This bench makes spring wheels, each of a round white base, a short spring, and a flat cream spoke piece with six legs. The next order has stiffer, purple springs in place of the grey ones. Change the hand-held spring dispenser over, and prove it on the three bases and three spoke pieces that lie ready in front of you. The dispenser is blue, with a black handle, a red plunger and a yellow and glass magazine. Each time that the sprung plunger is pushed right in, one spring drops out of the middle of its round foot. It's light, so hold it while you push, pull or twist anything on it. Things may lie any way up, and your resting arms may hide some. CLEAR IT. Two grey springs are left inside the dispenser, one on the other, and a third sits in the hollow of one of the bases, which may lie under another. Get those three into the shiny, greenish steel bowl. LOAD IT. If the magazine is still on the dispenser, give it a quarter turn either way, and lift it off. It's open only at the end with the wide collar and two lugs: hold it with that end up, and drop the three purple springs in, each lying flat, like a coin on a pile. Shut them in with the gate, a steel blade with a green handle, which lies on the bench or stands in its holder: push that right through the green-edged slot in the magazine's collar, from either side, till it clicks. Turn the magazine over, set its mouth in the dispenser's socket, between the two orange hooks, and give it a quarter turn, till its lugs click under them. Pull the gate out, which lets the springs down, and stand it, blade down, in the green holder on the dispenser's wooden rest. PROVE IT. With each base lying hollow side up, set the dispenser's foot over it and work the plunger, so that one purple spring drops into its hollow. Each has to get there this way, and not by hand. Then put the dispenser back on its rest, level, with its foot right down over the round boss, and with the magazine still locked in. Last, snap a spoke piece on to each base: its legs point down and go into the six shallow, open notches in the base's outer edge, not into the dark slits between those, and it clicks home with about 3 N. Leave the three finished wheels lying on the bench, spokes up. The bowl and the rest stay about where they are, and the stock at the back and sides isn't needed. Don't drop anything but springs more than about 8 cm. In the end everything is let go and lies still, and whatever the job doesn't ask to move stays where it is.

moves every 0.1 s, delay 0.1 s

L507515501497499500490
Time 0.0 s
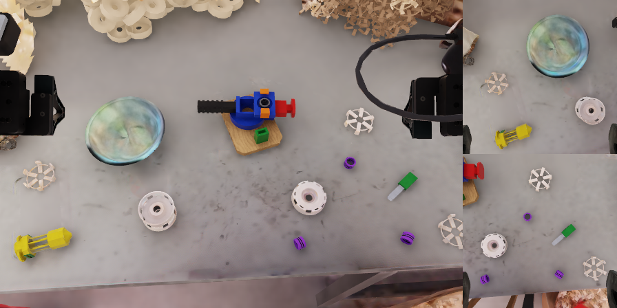C562 R570600313501590543600499499098 L432600314500588547600502497098

L514530501495498501490
L527551497490500500495
L533559494488501500500
L534562494488501501500
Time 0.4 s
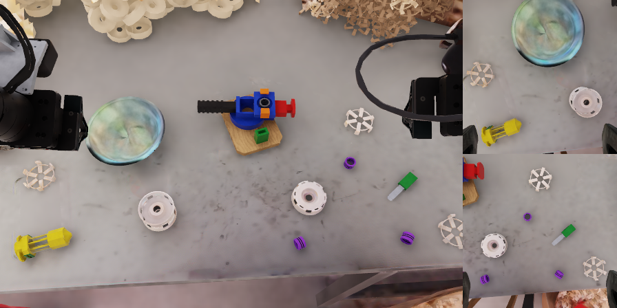C562 R570600313501590543600499499098 L441616312502594534600500492089

L534562496489501501500
L533563499489500502500
L533564501489500502500
L535567501488501502500
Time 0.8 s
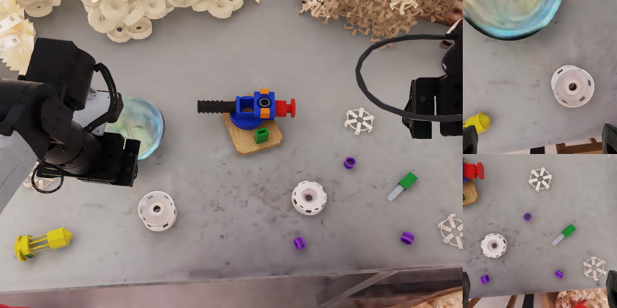C562 R570600313501590543600499499098 L454638308502598518599500486089

L535568499487501502500
L528555496488501502500
L519543493489500502500
L510522495494499501500
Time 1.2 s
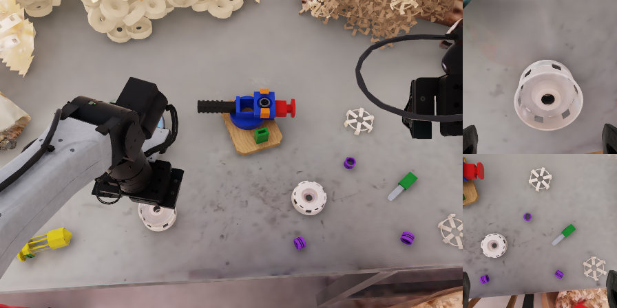C562 R570600313501590543600499499098 L464658306499600502598501481089

L503510496497498500500
L501503497
L500502496
L499502495
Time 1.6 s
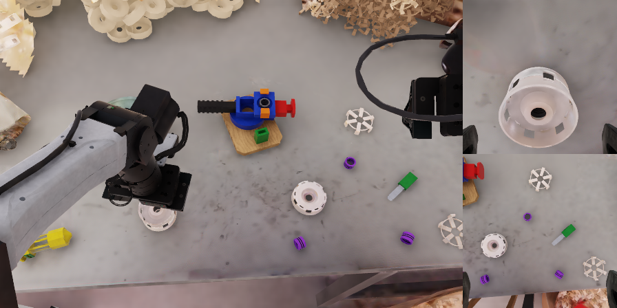C562 R570600313501590543600499499098 L465660307499600502598501482089

L499502494497499500500
L499502494
L499501494
L499501495
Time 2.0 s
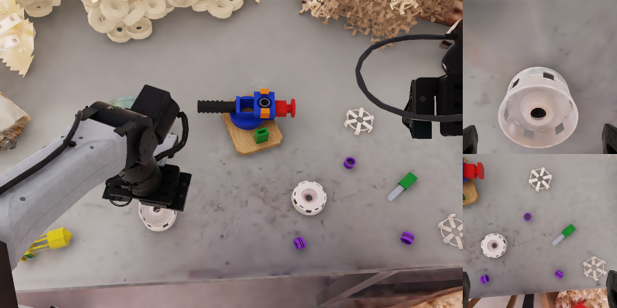C562 R570600313501590543600499499098 L465660306499600501598501482089

L499501496
L499501498
hold
hold
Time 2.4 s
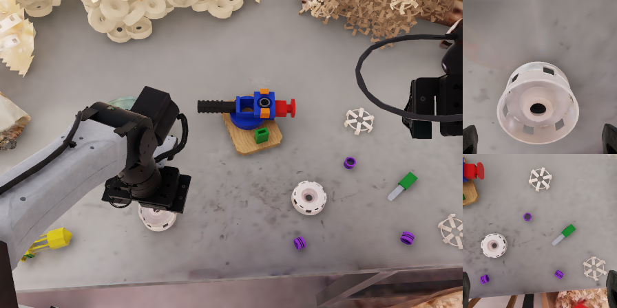C562 R570600313501590543600499499098 L465660305499600500598501482089

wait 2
L500506503501499500500
L501512505502498499500
L500517503502498500500
L500519502501498500500
L500515504
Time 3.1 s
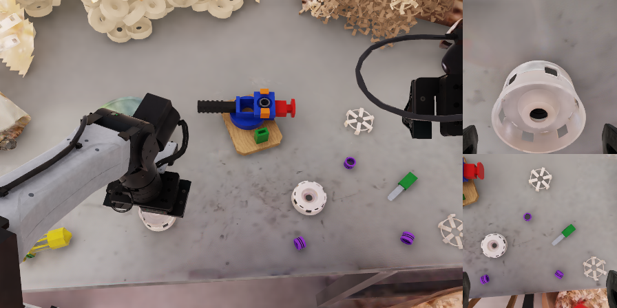C562 R570600313501590543600499499098 L465665304498600497599501483089

L501511506
L501505507503499499500
L501501507503499499500
L501500506503499499500
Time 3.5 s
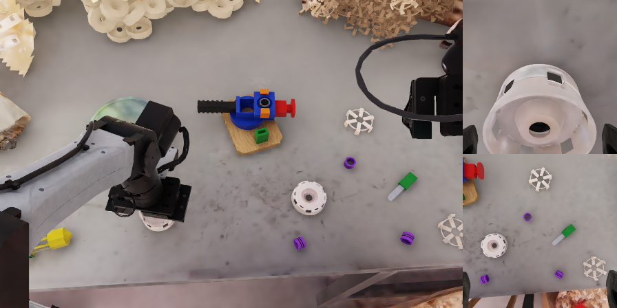C562 R570600313501590543600499499098 L465668304498600498599501484089

L501500505
L501500504
L500500504
L500499503
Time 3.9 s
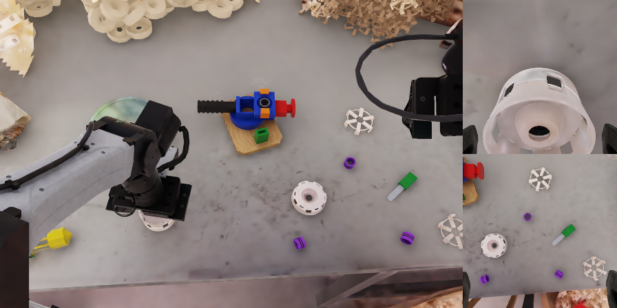C562 R570600313501590543600499499098 L465668304499600499599501484089

L500499503
hold
hold
hold
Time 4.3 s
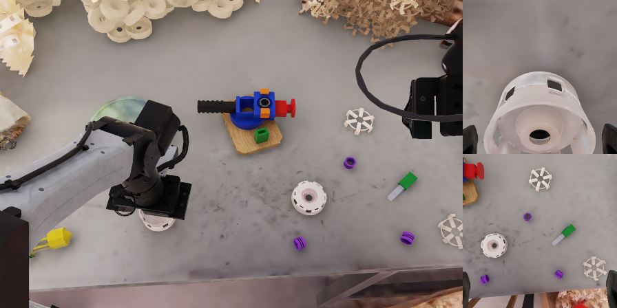C562 R570600313501590543600499499098 L465668305499600499599501485089

hold
L500499500500500500469
L500499500500500500469
L500499500500500500483
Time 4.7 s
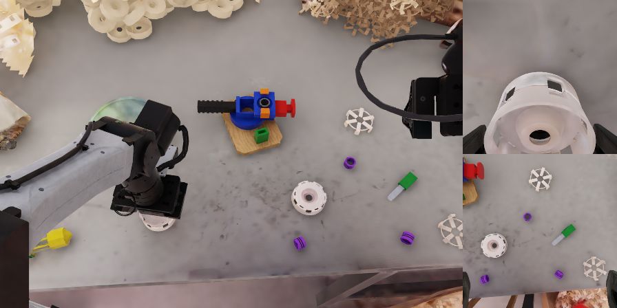C562 R570600313501590543600499499098 L465668305499600499599501485065

L500499500500500500493
L500499500500500500493
L500499500500500500493
R487507500495510511500 L498490495498500501490
R473514501489520522500 L497480490496500502490
R459523503483521529500 L505468496499500494490
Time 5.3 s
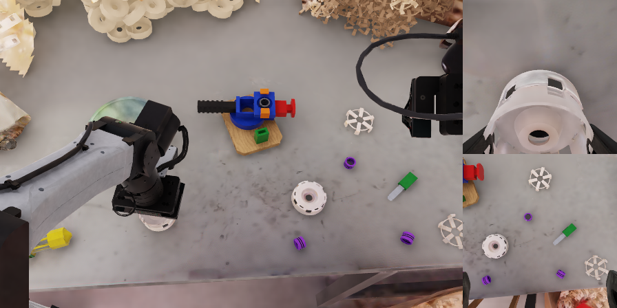C562 R568602313499591541600505492098 L464667303498600497599501485065

R448526504480519533500 L515460504504500486490
R444525502478518534500 L526458510511502472490
R442525499477518536500 L534461511515504462490
R441525500476519536500 L537462512518506456490
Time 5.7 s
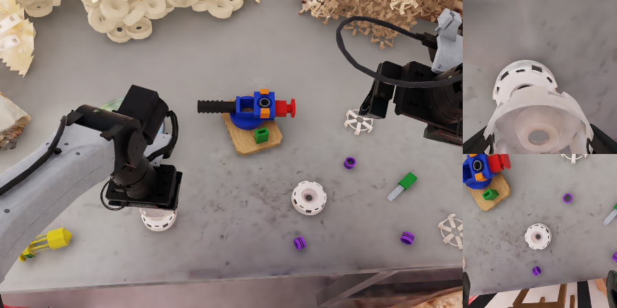C562 R554611317476594525591531473098 L468655305519598505598482487065

R441524502476519537500 L539465513520508455490
R441521508478519537500 L540463516523510455490
R441519512479519537500 L540459519527510455490
R441517516480519537500 L538453521529509455490
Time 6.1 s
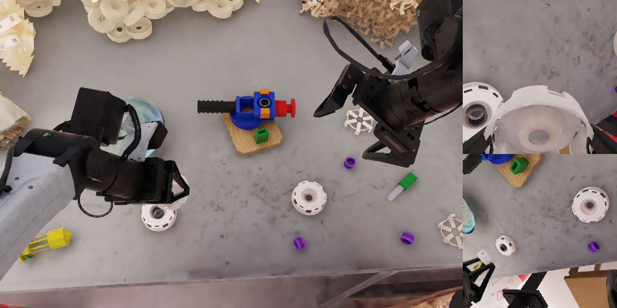C562 R538621318449585511570549448098 L476648308557580520582447481065

R441516518481519538500 L536448523530507455490
R443514519481519538500 L533447522529505457490
R444513519480519538500 L531446520528504459490
R456514507482512528500 L530445515527505463490
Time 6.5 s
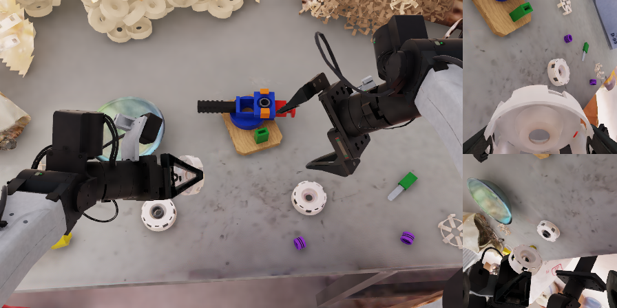C562 R522630322426566509540555427098 L484642312582547533556423469065

R469516494485505518500 L529442512528505467490
R482507493490502511500 L530443505527507469490
R489501496494500507500 L531449498526508470490
R493496499497500505500 L531465501520505474490
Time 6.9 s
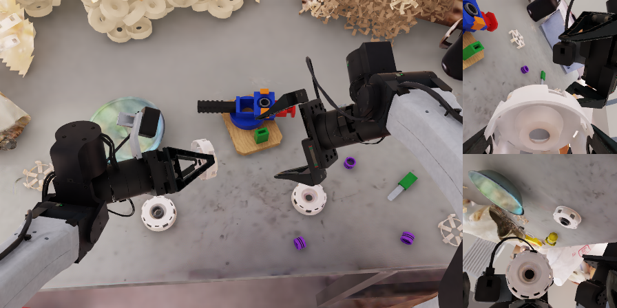C562 R516635321419558506530551419098 L491634315591519538535416458065

R494497498498499504500 L532477504515502476490
R494497497497499504500 L537489505509502484490
R495497496497499504500 L539496506504503491490
R496498497497499503500 L525487505506501495490
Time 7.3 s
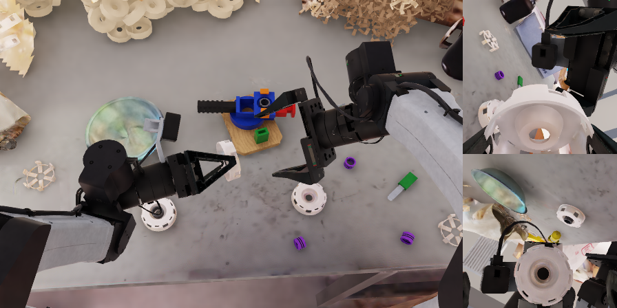C562 R515635321417556506529551419098 L503639314595508531521411460065

R497499497 L512481508509499496490
R498500498 L503481508510497496490
L502484506509498497490
L502486505508499497490
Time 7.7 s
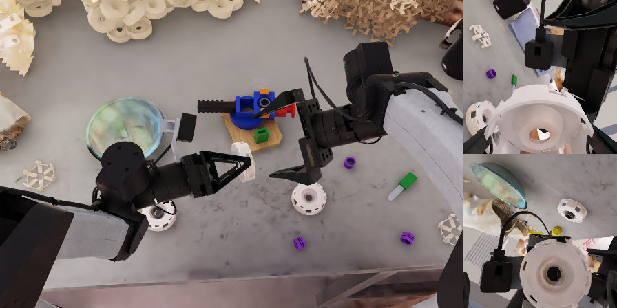C562 R514634321416554505528551419098 L505637315595506532519411459065

L502487504508499498490
L503489503507499498490
L502492502505499499490
L501496501503500499490
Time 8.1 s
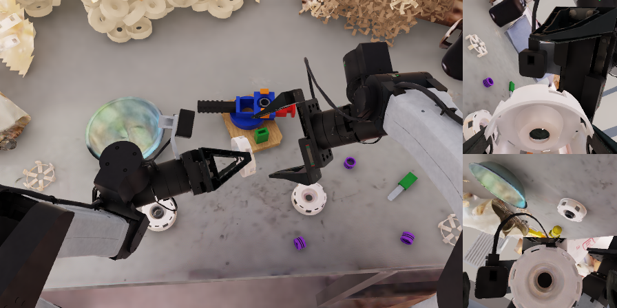C562 R514634320416554505528550418098 L506635316594502533518413454065

hold
hold
hold
hold
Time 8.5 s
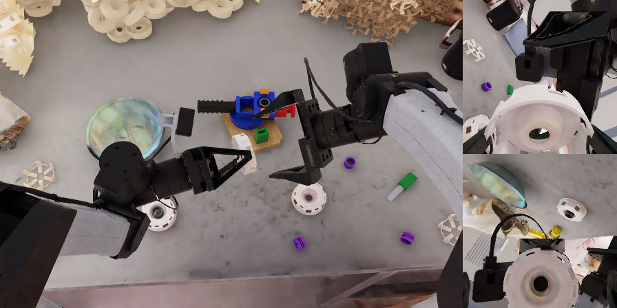C562 R514635320416554505528550418098 L506634317594501533518414453065

hold
L506500502
L512499505499501501490
L517499508
L519501510
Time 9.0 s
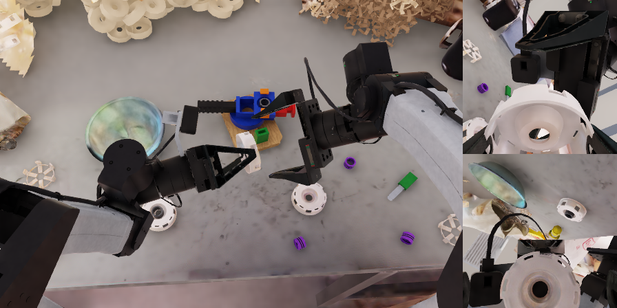C562 R514635320416554505528550418098 L509632317595500531516414451065

L515505509497499502490
L510507508496499502490
L504507506497498502490
L501507505497498501490
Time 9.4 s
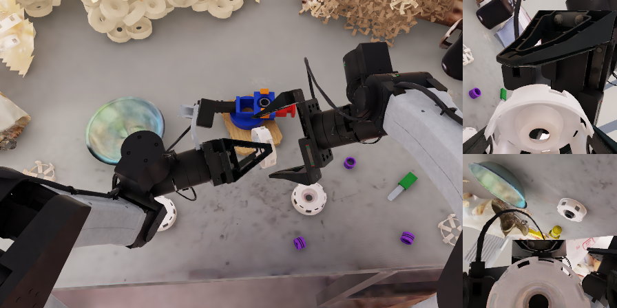C562 R514634321416554505528550418098 L514632319595500530516414451065

L500507503498498501490
L500506502
L500503501
L499502501
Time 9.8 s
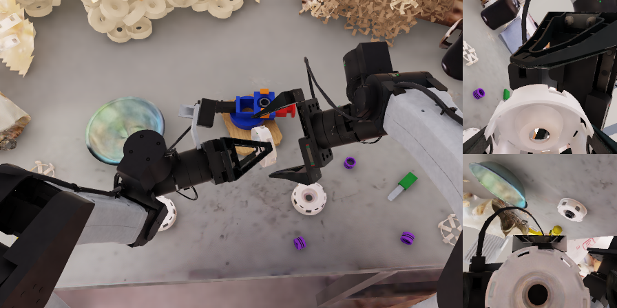C562 R514634321416554505528550418098 L514633320595501532517414453065

L499502501
L500502500
L500502500
hold
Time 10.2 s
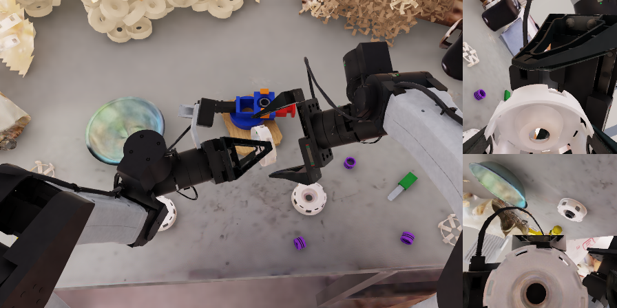C562 R514634321416554505528550418098 L514633320595501532517414453065

L500502499
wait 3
R501500500500500500460
R500500500500500500460
R500500500500500500479
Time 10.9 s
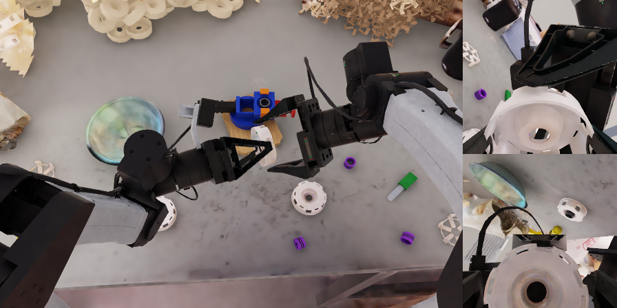C562 R514634321416554505528550418065 L514633320595502532518413453065

R500500500500500500493
R500500500500500500493
R500500500500500500493
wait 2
L500501500499501500526
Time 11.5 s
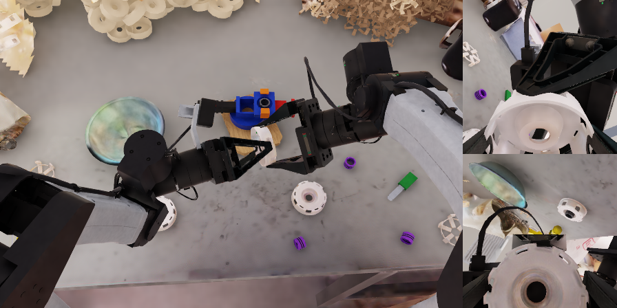C562 R514634321416554505528550418065 L514633320595502532518413453065

L500501500499500500526
L500501500499500500517
hold
hold
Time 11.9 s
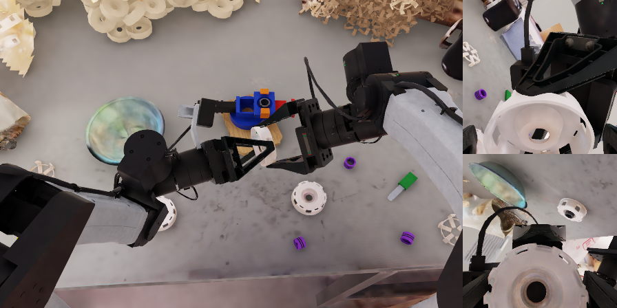C562 R514634321416554505528550418065 L514633320595502532518413453090

hold
L493501495499502501500
L487501491
L478500489
L471494490502500499500
L475503491498500502500
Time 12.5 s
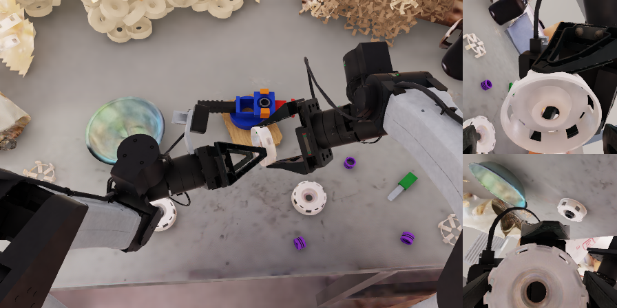C562 R514634321416554505528550418065 L508636318594505533519412457090

L481515490493502504500
R507515504508501483490 L480533479483503516460
R514530508517502467490 L475549469474504526460
R510534500522500459490 L467543464473502533468
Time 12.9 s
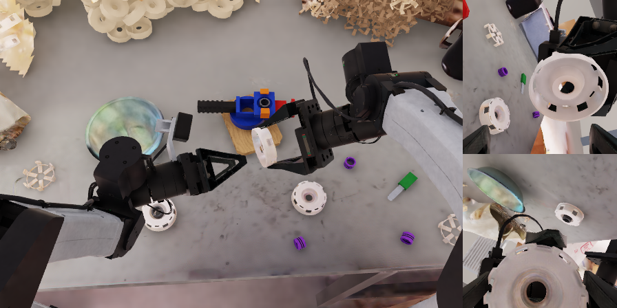C562 R515638321423564506534549420065 L501642315593519533530410467051

R505529492525497459490 L461540463472500538488
R503525491527497459490 L457533473474496540494
R505524495528498459490 L452525479478493542500
R507524497529499458490 L450522482479492544500
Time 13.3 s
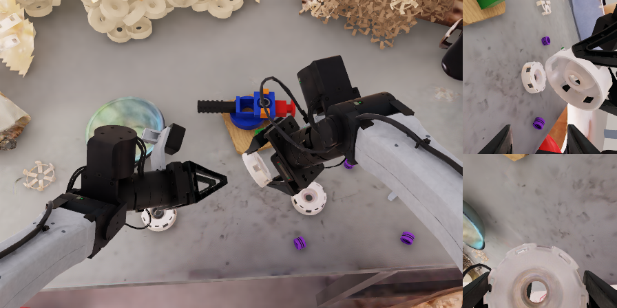C562 R512647314453587517562546436065 L492647310581551529557420483039

R508522499530499458490 L450523483479491543500
R506519500531500459490 L450527483479492542500
R505515501533500461490 L452527483480493542500
R502516500532499463490 L453525484480493541500
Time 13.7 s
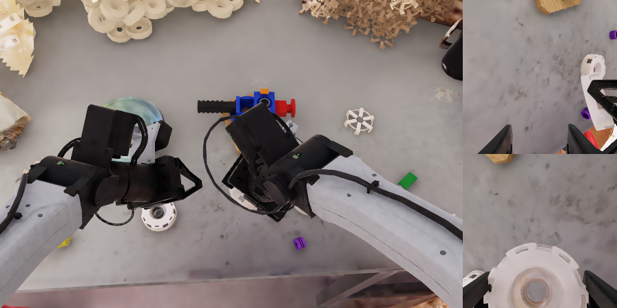C562 R508655308487593535584529455065 L479652308551583524585447500039

R500521498531499464490 L455521485481494540500
R498525495526499468490 L455518487481493539500
R497526492522498473490 L456517486480492539500
R501523496516500483490 L468513490484493529500
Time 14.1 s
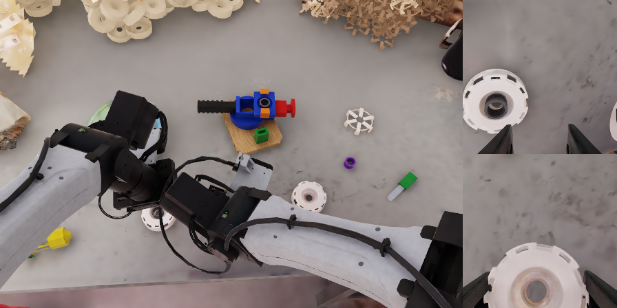C562 R503665302513584553595505469065 L469659306517598509598483509039

R504519500511502490490 L480508493488494519500
R507512504509503496490 L488501495493495511500
R508508505508503498490 L492497496496496507500
R509504505507503498490 L493496497498496504500
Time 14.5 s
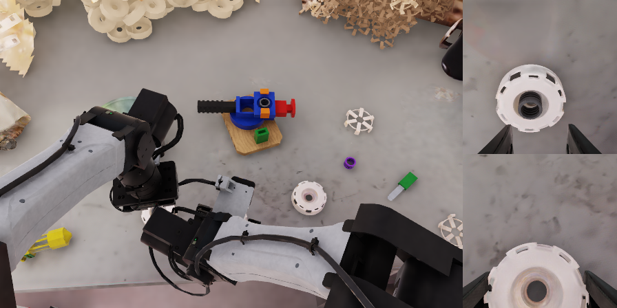C562 R501671301517580557595501470065 L466661306503600501599497513039

R508502505506502498490 L495496497498497503500
R508500504505502497490 L495496497498497503500
R509500503505502497490 L496496497498498503500
R510500503505502497490 L496496498498498502500
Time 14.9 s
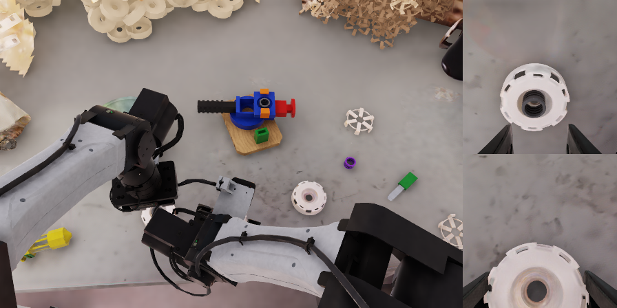C562 R501671302517580558595502469065 L465661305501600500599499515039

R510500503505502497490 L497498498
R508500502504501497490 L498500498
R505500502503501498490
R502499501
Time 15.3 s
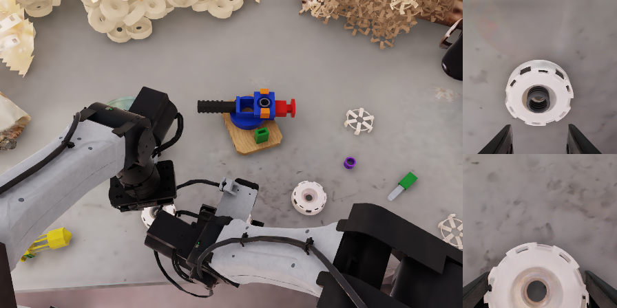C562 R503671302520577560595501468065 L465660305500600499599500516039

hold
hold
hold
hold
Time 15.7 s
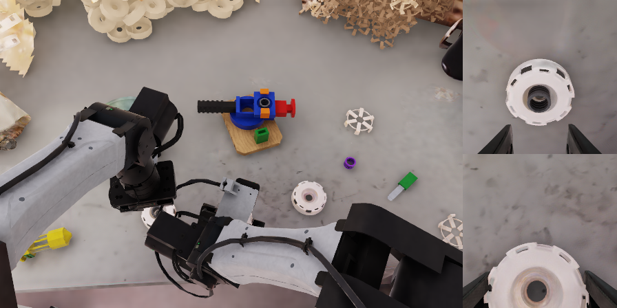C562 R503671302520576561595501468065 L465660305500600499599501516039

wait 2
R500501500499500500519
R500501500499500500519
R500501500499500500512
hold
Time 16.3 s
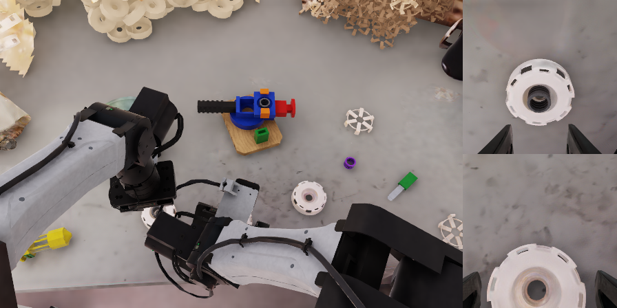C562 R503671302520576561595501468082 L465660305500600499599501516039

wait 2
R505494495498500497500 L502507504502500500500
R510487490496500494500 L503514508504499499500
R506475489497500496500 L501522504502499500500
R498464490499500500500 L498526498499498500500
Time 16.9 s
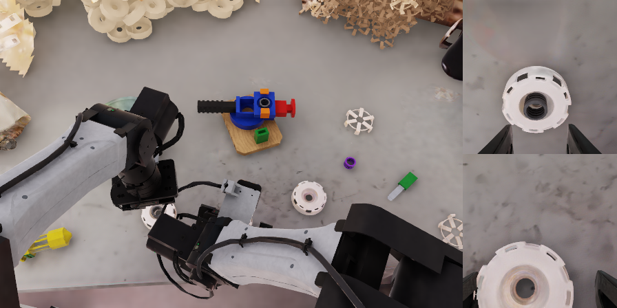C562 R506670301525577559594494468082 L465663306500600501599499516039

R490461495501500505500 L498522496
R489465499502500507500 L499517496499499501500
R494478500501501505500 L499510498
R497486499501500503500 L499506499
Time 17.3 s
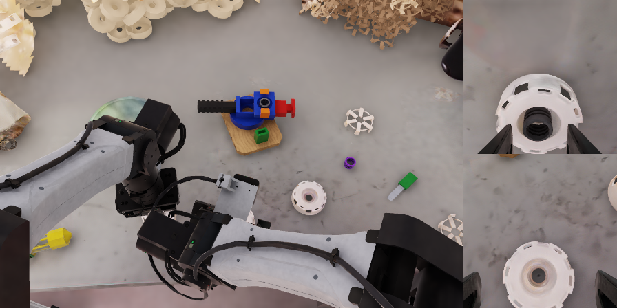C562 R503662300522577560595498468082 L465668305500600499599500516039

R497490499 L499504498
R496490499501500503500 L499503497
R496490500501500503500 L498503496
R496490500501500503500 L498503496
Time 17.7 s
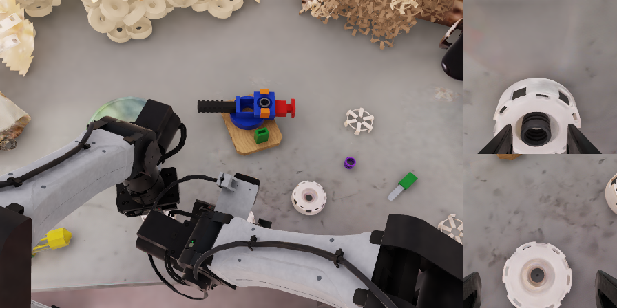C562 R504661300522577560595498468082 L465669306500600500599500516039

R496491500501500503500 L498503496
R496493500501500503500 L499502498
R498497500
hold
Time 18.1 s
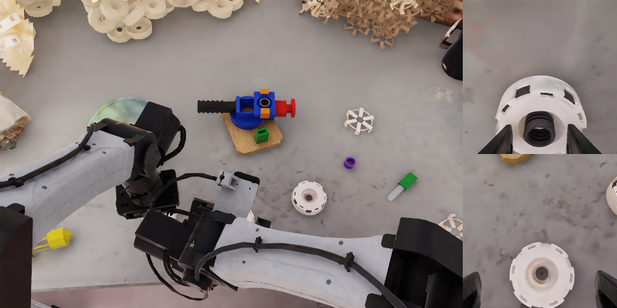C562 R503659300520577561595501468082 L465669305499600499599501517039

hold
hold
L500500499500500500474
L500500499500500500474
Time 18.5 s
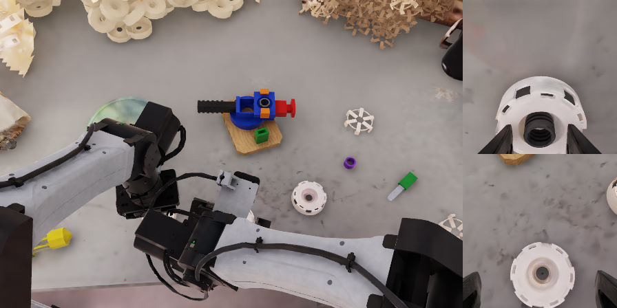C562 R503659300520577561595501468082 L465669305499600499599501517026

L500500500500500500487
L500500500500500500493
L500500500500500500493
L500500500500500500493
L498493494497500501490
L496487488495500501490
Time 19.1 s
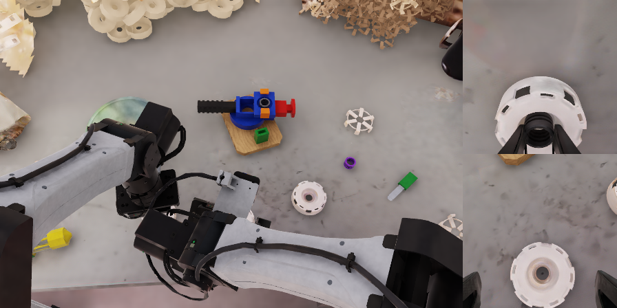C562 R503659300520577561595501468082 L465669305499600499599501517021

L497473492496502501490
L500459499500505500490
L496452521507519498490
L488455535511533497490
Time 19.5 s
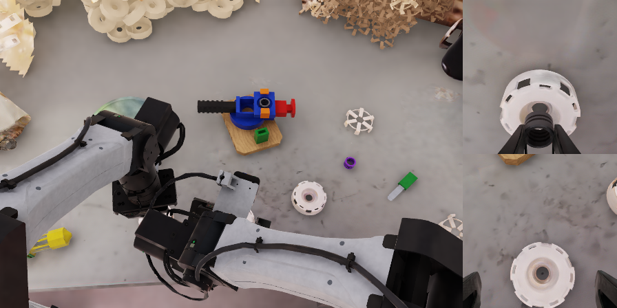C562 R503659300520577561595501468082 L464662305498600497599502513021

L474468553514544498490
L465479566516551500490
L463486577518551500490
L466489583520549498490
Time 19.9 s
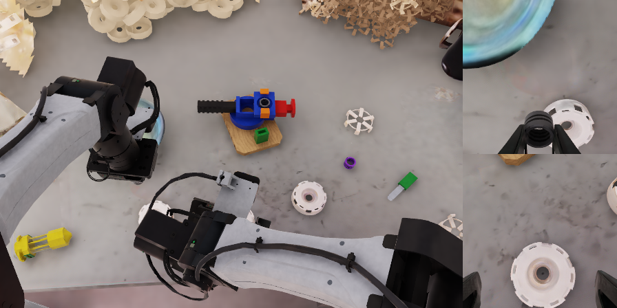C562 R503659300520577561595501468082 L453655322501600509597502476021

L474500579521537497490
L480511574522526496490
L494526541513516495490
L502533516504509494490
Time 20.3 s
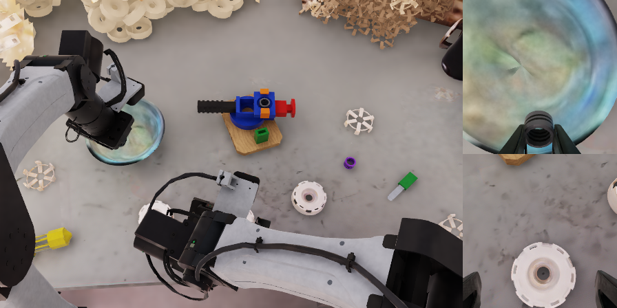C562 R503659300520577561595501468082 L443662341506598521588504453021

L506521504502505495490
L506509504502504495490
L504498509504503496490
L504495510504502496490
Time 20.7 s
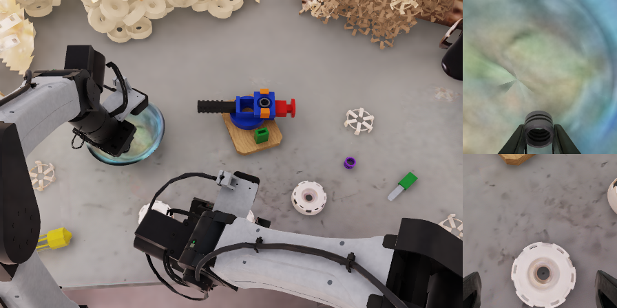C562 R503659300520577561595501468082 L444668340508598519587502450021

L504496508504502496490
L504496508503502496490
L503496507503502497490
L501497505
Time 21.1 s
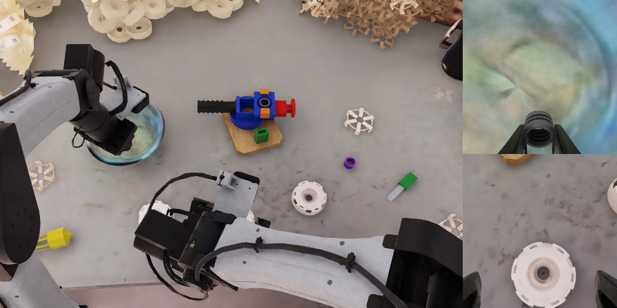C562 R502659300520577561595501468082 L445668341511597520586501449021

L500497504
L500497503
L500498503
L500498502
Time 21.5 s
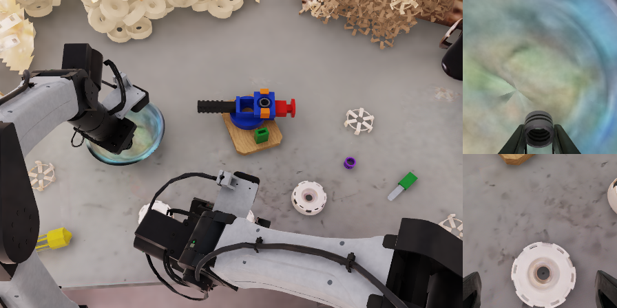C562 R502659300520577561595501468082 L445667342512597522586501448021

hold
hold
hold
hold
L500500499500500500517
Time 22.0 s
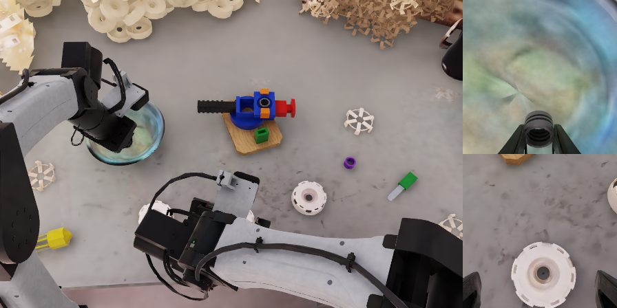C562 R502659300520577561595501468082 L445667342512597522586501448021

L500500499500500500517
L500500499500500500512
hold
hold
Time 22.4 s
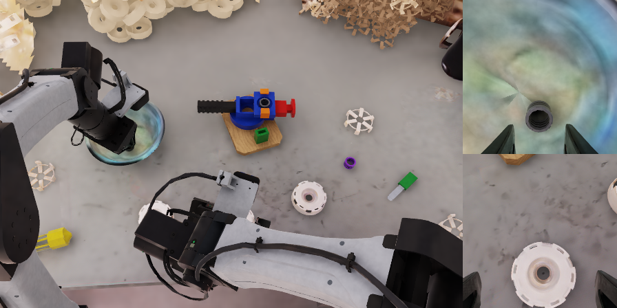C562 R502659300520577561595501468082 L445667342512597522586501448036

hold
L500491494497500500500
L500482489495500500500
L510471499500508496500
L520463510506517493500
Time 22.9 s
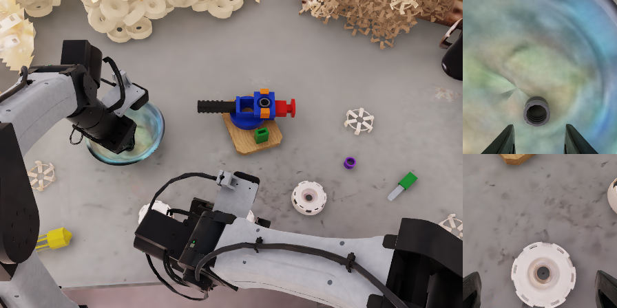C562 R502659300520577561595501468082 L445664342513597519585499447036

L534464517511528487508
L545469518512536484508
L552478517511540482505
L555487515509541482500
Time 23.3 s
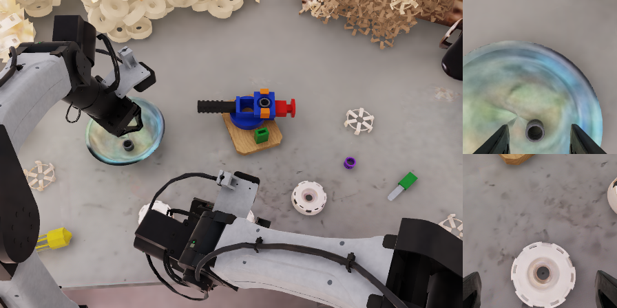C562 R503659300520577561595501468082 L454654350531591526567498426044

L557493511508541482500
L557493509507541482500
L559493510508540482500
L560495511508539481500
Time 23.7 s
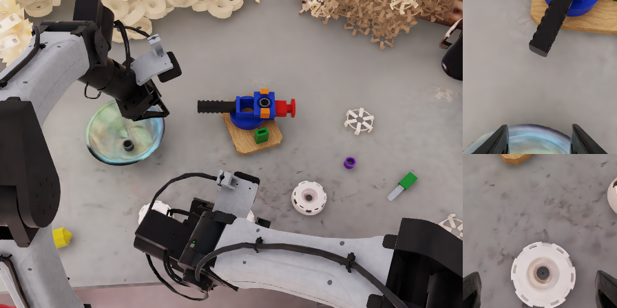C562 R503659300520577561595501468082 L469652358553583517533498406044

L563505511505534483500
L564512511503529485500
L554518502500520489500
L543520493498512493500
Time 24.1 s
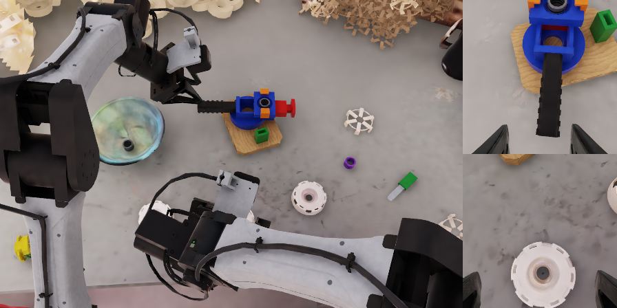C562 R503659300520577561595501468082 L488656365567574505503504400044

L525512489497506495500
L513505494498502496500
L505505495497501497500
L503505494496500497500
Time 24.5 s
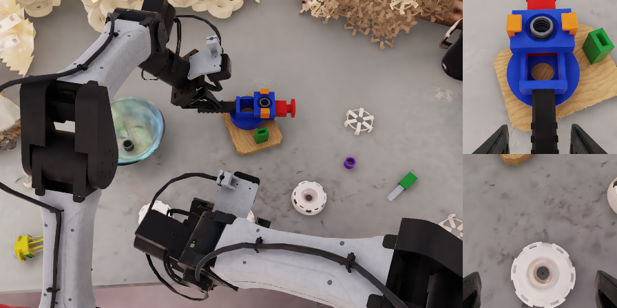C562 R503659300520577561595501468082 L494658364568573502498504400044

L503505493496500497500
L503505493496500497500
L502503495496500498500
L502501497
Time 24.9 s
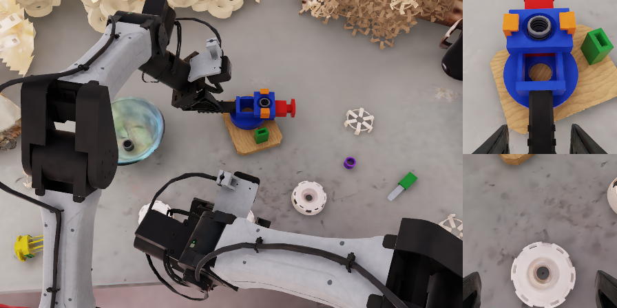C562 R503659300520577561595501468082 L494659363570572501498503400044

hold
hold
hold
hold
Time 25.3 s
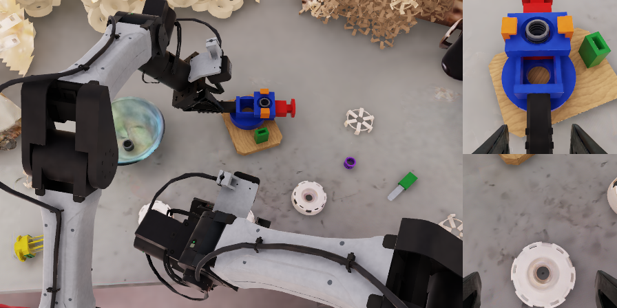C562 R503659300520577561595501468082 L495659362570571500498502400044

hold
hold
L500498501
L500498502
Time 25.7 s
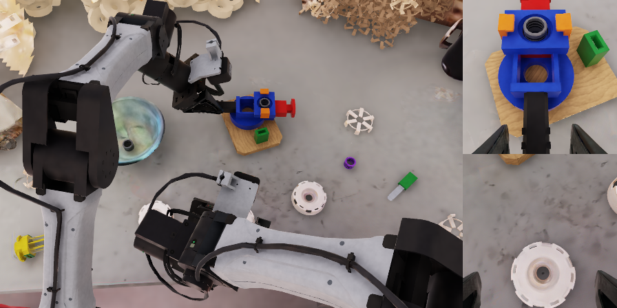C562 R503659300520577561595501468082 L495660362570571499498500400044

L502504504502500500500
L505509506504500500500
L507516504502500500500
L508523500
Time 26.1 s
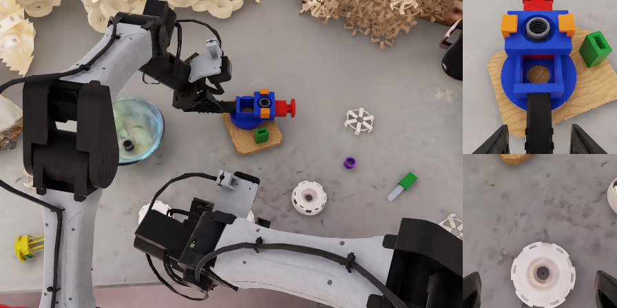C562 R503659300520577561595501468082 L495660364571571501499502400044

L506523498499500501500
L506520497
L505512499
L502507499
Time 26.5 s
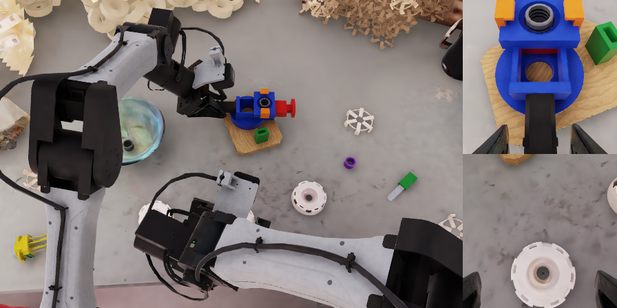C562 R503659300520577561595501468082 L496665363571571500499501400044

L501506499
L501506498
L501506498
L501506498
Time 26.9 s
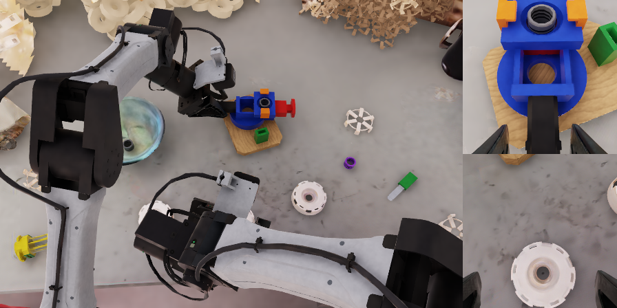C562 R503659300520577561595501468082 L496665363571571500499501400044

L500505498
L500503499
L500502499
hold
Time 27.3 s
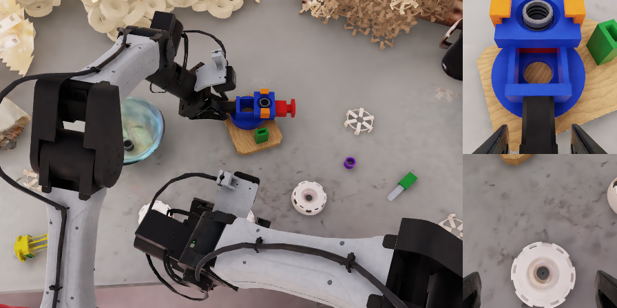C562 R503659300520577561595501468082 L497667363571571500499501400044

hold
hold
hold
hold
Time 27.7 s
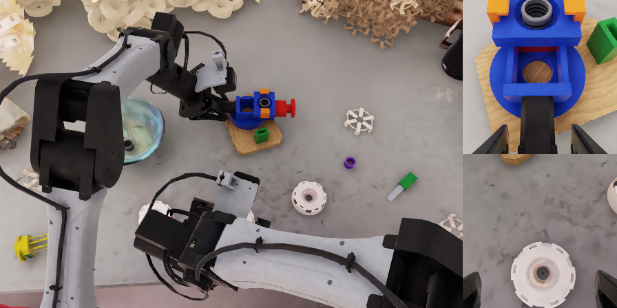C562 R503659300520577561595501468082 L497667362570571500499501400044

L499499501500500500460
L499498501500500500460
L500499501500500500478
L500498501500500500480
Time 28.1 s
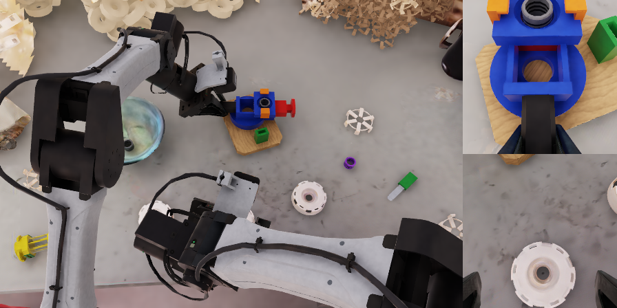C562 R503659300520577561595501468082 L497667363570572500499501400021

L500498502501500499480
L500498502501500499480
L502494502501501498490
L505489502502501496490
L506481504503501495490
L508474505504501493490
L508466504504502493490
L507460502503502493490
L507459502503502493490
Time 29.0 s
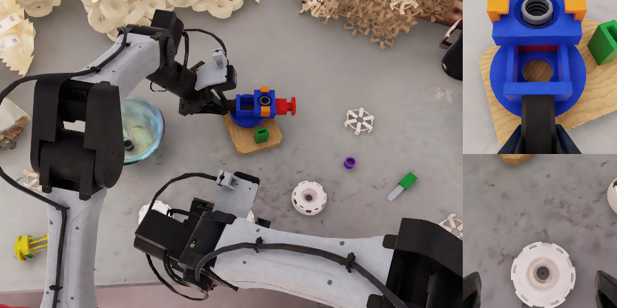C562 R503659300520577561595501468082 L497664363570572500499501400021

L507461501503501493490
L507468499503502493490
L507472498503502493490
L507471500503502493490
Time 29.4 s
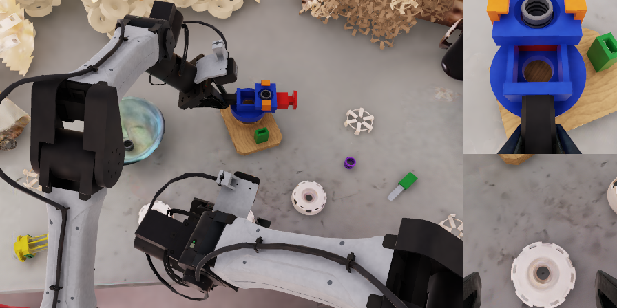C562 R503659300520577561595501468082 L497662364570572500499501400021

L507471501504501493490
L507471501504501493490
L507474501504502493490
L507474500504502494490
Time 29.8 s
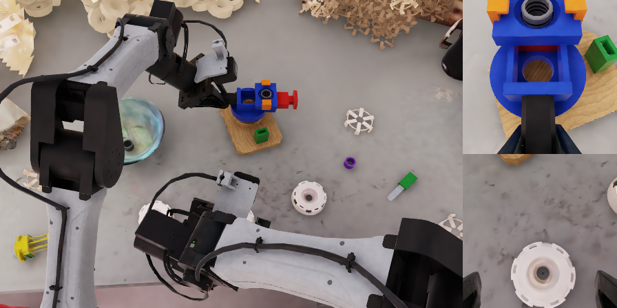C562 R503659300520577561595501468082 L497661364571571500499501400021

L506477501504501495490
L504483501503501496490
L502491501
hold
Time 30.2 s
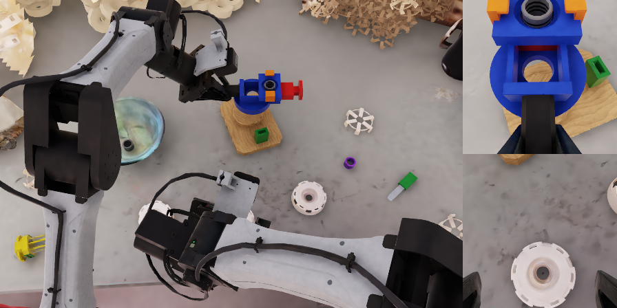C562 R503659300520577561595501468082 L499653364575566502498505400021

L499506499
L499507499
L499507499
L499507499
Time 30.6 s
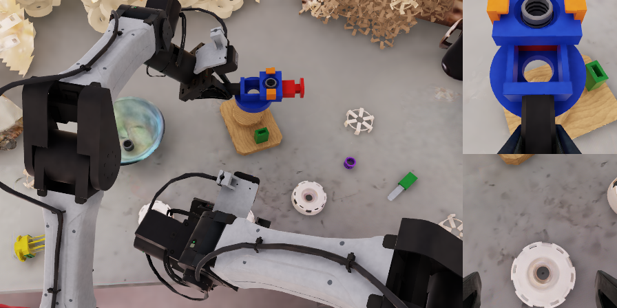C562 R503659300520577561595501468082 L499653364575566501497505400021

L499506500
L499506500
L499506499
L499506499
L499506499
L499506500
L499506499
L499505499
L500505499
L500505500
L499505500
L484503495500498502490
L469501490500497502490
L450495485501495503490
L436478487505492503490
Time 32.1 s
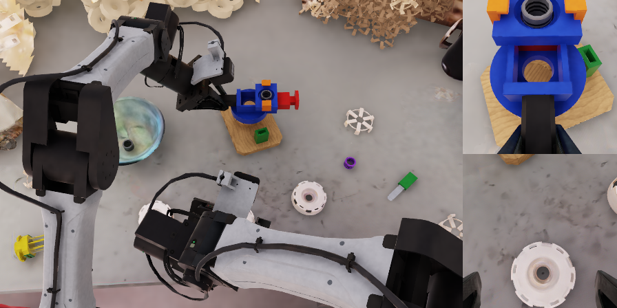C562 R503659300520577561595501468082 L493662359573568497499497400021

R473488521508489503516 L430465487508492503490
R446476542516477505516 L432464484508493503490
R435464559522474507509 L435471479505494504490
R433455570527476507500 L436480474501495504490
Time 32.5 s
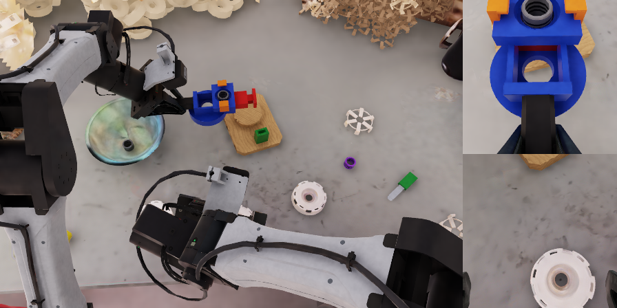C562 R494656307508573568598506483098 L470655355572569508510501401021

R435452573529477507500 L436483471500495504490
R435451571530477507500 L436482470500494504490
R435453568529476507500 L436482471500493505490
R432453565528475508500 L438481474500493505490
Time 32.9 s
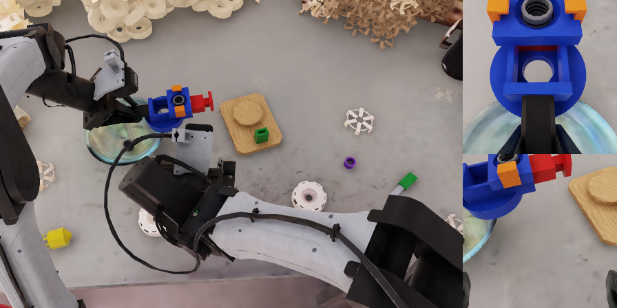C562 R480648327490555583599511505098 L449654349570571514519500402021

R446467552519481507500 L459493480500496504490
R462481539512488506500 L479504485499499503490
R476487522507493505500 L495503489
R482490512505495505500 L501499493
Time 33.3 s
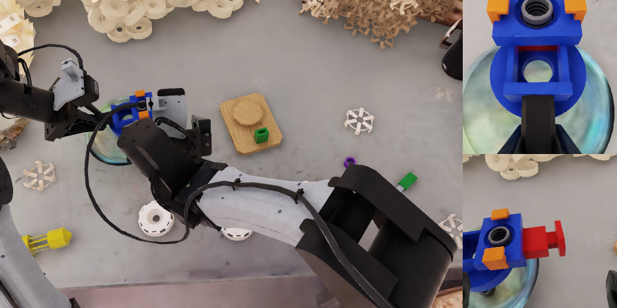C562 R470644341478545586598511519098 L437655345567572517524499403021

R485490506504496505500 L500495496
R487489506504497505500 L500494497
R488490506503497505500 L500494496
R488490506503498504500 L500494496
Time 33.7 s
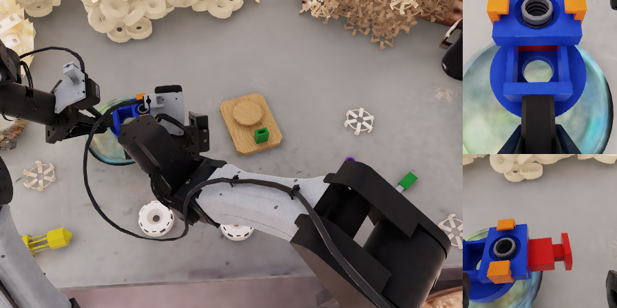C562 R469644341476544586597512521098 L437655345567572517524500403021

R490491505503498504500 L501494496
R494494503502499503500 L501493497
R497498501 L501493497
L501494498
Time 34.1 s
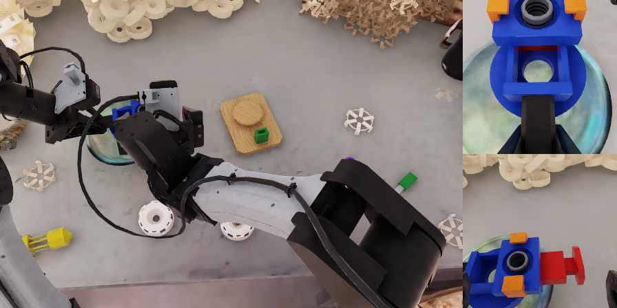C562 R466641342473541587596515523098 L437655344567573516523500403021

L500496499
hold
hold
hold
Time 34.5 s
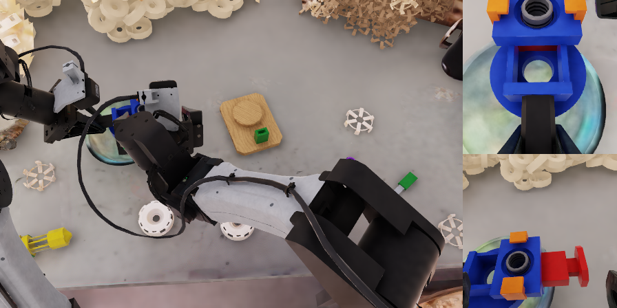C562 R466642342473541587596515523098 L437654344567573516523500403021

hold
R499504505
R497508510
R496513516
R495515519499500500500
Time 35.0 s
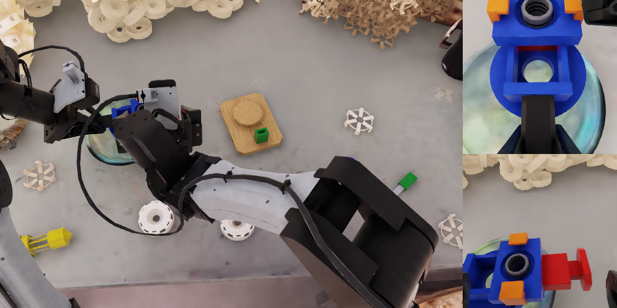C562 R466644345474542587596515522098 L437654344567573516523500403021

R495515518
R494512515
R495508510
R496505506
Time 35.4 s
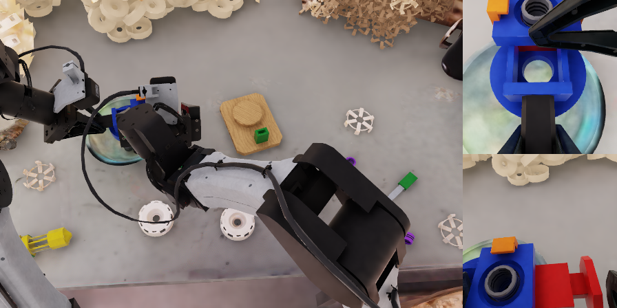C562 R465650350474543586597514521098 L437654344567573516523500403021

R497501503
R498499502
R499498501
hold
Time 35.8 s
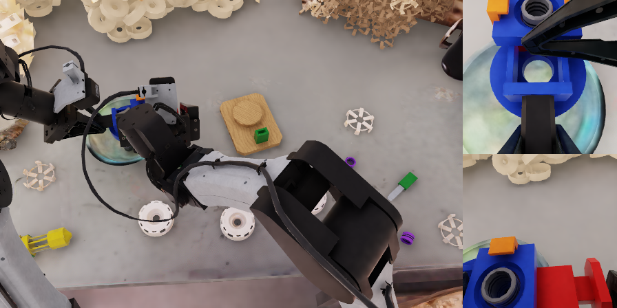C562 R464650351474543587596515522098 L437654344567573516523500403021

hold
hold
hold
hold
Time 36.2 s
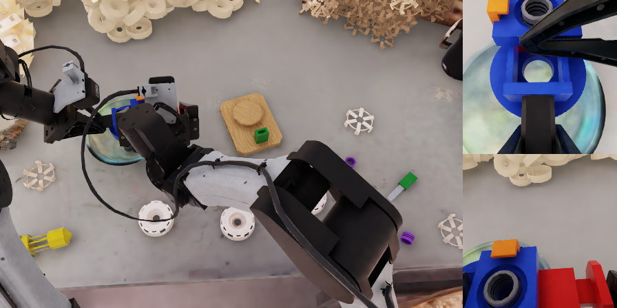C562 R464650351473542587596515522098 L437654344567573516523500403021

R495500499500500501460
R489499497500500501460
R488499497500501500460
R492502497499501498474 L498502498
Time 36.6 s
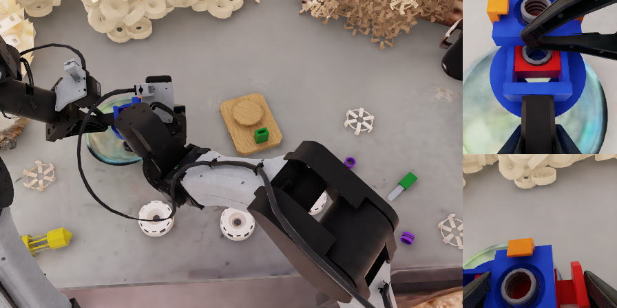C562 R461648351471541587596518523056 L438653345567572517523501403021

R498503498499502497475 L498503496
R502504498499502497478 L500503496
R503504498499502497478 L501503496
R503504498499502497478 L501503496
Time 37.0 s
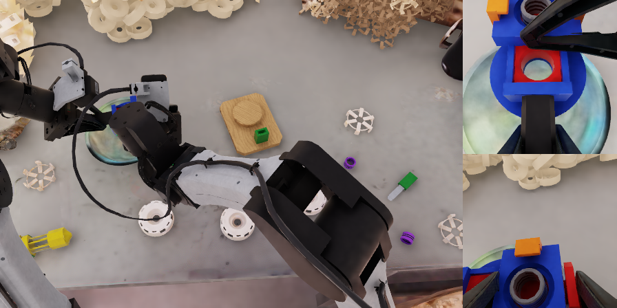C562 R460648351471541587595518523053 L437653345567572518524502403021

R503503498499502497490 L501503496
R503503498499502497490 L501503496
R503503499500502497490 L501502497
R503503499500502497490 L501502497
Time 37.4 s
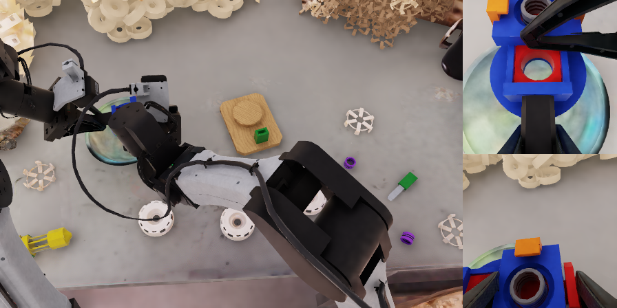C562 R459649351471541586596519523053 L437653345566573517523502403021

R503502500500502497490 L501502497
R509503501500502497540 L500502498
R515504504500501498540 L500501498
R515503504500500500534
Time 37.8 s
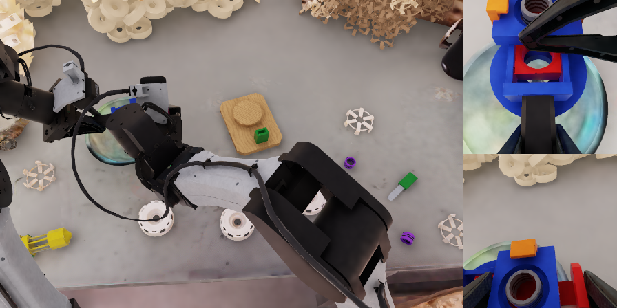C562 R462650351476543587597514520091 L437654344565574515523500403022

R509501501500498502507 L502498502
R503497499501497504500 L503497504502499498490
R500495498501497504500 L502496505503499498490
R499495497500496504500 L502496505503499498490
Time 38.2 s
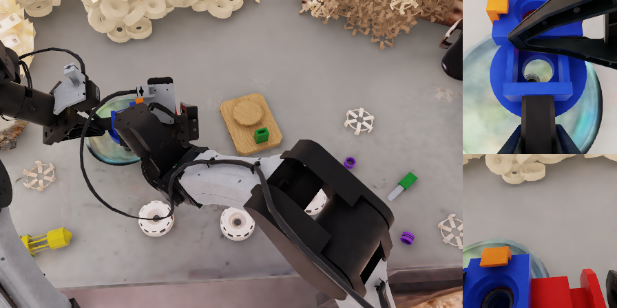C562 R464651352478543587597512519098 L437655343565574514523499403022

R499495497500497505500 L501496505503499498490
R499495497500497505500 L501496505503499498490
R499495497500497505500 L501496504503499498490
R493494496499497504460 L502496504
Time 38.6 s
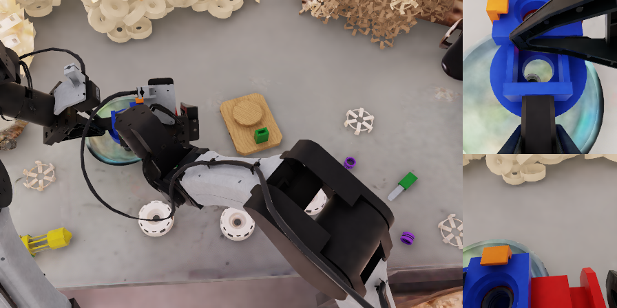C562 R464651352477542588597513520098 L437655343565574515523500403022

R487493495499497503460 L502496503
R488494496499499501460 L500496503
R489496496499499499474 L494498501
R494499498499500499475 L493499500
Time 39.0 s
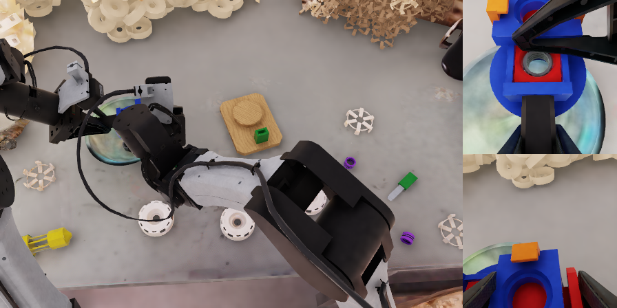C562 R461649351473541587596517522054 L440654344569571516523500403021

R496501498499501499477 L493501500500500503490
R497501499499501499477 L494501501500500503490
R497501499499501499477 L494501501500500503490
R498501499 L495501501500500503490
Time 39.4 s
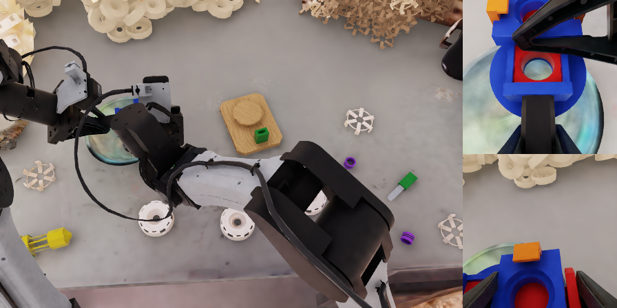C562 R461649351473541587596517522054 L439654344569571516523499403021

R498501499 L495501501500500503490
R499502500 L496501502501500503490
R499502500 L497502502501500503490
R500502500 L498502503501500503490
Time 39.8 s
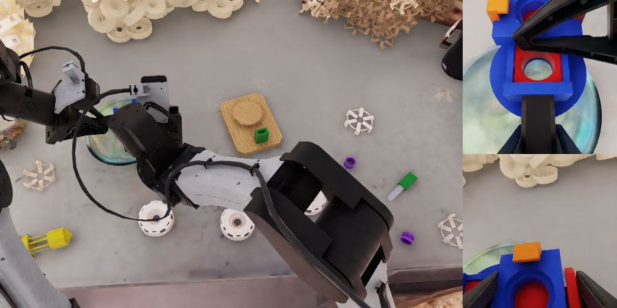C562 R460649351473542587596517522054 L439653343568571516523499403021

R506503502500501499540 L498502503
R513504504501501499540 L499502502
R513503504501500500533
R511502503501498501507 L506499498499500497490
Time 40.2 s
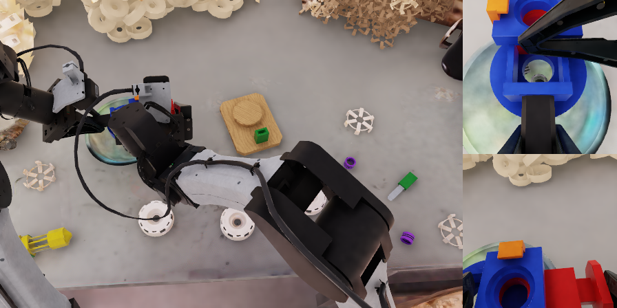C562 R463650352477543587597515519095 L436654345564575518523503403022

R505499500501497502500 L508498497498501496490
R502496500501497502500 L508498496498501496490
R505489489501497501500 L508498496498501496490
R508482478 L507498496498501496490
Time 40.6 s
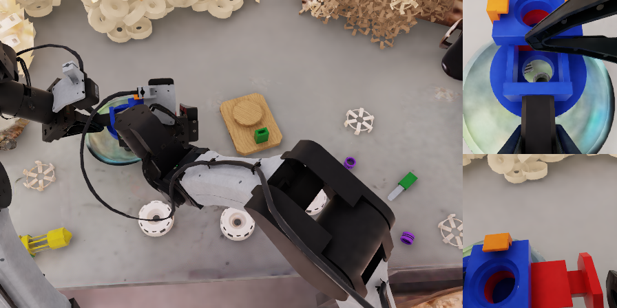C562 R464651351476543587597514519098 L436654345564575518523503403021

R514472466500498501500 L505498496498500496490
R515463458 L503498499499500497490
R512461464501499503500 L503496504
R511465473502500504500 L505492508
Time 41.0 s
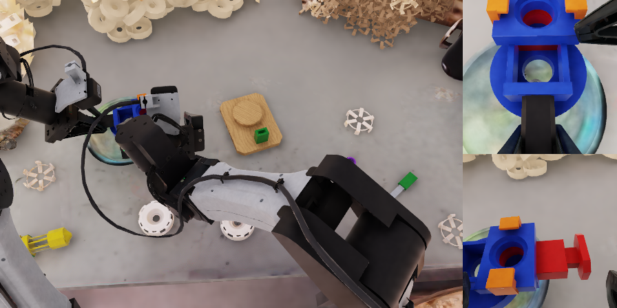C562 R467643340475544586597513522098 L438653344566573516523501403021

R509481486501501503500 L508488514
R509495493 L510488517
R507500496 L511492514
R505499497 L510499510496500498490
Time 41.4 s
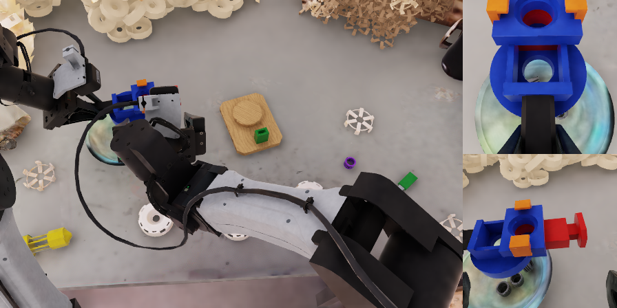C562 R468639337475543587597513521098 L440646350565573519522506403021

R503497497 L506507504495499498490
R503496498501499503500 L503511501495499498490
R502494498501499503500 L501512501496499499490
R499491500502499504500 L501511501496499499490
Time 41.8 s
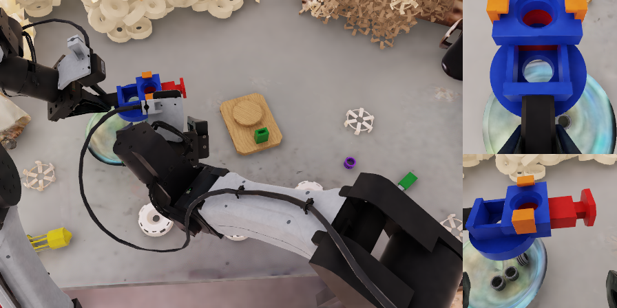C562 R470641336476545586597512520098 L441645350566573518523504403021

R497489501502499504500 L501511501497500499490
R497493501501499503500 L501512501497500499490
R498498501 L500510501
L500506501
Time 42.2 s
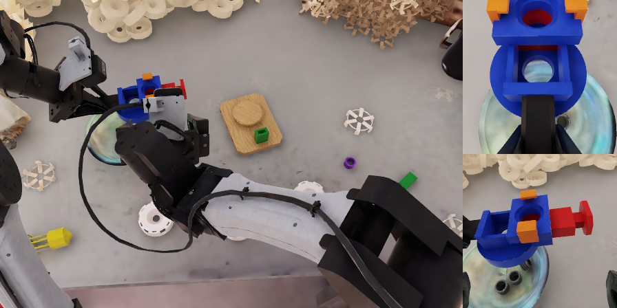C562 R469638336475542587597515521098 L441647350567573516523501403021

L500502501
hold
hold
hold
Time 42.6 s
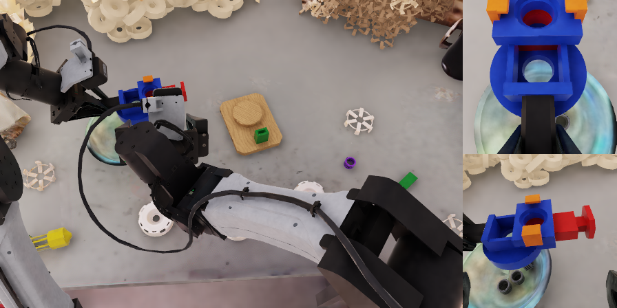C562 R469638336474542587596515522098 L441648350567573516523500403021

hold
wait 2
R523515494490506500460
R547528488481511500460
R569531486476514500462 L512501500504500501490
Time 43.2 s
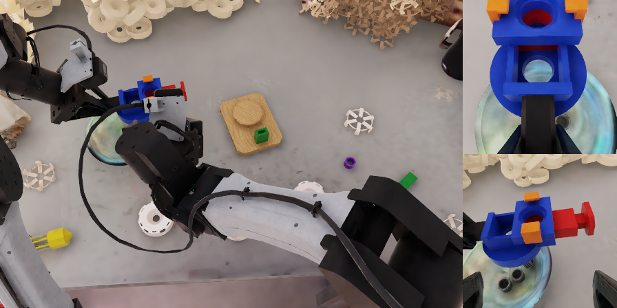C562 R472640335475547585597518518059 L441648350567573516523501403021

R581528487475515500482 L525503500507500502490
R582526487474514501491 L545505484505502502490
R580528483472513501500 L558498472505503501490
R579531481471513501500 L562494468505503501490
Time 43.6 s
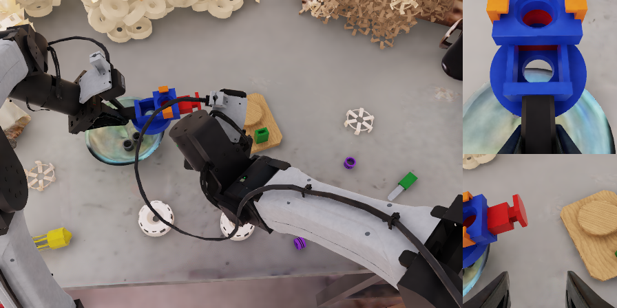C562 R499644334487563576597524496041 L454653344567573513520500402021

R578533478469513502500 L560495470505502500490
R578533477469514503500 L558499473505502500490
R578533476469514504500 L557503473505502500490
R578532475470513503500 L546509478505502501490
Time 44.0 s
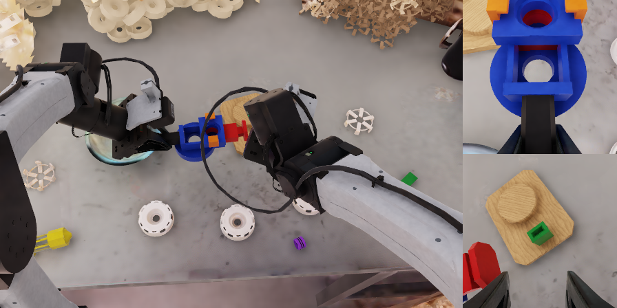C562 R525649332496580560592526471041 L476653330569572508512500401021

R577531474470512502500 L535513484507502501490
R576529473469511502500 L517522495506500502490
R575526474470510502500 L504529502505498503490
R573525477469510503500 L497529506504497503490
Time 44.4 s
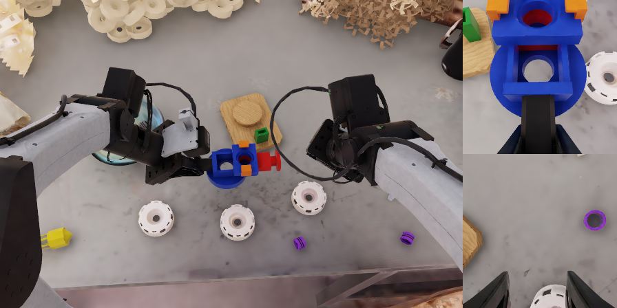C562 R554656328503592539582520446041 L486659323570571505507500400021

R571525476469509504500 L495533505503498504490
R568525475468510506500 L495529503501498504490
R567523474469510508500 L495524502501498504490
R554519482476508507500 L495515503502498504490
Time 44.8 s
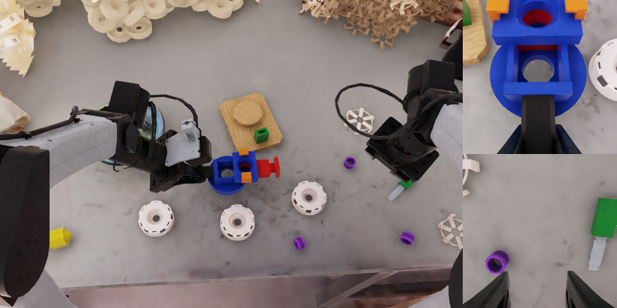C562 R581661325504599514568508427041 L486666323570571505508499400021

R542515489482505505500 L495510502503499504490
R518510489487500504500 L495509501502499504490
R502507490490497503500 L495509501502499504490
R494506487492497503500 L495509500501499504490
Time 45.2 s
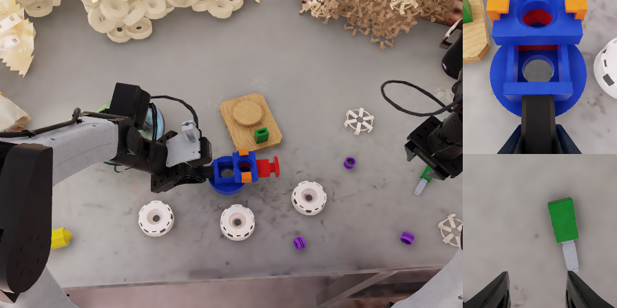C562 R593664326502600506562504422041 L486667323570571506509500400021

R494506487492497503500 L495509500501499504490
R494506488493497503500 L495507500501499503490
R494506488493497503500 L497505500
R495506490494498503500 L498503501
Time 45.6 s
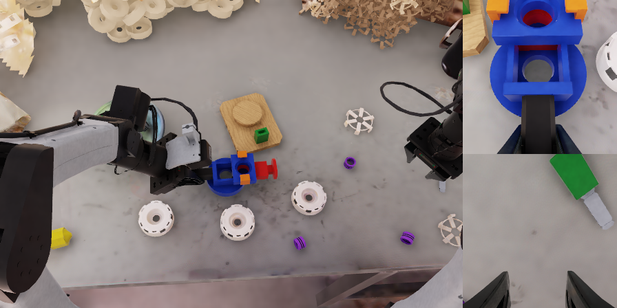C562 R593664324501600504563502423041 L485669323568573507509501400021

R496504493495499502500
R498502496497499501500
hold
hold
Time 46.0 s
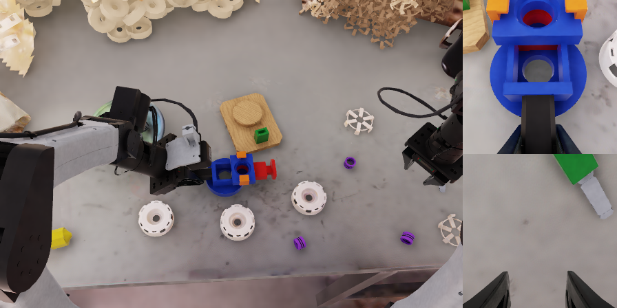C562 R592665322499600499564500424041 L485669323568573507509502400021

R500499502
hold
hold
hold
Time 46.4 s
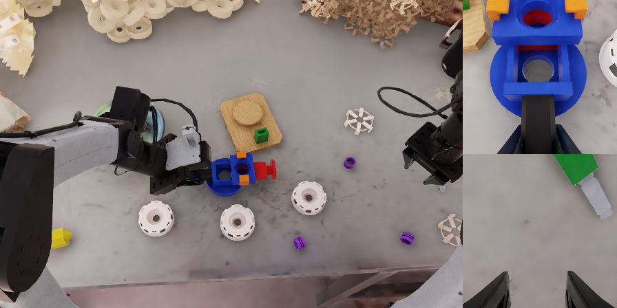C562 R592665322499600499565500424041 L485669323568573507509501400021

hold
L500503500
L500507500
L500506500
L500504499
L500502499500500500524
L499502498499500500524
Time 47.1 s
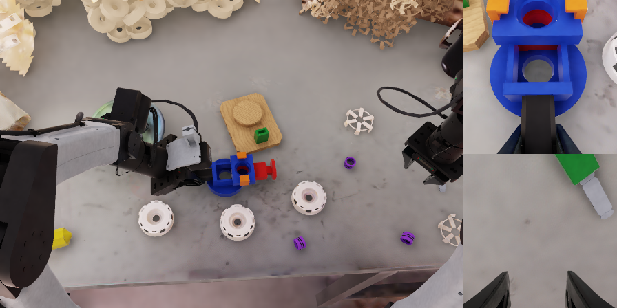C562 R592665323499600499565500424041 L485670324568573508509502400024

L499502498499500501520
L499502497
L499502498
L499502498
R509500504500483500500 L496496491495500501500
R517500508500466499500 L493490486492500501500
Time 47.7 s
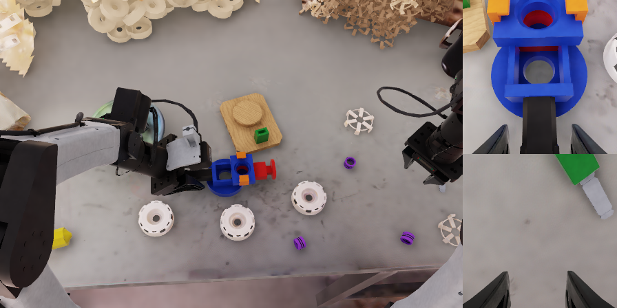C562 R592665323499600500567500426041 L485670324568573507509501400044

R528500512500459499500 L490478489494500501500
R535500511499460499500 L489466496
R538500510498461500500 L486459499502501503500
R537500509498460500500 L483459496503501507500
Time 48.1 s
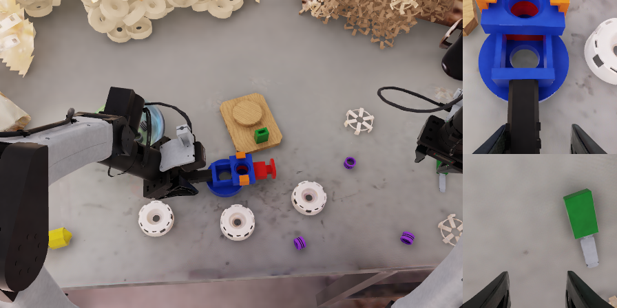C562 R602665329501600501589500454041 L481665321567574503511495401044

R528500505497471500500 L457476480500500520514
R520500501497483501500 L431493467497498533514
R510500497497492501500 L413502461495496541507
R505501494497496501500 L408506457494495543500
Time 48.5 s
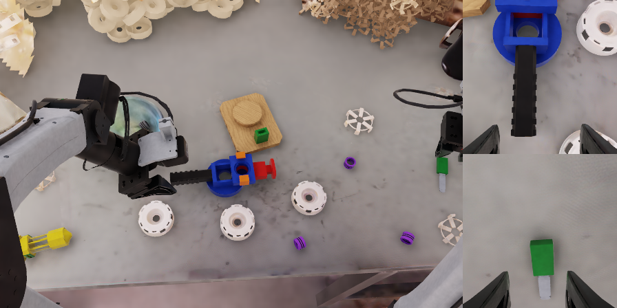C562 R611665333502600501597499474041 L465659317549587507516499401058

R501501493497498501500 L408508453492496544500
R501501493 L407507453491496544500
R501501494 L408504451490496543500
R502501495 L408502450489496542500
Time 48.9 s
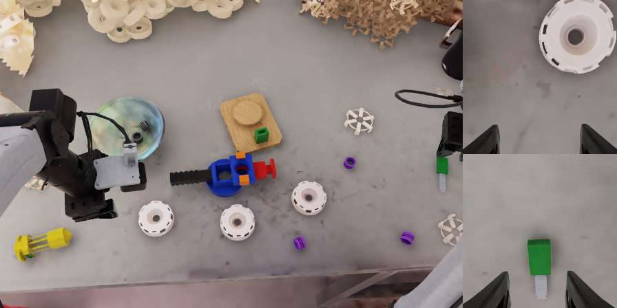C562 R611665332501600500597499476041 L439662305512599503525500403058

R501501496 L431501459492497531500
R501501497 L454500470494499520500
R501501498 L475498484497501512500
L486497493499502508500
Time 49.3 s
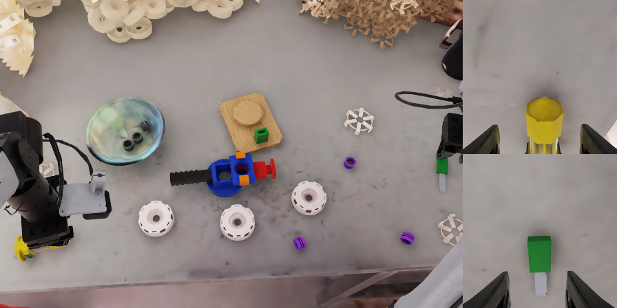C562 R611665331500600499597499476041 L423663294490599496530499405058

L492496497500502506500
L494495498501502505500
L494495498501501504500
L495495498501501504500
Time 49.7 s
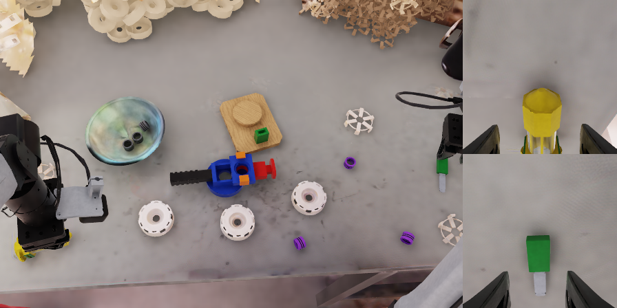C562 R611665331500600499597499476041 L422663294488599496529500404058

L496496498500501503500
L497498498
L499500498
hold
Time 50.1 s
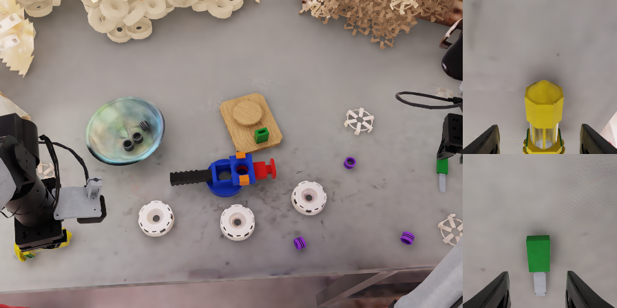C562 R611665331500600499597499476041 L421662294485599497528502404058

hold
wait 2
R502507502502499499500 L498508504502500501500
R504514504503498498500 L495516509505500502500
R503522501502498499500 L494524506504500501500
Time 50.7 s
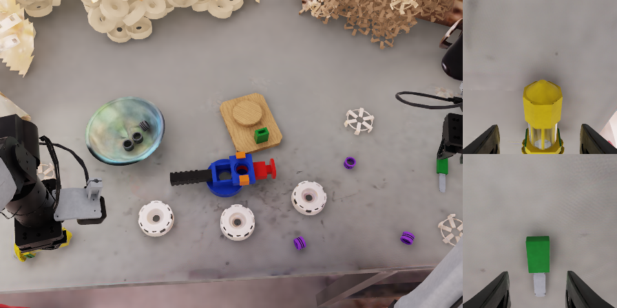C562 R611666332501600500597499477041 L421664293485599497528502404058

R500527497500498500500 L494527503502500500500
R499523497 L495524501500500500500
R499518499 L497518501499500500500
R501510501 L498510504
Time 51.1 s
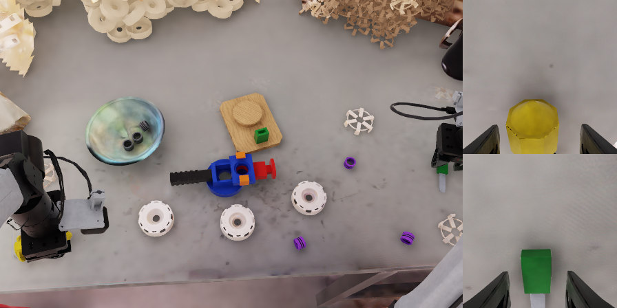C562 R611673330500600499597500478041 L420671292485599496528500404058

R501505502 L498505505
R500504500 L498503504
R499504499 L499503503
R499504499 L499503502
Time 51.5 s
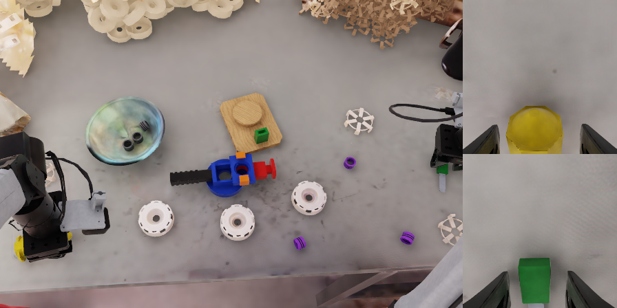C562 R611673331501600500598499478041 L420672292485599496528501404058

R499504498 L499503502
R499503499 L499503502
R499502499 L499502501
hold
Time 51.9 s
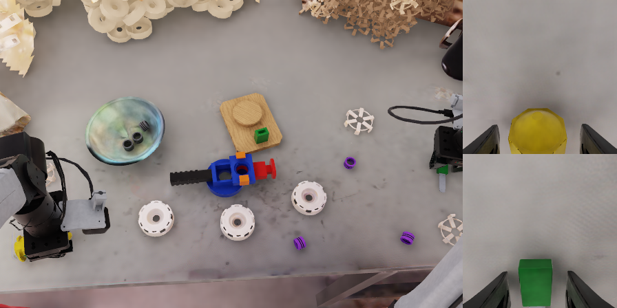C562 R611674331501600500598499478041 L419673293485599496528501404058

hold
hold
R500500500499500501467 L500500500500500500460
R500500500499500501467 L500500500500500500460
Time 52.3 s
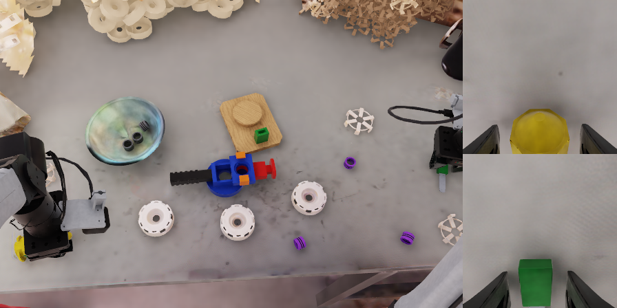C562 R611674331501600500598499478024 L419673293485599497529501404039

R500500500499500500484 L500500500500500500462
R500500500499500500491 L500499500500500500470
R500500500499500500491 L500499500500500500470
R500500500499500500491 L500499500500500500470
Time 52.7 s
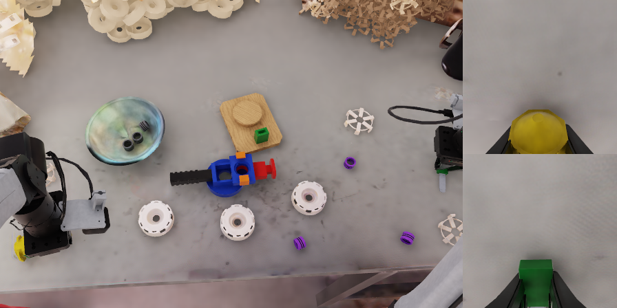C562 R611674331501600500598499479019 L419673293485599497529501404032

R500489501500508500490 L504488490496500498490
R501478502502516500490 L507477481491500497490
R497478504503539500490 L511465489496494495490
R493480507504558500490 L512457504503487495490
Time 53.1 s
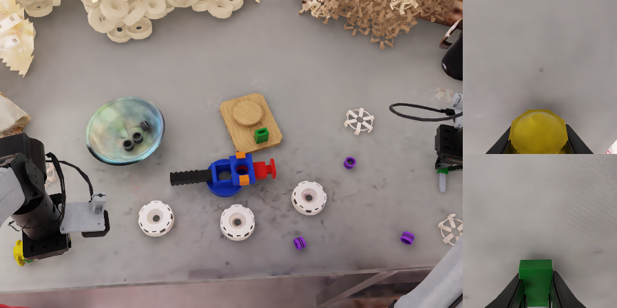C562 R611673331500600499594500467019 L420669289487599491529495404032

R489482508504569500490 L526461517508475489490
R486482509504572500490 L543468523510466482490
R485482510504572500490 L557475522507461476490
R485482509505572500490 L564478521504458473490
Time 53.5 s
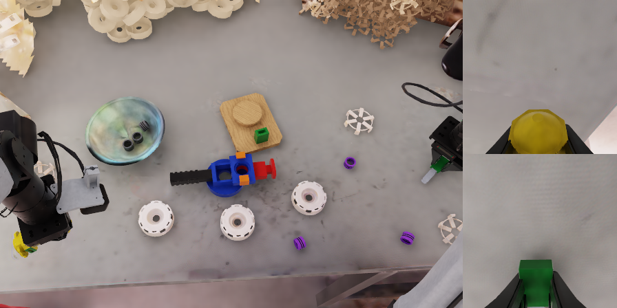C562 R607673331498600498555499417019 L428660296498600498552499414032

R486482509505573499490 L566477520500457472490
R486482508505573499490 L566477520496457471490
R485482508505571499490 L565477520491458470490
R485482507505569499490 L564477521488459470490
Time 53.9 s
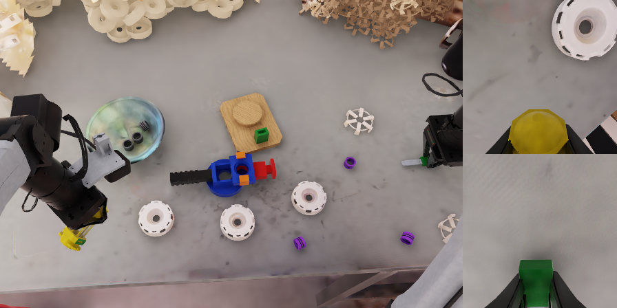C562 R602673333498600499491499400019 L446655301522598501578483440032

R486484506505558499490 L564476521485461470490
R487486506505548499490 L564475520482463470490
R491490505504529499490 L563474520478465471490
R495493505505513498490 L563473521476466471490
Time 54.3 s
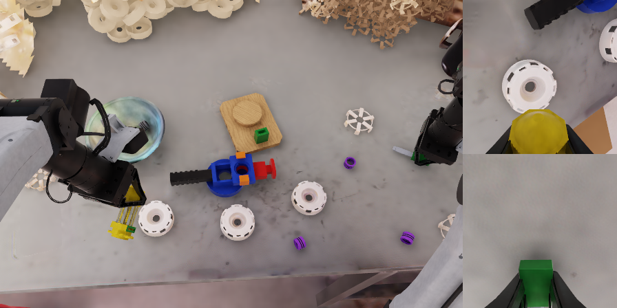C562 R598673335498600499446499416019 L463651306545589496586456474032

R498492504505505498490 L562472522473469473490
R499491503504502498490 L562472521471470473490
R499488504504502498526 L561471522468473475490
R499487504504501498526 L560471520466475476490
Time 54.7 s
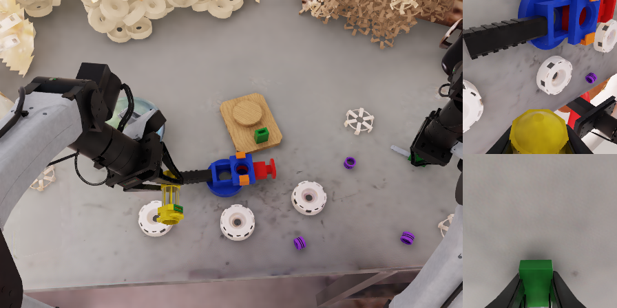C562 R598674335498600500443499418026 L479647311564576489577438513032

R499487504504501498518 L559470520464478477490
R499487504504501498500 L558470519462479478490
R497478499502501499500 L557470518460482480490
R496471494499501500500 L556469517459484481490
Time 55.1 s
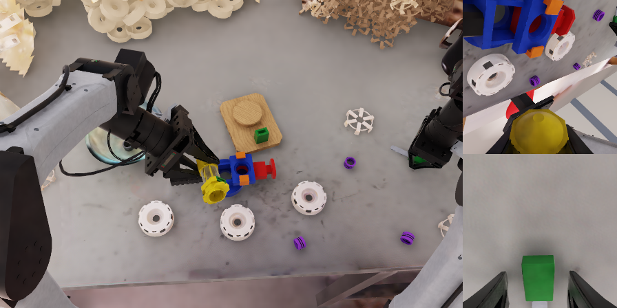C562 R598672336500600503443502418044 L495643317578560479561439550032

R492468492499497501500 L555469517457487482490
R489467493501493502500 L554469515456489483490
R470475482502483506500 L552469514454492485490
R453483471502474510500 L551468512452494487490
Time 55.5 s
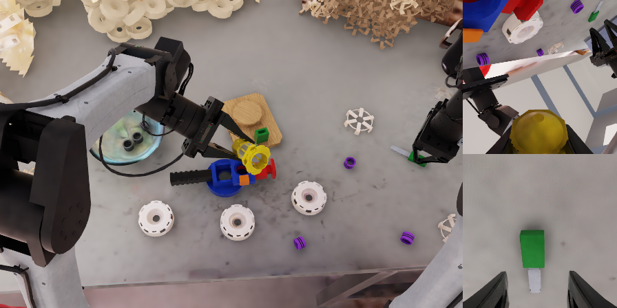C562 R595663334499600505446504416044 L511639323586541469547457577032

R436495457500467515500 L550468512449496489490
R429503454500464517500 L548468510445497490490
R428506453500464517500 L539475506459499491490
R428506454501465517500 L529481503474501492490
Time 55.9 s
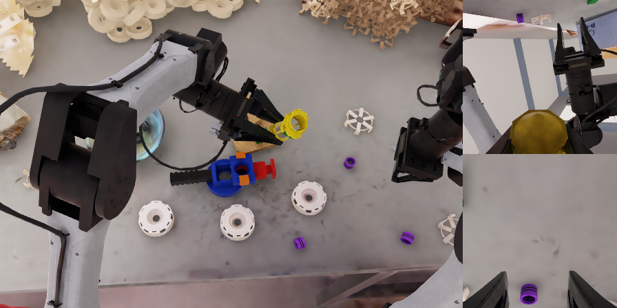C562 R574662318485599500476496403044 L526635328589521460543490590032

R429504456502466517500 L518483500485501493490
R430503457503468518500 L511483501492501493490
R431504456502468518500 L506485500493500494490
R430504455501469519500 L505486500495500494490
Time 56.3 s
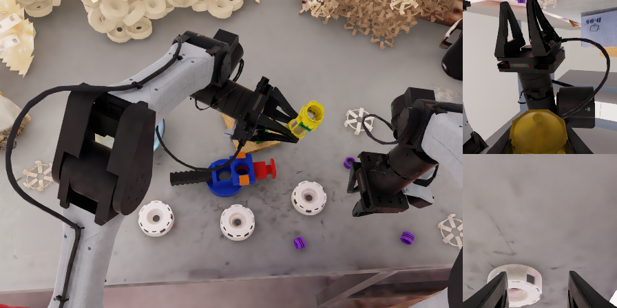C562 R552664302472596492511495401044 L529634328589516458543497590032

R443503463501474515500 L505488499495501494490
R457502472502479512500 L505488499496501494490
R476500487502488508500 L504489498496501495490
R487500495501494506500 L502493498497500497490
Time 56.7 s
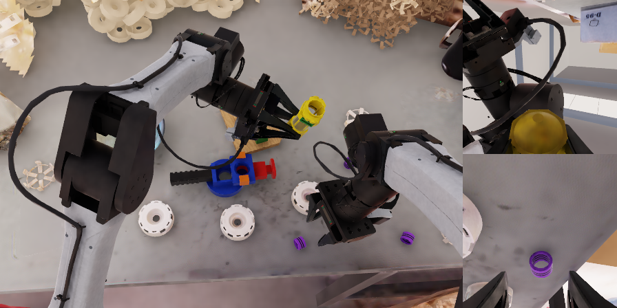C562 R537665292465592485535498406044 L530632329590512458543498590032

R494500500500497504500 L501496498
R496500499500498504500 L501498499
R496500498499498503500
R496500498499498503500 L500498499
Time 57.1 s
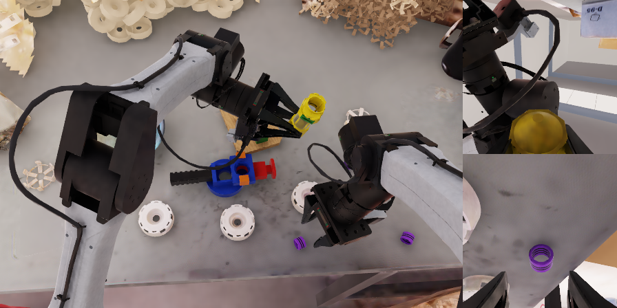C562 R537665292463592486537500407044 L530631329590510457543500590032

R497500498 L500498499
R498501498 L500498499
R499501498 L500497499
L499496499
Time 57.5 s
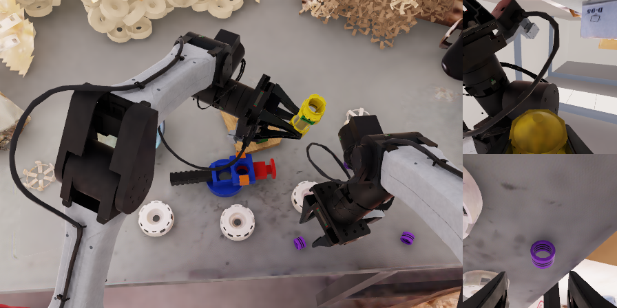C562 R536664292461591485538501407044 L530633328590510457543501590032

R500502499 L499494499
L499494499
L500496500
L500499500
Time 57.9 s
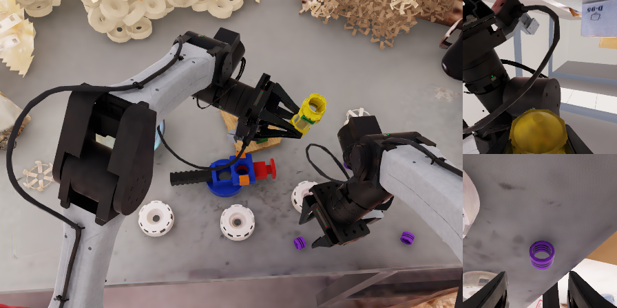C562 R536665292461591484538500407044 L530631328590510458543499590032

hold
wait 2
R499506502502500500500
R497513504504499500500
R496520500503499500500
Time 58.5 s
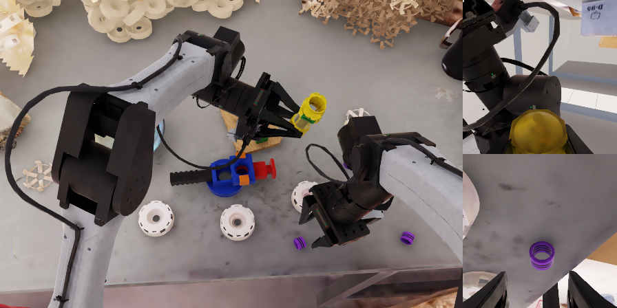C562 R536666292461591485538501408044 L530631328590510458543499590032

R495522498501499500500
R496518499
R497513500500501500500
R498507503
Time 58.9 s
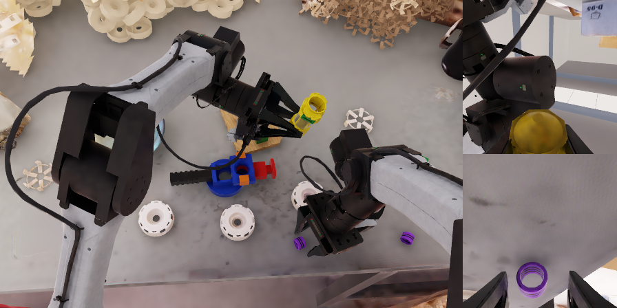C562 R535672290462591483540499408044 L530631328590510458543499590032

R499504503
R499502503
R499501502
hold
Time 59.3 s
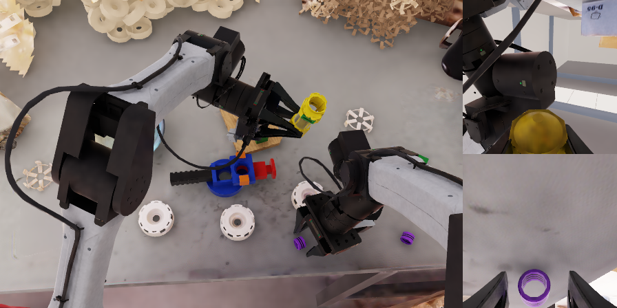C562 R534673290462591483540500408044 L530631328590510458543500590032

hold
hold
hold
hold
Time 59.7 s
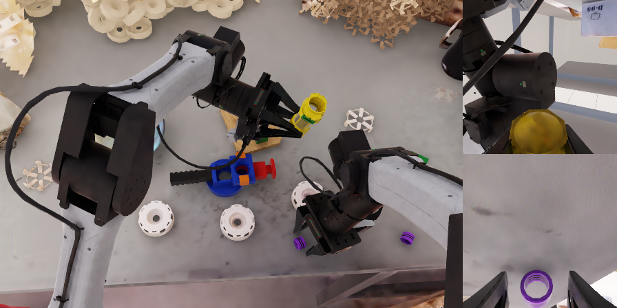C562 R534673290462591484539500408044 L530631328590510458543499590032

R499500500500500500468
R500500499500499500468
R500500499500499500483
R500500500500500500492
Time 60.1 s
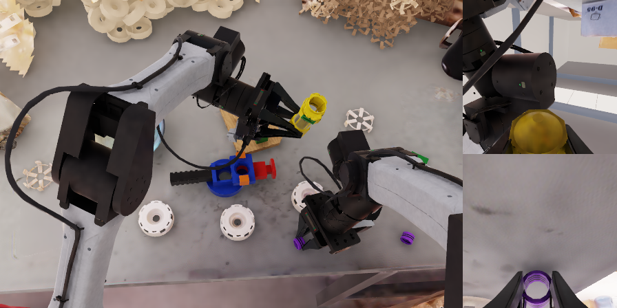C562 R534673290462591484539500408021 L530631328590510458543499590032

R500500500500500500492
R500500500500500500492
R501489493497500500490
R502479487494500499490
R503467497503497497490
R503457514514494496490
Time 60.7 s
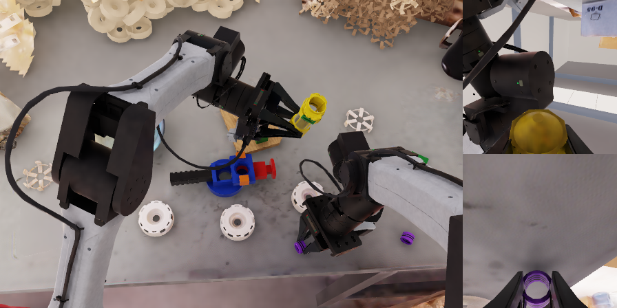C562 R534670288462590480539496408020 L530631328590510458543499590032

R505453524526488492490
R509453525532483487490
R511454523535480484490
R512453525537479483490
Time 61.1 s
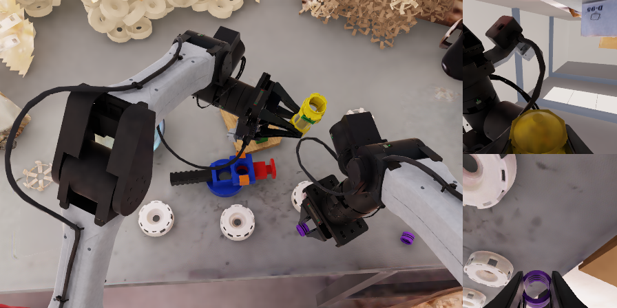C562 R534656294469595503552520417020 L530631328590510458543499590032

R511451529539479484490
R509449531540478484490
R507446534542478485490
R504442538545477485490
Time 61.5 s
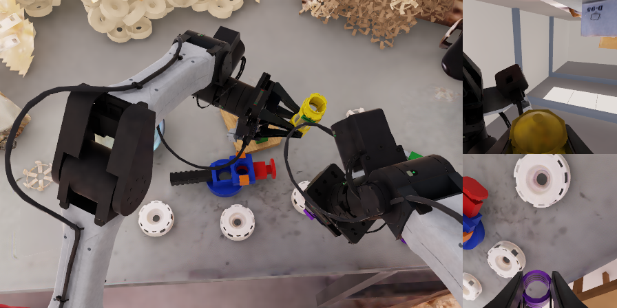C562 R535644299478593529572536441020 L530631328590510458543499590032

R503437541548477485490
R502433542550477485490
R503431541550479485490
R503431539550480484490
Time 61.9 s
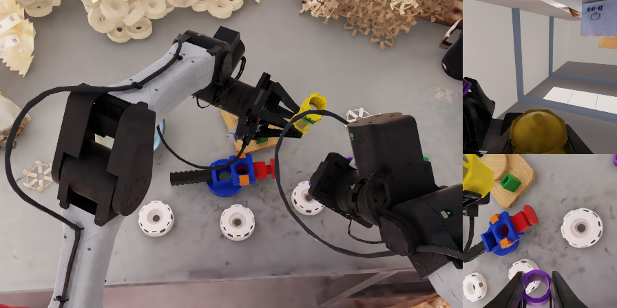C562 R535629307476577560587544478020 L530631328590510458543499590032

R501431535550479485490
R499429532550478486490
R498427529550479488490
R496425525550478489490
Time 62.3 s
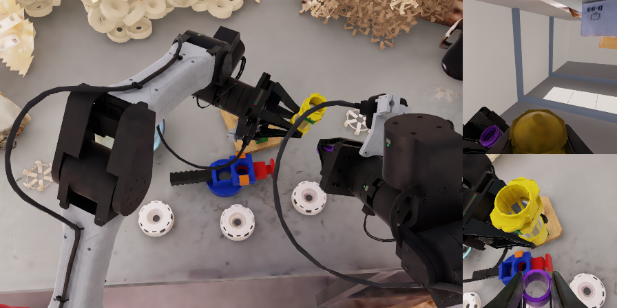C562 R537616315471553580593534512021 L530631328590510458543499590032

R498439522543484492490
R501451519536489494490
R498473512524493496490
R496488506515495497490
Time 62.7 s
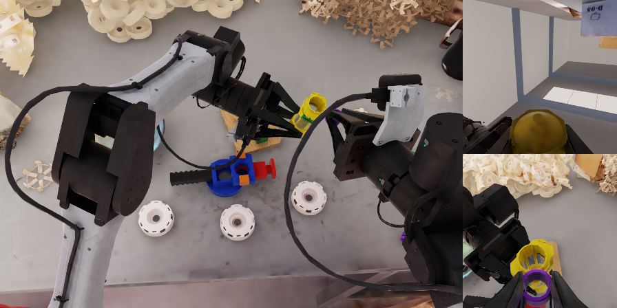C562 R538609320464533587593522530021 L530631328590510458543499590032

R496488503511497498490
R499484503510499499490
R500478504511499500490
R500477504511499500490
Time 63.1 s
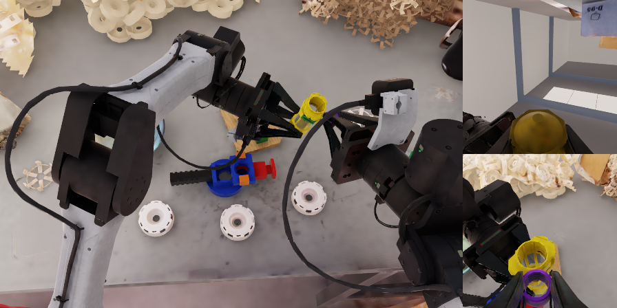C562 R537611320462533587592521532021 L530631328590510458543499590032

R500479503510500500490
R501480503510500500490
R501482503508500500490
R502486502507501500490
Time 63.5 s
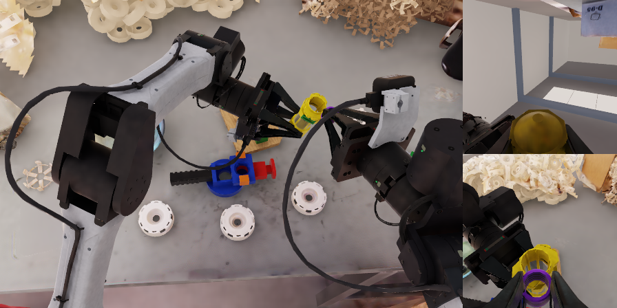C562 R537608321462528588592519534021 L530631328590510458543499590032

R500490500505500500490
R500494500
hold
R501502500
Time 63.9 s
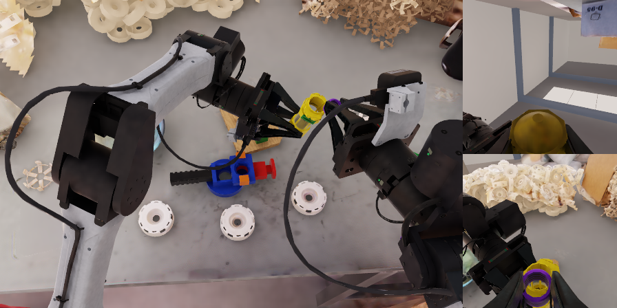C562 R537605321461523589592517535021 L530631328590510458543499590032

R501503500
R501504500
R500504500
R500503500
R500502500
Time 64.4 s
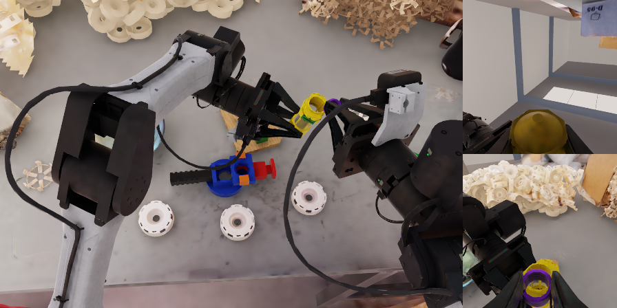C562 R537605321462524589592517535021 L530631328590510458543499590032

hold
R499503503
R497504506
R496505509499500500490
R495506513
R494505514499500500490
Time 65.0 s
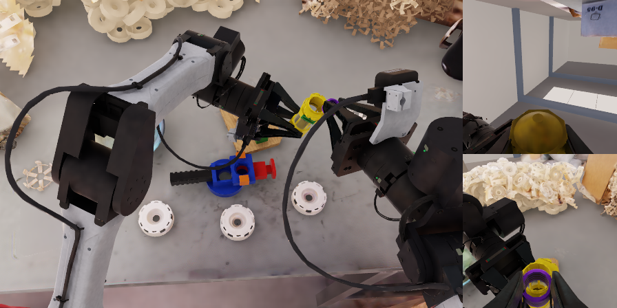C562 R536608323461526588592518535021 L530631328590510458543499590032

R494502513
R496501511
R497499508503501501490
R498500505503501501490
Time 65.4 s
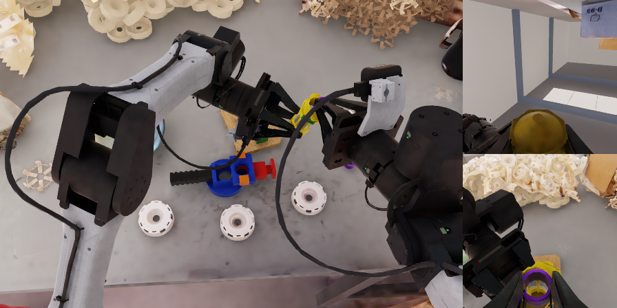C562 R534611327460528587592518536021 L530631328590511458543500590032

R498502504
R499502502
R499501502
hold
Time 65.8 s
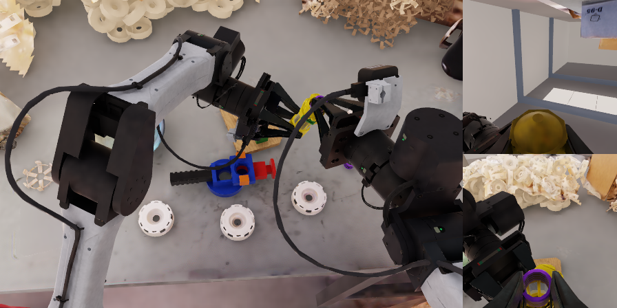C562 R534611327460526588591518536021 L530631328590511458543500590032

hold
hold
hold
hold
hold
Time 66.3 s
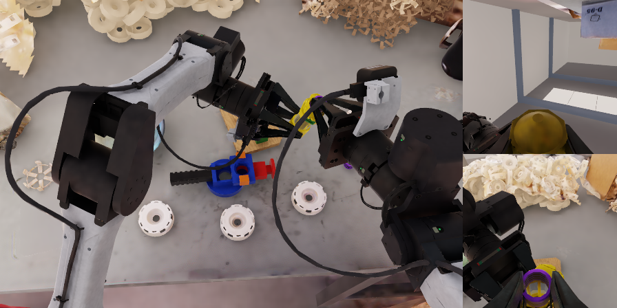C562 R534612327461527588592517536021 L530631328590511458543500590032

hold
hold
hold
hold
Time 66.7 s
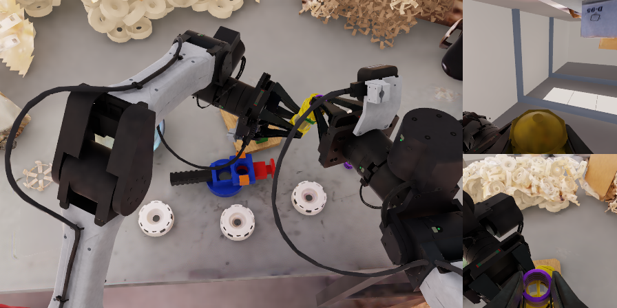C562 R534611327461526588592518535021 L530631328590510458543500590032

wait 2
R500502500
R499504499500500501490
R499504499
R500503500
R500501500500500501515
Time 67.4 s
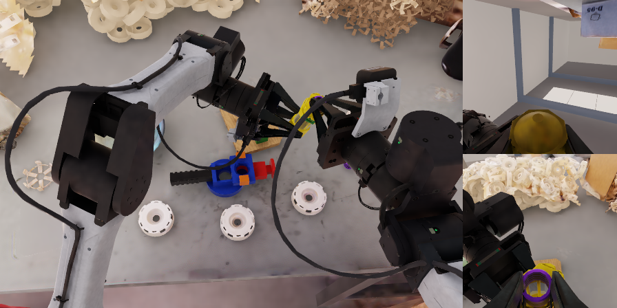C562 R533612327461525588592518535021 L530631328590510458543500590032

R500500500500500500515
R500501500500500500511
hold
hold
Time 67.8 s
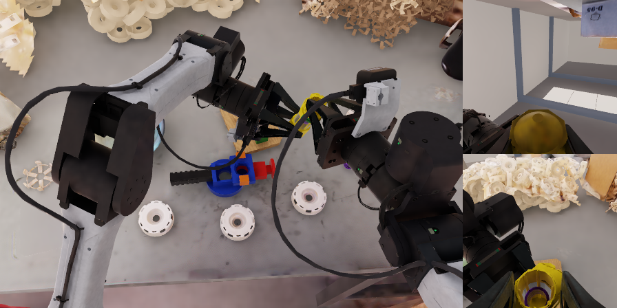C562 R533612327461525589592519535034 L530631328590510458543500590032

hold
R503503495494500499500
R506506490487500498500
R516512482479503499508
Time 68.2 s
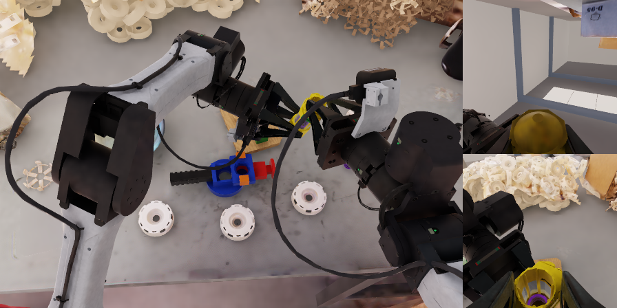C562 R534613327461528588592520535034 L530631328590510458543499590032

R523516476473505499508
R531528469467508501505
R533539465461510502500
R533546463458510503500
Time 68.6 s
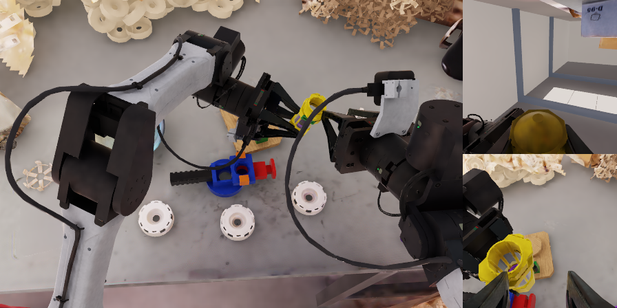C562 R544618322471550581595526518043 L530631328590510458543499590032

R531546463458510503500
R530544465459510504500
R529542465460509504500
R530541466461509504500
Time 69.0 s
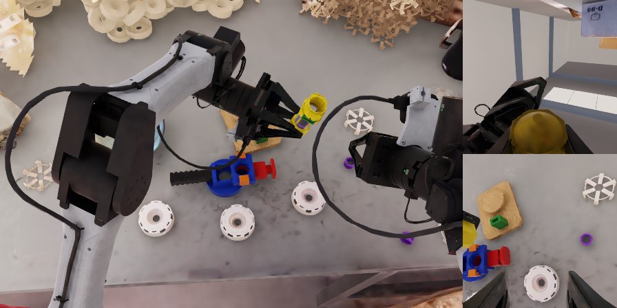C562 R556632315480578559595531491043 L530631328590510458543499590032

R531537468462508503500
R532537469462509502500
R535538468462509500500
R537538466461509499500
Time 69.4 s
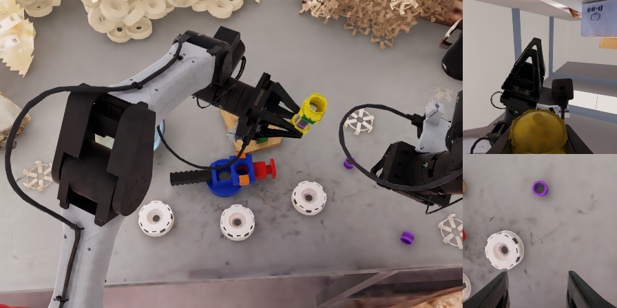C562 R568646308483594528591526467043 L530631328590510458543499590032

R538537465461510499500
R538537464460510500500
R537536463459510501500
R527527468466508502500
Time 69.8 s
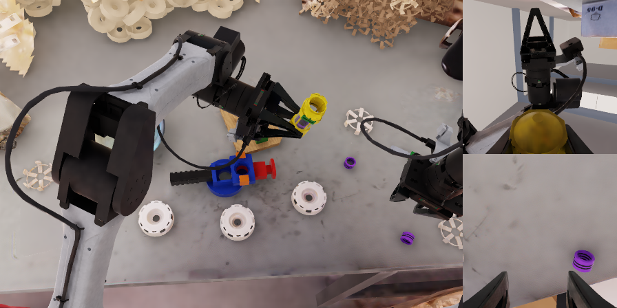C562 R581660302484598493585510448043 L530631328590510458543499590032

R518518473472507503500
R506503479482504503500
R500494483488503503500
R496491484491501503500
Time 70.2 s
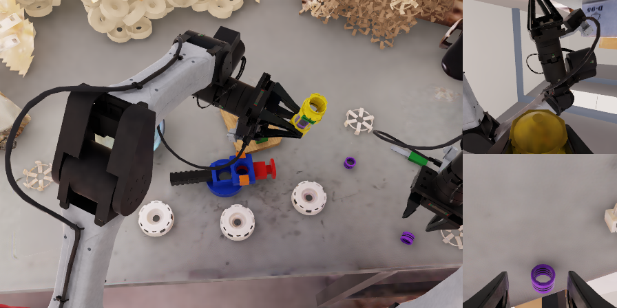C562 R587667299483596478582501442043 L530631328590510458543499590032

R495491485492501504500
R495491486493501504500
R495491486493501504500
R494492487493500504500
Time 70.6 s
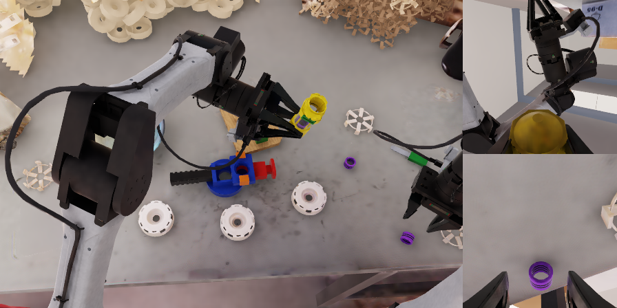C562 R587666298483596476582500442043 L530631328590510458543499590032

R494494488494500503500
R495496490495500503500
R497498493497500502500
R498499496
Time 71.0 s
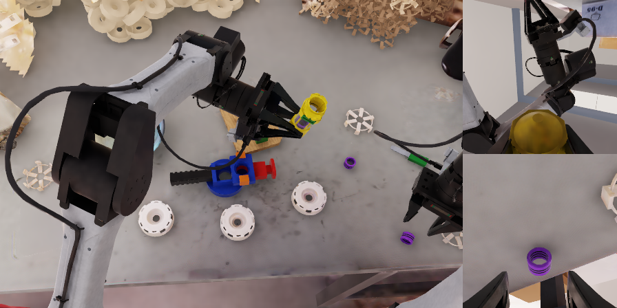C562 R586665296480594472581500442043 L530631328590510458543499590032

hold
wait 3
R501509502502500499500
R502516503503501498500
R500523499502501499500
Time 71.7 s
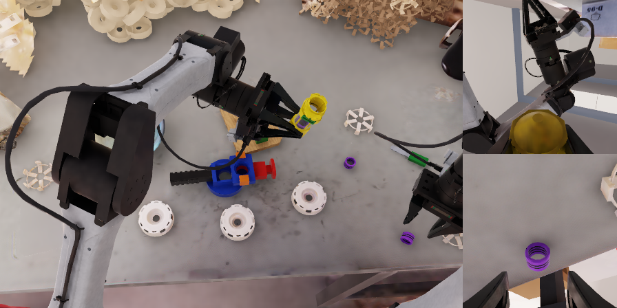C562 R586666295480594472581500442043 L530631328590510458543499590032

R497526495500501500500
R498522496
R499517498
R500511501
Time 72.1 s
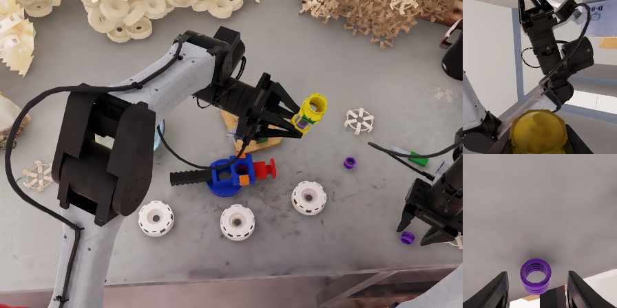C562 R585671293479593470581500442043 L530631328590510458543499590032

R500507501
R501505501
R500505501
R500504500
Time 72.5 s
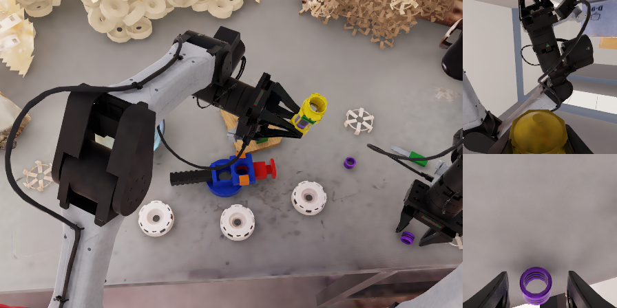C562 R585672294480594471581500442043 L530631328590510458543499590032

R500504500
R500504500
R500502500
hold
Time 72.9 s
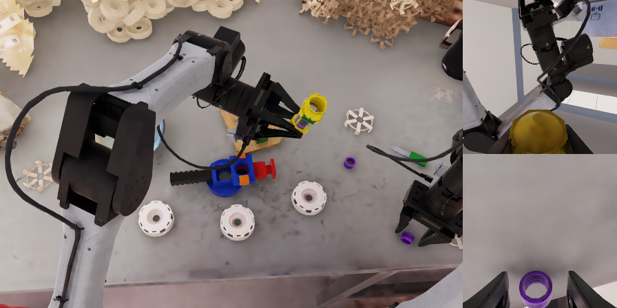C562 R585673294480594472581500441043 L530631328590510458543499590032

hold
hold
hold
R499500500499500501469
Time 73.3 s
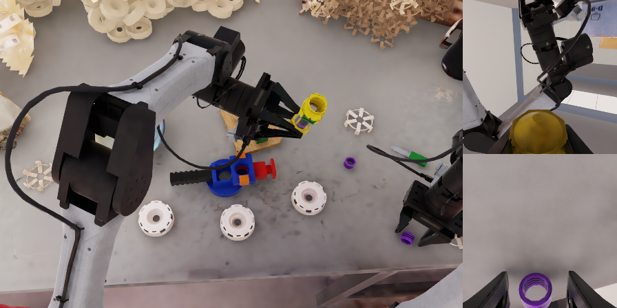C562 R585673294480594472581500441043 L530631328590510458543499590032

R499500500499500501469
R499500500499500501484
R500499500499500500492
R500499500499500500492
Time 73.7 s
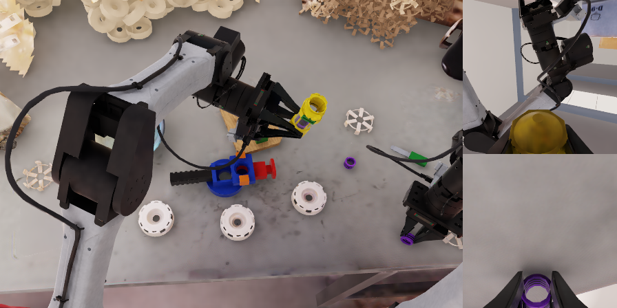C562 R585673294480594472581500441020 L530631328590510458543499590032

R500500500499500500492
R498489497498500501490
R496477493497499502490
R492465501505498501490
R489457510514496500490
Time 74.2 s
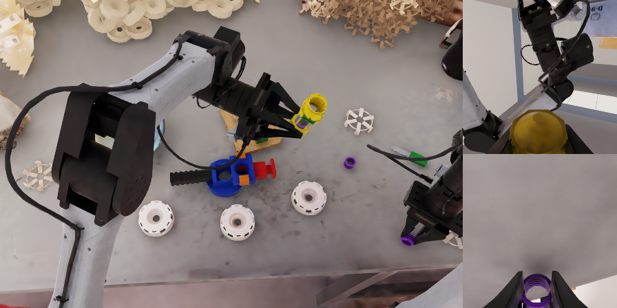C562 R584671292478593469581499441020 L530631328590510458543499590032

R479448519528493499490
R469444525537489500490
R461445527542485500490
R460448528544484500490
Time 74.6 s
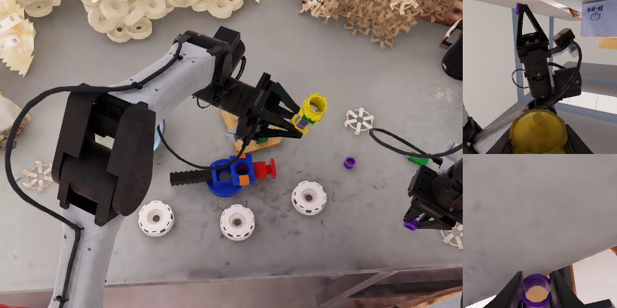C562 R578654297484599497585513449020 L530631328590510458543499590032

R462449532546484499490
R464447535547484498490
R465443537549483497490
R465438540551483497490
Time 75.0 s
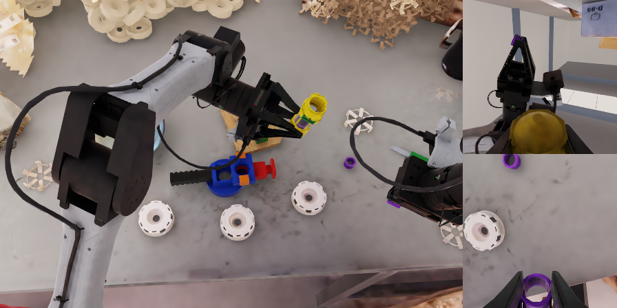C562 R566640303484592535592527470020 L530631328590510458543499590032

R463433539553484497490
R462428539554484498490
R461422537555485499490
R461417535556485500490
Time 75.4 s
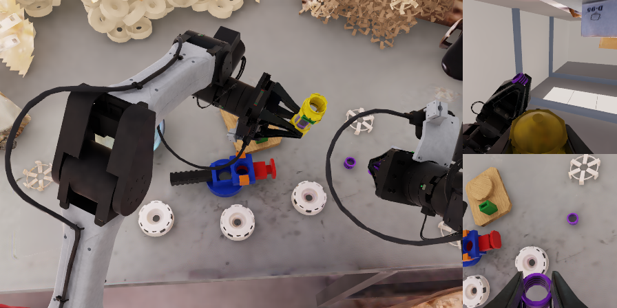C562 R555625311478569569595530500020 L530631328590510458543499590032

R460415530556486500490
R460414525556486501490
R466430520548489501490
R472446515541492501490
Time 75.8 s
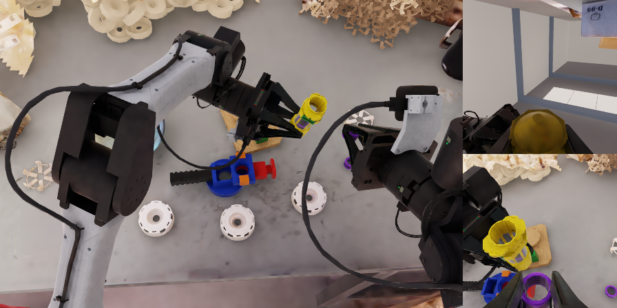C562 R541610318465536586593525528020 L530631328590510458543499590032

R483470509527496501490
R492488505516499500490
R499485503512501500490
R500481502512501501490
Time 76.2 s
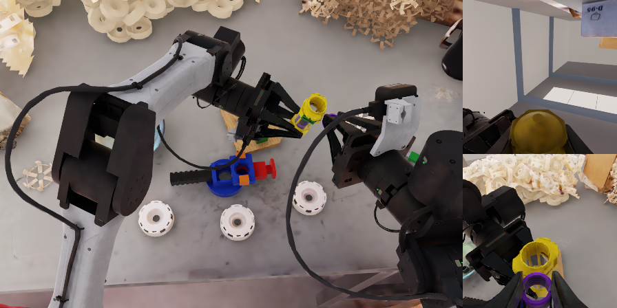C562 R537612319461528588592521534021 L530631328590510458543499590032

R500476502512501501490
R499477502512501501490
R499477501512501501490
R499477501512500501490
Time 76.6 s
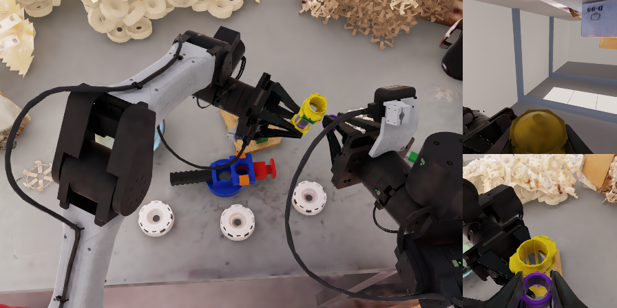C562 R537612320461527588592521534021 L530631328590510458543499590032

R500480502510500501490
R500482502508500501490
R500486501506500501490
R500491500504500500490
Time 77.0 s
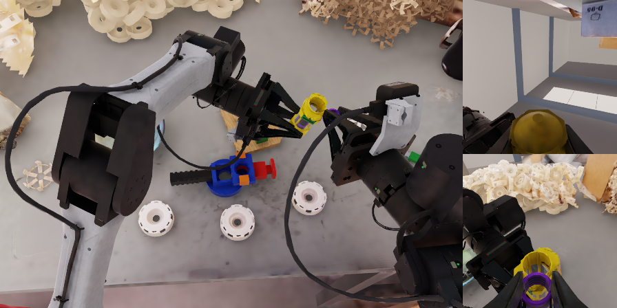C562 R537608320461521590592519535021 L530631328590510458543499590032

R500495500
hold
hold
hold
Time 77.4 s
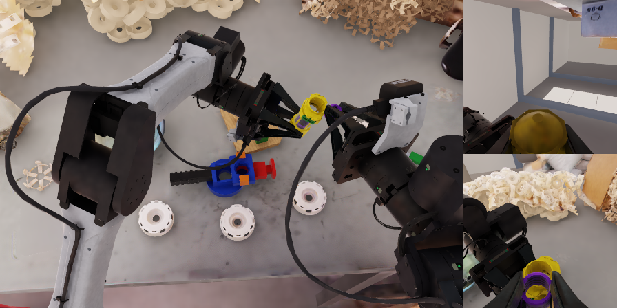C562 R537607320461519590592518535021 L530631328590510458543499590032

hold
R499500504500500500490
R497499507501500500490
R495500511
R493502514
R493503516
R494502515501500501490
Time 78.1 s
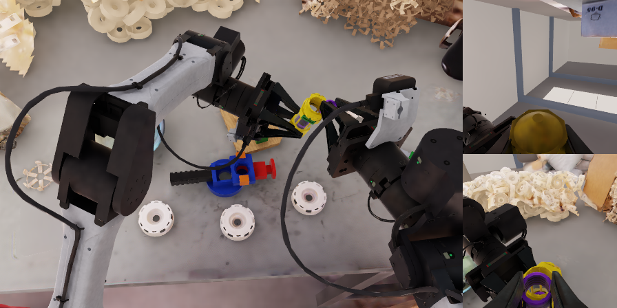C562 R535608324461519590592518536021 L530631328590510458543499590032

R495502512
R496503509
R496501504
R497504502
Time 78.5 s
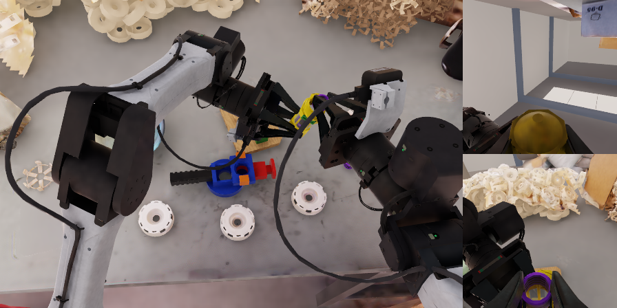C562 R534610328461519590592518536021 L530631328590510458543499590032

R499505501
R499505501
R500504501
R500504501
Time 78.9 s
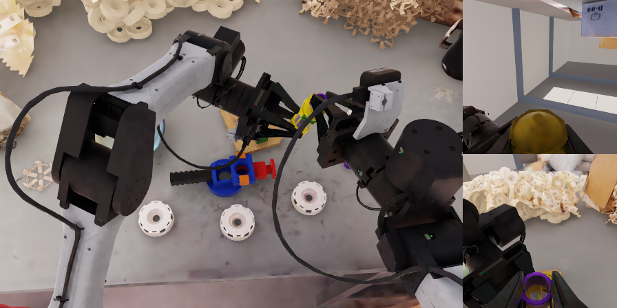C562 R534610328461517590592518536021 L530631328590510458543499590032

R499505501
R499505501
R499505500
R500503500
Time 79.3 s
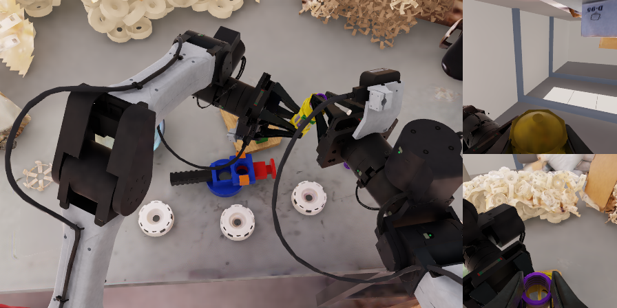C562 R533611328461518590592518536021 L530631328590510458543499590032

hold
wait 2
R500501500
R499503500
R499503500
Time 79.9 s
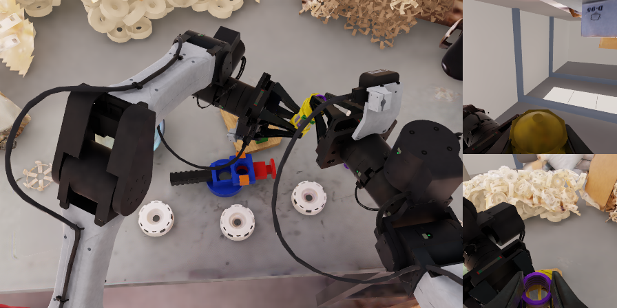C562 R533611328461518590591519536021 L530631328590510458543499590032

R499502500
R500500500501500500515
R500500500501500500515
R500500500500500499511
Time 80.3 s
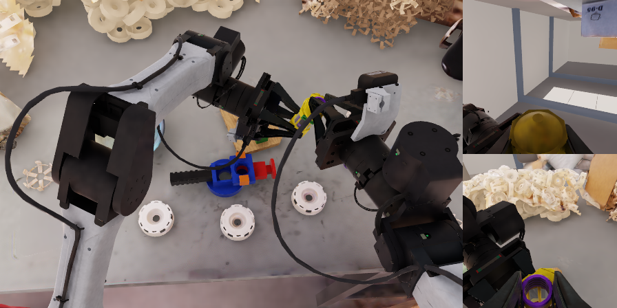C562 R533612328461518590591519536034 L530631328590510458543499590032

hold
hold
hold
R501500496495499499500
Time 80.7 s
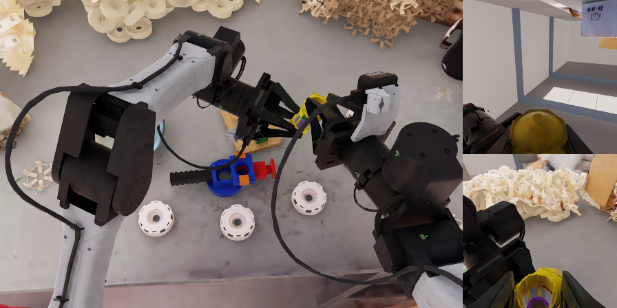C562 R533612328461518590591519536034 L530631328590510458543499590032

R501501492491497498500
R508507492488494492508
R514513493488491486508
R525538497483490480500
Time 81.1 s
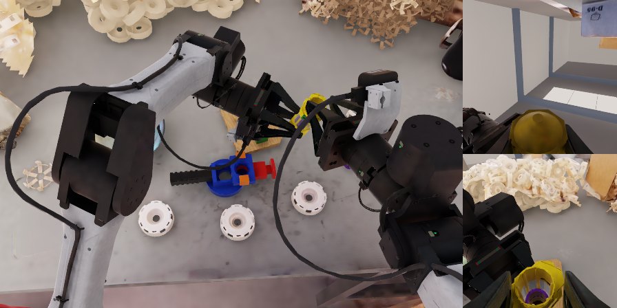C562 R537612327461527588592517535042 L530631328590510458543499590032

R528559499477488476500
R529574499472487476500
R530590496466487475500 L500497500
R534602492461490476500 L500493499500501496490
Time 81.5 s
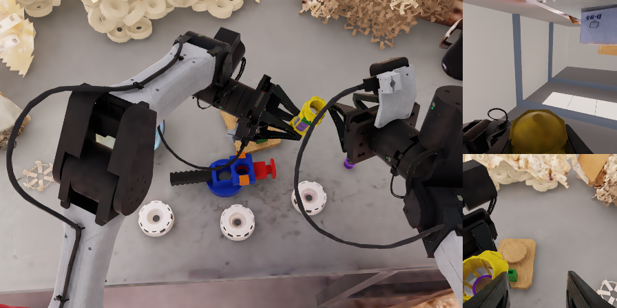C562 R548627332465553578592504539042 L530632328590511458543501590032

R533584493467489478500 L500496499
R535563500474490477500
R539560504475491477500 L500505500
R530552502478493483500 L499508501
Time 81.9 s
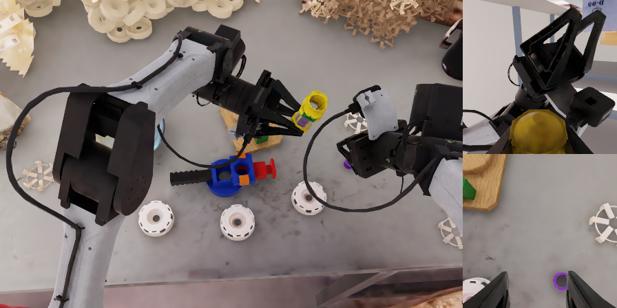C562 R558654333475582551589500545042 L530629328590509457543498590032

R522541499482496489500 L500508501
R512521495489497495500 L500506501
R506507496494498498500 L500503500
R503501495496499499500
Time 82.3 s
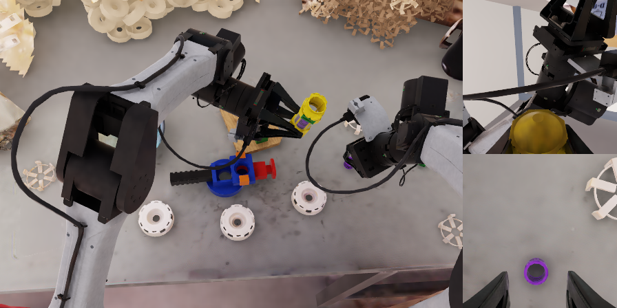C562 R563664333481590539588498548042 L530630328590509457543499590032

R502500495497499500500
R501501495497499501500
R500501495497499501500 L500502501
R500500496497500501500 L500502501
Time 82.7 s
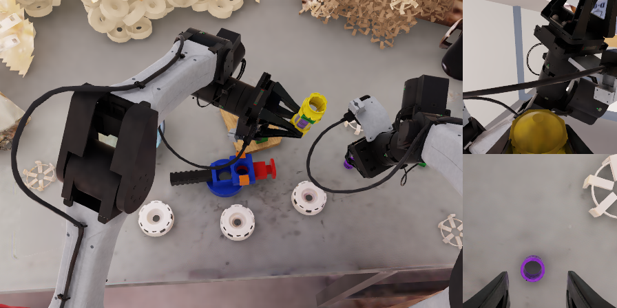C562 R564664333482591538588497548042 L530630328590509457543499590032

R499501497 L500502500
R499501498 L500502500
R499502498
hold
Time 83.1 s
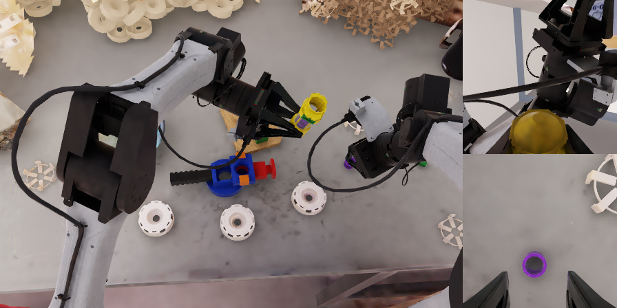C562 R564664332482592536588499548042 L530630328590510457543499590032

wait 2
R498505505502499501500
R498510509504499501500
R497517507503499501500
R495521504501499501500
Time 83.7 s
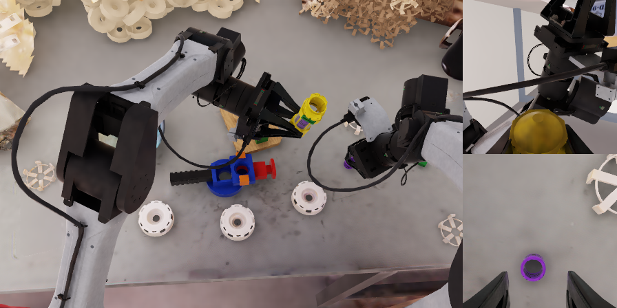C562 R564666334481591537587498548042 L530631328590510457544499590032

R494520500
R495516499
R496509499
R496505500
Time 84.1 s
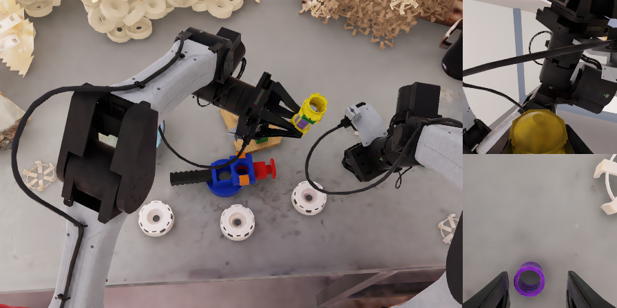C562 R564671334481591536587499548042 L530631328590510457543499590032

R496504500
R496504498
R496504498
R496504497
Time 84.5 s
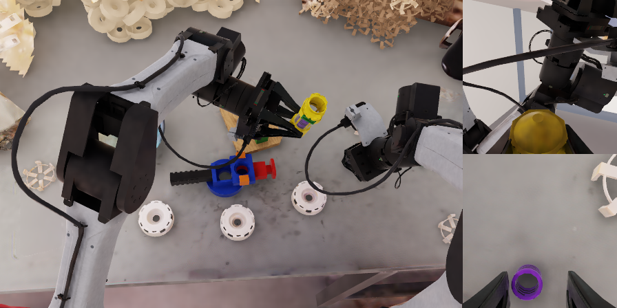C562 R564671334481591537587498548042 L530631328590510457543498590032

R496504498
R497502499
R498501500
hold
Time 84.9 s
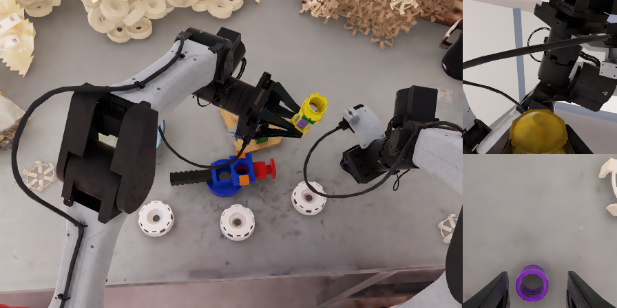C562 R563672334481591537587499549042 L530631328590510457543499590032

hold
hold
R500500499499500500469
R500500499499500500469
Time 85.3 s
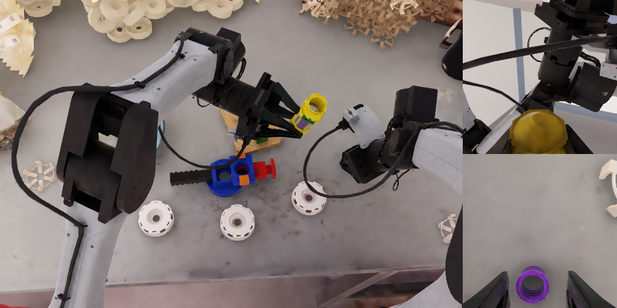C562 R563672334481591537587499549027 L530631328590510457543499590032

R500500499499500500484
R500500499499500500492
R500500499499500500492
R500500499499500500492
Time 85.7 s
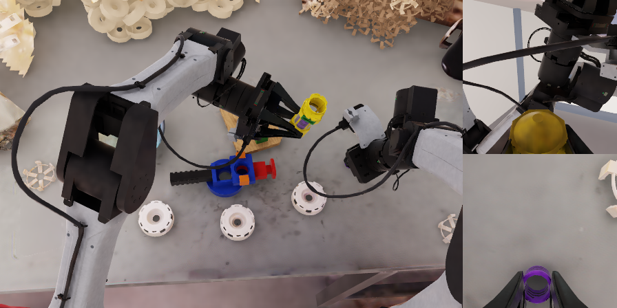C562 R563672334481591537587499549021 L530631328590510457543499590032

R498494491495500501490
R497487482491500502490
R495469481492498502490
R493452482495497503490
R488429484501494505490
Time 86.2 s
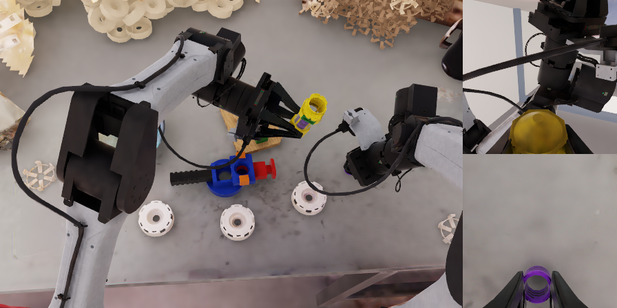C562 R562668329478594528587506549020 L530631328590510457543499590032

R483417482503491507490
R479414478503488508490
R476416475502487508490
R474419473502486509490
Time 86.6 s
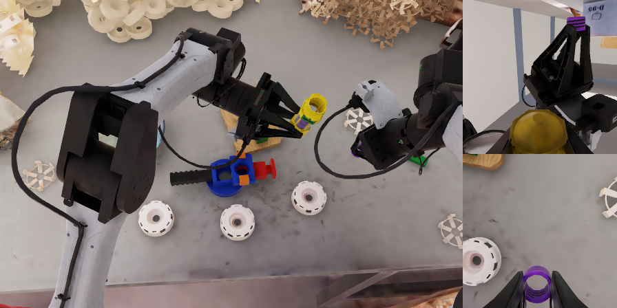C562 R557642327470590532583507556020 L530631328590510457543499590032

R473420472502486509490
R472419474504486508490
R471419477505485508490
R466421485509485508490
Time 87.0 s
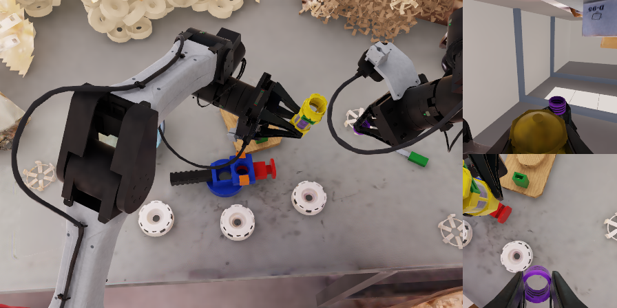C562 R550616325460585533575509566020 L530631328590510457543499590032

R462426494511485508490
R462466506510488506490
R466501517508492504490
R479524509501497502490
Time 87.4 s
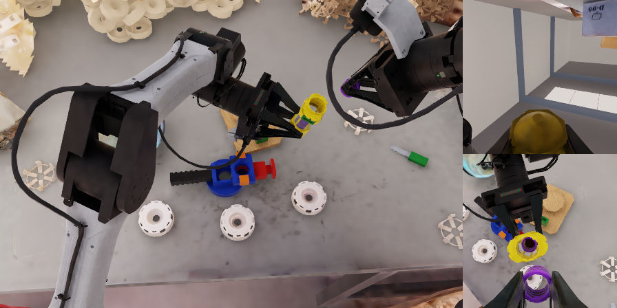C562 R538601325450579535564506577020 L530631328590510457543499590032

R490521503499500501490
R499505502502502501490
R501497502504502500490
R501493502505501500490
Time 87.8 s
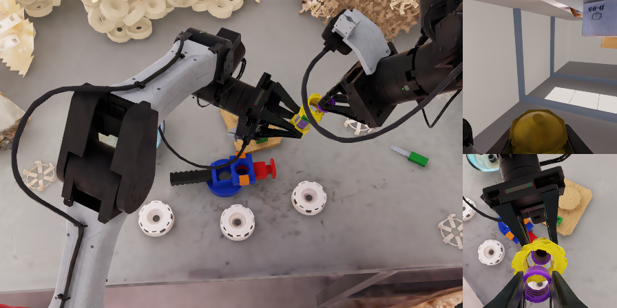C562 R535609326449580531563511577020 L530631328590510457543499590032

R501492501505501500490
R501492500505501500490
R501492500505501500490
R501493500504500499490
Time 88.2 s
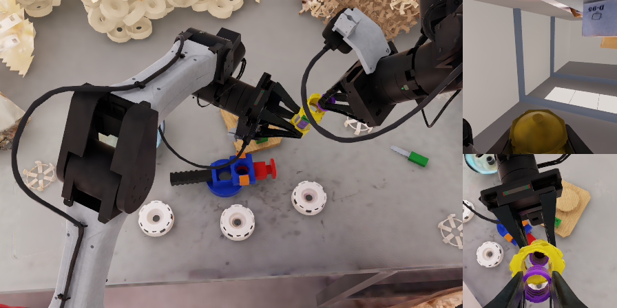C562 R535608326449580533564509576020 L530631328590510457543499590032

R501495500503500499490
R501498501
R501499501
hold
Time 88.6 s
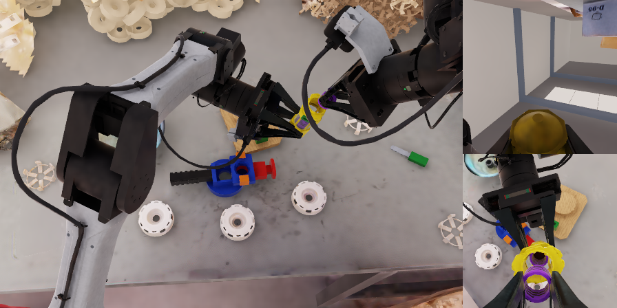C562 R535607326449579535564508577020 L530631328590510457543499590032

hold
R499501503502500499490
R496503506504500500490
R494507504
R495512502500501500490
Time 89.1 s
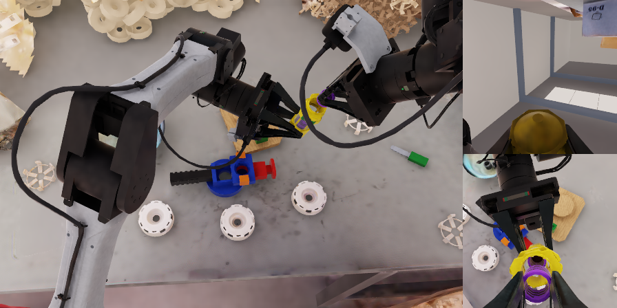C562 R534608327449578536563505577020 L530631328590510457543499590032

R497511502
R499509503
R500506502
R500504501
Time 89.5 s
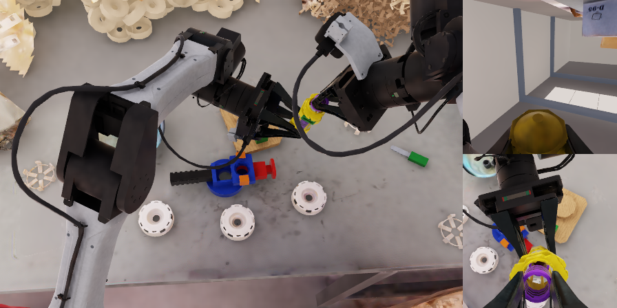C562 R533610327449578536564505577020 L530631328590510457543499590032

R500502501
R500503500
R500503500
R500503499
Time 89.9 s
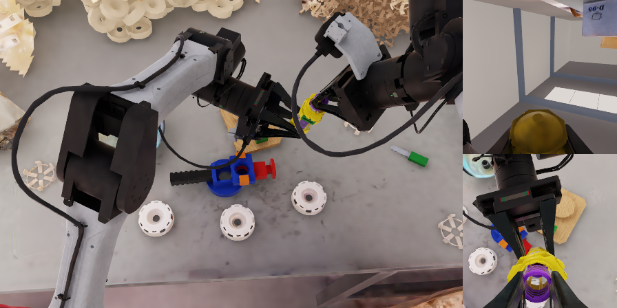C562 R533610327450578537564505577020 L530631328590510457543499590032

R500502499
hold
hold
hold
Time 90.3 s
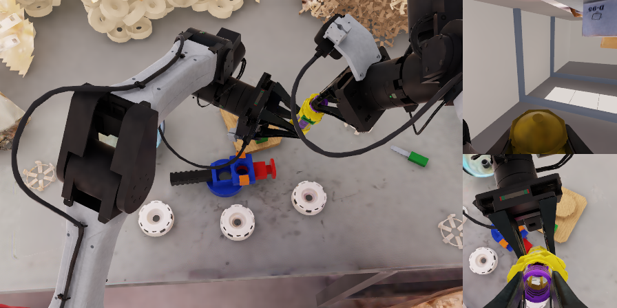C562 R533611327450578536564506576020 L530631328590510457543499590032

R500503500
R500506500
R500505500
R500503500
hold
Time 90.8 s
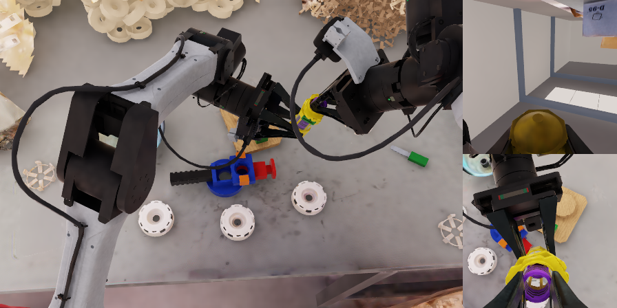C562 R533612327450578537564506576020 L530631328590510457544499590032

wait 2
R501498500
R501496499499500499490
R501496499
R501496499
R500496500500500499515
R500497500500500499515
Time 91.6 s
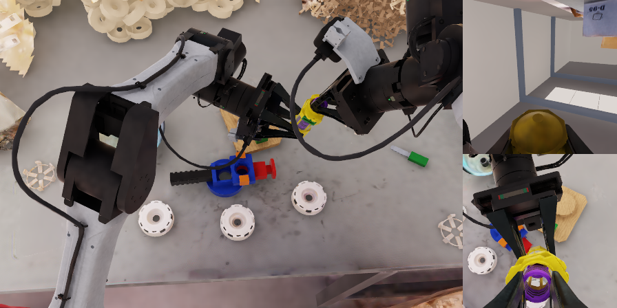C562 R533612327450579537564505576023 L530631328589510457544499590032

R500498500499500500511
hold
hold
R500502501
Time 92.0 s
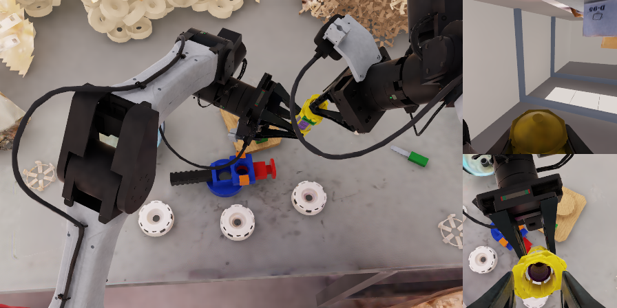C562 R533610327451579537564505576034 L530631328589510457544499590032

R504494498499498499500
R507485494500496498500
R524497499504494498507
R539516503506492497507
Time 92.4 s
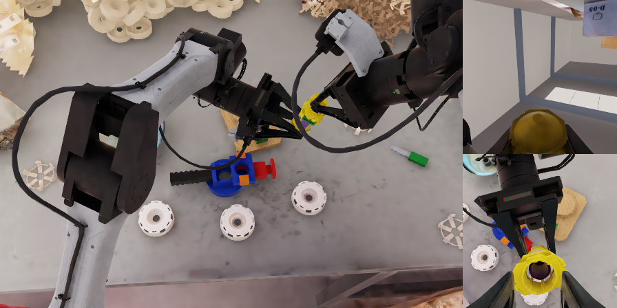C562 R535607327451579537563503578038 L530631328589510457544499590032

R554542506505492498500
R557555507504490498500
R557560509505490499500
R556559511506490500500
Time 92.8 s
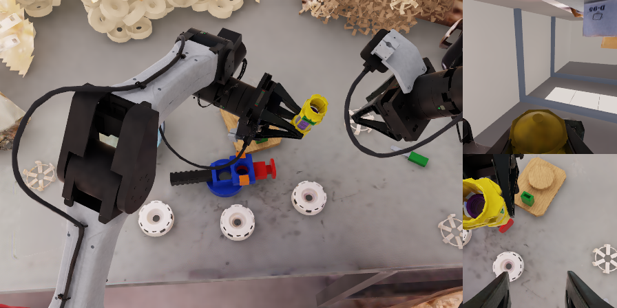C562 R556622328454581536563502577041 L530631328589510457544499590032

R555557511507490501500
R555556511508491501500
R555557510507491502500
R555557509507492502500
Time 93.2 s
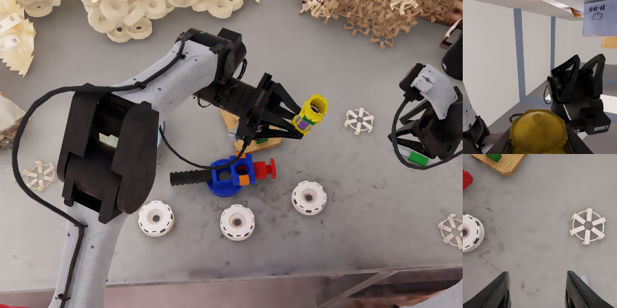C562 R578642331453581536561500579041 L530631328589510457544499590032

R556557509506493502500
R557553511507494501500
R547540511507496501500
R535530508505498502500
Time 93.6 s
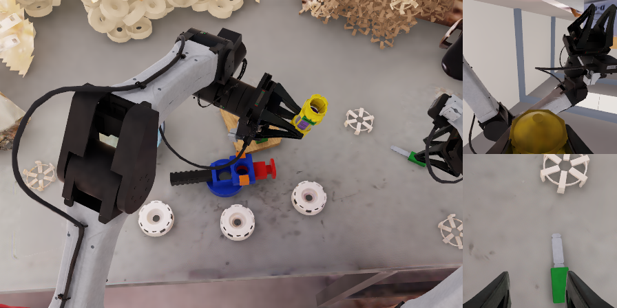C562 R598662333452580535560501580041 L530631328589510457544499590032

R515514504504498503500
R503503503503498503500
R495499501503498503500
R494498500502498504500
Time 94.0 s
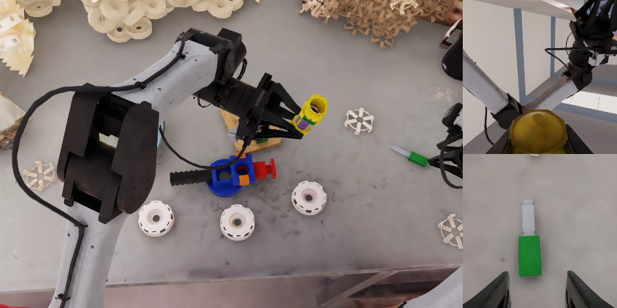C562 R604665334453580537560498580041 L530631328589510457544499590032

R494499499502499504500
R493499499501499504500
R494500498501499504500
R495501498500499503500
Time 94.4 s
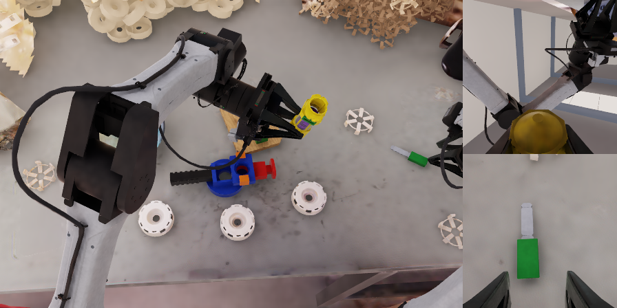C562 R604665335452579538559497581041 L530631328589510457544499590032

R496501497499500503500
R497502496
R498503497
R498503497
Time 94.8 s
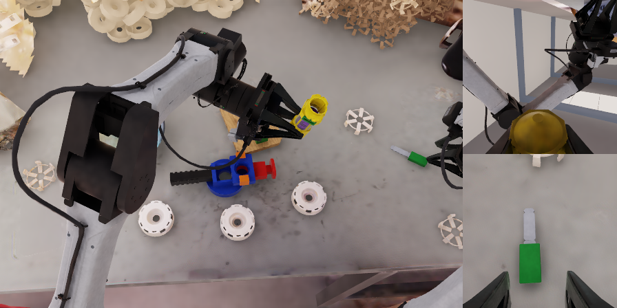C562 R603665335450578538559498581041 L530631328589510457544499590032

R499502498
R499502498
hold
hold
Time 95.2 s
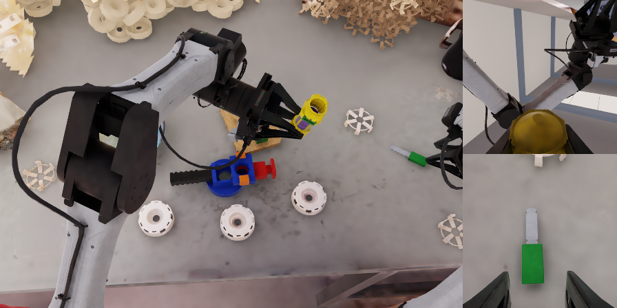C562 R602665334449578538559499581041 L530631328589510457544499590032

hold
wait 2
R498506503501499499500
R496513505501498498500
R494519506
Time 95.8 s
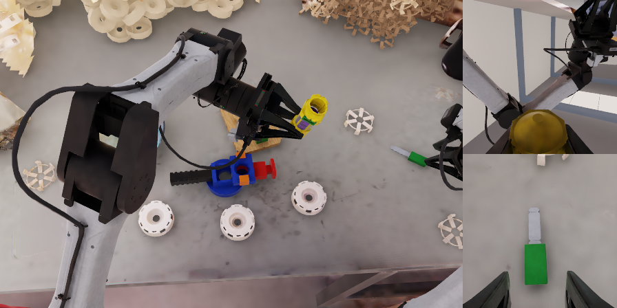C562 R602666334449578537559500581041 L530631328589510457544499590032

R492522507501497499500
R493518507
R497514507
R499507506
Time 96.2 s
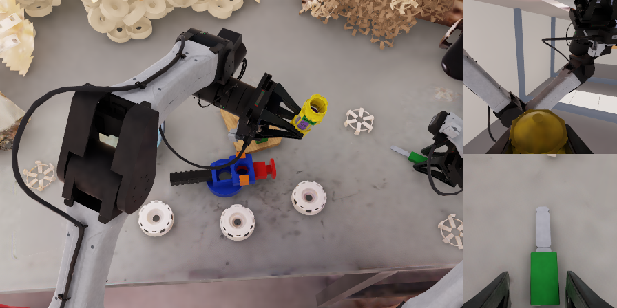C562 R599673334447577535557501582041 L530631328589510457544499590032

R501502506
R501501506
R501500505
R500500505
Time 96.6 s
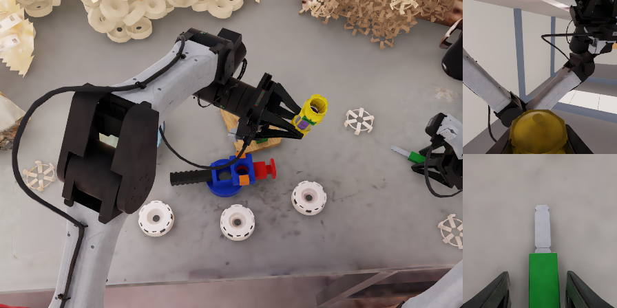C562 R599673334448578536557500582041 L530631328589510457544499590032

R500500505
R500500504
R501500503
hold
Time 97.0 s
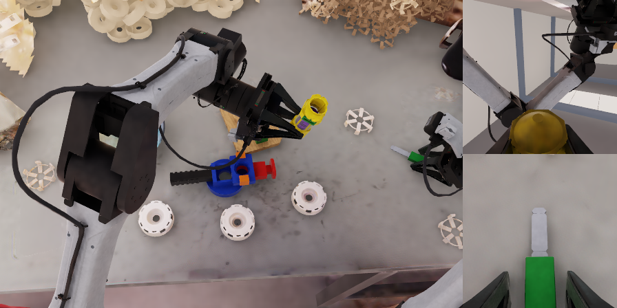C562 R599673335448578536556499583041 L530631328589510457544499590032

hold
hold
R501500500499500500460
R501499500499500500460
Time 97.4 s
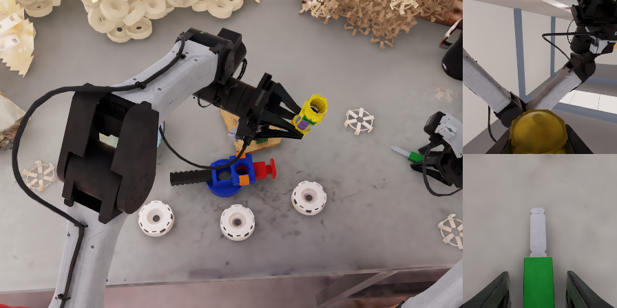C562 R599674335448578536557499582019 L530631328589510457544499590032

R501499500500500500482
R501499500500500500482
R501499500500500500482
R500489499 L492507495512502501490
R499479498499500500490 L484513490525504502490
R489468494504496497490 L476516485529504505490
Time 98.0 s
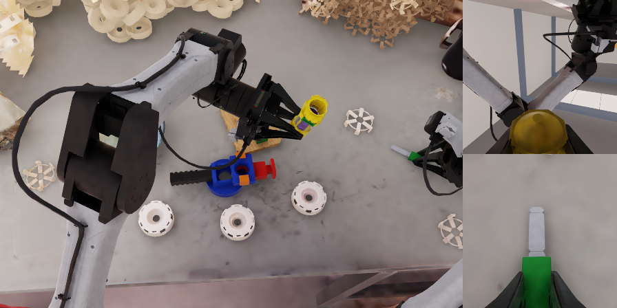C562 R599673336448578536557500582019 L529632327589512456545493589032

R480459491510491493490 L469515483529504508490
R459452483520483487490 L466506482532506508490
R444451478527476482490 L466500482535508507490
R433454473530473482490 L465503480535511508490
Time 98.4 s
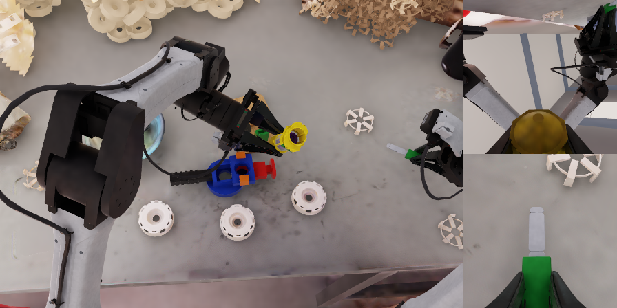C562 R587662330450578537546488588019 L520637322587527458549474584032

R432457474531473482490 L465509478533513509490
R433461473531473483490 L464512479532515510490
R433462472531473484490 L463513478531516510490
R435463473531473483490 L462511478530518510490
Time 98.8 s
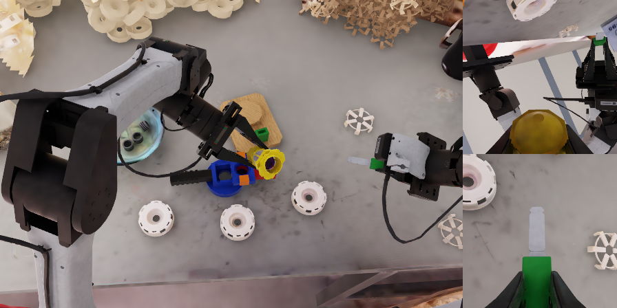C562 R563650319451576543515458590019 L511640316580543458559457568032

R436465473531474482490 L461510478530520510490
R440467475530476480490 L461510478528522510490
R446471476530480477490 L460511478527523510490
R450470480530483477490 L459511477525525510490
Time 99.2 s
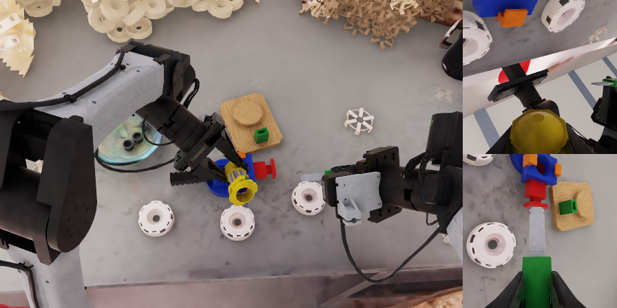C562 R538638308448570549477434571019 L501644310570558458572446545032

R451470483531486478490 L459511477523525509490
R451470486529487483490 L466507480517520508490
R451471488528489487490 L473504483511514508490
R460479495521494494490 L482501489507509506490
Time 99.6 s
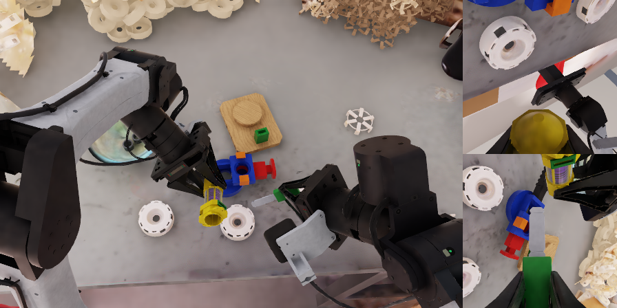C562 R516630296445567550446426541019 L492647305560568457580445523032

R467483501516498500490 L487499493505506505490
R480486510512504504490 L490498495503504504490
R485488511509505505490 L490498495503503504490
R491488511508505505490 L491498495503503504490
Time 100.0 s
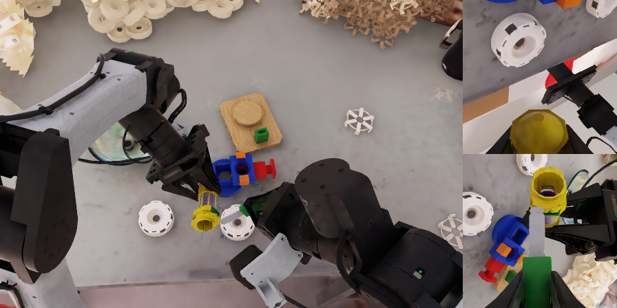C562 R506629293444566550441426532019 L491647304558569456581445520032

R496489511508505505490 L491498495503503504490
R499488511508505505490 L493497496502502503490
R499489510507504505490 L495498497
R500491511507504504490 L497499497
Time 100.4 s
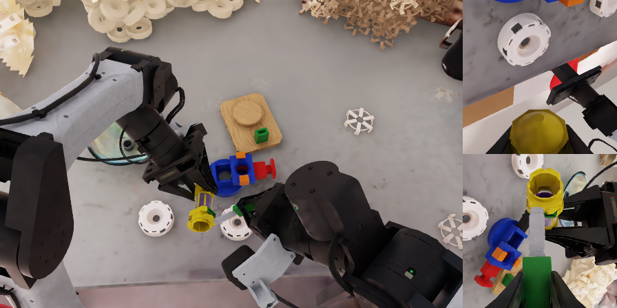C562 R505629293444566550441425532019 L489646304555572458583446517032

R500491511507504504490 L498500497
R501490510507504504490 L500499497
R501490509506504503490 L501499496
R500490509505503503490 L501499496
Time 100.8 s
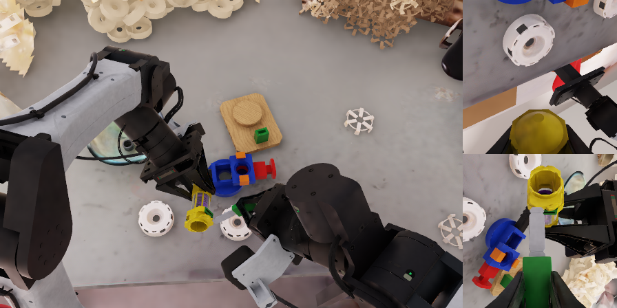C562 R505629293443563552443424531019 L489647304554572458583447516032

R499492507504502502490 L501499497
R498497500 L503500502
R499500497 L503500504
R499502496 L503500504
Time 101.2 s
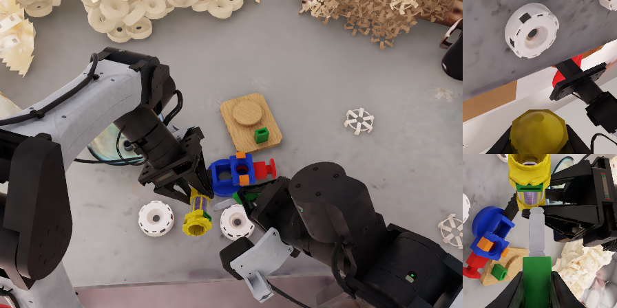C562 R505627296444560558445421528019 L488646302554572455584448518032

R499502496 L502500505
R499502496 L502500505
R499502496 L502500504
R500502497 L502500503
R500502497 L502500502
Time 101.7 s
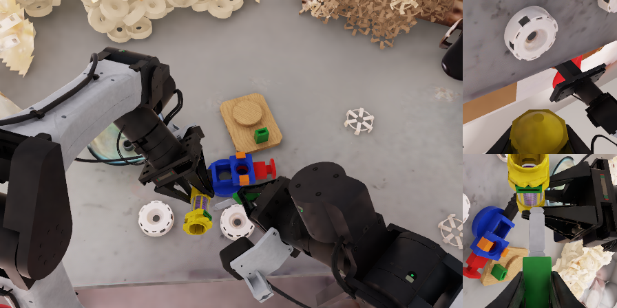C562 R505627296444560557445421529019 L488646303554572456584448517032

R500501497 L501499502
R500501498
hold
hold
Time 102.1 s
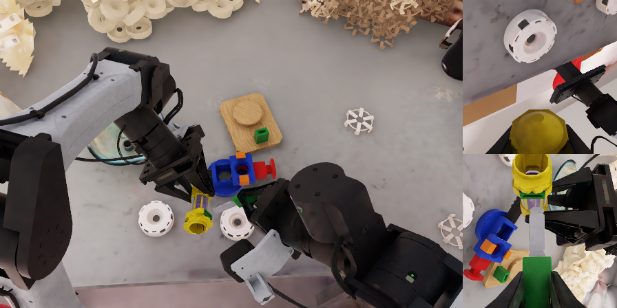C562 R505627295444561556445422529019 L489647303554572457583447517032

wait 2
R498503500
R496506500500502500490
R496507500
R497508502500503500490
R499506504501504500490
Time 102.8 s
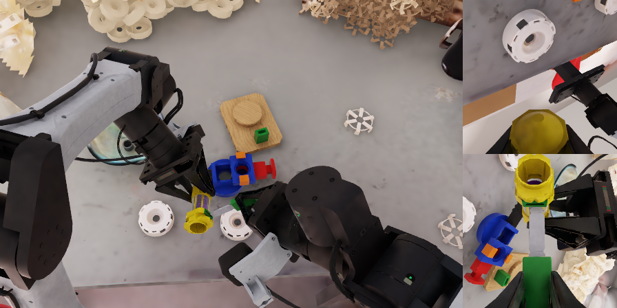C562 R504629294443561555445422529019 L489646303555572457583447517032

R499504505501503500490
R499503505501503500490
R499503505
R500502504
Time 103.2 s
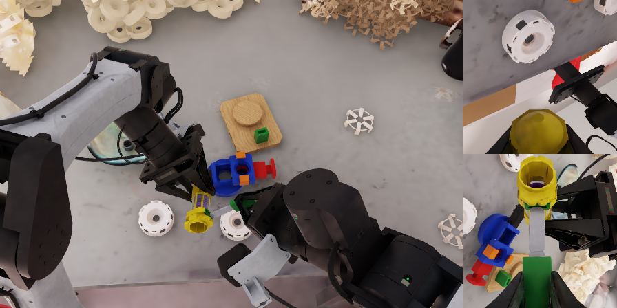C562 R504629294443561556445422530019 L489646303555572457583447517032

R500502504
R500502503
R500501502
hold
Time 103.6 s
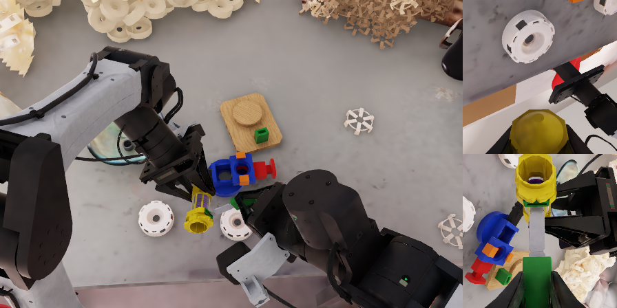C562 R504629295444560557446422530019 L489646303555572457583447517032

hold
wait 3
R498502500
R497503500
R496504499
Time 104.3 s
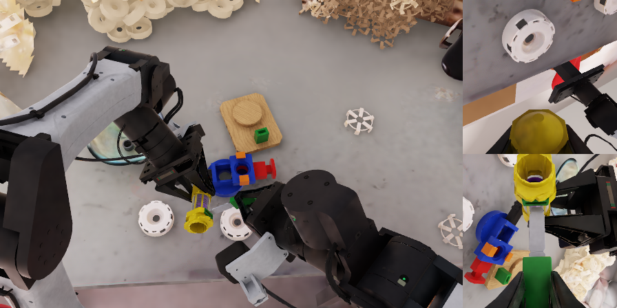C562 R504629295444560557446421530019 L489646303555572457583447517032

R495504500
R496503500500499501490
R497502501
R498502500
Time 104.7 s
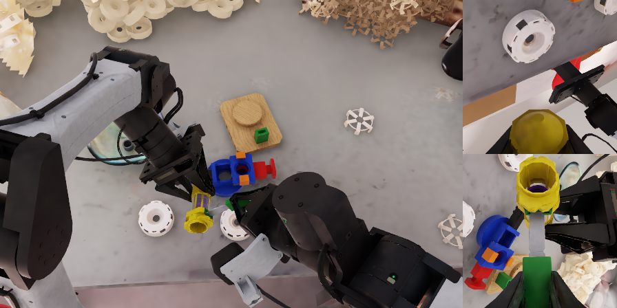C562 R502631295444561557445422530019 L489646303554572457583447517032

hold
hold
hold
R493506495498498501490 L504496499499499498490
R486512490496496501490 L508493500498498495490
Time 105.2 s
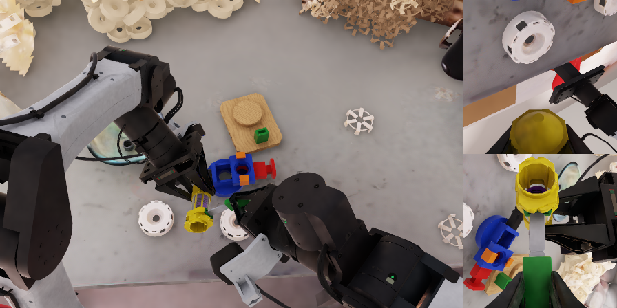C562 R502631295444560557446421530019 L489646303554572457583447516032

R484513488496495501490 L510491500498497494490
R484513487495494501490 L513489501498496492490
R483514483494492501490 L518484502497495489490
R481516479492490501490 L522480503497494487490
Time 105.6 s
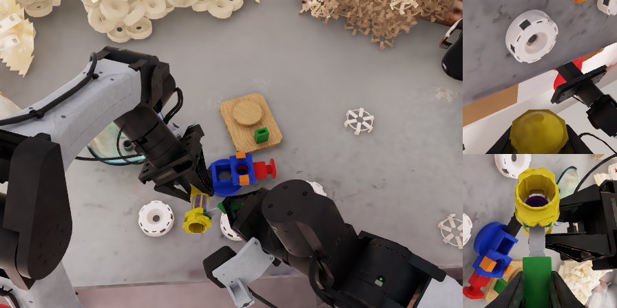C562 R499633294443560556446421529019 L489646303554572457583447517032

R479519475491488501490 L526475504497493484490
R477523470489486500490 L529471506497492481490
R478523469488486500490 L530469507497491480490
R478524467487485500490 L533467508497490479490
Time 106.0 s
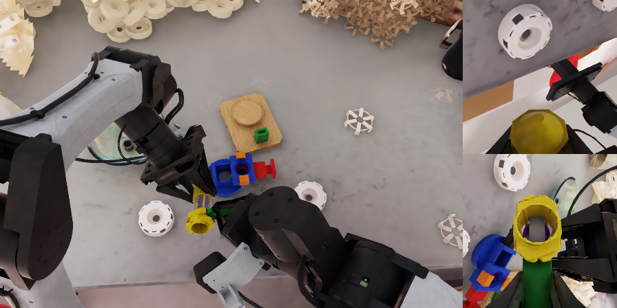C562 R495635293442559555446421529019 L489646303555571456583447518032

R480522467487485500490 L534466507496490478490
R481521467487484500490 L534465507496490478490
R481520466487484501490 L535465506495490477490
R482520466487483501490 L535464506495490477490
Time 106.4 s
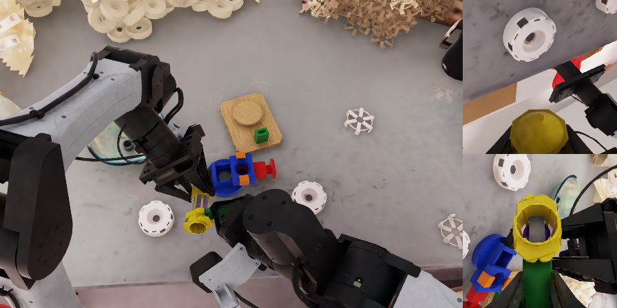C562 R495635293443559556447421529019 L489646303554572456584448517032

R489513479491490500490 L522478504497493485490
R496505492496496500490 L510491503499497493490
R498502497498499500490 L505496502500498497490
R501499502500501500490 L500501501500500500490
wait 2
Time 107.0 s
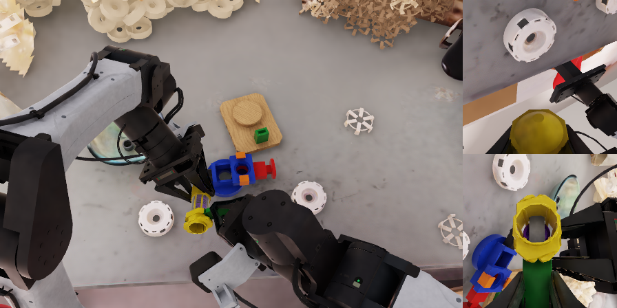C562 R495635293443559556447421530019 L488646303554572457584448516032

R501501500499500499518
R501501500499500499518
R501501500500500499515
hold
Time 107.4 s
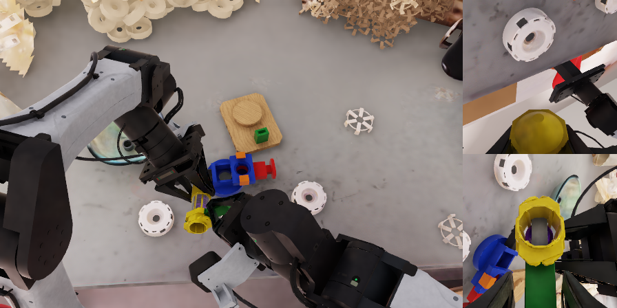C562 R495636293443560556446421530036 L489646303554572456583447517032

L500502501
L499502501
L499502501
L500502501
hold
L500502500
L499502501
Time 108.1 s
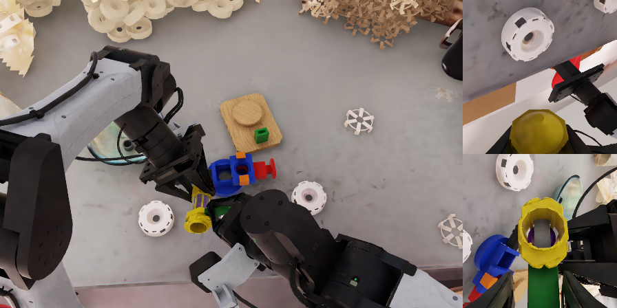C562 R495636293443560556446421530036 L489646303554572456583447517032

L499502501
hold
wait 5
R511500492496499497500
R523501483493498494500
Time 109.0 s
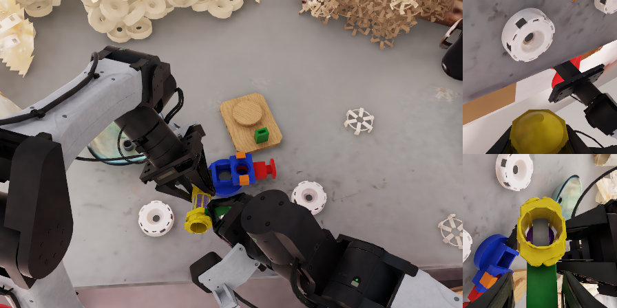C562 R496636293444561556446422530036 L489646303554572456583447517032

R522490483490495501500
R516482486487493509500
R512495502477494513524 L503502521515492506490
R508508511468495516524 L505505542529484512490
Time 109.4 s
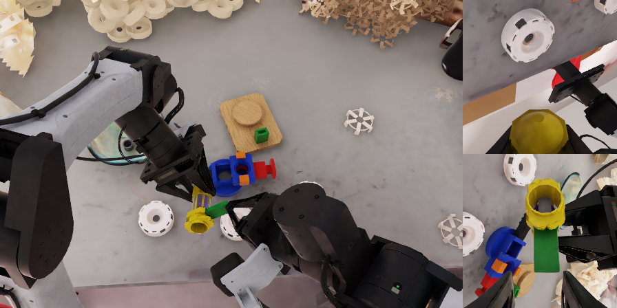C562 R504631292440561551451421537047 L489647304554573458584448517032

R509522523462498516513 L506497542540483516490
R508530526459500517500 L507485536545485516490
R510531526458501517500 L506478534548485517490
R512528526458503518500 L503478536549483517490
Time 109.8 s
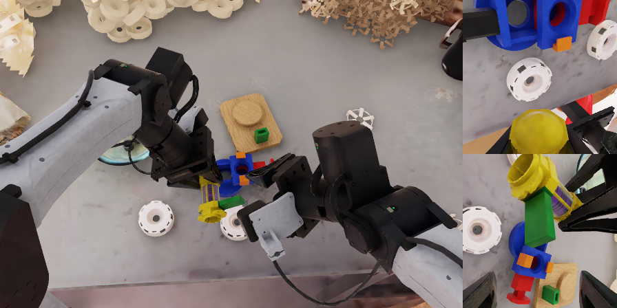C562 R512643306437571531466439572060 L493645310545589495589456507032

R513525523457505518500 L500478539549481518490
R513526520455506518500 L499475542551480517490
R513526517453506518500 L500470544553479515490
R513525517451507519500 L501464543554478513490
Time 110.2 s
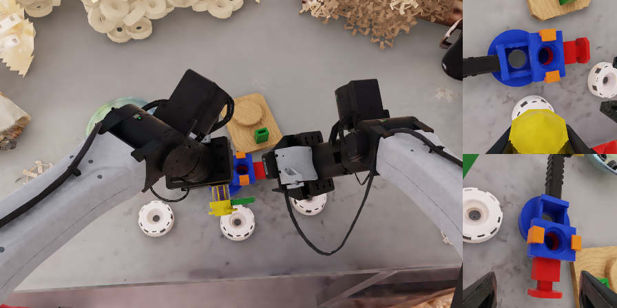C562 R520654320430570509482470594060 L496643313526590536596472499032

R510521517463506516500 L503458542555477510490
R506517516475505513500 L504452540556476507490
R500505504485502510500 L505447537557477504490
R495498496490501508500 L506444534558477503490
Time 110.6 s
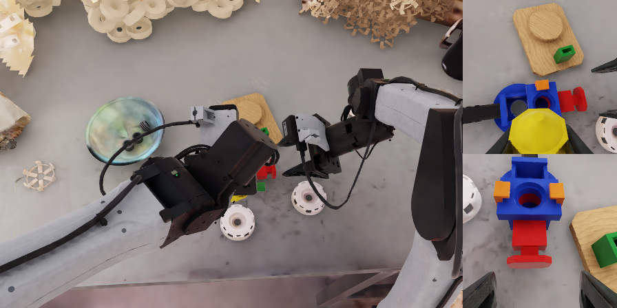C562 R526662331423564498491493599060 L501639319511567573599486499032

R494497490491500507500 L506449529555479503490
R494498488491500506500 L505453523551480504490
R495498489491500506500 L502468517541484502490
R495499490492500506500 L501479512533487500490
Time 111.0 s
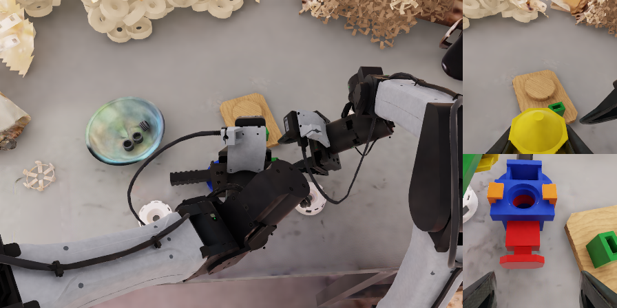C562 R526661330422563497491494599060 L507636325500531595600496501032

R496500492493501505500 L495496507522489499490
R497500494495501503500 L492508503514491499490
R498500496497500501500 L489507501509492499490
R499501497 L489506499506493500490
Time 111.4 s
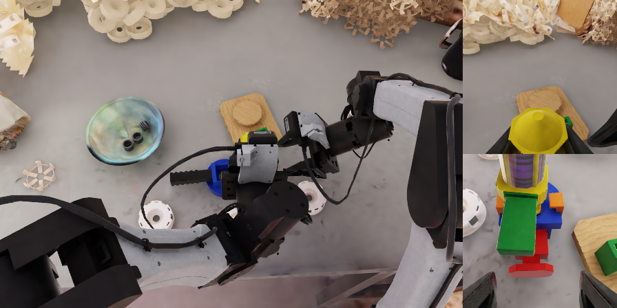C562 R525661329419559494491498600060 L508644327494520598600503505032

R500502498 L490497499506494498490
L491491499506495497490
L491489499506495496490
L492489499505495496490
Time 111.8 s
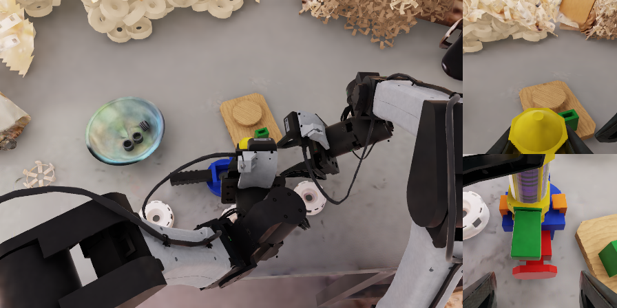C562 R524661328419559493491500600060 L507646327493519598600504506032

L492489499505495496490
L491490499505495497490
L493490499504496497490
L495492500504497497490
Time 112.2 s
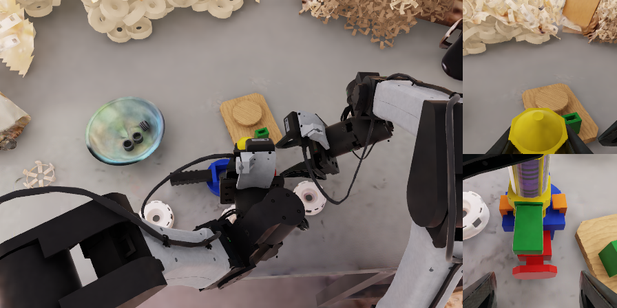C562 R524661328419559493491500600060 L506645327491517598600504509032

L498493500503498497490
L500495500
L500498500
hold
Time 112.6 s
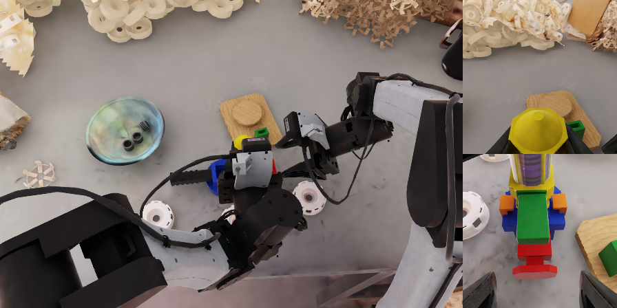C562 R524661328419559493491500600060 L505643327489514598599501511032

hold
hold
R497507501501499500500 L500503500
R493513502503499500500 L500506499499499500490
R489518500502498500500 L500507499
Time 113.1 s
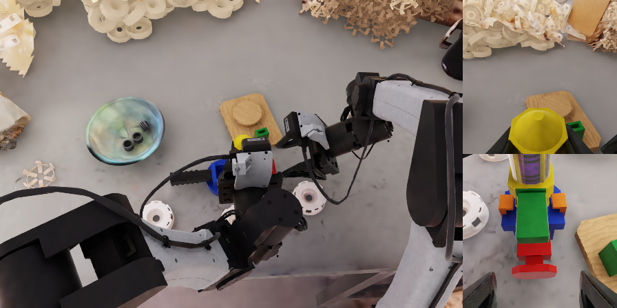C562 R524662329419559493491499600060 L505643327489514598599501511032

R487520497 L500508500500498500490
R489516498499499500500 L500508500
R492512498 L500508500
R496506500 L501505500
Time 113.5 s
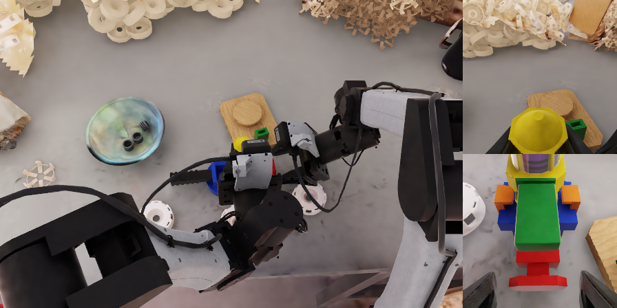C562 R521668327420559491489500599060 L505644327488514598599501512032

R497503500 L501503500
R498501500 L501504500
R498501500 L501504501
R498501499 L501503501
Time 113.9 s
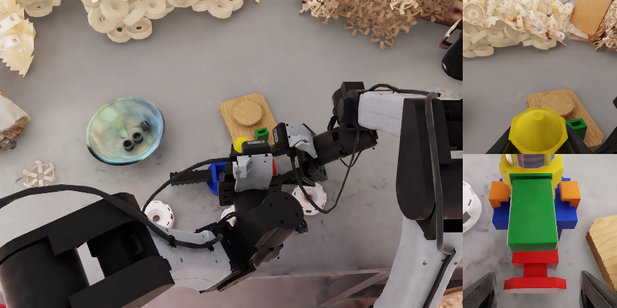C562 R521668328420559492489499599060 L505645326487514598599501512032

R498501499
R498500498
R499500499
hold
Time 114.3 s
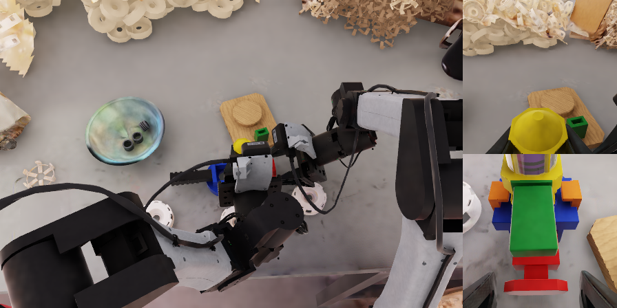C562 R520669327420559491489500599060 L505645326487514598599501513032

hold
hold
hold
hold
hold
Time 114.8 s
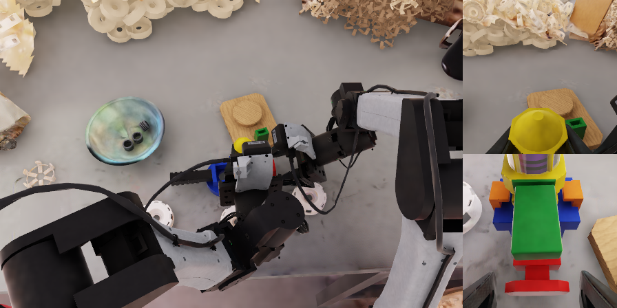C562 R520669327420559491489500599060 L505645327487514598599500513032

hold
R500499500500500500460
R500499500500500500460
R500499500500500500460
R500499500500500500464
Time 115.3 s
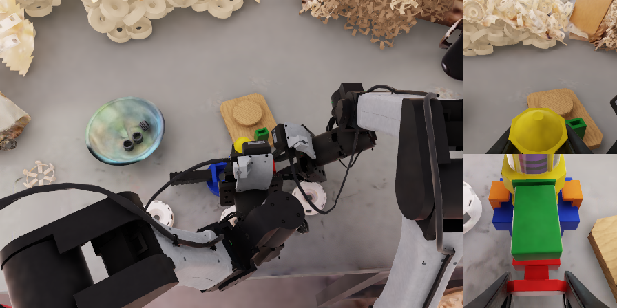C562 R520669327420559491489500599037 L505645327487514598599500513032

R500499500500500500464
R500499500500500500464
L500504500
L501508501499500500490
L501509501
L501506501
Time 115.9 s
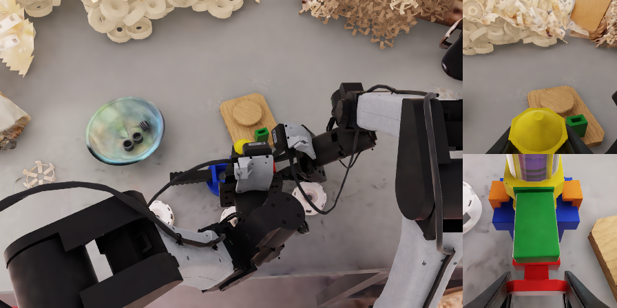C562 R520669327420559491489500599038 L505647327487515598599502513032

L500507499499501501490
L499510498497501503490
L499509498497501503490
L499509499497501503490
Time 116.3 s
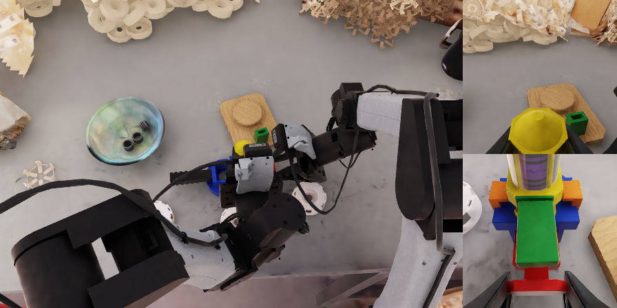C562 R520669327420559491489500599038 L505648327487515598599502513032

L499509499497502503490
L499509498497502503490
L500509498497502503490
L500509498498502503490
L500509498498502503490
L500509498498502503490
L499509499498502503490
L499508499498501503490
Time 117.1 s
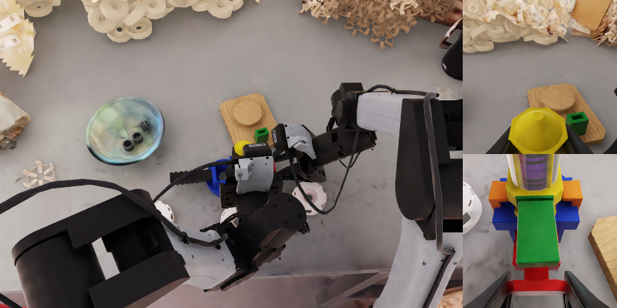C562 R520669327420559491489500599038 L505648327486515598599501514032

L499508498498501503490
L500508498497501503490
L499508499497501503490
L512502499499514501490
L525496500501527499490
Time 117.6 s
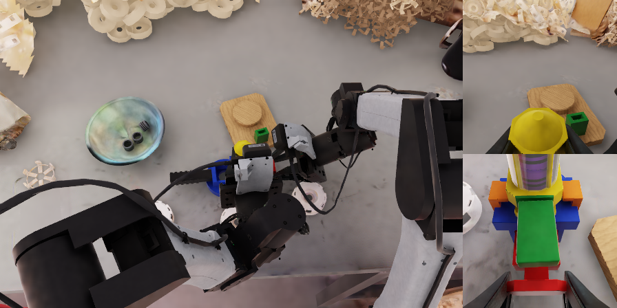C562 R520669327420559491489500599038 L505648327487515598599501513032

L525502496499536500490
L524506494497541501490
L525509490496544501490
L526513487494546502490
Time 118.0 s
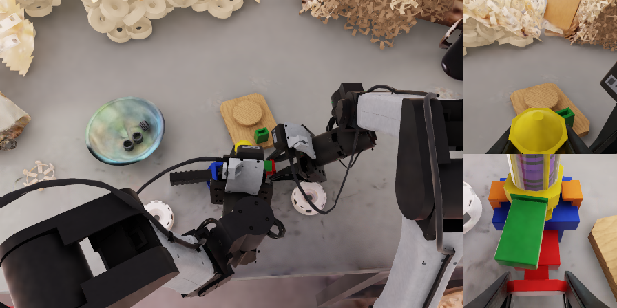C562 R520669327420559491489500599038 L506648327514514598599500486032

L526514484494547503490
L526516481493548503490
L525516477493548502490
L523515475493548502490
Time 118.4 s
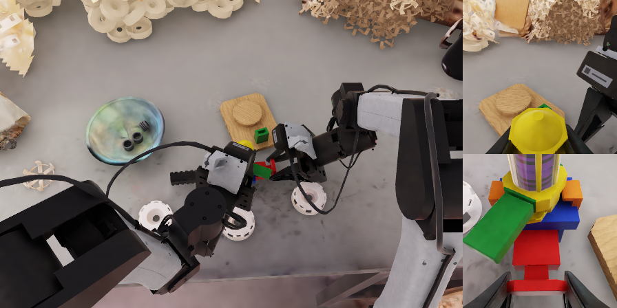C562 R520669327420559492489500599038 L507648327547515587588500453032

L521514473493548501490
L520513471493547501490
L517513470493546501490
L515513470493545501490
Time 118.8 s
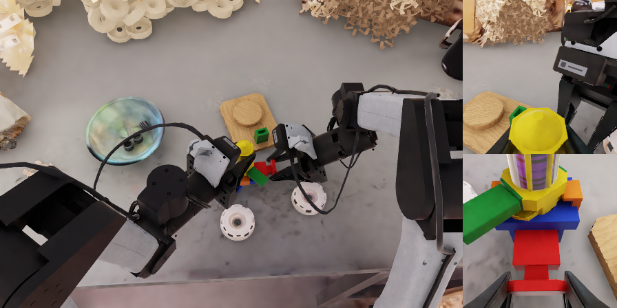C562 R520669327420559491489500599038 L507648326574514566567500425032

L512514471493544501490
L510514471492544502490
L507513472492543501490
L506512471493543501490
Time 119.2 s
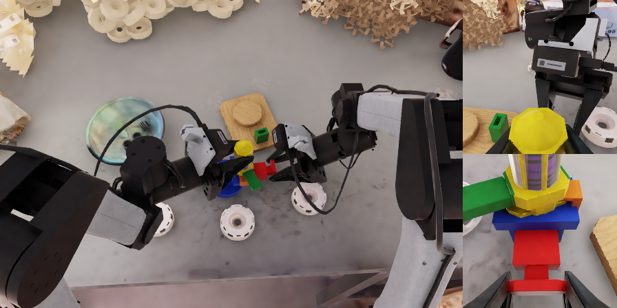C562 R520669327420559491490502599038 L507648326591515539540500408032

L505506482498533501490
L504499494501521501490
L504500494500513500490
L504501494500508500490
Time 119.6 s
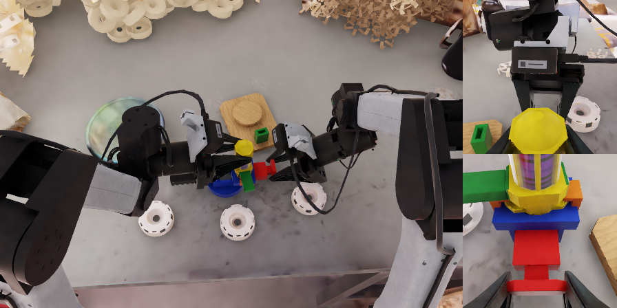C562 R520669327420559491490501599038 L507648326597515518518501402032

L503501494500506500490
L503500495499504500490
L504500495499504500490
L504500495499503500490
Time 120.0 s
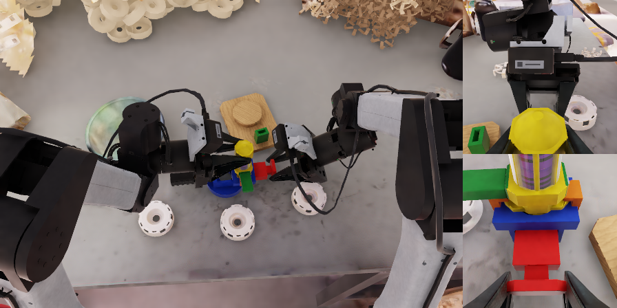C562 R520669327420559491489500599038 L507648326598515516516502401032

L503500496499503500490
L503500496499503500490
R499500501500500500526 L503500495499503500526
R499500501500500500526 L503500496499503500526
R499500501500500500522 L503500496499503500522
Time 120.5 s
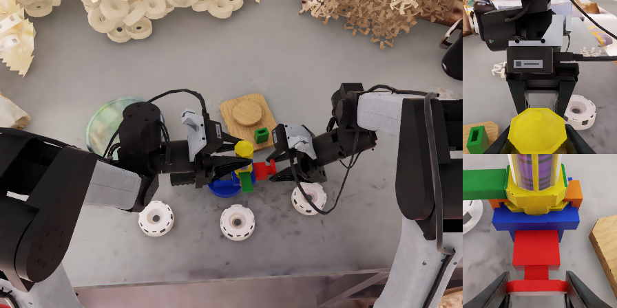C562 R520669327420559491488500599062 L508649324598516513514498401056

L501494501503501499500
R503501501 L500490505506499499500
R503501501 L500489506506499499500
R509492494497500501500 L491491501503500499500
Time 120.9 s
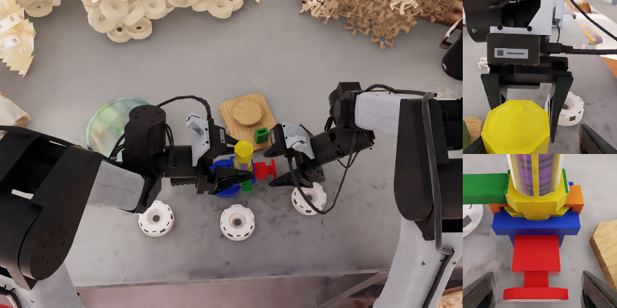C562 R519669327420559491488500599062 L509650323598517511512496401056

R515484487494498501500 L483491496501502500500
R522476490494498501500 L473488495
R527472495497499501500 L467486493500501500500
R523477500500499500500 L471485495502500499500
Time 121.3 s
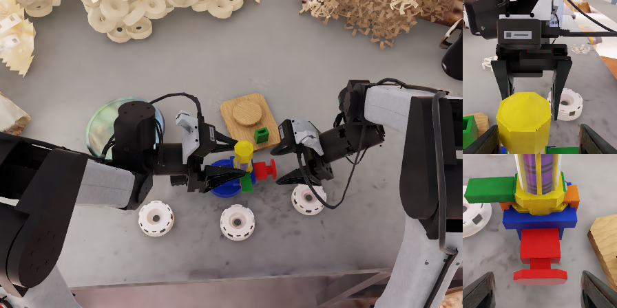C562 R525663328419558490489502599062 L502647323598517511512498401056

R519483502502499499500 L477486497503499499500
R511491498 L488492496
R505496495 L494496496
R502499492499498498500 L497499496
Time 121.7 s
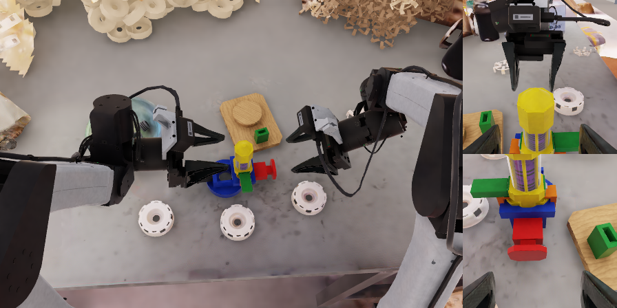C562 R530659330419558493491499600062 L497644324598515513513501401056

R502500493 L497499497
R502500493 L497499497
R502501493 L497498498
R502501493498498498500 L498498498
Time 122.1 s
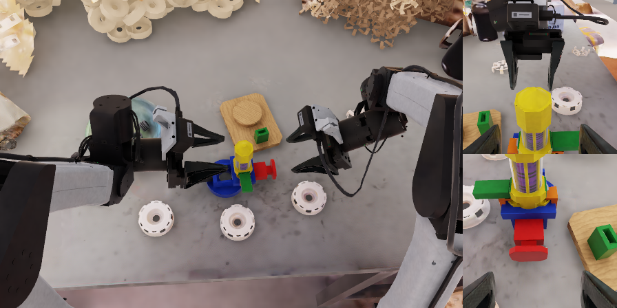C562 R530658330419558493491498600062 L497644323598515512512500401056

R502502494 L499499498
R502503495
R501502498
R501502499
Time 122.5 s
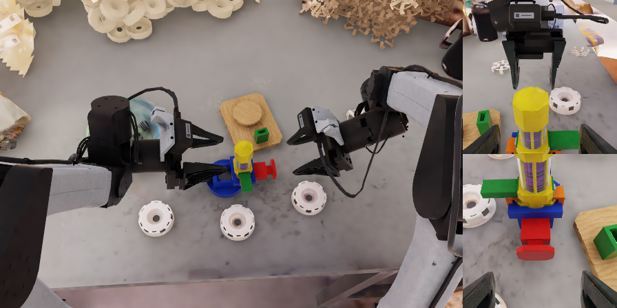C562 R530659329420559491489500599062 L496644323598515512513500401056

hold
hold
L492515481491504507487
L484531461483507514487
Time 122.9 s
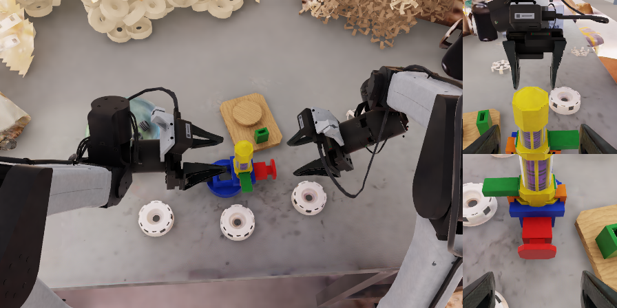C562 R530659328420559491489500599062 L496645322598517512512499401051

L476526468486506520493
L472517479492505524500
L460518492496503534500
L450523497498503543500
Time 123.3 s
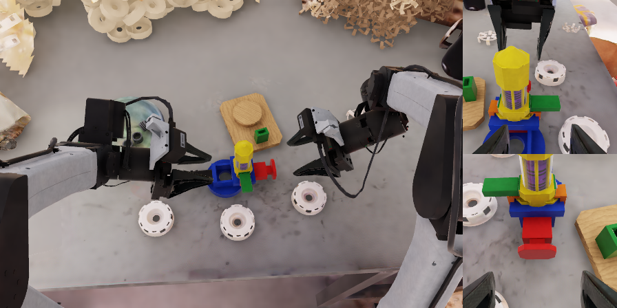C562 R530659328420559491489500599062 L488648319593536509511495401044

L457534506500500544500
L467543514501498543500
L492543506498501528500
L512538500496503515500
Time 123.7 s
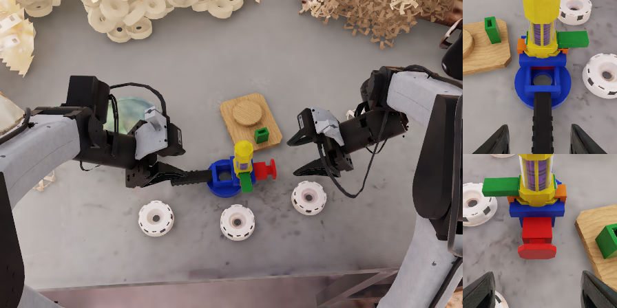C562 R530659328420559491489500599062 L477656323573567512513504401044

L515527498495502506500
L508518498496500503500
L501512500497499503500
L499510500497499503500
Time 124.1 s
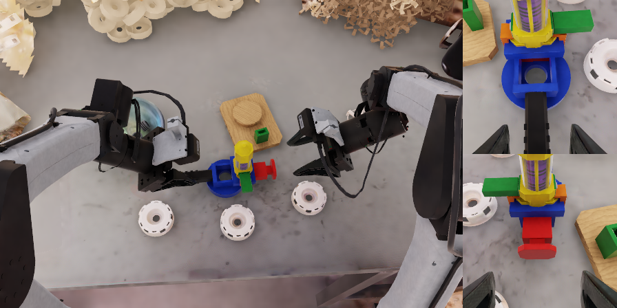C562 R530659328420559491489500599062 L482660322571569509509504401044

L499510499496499503500
L499510498496499502500
L500508498497500502500
L500505498
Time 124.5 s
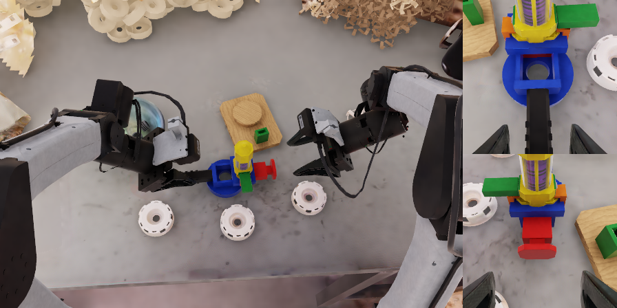C562 R530659328420559491489500599062 L481662322570571508510502401044

L500502499
hold
hold
hold
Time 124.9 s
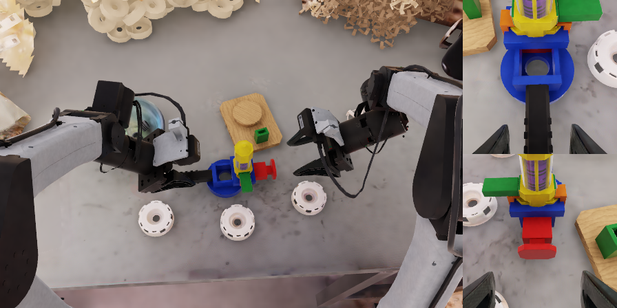C562 R530659328420559491489500599062 L481663322569572508510501401044

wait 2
L505503507503499499500
L510507512505498499500
L512514508503499499500
L512520502500499500500
L507519498498499500500
L504516497498498500500
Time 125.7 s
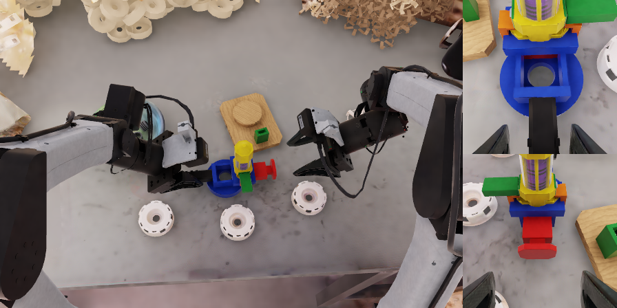C562 R530659328420559491489500599062 L485668323570571508510502401044

L502508499
L501504500
L500502501
L500502500
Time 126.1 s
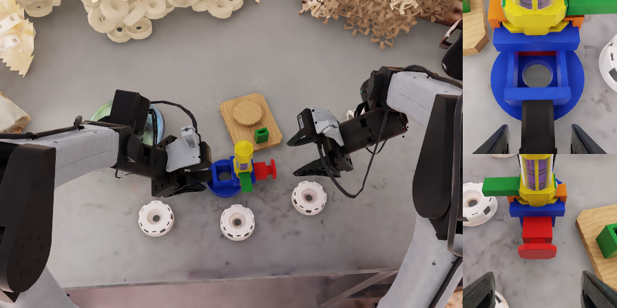C562 R530659328420559491489500599062 L486669323570571509511501401044

L500502499
L500502499
L500502499
hold
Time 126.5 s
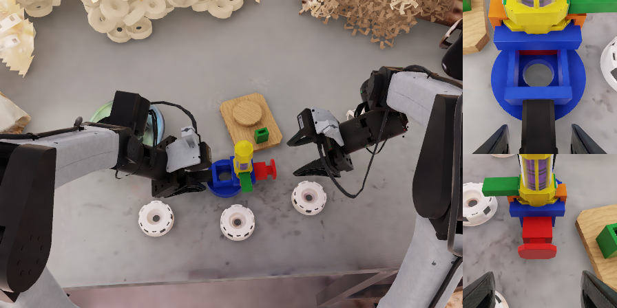C562 R530659328420559491489500599062 L485670323570571509512501401044

hold
hold
hold
L500500499500501500460
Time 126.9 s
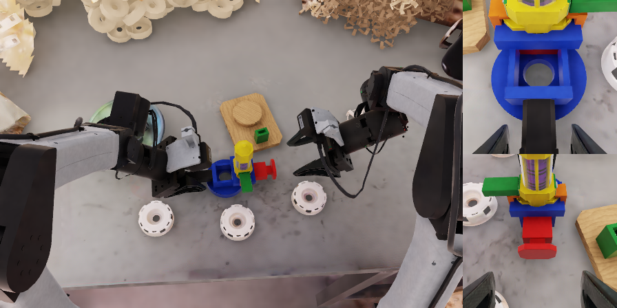C562 R530659328420559491489500599062 L485670323570571509512501401044

L500500499500501500460
L500500499500500500480
L500500499499500500480
L500500499499500500480
L503487500500501498490
L506474500501502495490
L507468504503502494490
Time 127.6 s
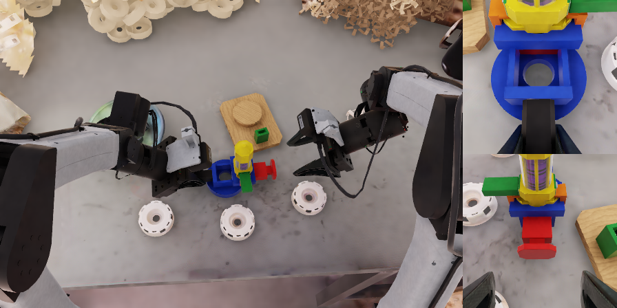C562 R530659328420559491489500599062 L485670323570571508512500401021

L508464508506502493490
L508465510507502493490
L508467512509502493490
L508470512508502493490
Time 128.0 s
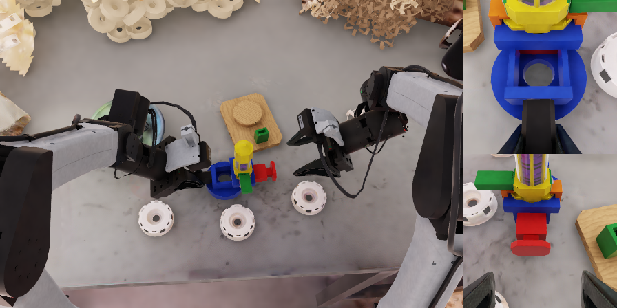C562 R530659328420559491489500599062 L485668322569572507512498401021

L508472510508502493490
L508472511508502493490
L509472511508502493490
L508474510508502493490
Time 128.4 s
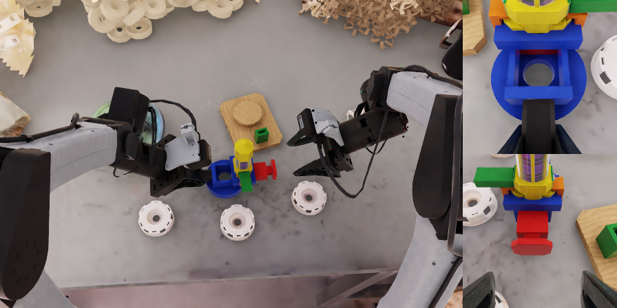C562 R530659328420559491489500599062 L486666323570571508512500401021

L507481506505502494490
L505491502502502496490
L503498500
hold
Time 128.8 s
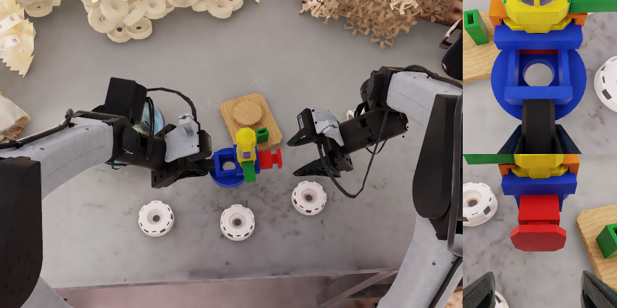C562 R530659328420559491489500599062 L487660325574567510510504401021

L500502500
L499503500
L500503500
L500503500
L500502500
L499502500
L499502500
L499502500
L500502500
L500502500
L500502500
hold
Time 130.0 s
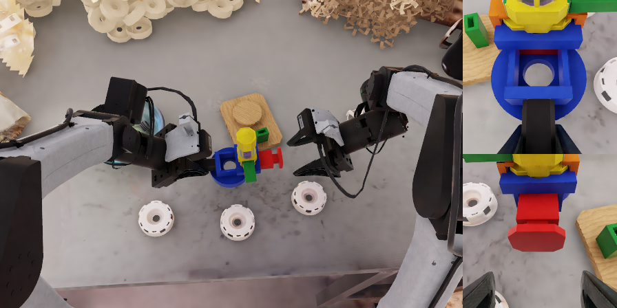C562 R530659328420559491489500599062 L488661325574567510510504401021

hold
hold
hold
R491487527505521504479 L488497480486498501490
R483475554509542508479 L476494460472496502490
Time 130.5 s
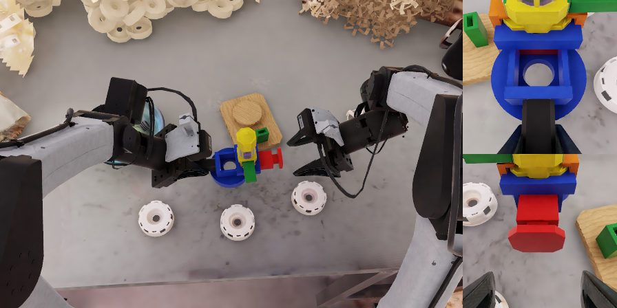C562 R530660329419559493493501600052 L487661324574567508510502400021

R472457536509550512489 L466483459469494501490
R463436519511550515500 L459472466472492499490
R463436503510555516500 L459464471475491497490
R468442493508561515500 L461460471475492496490
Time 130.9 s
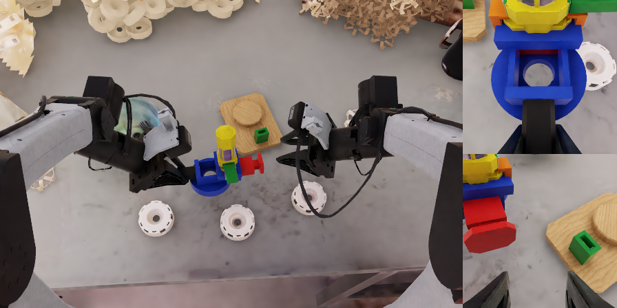C562 R521654329420555526531500595041 L475656319571570499520478404021

R477452493508568511500 L469469480483494496490
R487456496510573510500 L476478491491495497490
R492448501515574513500 L488490491494498497490
R499443507519574515500 L496496490494499497490
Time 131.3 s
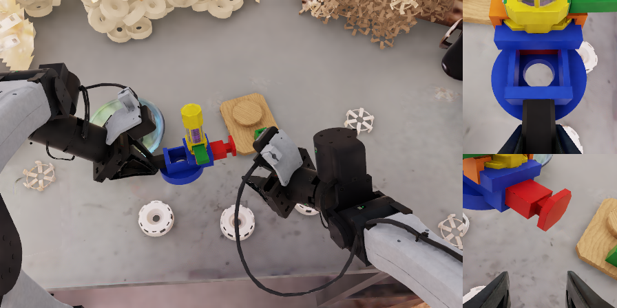C562 R507647316439553558568498573041 L465648319572569500527472408021

R495444500519570516500 L500498488494500497490
R488444487520567516500 L501498489495500498490
R469445482517546515500 L501498490495500498490
R453448480513528513500 L501498490495500498490
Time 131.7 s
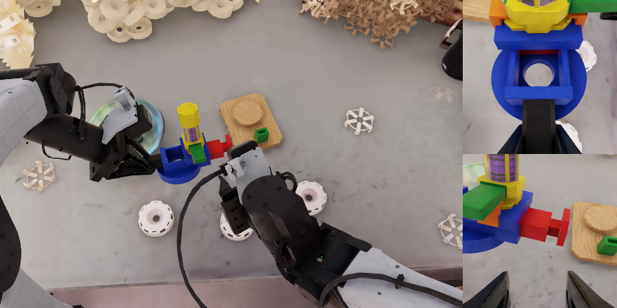C562 R497641311465547581591495542041 L465648318572569499526470408021

R472458490511519512500 L500498491496500498490
R503472507508517509500 L500499494497500498490
R519481513507516507500 L500499496
R513482510506512506500 L501500498
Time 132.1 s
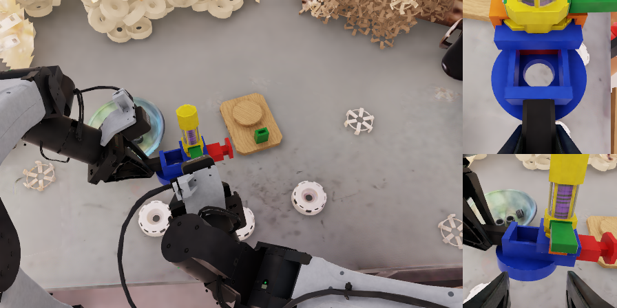C562 R486635306470541586594497535041 L465647317573568496526467409021

R510481508506509506500
R508482508506508506500
R506482507505507506500
R504484505505505506500
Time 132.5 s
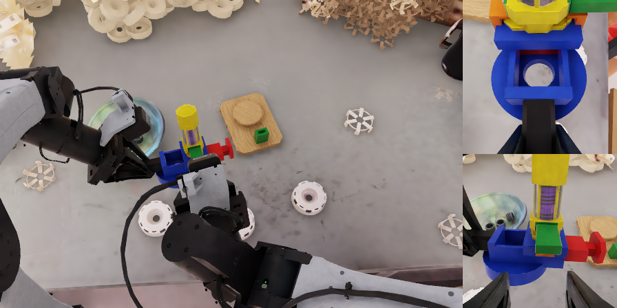C562 R488634307474539588596497529041 L465647316574568496526467409021

R501486503503503505500
R500489502502501504500
R499494501
R498497500
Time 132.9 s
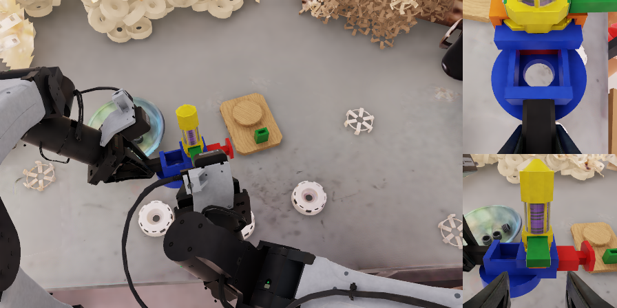C562 R489631308475535590596501526041 L465647316574567496526467409021

R498499500
hold
hold
R499502499
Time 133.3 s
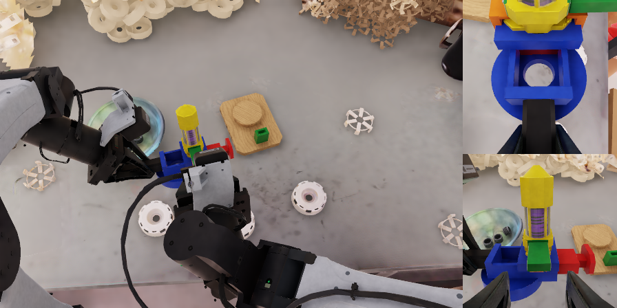C562 R489630308475535590596501526041 L465647316574567496526467409021

R499502499
R499502499
R499502499
R499502499
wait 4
R495501507501498501500
R491501514501497503500
R492507521501498501500
R494514523500499498500
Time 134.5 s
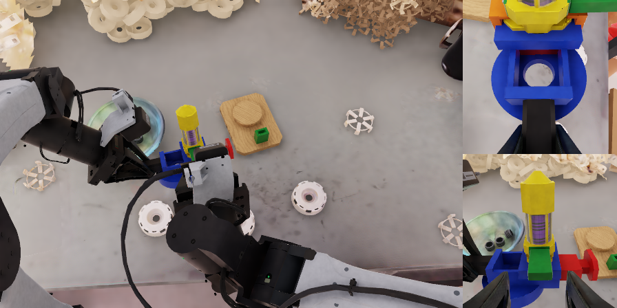C562 R488631311474534590596503527041 L465647316574567496526467409021

R494512517
R493508513
R493501507
R494499504
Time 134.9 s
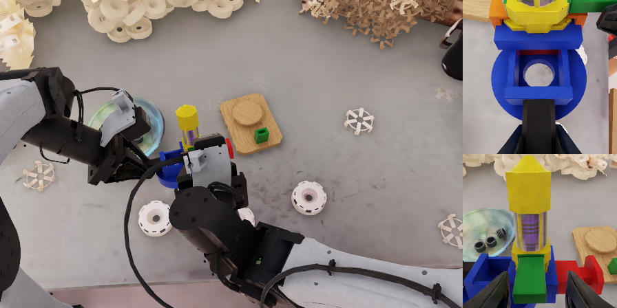C562 R488635316474536590596501527041 L465647316574567496526467409021

R496499503
R497500502
R497501502
R498501502
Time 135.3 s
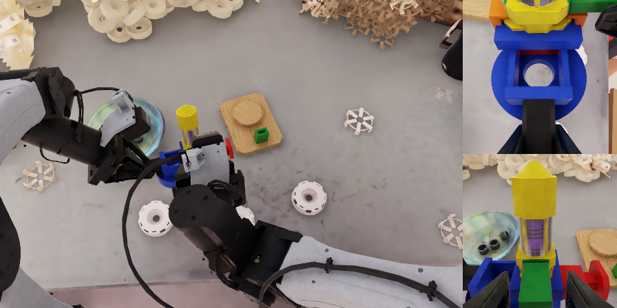C562 R487634316473535590596502528041 L465647316574567496526467409021

hold
hold
hold
hold
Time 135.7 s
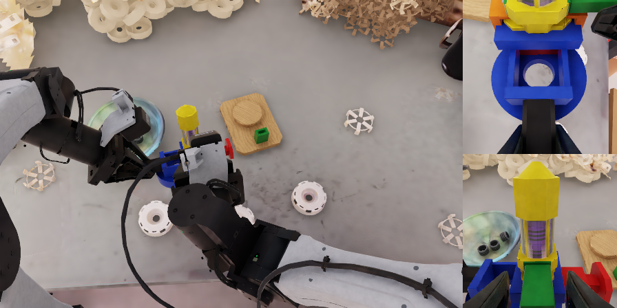C562 R487634317473535590596501528041 L465647316574567496526467409021

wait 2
R500501500500500499460
R500501499500500499460
R500500499500500499482
R500500499500500500482
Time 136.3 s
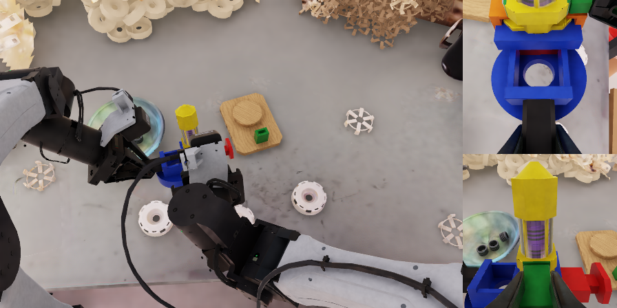C562 R487634317474535590596501528019 L465647316574568496526467409021

R501500500499500500482
R500499497 L496501505501498501490
R500497493500499500490 L493503512503496503490
R500494489 L488505521506494504490
R500492486501498501490 L483507529508492506490
R500491484 L481508531509492507490
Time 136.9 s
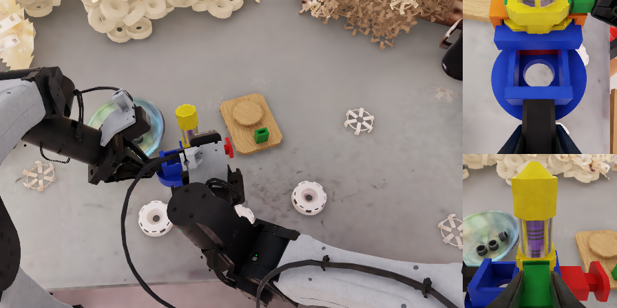C562 R487634317474535590596500527019 L465647317574568496526467409021

R500490484500498502490 L479508535510491507490
R500493487500498503490 L483506529509493507490
R500494491500499503490 L487504522507494506490
R500495493500499503490 L489503518505496506490
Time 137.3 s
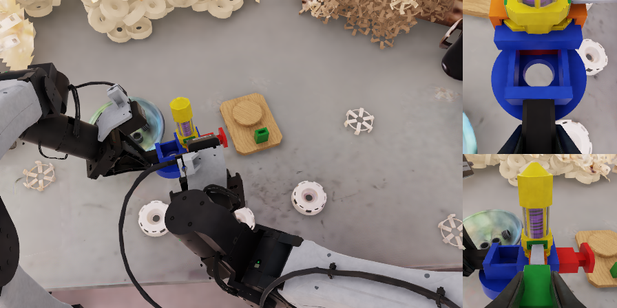C562 R486632314473535590596500529019 L462649323572569505532473409021

R502497495 L490502512503497505490
R503497496 L491502509502498505490
R503497496 L491501508503498505490
R503498497 L492500507503499504490
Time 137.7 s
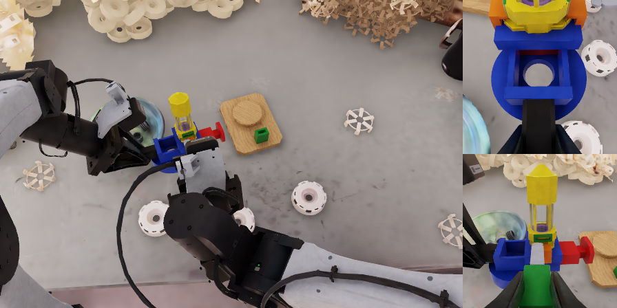C562 R486631313471534590595502530019 L461650324571570507535475410021

R503502498 L495499506502499503490
R503505499 L497498504
R503506499 L499498502
R502504499
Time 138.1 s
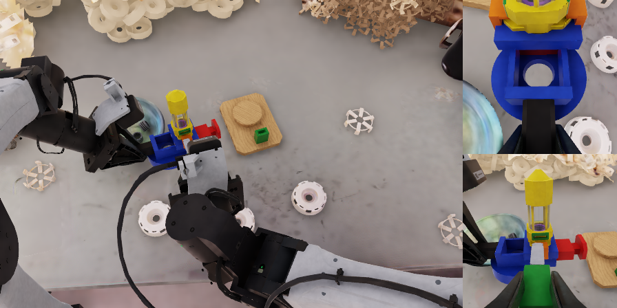C562 R486631312471534590595503530019 L459650326569572509536477410021

R501502500
hold
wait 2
R517518492484497487490 L498498498505494501490
R534536483467493475490 L495498497509488502490
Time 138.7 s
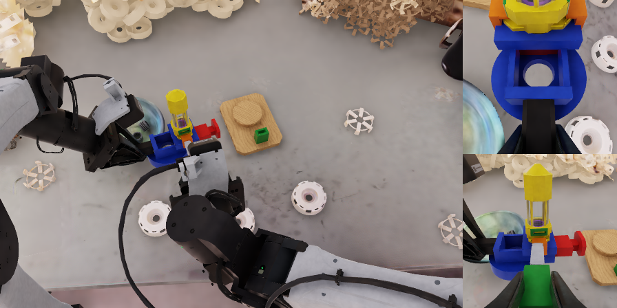C562 R487633312472537589595500530019 L459650326568572510537478410021

R540519493458493478490 L495497479510484503490
R539498505456496486490 L495494467510483504490
R537496514454497488490 L496495460509483504490
R535506515452495486490 L495498460508482504490
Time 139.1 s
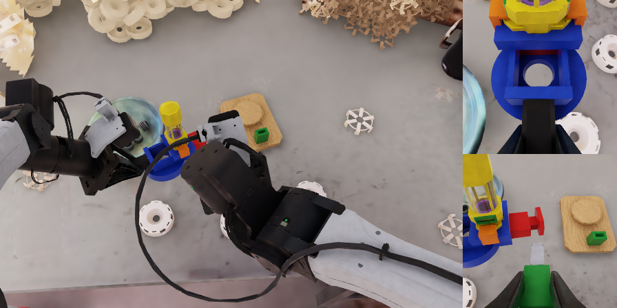C562 R500628318479568570596499529019 L458649314563573526551486415021

R536526517449493482490 L493501463508482504490
R538535515446491480490 L492501466509481505490
R535538522448492483490 L492501475509485505490
R530537529452493486490 L493502483509489505490
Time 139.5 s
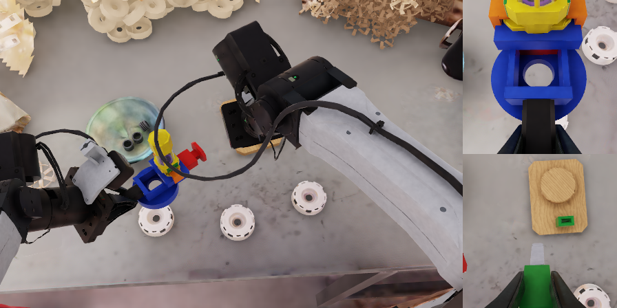C562 R512634334494594533596496527019 L457647300554572543565496424021

R520540530463494491490 L494504494505493503490
R512541527471494495490 L496506498502496502490
R506532507480495498490 L496505502501497502490
R501522494487495500490 L497505503
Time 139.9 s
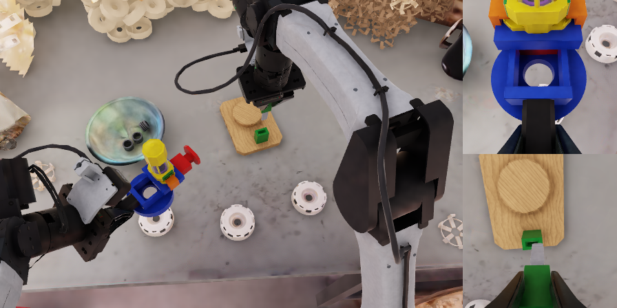C562 R518646351502600508596496528019 L456647298551571548569500427021

R500511484490496501490 L497506503
R499506487492497501490 L497505503
R499502490494497502490 L498503503
R499502491495497502490 L498500504
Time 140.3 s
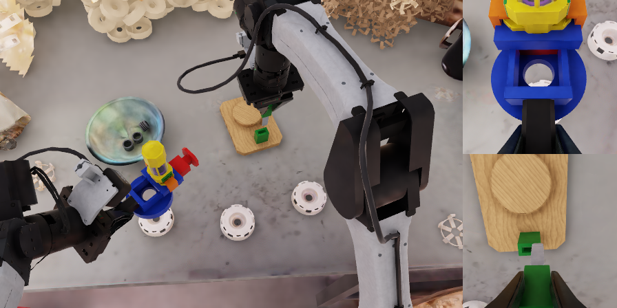C562 R518649349502600504595497530019 L456649298550572548570499429021

R498502492495498502490 L499499504
R498502492495498502490 L500498502
R499502492495498501490
R500502495497499501490
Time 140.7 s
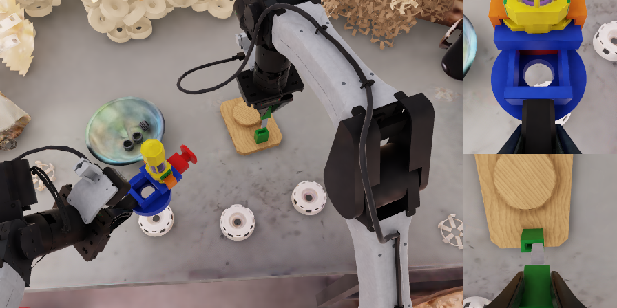C562 R517649348501600501595499531019 L455648299549571550570502429021

R500501498
hold
hold
hold
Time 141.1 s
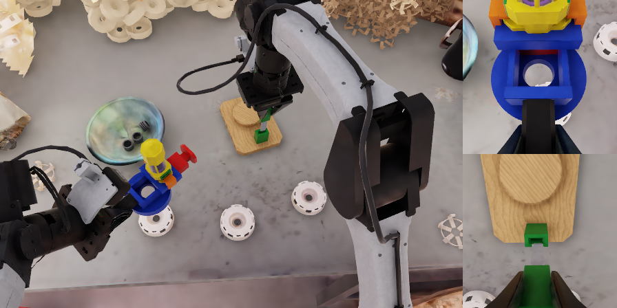C562 R517649347500600500595500532019 L455648299549571550570502429021

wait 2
R499504502
R497508504502500500490
R497509502
R499511500501500500490
R500507499
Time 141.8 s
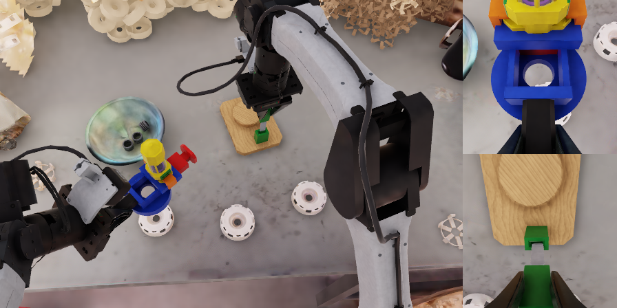C562 R517651347500600500595500532019 L455648299549571550570502429021

R499502500
hold
hold
hold
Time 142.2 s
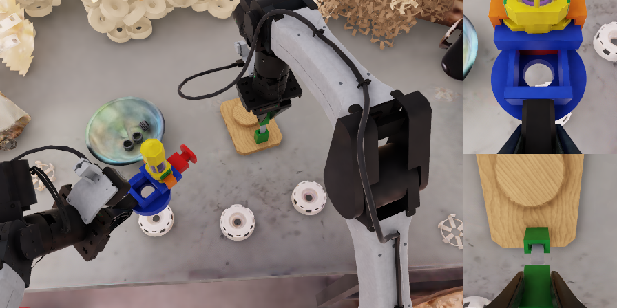C562 R517652347500600500595500532019 L455648299549571550570502429021

hold
R499497500
R499496500
R499494500
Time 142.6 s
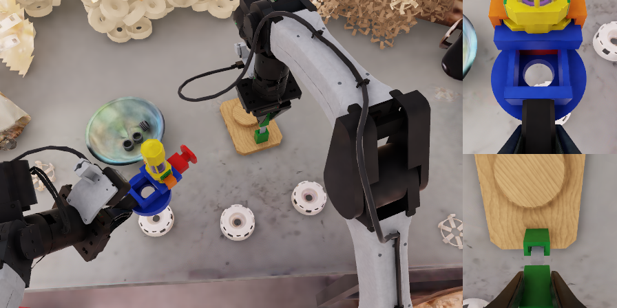C562 R517653347500600499595500532019 L455648299549572550570501429021

R499494500
R500494500
R500496500
R500498500
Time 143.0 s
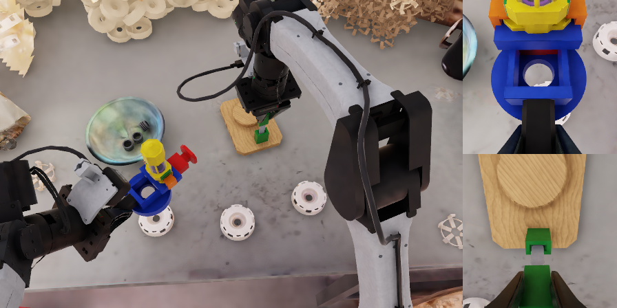C562 R517652347500600501595500532019 L455648299549572550570501429021

hold
hold
hold
R500507503501500500490
R499512505
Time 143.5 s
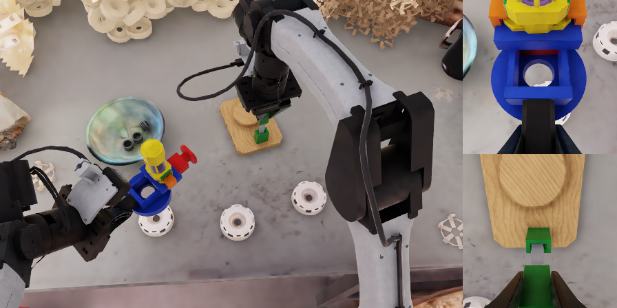C562 R517652347500600501595500532019 L455648299549572550570501429021

R500519504
R500522503
R501521502500500500490
R501515501
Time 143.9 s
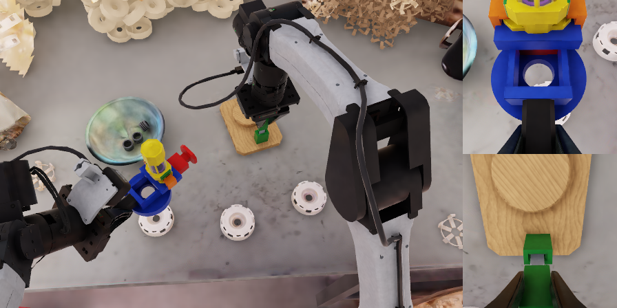C562 R517658347500600500595500532019 L455648299549572550570501429021

R501507501
R501505501
R501501501500500500524
R501501501500500500524
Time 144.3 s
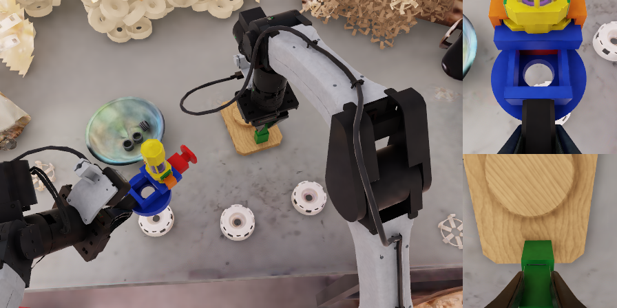C562 R517660347500600501595500532022 L455648299549572550570501429021

R501501501500500500520
hold
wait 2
R504490494497500499500 L497513511506500501490
R506478488494500497500 L494525521512501503490
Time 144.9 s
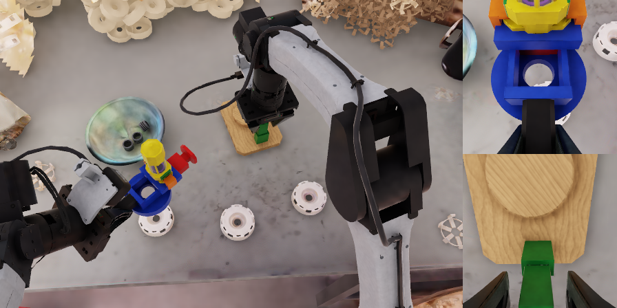C562 R517660347500600501595500532042 L455649299549571551570502429021

R502464494498500500500 L498533510505501501490
R496455502504500502500 L502529497497501499490
R482458510517498510540 L502513497
R470459515527496517540 L501503499
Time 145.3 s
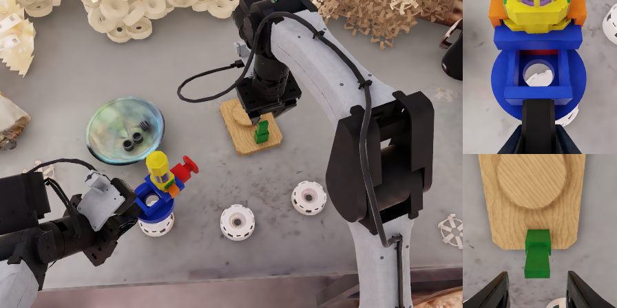C562 R516650348498600504595500533062 L456659299549572548570499429021

R455462504537492524536 L500501501
R443463499543489531517
R437468487545487534509
R435467484545487537500
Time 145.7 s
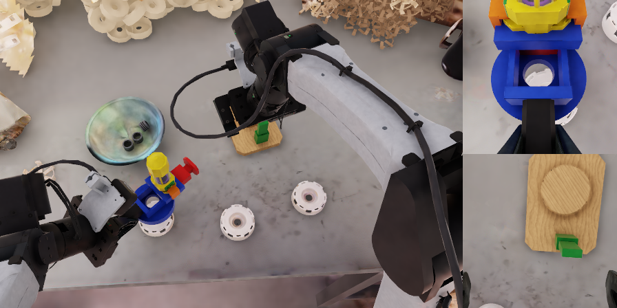C562 R507644338477592533590507543098 L455660299549572549570500429021

R436463481545488539500
R437457478545489540500
R442451474546490542500
R447446471546492543500
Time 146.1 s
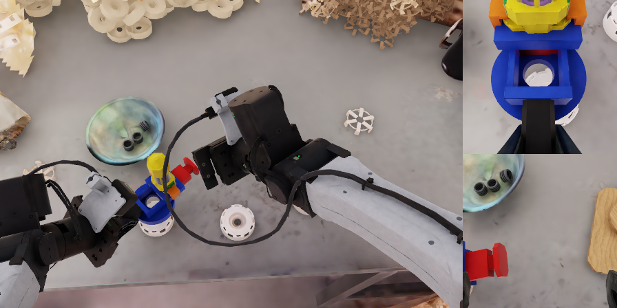C562 R491644322447564555579513560098 L455660299549572549570501429021

R464479471529494528500
R480512470513495512500
R490511483506499506500
R494501499504501505500
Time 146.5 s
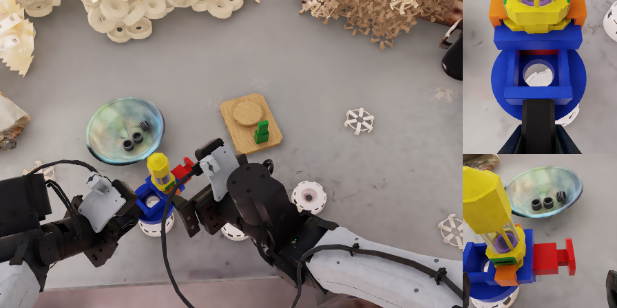C562 R484649309434547558570513570098 L455660299549572549570501429021

R495490508505503506500
R495490508504502505500
R496494506503502504500
R497496505502502503500
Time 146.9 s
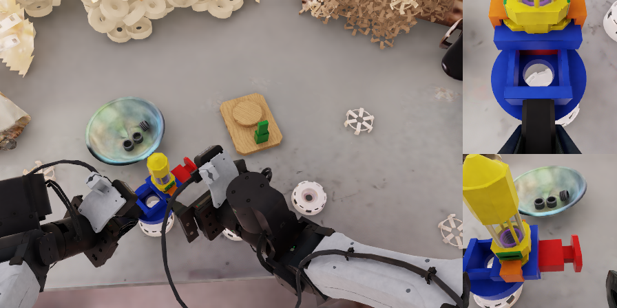C562 R483648310433544560571514569098 L455660299549572549570501429021

R497497504502502502500
R498498503
R498498501
hold
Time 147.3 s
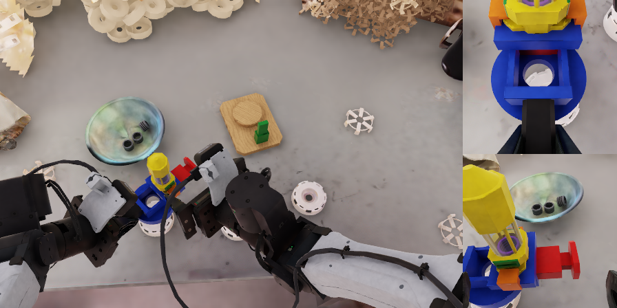C562 R483647311433542562572514568098 L455660299549572549570501429021

hold
hold
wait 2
R497503498 L500502496
R493507496 L500504492
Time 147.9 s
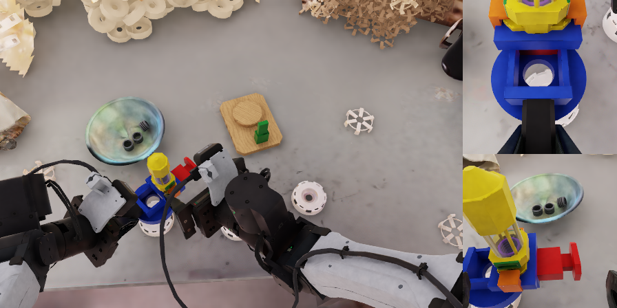C562 R483647311433542562572513568098 L456660299550572549570501428021

R489512496 L499507488500499500490
R487515497 L498508486
R485516505 L498508489
R482514512 L499507493
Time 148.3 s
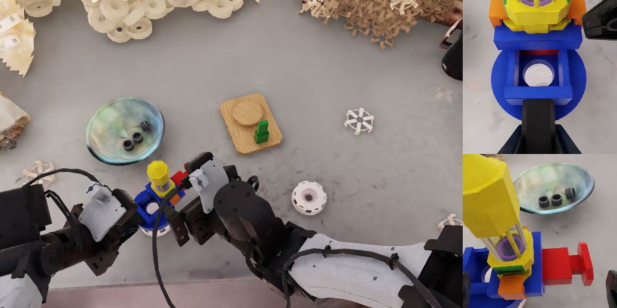C562 R479654309433544560571513569098 L455662295549571550570502429021

R484510516502501503500 L500504497
R485505515503501505500 L499502498
R489499511503500505500
R493499508502500504500
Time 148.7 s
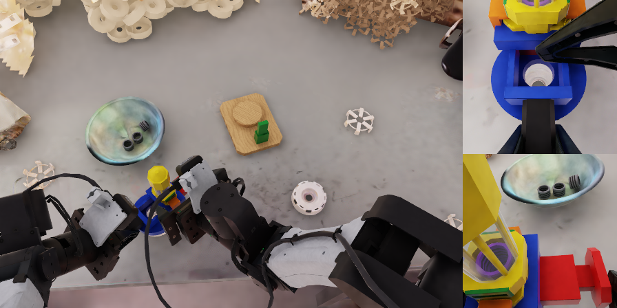C562 R475660312434544561571513569098 L456663295549572550570501429021

R496498506
R497498504
R498498503
R498498503
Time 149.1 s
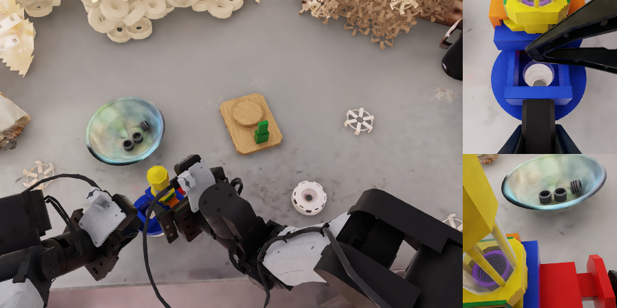C562 R474660313433543561571514569098 L455663295549572550570501429021

R498499503
R498498502
R499499501
hold
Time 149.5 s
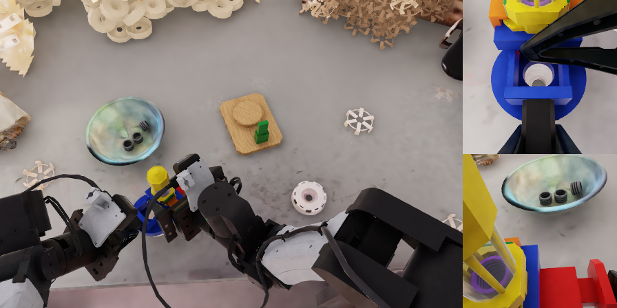C562 R474659313433542561571514569098 L455663294549572550570501429021

hold
hold
hold
R500507500 L500502501
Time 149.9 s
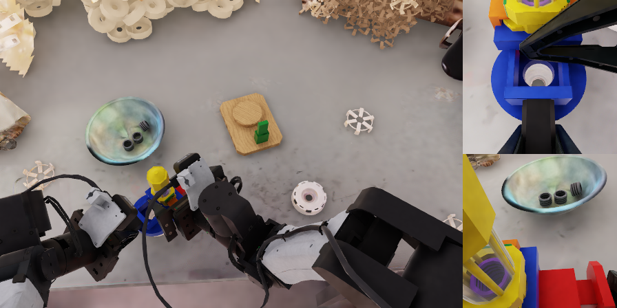C562 R474659313433542561571514569098 L455663294549572549570501429021

R501515500 L500505501
R501518500500501499500 L500509501
R503518499 L500511503
R505514498499501497500 L499509504
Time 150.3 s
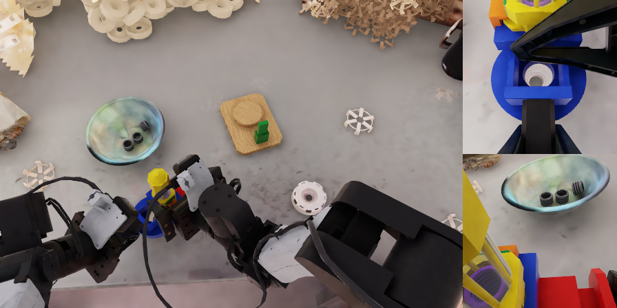C562 R473662314432540561571515569098 L456665294549572549570500429021

R505510498499501497500 L499507505
R505507497 L499504505
R505506497 L500502504
R500505493499501498460 L500501503
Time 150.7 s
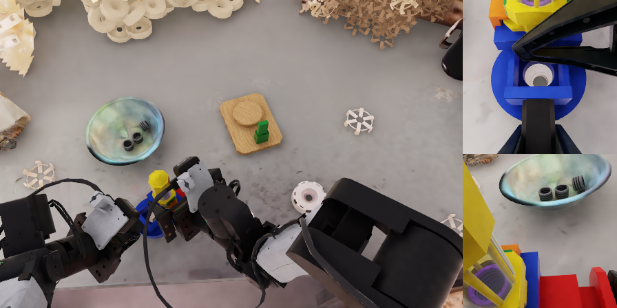C562 R473663314432541561571515569098 L455667294549572549570501429021

R496505489499501498460
R496504489500501497460 L500502501
R499506492501501495474 L499503500
R502506495501502495474 L498503500
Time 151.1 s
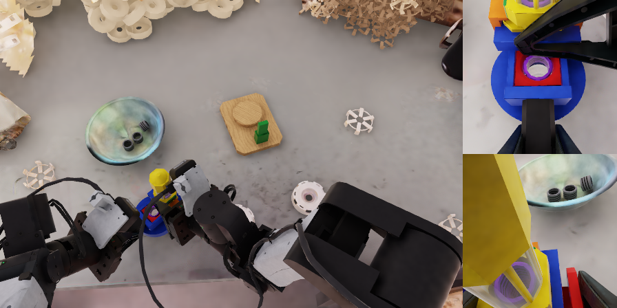C562 R470662312431540560570518569053 L456666295550571550570500429022

R503507497501502495478 L498503500
R503507497501502495478 L498503500
R503506497501501495478 L498502500
R503506497500501495490 L498502500
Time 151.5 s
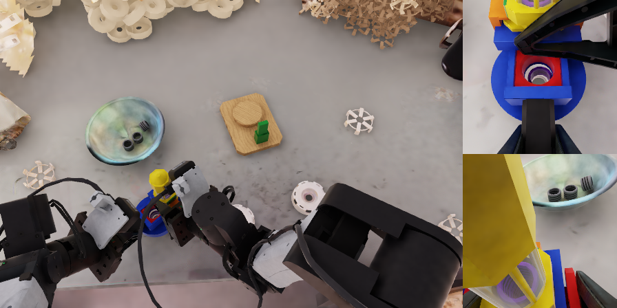C562 R470663312431540561571517569053 L456667295550570550570501429021

R503506497500501495490 L498501500
R503506497500501496490 L498501500
R503505498500501496490 L498500501
R503504499500501497490 L498500501
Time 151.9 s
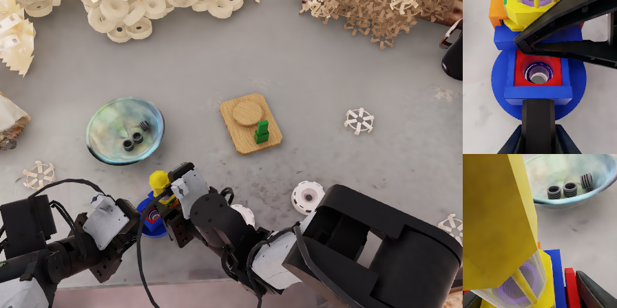C562 R470663311432541561571516568053 L456667294550571550570501428021

R503498499 L499494501
R503491500 L499487501
R502489500 L499485501
R501487502 L498483503
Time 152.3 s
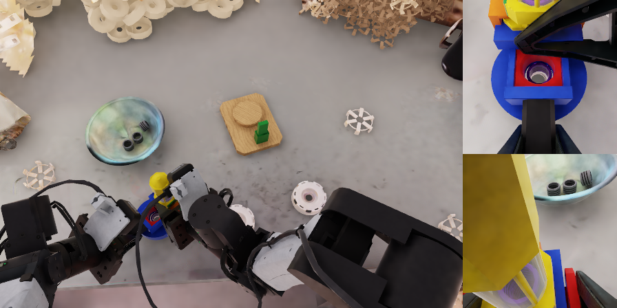C562 R471662310434543561572515568053 L456666294550571549570500428021

R505492507501500500540 L497487503
R509496511501500500540 L497491504
R509497511501499501534 L498492504
R504494507500497504507 L499490505
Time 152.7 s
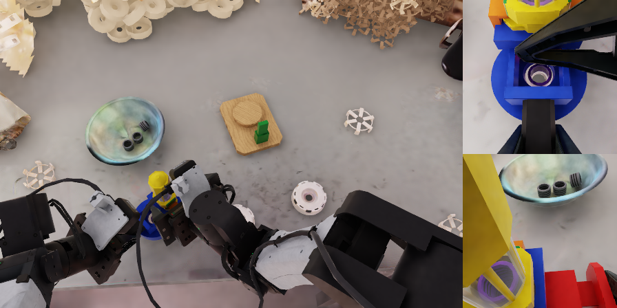C562 R474662313437545564575511566095 L456666293549573548570500429021

R500493502500496505500 L500490505
R499493500499497505500 L500490505503500499490
R498490499499497505500 L500490504503500499490
R497487498499497505500 L499491502503501498490
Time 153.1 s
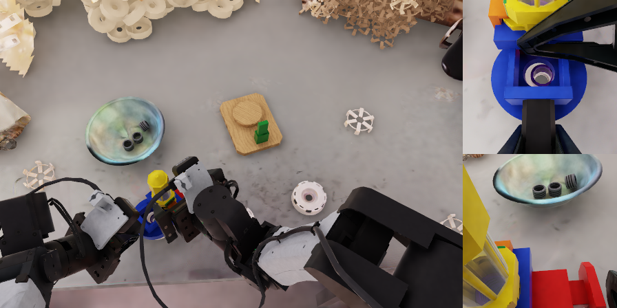C562 R474661314437544563574510567098 L455665294548573548571500429021

R497488497499497504500 L499493502
R497492498498497504500 L501496500
R498495499498498504500 L505499498501502498490
R498496500498498504500 L506499498500502497490
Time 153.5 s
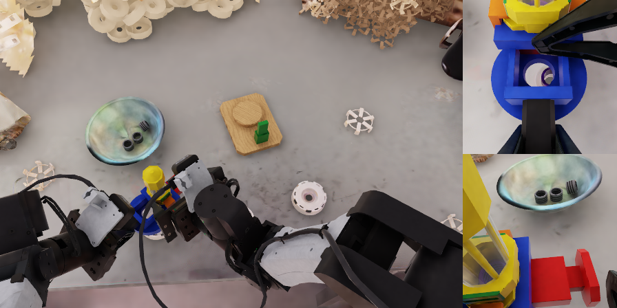C562 R474660313436544563573510567098 L453663295546573550572502431021

R498495500498498504500 L506499498500502497490
R498496500498498504500 L506499498500503497490
R498495499499498504500 L506500498500503497490
R498495499499499503500 L505499498500502497490
R499496500499499503500 L504498499
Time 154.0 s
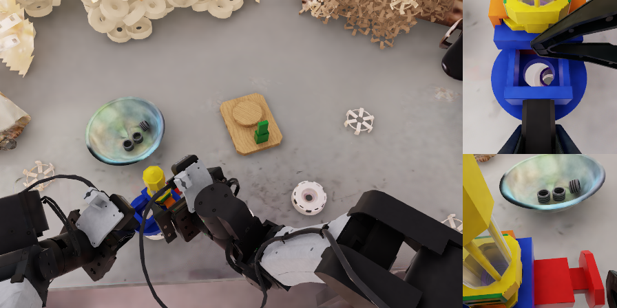C562 R474659313434544562572512568098 L454663294547572550572502430021

R499497500 L503499499
R500498501 L502501499
R500498501
hold
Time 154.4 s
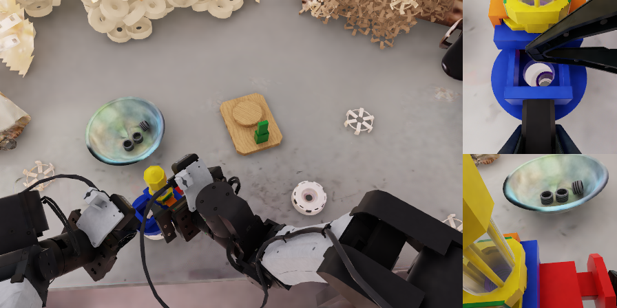C562 R473659313433543561571514569098 L455663294549571550571501430021

hold
hold
hold
hold
hold
L499502499
L499502499
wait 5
R510500492498500496500
R520502483494500492500
R525485478496500493500
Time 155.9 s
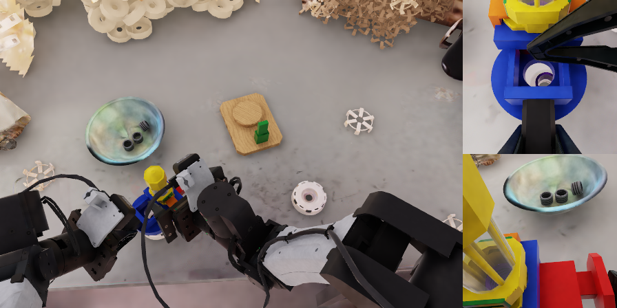C562 R475657311434544560571514569098 L455663294549571550571501429021

R525472477498500496500
R516472478499497499500 L498493498496496499490
R508479477498494500500 L496485498493491498490
R516501476498479497500 L500483507494479499490
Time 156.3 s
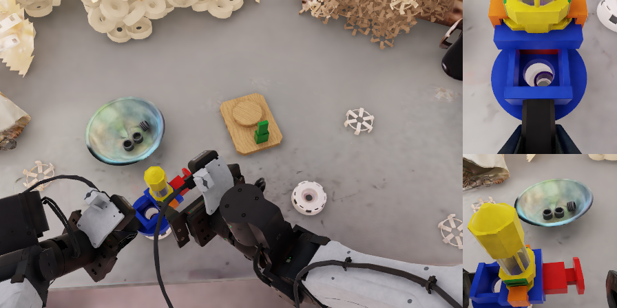C562 R481641306431537562570515570098 L455663293550572549572497431021

R529515473499466495500 L504482518497467501490
R555521481501461495500 L522483522502464500490
R567518483502458498500 L531484524505461497490
R563514502499476498500 L540488521505465496490
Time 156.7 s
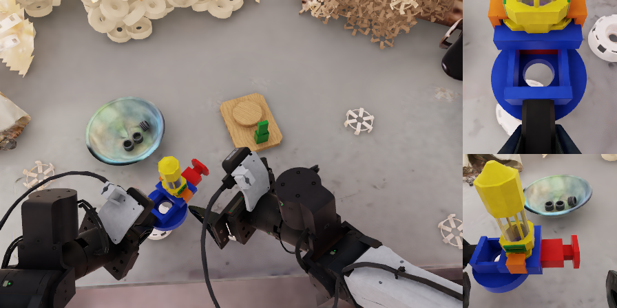C562 R500644309421539548555512582098 L468658293544573553578498438021

R555513518496493497500 L545484522507469496490
R525508510496496498500 L546485522508475497490
R506503503497495499500 L550481522509482496490
R494502493497493500500 L534479525512486495490
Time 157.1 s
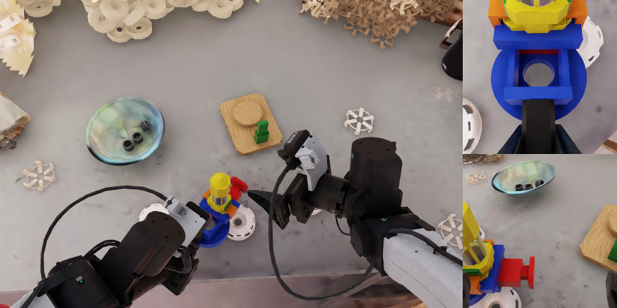C562 R516646315422541547556511582098 L487663289536579549581499442021

R494502493497494501500 L515488520510490497490
R495502495497495501500 L500488521510489497490
R495502496497496500500 L497487520510490498490
R496502497497497500500 L496487519509491499490
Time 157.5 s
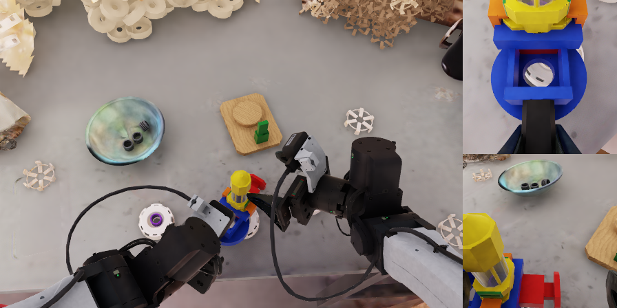C562 R515647313420541544553512584098 L492663289537578550582497443021

R497501499 L495488518509491500490
R498501498 L495488517509492500490
L495488517509492500490
L496489516509492500490
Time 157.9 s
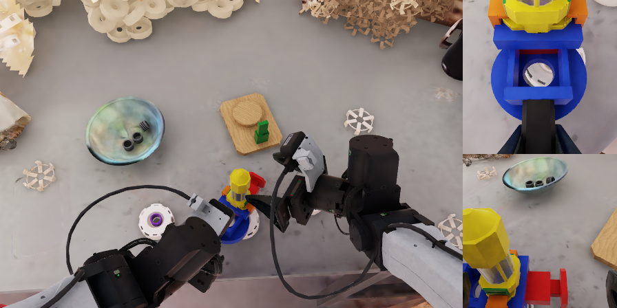C562 R514647313419542542551514585098 L492662290536577552583498445021

L496490514507493500490
L497492511506495500490
L498495507504497500490
L499496504
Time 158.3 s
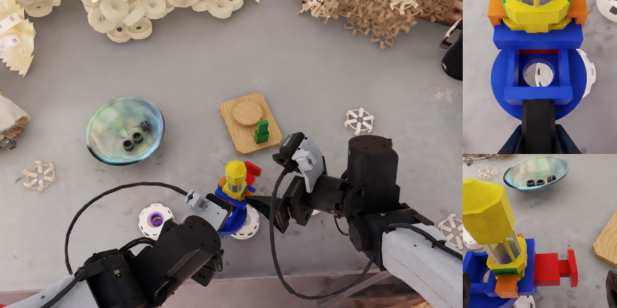C562 R514647313419542542551514585098 L491660293534574558586501449021

L500498502
hold
hold
hold
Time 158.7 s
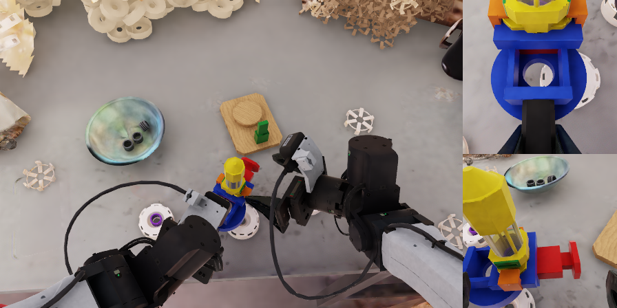C562 R514647313419542542551514585098 L491660294533573560587502450021

hold
R504502500 L508499499500499498490
R509505498 L515499500501497497490
R511510497 L524502496502499498490
R512516495 L530503494502501498490
R500523497 L521503497
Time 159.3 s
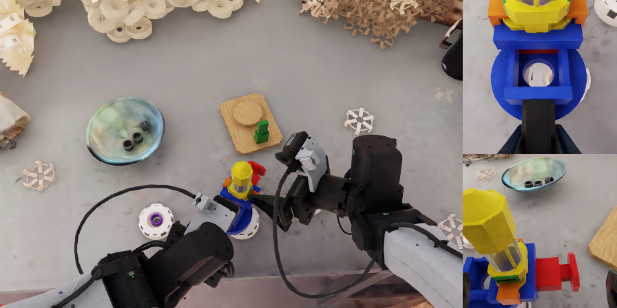C562 R516648313420541543552512585098 L496662291533574559586502449021

R490528500 L511503501502498498490
R487527504 L503500503502497498490
R489523506 L500500502
R496516507502503500500
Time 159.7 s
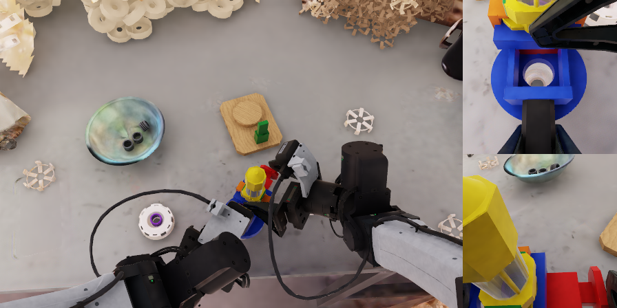C562 R512656313418542539549515586098 L500663291535572560586501449021

R499512505502504500500
R501508503501504500500 L498501500
R502507501500503500500 L498502500
R503508500499503499500 L498502500
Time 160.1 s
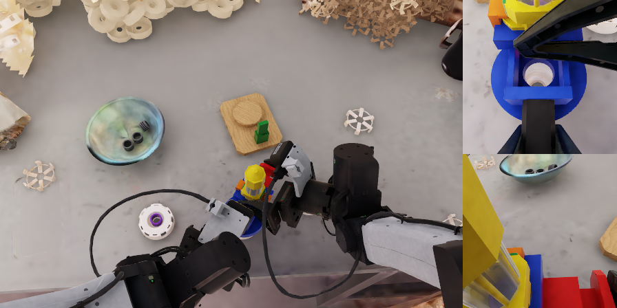C562 R511657315418540541549512586098 L500663292535572561587501450021

R504509498498503499500 L498502499
R504510498498503499500 L498502499
R504510497497503499500 L498502499
R503509498497502499500 L498502499
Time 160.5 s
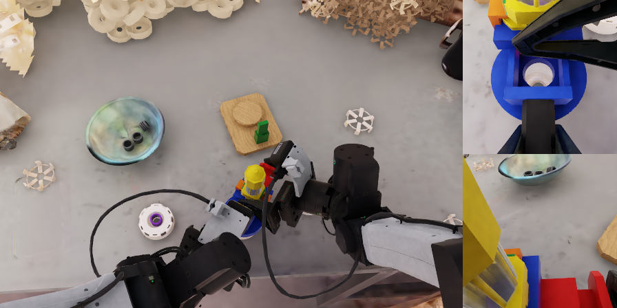C562 R512658315419541541550513586098 L500663292534571561587501450021

R502504499 L498502499
R501502500 L498502499
L498502499
L498502499
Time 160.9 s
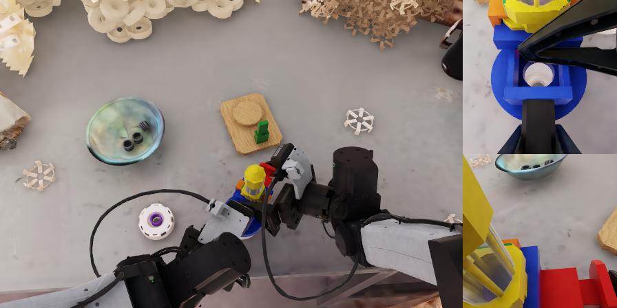C562 R512659315419542542551514585098 L500663292534571561587501450021

L498502499
L498502499
L498502499
L499502500
L499501500
hold
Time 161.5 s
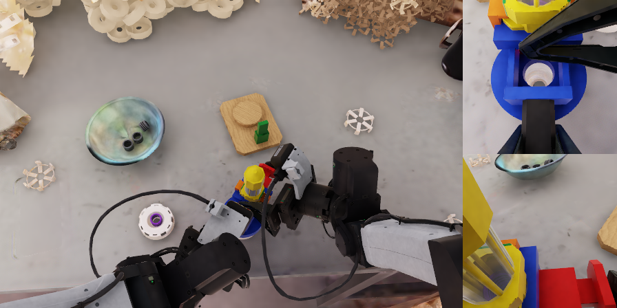C562 R512659315419542542551514585098 L499663292534572561587501450021

hold
R501507500 L500503499
R502514500501500500500 L500507499
R501515500 L500511500
R501512500 L503511501
R500502502504499499500 L506505503501500497490
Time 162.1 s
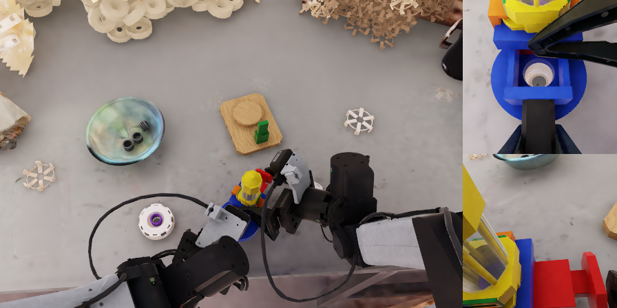C562 R512665313419543540551516584098 L497667291531574560586504450021

R500497503505499500500 L507502503502500496490
R500497502503500499500 L505501502
R500498502503500499500 L504501501
R497497496503500499460 L503501501
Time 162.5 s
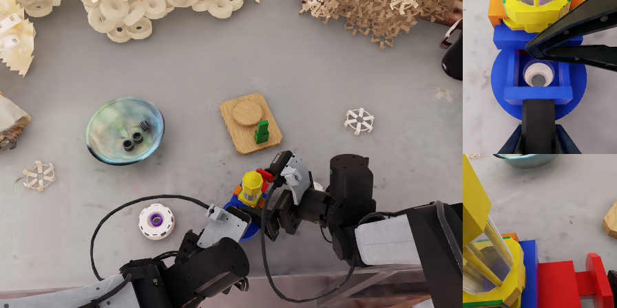C562 R512664314419543541551515585098 L499668291533572561587502450021

R494496491503500500460 L502500501
R495496490503500499460
R497497495504501498474
R499497499504501498474
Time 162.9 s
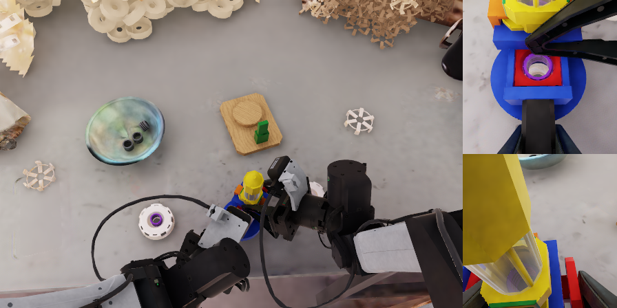C562 R510664310418541540550517585053 L499668291534572561587502450021

R500498502504501498478
R500498502504501498478
R500498502504501498478
R500498502504501498490
R499498502504501498490
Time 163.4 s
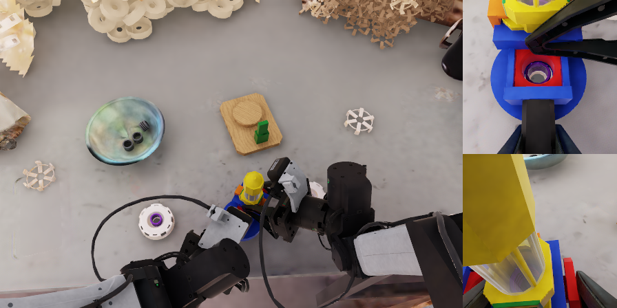C562 R510664310418541540550517585053 L499668291534572561586502450021

R499498502503501498490
R500498502503501498490
R500498502
R500493502 L502494500
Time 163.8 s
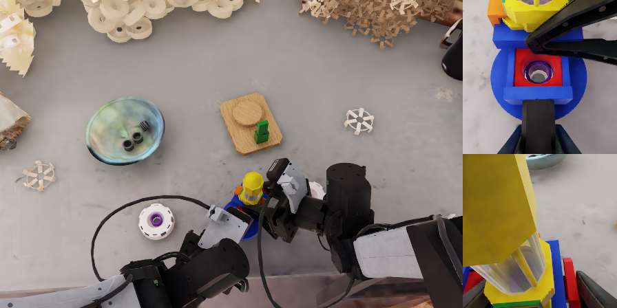C562 R510664310419542541551514585053 L499668291534572561586502450021

R500487502 L502488500
R500485502 L502485500
R500486503 L502485500
R502492509500499501540 L501490501
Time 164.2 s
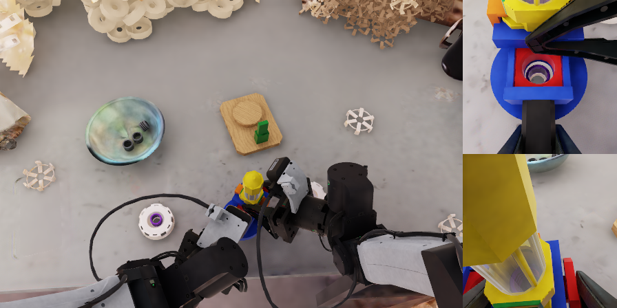C562 R510660310420542543552513584053 L499665291535571561586502449021

R505496514500499501540 L501493501
R505498514499498501534 L502495501
R504500508497497502507 L503493502
R501501502496496503500 L503493503
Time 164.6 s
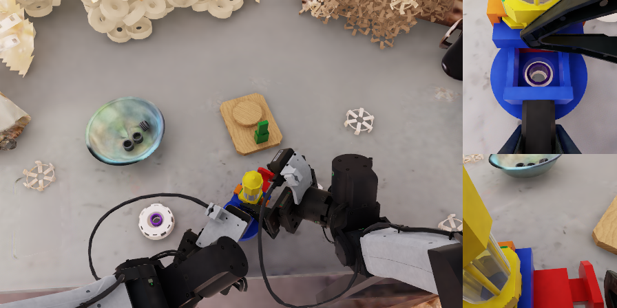C562 R512659314422543546554508584098 L498665291534573560586502449021

R499500499496496503500 L504493503
R498496498495497503500 L503493501
R496492496496497504500 L501495499
R496491497496497504500 L500497499
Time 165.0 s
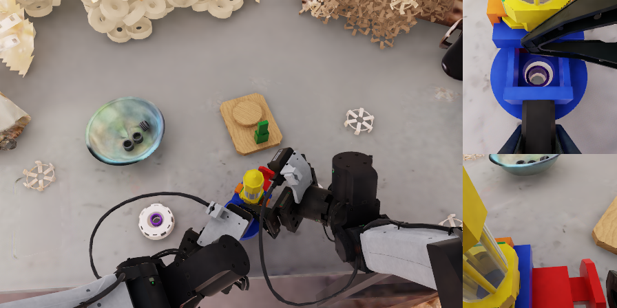C562 R513660314422543545553508584098 L499664291534573560586501450021

R497492498496498504500 L500497500
R498495498496498504500
R498495499496498504500
R498495499496498504500
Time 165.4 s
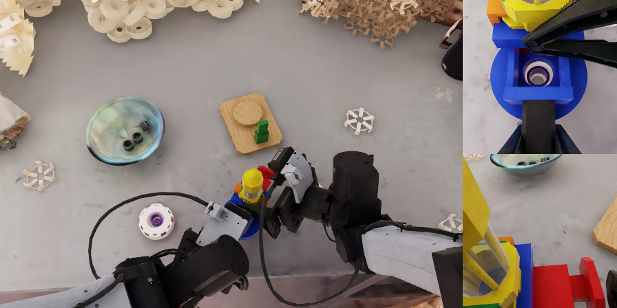C562 R513659314422543545553508584098 L499664291534573560586501450021

R498495499496498504500
R497495499497498504500
R497496498498498503500
R499498499498499502500
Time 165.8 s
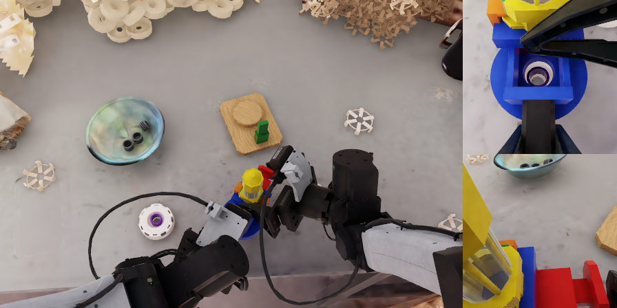C562 R512658314420542543551511585098 L499664291534572560587501450021

R500499499
R500499500
hold
hold
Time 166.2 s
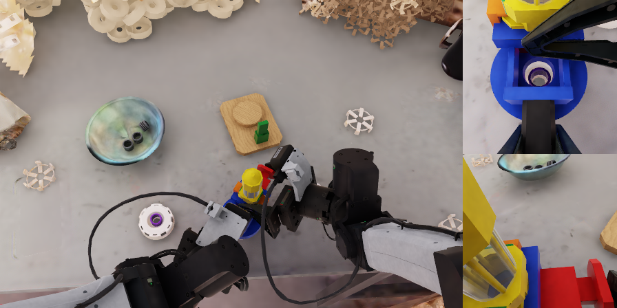C562 R512658314419542542551513585098 L499664291534572561587501450021

R508503482491497498500
R516507463481495497500
R523488468487497498500
R525472476495498499500
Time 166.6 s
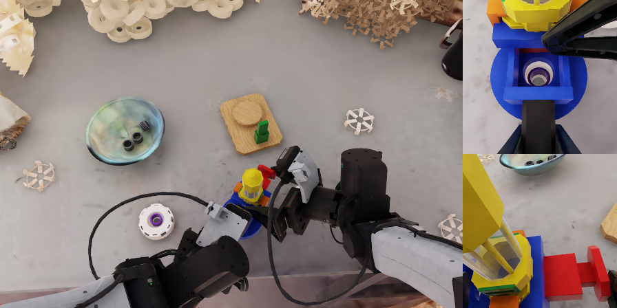C562 R517655310420545540552518584098 L499664290534572560586502449021

R520469486501498500500 L498492499499501502490
R516471494505498500500 L497484497498502503490
R526490503502503500500 L517482506499511502490
R540502511501510500500 L538485515499521501490
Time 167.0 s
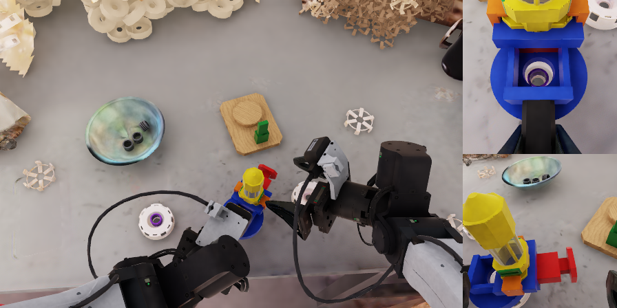C562 R524643310421542545554513583098 L500659291535571561586502448021

R559510521500518500500 L551496526497527503490
R567513525499521500500 L560501531496531503490
R557511522500517500500 L561499535497528500490
R543508518501512499500 L559496537498524497490
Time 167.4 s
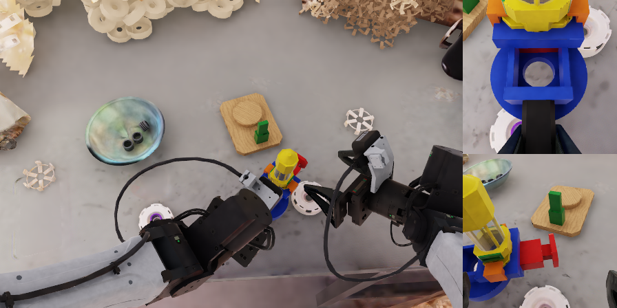C562 R547647317436543564575516565098 L513659303541577550574505433021

R521502510503505499500 L542500524499517496490
R508500506503501499500 L525506510499511496490
R501499503503498499500 L512507498498508497490
L508506496498506497490
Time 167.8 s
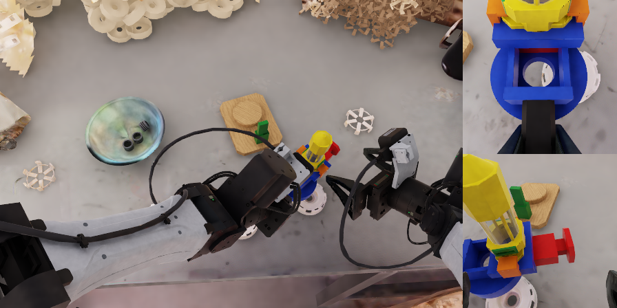C562 R552647319439542567578515561098 L522659310546576546567504426021

L507506496498505497490
R499501501 L506506497498505498490
L505507496497504498490
L505507496497504498490
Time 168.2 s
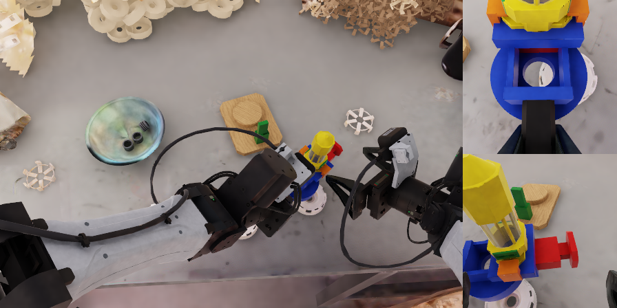C562 R552647319439542567577514562098 L523659310547575546566504425021

L504506496497504498490
L502504497498503499490
L501503498
L500503499
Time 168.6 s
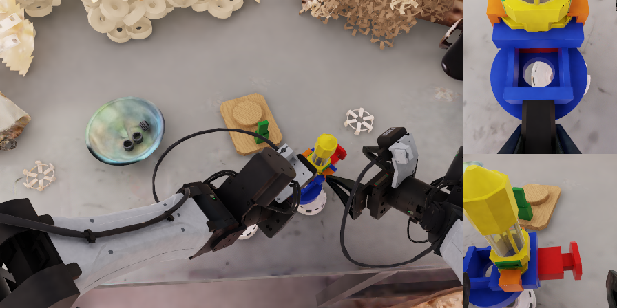C562 R552647319438542567577513563098 L524660309550575543564501423021

L499503499
L498502499
hold
hold
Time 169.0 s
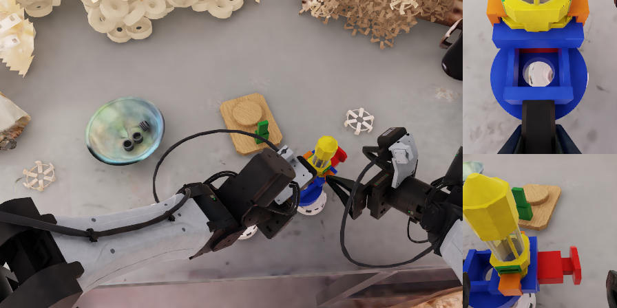C562 R552647319438542567577513563098 L524661309550576542563501423021

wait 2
R503505499 L505500498501499499490
R506509498 L511501497
R504514500 L517504493502499498490
R502517502 L520507491
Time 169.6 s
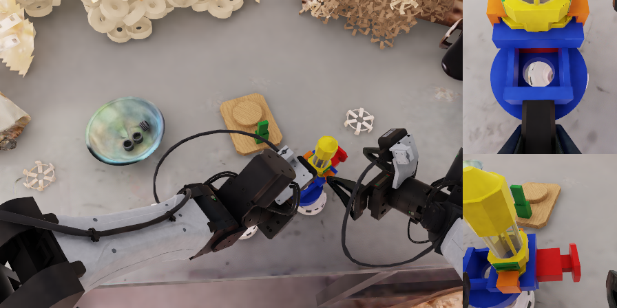C562 R554649319439542567577514562098 L525662308550576542563501423021

R493519507 L516506494
R488521509 L509503499502498498490
R486521508 L505499503502497498490
R492520509 L502498504502497498490
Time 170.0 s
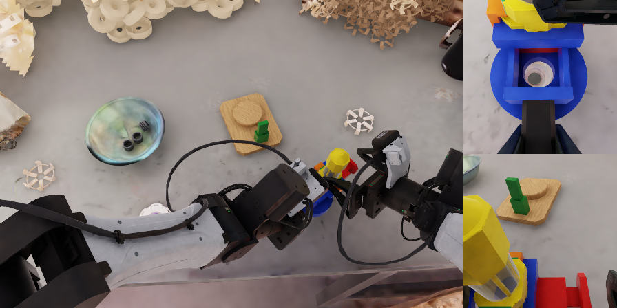C562 R550654322436541565575514565098 L529664305552575541562501421021

R498517507500504499500 L501499503501497499490
R500514504499504498500
R501510501499504498500
R501508499499504498500
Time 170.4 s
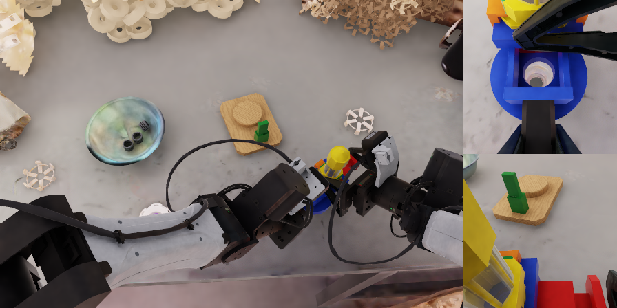C562 R550657324437540566575512565098 L529663306552574543563501422021

R501509497498503499500
R500509496497503500500
R500509496496503500500
R500509496496503500500
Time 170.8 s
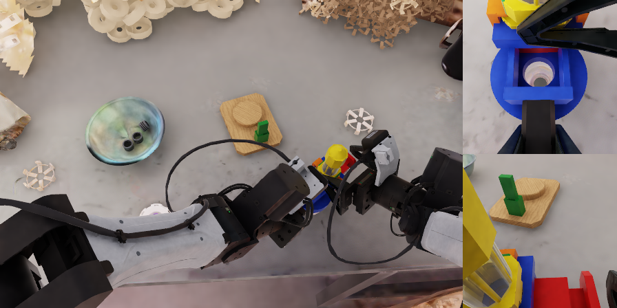C562 R550657325437539567576512564098 L529664307551574544564501423021

R500508496496502500500
R500505498
R500503499
R500502499
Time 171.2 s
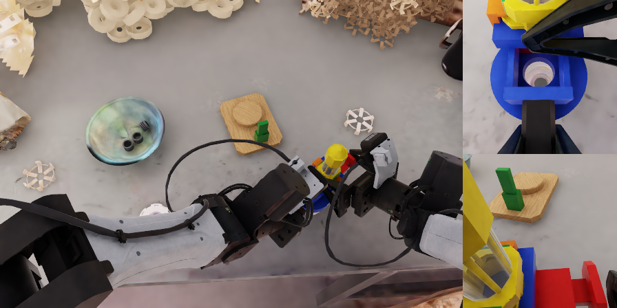C562 R550659324439541567577513562098 L529664307551574544564501423021

hold
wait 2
R500507499 L501503499
R500514499 L501506499
R500515499 L501510499
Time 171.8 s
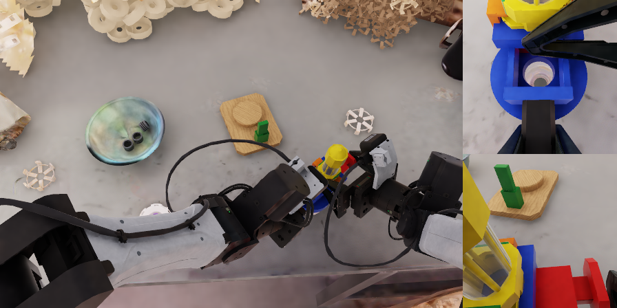C562 R550661323439542566577515562098 L529664306551574543564501423021

R501511500 L501511500
R502502502504500498500 L502506501
R502498503504500498500 L502503502
R502496503504500498500 L501502501
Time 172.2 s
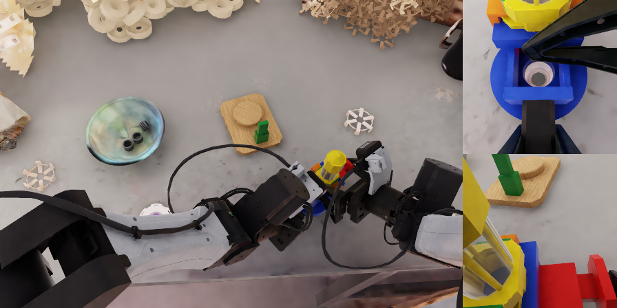C562 R550665323438543566577516561098 L529668306551575543564501423021

R502497503503500498500
R497496498503500498460
R492495494503500498460
R490496492503499498460
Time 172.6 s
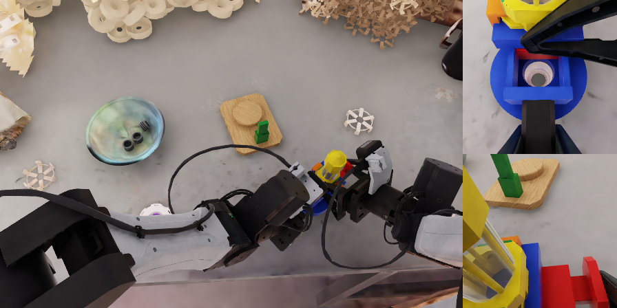C562 R548664322437542565576518562065 L530668306551574544564502423021

R495496496504501497474
R498497499503500497474
R500497501503500497477
R499497501502500497477
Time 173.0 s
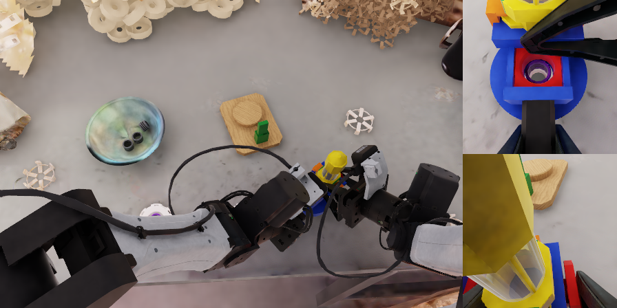C562 R547664320438542566577517562054 L530668306551574544564502423021

R499497501502500497477
R500497501502500497490
R500498501502500497490
R500498501
R500498501
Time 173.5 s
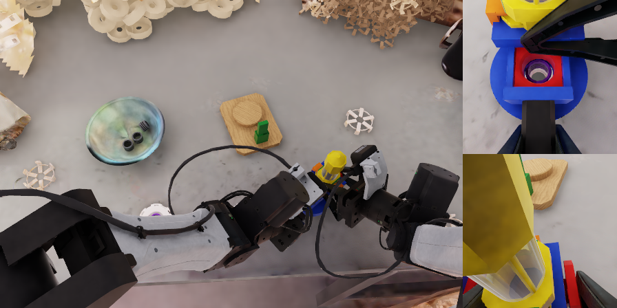C562 R547664320438542566577515562054 L530668306551574544564502423021

hold
R500493501 L500493499
R500487501 L500487499
R501485501 L500485500
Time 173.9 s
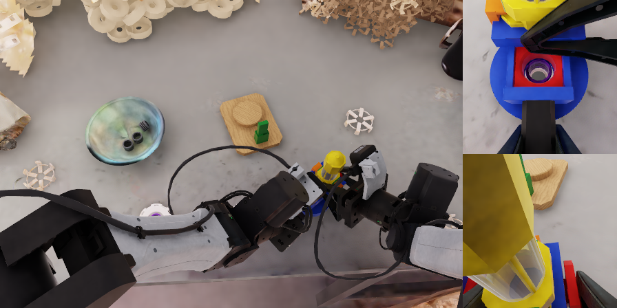C562 R546663320439543567577514562054 L530667306551574544564501423021

R501485503 L501486501
R506491508501500501540 L502490502
R511494513502499501540 L502492503
R511495513502499502533 L502493504
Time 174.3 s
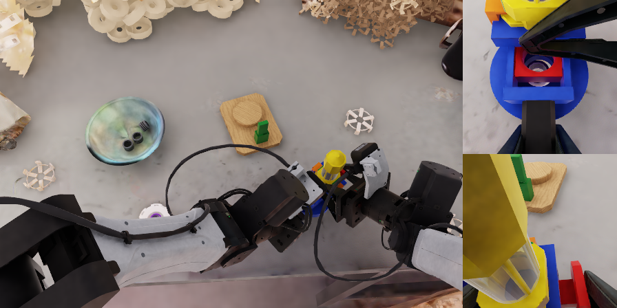C562 R548660321441544568579511561092 L529666305551575542564500423021

R508498509500498503507 L504490505
R503499503499497504500 L505490506503501499490
R501497502499497504500 L506489506503501499490
R500493501499498504500 L505489505503501498490
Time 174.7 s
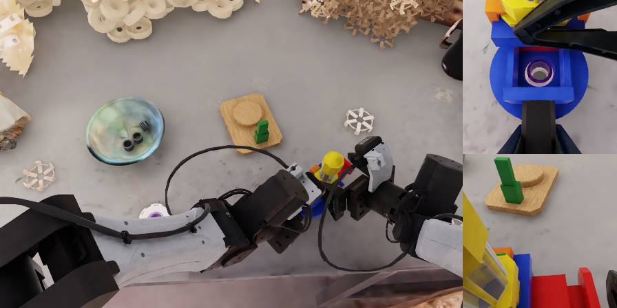C562 R549660323441544568578510561098 L529666305550576542564500423021

R499490499499498504500 L502491503503501498490
R499490500500498504500 L500494501
R500490501501499504500 L500496501
R500493502500499504500 L499498501
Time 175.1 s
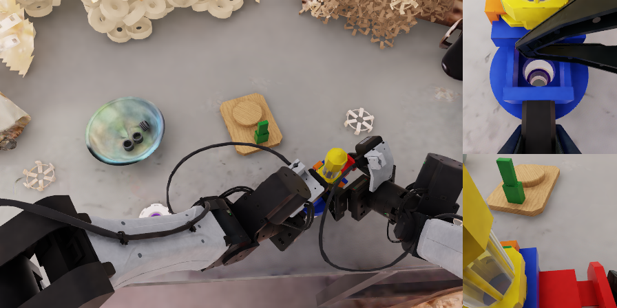C562 R549659323441545567578510562098 L529664305551575542564500423021

R500493502500499504500
R500494501500499504500
R501493502500499504500
R500494502500499504500
R500495501500499504500
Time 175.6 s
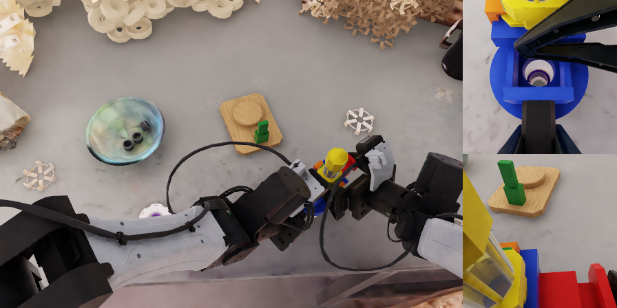C562 R549658323440543567578511562098 L530664305551574543563500423021

R499498499
L499502500
L499502500
hold
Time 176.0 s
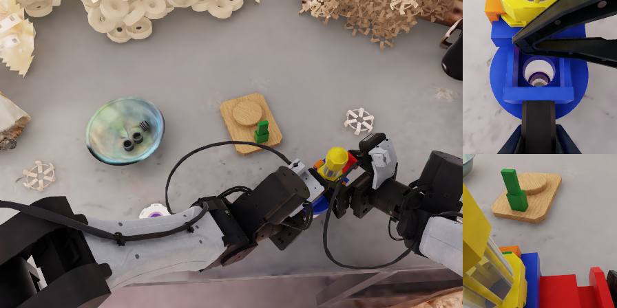C562 R549657323438542567577513563098 L529664305552574543563501423021

hold
R501502500
R501502500
hold
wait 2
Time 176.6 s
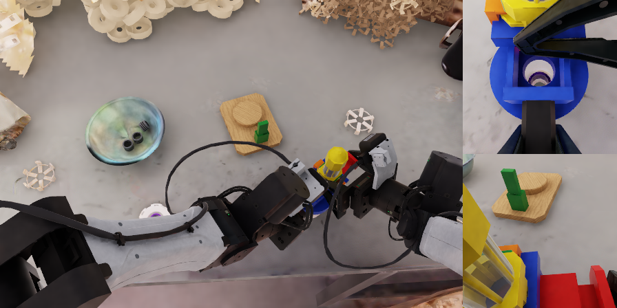C562 R549658323438542567577514563098 L529664305552574543563501423021

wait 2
R497501479492497502500
R495501458483494506500
R505481460490495504500
R512465467497497502500
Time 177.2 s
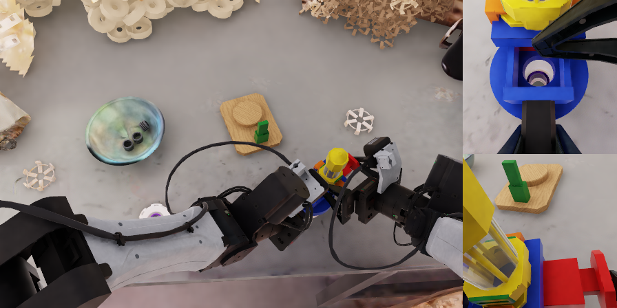C562 R552656318438546564577519561098 L530664305552574542562501422021

R512462478503498501500 L493497497498498504490
R511466488505499500500 L488493493496498507490
R519489489499507497488 L484477499496501507490
R531507487494516494488 L486460507497504504490
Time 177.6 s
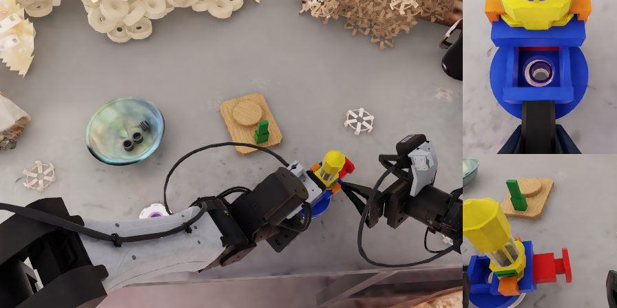C562 R559645314441544568580515559093 L526664304547578541563502423021

R547520481488527492494 L484445520499508500490
R557530476483535491500 L481441524499512499490
R561536473479540492500 L474453530499514500490
R564536472479542493500 L471465533499516501490
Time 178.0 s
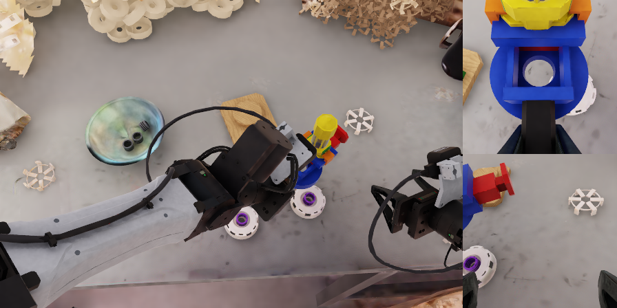C562 R576649308469555577595513529087 L519645317550575543562503422021

R568533473480543491500 L467479536498516502490
R572530473482545489500 L466486539497516502490
R573527473483545488500 L471496544495515503490
R574525472484545488500 L474503547495514503490
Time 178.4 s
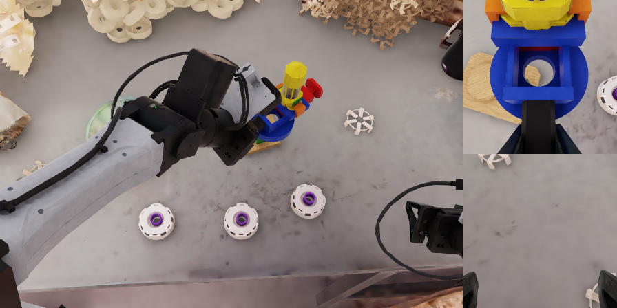C562 R595658300505571571599508485087 L505637336551575542559506419021

R555521479488534492500 L480509549495513501490
R535519485491522496500 L484511549495511499490
R518511491495512497500 L497524535497510497490
R511506494497507497500 L508536521499510496490
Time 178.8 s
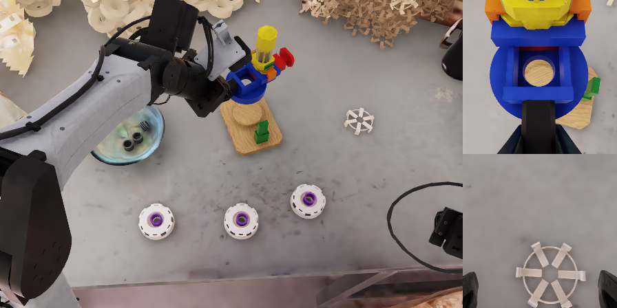C562 R606664296523578559592503461087 L495641358549577541557507418021

R508503496499505496500 L516544499497510496490
R506502496499504497500 L518547491496509496490
R505502496499503497500 L516542487495507496490
R504503496499503498500 L515534488495506496490
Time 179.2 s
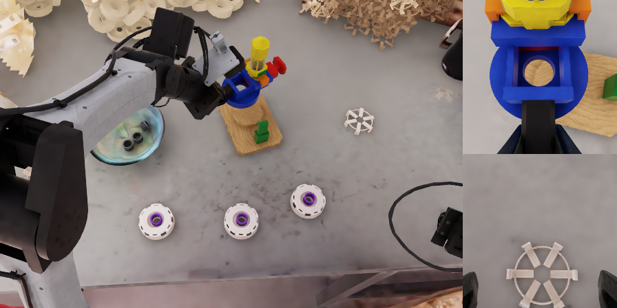C562 R608664295525577558591501458087 L495655358549579538555506416021

R503503497499502498500 L515524490496506496490
R502501498 L514518492497506495490
L514513491497506495490
L513511490496506496490
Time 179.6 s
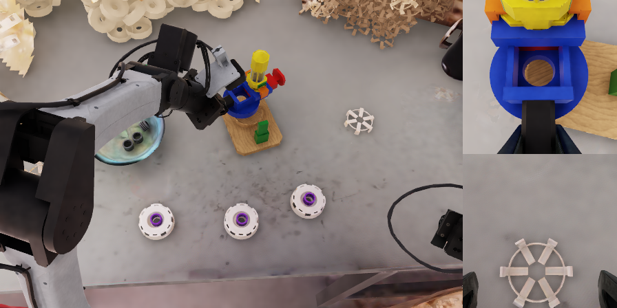C562 R608665294528578557590499457087 L495659358550578538554506416021

L513509489495506496490
L513509489495506496490
L513509489495506496490
L513509489495506496490
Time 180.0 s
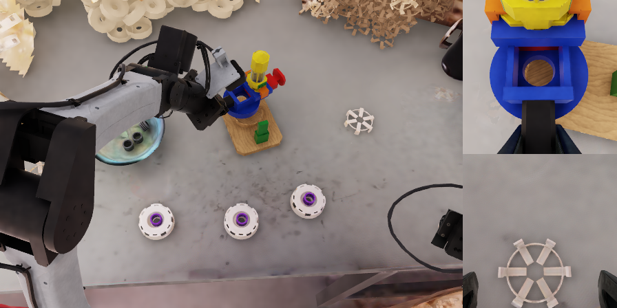C562 R609665294528578557590499457087 L496660358550578538554506416021

L511508490495505497490
L508504492497504497490
L504501495498502498490
L501499497
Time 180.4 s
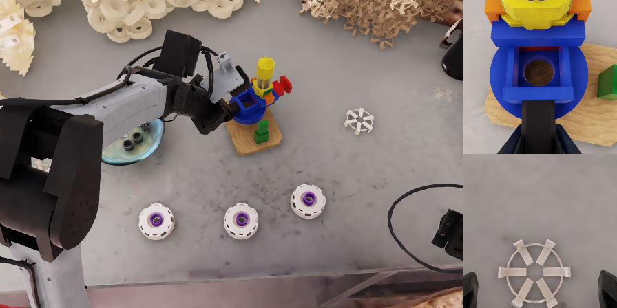C562 R609665294528577557590499457087 L499661356554577533550502413021

hold
hold
hold
hold
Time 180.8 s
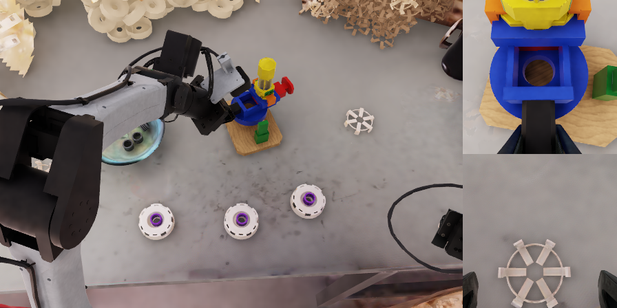C562 R609665294528577557590499457087 L499662356555577532550501413021

hold
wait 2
R505502506502500497500 L500502502
R511503512505500494500 L500505503502500499490
R509513512503501496500 L499510502
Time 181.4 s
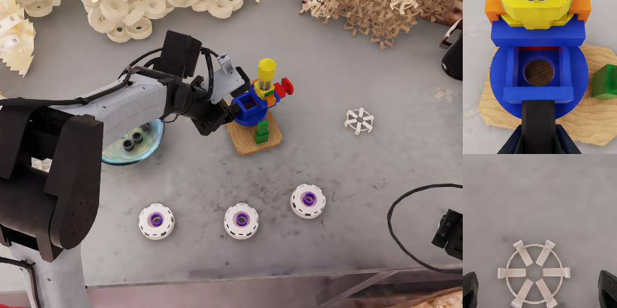C562 R609665295529576558590498456087 L499662355555578532550500413021

R506520510501501499500 L499516501
R501520507499501501500 L500515501
R500517504499501501500 L500512503
R502509503 L499511502
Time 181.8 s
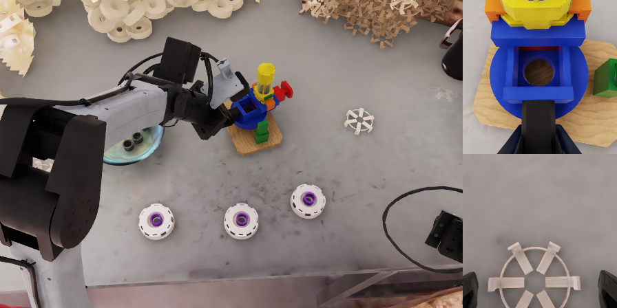C562 R609672296528578557590500456087 L499664355555577533550501413021

R503504503 L499509501
R503501503 L499508500
R502501502 L499508500
R501502502 L499508500
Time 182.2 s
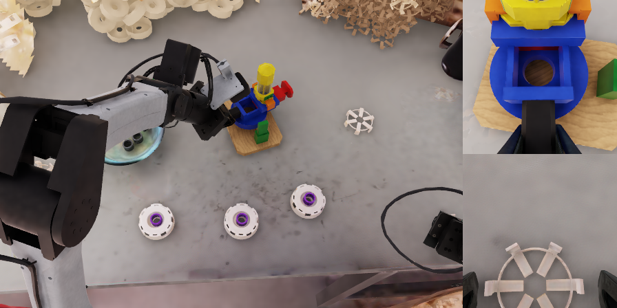C562 R609673296528577557590500456087 L499665355555576533550502413021

R501502501 L499508500
R500502501 L499507499
L498506498
L499505498
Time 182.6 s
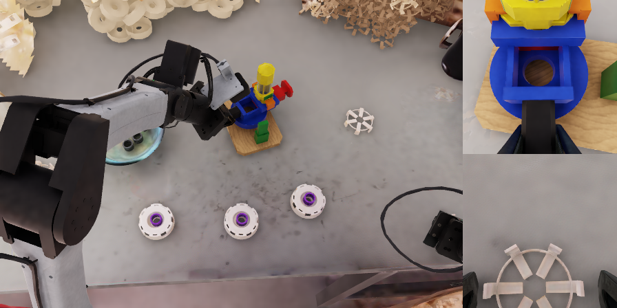C562 R609673297529577557590499456087 L499666356556576534550503413021

L499505498
L500502498
hold
hold
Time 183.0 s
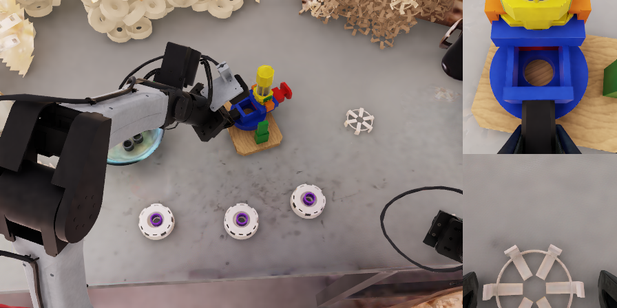C562 R610673297529577557590499455087 L499667356555576533550502413021

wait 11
R500500500500500500468 L499500499499500500523
R500500500500500500468 L499500499499500500523
R500500500500500500484 L499500499500500500518
R500501500499500501493 L498499503
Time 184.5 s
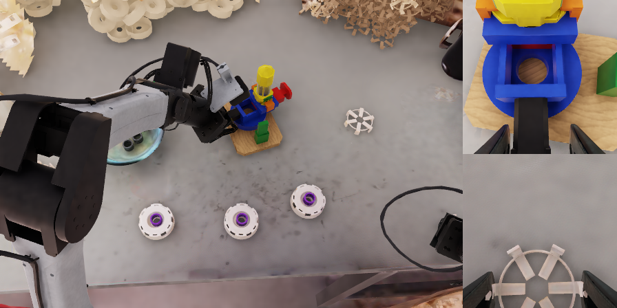C562 R610673297529577557590499455063 L499667354557576531549499413043

R500501500499500501493 L498498505
R500500500499500500493 L499496506503499501500
R490499492495500506490 L496491502501499501500
R480498484491500512490 L493485499500499502500
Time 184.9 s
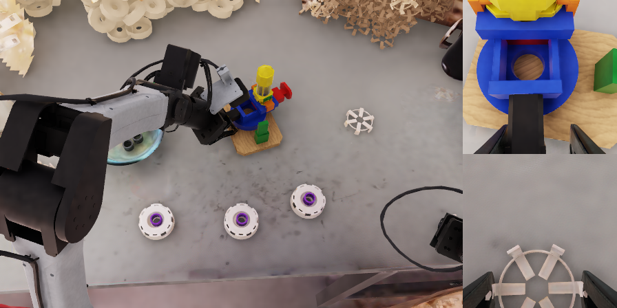C562 R609673297528578556590499456063 L499668354556577530549499413043

R472488485490503516504 L491475498
R469477489491506518500 L489464499502498501500
R456471495488510523490 L489455501504499498500
R443471497484514529490 L490452500504500496500
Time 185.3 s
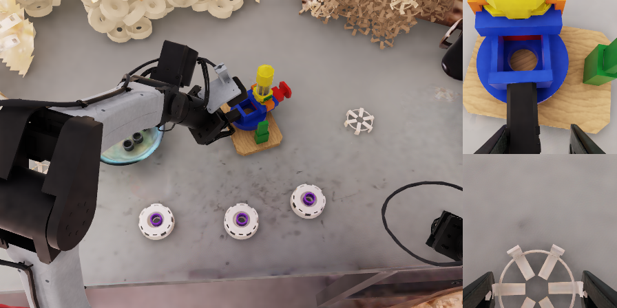C562 R602666296518585550588509454063 L497662352556578530549498413043

R432474500480515533504 L501445492505500482540
R429476500478516534500 L513440484505500468540
R427476503479515535490 L519439470504499457530
R424475507480513536490 L522438465503499451511
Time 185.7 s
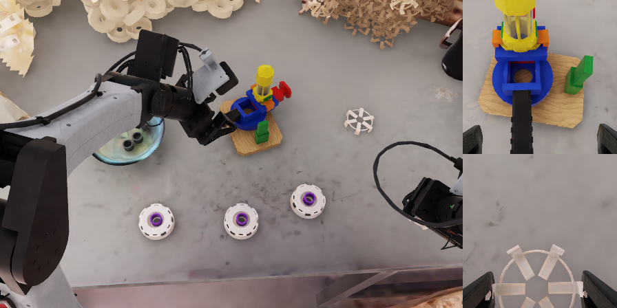C562 R581656303494593537580526446063 L497648346570563533549491413087

R421473510481512538504 L520433461505500448506
R418470514482511539500 L517425462508500447500
R417468515482510541490 L514420452509503446500
R416466514481510541490 L513416441511505445500
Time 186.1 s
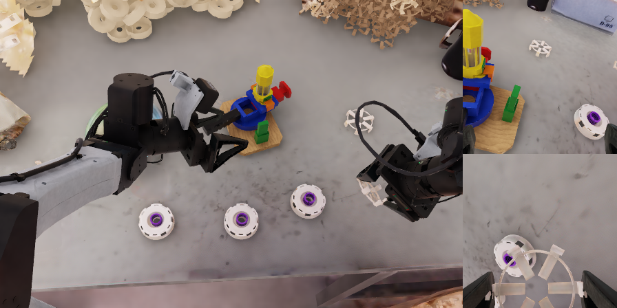C562 R557649311464590523565542437063 L501638332589527536544467416092

R417465512479510542504 L513457444502504461500
R417462510477509542500 L512497448492503476500
R418461514478509542490 L508503464493503485500
R420459518479508541490 L503497490497500491500
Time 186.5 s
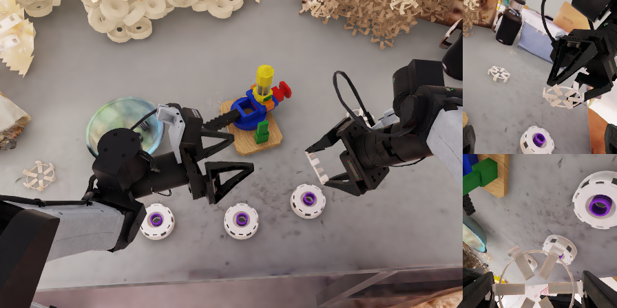C562 R532641316433574511543550425063 L505638315595507531530450419092

R438469514486504530504 L499486505502497494500
R456479510493500520500 L499488506503497496500
R477486506497500512490 L499493505502497497500
R489488504499500508490 L499494505502497498500
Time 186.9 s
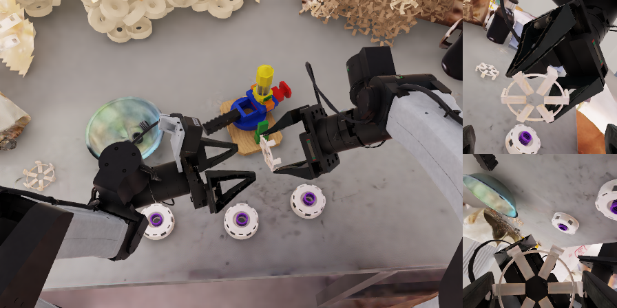C562 R515637319419559504531549418063 L505635315595503531528450418092

R495490503500500505504 L499496504
R497491502500500504500 L499500504
R497492502500500504490 L500501503
R497492502501499504490 L500501502
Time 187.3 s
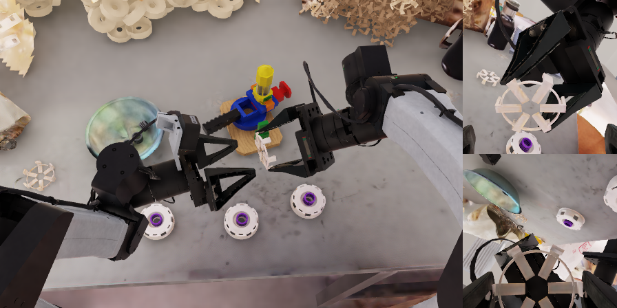C562 R515636320418557504530549418063 L505634316594501533529451418092

R498493502501499503504
R499495501
R500498500500500501490
hold
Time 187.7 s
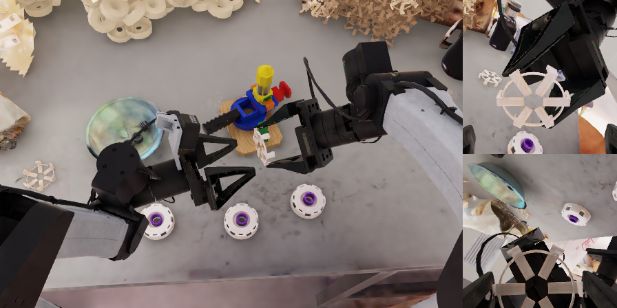C562 R514634320416555504529550418063 L505634316594501533529451418092

hold
R501501499500500500504
hold
R501501499500500500490
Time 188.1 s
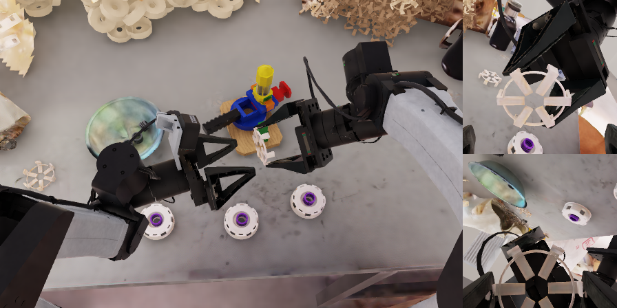C562 R514634320416554504528550418063 L505634316594501533529450418092

hold
R500501499500500500504
R500501498
R500501499500500500490
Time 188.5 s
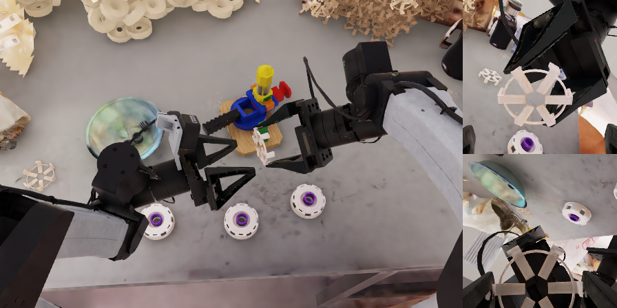C562 R514634320416554504528550418063 L505634316594502533530450419092

hold
hold
R500501499500500500504
hold
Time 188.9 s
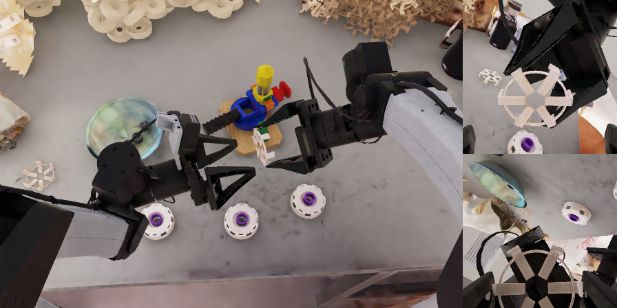C562 R514635320416554504529550418063 L505634316594501533530450419092

R500500500500500500490
hold
hold
R500499500500500500504 L505500504500501501500
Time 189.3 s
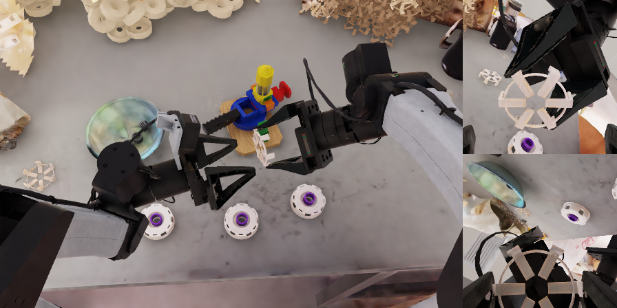C562 R514635320416554504529550418062 L505634316594501533530450418092

L510500508
R500499500500500500490 L515499510501501501500
L518502510
L515504508
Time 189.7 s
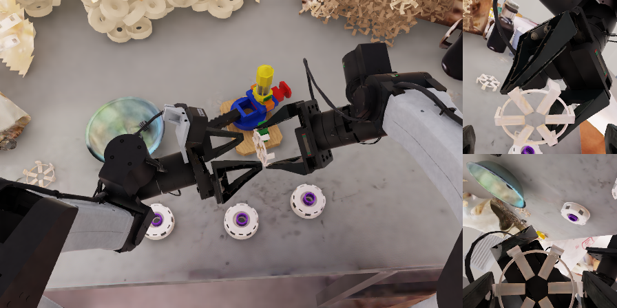C562 R514635320416554504529550418062 L509633319595501531528452417092

R500499500500500500504 L511504507
L504505505
R500499500500500500490 L501505504
L500504504
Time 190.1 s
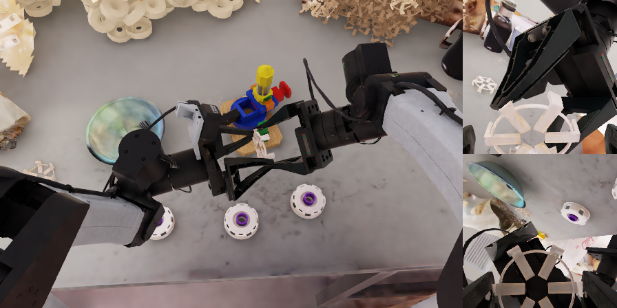C562 R514635320416554504529550418062 L512633319595501531528452417092

R500499500500500500504 L500504503
L499503503
R500499500500500500490 L499503502
hold
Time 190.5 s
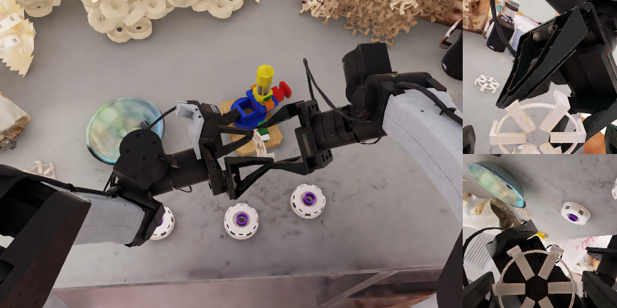C562 R514635320416554504529550418062 L512633320595502532529452417092

R500499501501500500504
hold
R500499501501500500490
hold
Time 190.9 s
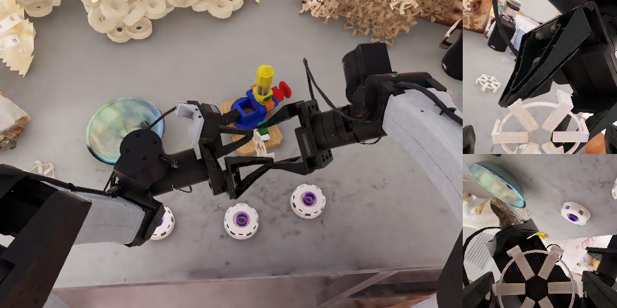C562 R514635320416554504529550418062 L512634320595502532529451418092

R500499500500500500504 L500500500500501500463
L500500500501501500463
R500499500500500500490 L501500499501501500481
L501500499500500500494
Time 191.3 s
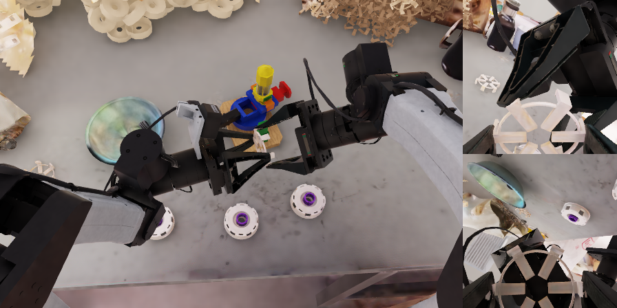C562 R514635320416554504529550418062 L512634320595502532529452417062

R500499500500500500504 L500500499500500500494
L500500500500500500494
R500499501501500500490 L499500500500500500504
hold
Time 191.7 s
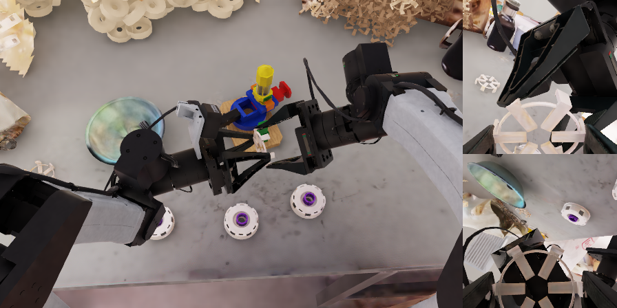C562 R514635320416554504529550418062 L512634320595502532529452417062

R500499501501500500527
R500499500500500500527
R500499500500500500517
hold
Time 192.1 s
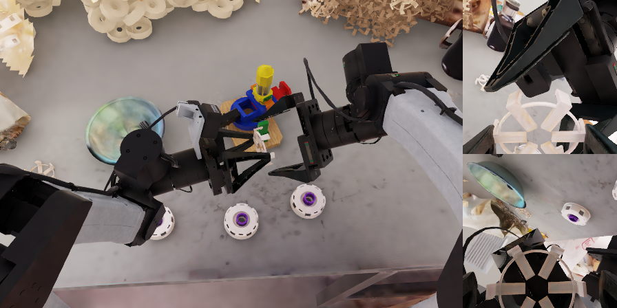C562 R514634320416554504529550418088 L512634320595502532529452417062

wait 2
L494500496500501500500
L487500492500502501500
L478500489
L470499488500500500500
L474504488498500501500
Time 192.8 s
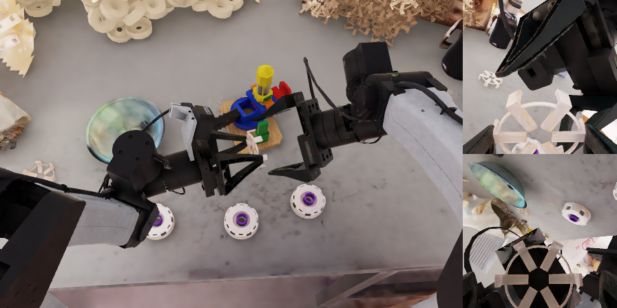C562 R514634320416554504529550418088 L507635319594503533530451418062

L480511488494501503500
R525514494499493486500 L484523482489504511500
R550528489498487473500 L484533476485506519500
R572537510498490465500 L481529470485509524500
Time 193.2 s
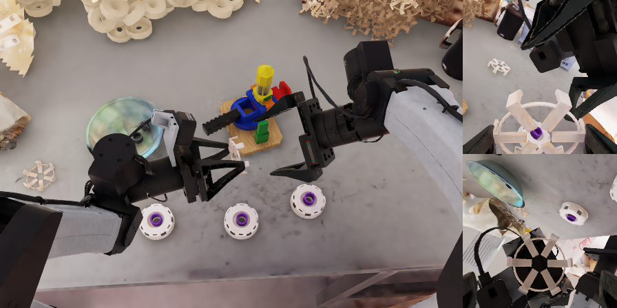C562 R518633321420560503535551421088 L501638317594513533534449421062

R583547527497495462500 L479526465486511526500
R585549536497497460500 L476519466487511527500
R585548540497497459500 L474516464488511528500
R581549540496496457500 L468517464487510533500
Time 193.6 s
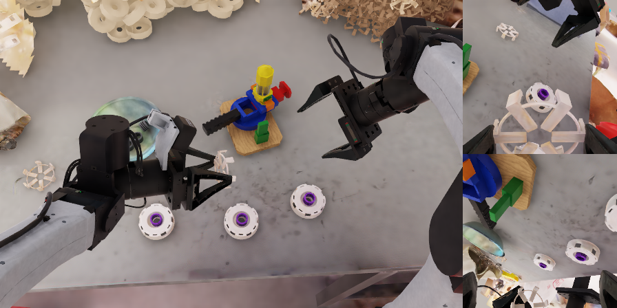C562 R543643335445583505550538422088 L495640312590537525541454421062

R579550541495495456500 L462518465487509539500
R575552542494495455500 L455520469487507544500
R574552544494495455500 L450521471487506547500
R555545536495496467500 L448521476488504548500
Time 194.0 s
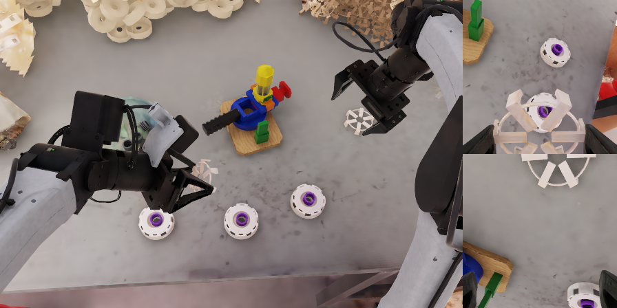C562 R564655352480598505563516424088 L485641308570569518551469420062

R536538527495497478500 L448521480488503549500
R521526511495498487500 L450522481490503548500
R513517502495499491500 L452522484491504548500
R509514495495499493500 L456526482491505545500
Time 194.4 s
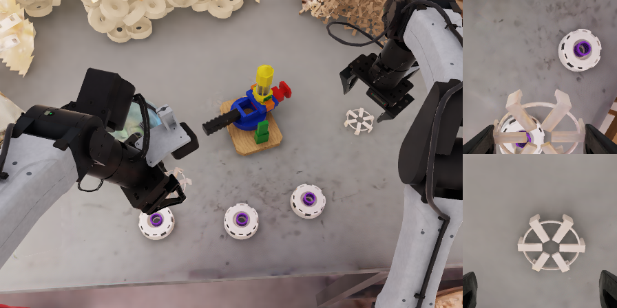C562 R571661360494600504566507426088 L472646306533594511557490419062

R508514494495500494500 L460528482490505542500
R507514495495500494500 L474539488493503528500
R507514494495500495500 L486548494496501516500
R505514495495500496500 L489543490496499509500
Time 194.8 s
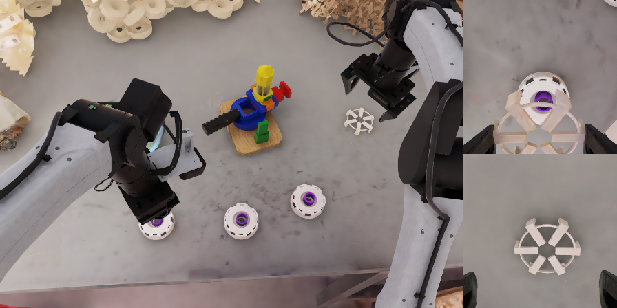C562 R572661360497600503567505426088 L466657304503600505552502415062

R503512495496500497500 L491531488495498506500
R501507497497500498500 L494513493497498503500
R499502498 L496505494498498502500
R499501498 L496503492497498502500
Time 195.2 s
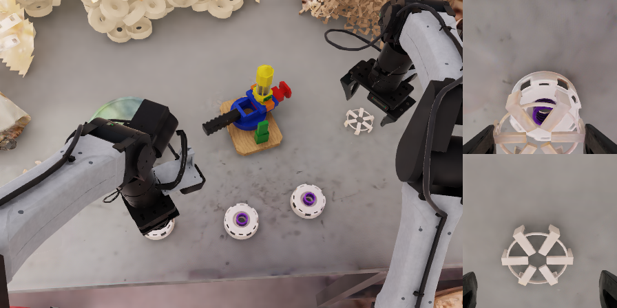C562 R573664359500600500567500426088 L465663303500600503552503415062

L496503491497498502500
L495503490496498502500
L495503490496498502500
L496503490496498502500
L497502492497498501500
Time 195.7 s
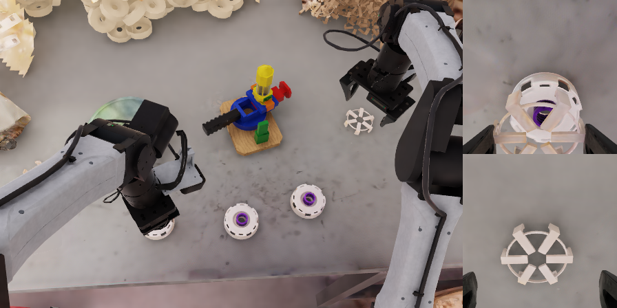C562 R573664359500600500567500426088 L464664303500600502553502415062

L497501494
L498500497
hold
hold
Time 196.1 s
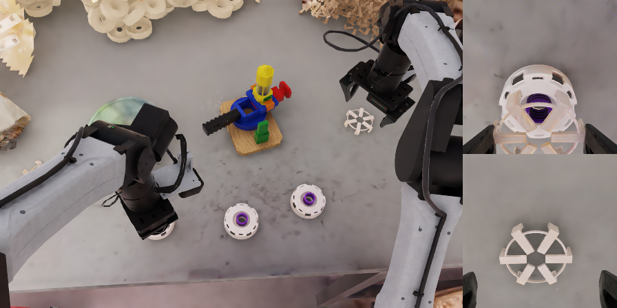C562 R573664358500600499567499426088 L464664301499600500554500416062

hold
hold
R499506504502500501500 L501501501
R498513506504500500500 L501502501
R498519503503500500500 L501505502
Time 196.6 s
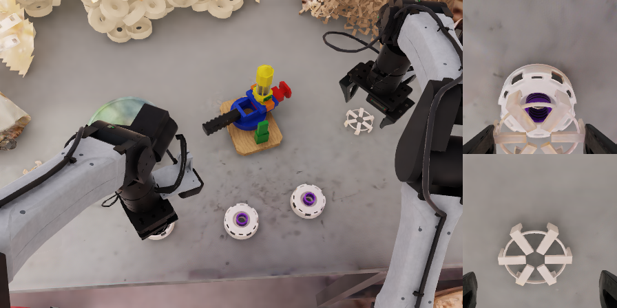C562 R573667358500600498567499426088 L464665301499600499554500416062

R497519502502500500500 L501506503500500500500
R498511505503500500500 L501506504
R498507508504500500500 L502506504
R498503507503500500500 L502505504
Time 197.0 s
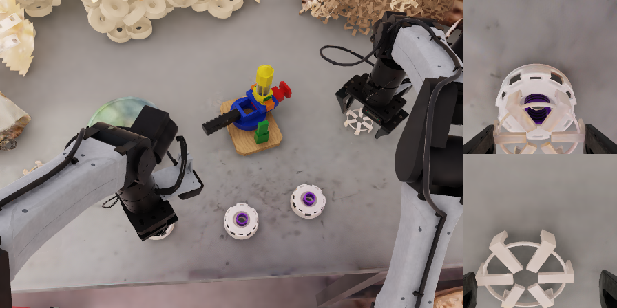C562 R572673356500600497567498426088 L464666301498600499554500416062

R498501507 L501505503
R498500506 L501504503
R498500506 L501504502
R498500505 L501503502
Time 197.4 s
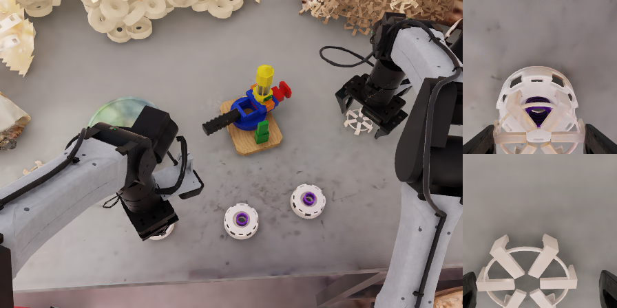C562 R572673357500600498567498426088 L464666301499600499554500416062

R498500505 L500503502
R498500505 L500503502
R498500504 L500502501
R499499503
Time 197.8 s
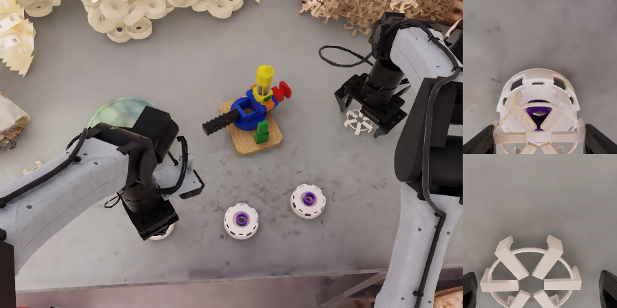C562 R572673357500600498567499426088 L464667301499600499554500416062

R500498503
R500497503
R500498502
hold
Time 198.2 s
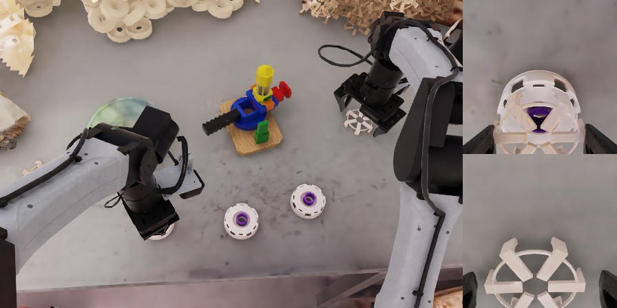C562 R572673358500600499567500426088 L464667301499600500554500416062

hold
hold
R500500500500500500467 L500505500
R500500499500500501467 L500510500
R500500500500500500483 L499514496497500501500
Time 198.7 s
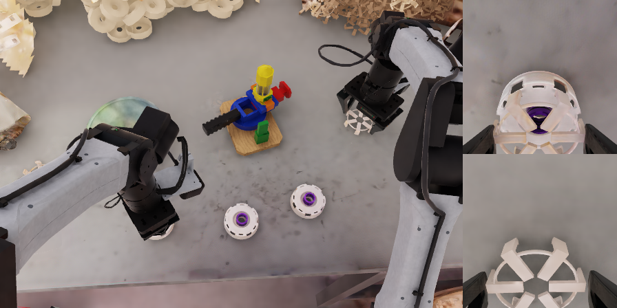C562 R572673358500600499567500426062 L464667301499600500554500416062

R500500499500500500493 L497518491495500502500
R500500499500500500493 L496519488494500502500
R500500499500500500493 L495521487493500503500
R500493496499500500490 L495521487493500503500
R500487493498500500490 L495521487493500503500
R500478494498500500504 L495520487493499502500
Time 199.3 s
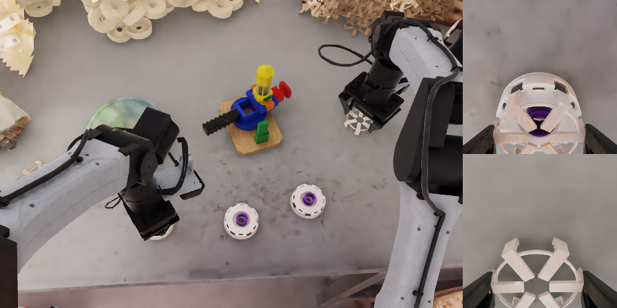C562 R572673358500600499567499426062 L464668301499600500554500416062

R500469496 L495520487493499502500
R500468501501500500490 L497511491495500502500
R500472500502500500490 L499503495497500501500
R500482496500500500504 L499500497498500501500
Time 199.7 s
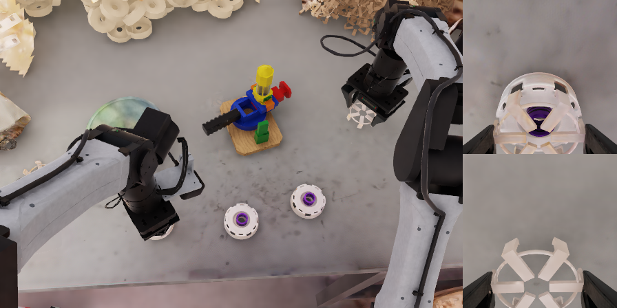C562 R572667359500600500567500426062 L464668301499600500554500416062

R500486495 L500497500
R500485497501500500490 L500498500
R500486498
R500486499501500500504
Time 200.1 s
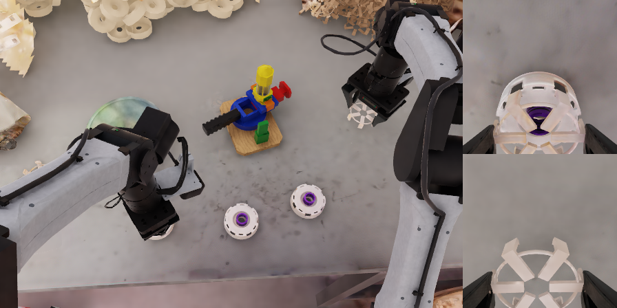C562 R572666358499600498567499426062 L464667301499600499554500416062

R500486499
R501487500502500500490
R501490499
R500492499501500500504
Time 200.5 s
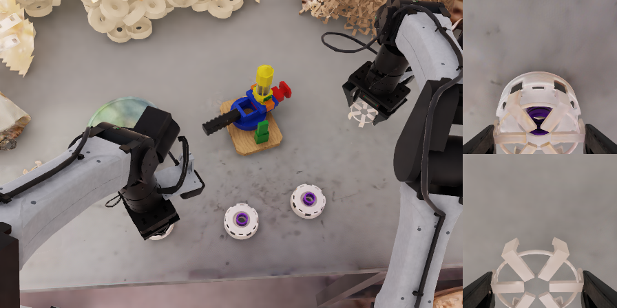C562 R572664358499600499567500426062 L464667301498600498554500416062

R500496499
R501500498500500500490
R501502500
R500502500500500500504
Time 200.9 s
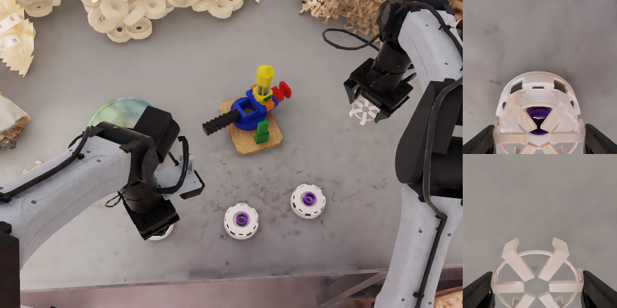C562 R572663358499600500567500426062 L464667301498600498554499416062

R500502500
R500502500500500500490
R501502500
R500502501500500500504
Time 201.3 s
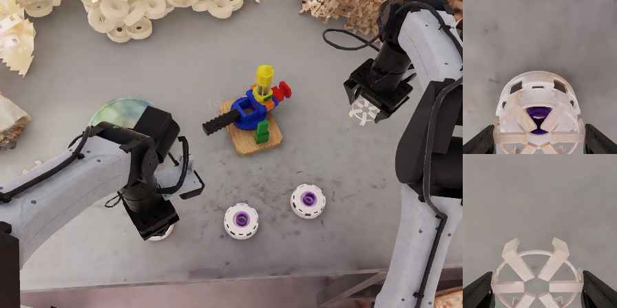C562 R572663358499600499567500426062 L464667301498600498554499416062

hold
R500501501500500500490
L500504500
R500501501500500500504 L500509500
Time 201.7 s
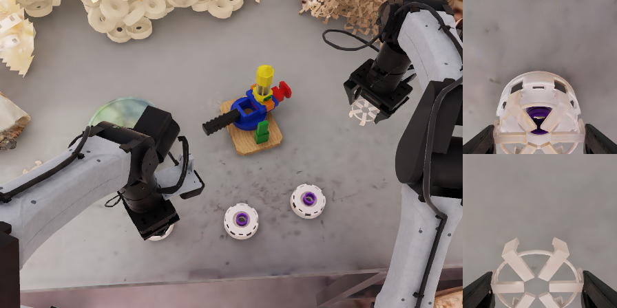C562 R572663358499600499567500426062 L464667301498600498554499416062

L499512496499500500500
R500501501500499500490 L497515490497500501500
L494519484494500502500
R500500501500500500504 L492523478491500503500
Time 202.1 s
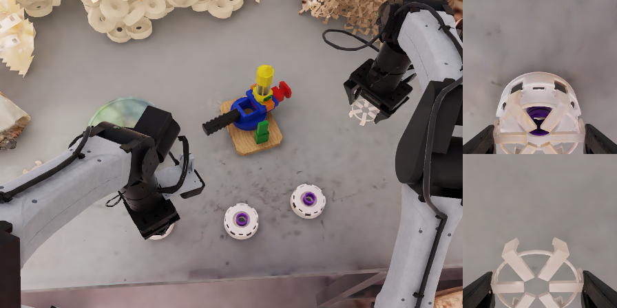C562 R572663358499600499567500426062 L464667302498600498554500416062

R500500501 L490527473489500504500
R500500501500500500490 L488531468487500505500
L486535462484500506500
R500500500500500500504 L485538459482500507500
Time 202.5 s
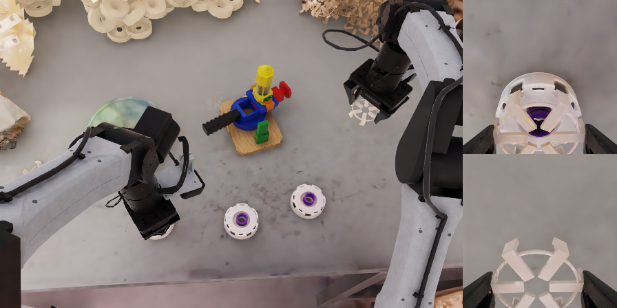C562 R572663358499600499567500426062 L464668302498600499554500416062

R500501500 L484538457482500507500
R500501500500500500490 L483534456481500507490
L484533457482500507504
R500501500500500500504 L484533457482500507500
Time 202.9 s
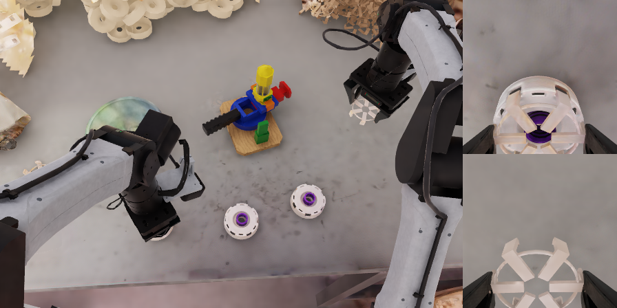C562 R572663358499600500567500426062 L464669301498600498554499416062

L484533457482500507500
R500501500500500500490 L484533457482500507500
L484533457482500506500
R500501500500500500504 L484533457482500506500
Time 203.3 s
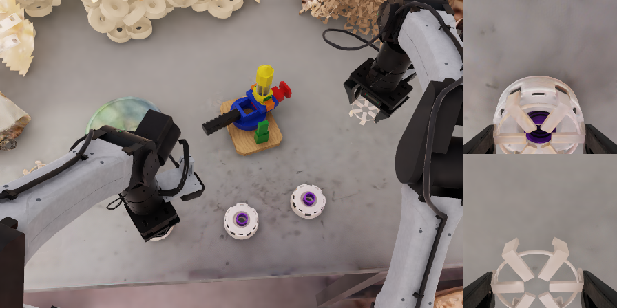C562 R572663358499600500567500426062 L464669301498600498554500416062

L487526465485500505500
R500501499500500500490 L490518472489501504500
L494507483494501502500
R500501499499500500504 L498497493498501500500
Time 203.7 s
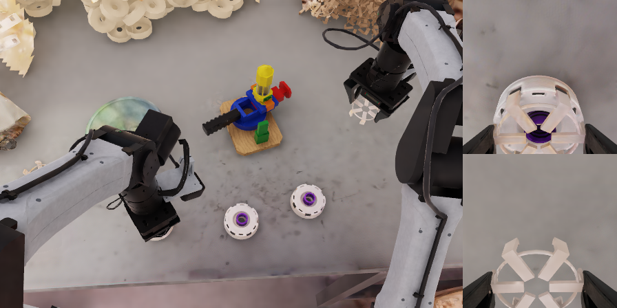C562 R572663358499600500567501426062 L464669301498600498554500416062

R500501498 L499495495499501500500
R500501498499500500490 L501491500501501499500
R500501498 L501492500
R500501498499500500504 L501492502
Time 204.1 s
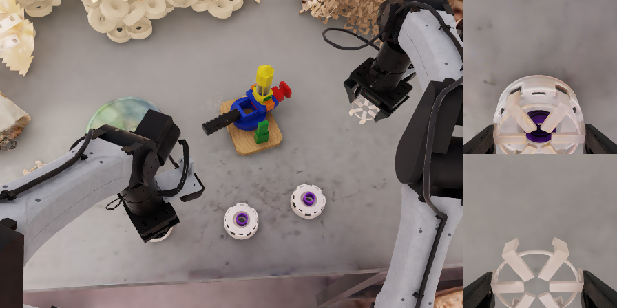C562 R572663358499600500567501426062 L464668301497600497554499416062

R500501498 L501494501
R500501498499500500490 L501495501
R500501498 L501495501
R500501498499500500504 L501495501
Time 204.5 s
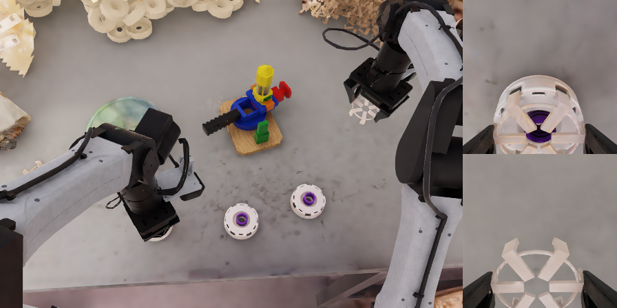C562 R572663358499600500567501426062 L464668301497600497554499416062

L501495501
R500501499499500500490 L501497500
hold
R500501499500500500504
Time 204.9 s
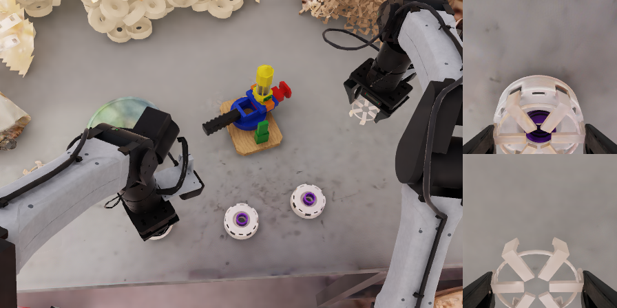C562 R572663358499600499567500426062 L464667301498600499554500416062

hold
R500501501500500500490
R500499502
R500499502501500500504
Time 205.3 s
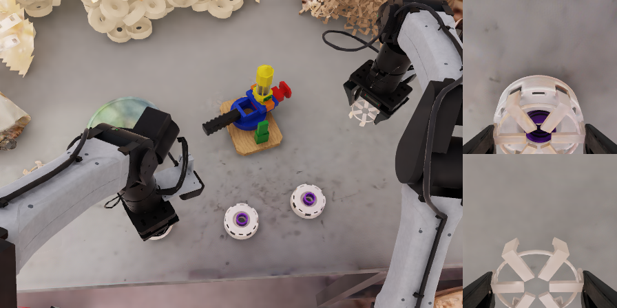C562 R572663357499600499567500426062 L464667301498600499553500415062

R500499502
R500499502501500500490 L501504500
R500499502 L501508500
R500499502501500500504 L500508501
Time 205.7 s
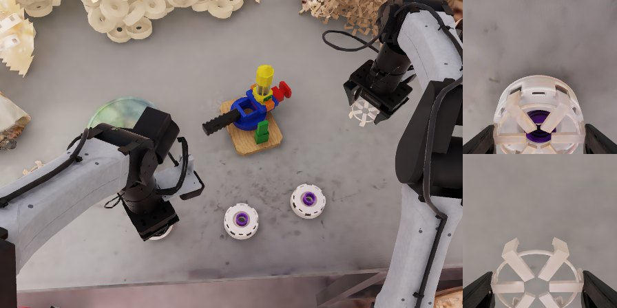C562 R572663357499600499567500426062 L464667301498600499553500415062

R500499502 L500508500
R500499502501500500490 L499508498499500501517
R500499502 L499508497498499501517
R501499501501500500504 L499508496498499501510
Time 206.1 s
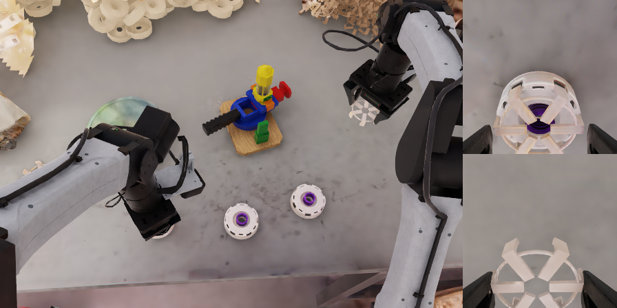C562 R572663358499600499567500426062 L464667302499600500553501415078

R500499501 L499508496
R500499501500500500490 L498508496
L498506496
R490499493504498500504 L497496493497500502500
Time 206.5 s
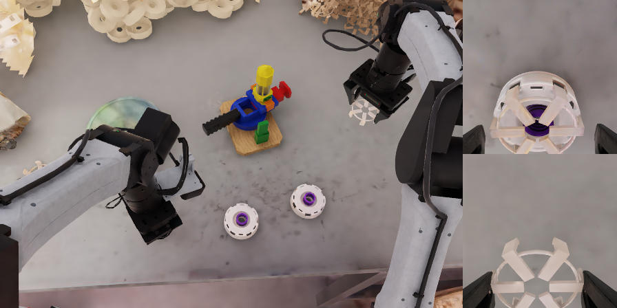C562 R572663358499600500567500426062 L464668301499600499553500415078

R480498486507497499500 L496486489495500502500
R467496459504495500490 L498475495498500501500
R456487447503494500490 L501464505502499499500
R453484440503494500504 L492463516509497496500
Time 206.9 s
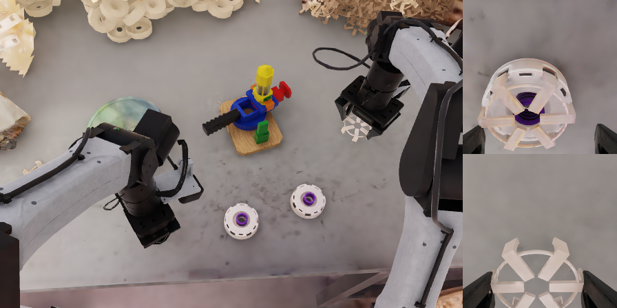C562 R563665345499600497571499430062 L463665300497600496553498415078

R454488438502496500500 L481467520513495494500
R456493439502497501490 L457480529520489489508
R457496440502498501490 L441490538526485485508
R462500449503497501504 L430498540529481483505
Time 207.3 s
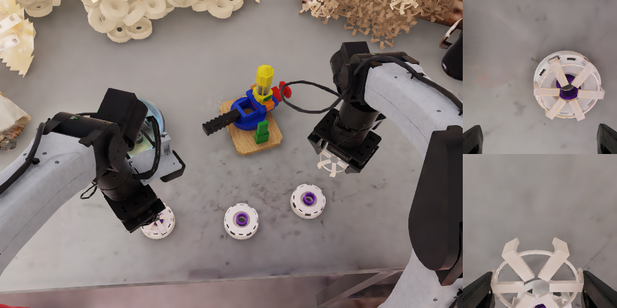C562 R548662323499600497577498436062 L451659307506599512567505425086

R466503457504497501500 L429498542530481483500
R480508476503500501490 L429495545532482484500
R491511489 L427493546534482485500
R498509499501503500504 L425496544532482487500
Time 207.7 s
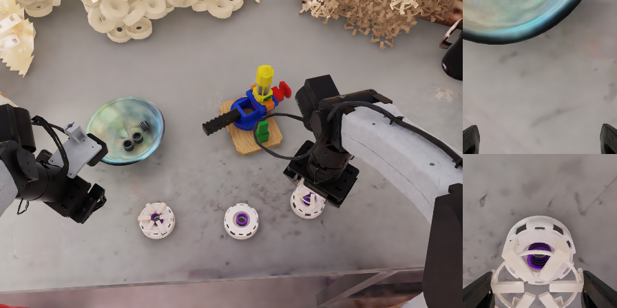C562 R538663312499600499580500440062 L425662315514591538587507452086

R500506500 L424497542531482488500
R501504498500502499490 L440500529523485491500
R502504497 L454502518515487492500
R502504496499502499504 L474494514510494496500
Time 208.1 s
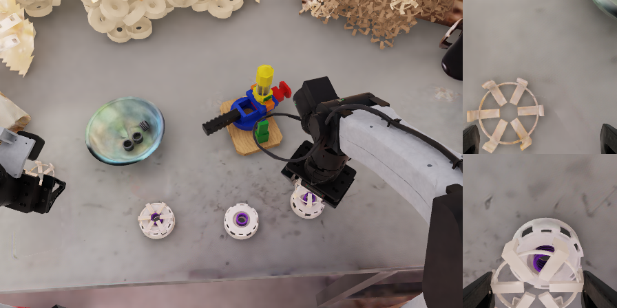C562 R538664313498600501579502439062 L405668321515582556597501474086

R503504496 L485489513508497499500
R503504496499501499490 L492486513507500501500
R502502498 L493486511507500501500
R501501499500500499504 L493487510506500501500
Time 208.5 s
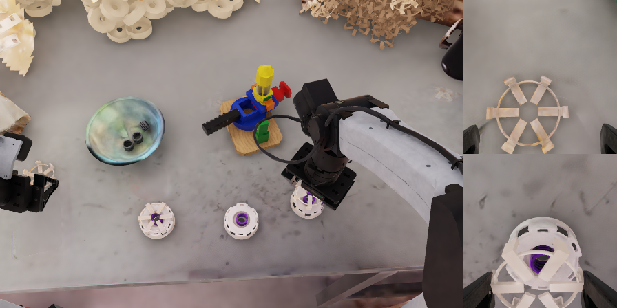C562 R538665312498600499579501438062 L403669322515580558597499476086

L493487510506500501500
R501500500500500500490 L493489508505500502500
L495493505503500501500
R501500500500500500504 L498496502
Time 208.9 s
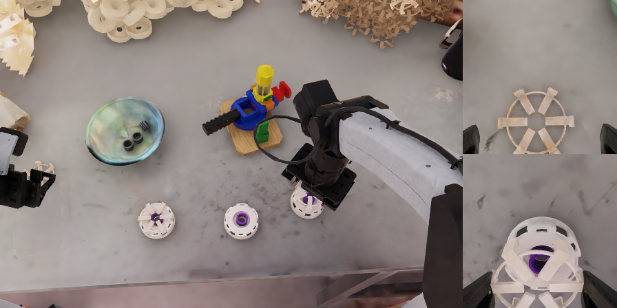C562 R538665312498600500578501438062 L402666324515578561597500476086

L499498500
R500500500500500500490
hold
R500500500500500500504
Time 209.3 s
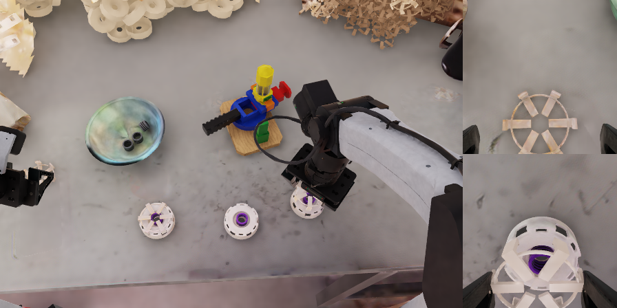C562 R538665312498600499578501438062 L402666324515577562597501476086

hold
R501501498500500499490 L499504504501500502500
R502502496 L497508509502500503500
R503501497500500499504 L499515508501500502500
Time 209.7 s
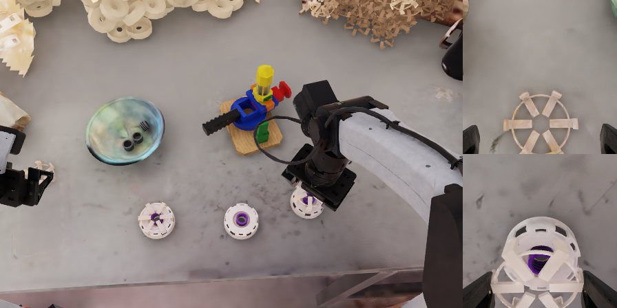C562 R539665311499600499578500438062 L401665325513576563597503476086

R502499499 L504524505498499500500
R501500501502500500490 L507526501497499498500
R500503501 L508525499496499498500
R500504501501500500504 L505519498496499499500
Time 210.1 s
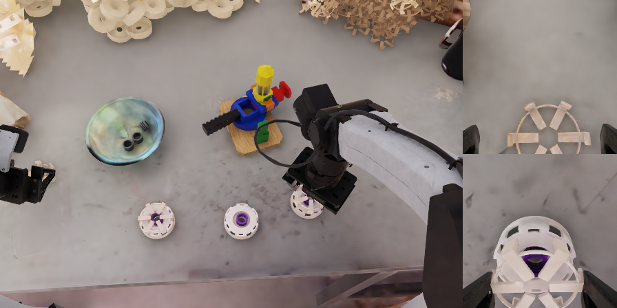C562 R539667310499600498578499438062 L401669327514576564597502476086

R500502503 L504515497497500499500
R500501503501500500490 L504513496497499500500
R500501502 L504513496496500500500
R500501501501500500504 L505513495496500499500
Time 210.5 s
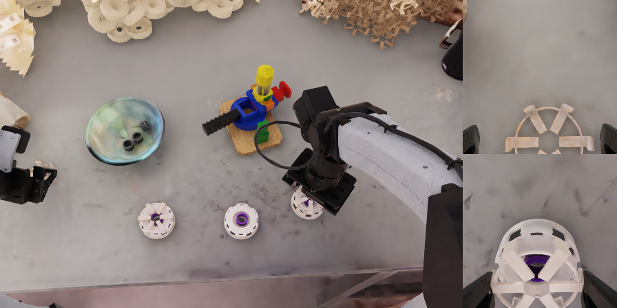C562 R539667311499600499578500438062 L401670328513575565597503477086

L505513495496500499500
R500501500500500500490 L504511495496500499500
L503508496
R500499501500500500504 L500503498
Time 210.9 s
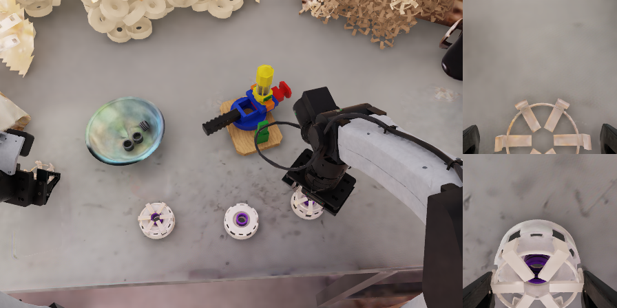C562 R539668311499600499578500438062 L402672327514577562597501477086

L500502499
R500499501500500500490 L501501499
hold
R500499501500500500504
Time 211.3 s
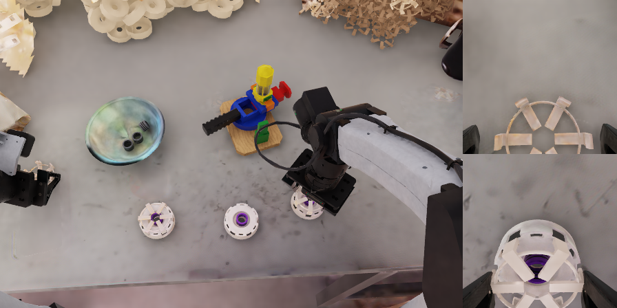C562 R539668311499600499578500438062 L402673327514577562597501477086

hold
R500504500500500500490
R500510500
R502513495498500499504
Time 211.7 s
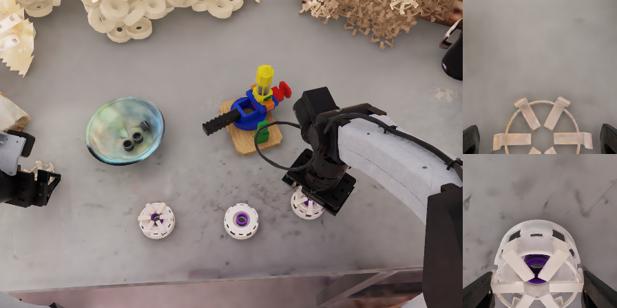C562 R539668311499600500578501438062 L402673326514578562597501477086

R503517489495500498500
R505521482492500497490
R507526476489500497490
R510531469486500496504
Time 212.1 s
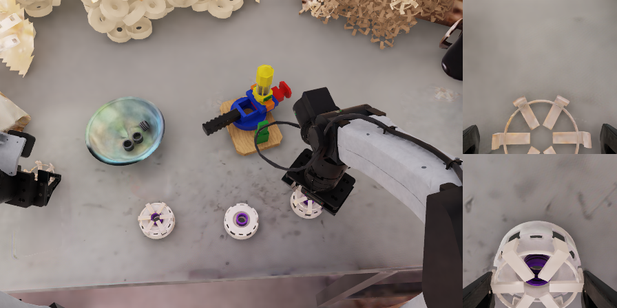C562 R539668311499600500578501438062 L402673326514578561597501477086

R511535463483500495500
R513540456480500494490
R514543452478500493490
R515543450477500493504
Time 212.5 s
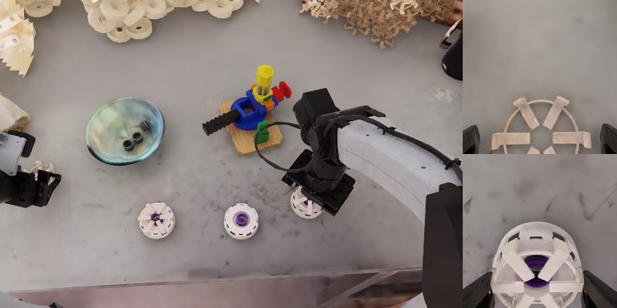C562 R539670311499600500578500438062 L402673326514578561597501477086

R515539449477500493500
R515540450477500493490
R515540450477500493490
R515540450477500493490
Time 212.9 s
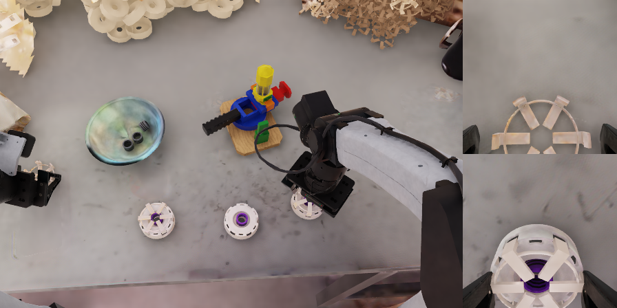C562 R539670311499600500578500438062 L402673326514578561597501477086

R515540450477500493504
R514537450478500494500
R500500500500500500490
R500500500500500500490
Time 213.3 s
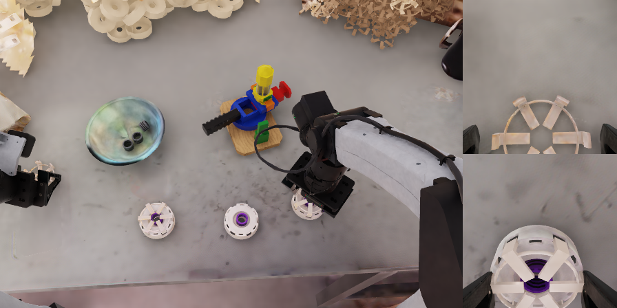C562 R539670310500600499578499438063 L402673326514578561597501477086

R501502498
R501503498499500500504
R501503498
R501503498499500500490
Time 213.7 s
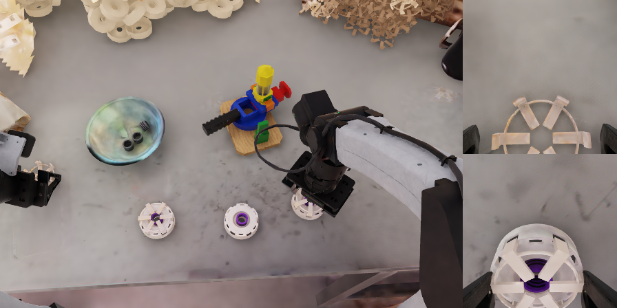C562 R539670310500600499578499438063 L402673326514578561597501477086

R500500498 L500500500501500501469
R500497498500500500504 L500500500501500501469
R500496498 L500500500501500500484
R500495499500500500490 L500500500500500500493
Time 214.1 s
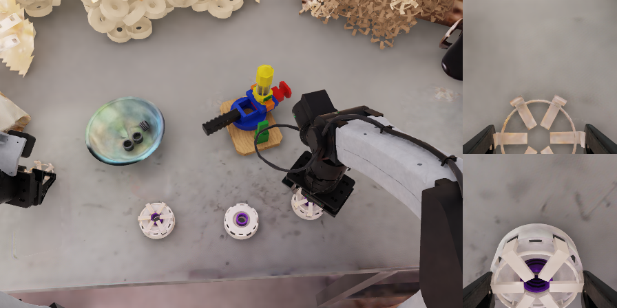C562 R539669310500600499578499438063 L402673326514577562597501477063

R500495499 L500500500500500500493
R500495499500500500504 L500500500500500500493
R500495499 L502495497498500499490
R500495499500500500490 L505491494497500497490
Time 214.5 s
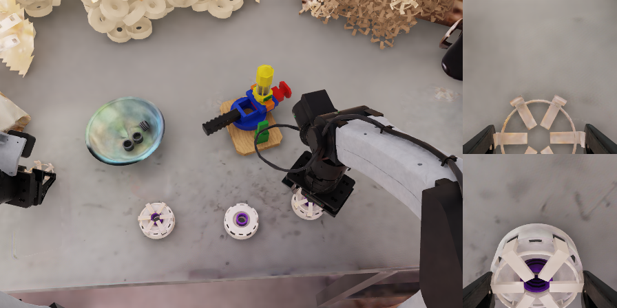C562 R539669310500600498578499438063 L402673326514577562597501477063

R500495500 L504481495497500498504
R500496501 L501471499499500500500
R500497501501500501504 L495467505502499502490
R499498501 L492469507504499503490
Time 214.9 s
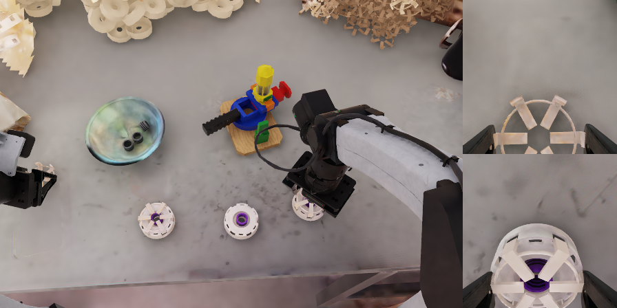C562 R539668310500600498578499438062 L403668325516578560597499477063

R499499501501500501490 L494480505502499502504
L496487503
R499500500500500500504 L497490503501500501490
L495489504
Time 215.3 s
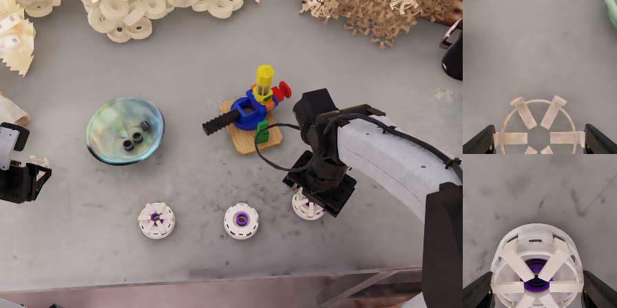C562 R539668310500600498578499438062 L403666325515578560597499477063

R499501500500500500490 L495489505502500502504
L495489505
L496490505
R500501500500500500504 L497493503501500501490
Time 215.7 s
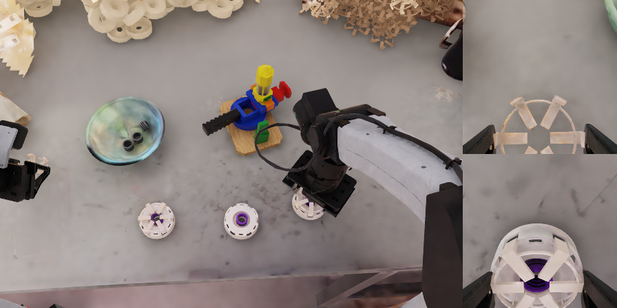C562 R539668310500600498578499438062 L402664326515578561597500477063

L499497501
R500501500500500500490 L500500500500500500504
L501501499
hold
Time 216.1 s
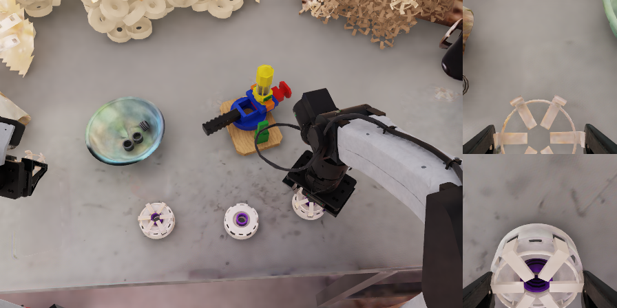C562 R539668310500600498578499438062 L402663327514577562597501477063

R500504501500500500504 L500501499500500500490
R500508501
R500508500500500500490 L501501499500500500504
R500508498
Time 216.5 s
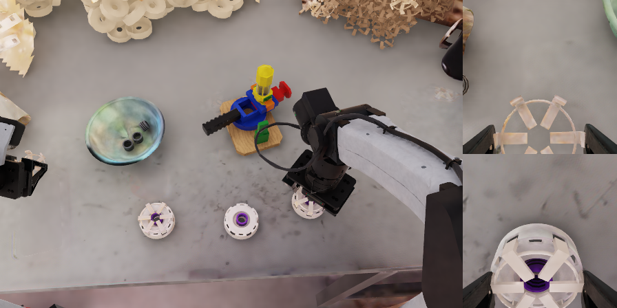C562 R539668311500600500578501438063 L402663327514577562597501477063

R501508496498500500516
R502508495498500500517 L500501499500500500490
R502508494497500499512 L500502499
R501508494 L501502499500500500504
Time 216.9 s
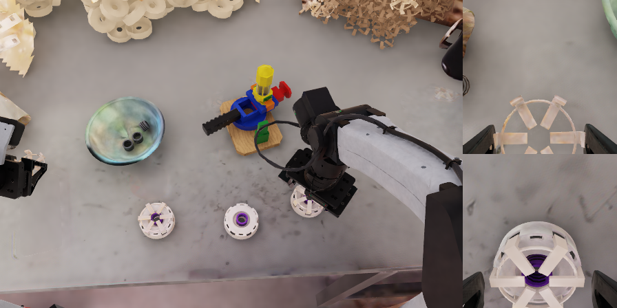C562 R539669311499600501578501438078 L402662327514577562597501477063

R501506495 L501502500
R501505496
R503496492496500499500 L525496481485490486490
R504487488495500499500 L550491461469481471490
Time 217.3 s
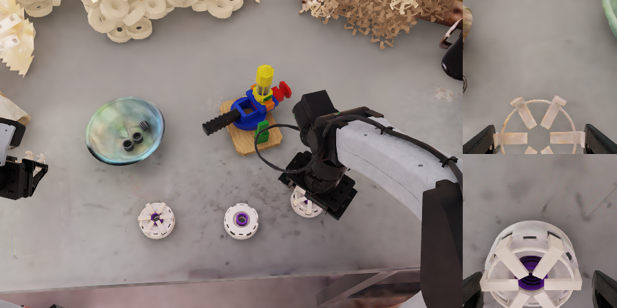C562 R539670310500600499578499438078 L403663326515578561598498478063

R502475494497500500500 L561473466467478469504
R499465503502500501500 L558458478471478473500
R489457508507498510500 L556460488473478476500
R481455506509497519500 L556467491472476477490
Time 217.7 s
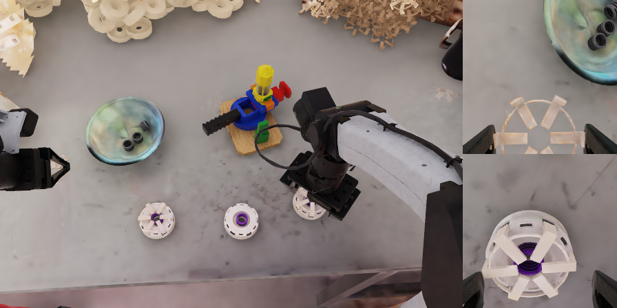C562 R539664310499600498578499438078 L422650321528585544596471496063

R473457504515493531514 L560480492470475475490
R466457508521489540514 L562486494469475474504
R465459507525488544507 L565488496468475472500
R463459508527487545500 L568487499468476469500
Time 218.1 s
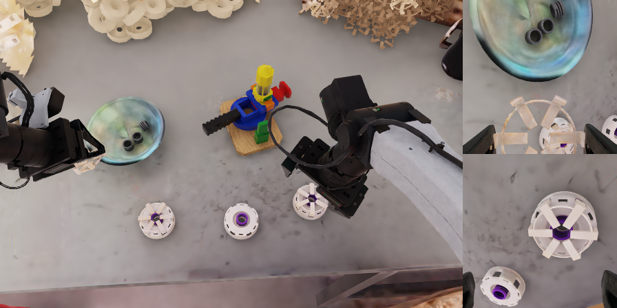C562 R535654310470594513575532442091 L443643321540587528585453522063

R462456511530486544500 L571486498466476467490
R462452514533484544500 L573484496465477466490
R464448516535485543500 L573482499465477466504
R467445516537486542500 L573481502465477467500
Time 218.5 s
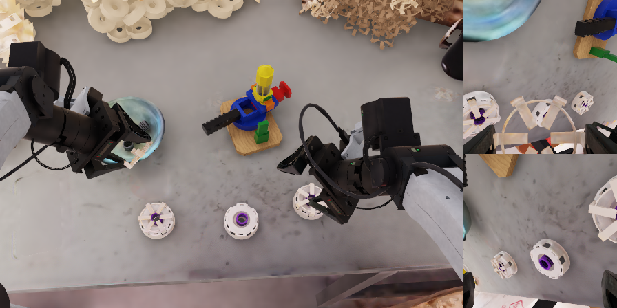C562 R527648311435570529558570458091 L465639321561578513563442552063

R470444515536488538500 L572479507467478467500
R472443514534490535500 L571477512469478467490
R473441513533491532500 L556486505477487476490
R475441510531492529500 L540497495484495485504
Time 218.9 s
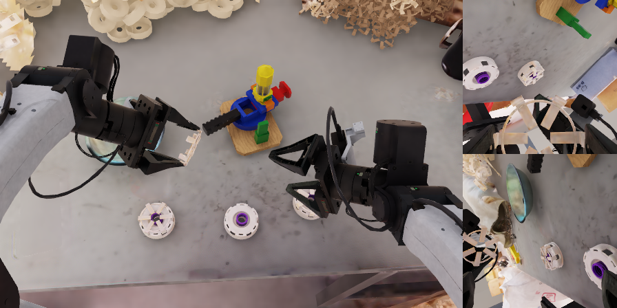C562 R520641314416538539532593479091 L488634321579561506536445575063

R475441504531491527500 L521502495490499492500
R473443497530489526500 L509503498493499495500
R472459498524492523500 L503502500495499497500
R471472500518495521500 L502503500495499498500
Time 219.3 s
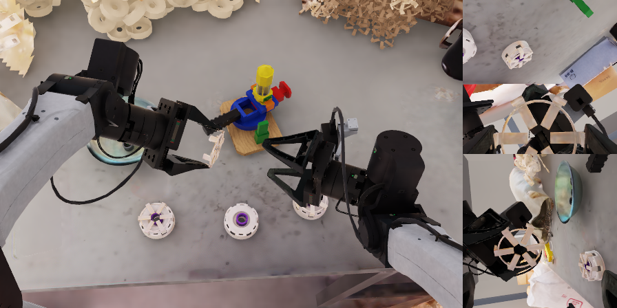C562 R514635316409512540511599495091 L493633320582556504533447579062

R465485501510494514500 L501504499495500499500
R462493503504494508500 L501504499496500499500
R474485504507497505500 L501504499496500499500
R488479507509500504500 L501503499497500499500
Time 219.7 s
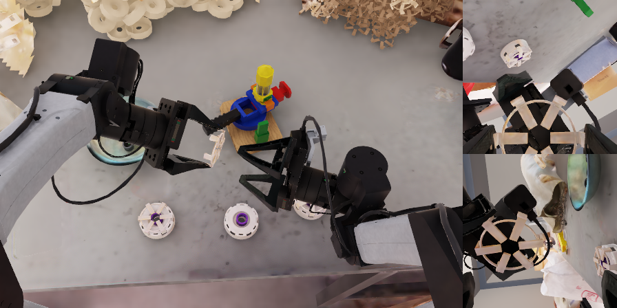C562 R502640314405506532503600491091 L493634320583556503532449580062

R497479508510502503500
R499481507509501502500
R499482506509501502500
R499482505509500502500
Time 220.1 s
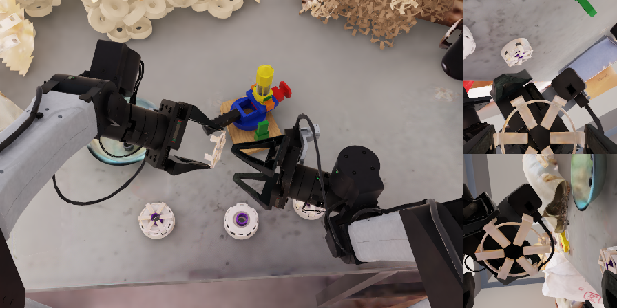C562 R502639315406505533502600492091 L493634320583555502532450580062

R499484504508500502500
R499487502507500502500
R500492500504500501500
R500495500
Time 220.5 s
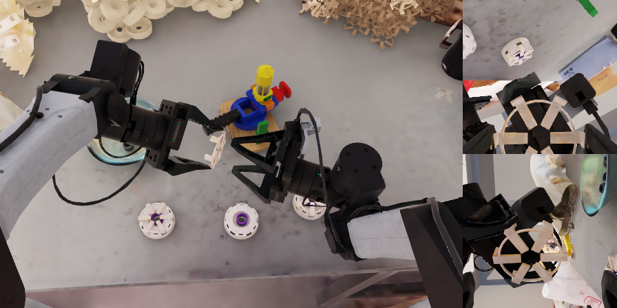C562 R502635316406501534501600499091 L493634320583555502532450581062

R500498500
hold
hold
hold
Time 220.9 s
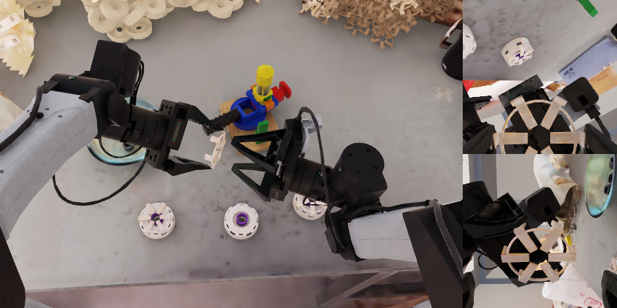C562 R502634316406500534500600500091 L493634320583555502532450581063

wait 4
L500500500500500500490
hold
L499500500500500500504
hold
hold
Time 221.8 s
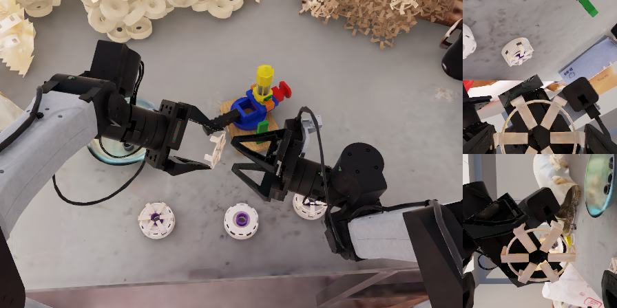C562 R502634316406501534501600500091 L493634320583555501532450581063

L500500500500500500490
hold
R495501504500503500500 L500500500500500500504
R491502508500506501500
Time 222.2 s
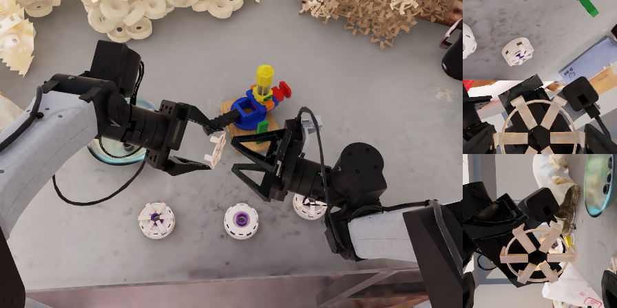C562 R502634317406501534501600499091 L493634320583555501532450581063

R484502506500504501500
R481503504500501501500
R484500504 L500500500500500500490
R488498504 L500500500500500500504
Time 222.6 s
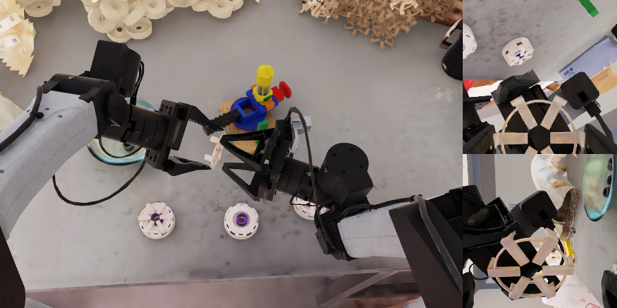C562 R496636318407501536501600499091 L493634320583555501532450581063

R494498503
R497499501
L500500500500500500490
R498499499
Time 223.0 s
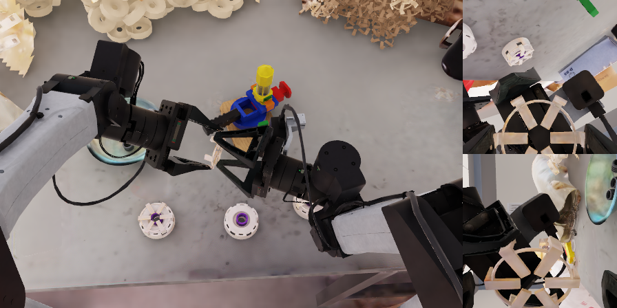C562 R495635319407501537501600499091 L493634320583555501532450581063

R498499499 L500500500500500500504
R498500499
R498500499
hold
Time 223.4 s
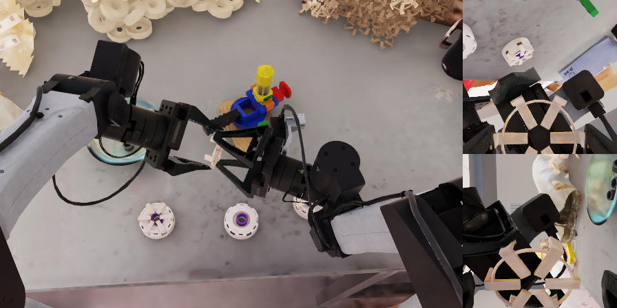C562 R495635319407501536500600499091 L493634320583555501532450581063

hold
L500500500500500500490
hold
L500500500500500500504
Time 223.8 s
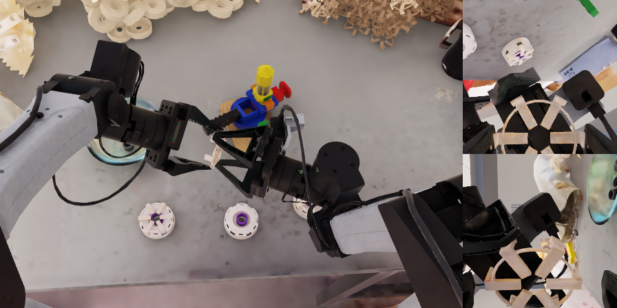C562 R495635319407500536500600500091 L493634320583555501532450581063

hold
R500501500499500500464
R500500500499500500464 L500500500500500500490
R500500500499500500481 L500500500500500500504
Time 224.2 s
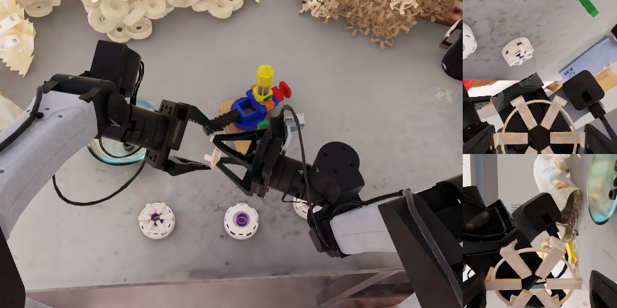C562 R495635319407500536500600500062 L493635320583556501532450581063

R500501500499500500493
R500501500499500500493
R500501500499500500493 L500499500500500500490
hold
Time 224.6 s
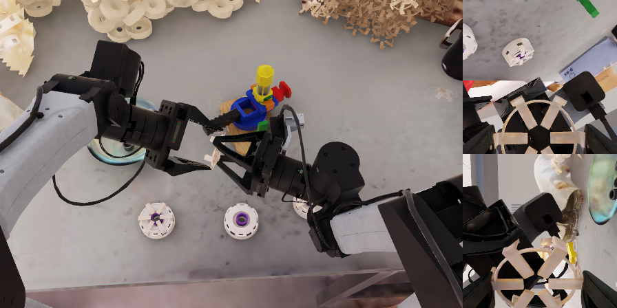C562 R495635319407500536500600500062 L493634320583556501532450581063

L500499500500500500504
L500499500500500500527
L500499500500500500526
L500499500500500500516
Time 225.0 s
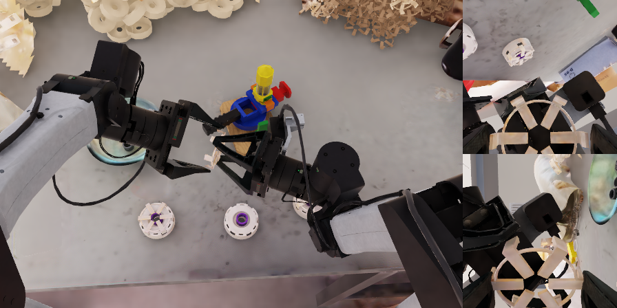C562 R495635319407500536499600499062 L493635319583556501532451581088

hold
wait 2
R506501495501498499490
R513501490501497499490
R522501488501498499504
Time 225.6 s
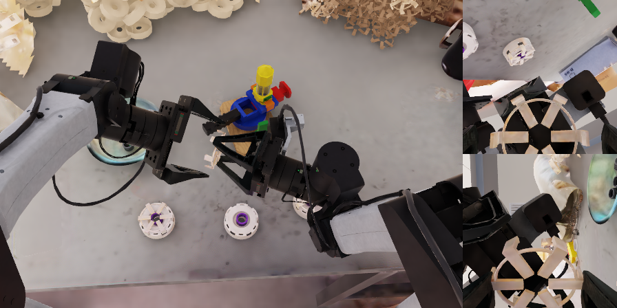C562 R495635318407500536500600498062 L493635319583556501532451581088

R529500486
R525506486498499498490
R519513486494498496490
R511527479489495488504 L488499491500503501500
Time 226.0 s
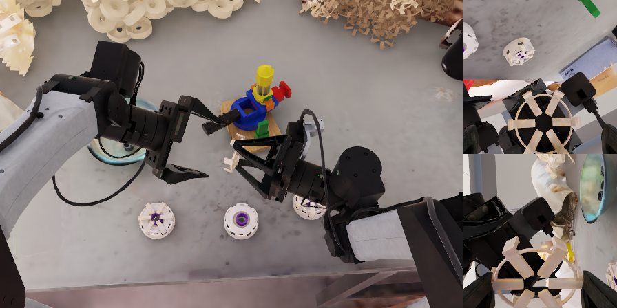C562 R504637317408503539501600494062 L493635319583556501532451581088

R507536474484492481500 L476499481498507502500
R505531469486489475490 L463494484499506501500
R505525469488488473490 L458491488499505500500
R507519472490489471504 L456490490499504499500
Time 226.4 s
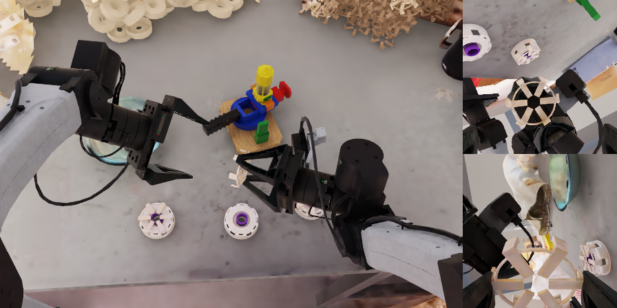C562 R505641312408523533520597486062 L483632319583556501533450580088

R510520473490491468500 L457490489499504498500
R513523474489493462490 L465493494499502498500
R516524474489493458490 L473496500499499499500
R518522476489494455504 L487498499
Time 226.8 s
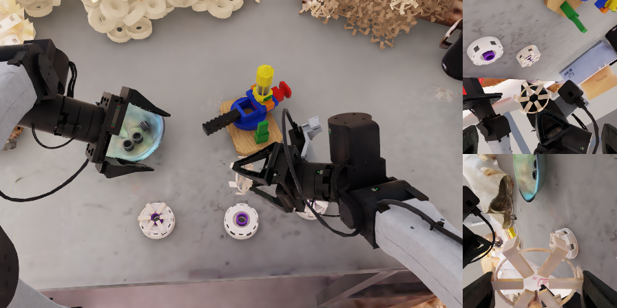C562 R506642309419553524550585483062 L469630321583556503531449580088

R521521478490494453500 L496499497
R520522481490494452500 L500500495
R521522482491493451490 L501501496
R520523483491493452490 L501501496
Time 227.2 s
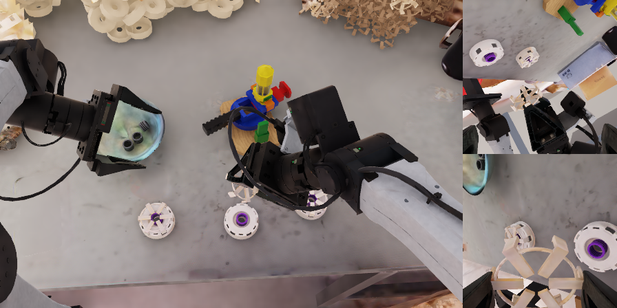C562 R506644307447583515582555484062 L468629321583556503531449580088

R520522484492492453504 L501501497
R513526487493493457500 L501501497
R506528490493493460490
R504540493495496472490
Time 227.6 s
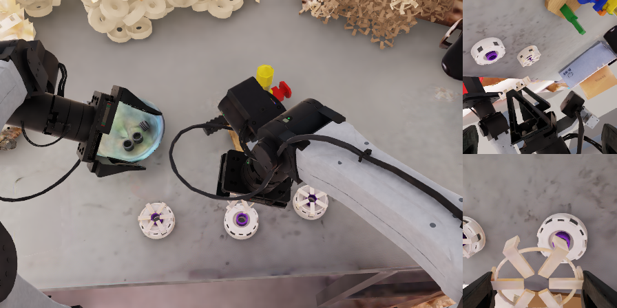C562 R504650304484599505598517493062 L468629320583556502531450581088

R504550496496499483504
R512541494497502490500
R514530493497503492490
R511515495498503495490
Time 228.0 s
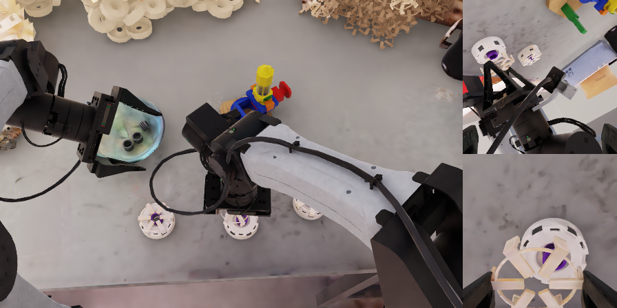C562 R503663303497600501600503495062 L468629320583555502531450581088

R509508497498502497504
R509506496498502497500
R510506494497502496490
R510506493497501496490
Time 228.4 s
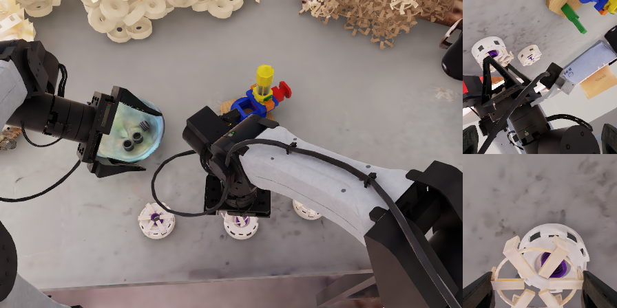C562 R503663304497600502600504495062 L468629320583555502531450581088

R511506493497501496504
R510506494497501496500
R507503495498501497490
R504502497
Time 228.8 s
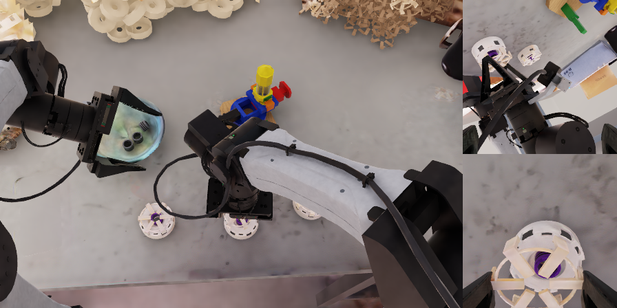C562 R505665302499600501600501494062 L468629320583555502531450581088

R503501498499500499504
R502500499
R501500499499500500490
hold
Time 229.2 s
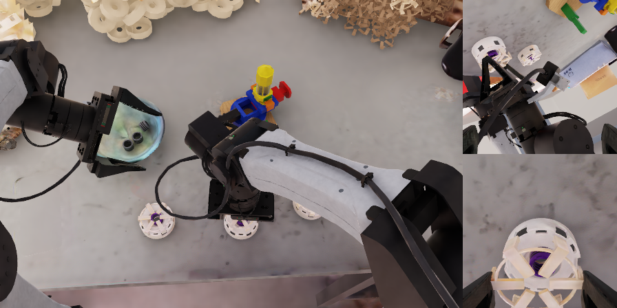C562 R505665302500600500600500494062 L468629320583555502531450581088

R500500500500500500504
hold
R499500500500500500490
R501500499
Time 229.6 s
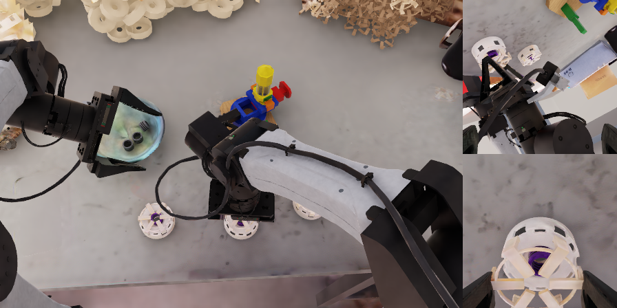C562 R505665302500600500600500494062 L468629320583555502531450581088

R502500498501500501504
R502500498
R501498499501500501490
R497498503502500502490
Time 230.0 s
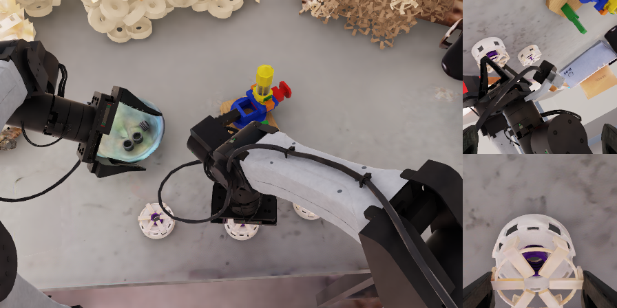C562 R507666300502600498600498494062 L468629320583555502531450581088

R497500504502500503504
R496501504503500503500
R496502504502500502500
R496500503502500502490
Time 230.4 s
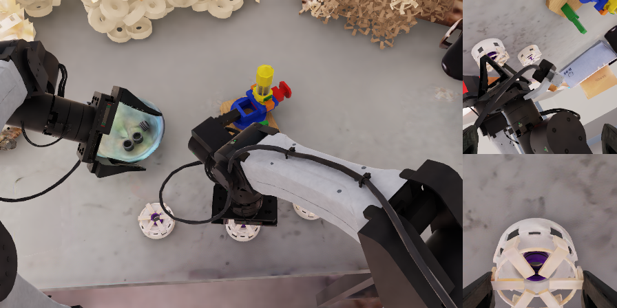C562 R507667300502600498600498494062 L468629320583555502531450581088

R496499504502500502490
R496499503502500502504
R496499503
R496499503502500502490
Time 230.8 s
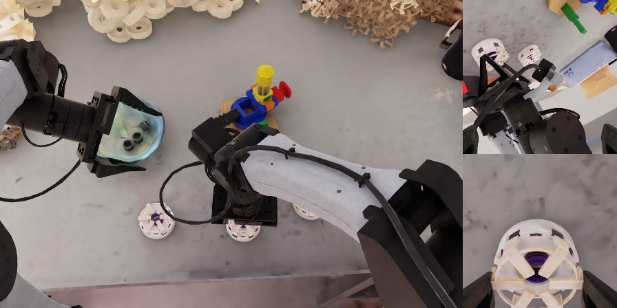C562 R507667300501600498600498494062 L468629320583555502531450581088

R496499503
R497499503502500502504
R498499502
R498499502501500501490
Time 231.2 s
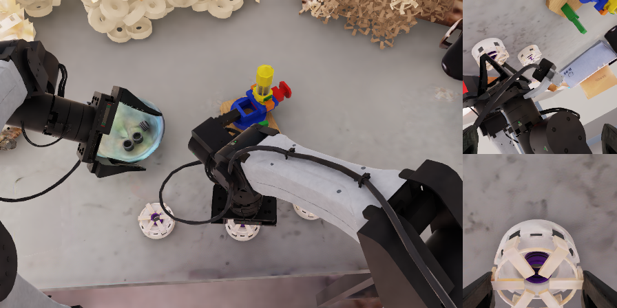C562 R507667300501600499600499494062 L468629320583555502531450581088

R498499501
R499499501501500501504
hold
R499499501501500501490
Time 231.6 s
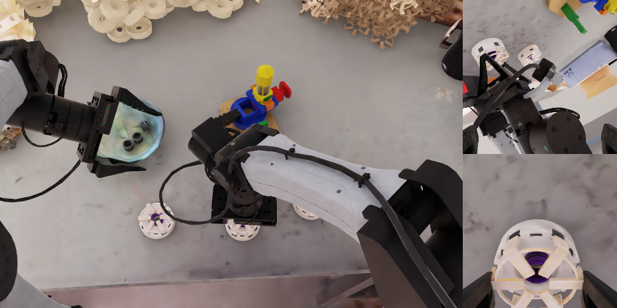C562 R507668300501600499600499494062 L468629320583555502531450581088

hold
R499499501500500501504
hold
R499499500500500500490
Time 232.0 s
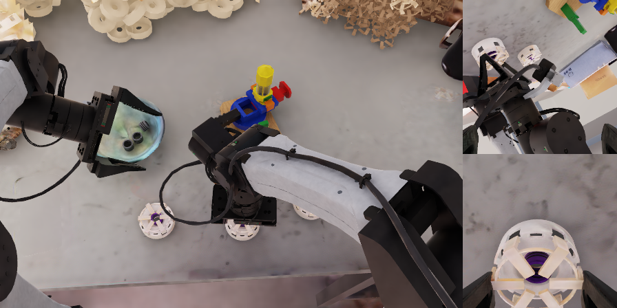C562 R506667301500600499600500494062 L468629320583555502531450581088

hold
R500504499500500500504
R501509499
R504513495498500498490
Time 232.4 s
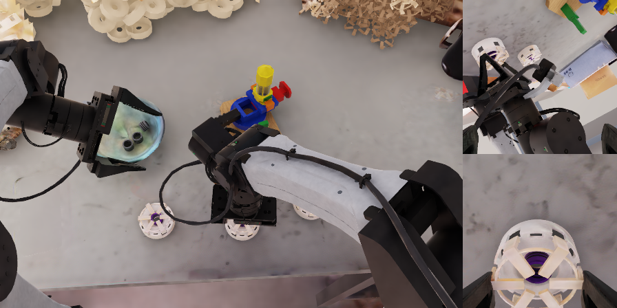C562 R506668301500600500600500494062 L468629320583555502531450581088

R508517491496500496490
R513523486493500493504
R518529481490500491500
R522535475487500488490
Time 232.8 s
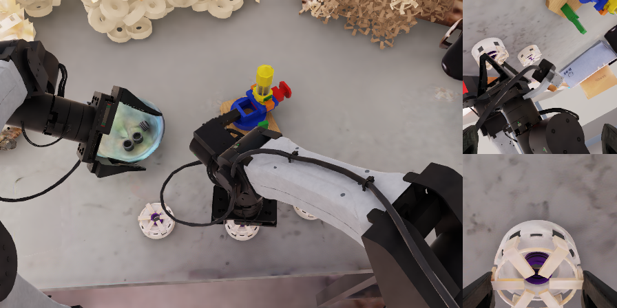C562 R506668301499600501600501494062 L468629320583555502531450581088

R527540470485500486490
R531546465483500484504
R535550462481500482500
R536548462480500482490
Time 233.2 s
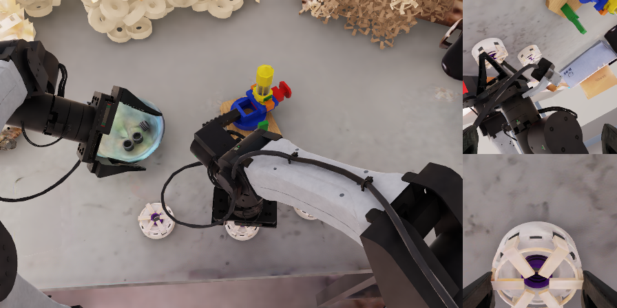C562 R507669300499600501600501494062 L468629320583555502531450581088

R500500500500500500490
R500500500500500500504
R501501499
R502502498499500499490
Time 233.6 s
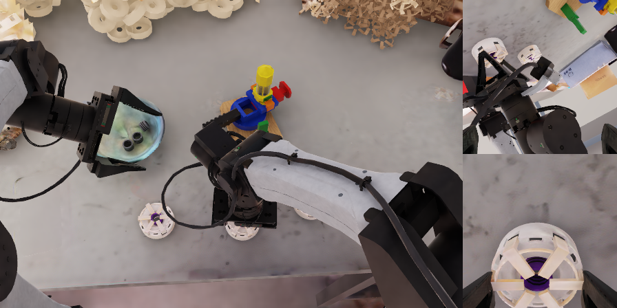C562 R507669301499600501600501494062 L468629320583555502531450581088

R502498497
R502495497498500498504
R502494497498500497500
R501493498498500498500
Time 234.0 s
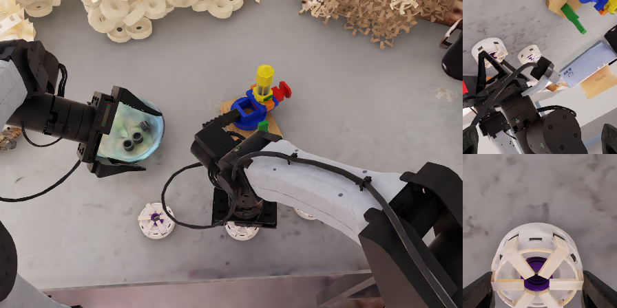C562 R507669301499600501600501494062 L468629320583555502531450581088

R501493499498500498490
R501494499
R501494499498500498504
R501495499
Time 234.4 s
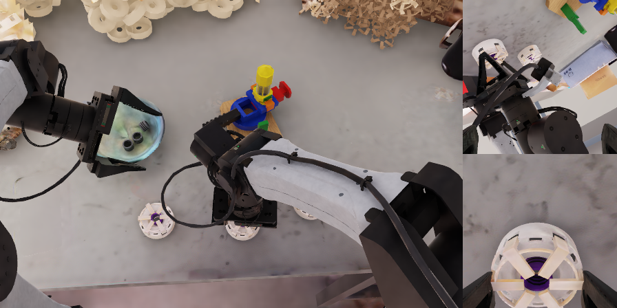C562 R507669300500600500600500494062 L468629320583555502531450581088

R501495499
R501497499499500499490
R502500498
R502501498499500499504
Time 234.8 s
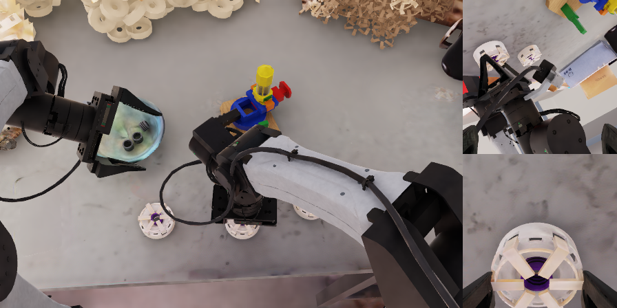C562 R507667300500600500600500494062 L468629320583555502531450581088

hold
R500501500500500500490
hold
R499501501500500500504
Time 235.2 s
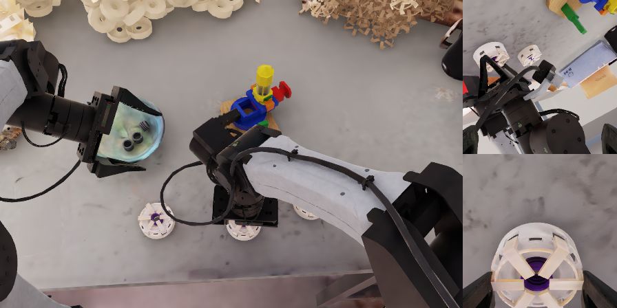C562 R507667300501600499600499494062 L468629320583555502531450581088

R499505501
R499508501500500500490
R499508501
R500507501500500500504
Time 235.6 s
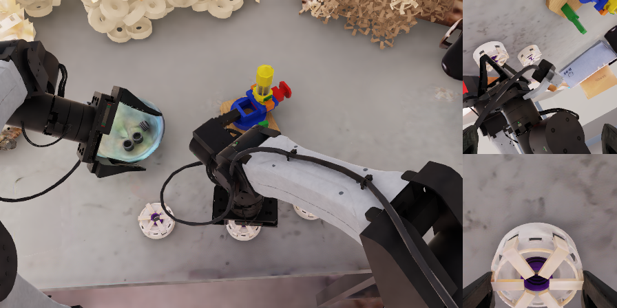C562 R507668300501600499600499494062 L468629320583555502531450581088

R500505500500500500517
R500505500500500500516
R500505499500499500511
R501505499
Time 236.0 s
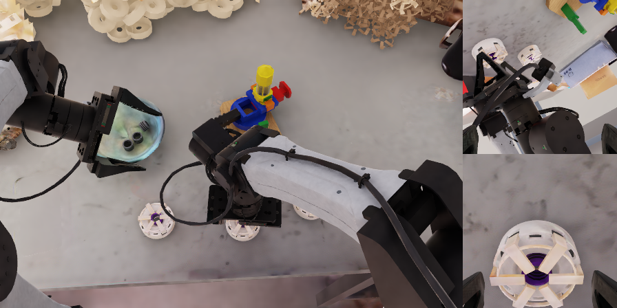C562 R507668301501600499600499494078 L468629320583555502531450581088

R501504499
R502504498
R505495495498500498500
R508487491497500496500
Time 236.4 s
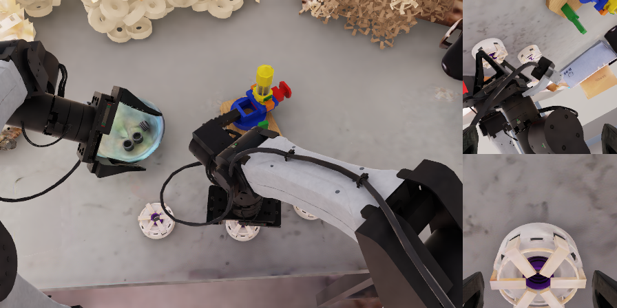C562 R507669300501600499600499494078 L468629320583555502531450581088

R506476493498500497500
R502465498500500499500
R510458505502497502500
R520456508503494503500
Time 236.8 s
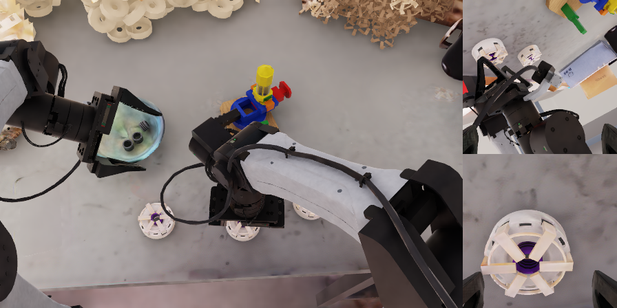C562 R508664299503600497600497494078 L468629320583555502531450581088

R547460508502492502500
R566465509502490501500
R578470507501490500500
R582474502499489498500
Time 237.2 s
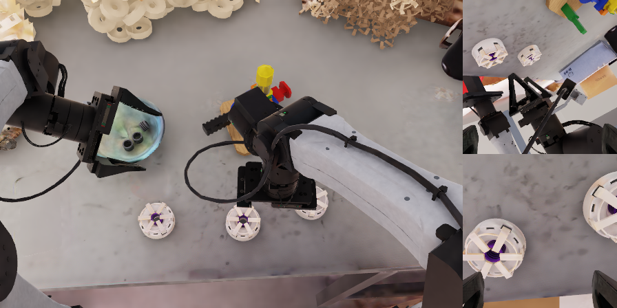C562 R526654305500600500600500495078 L468629320583555502531450581088

R580476501499489498500
R579477501499489498500
R564480500499495499500
R548481500500501499500
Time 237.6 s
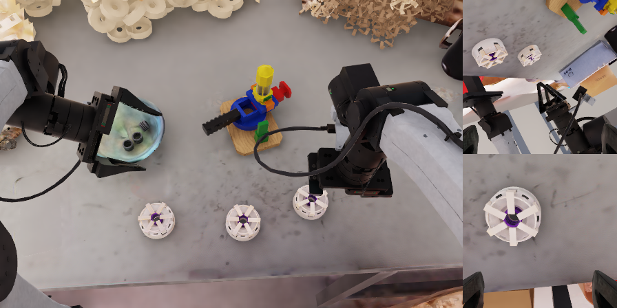C562 R554649306501600498600499493078 L468629320583555502531450581088

R523483501
R508487500502497500500
R500490499502496500500
R499490499502497500500
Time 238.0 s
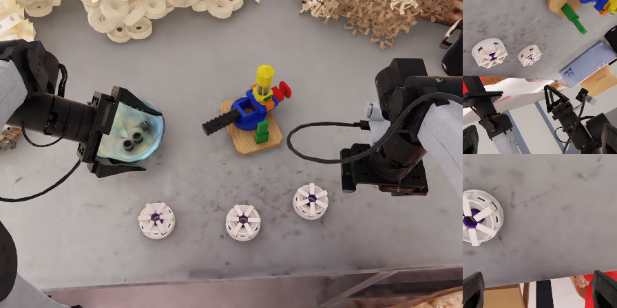C562 R560647306502600498600498492078 L468629320583555502531450581088

R499490499
R499490499
R499491500
R499492501
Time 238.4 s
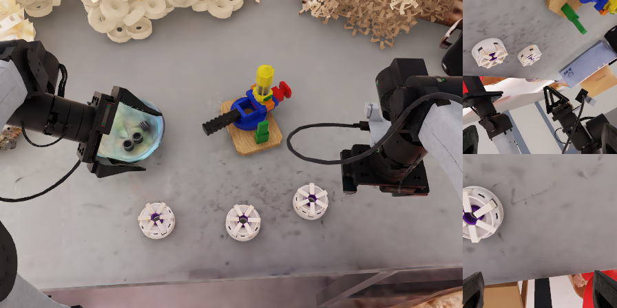C562 R560646306502600499600498493078 L468629320583555502531450581088

R499496501
hold
hold
hold
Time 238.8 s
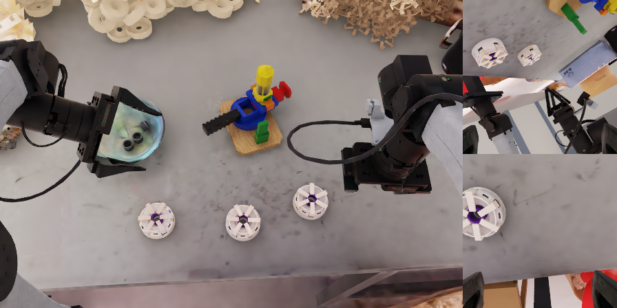C562 R559645306502600500600498493078 L468629320583555502531450581088

hold
hold
hold
hold
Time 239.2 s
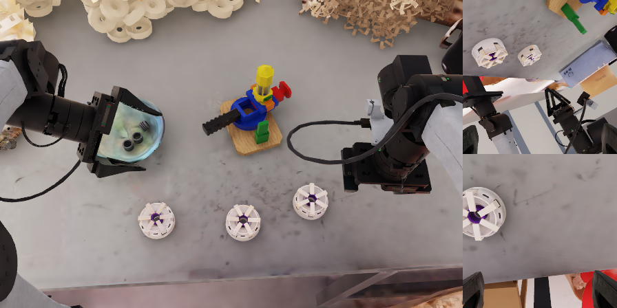C562 R559645306502600500600498493078 L468629320583555502531450581088

hold
hold
hold
hold
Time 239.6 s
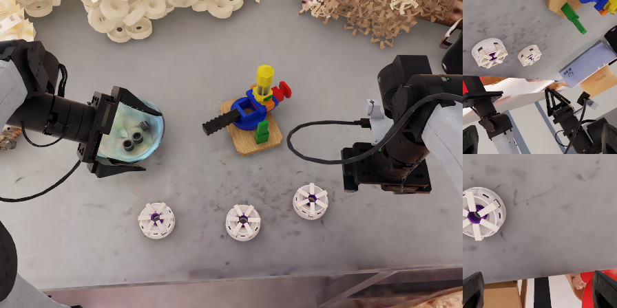C562 R559645306502600500600498494078 L468629320583555502531450581088

hold
hold
hold
hold
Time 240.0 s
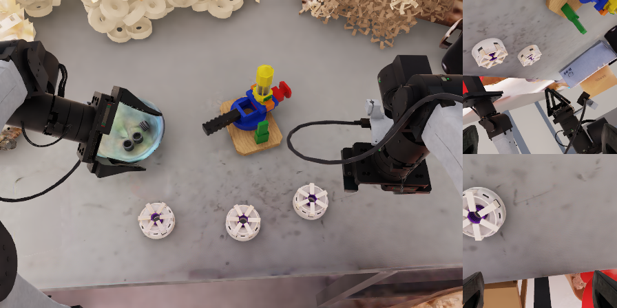C562 R559645306502600500600498494078 L468629320583555502531450581088

done
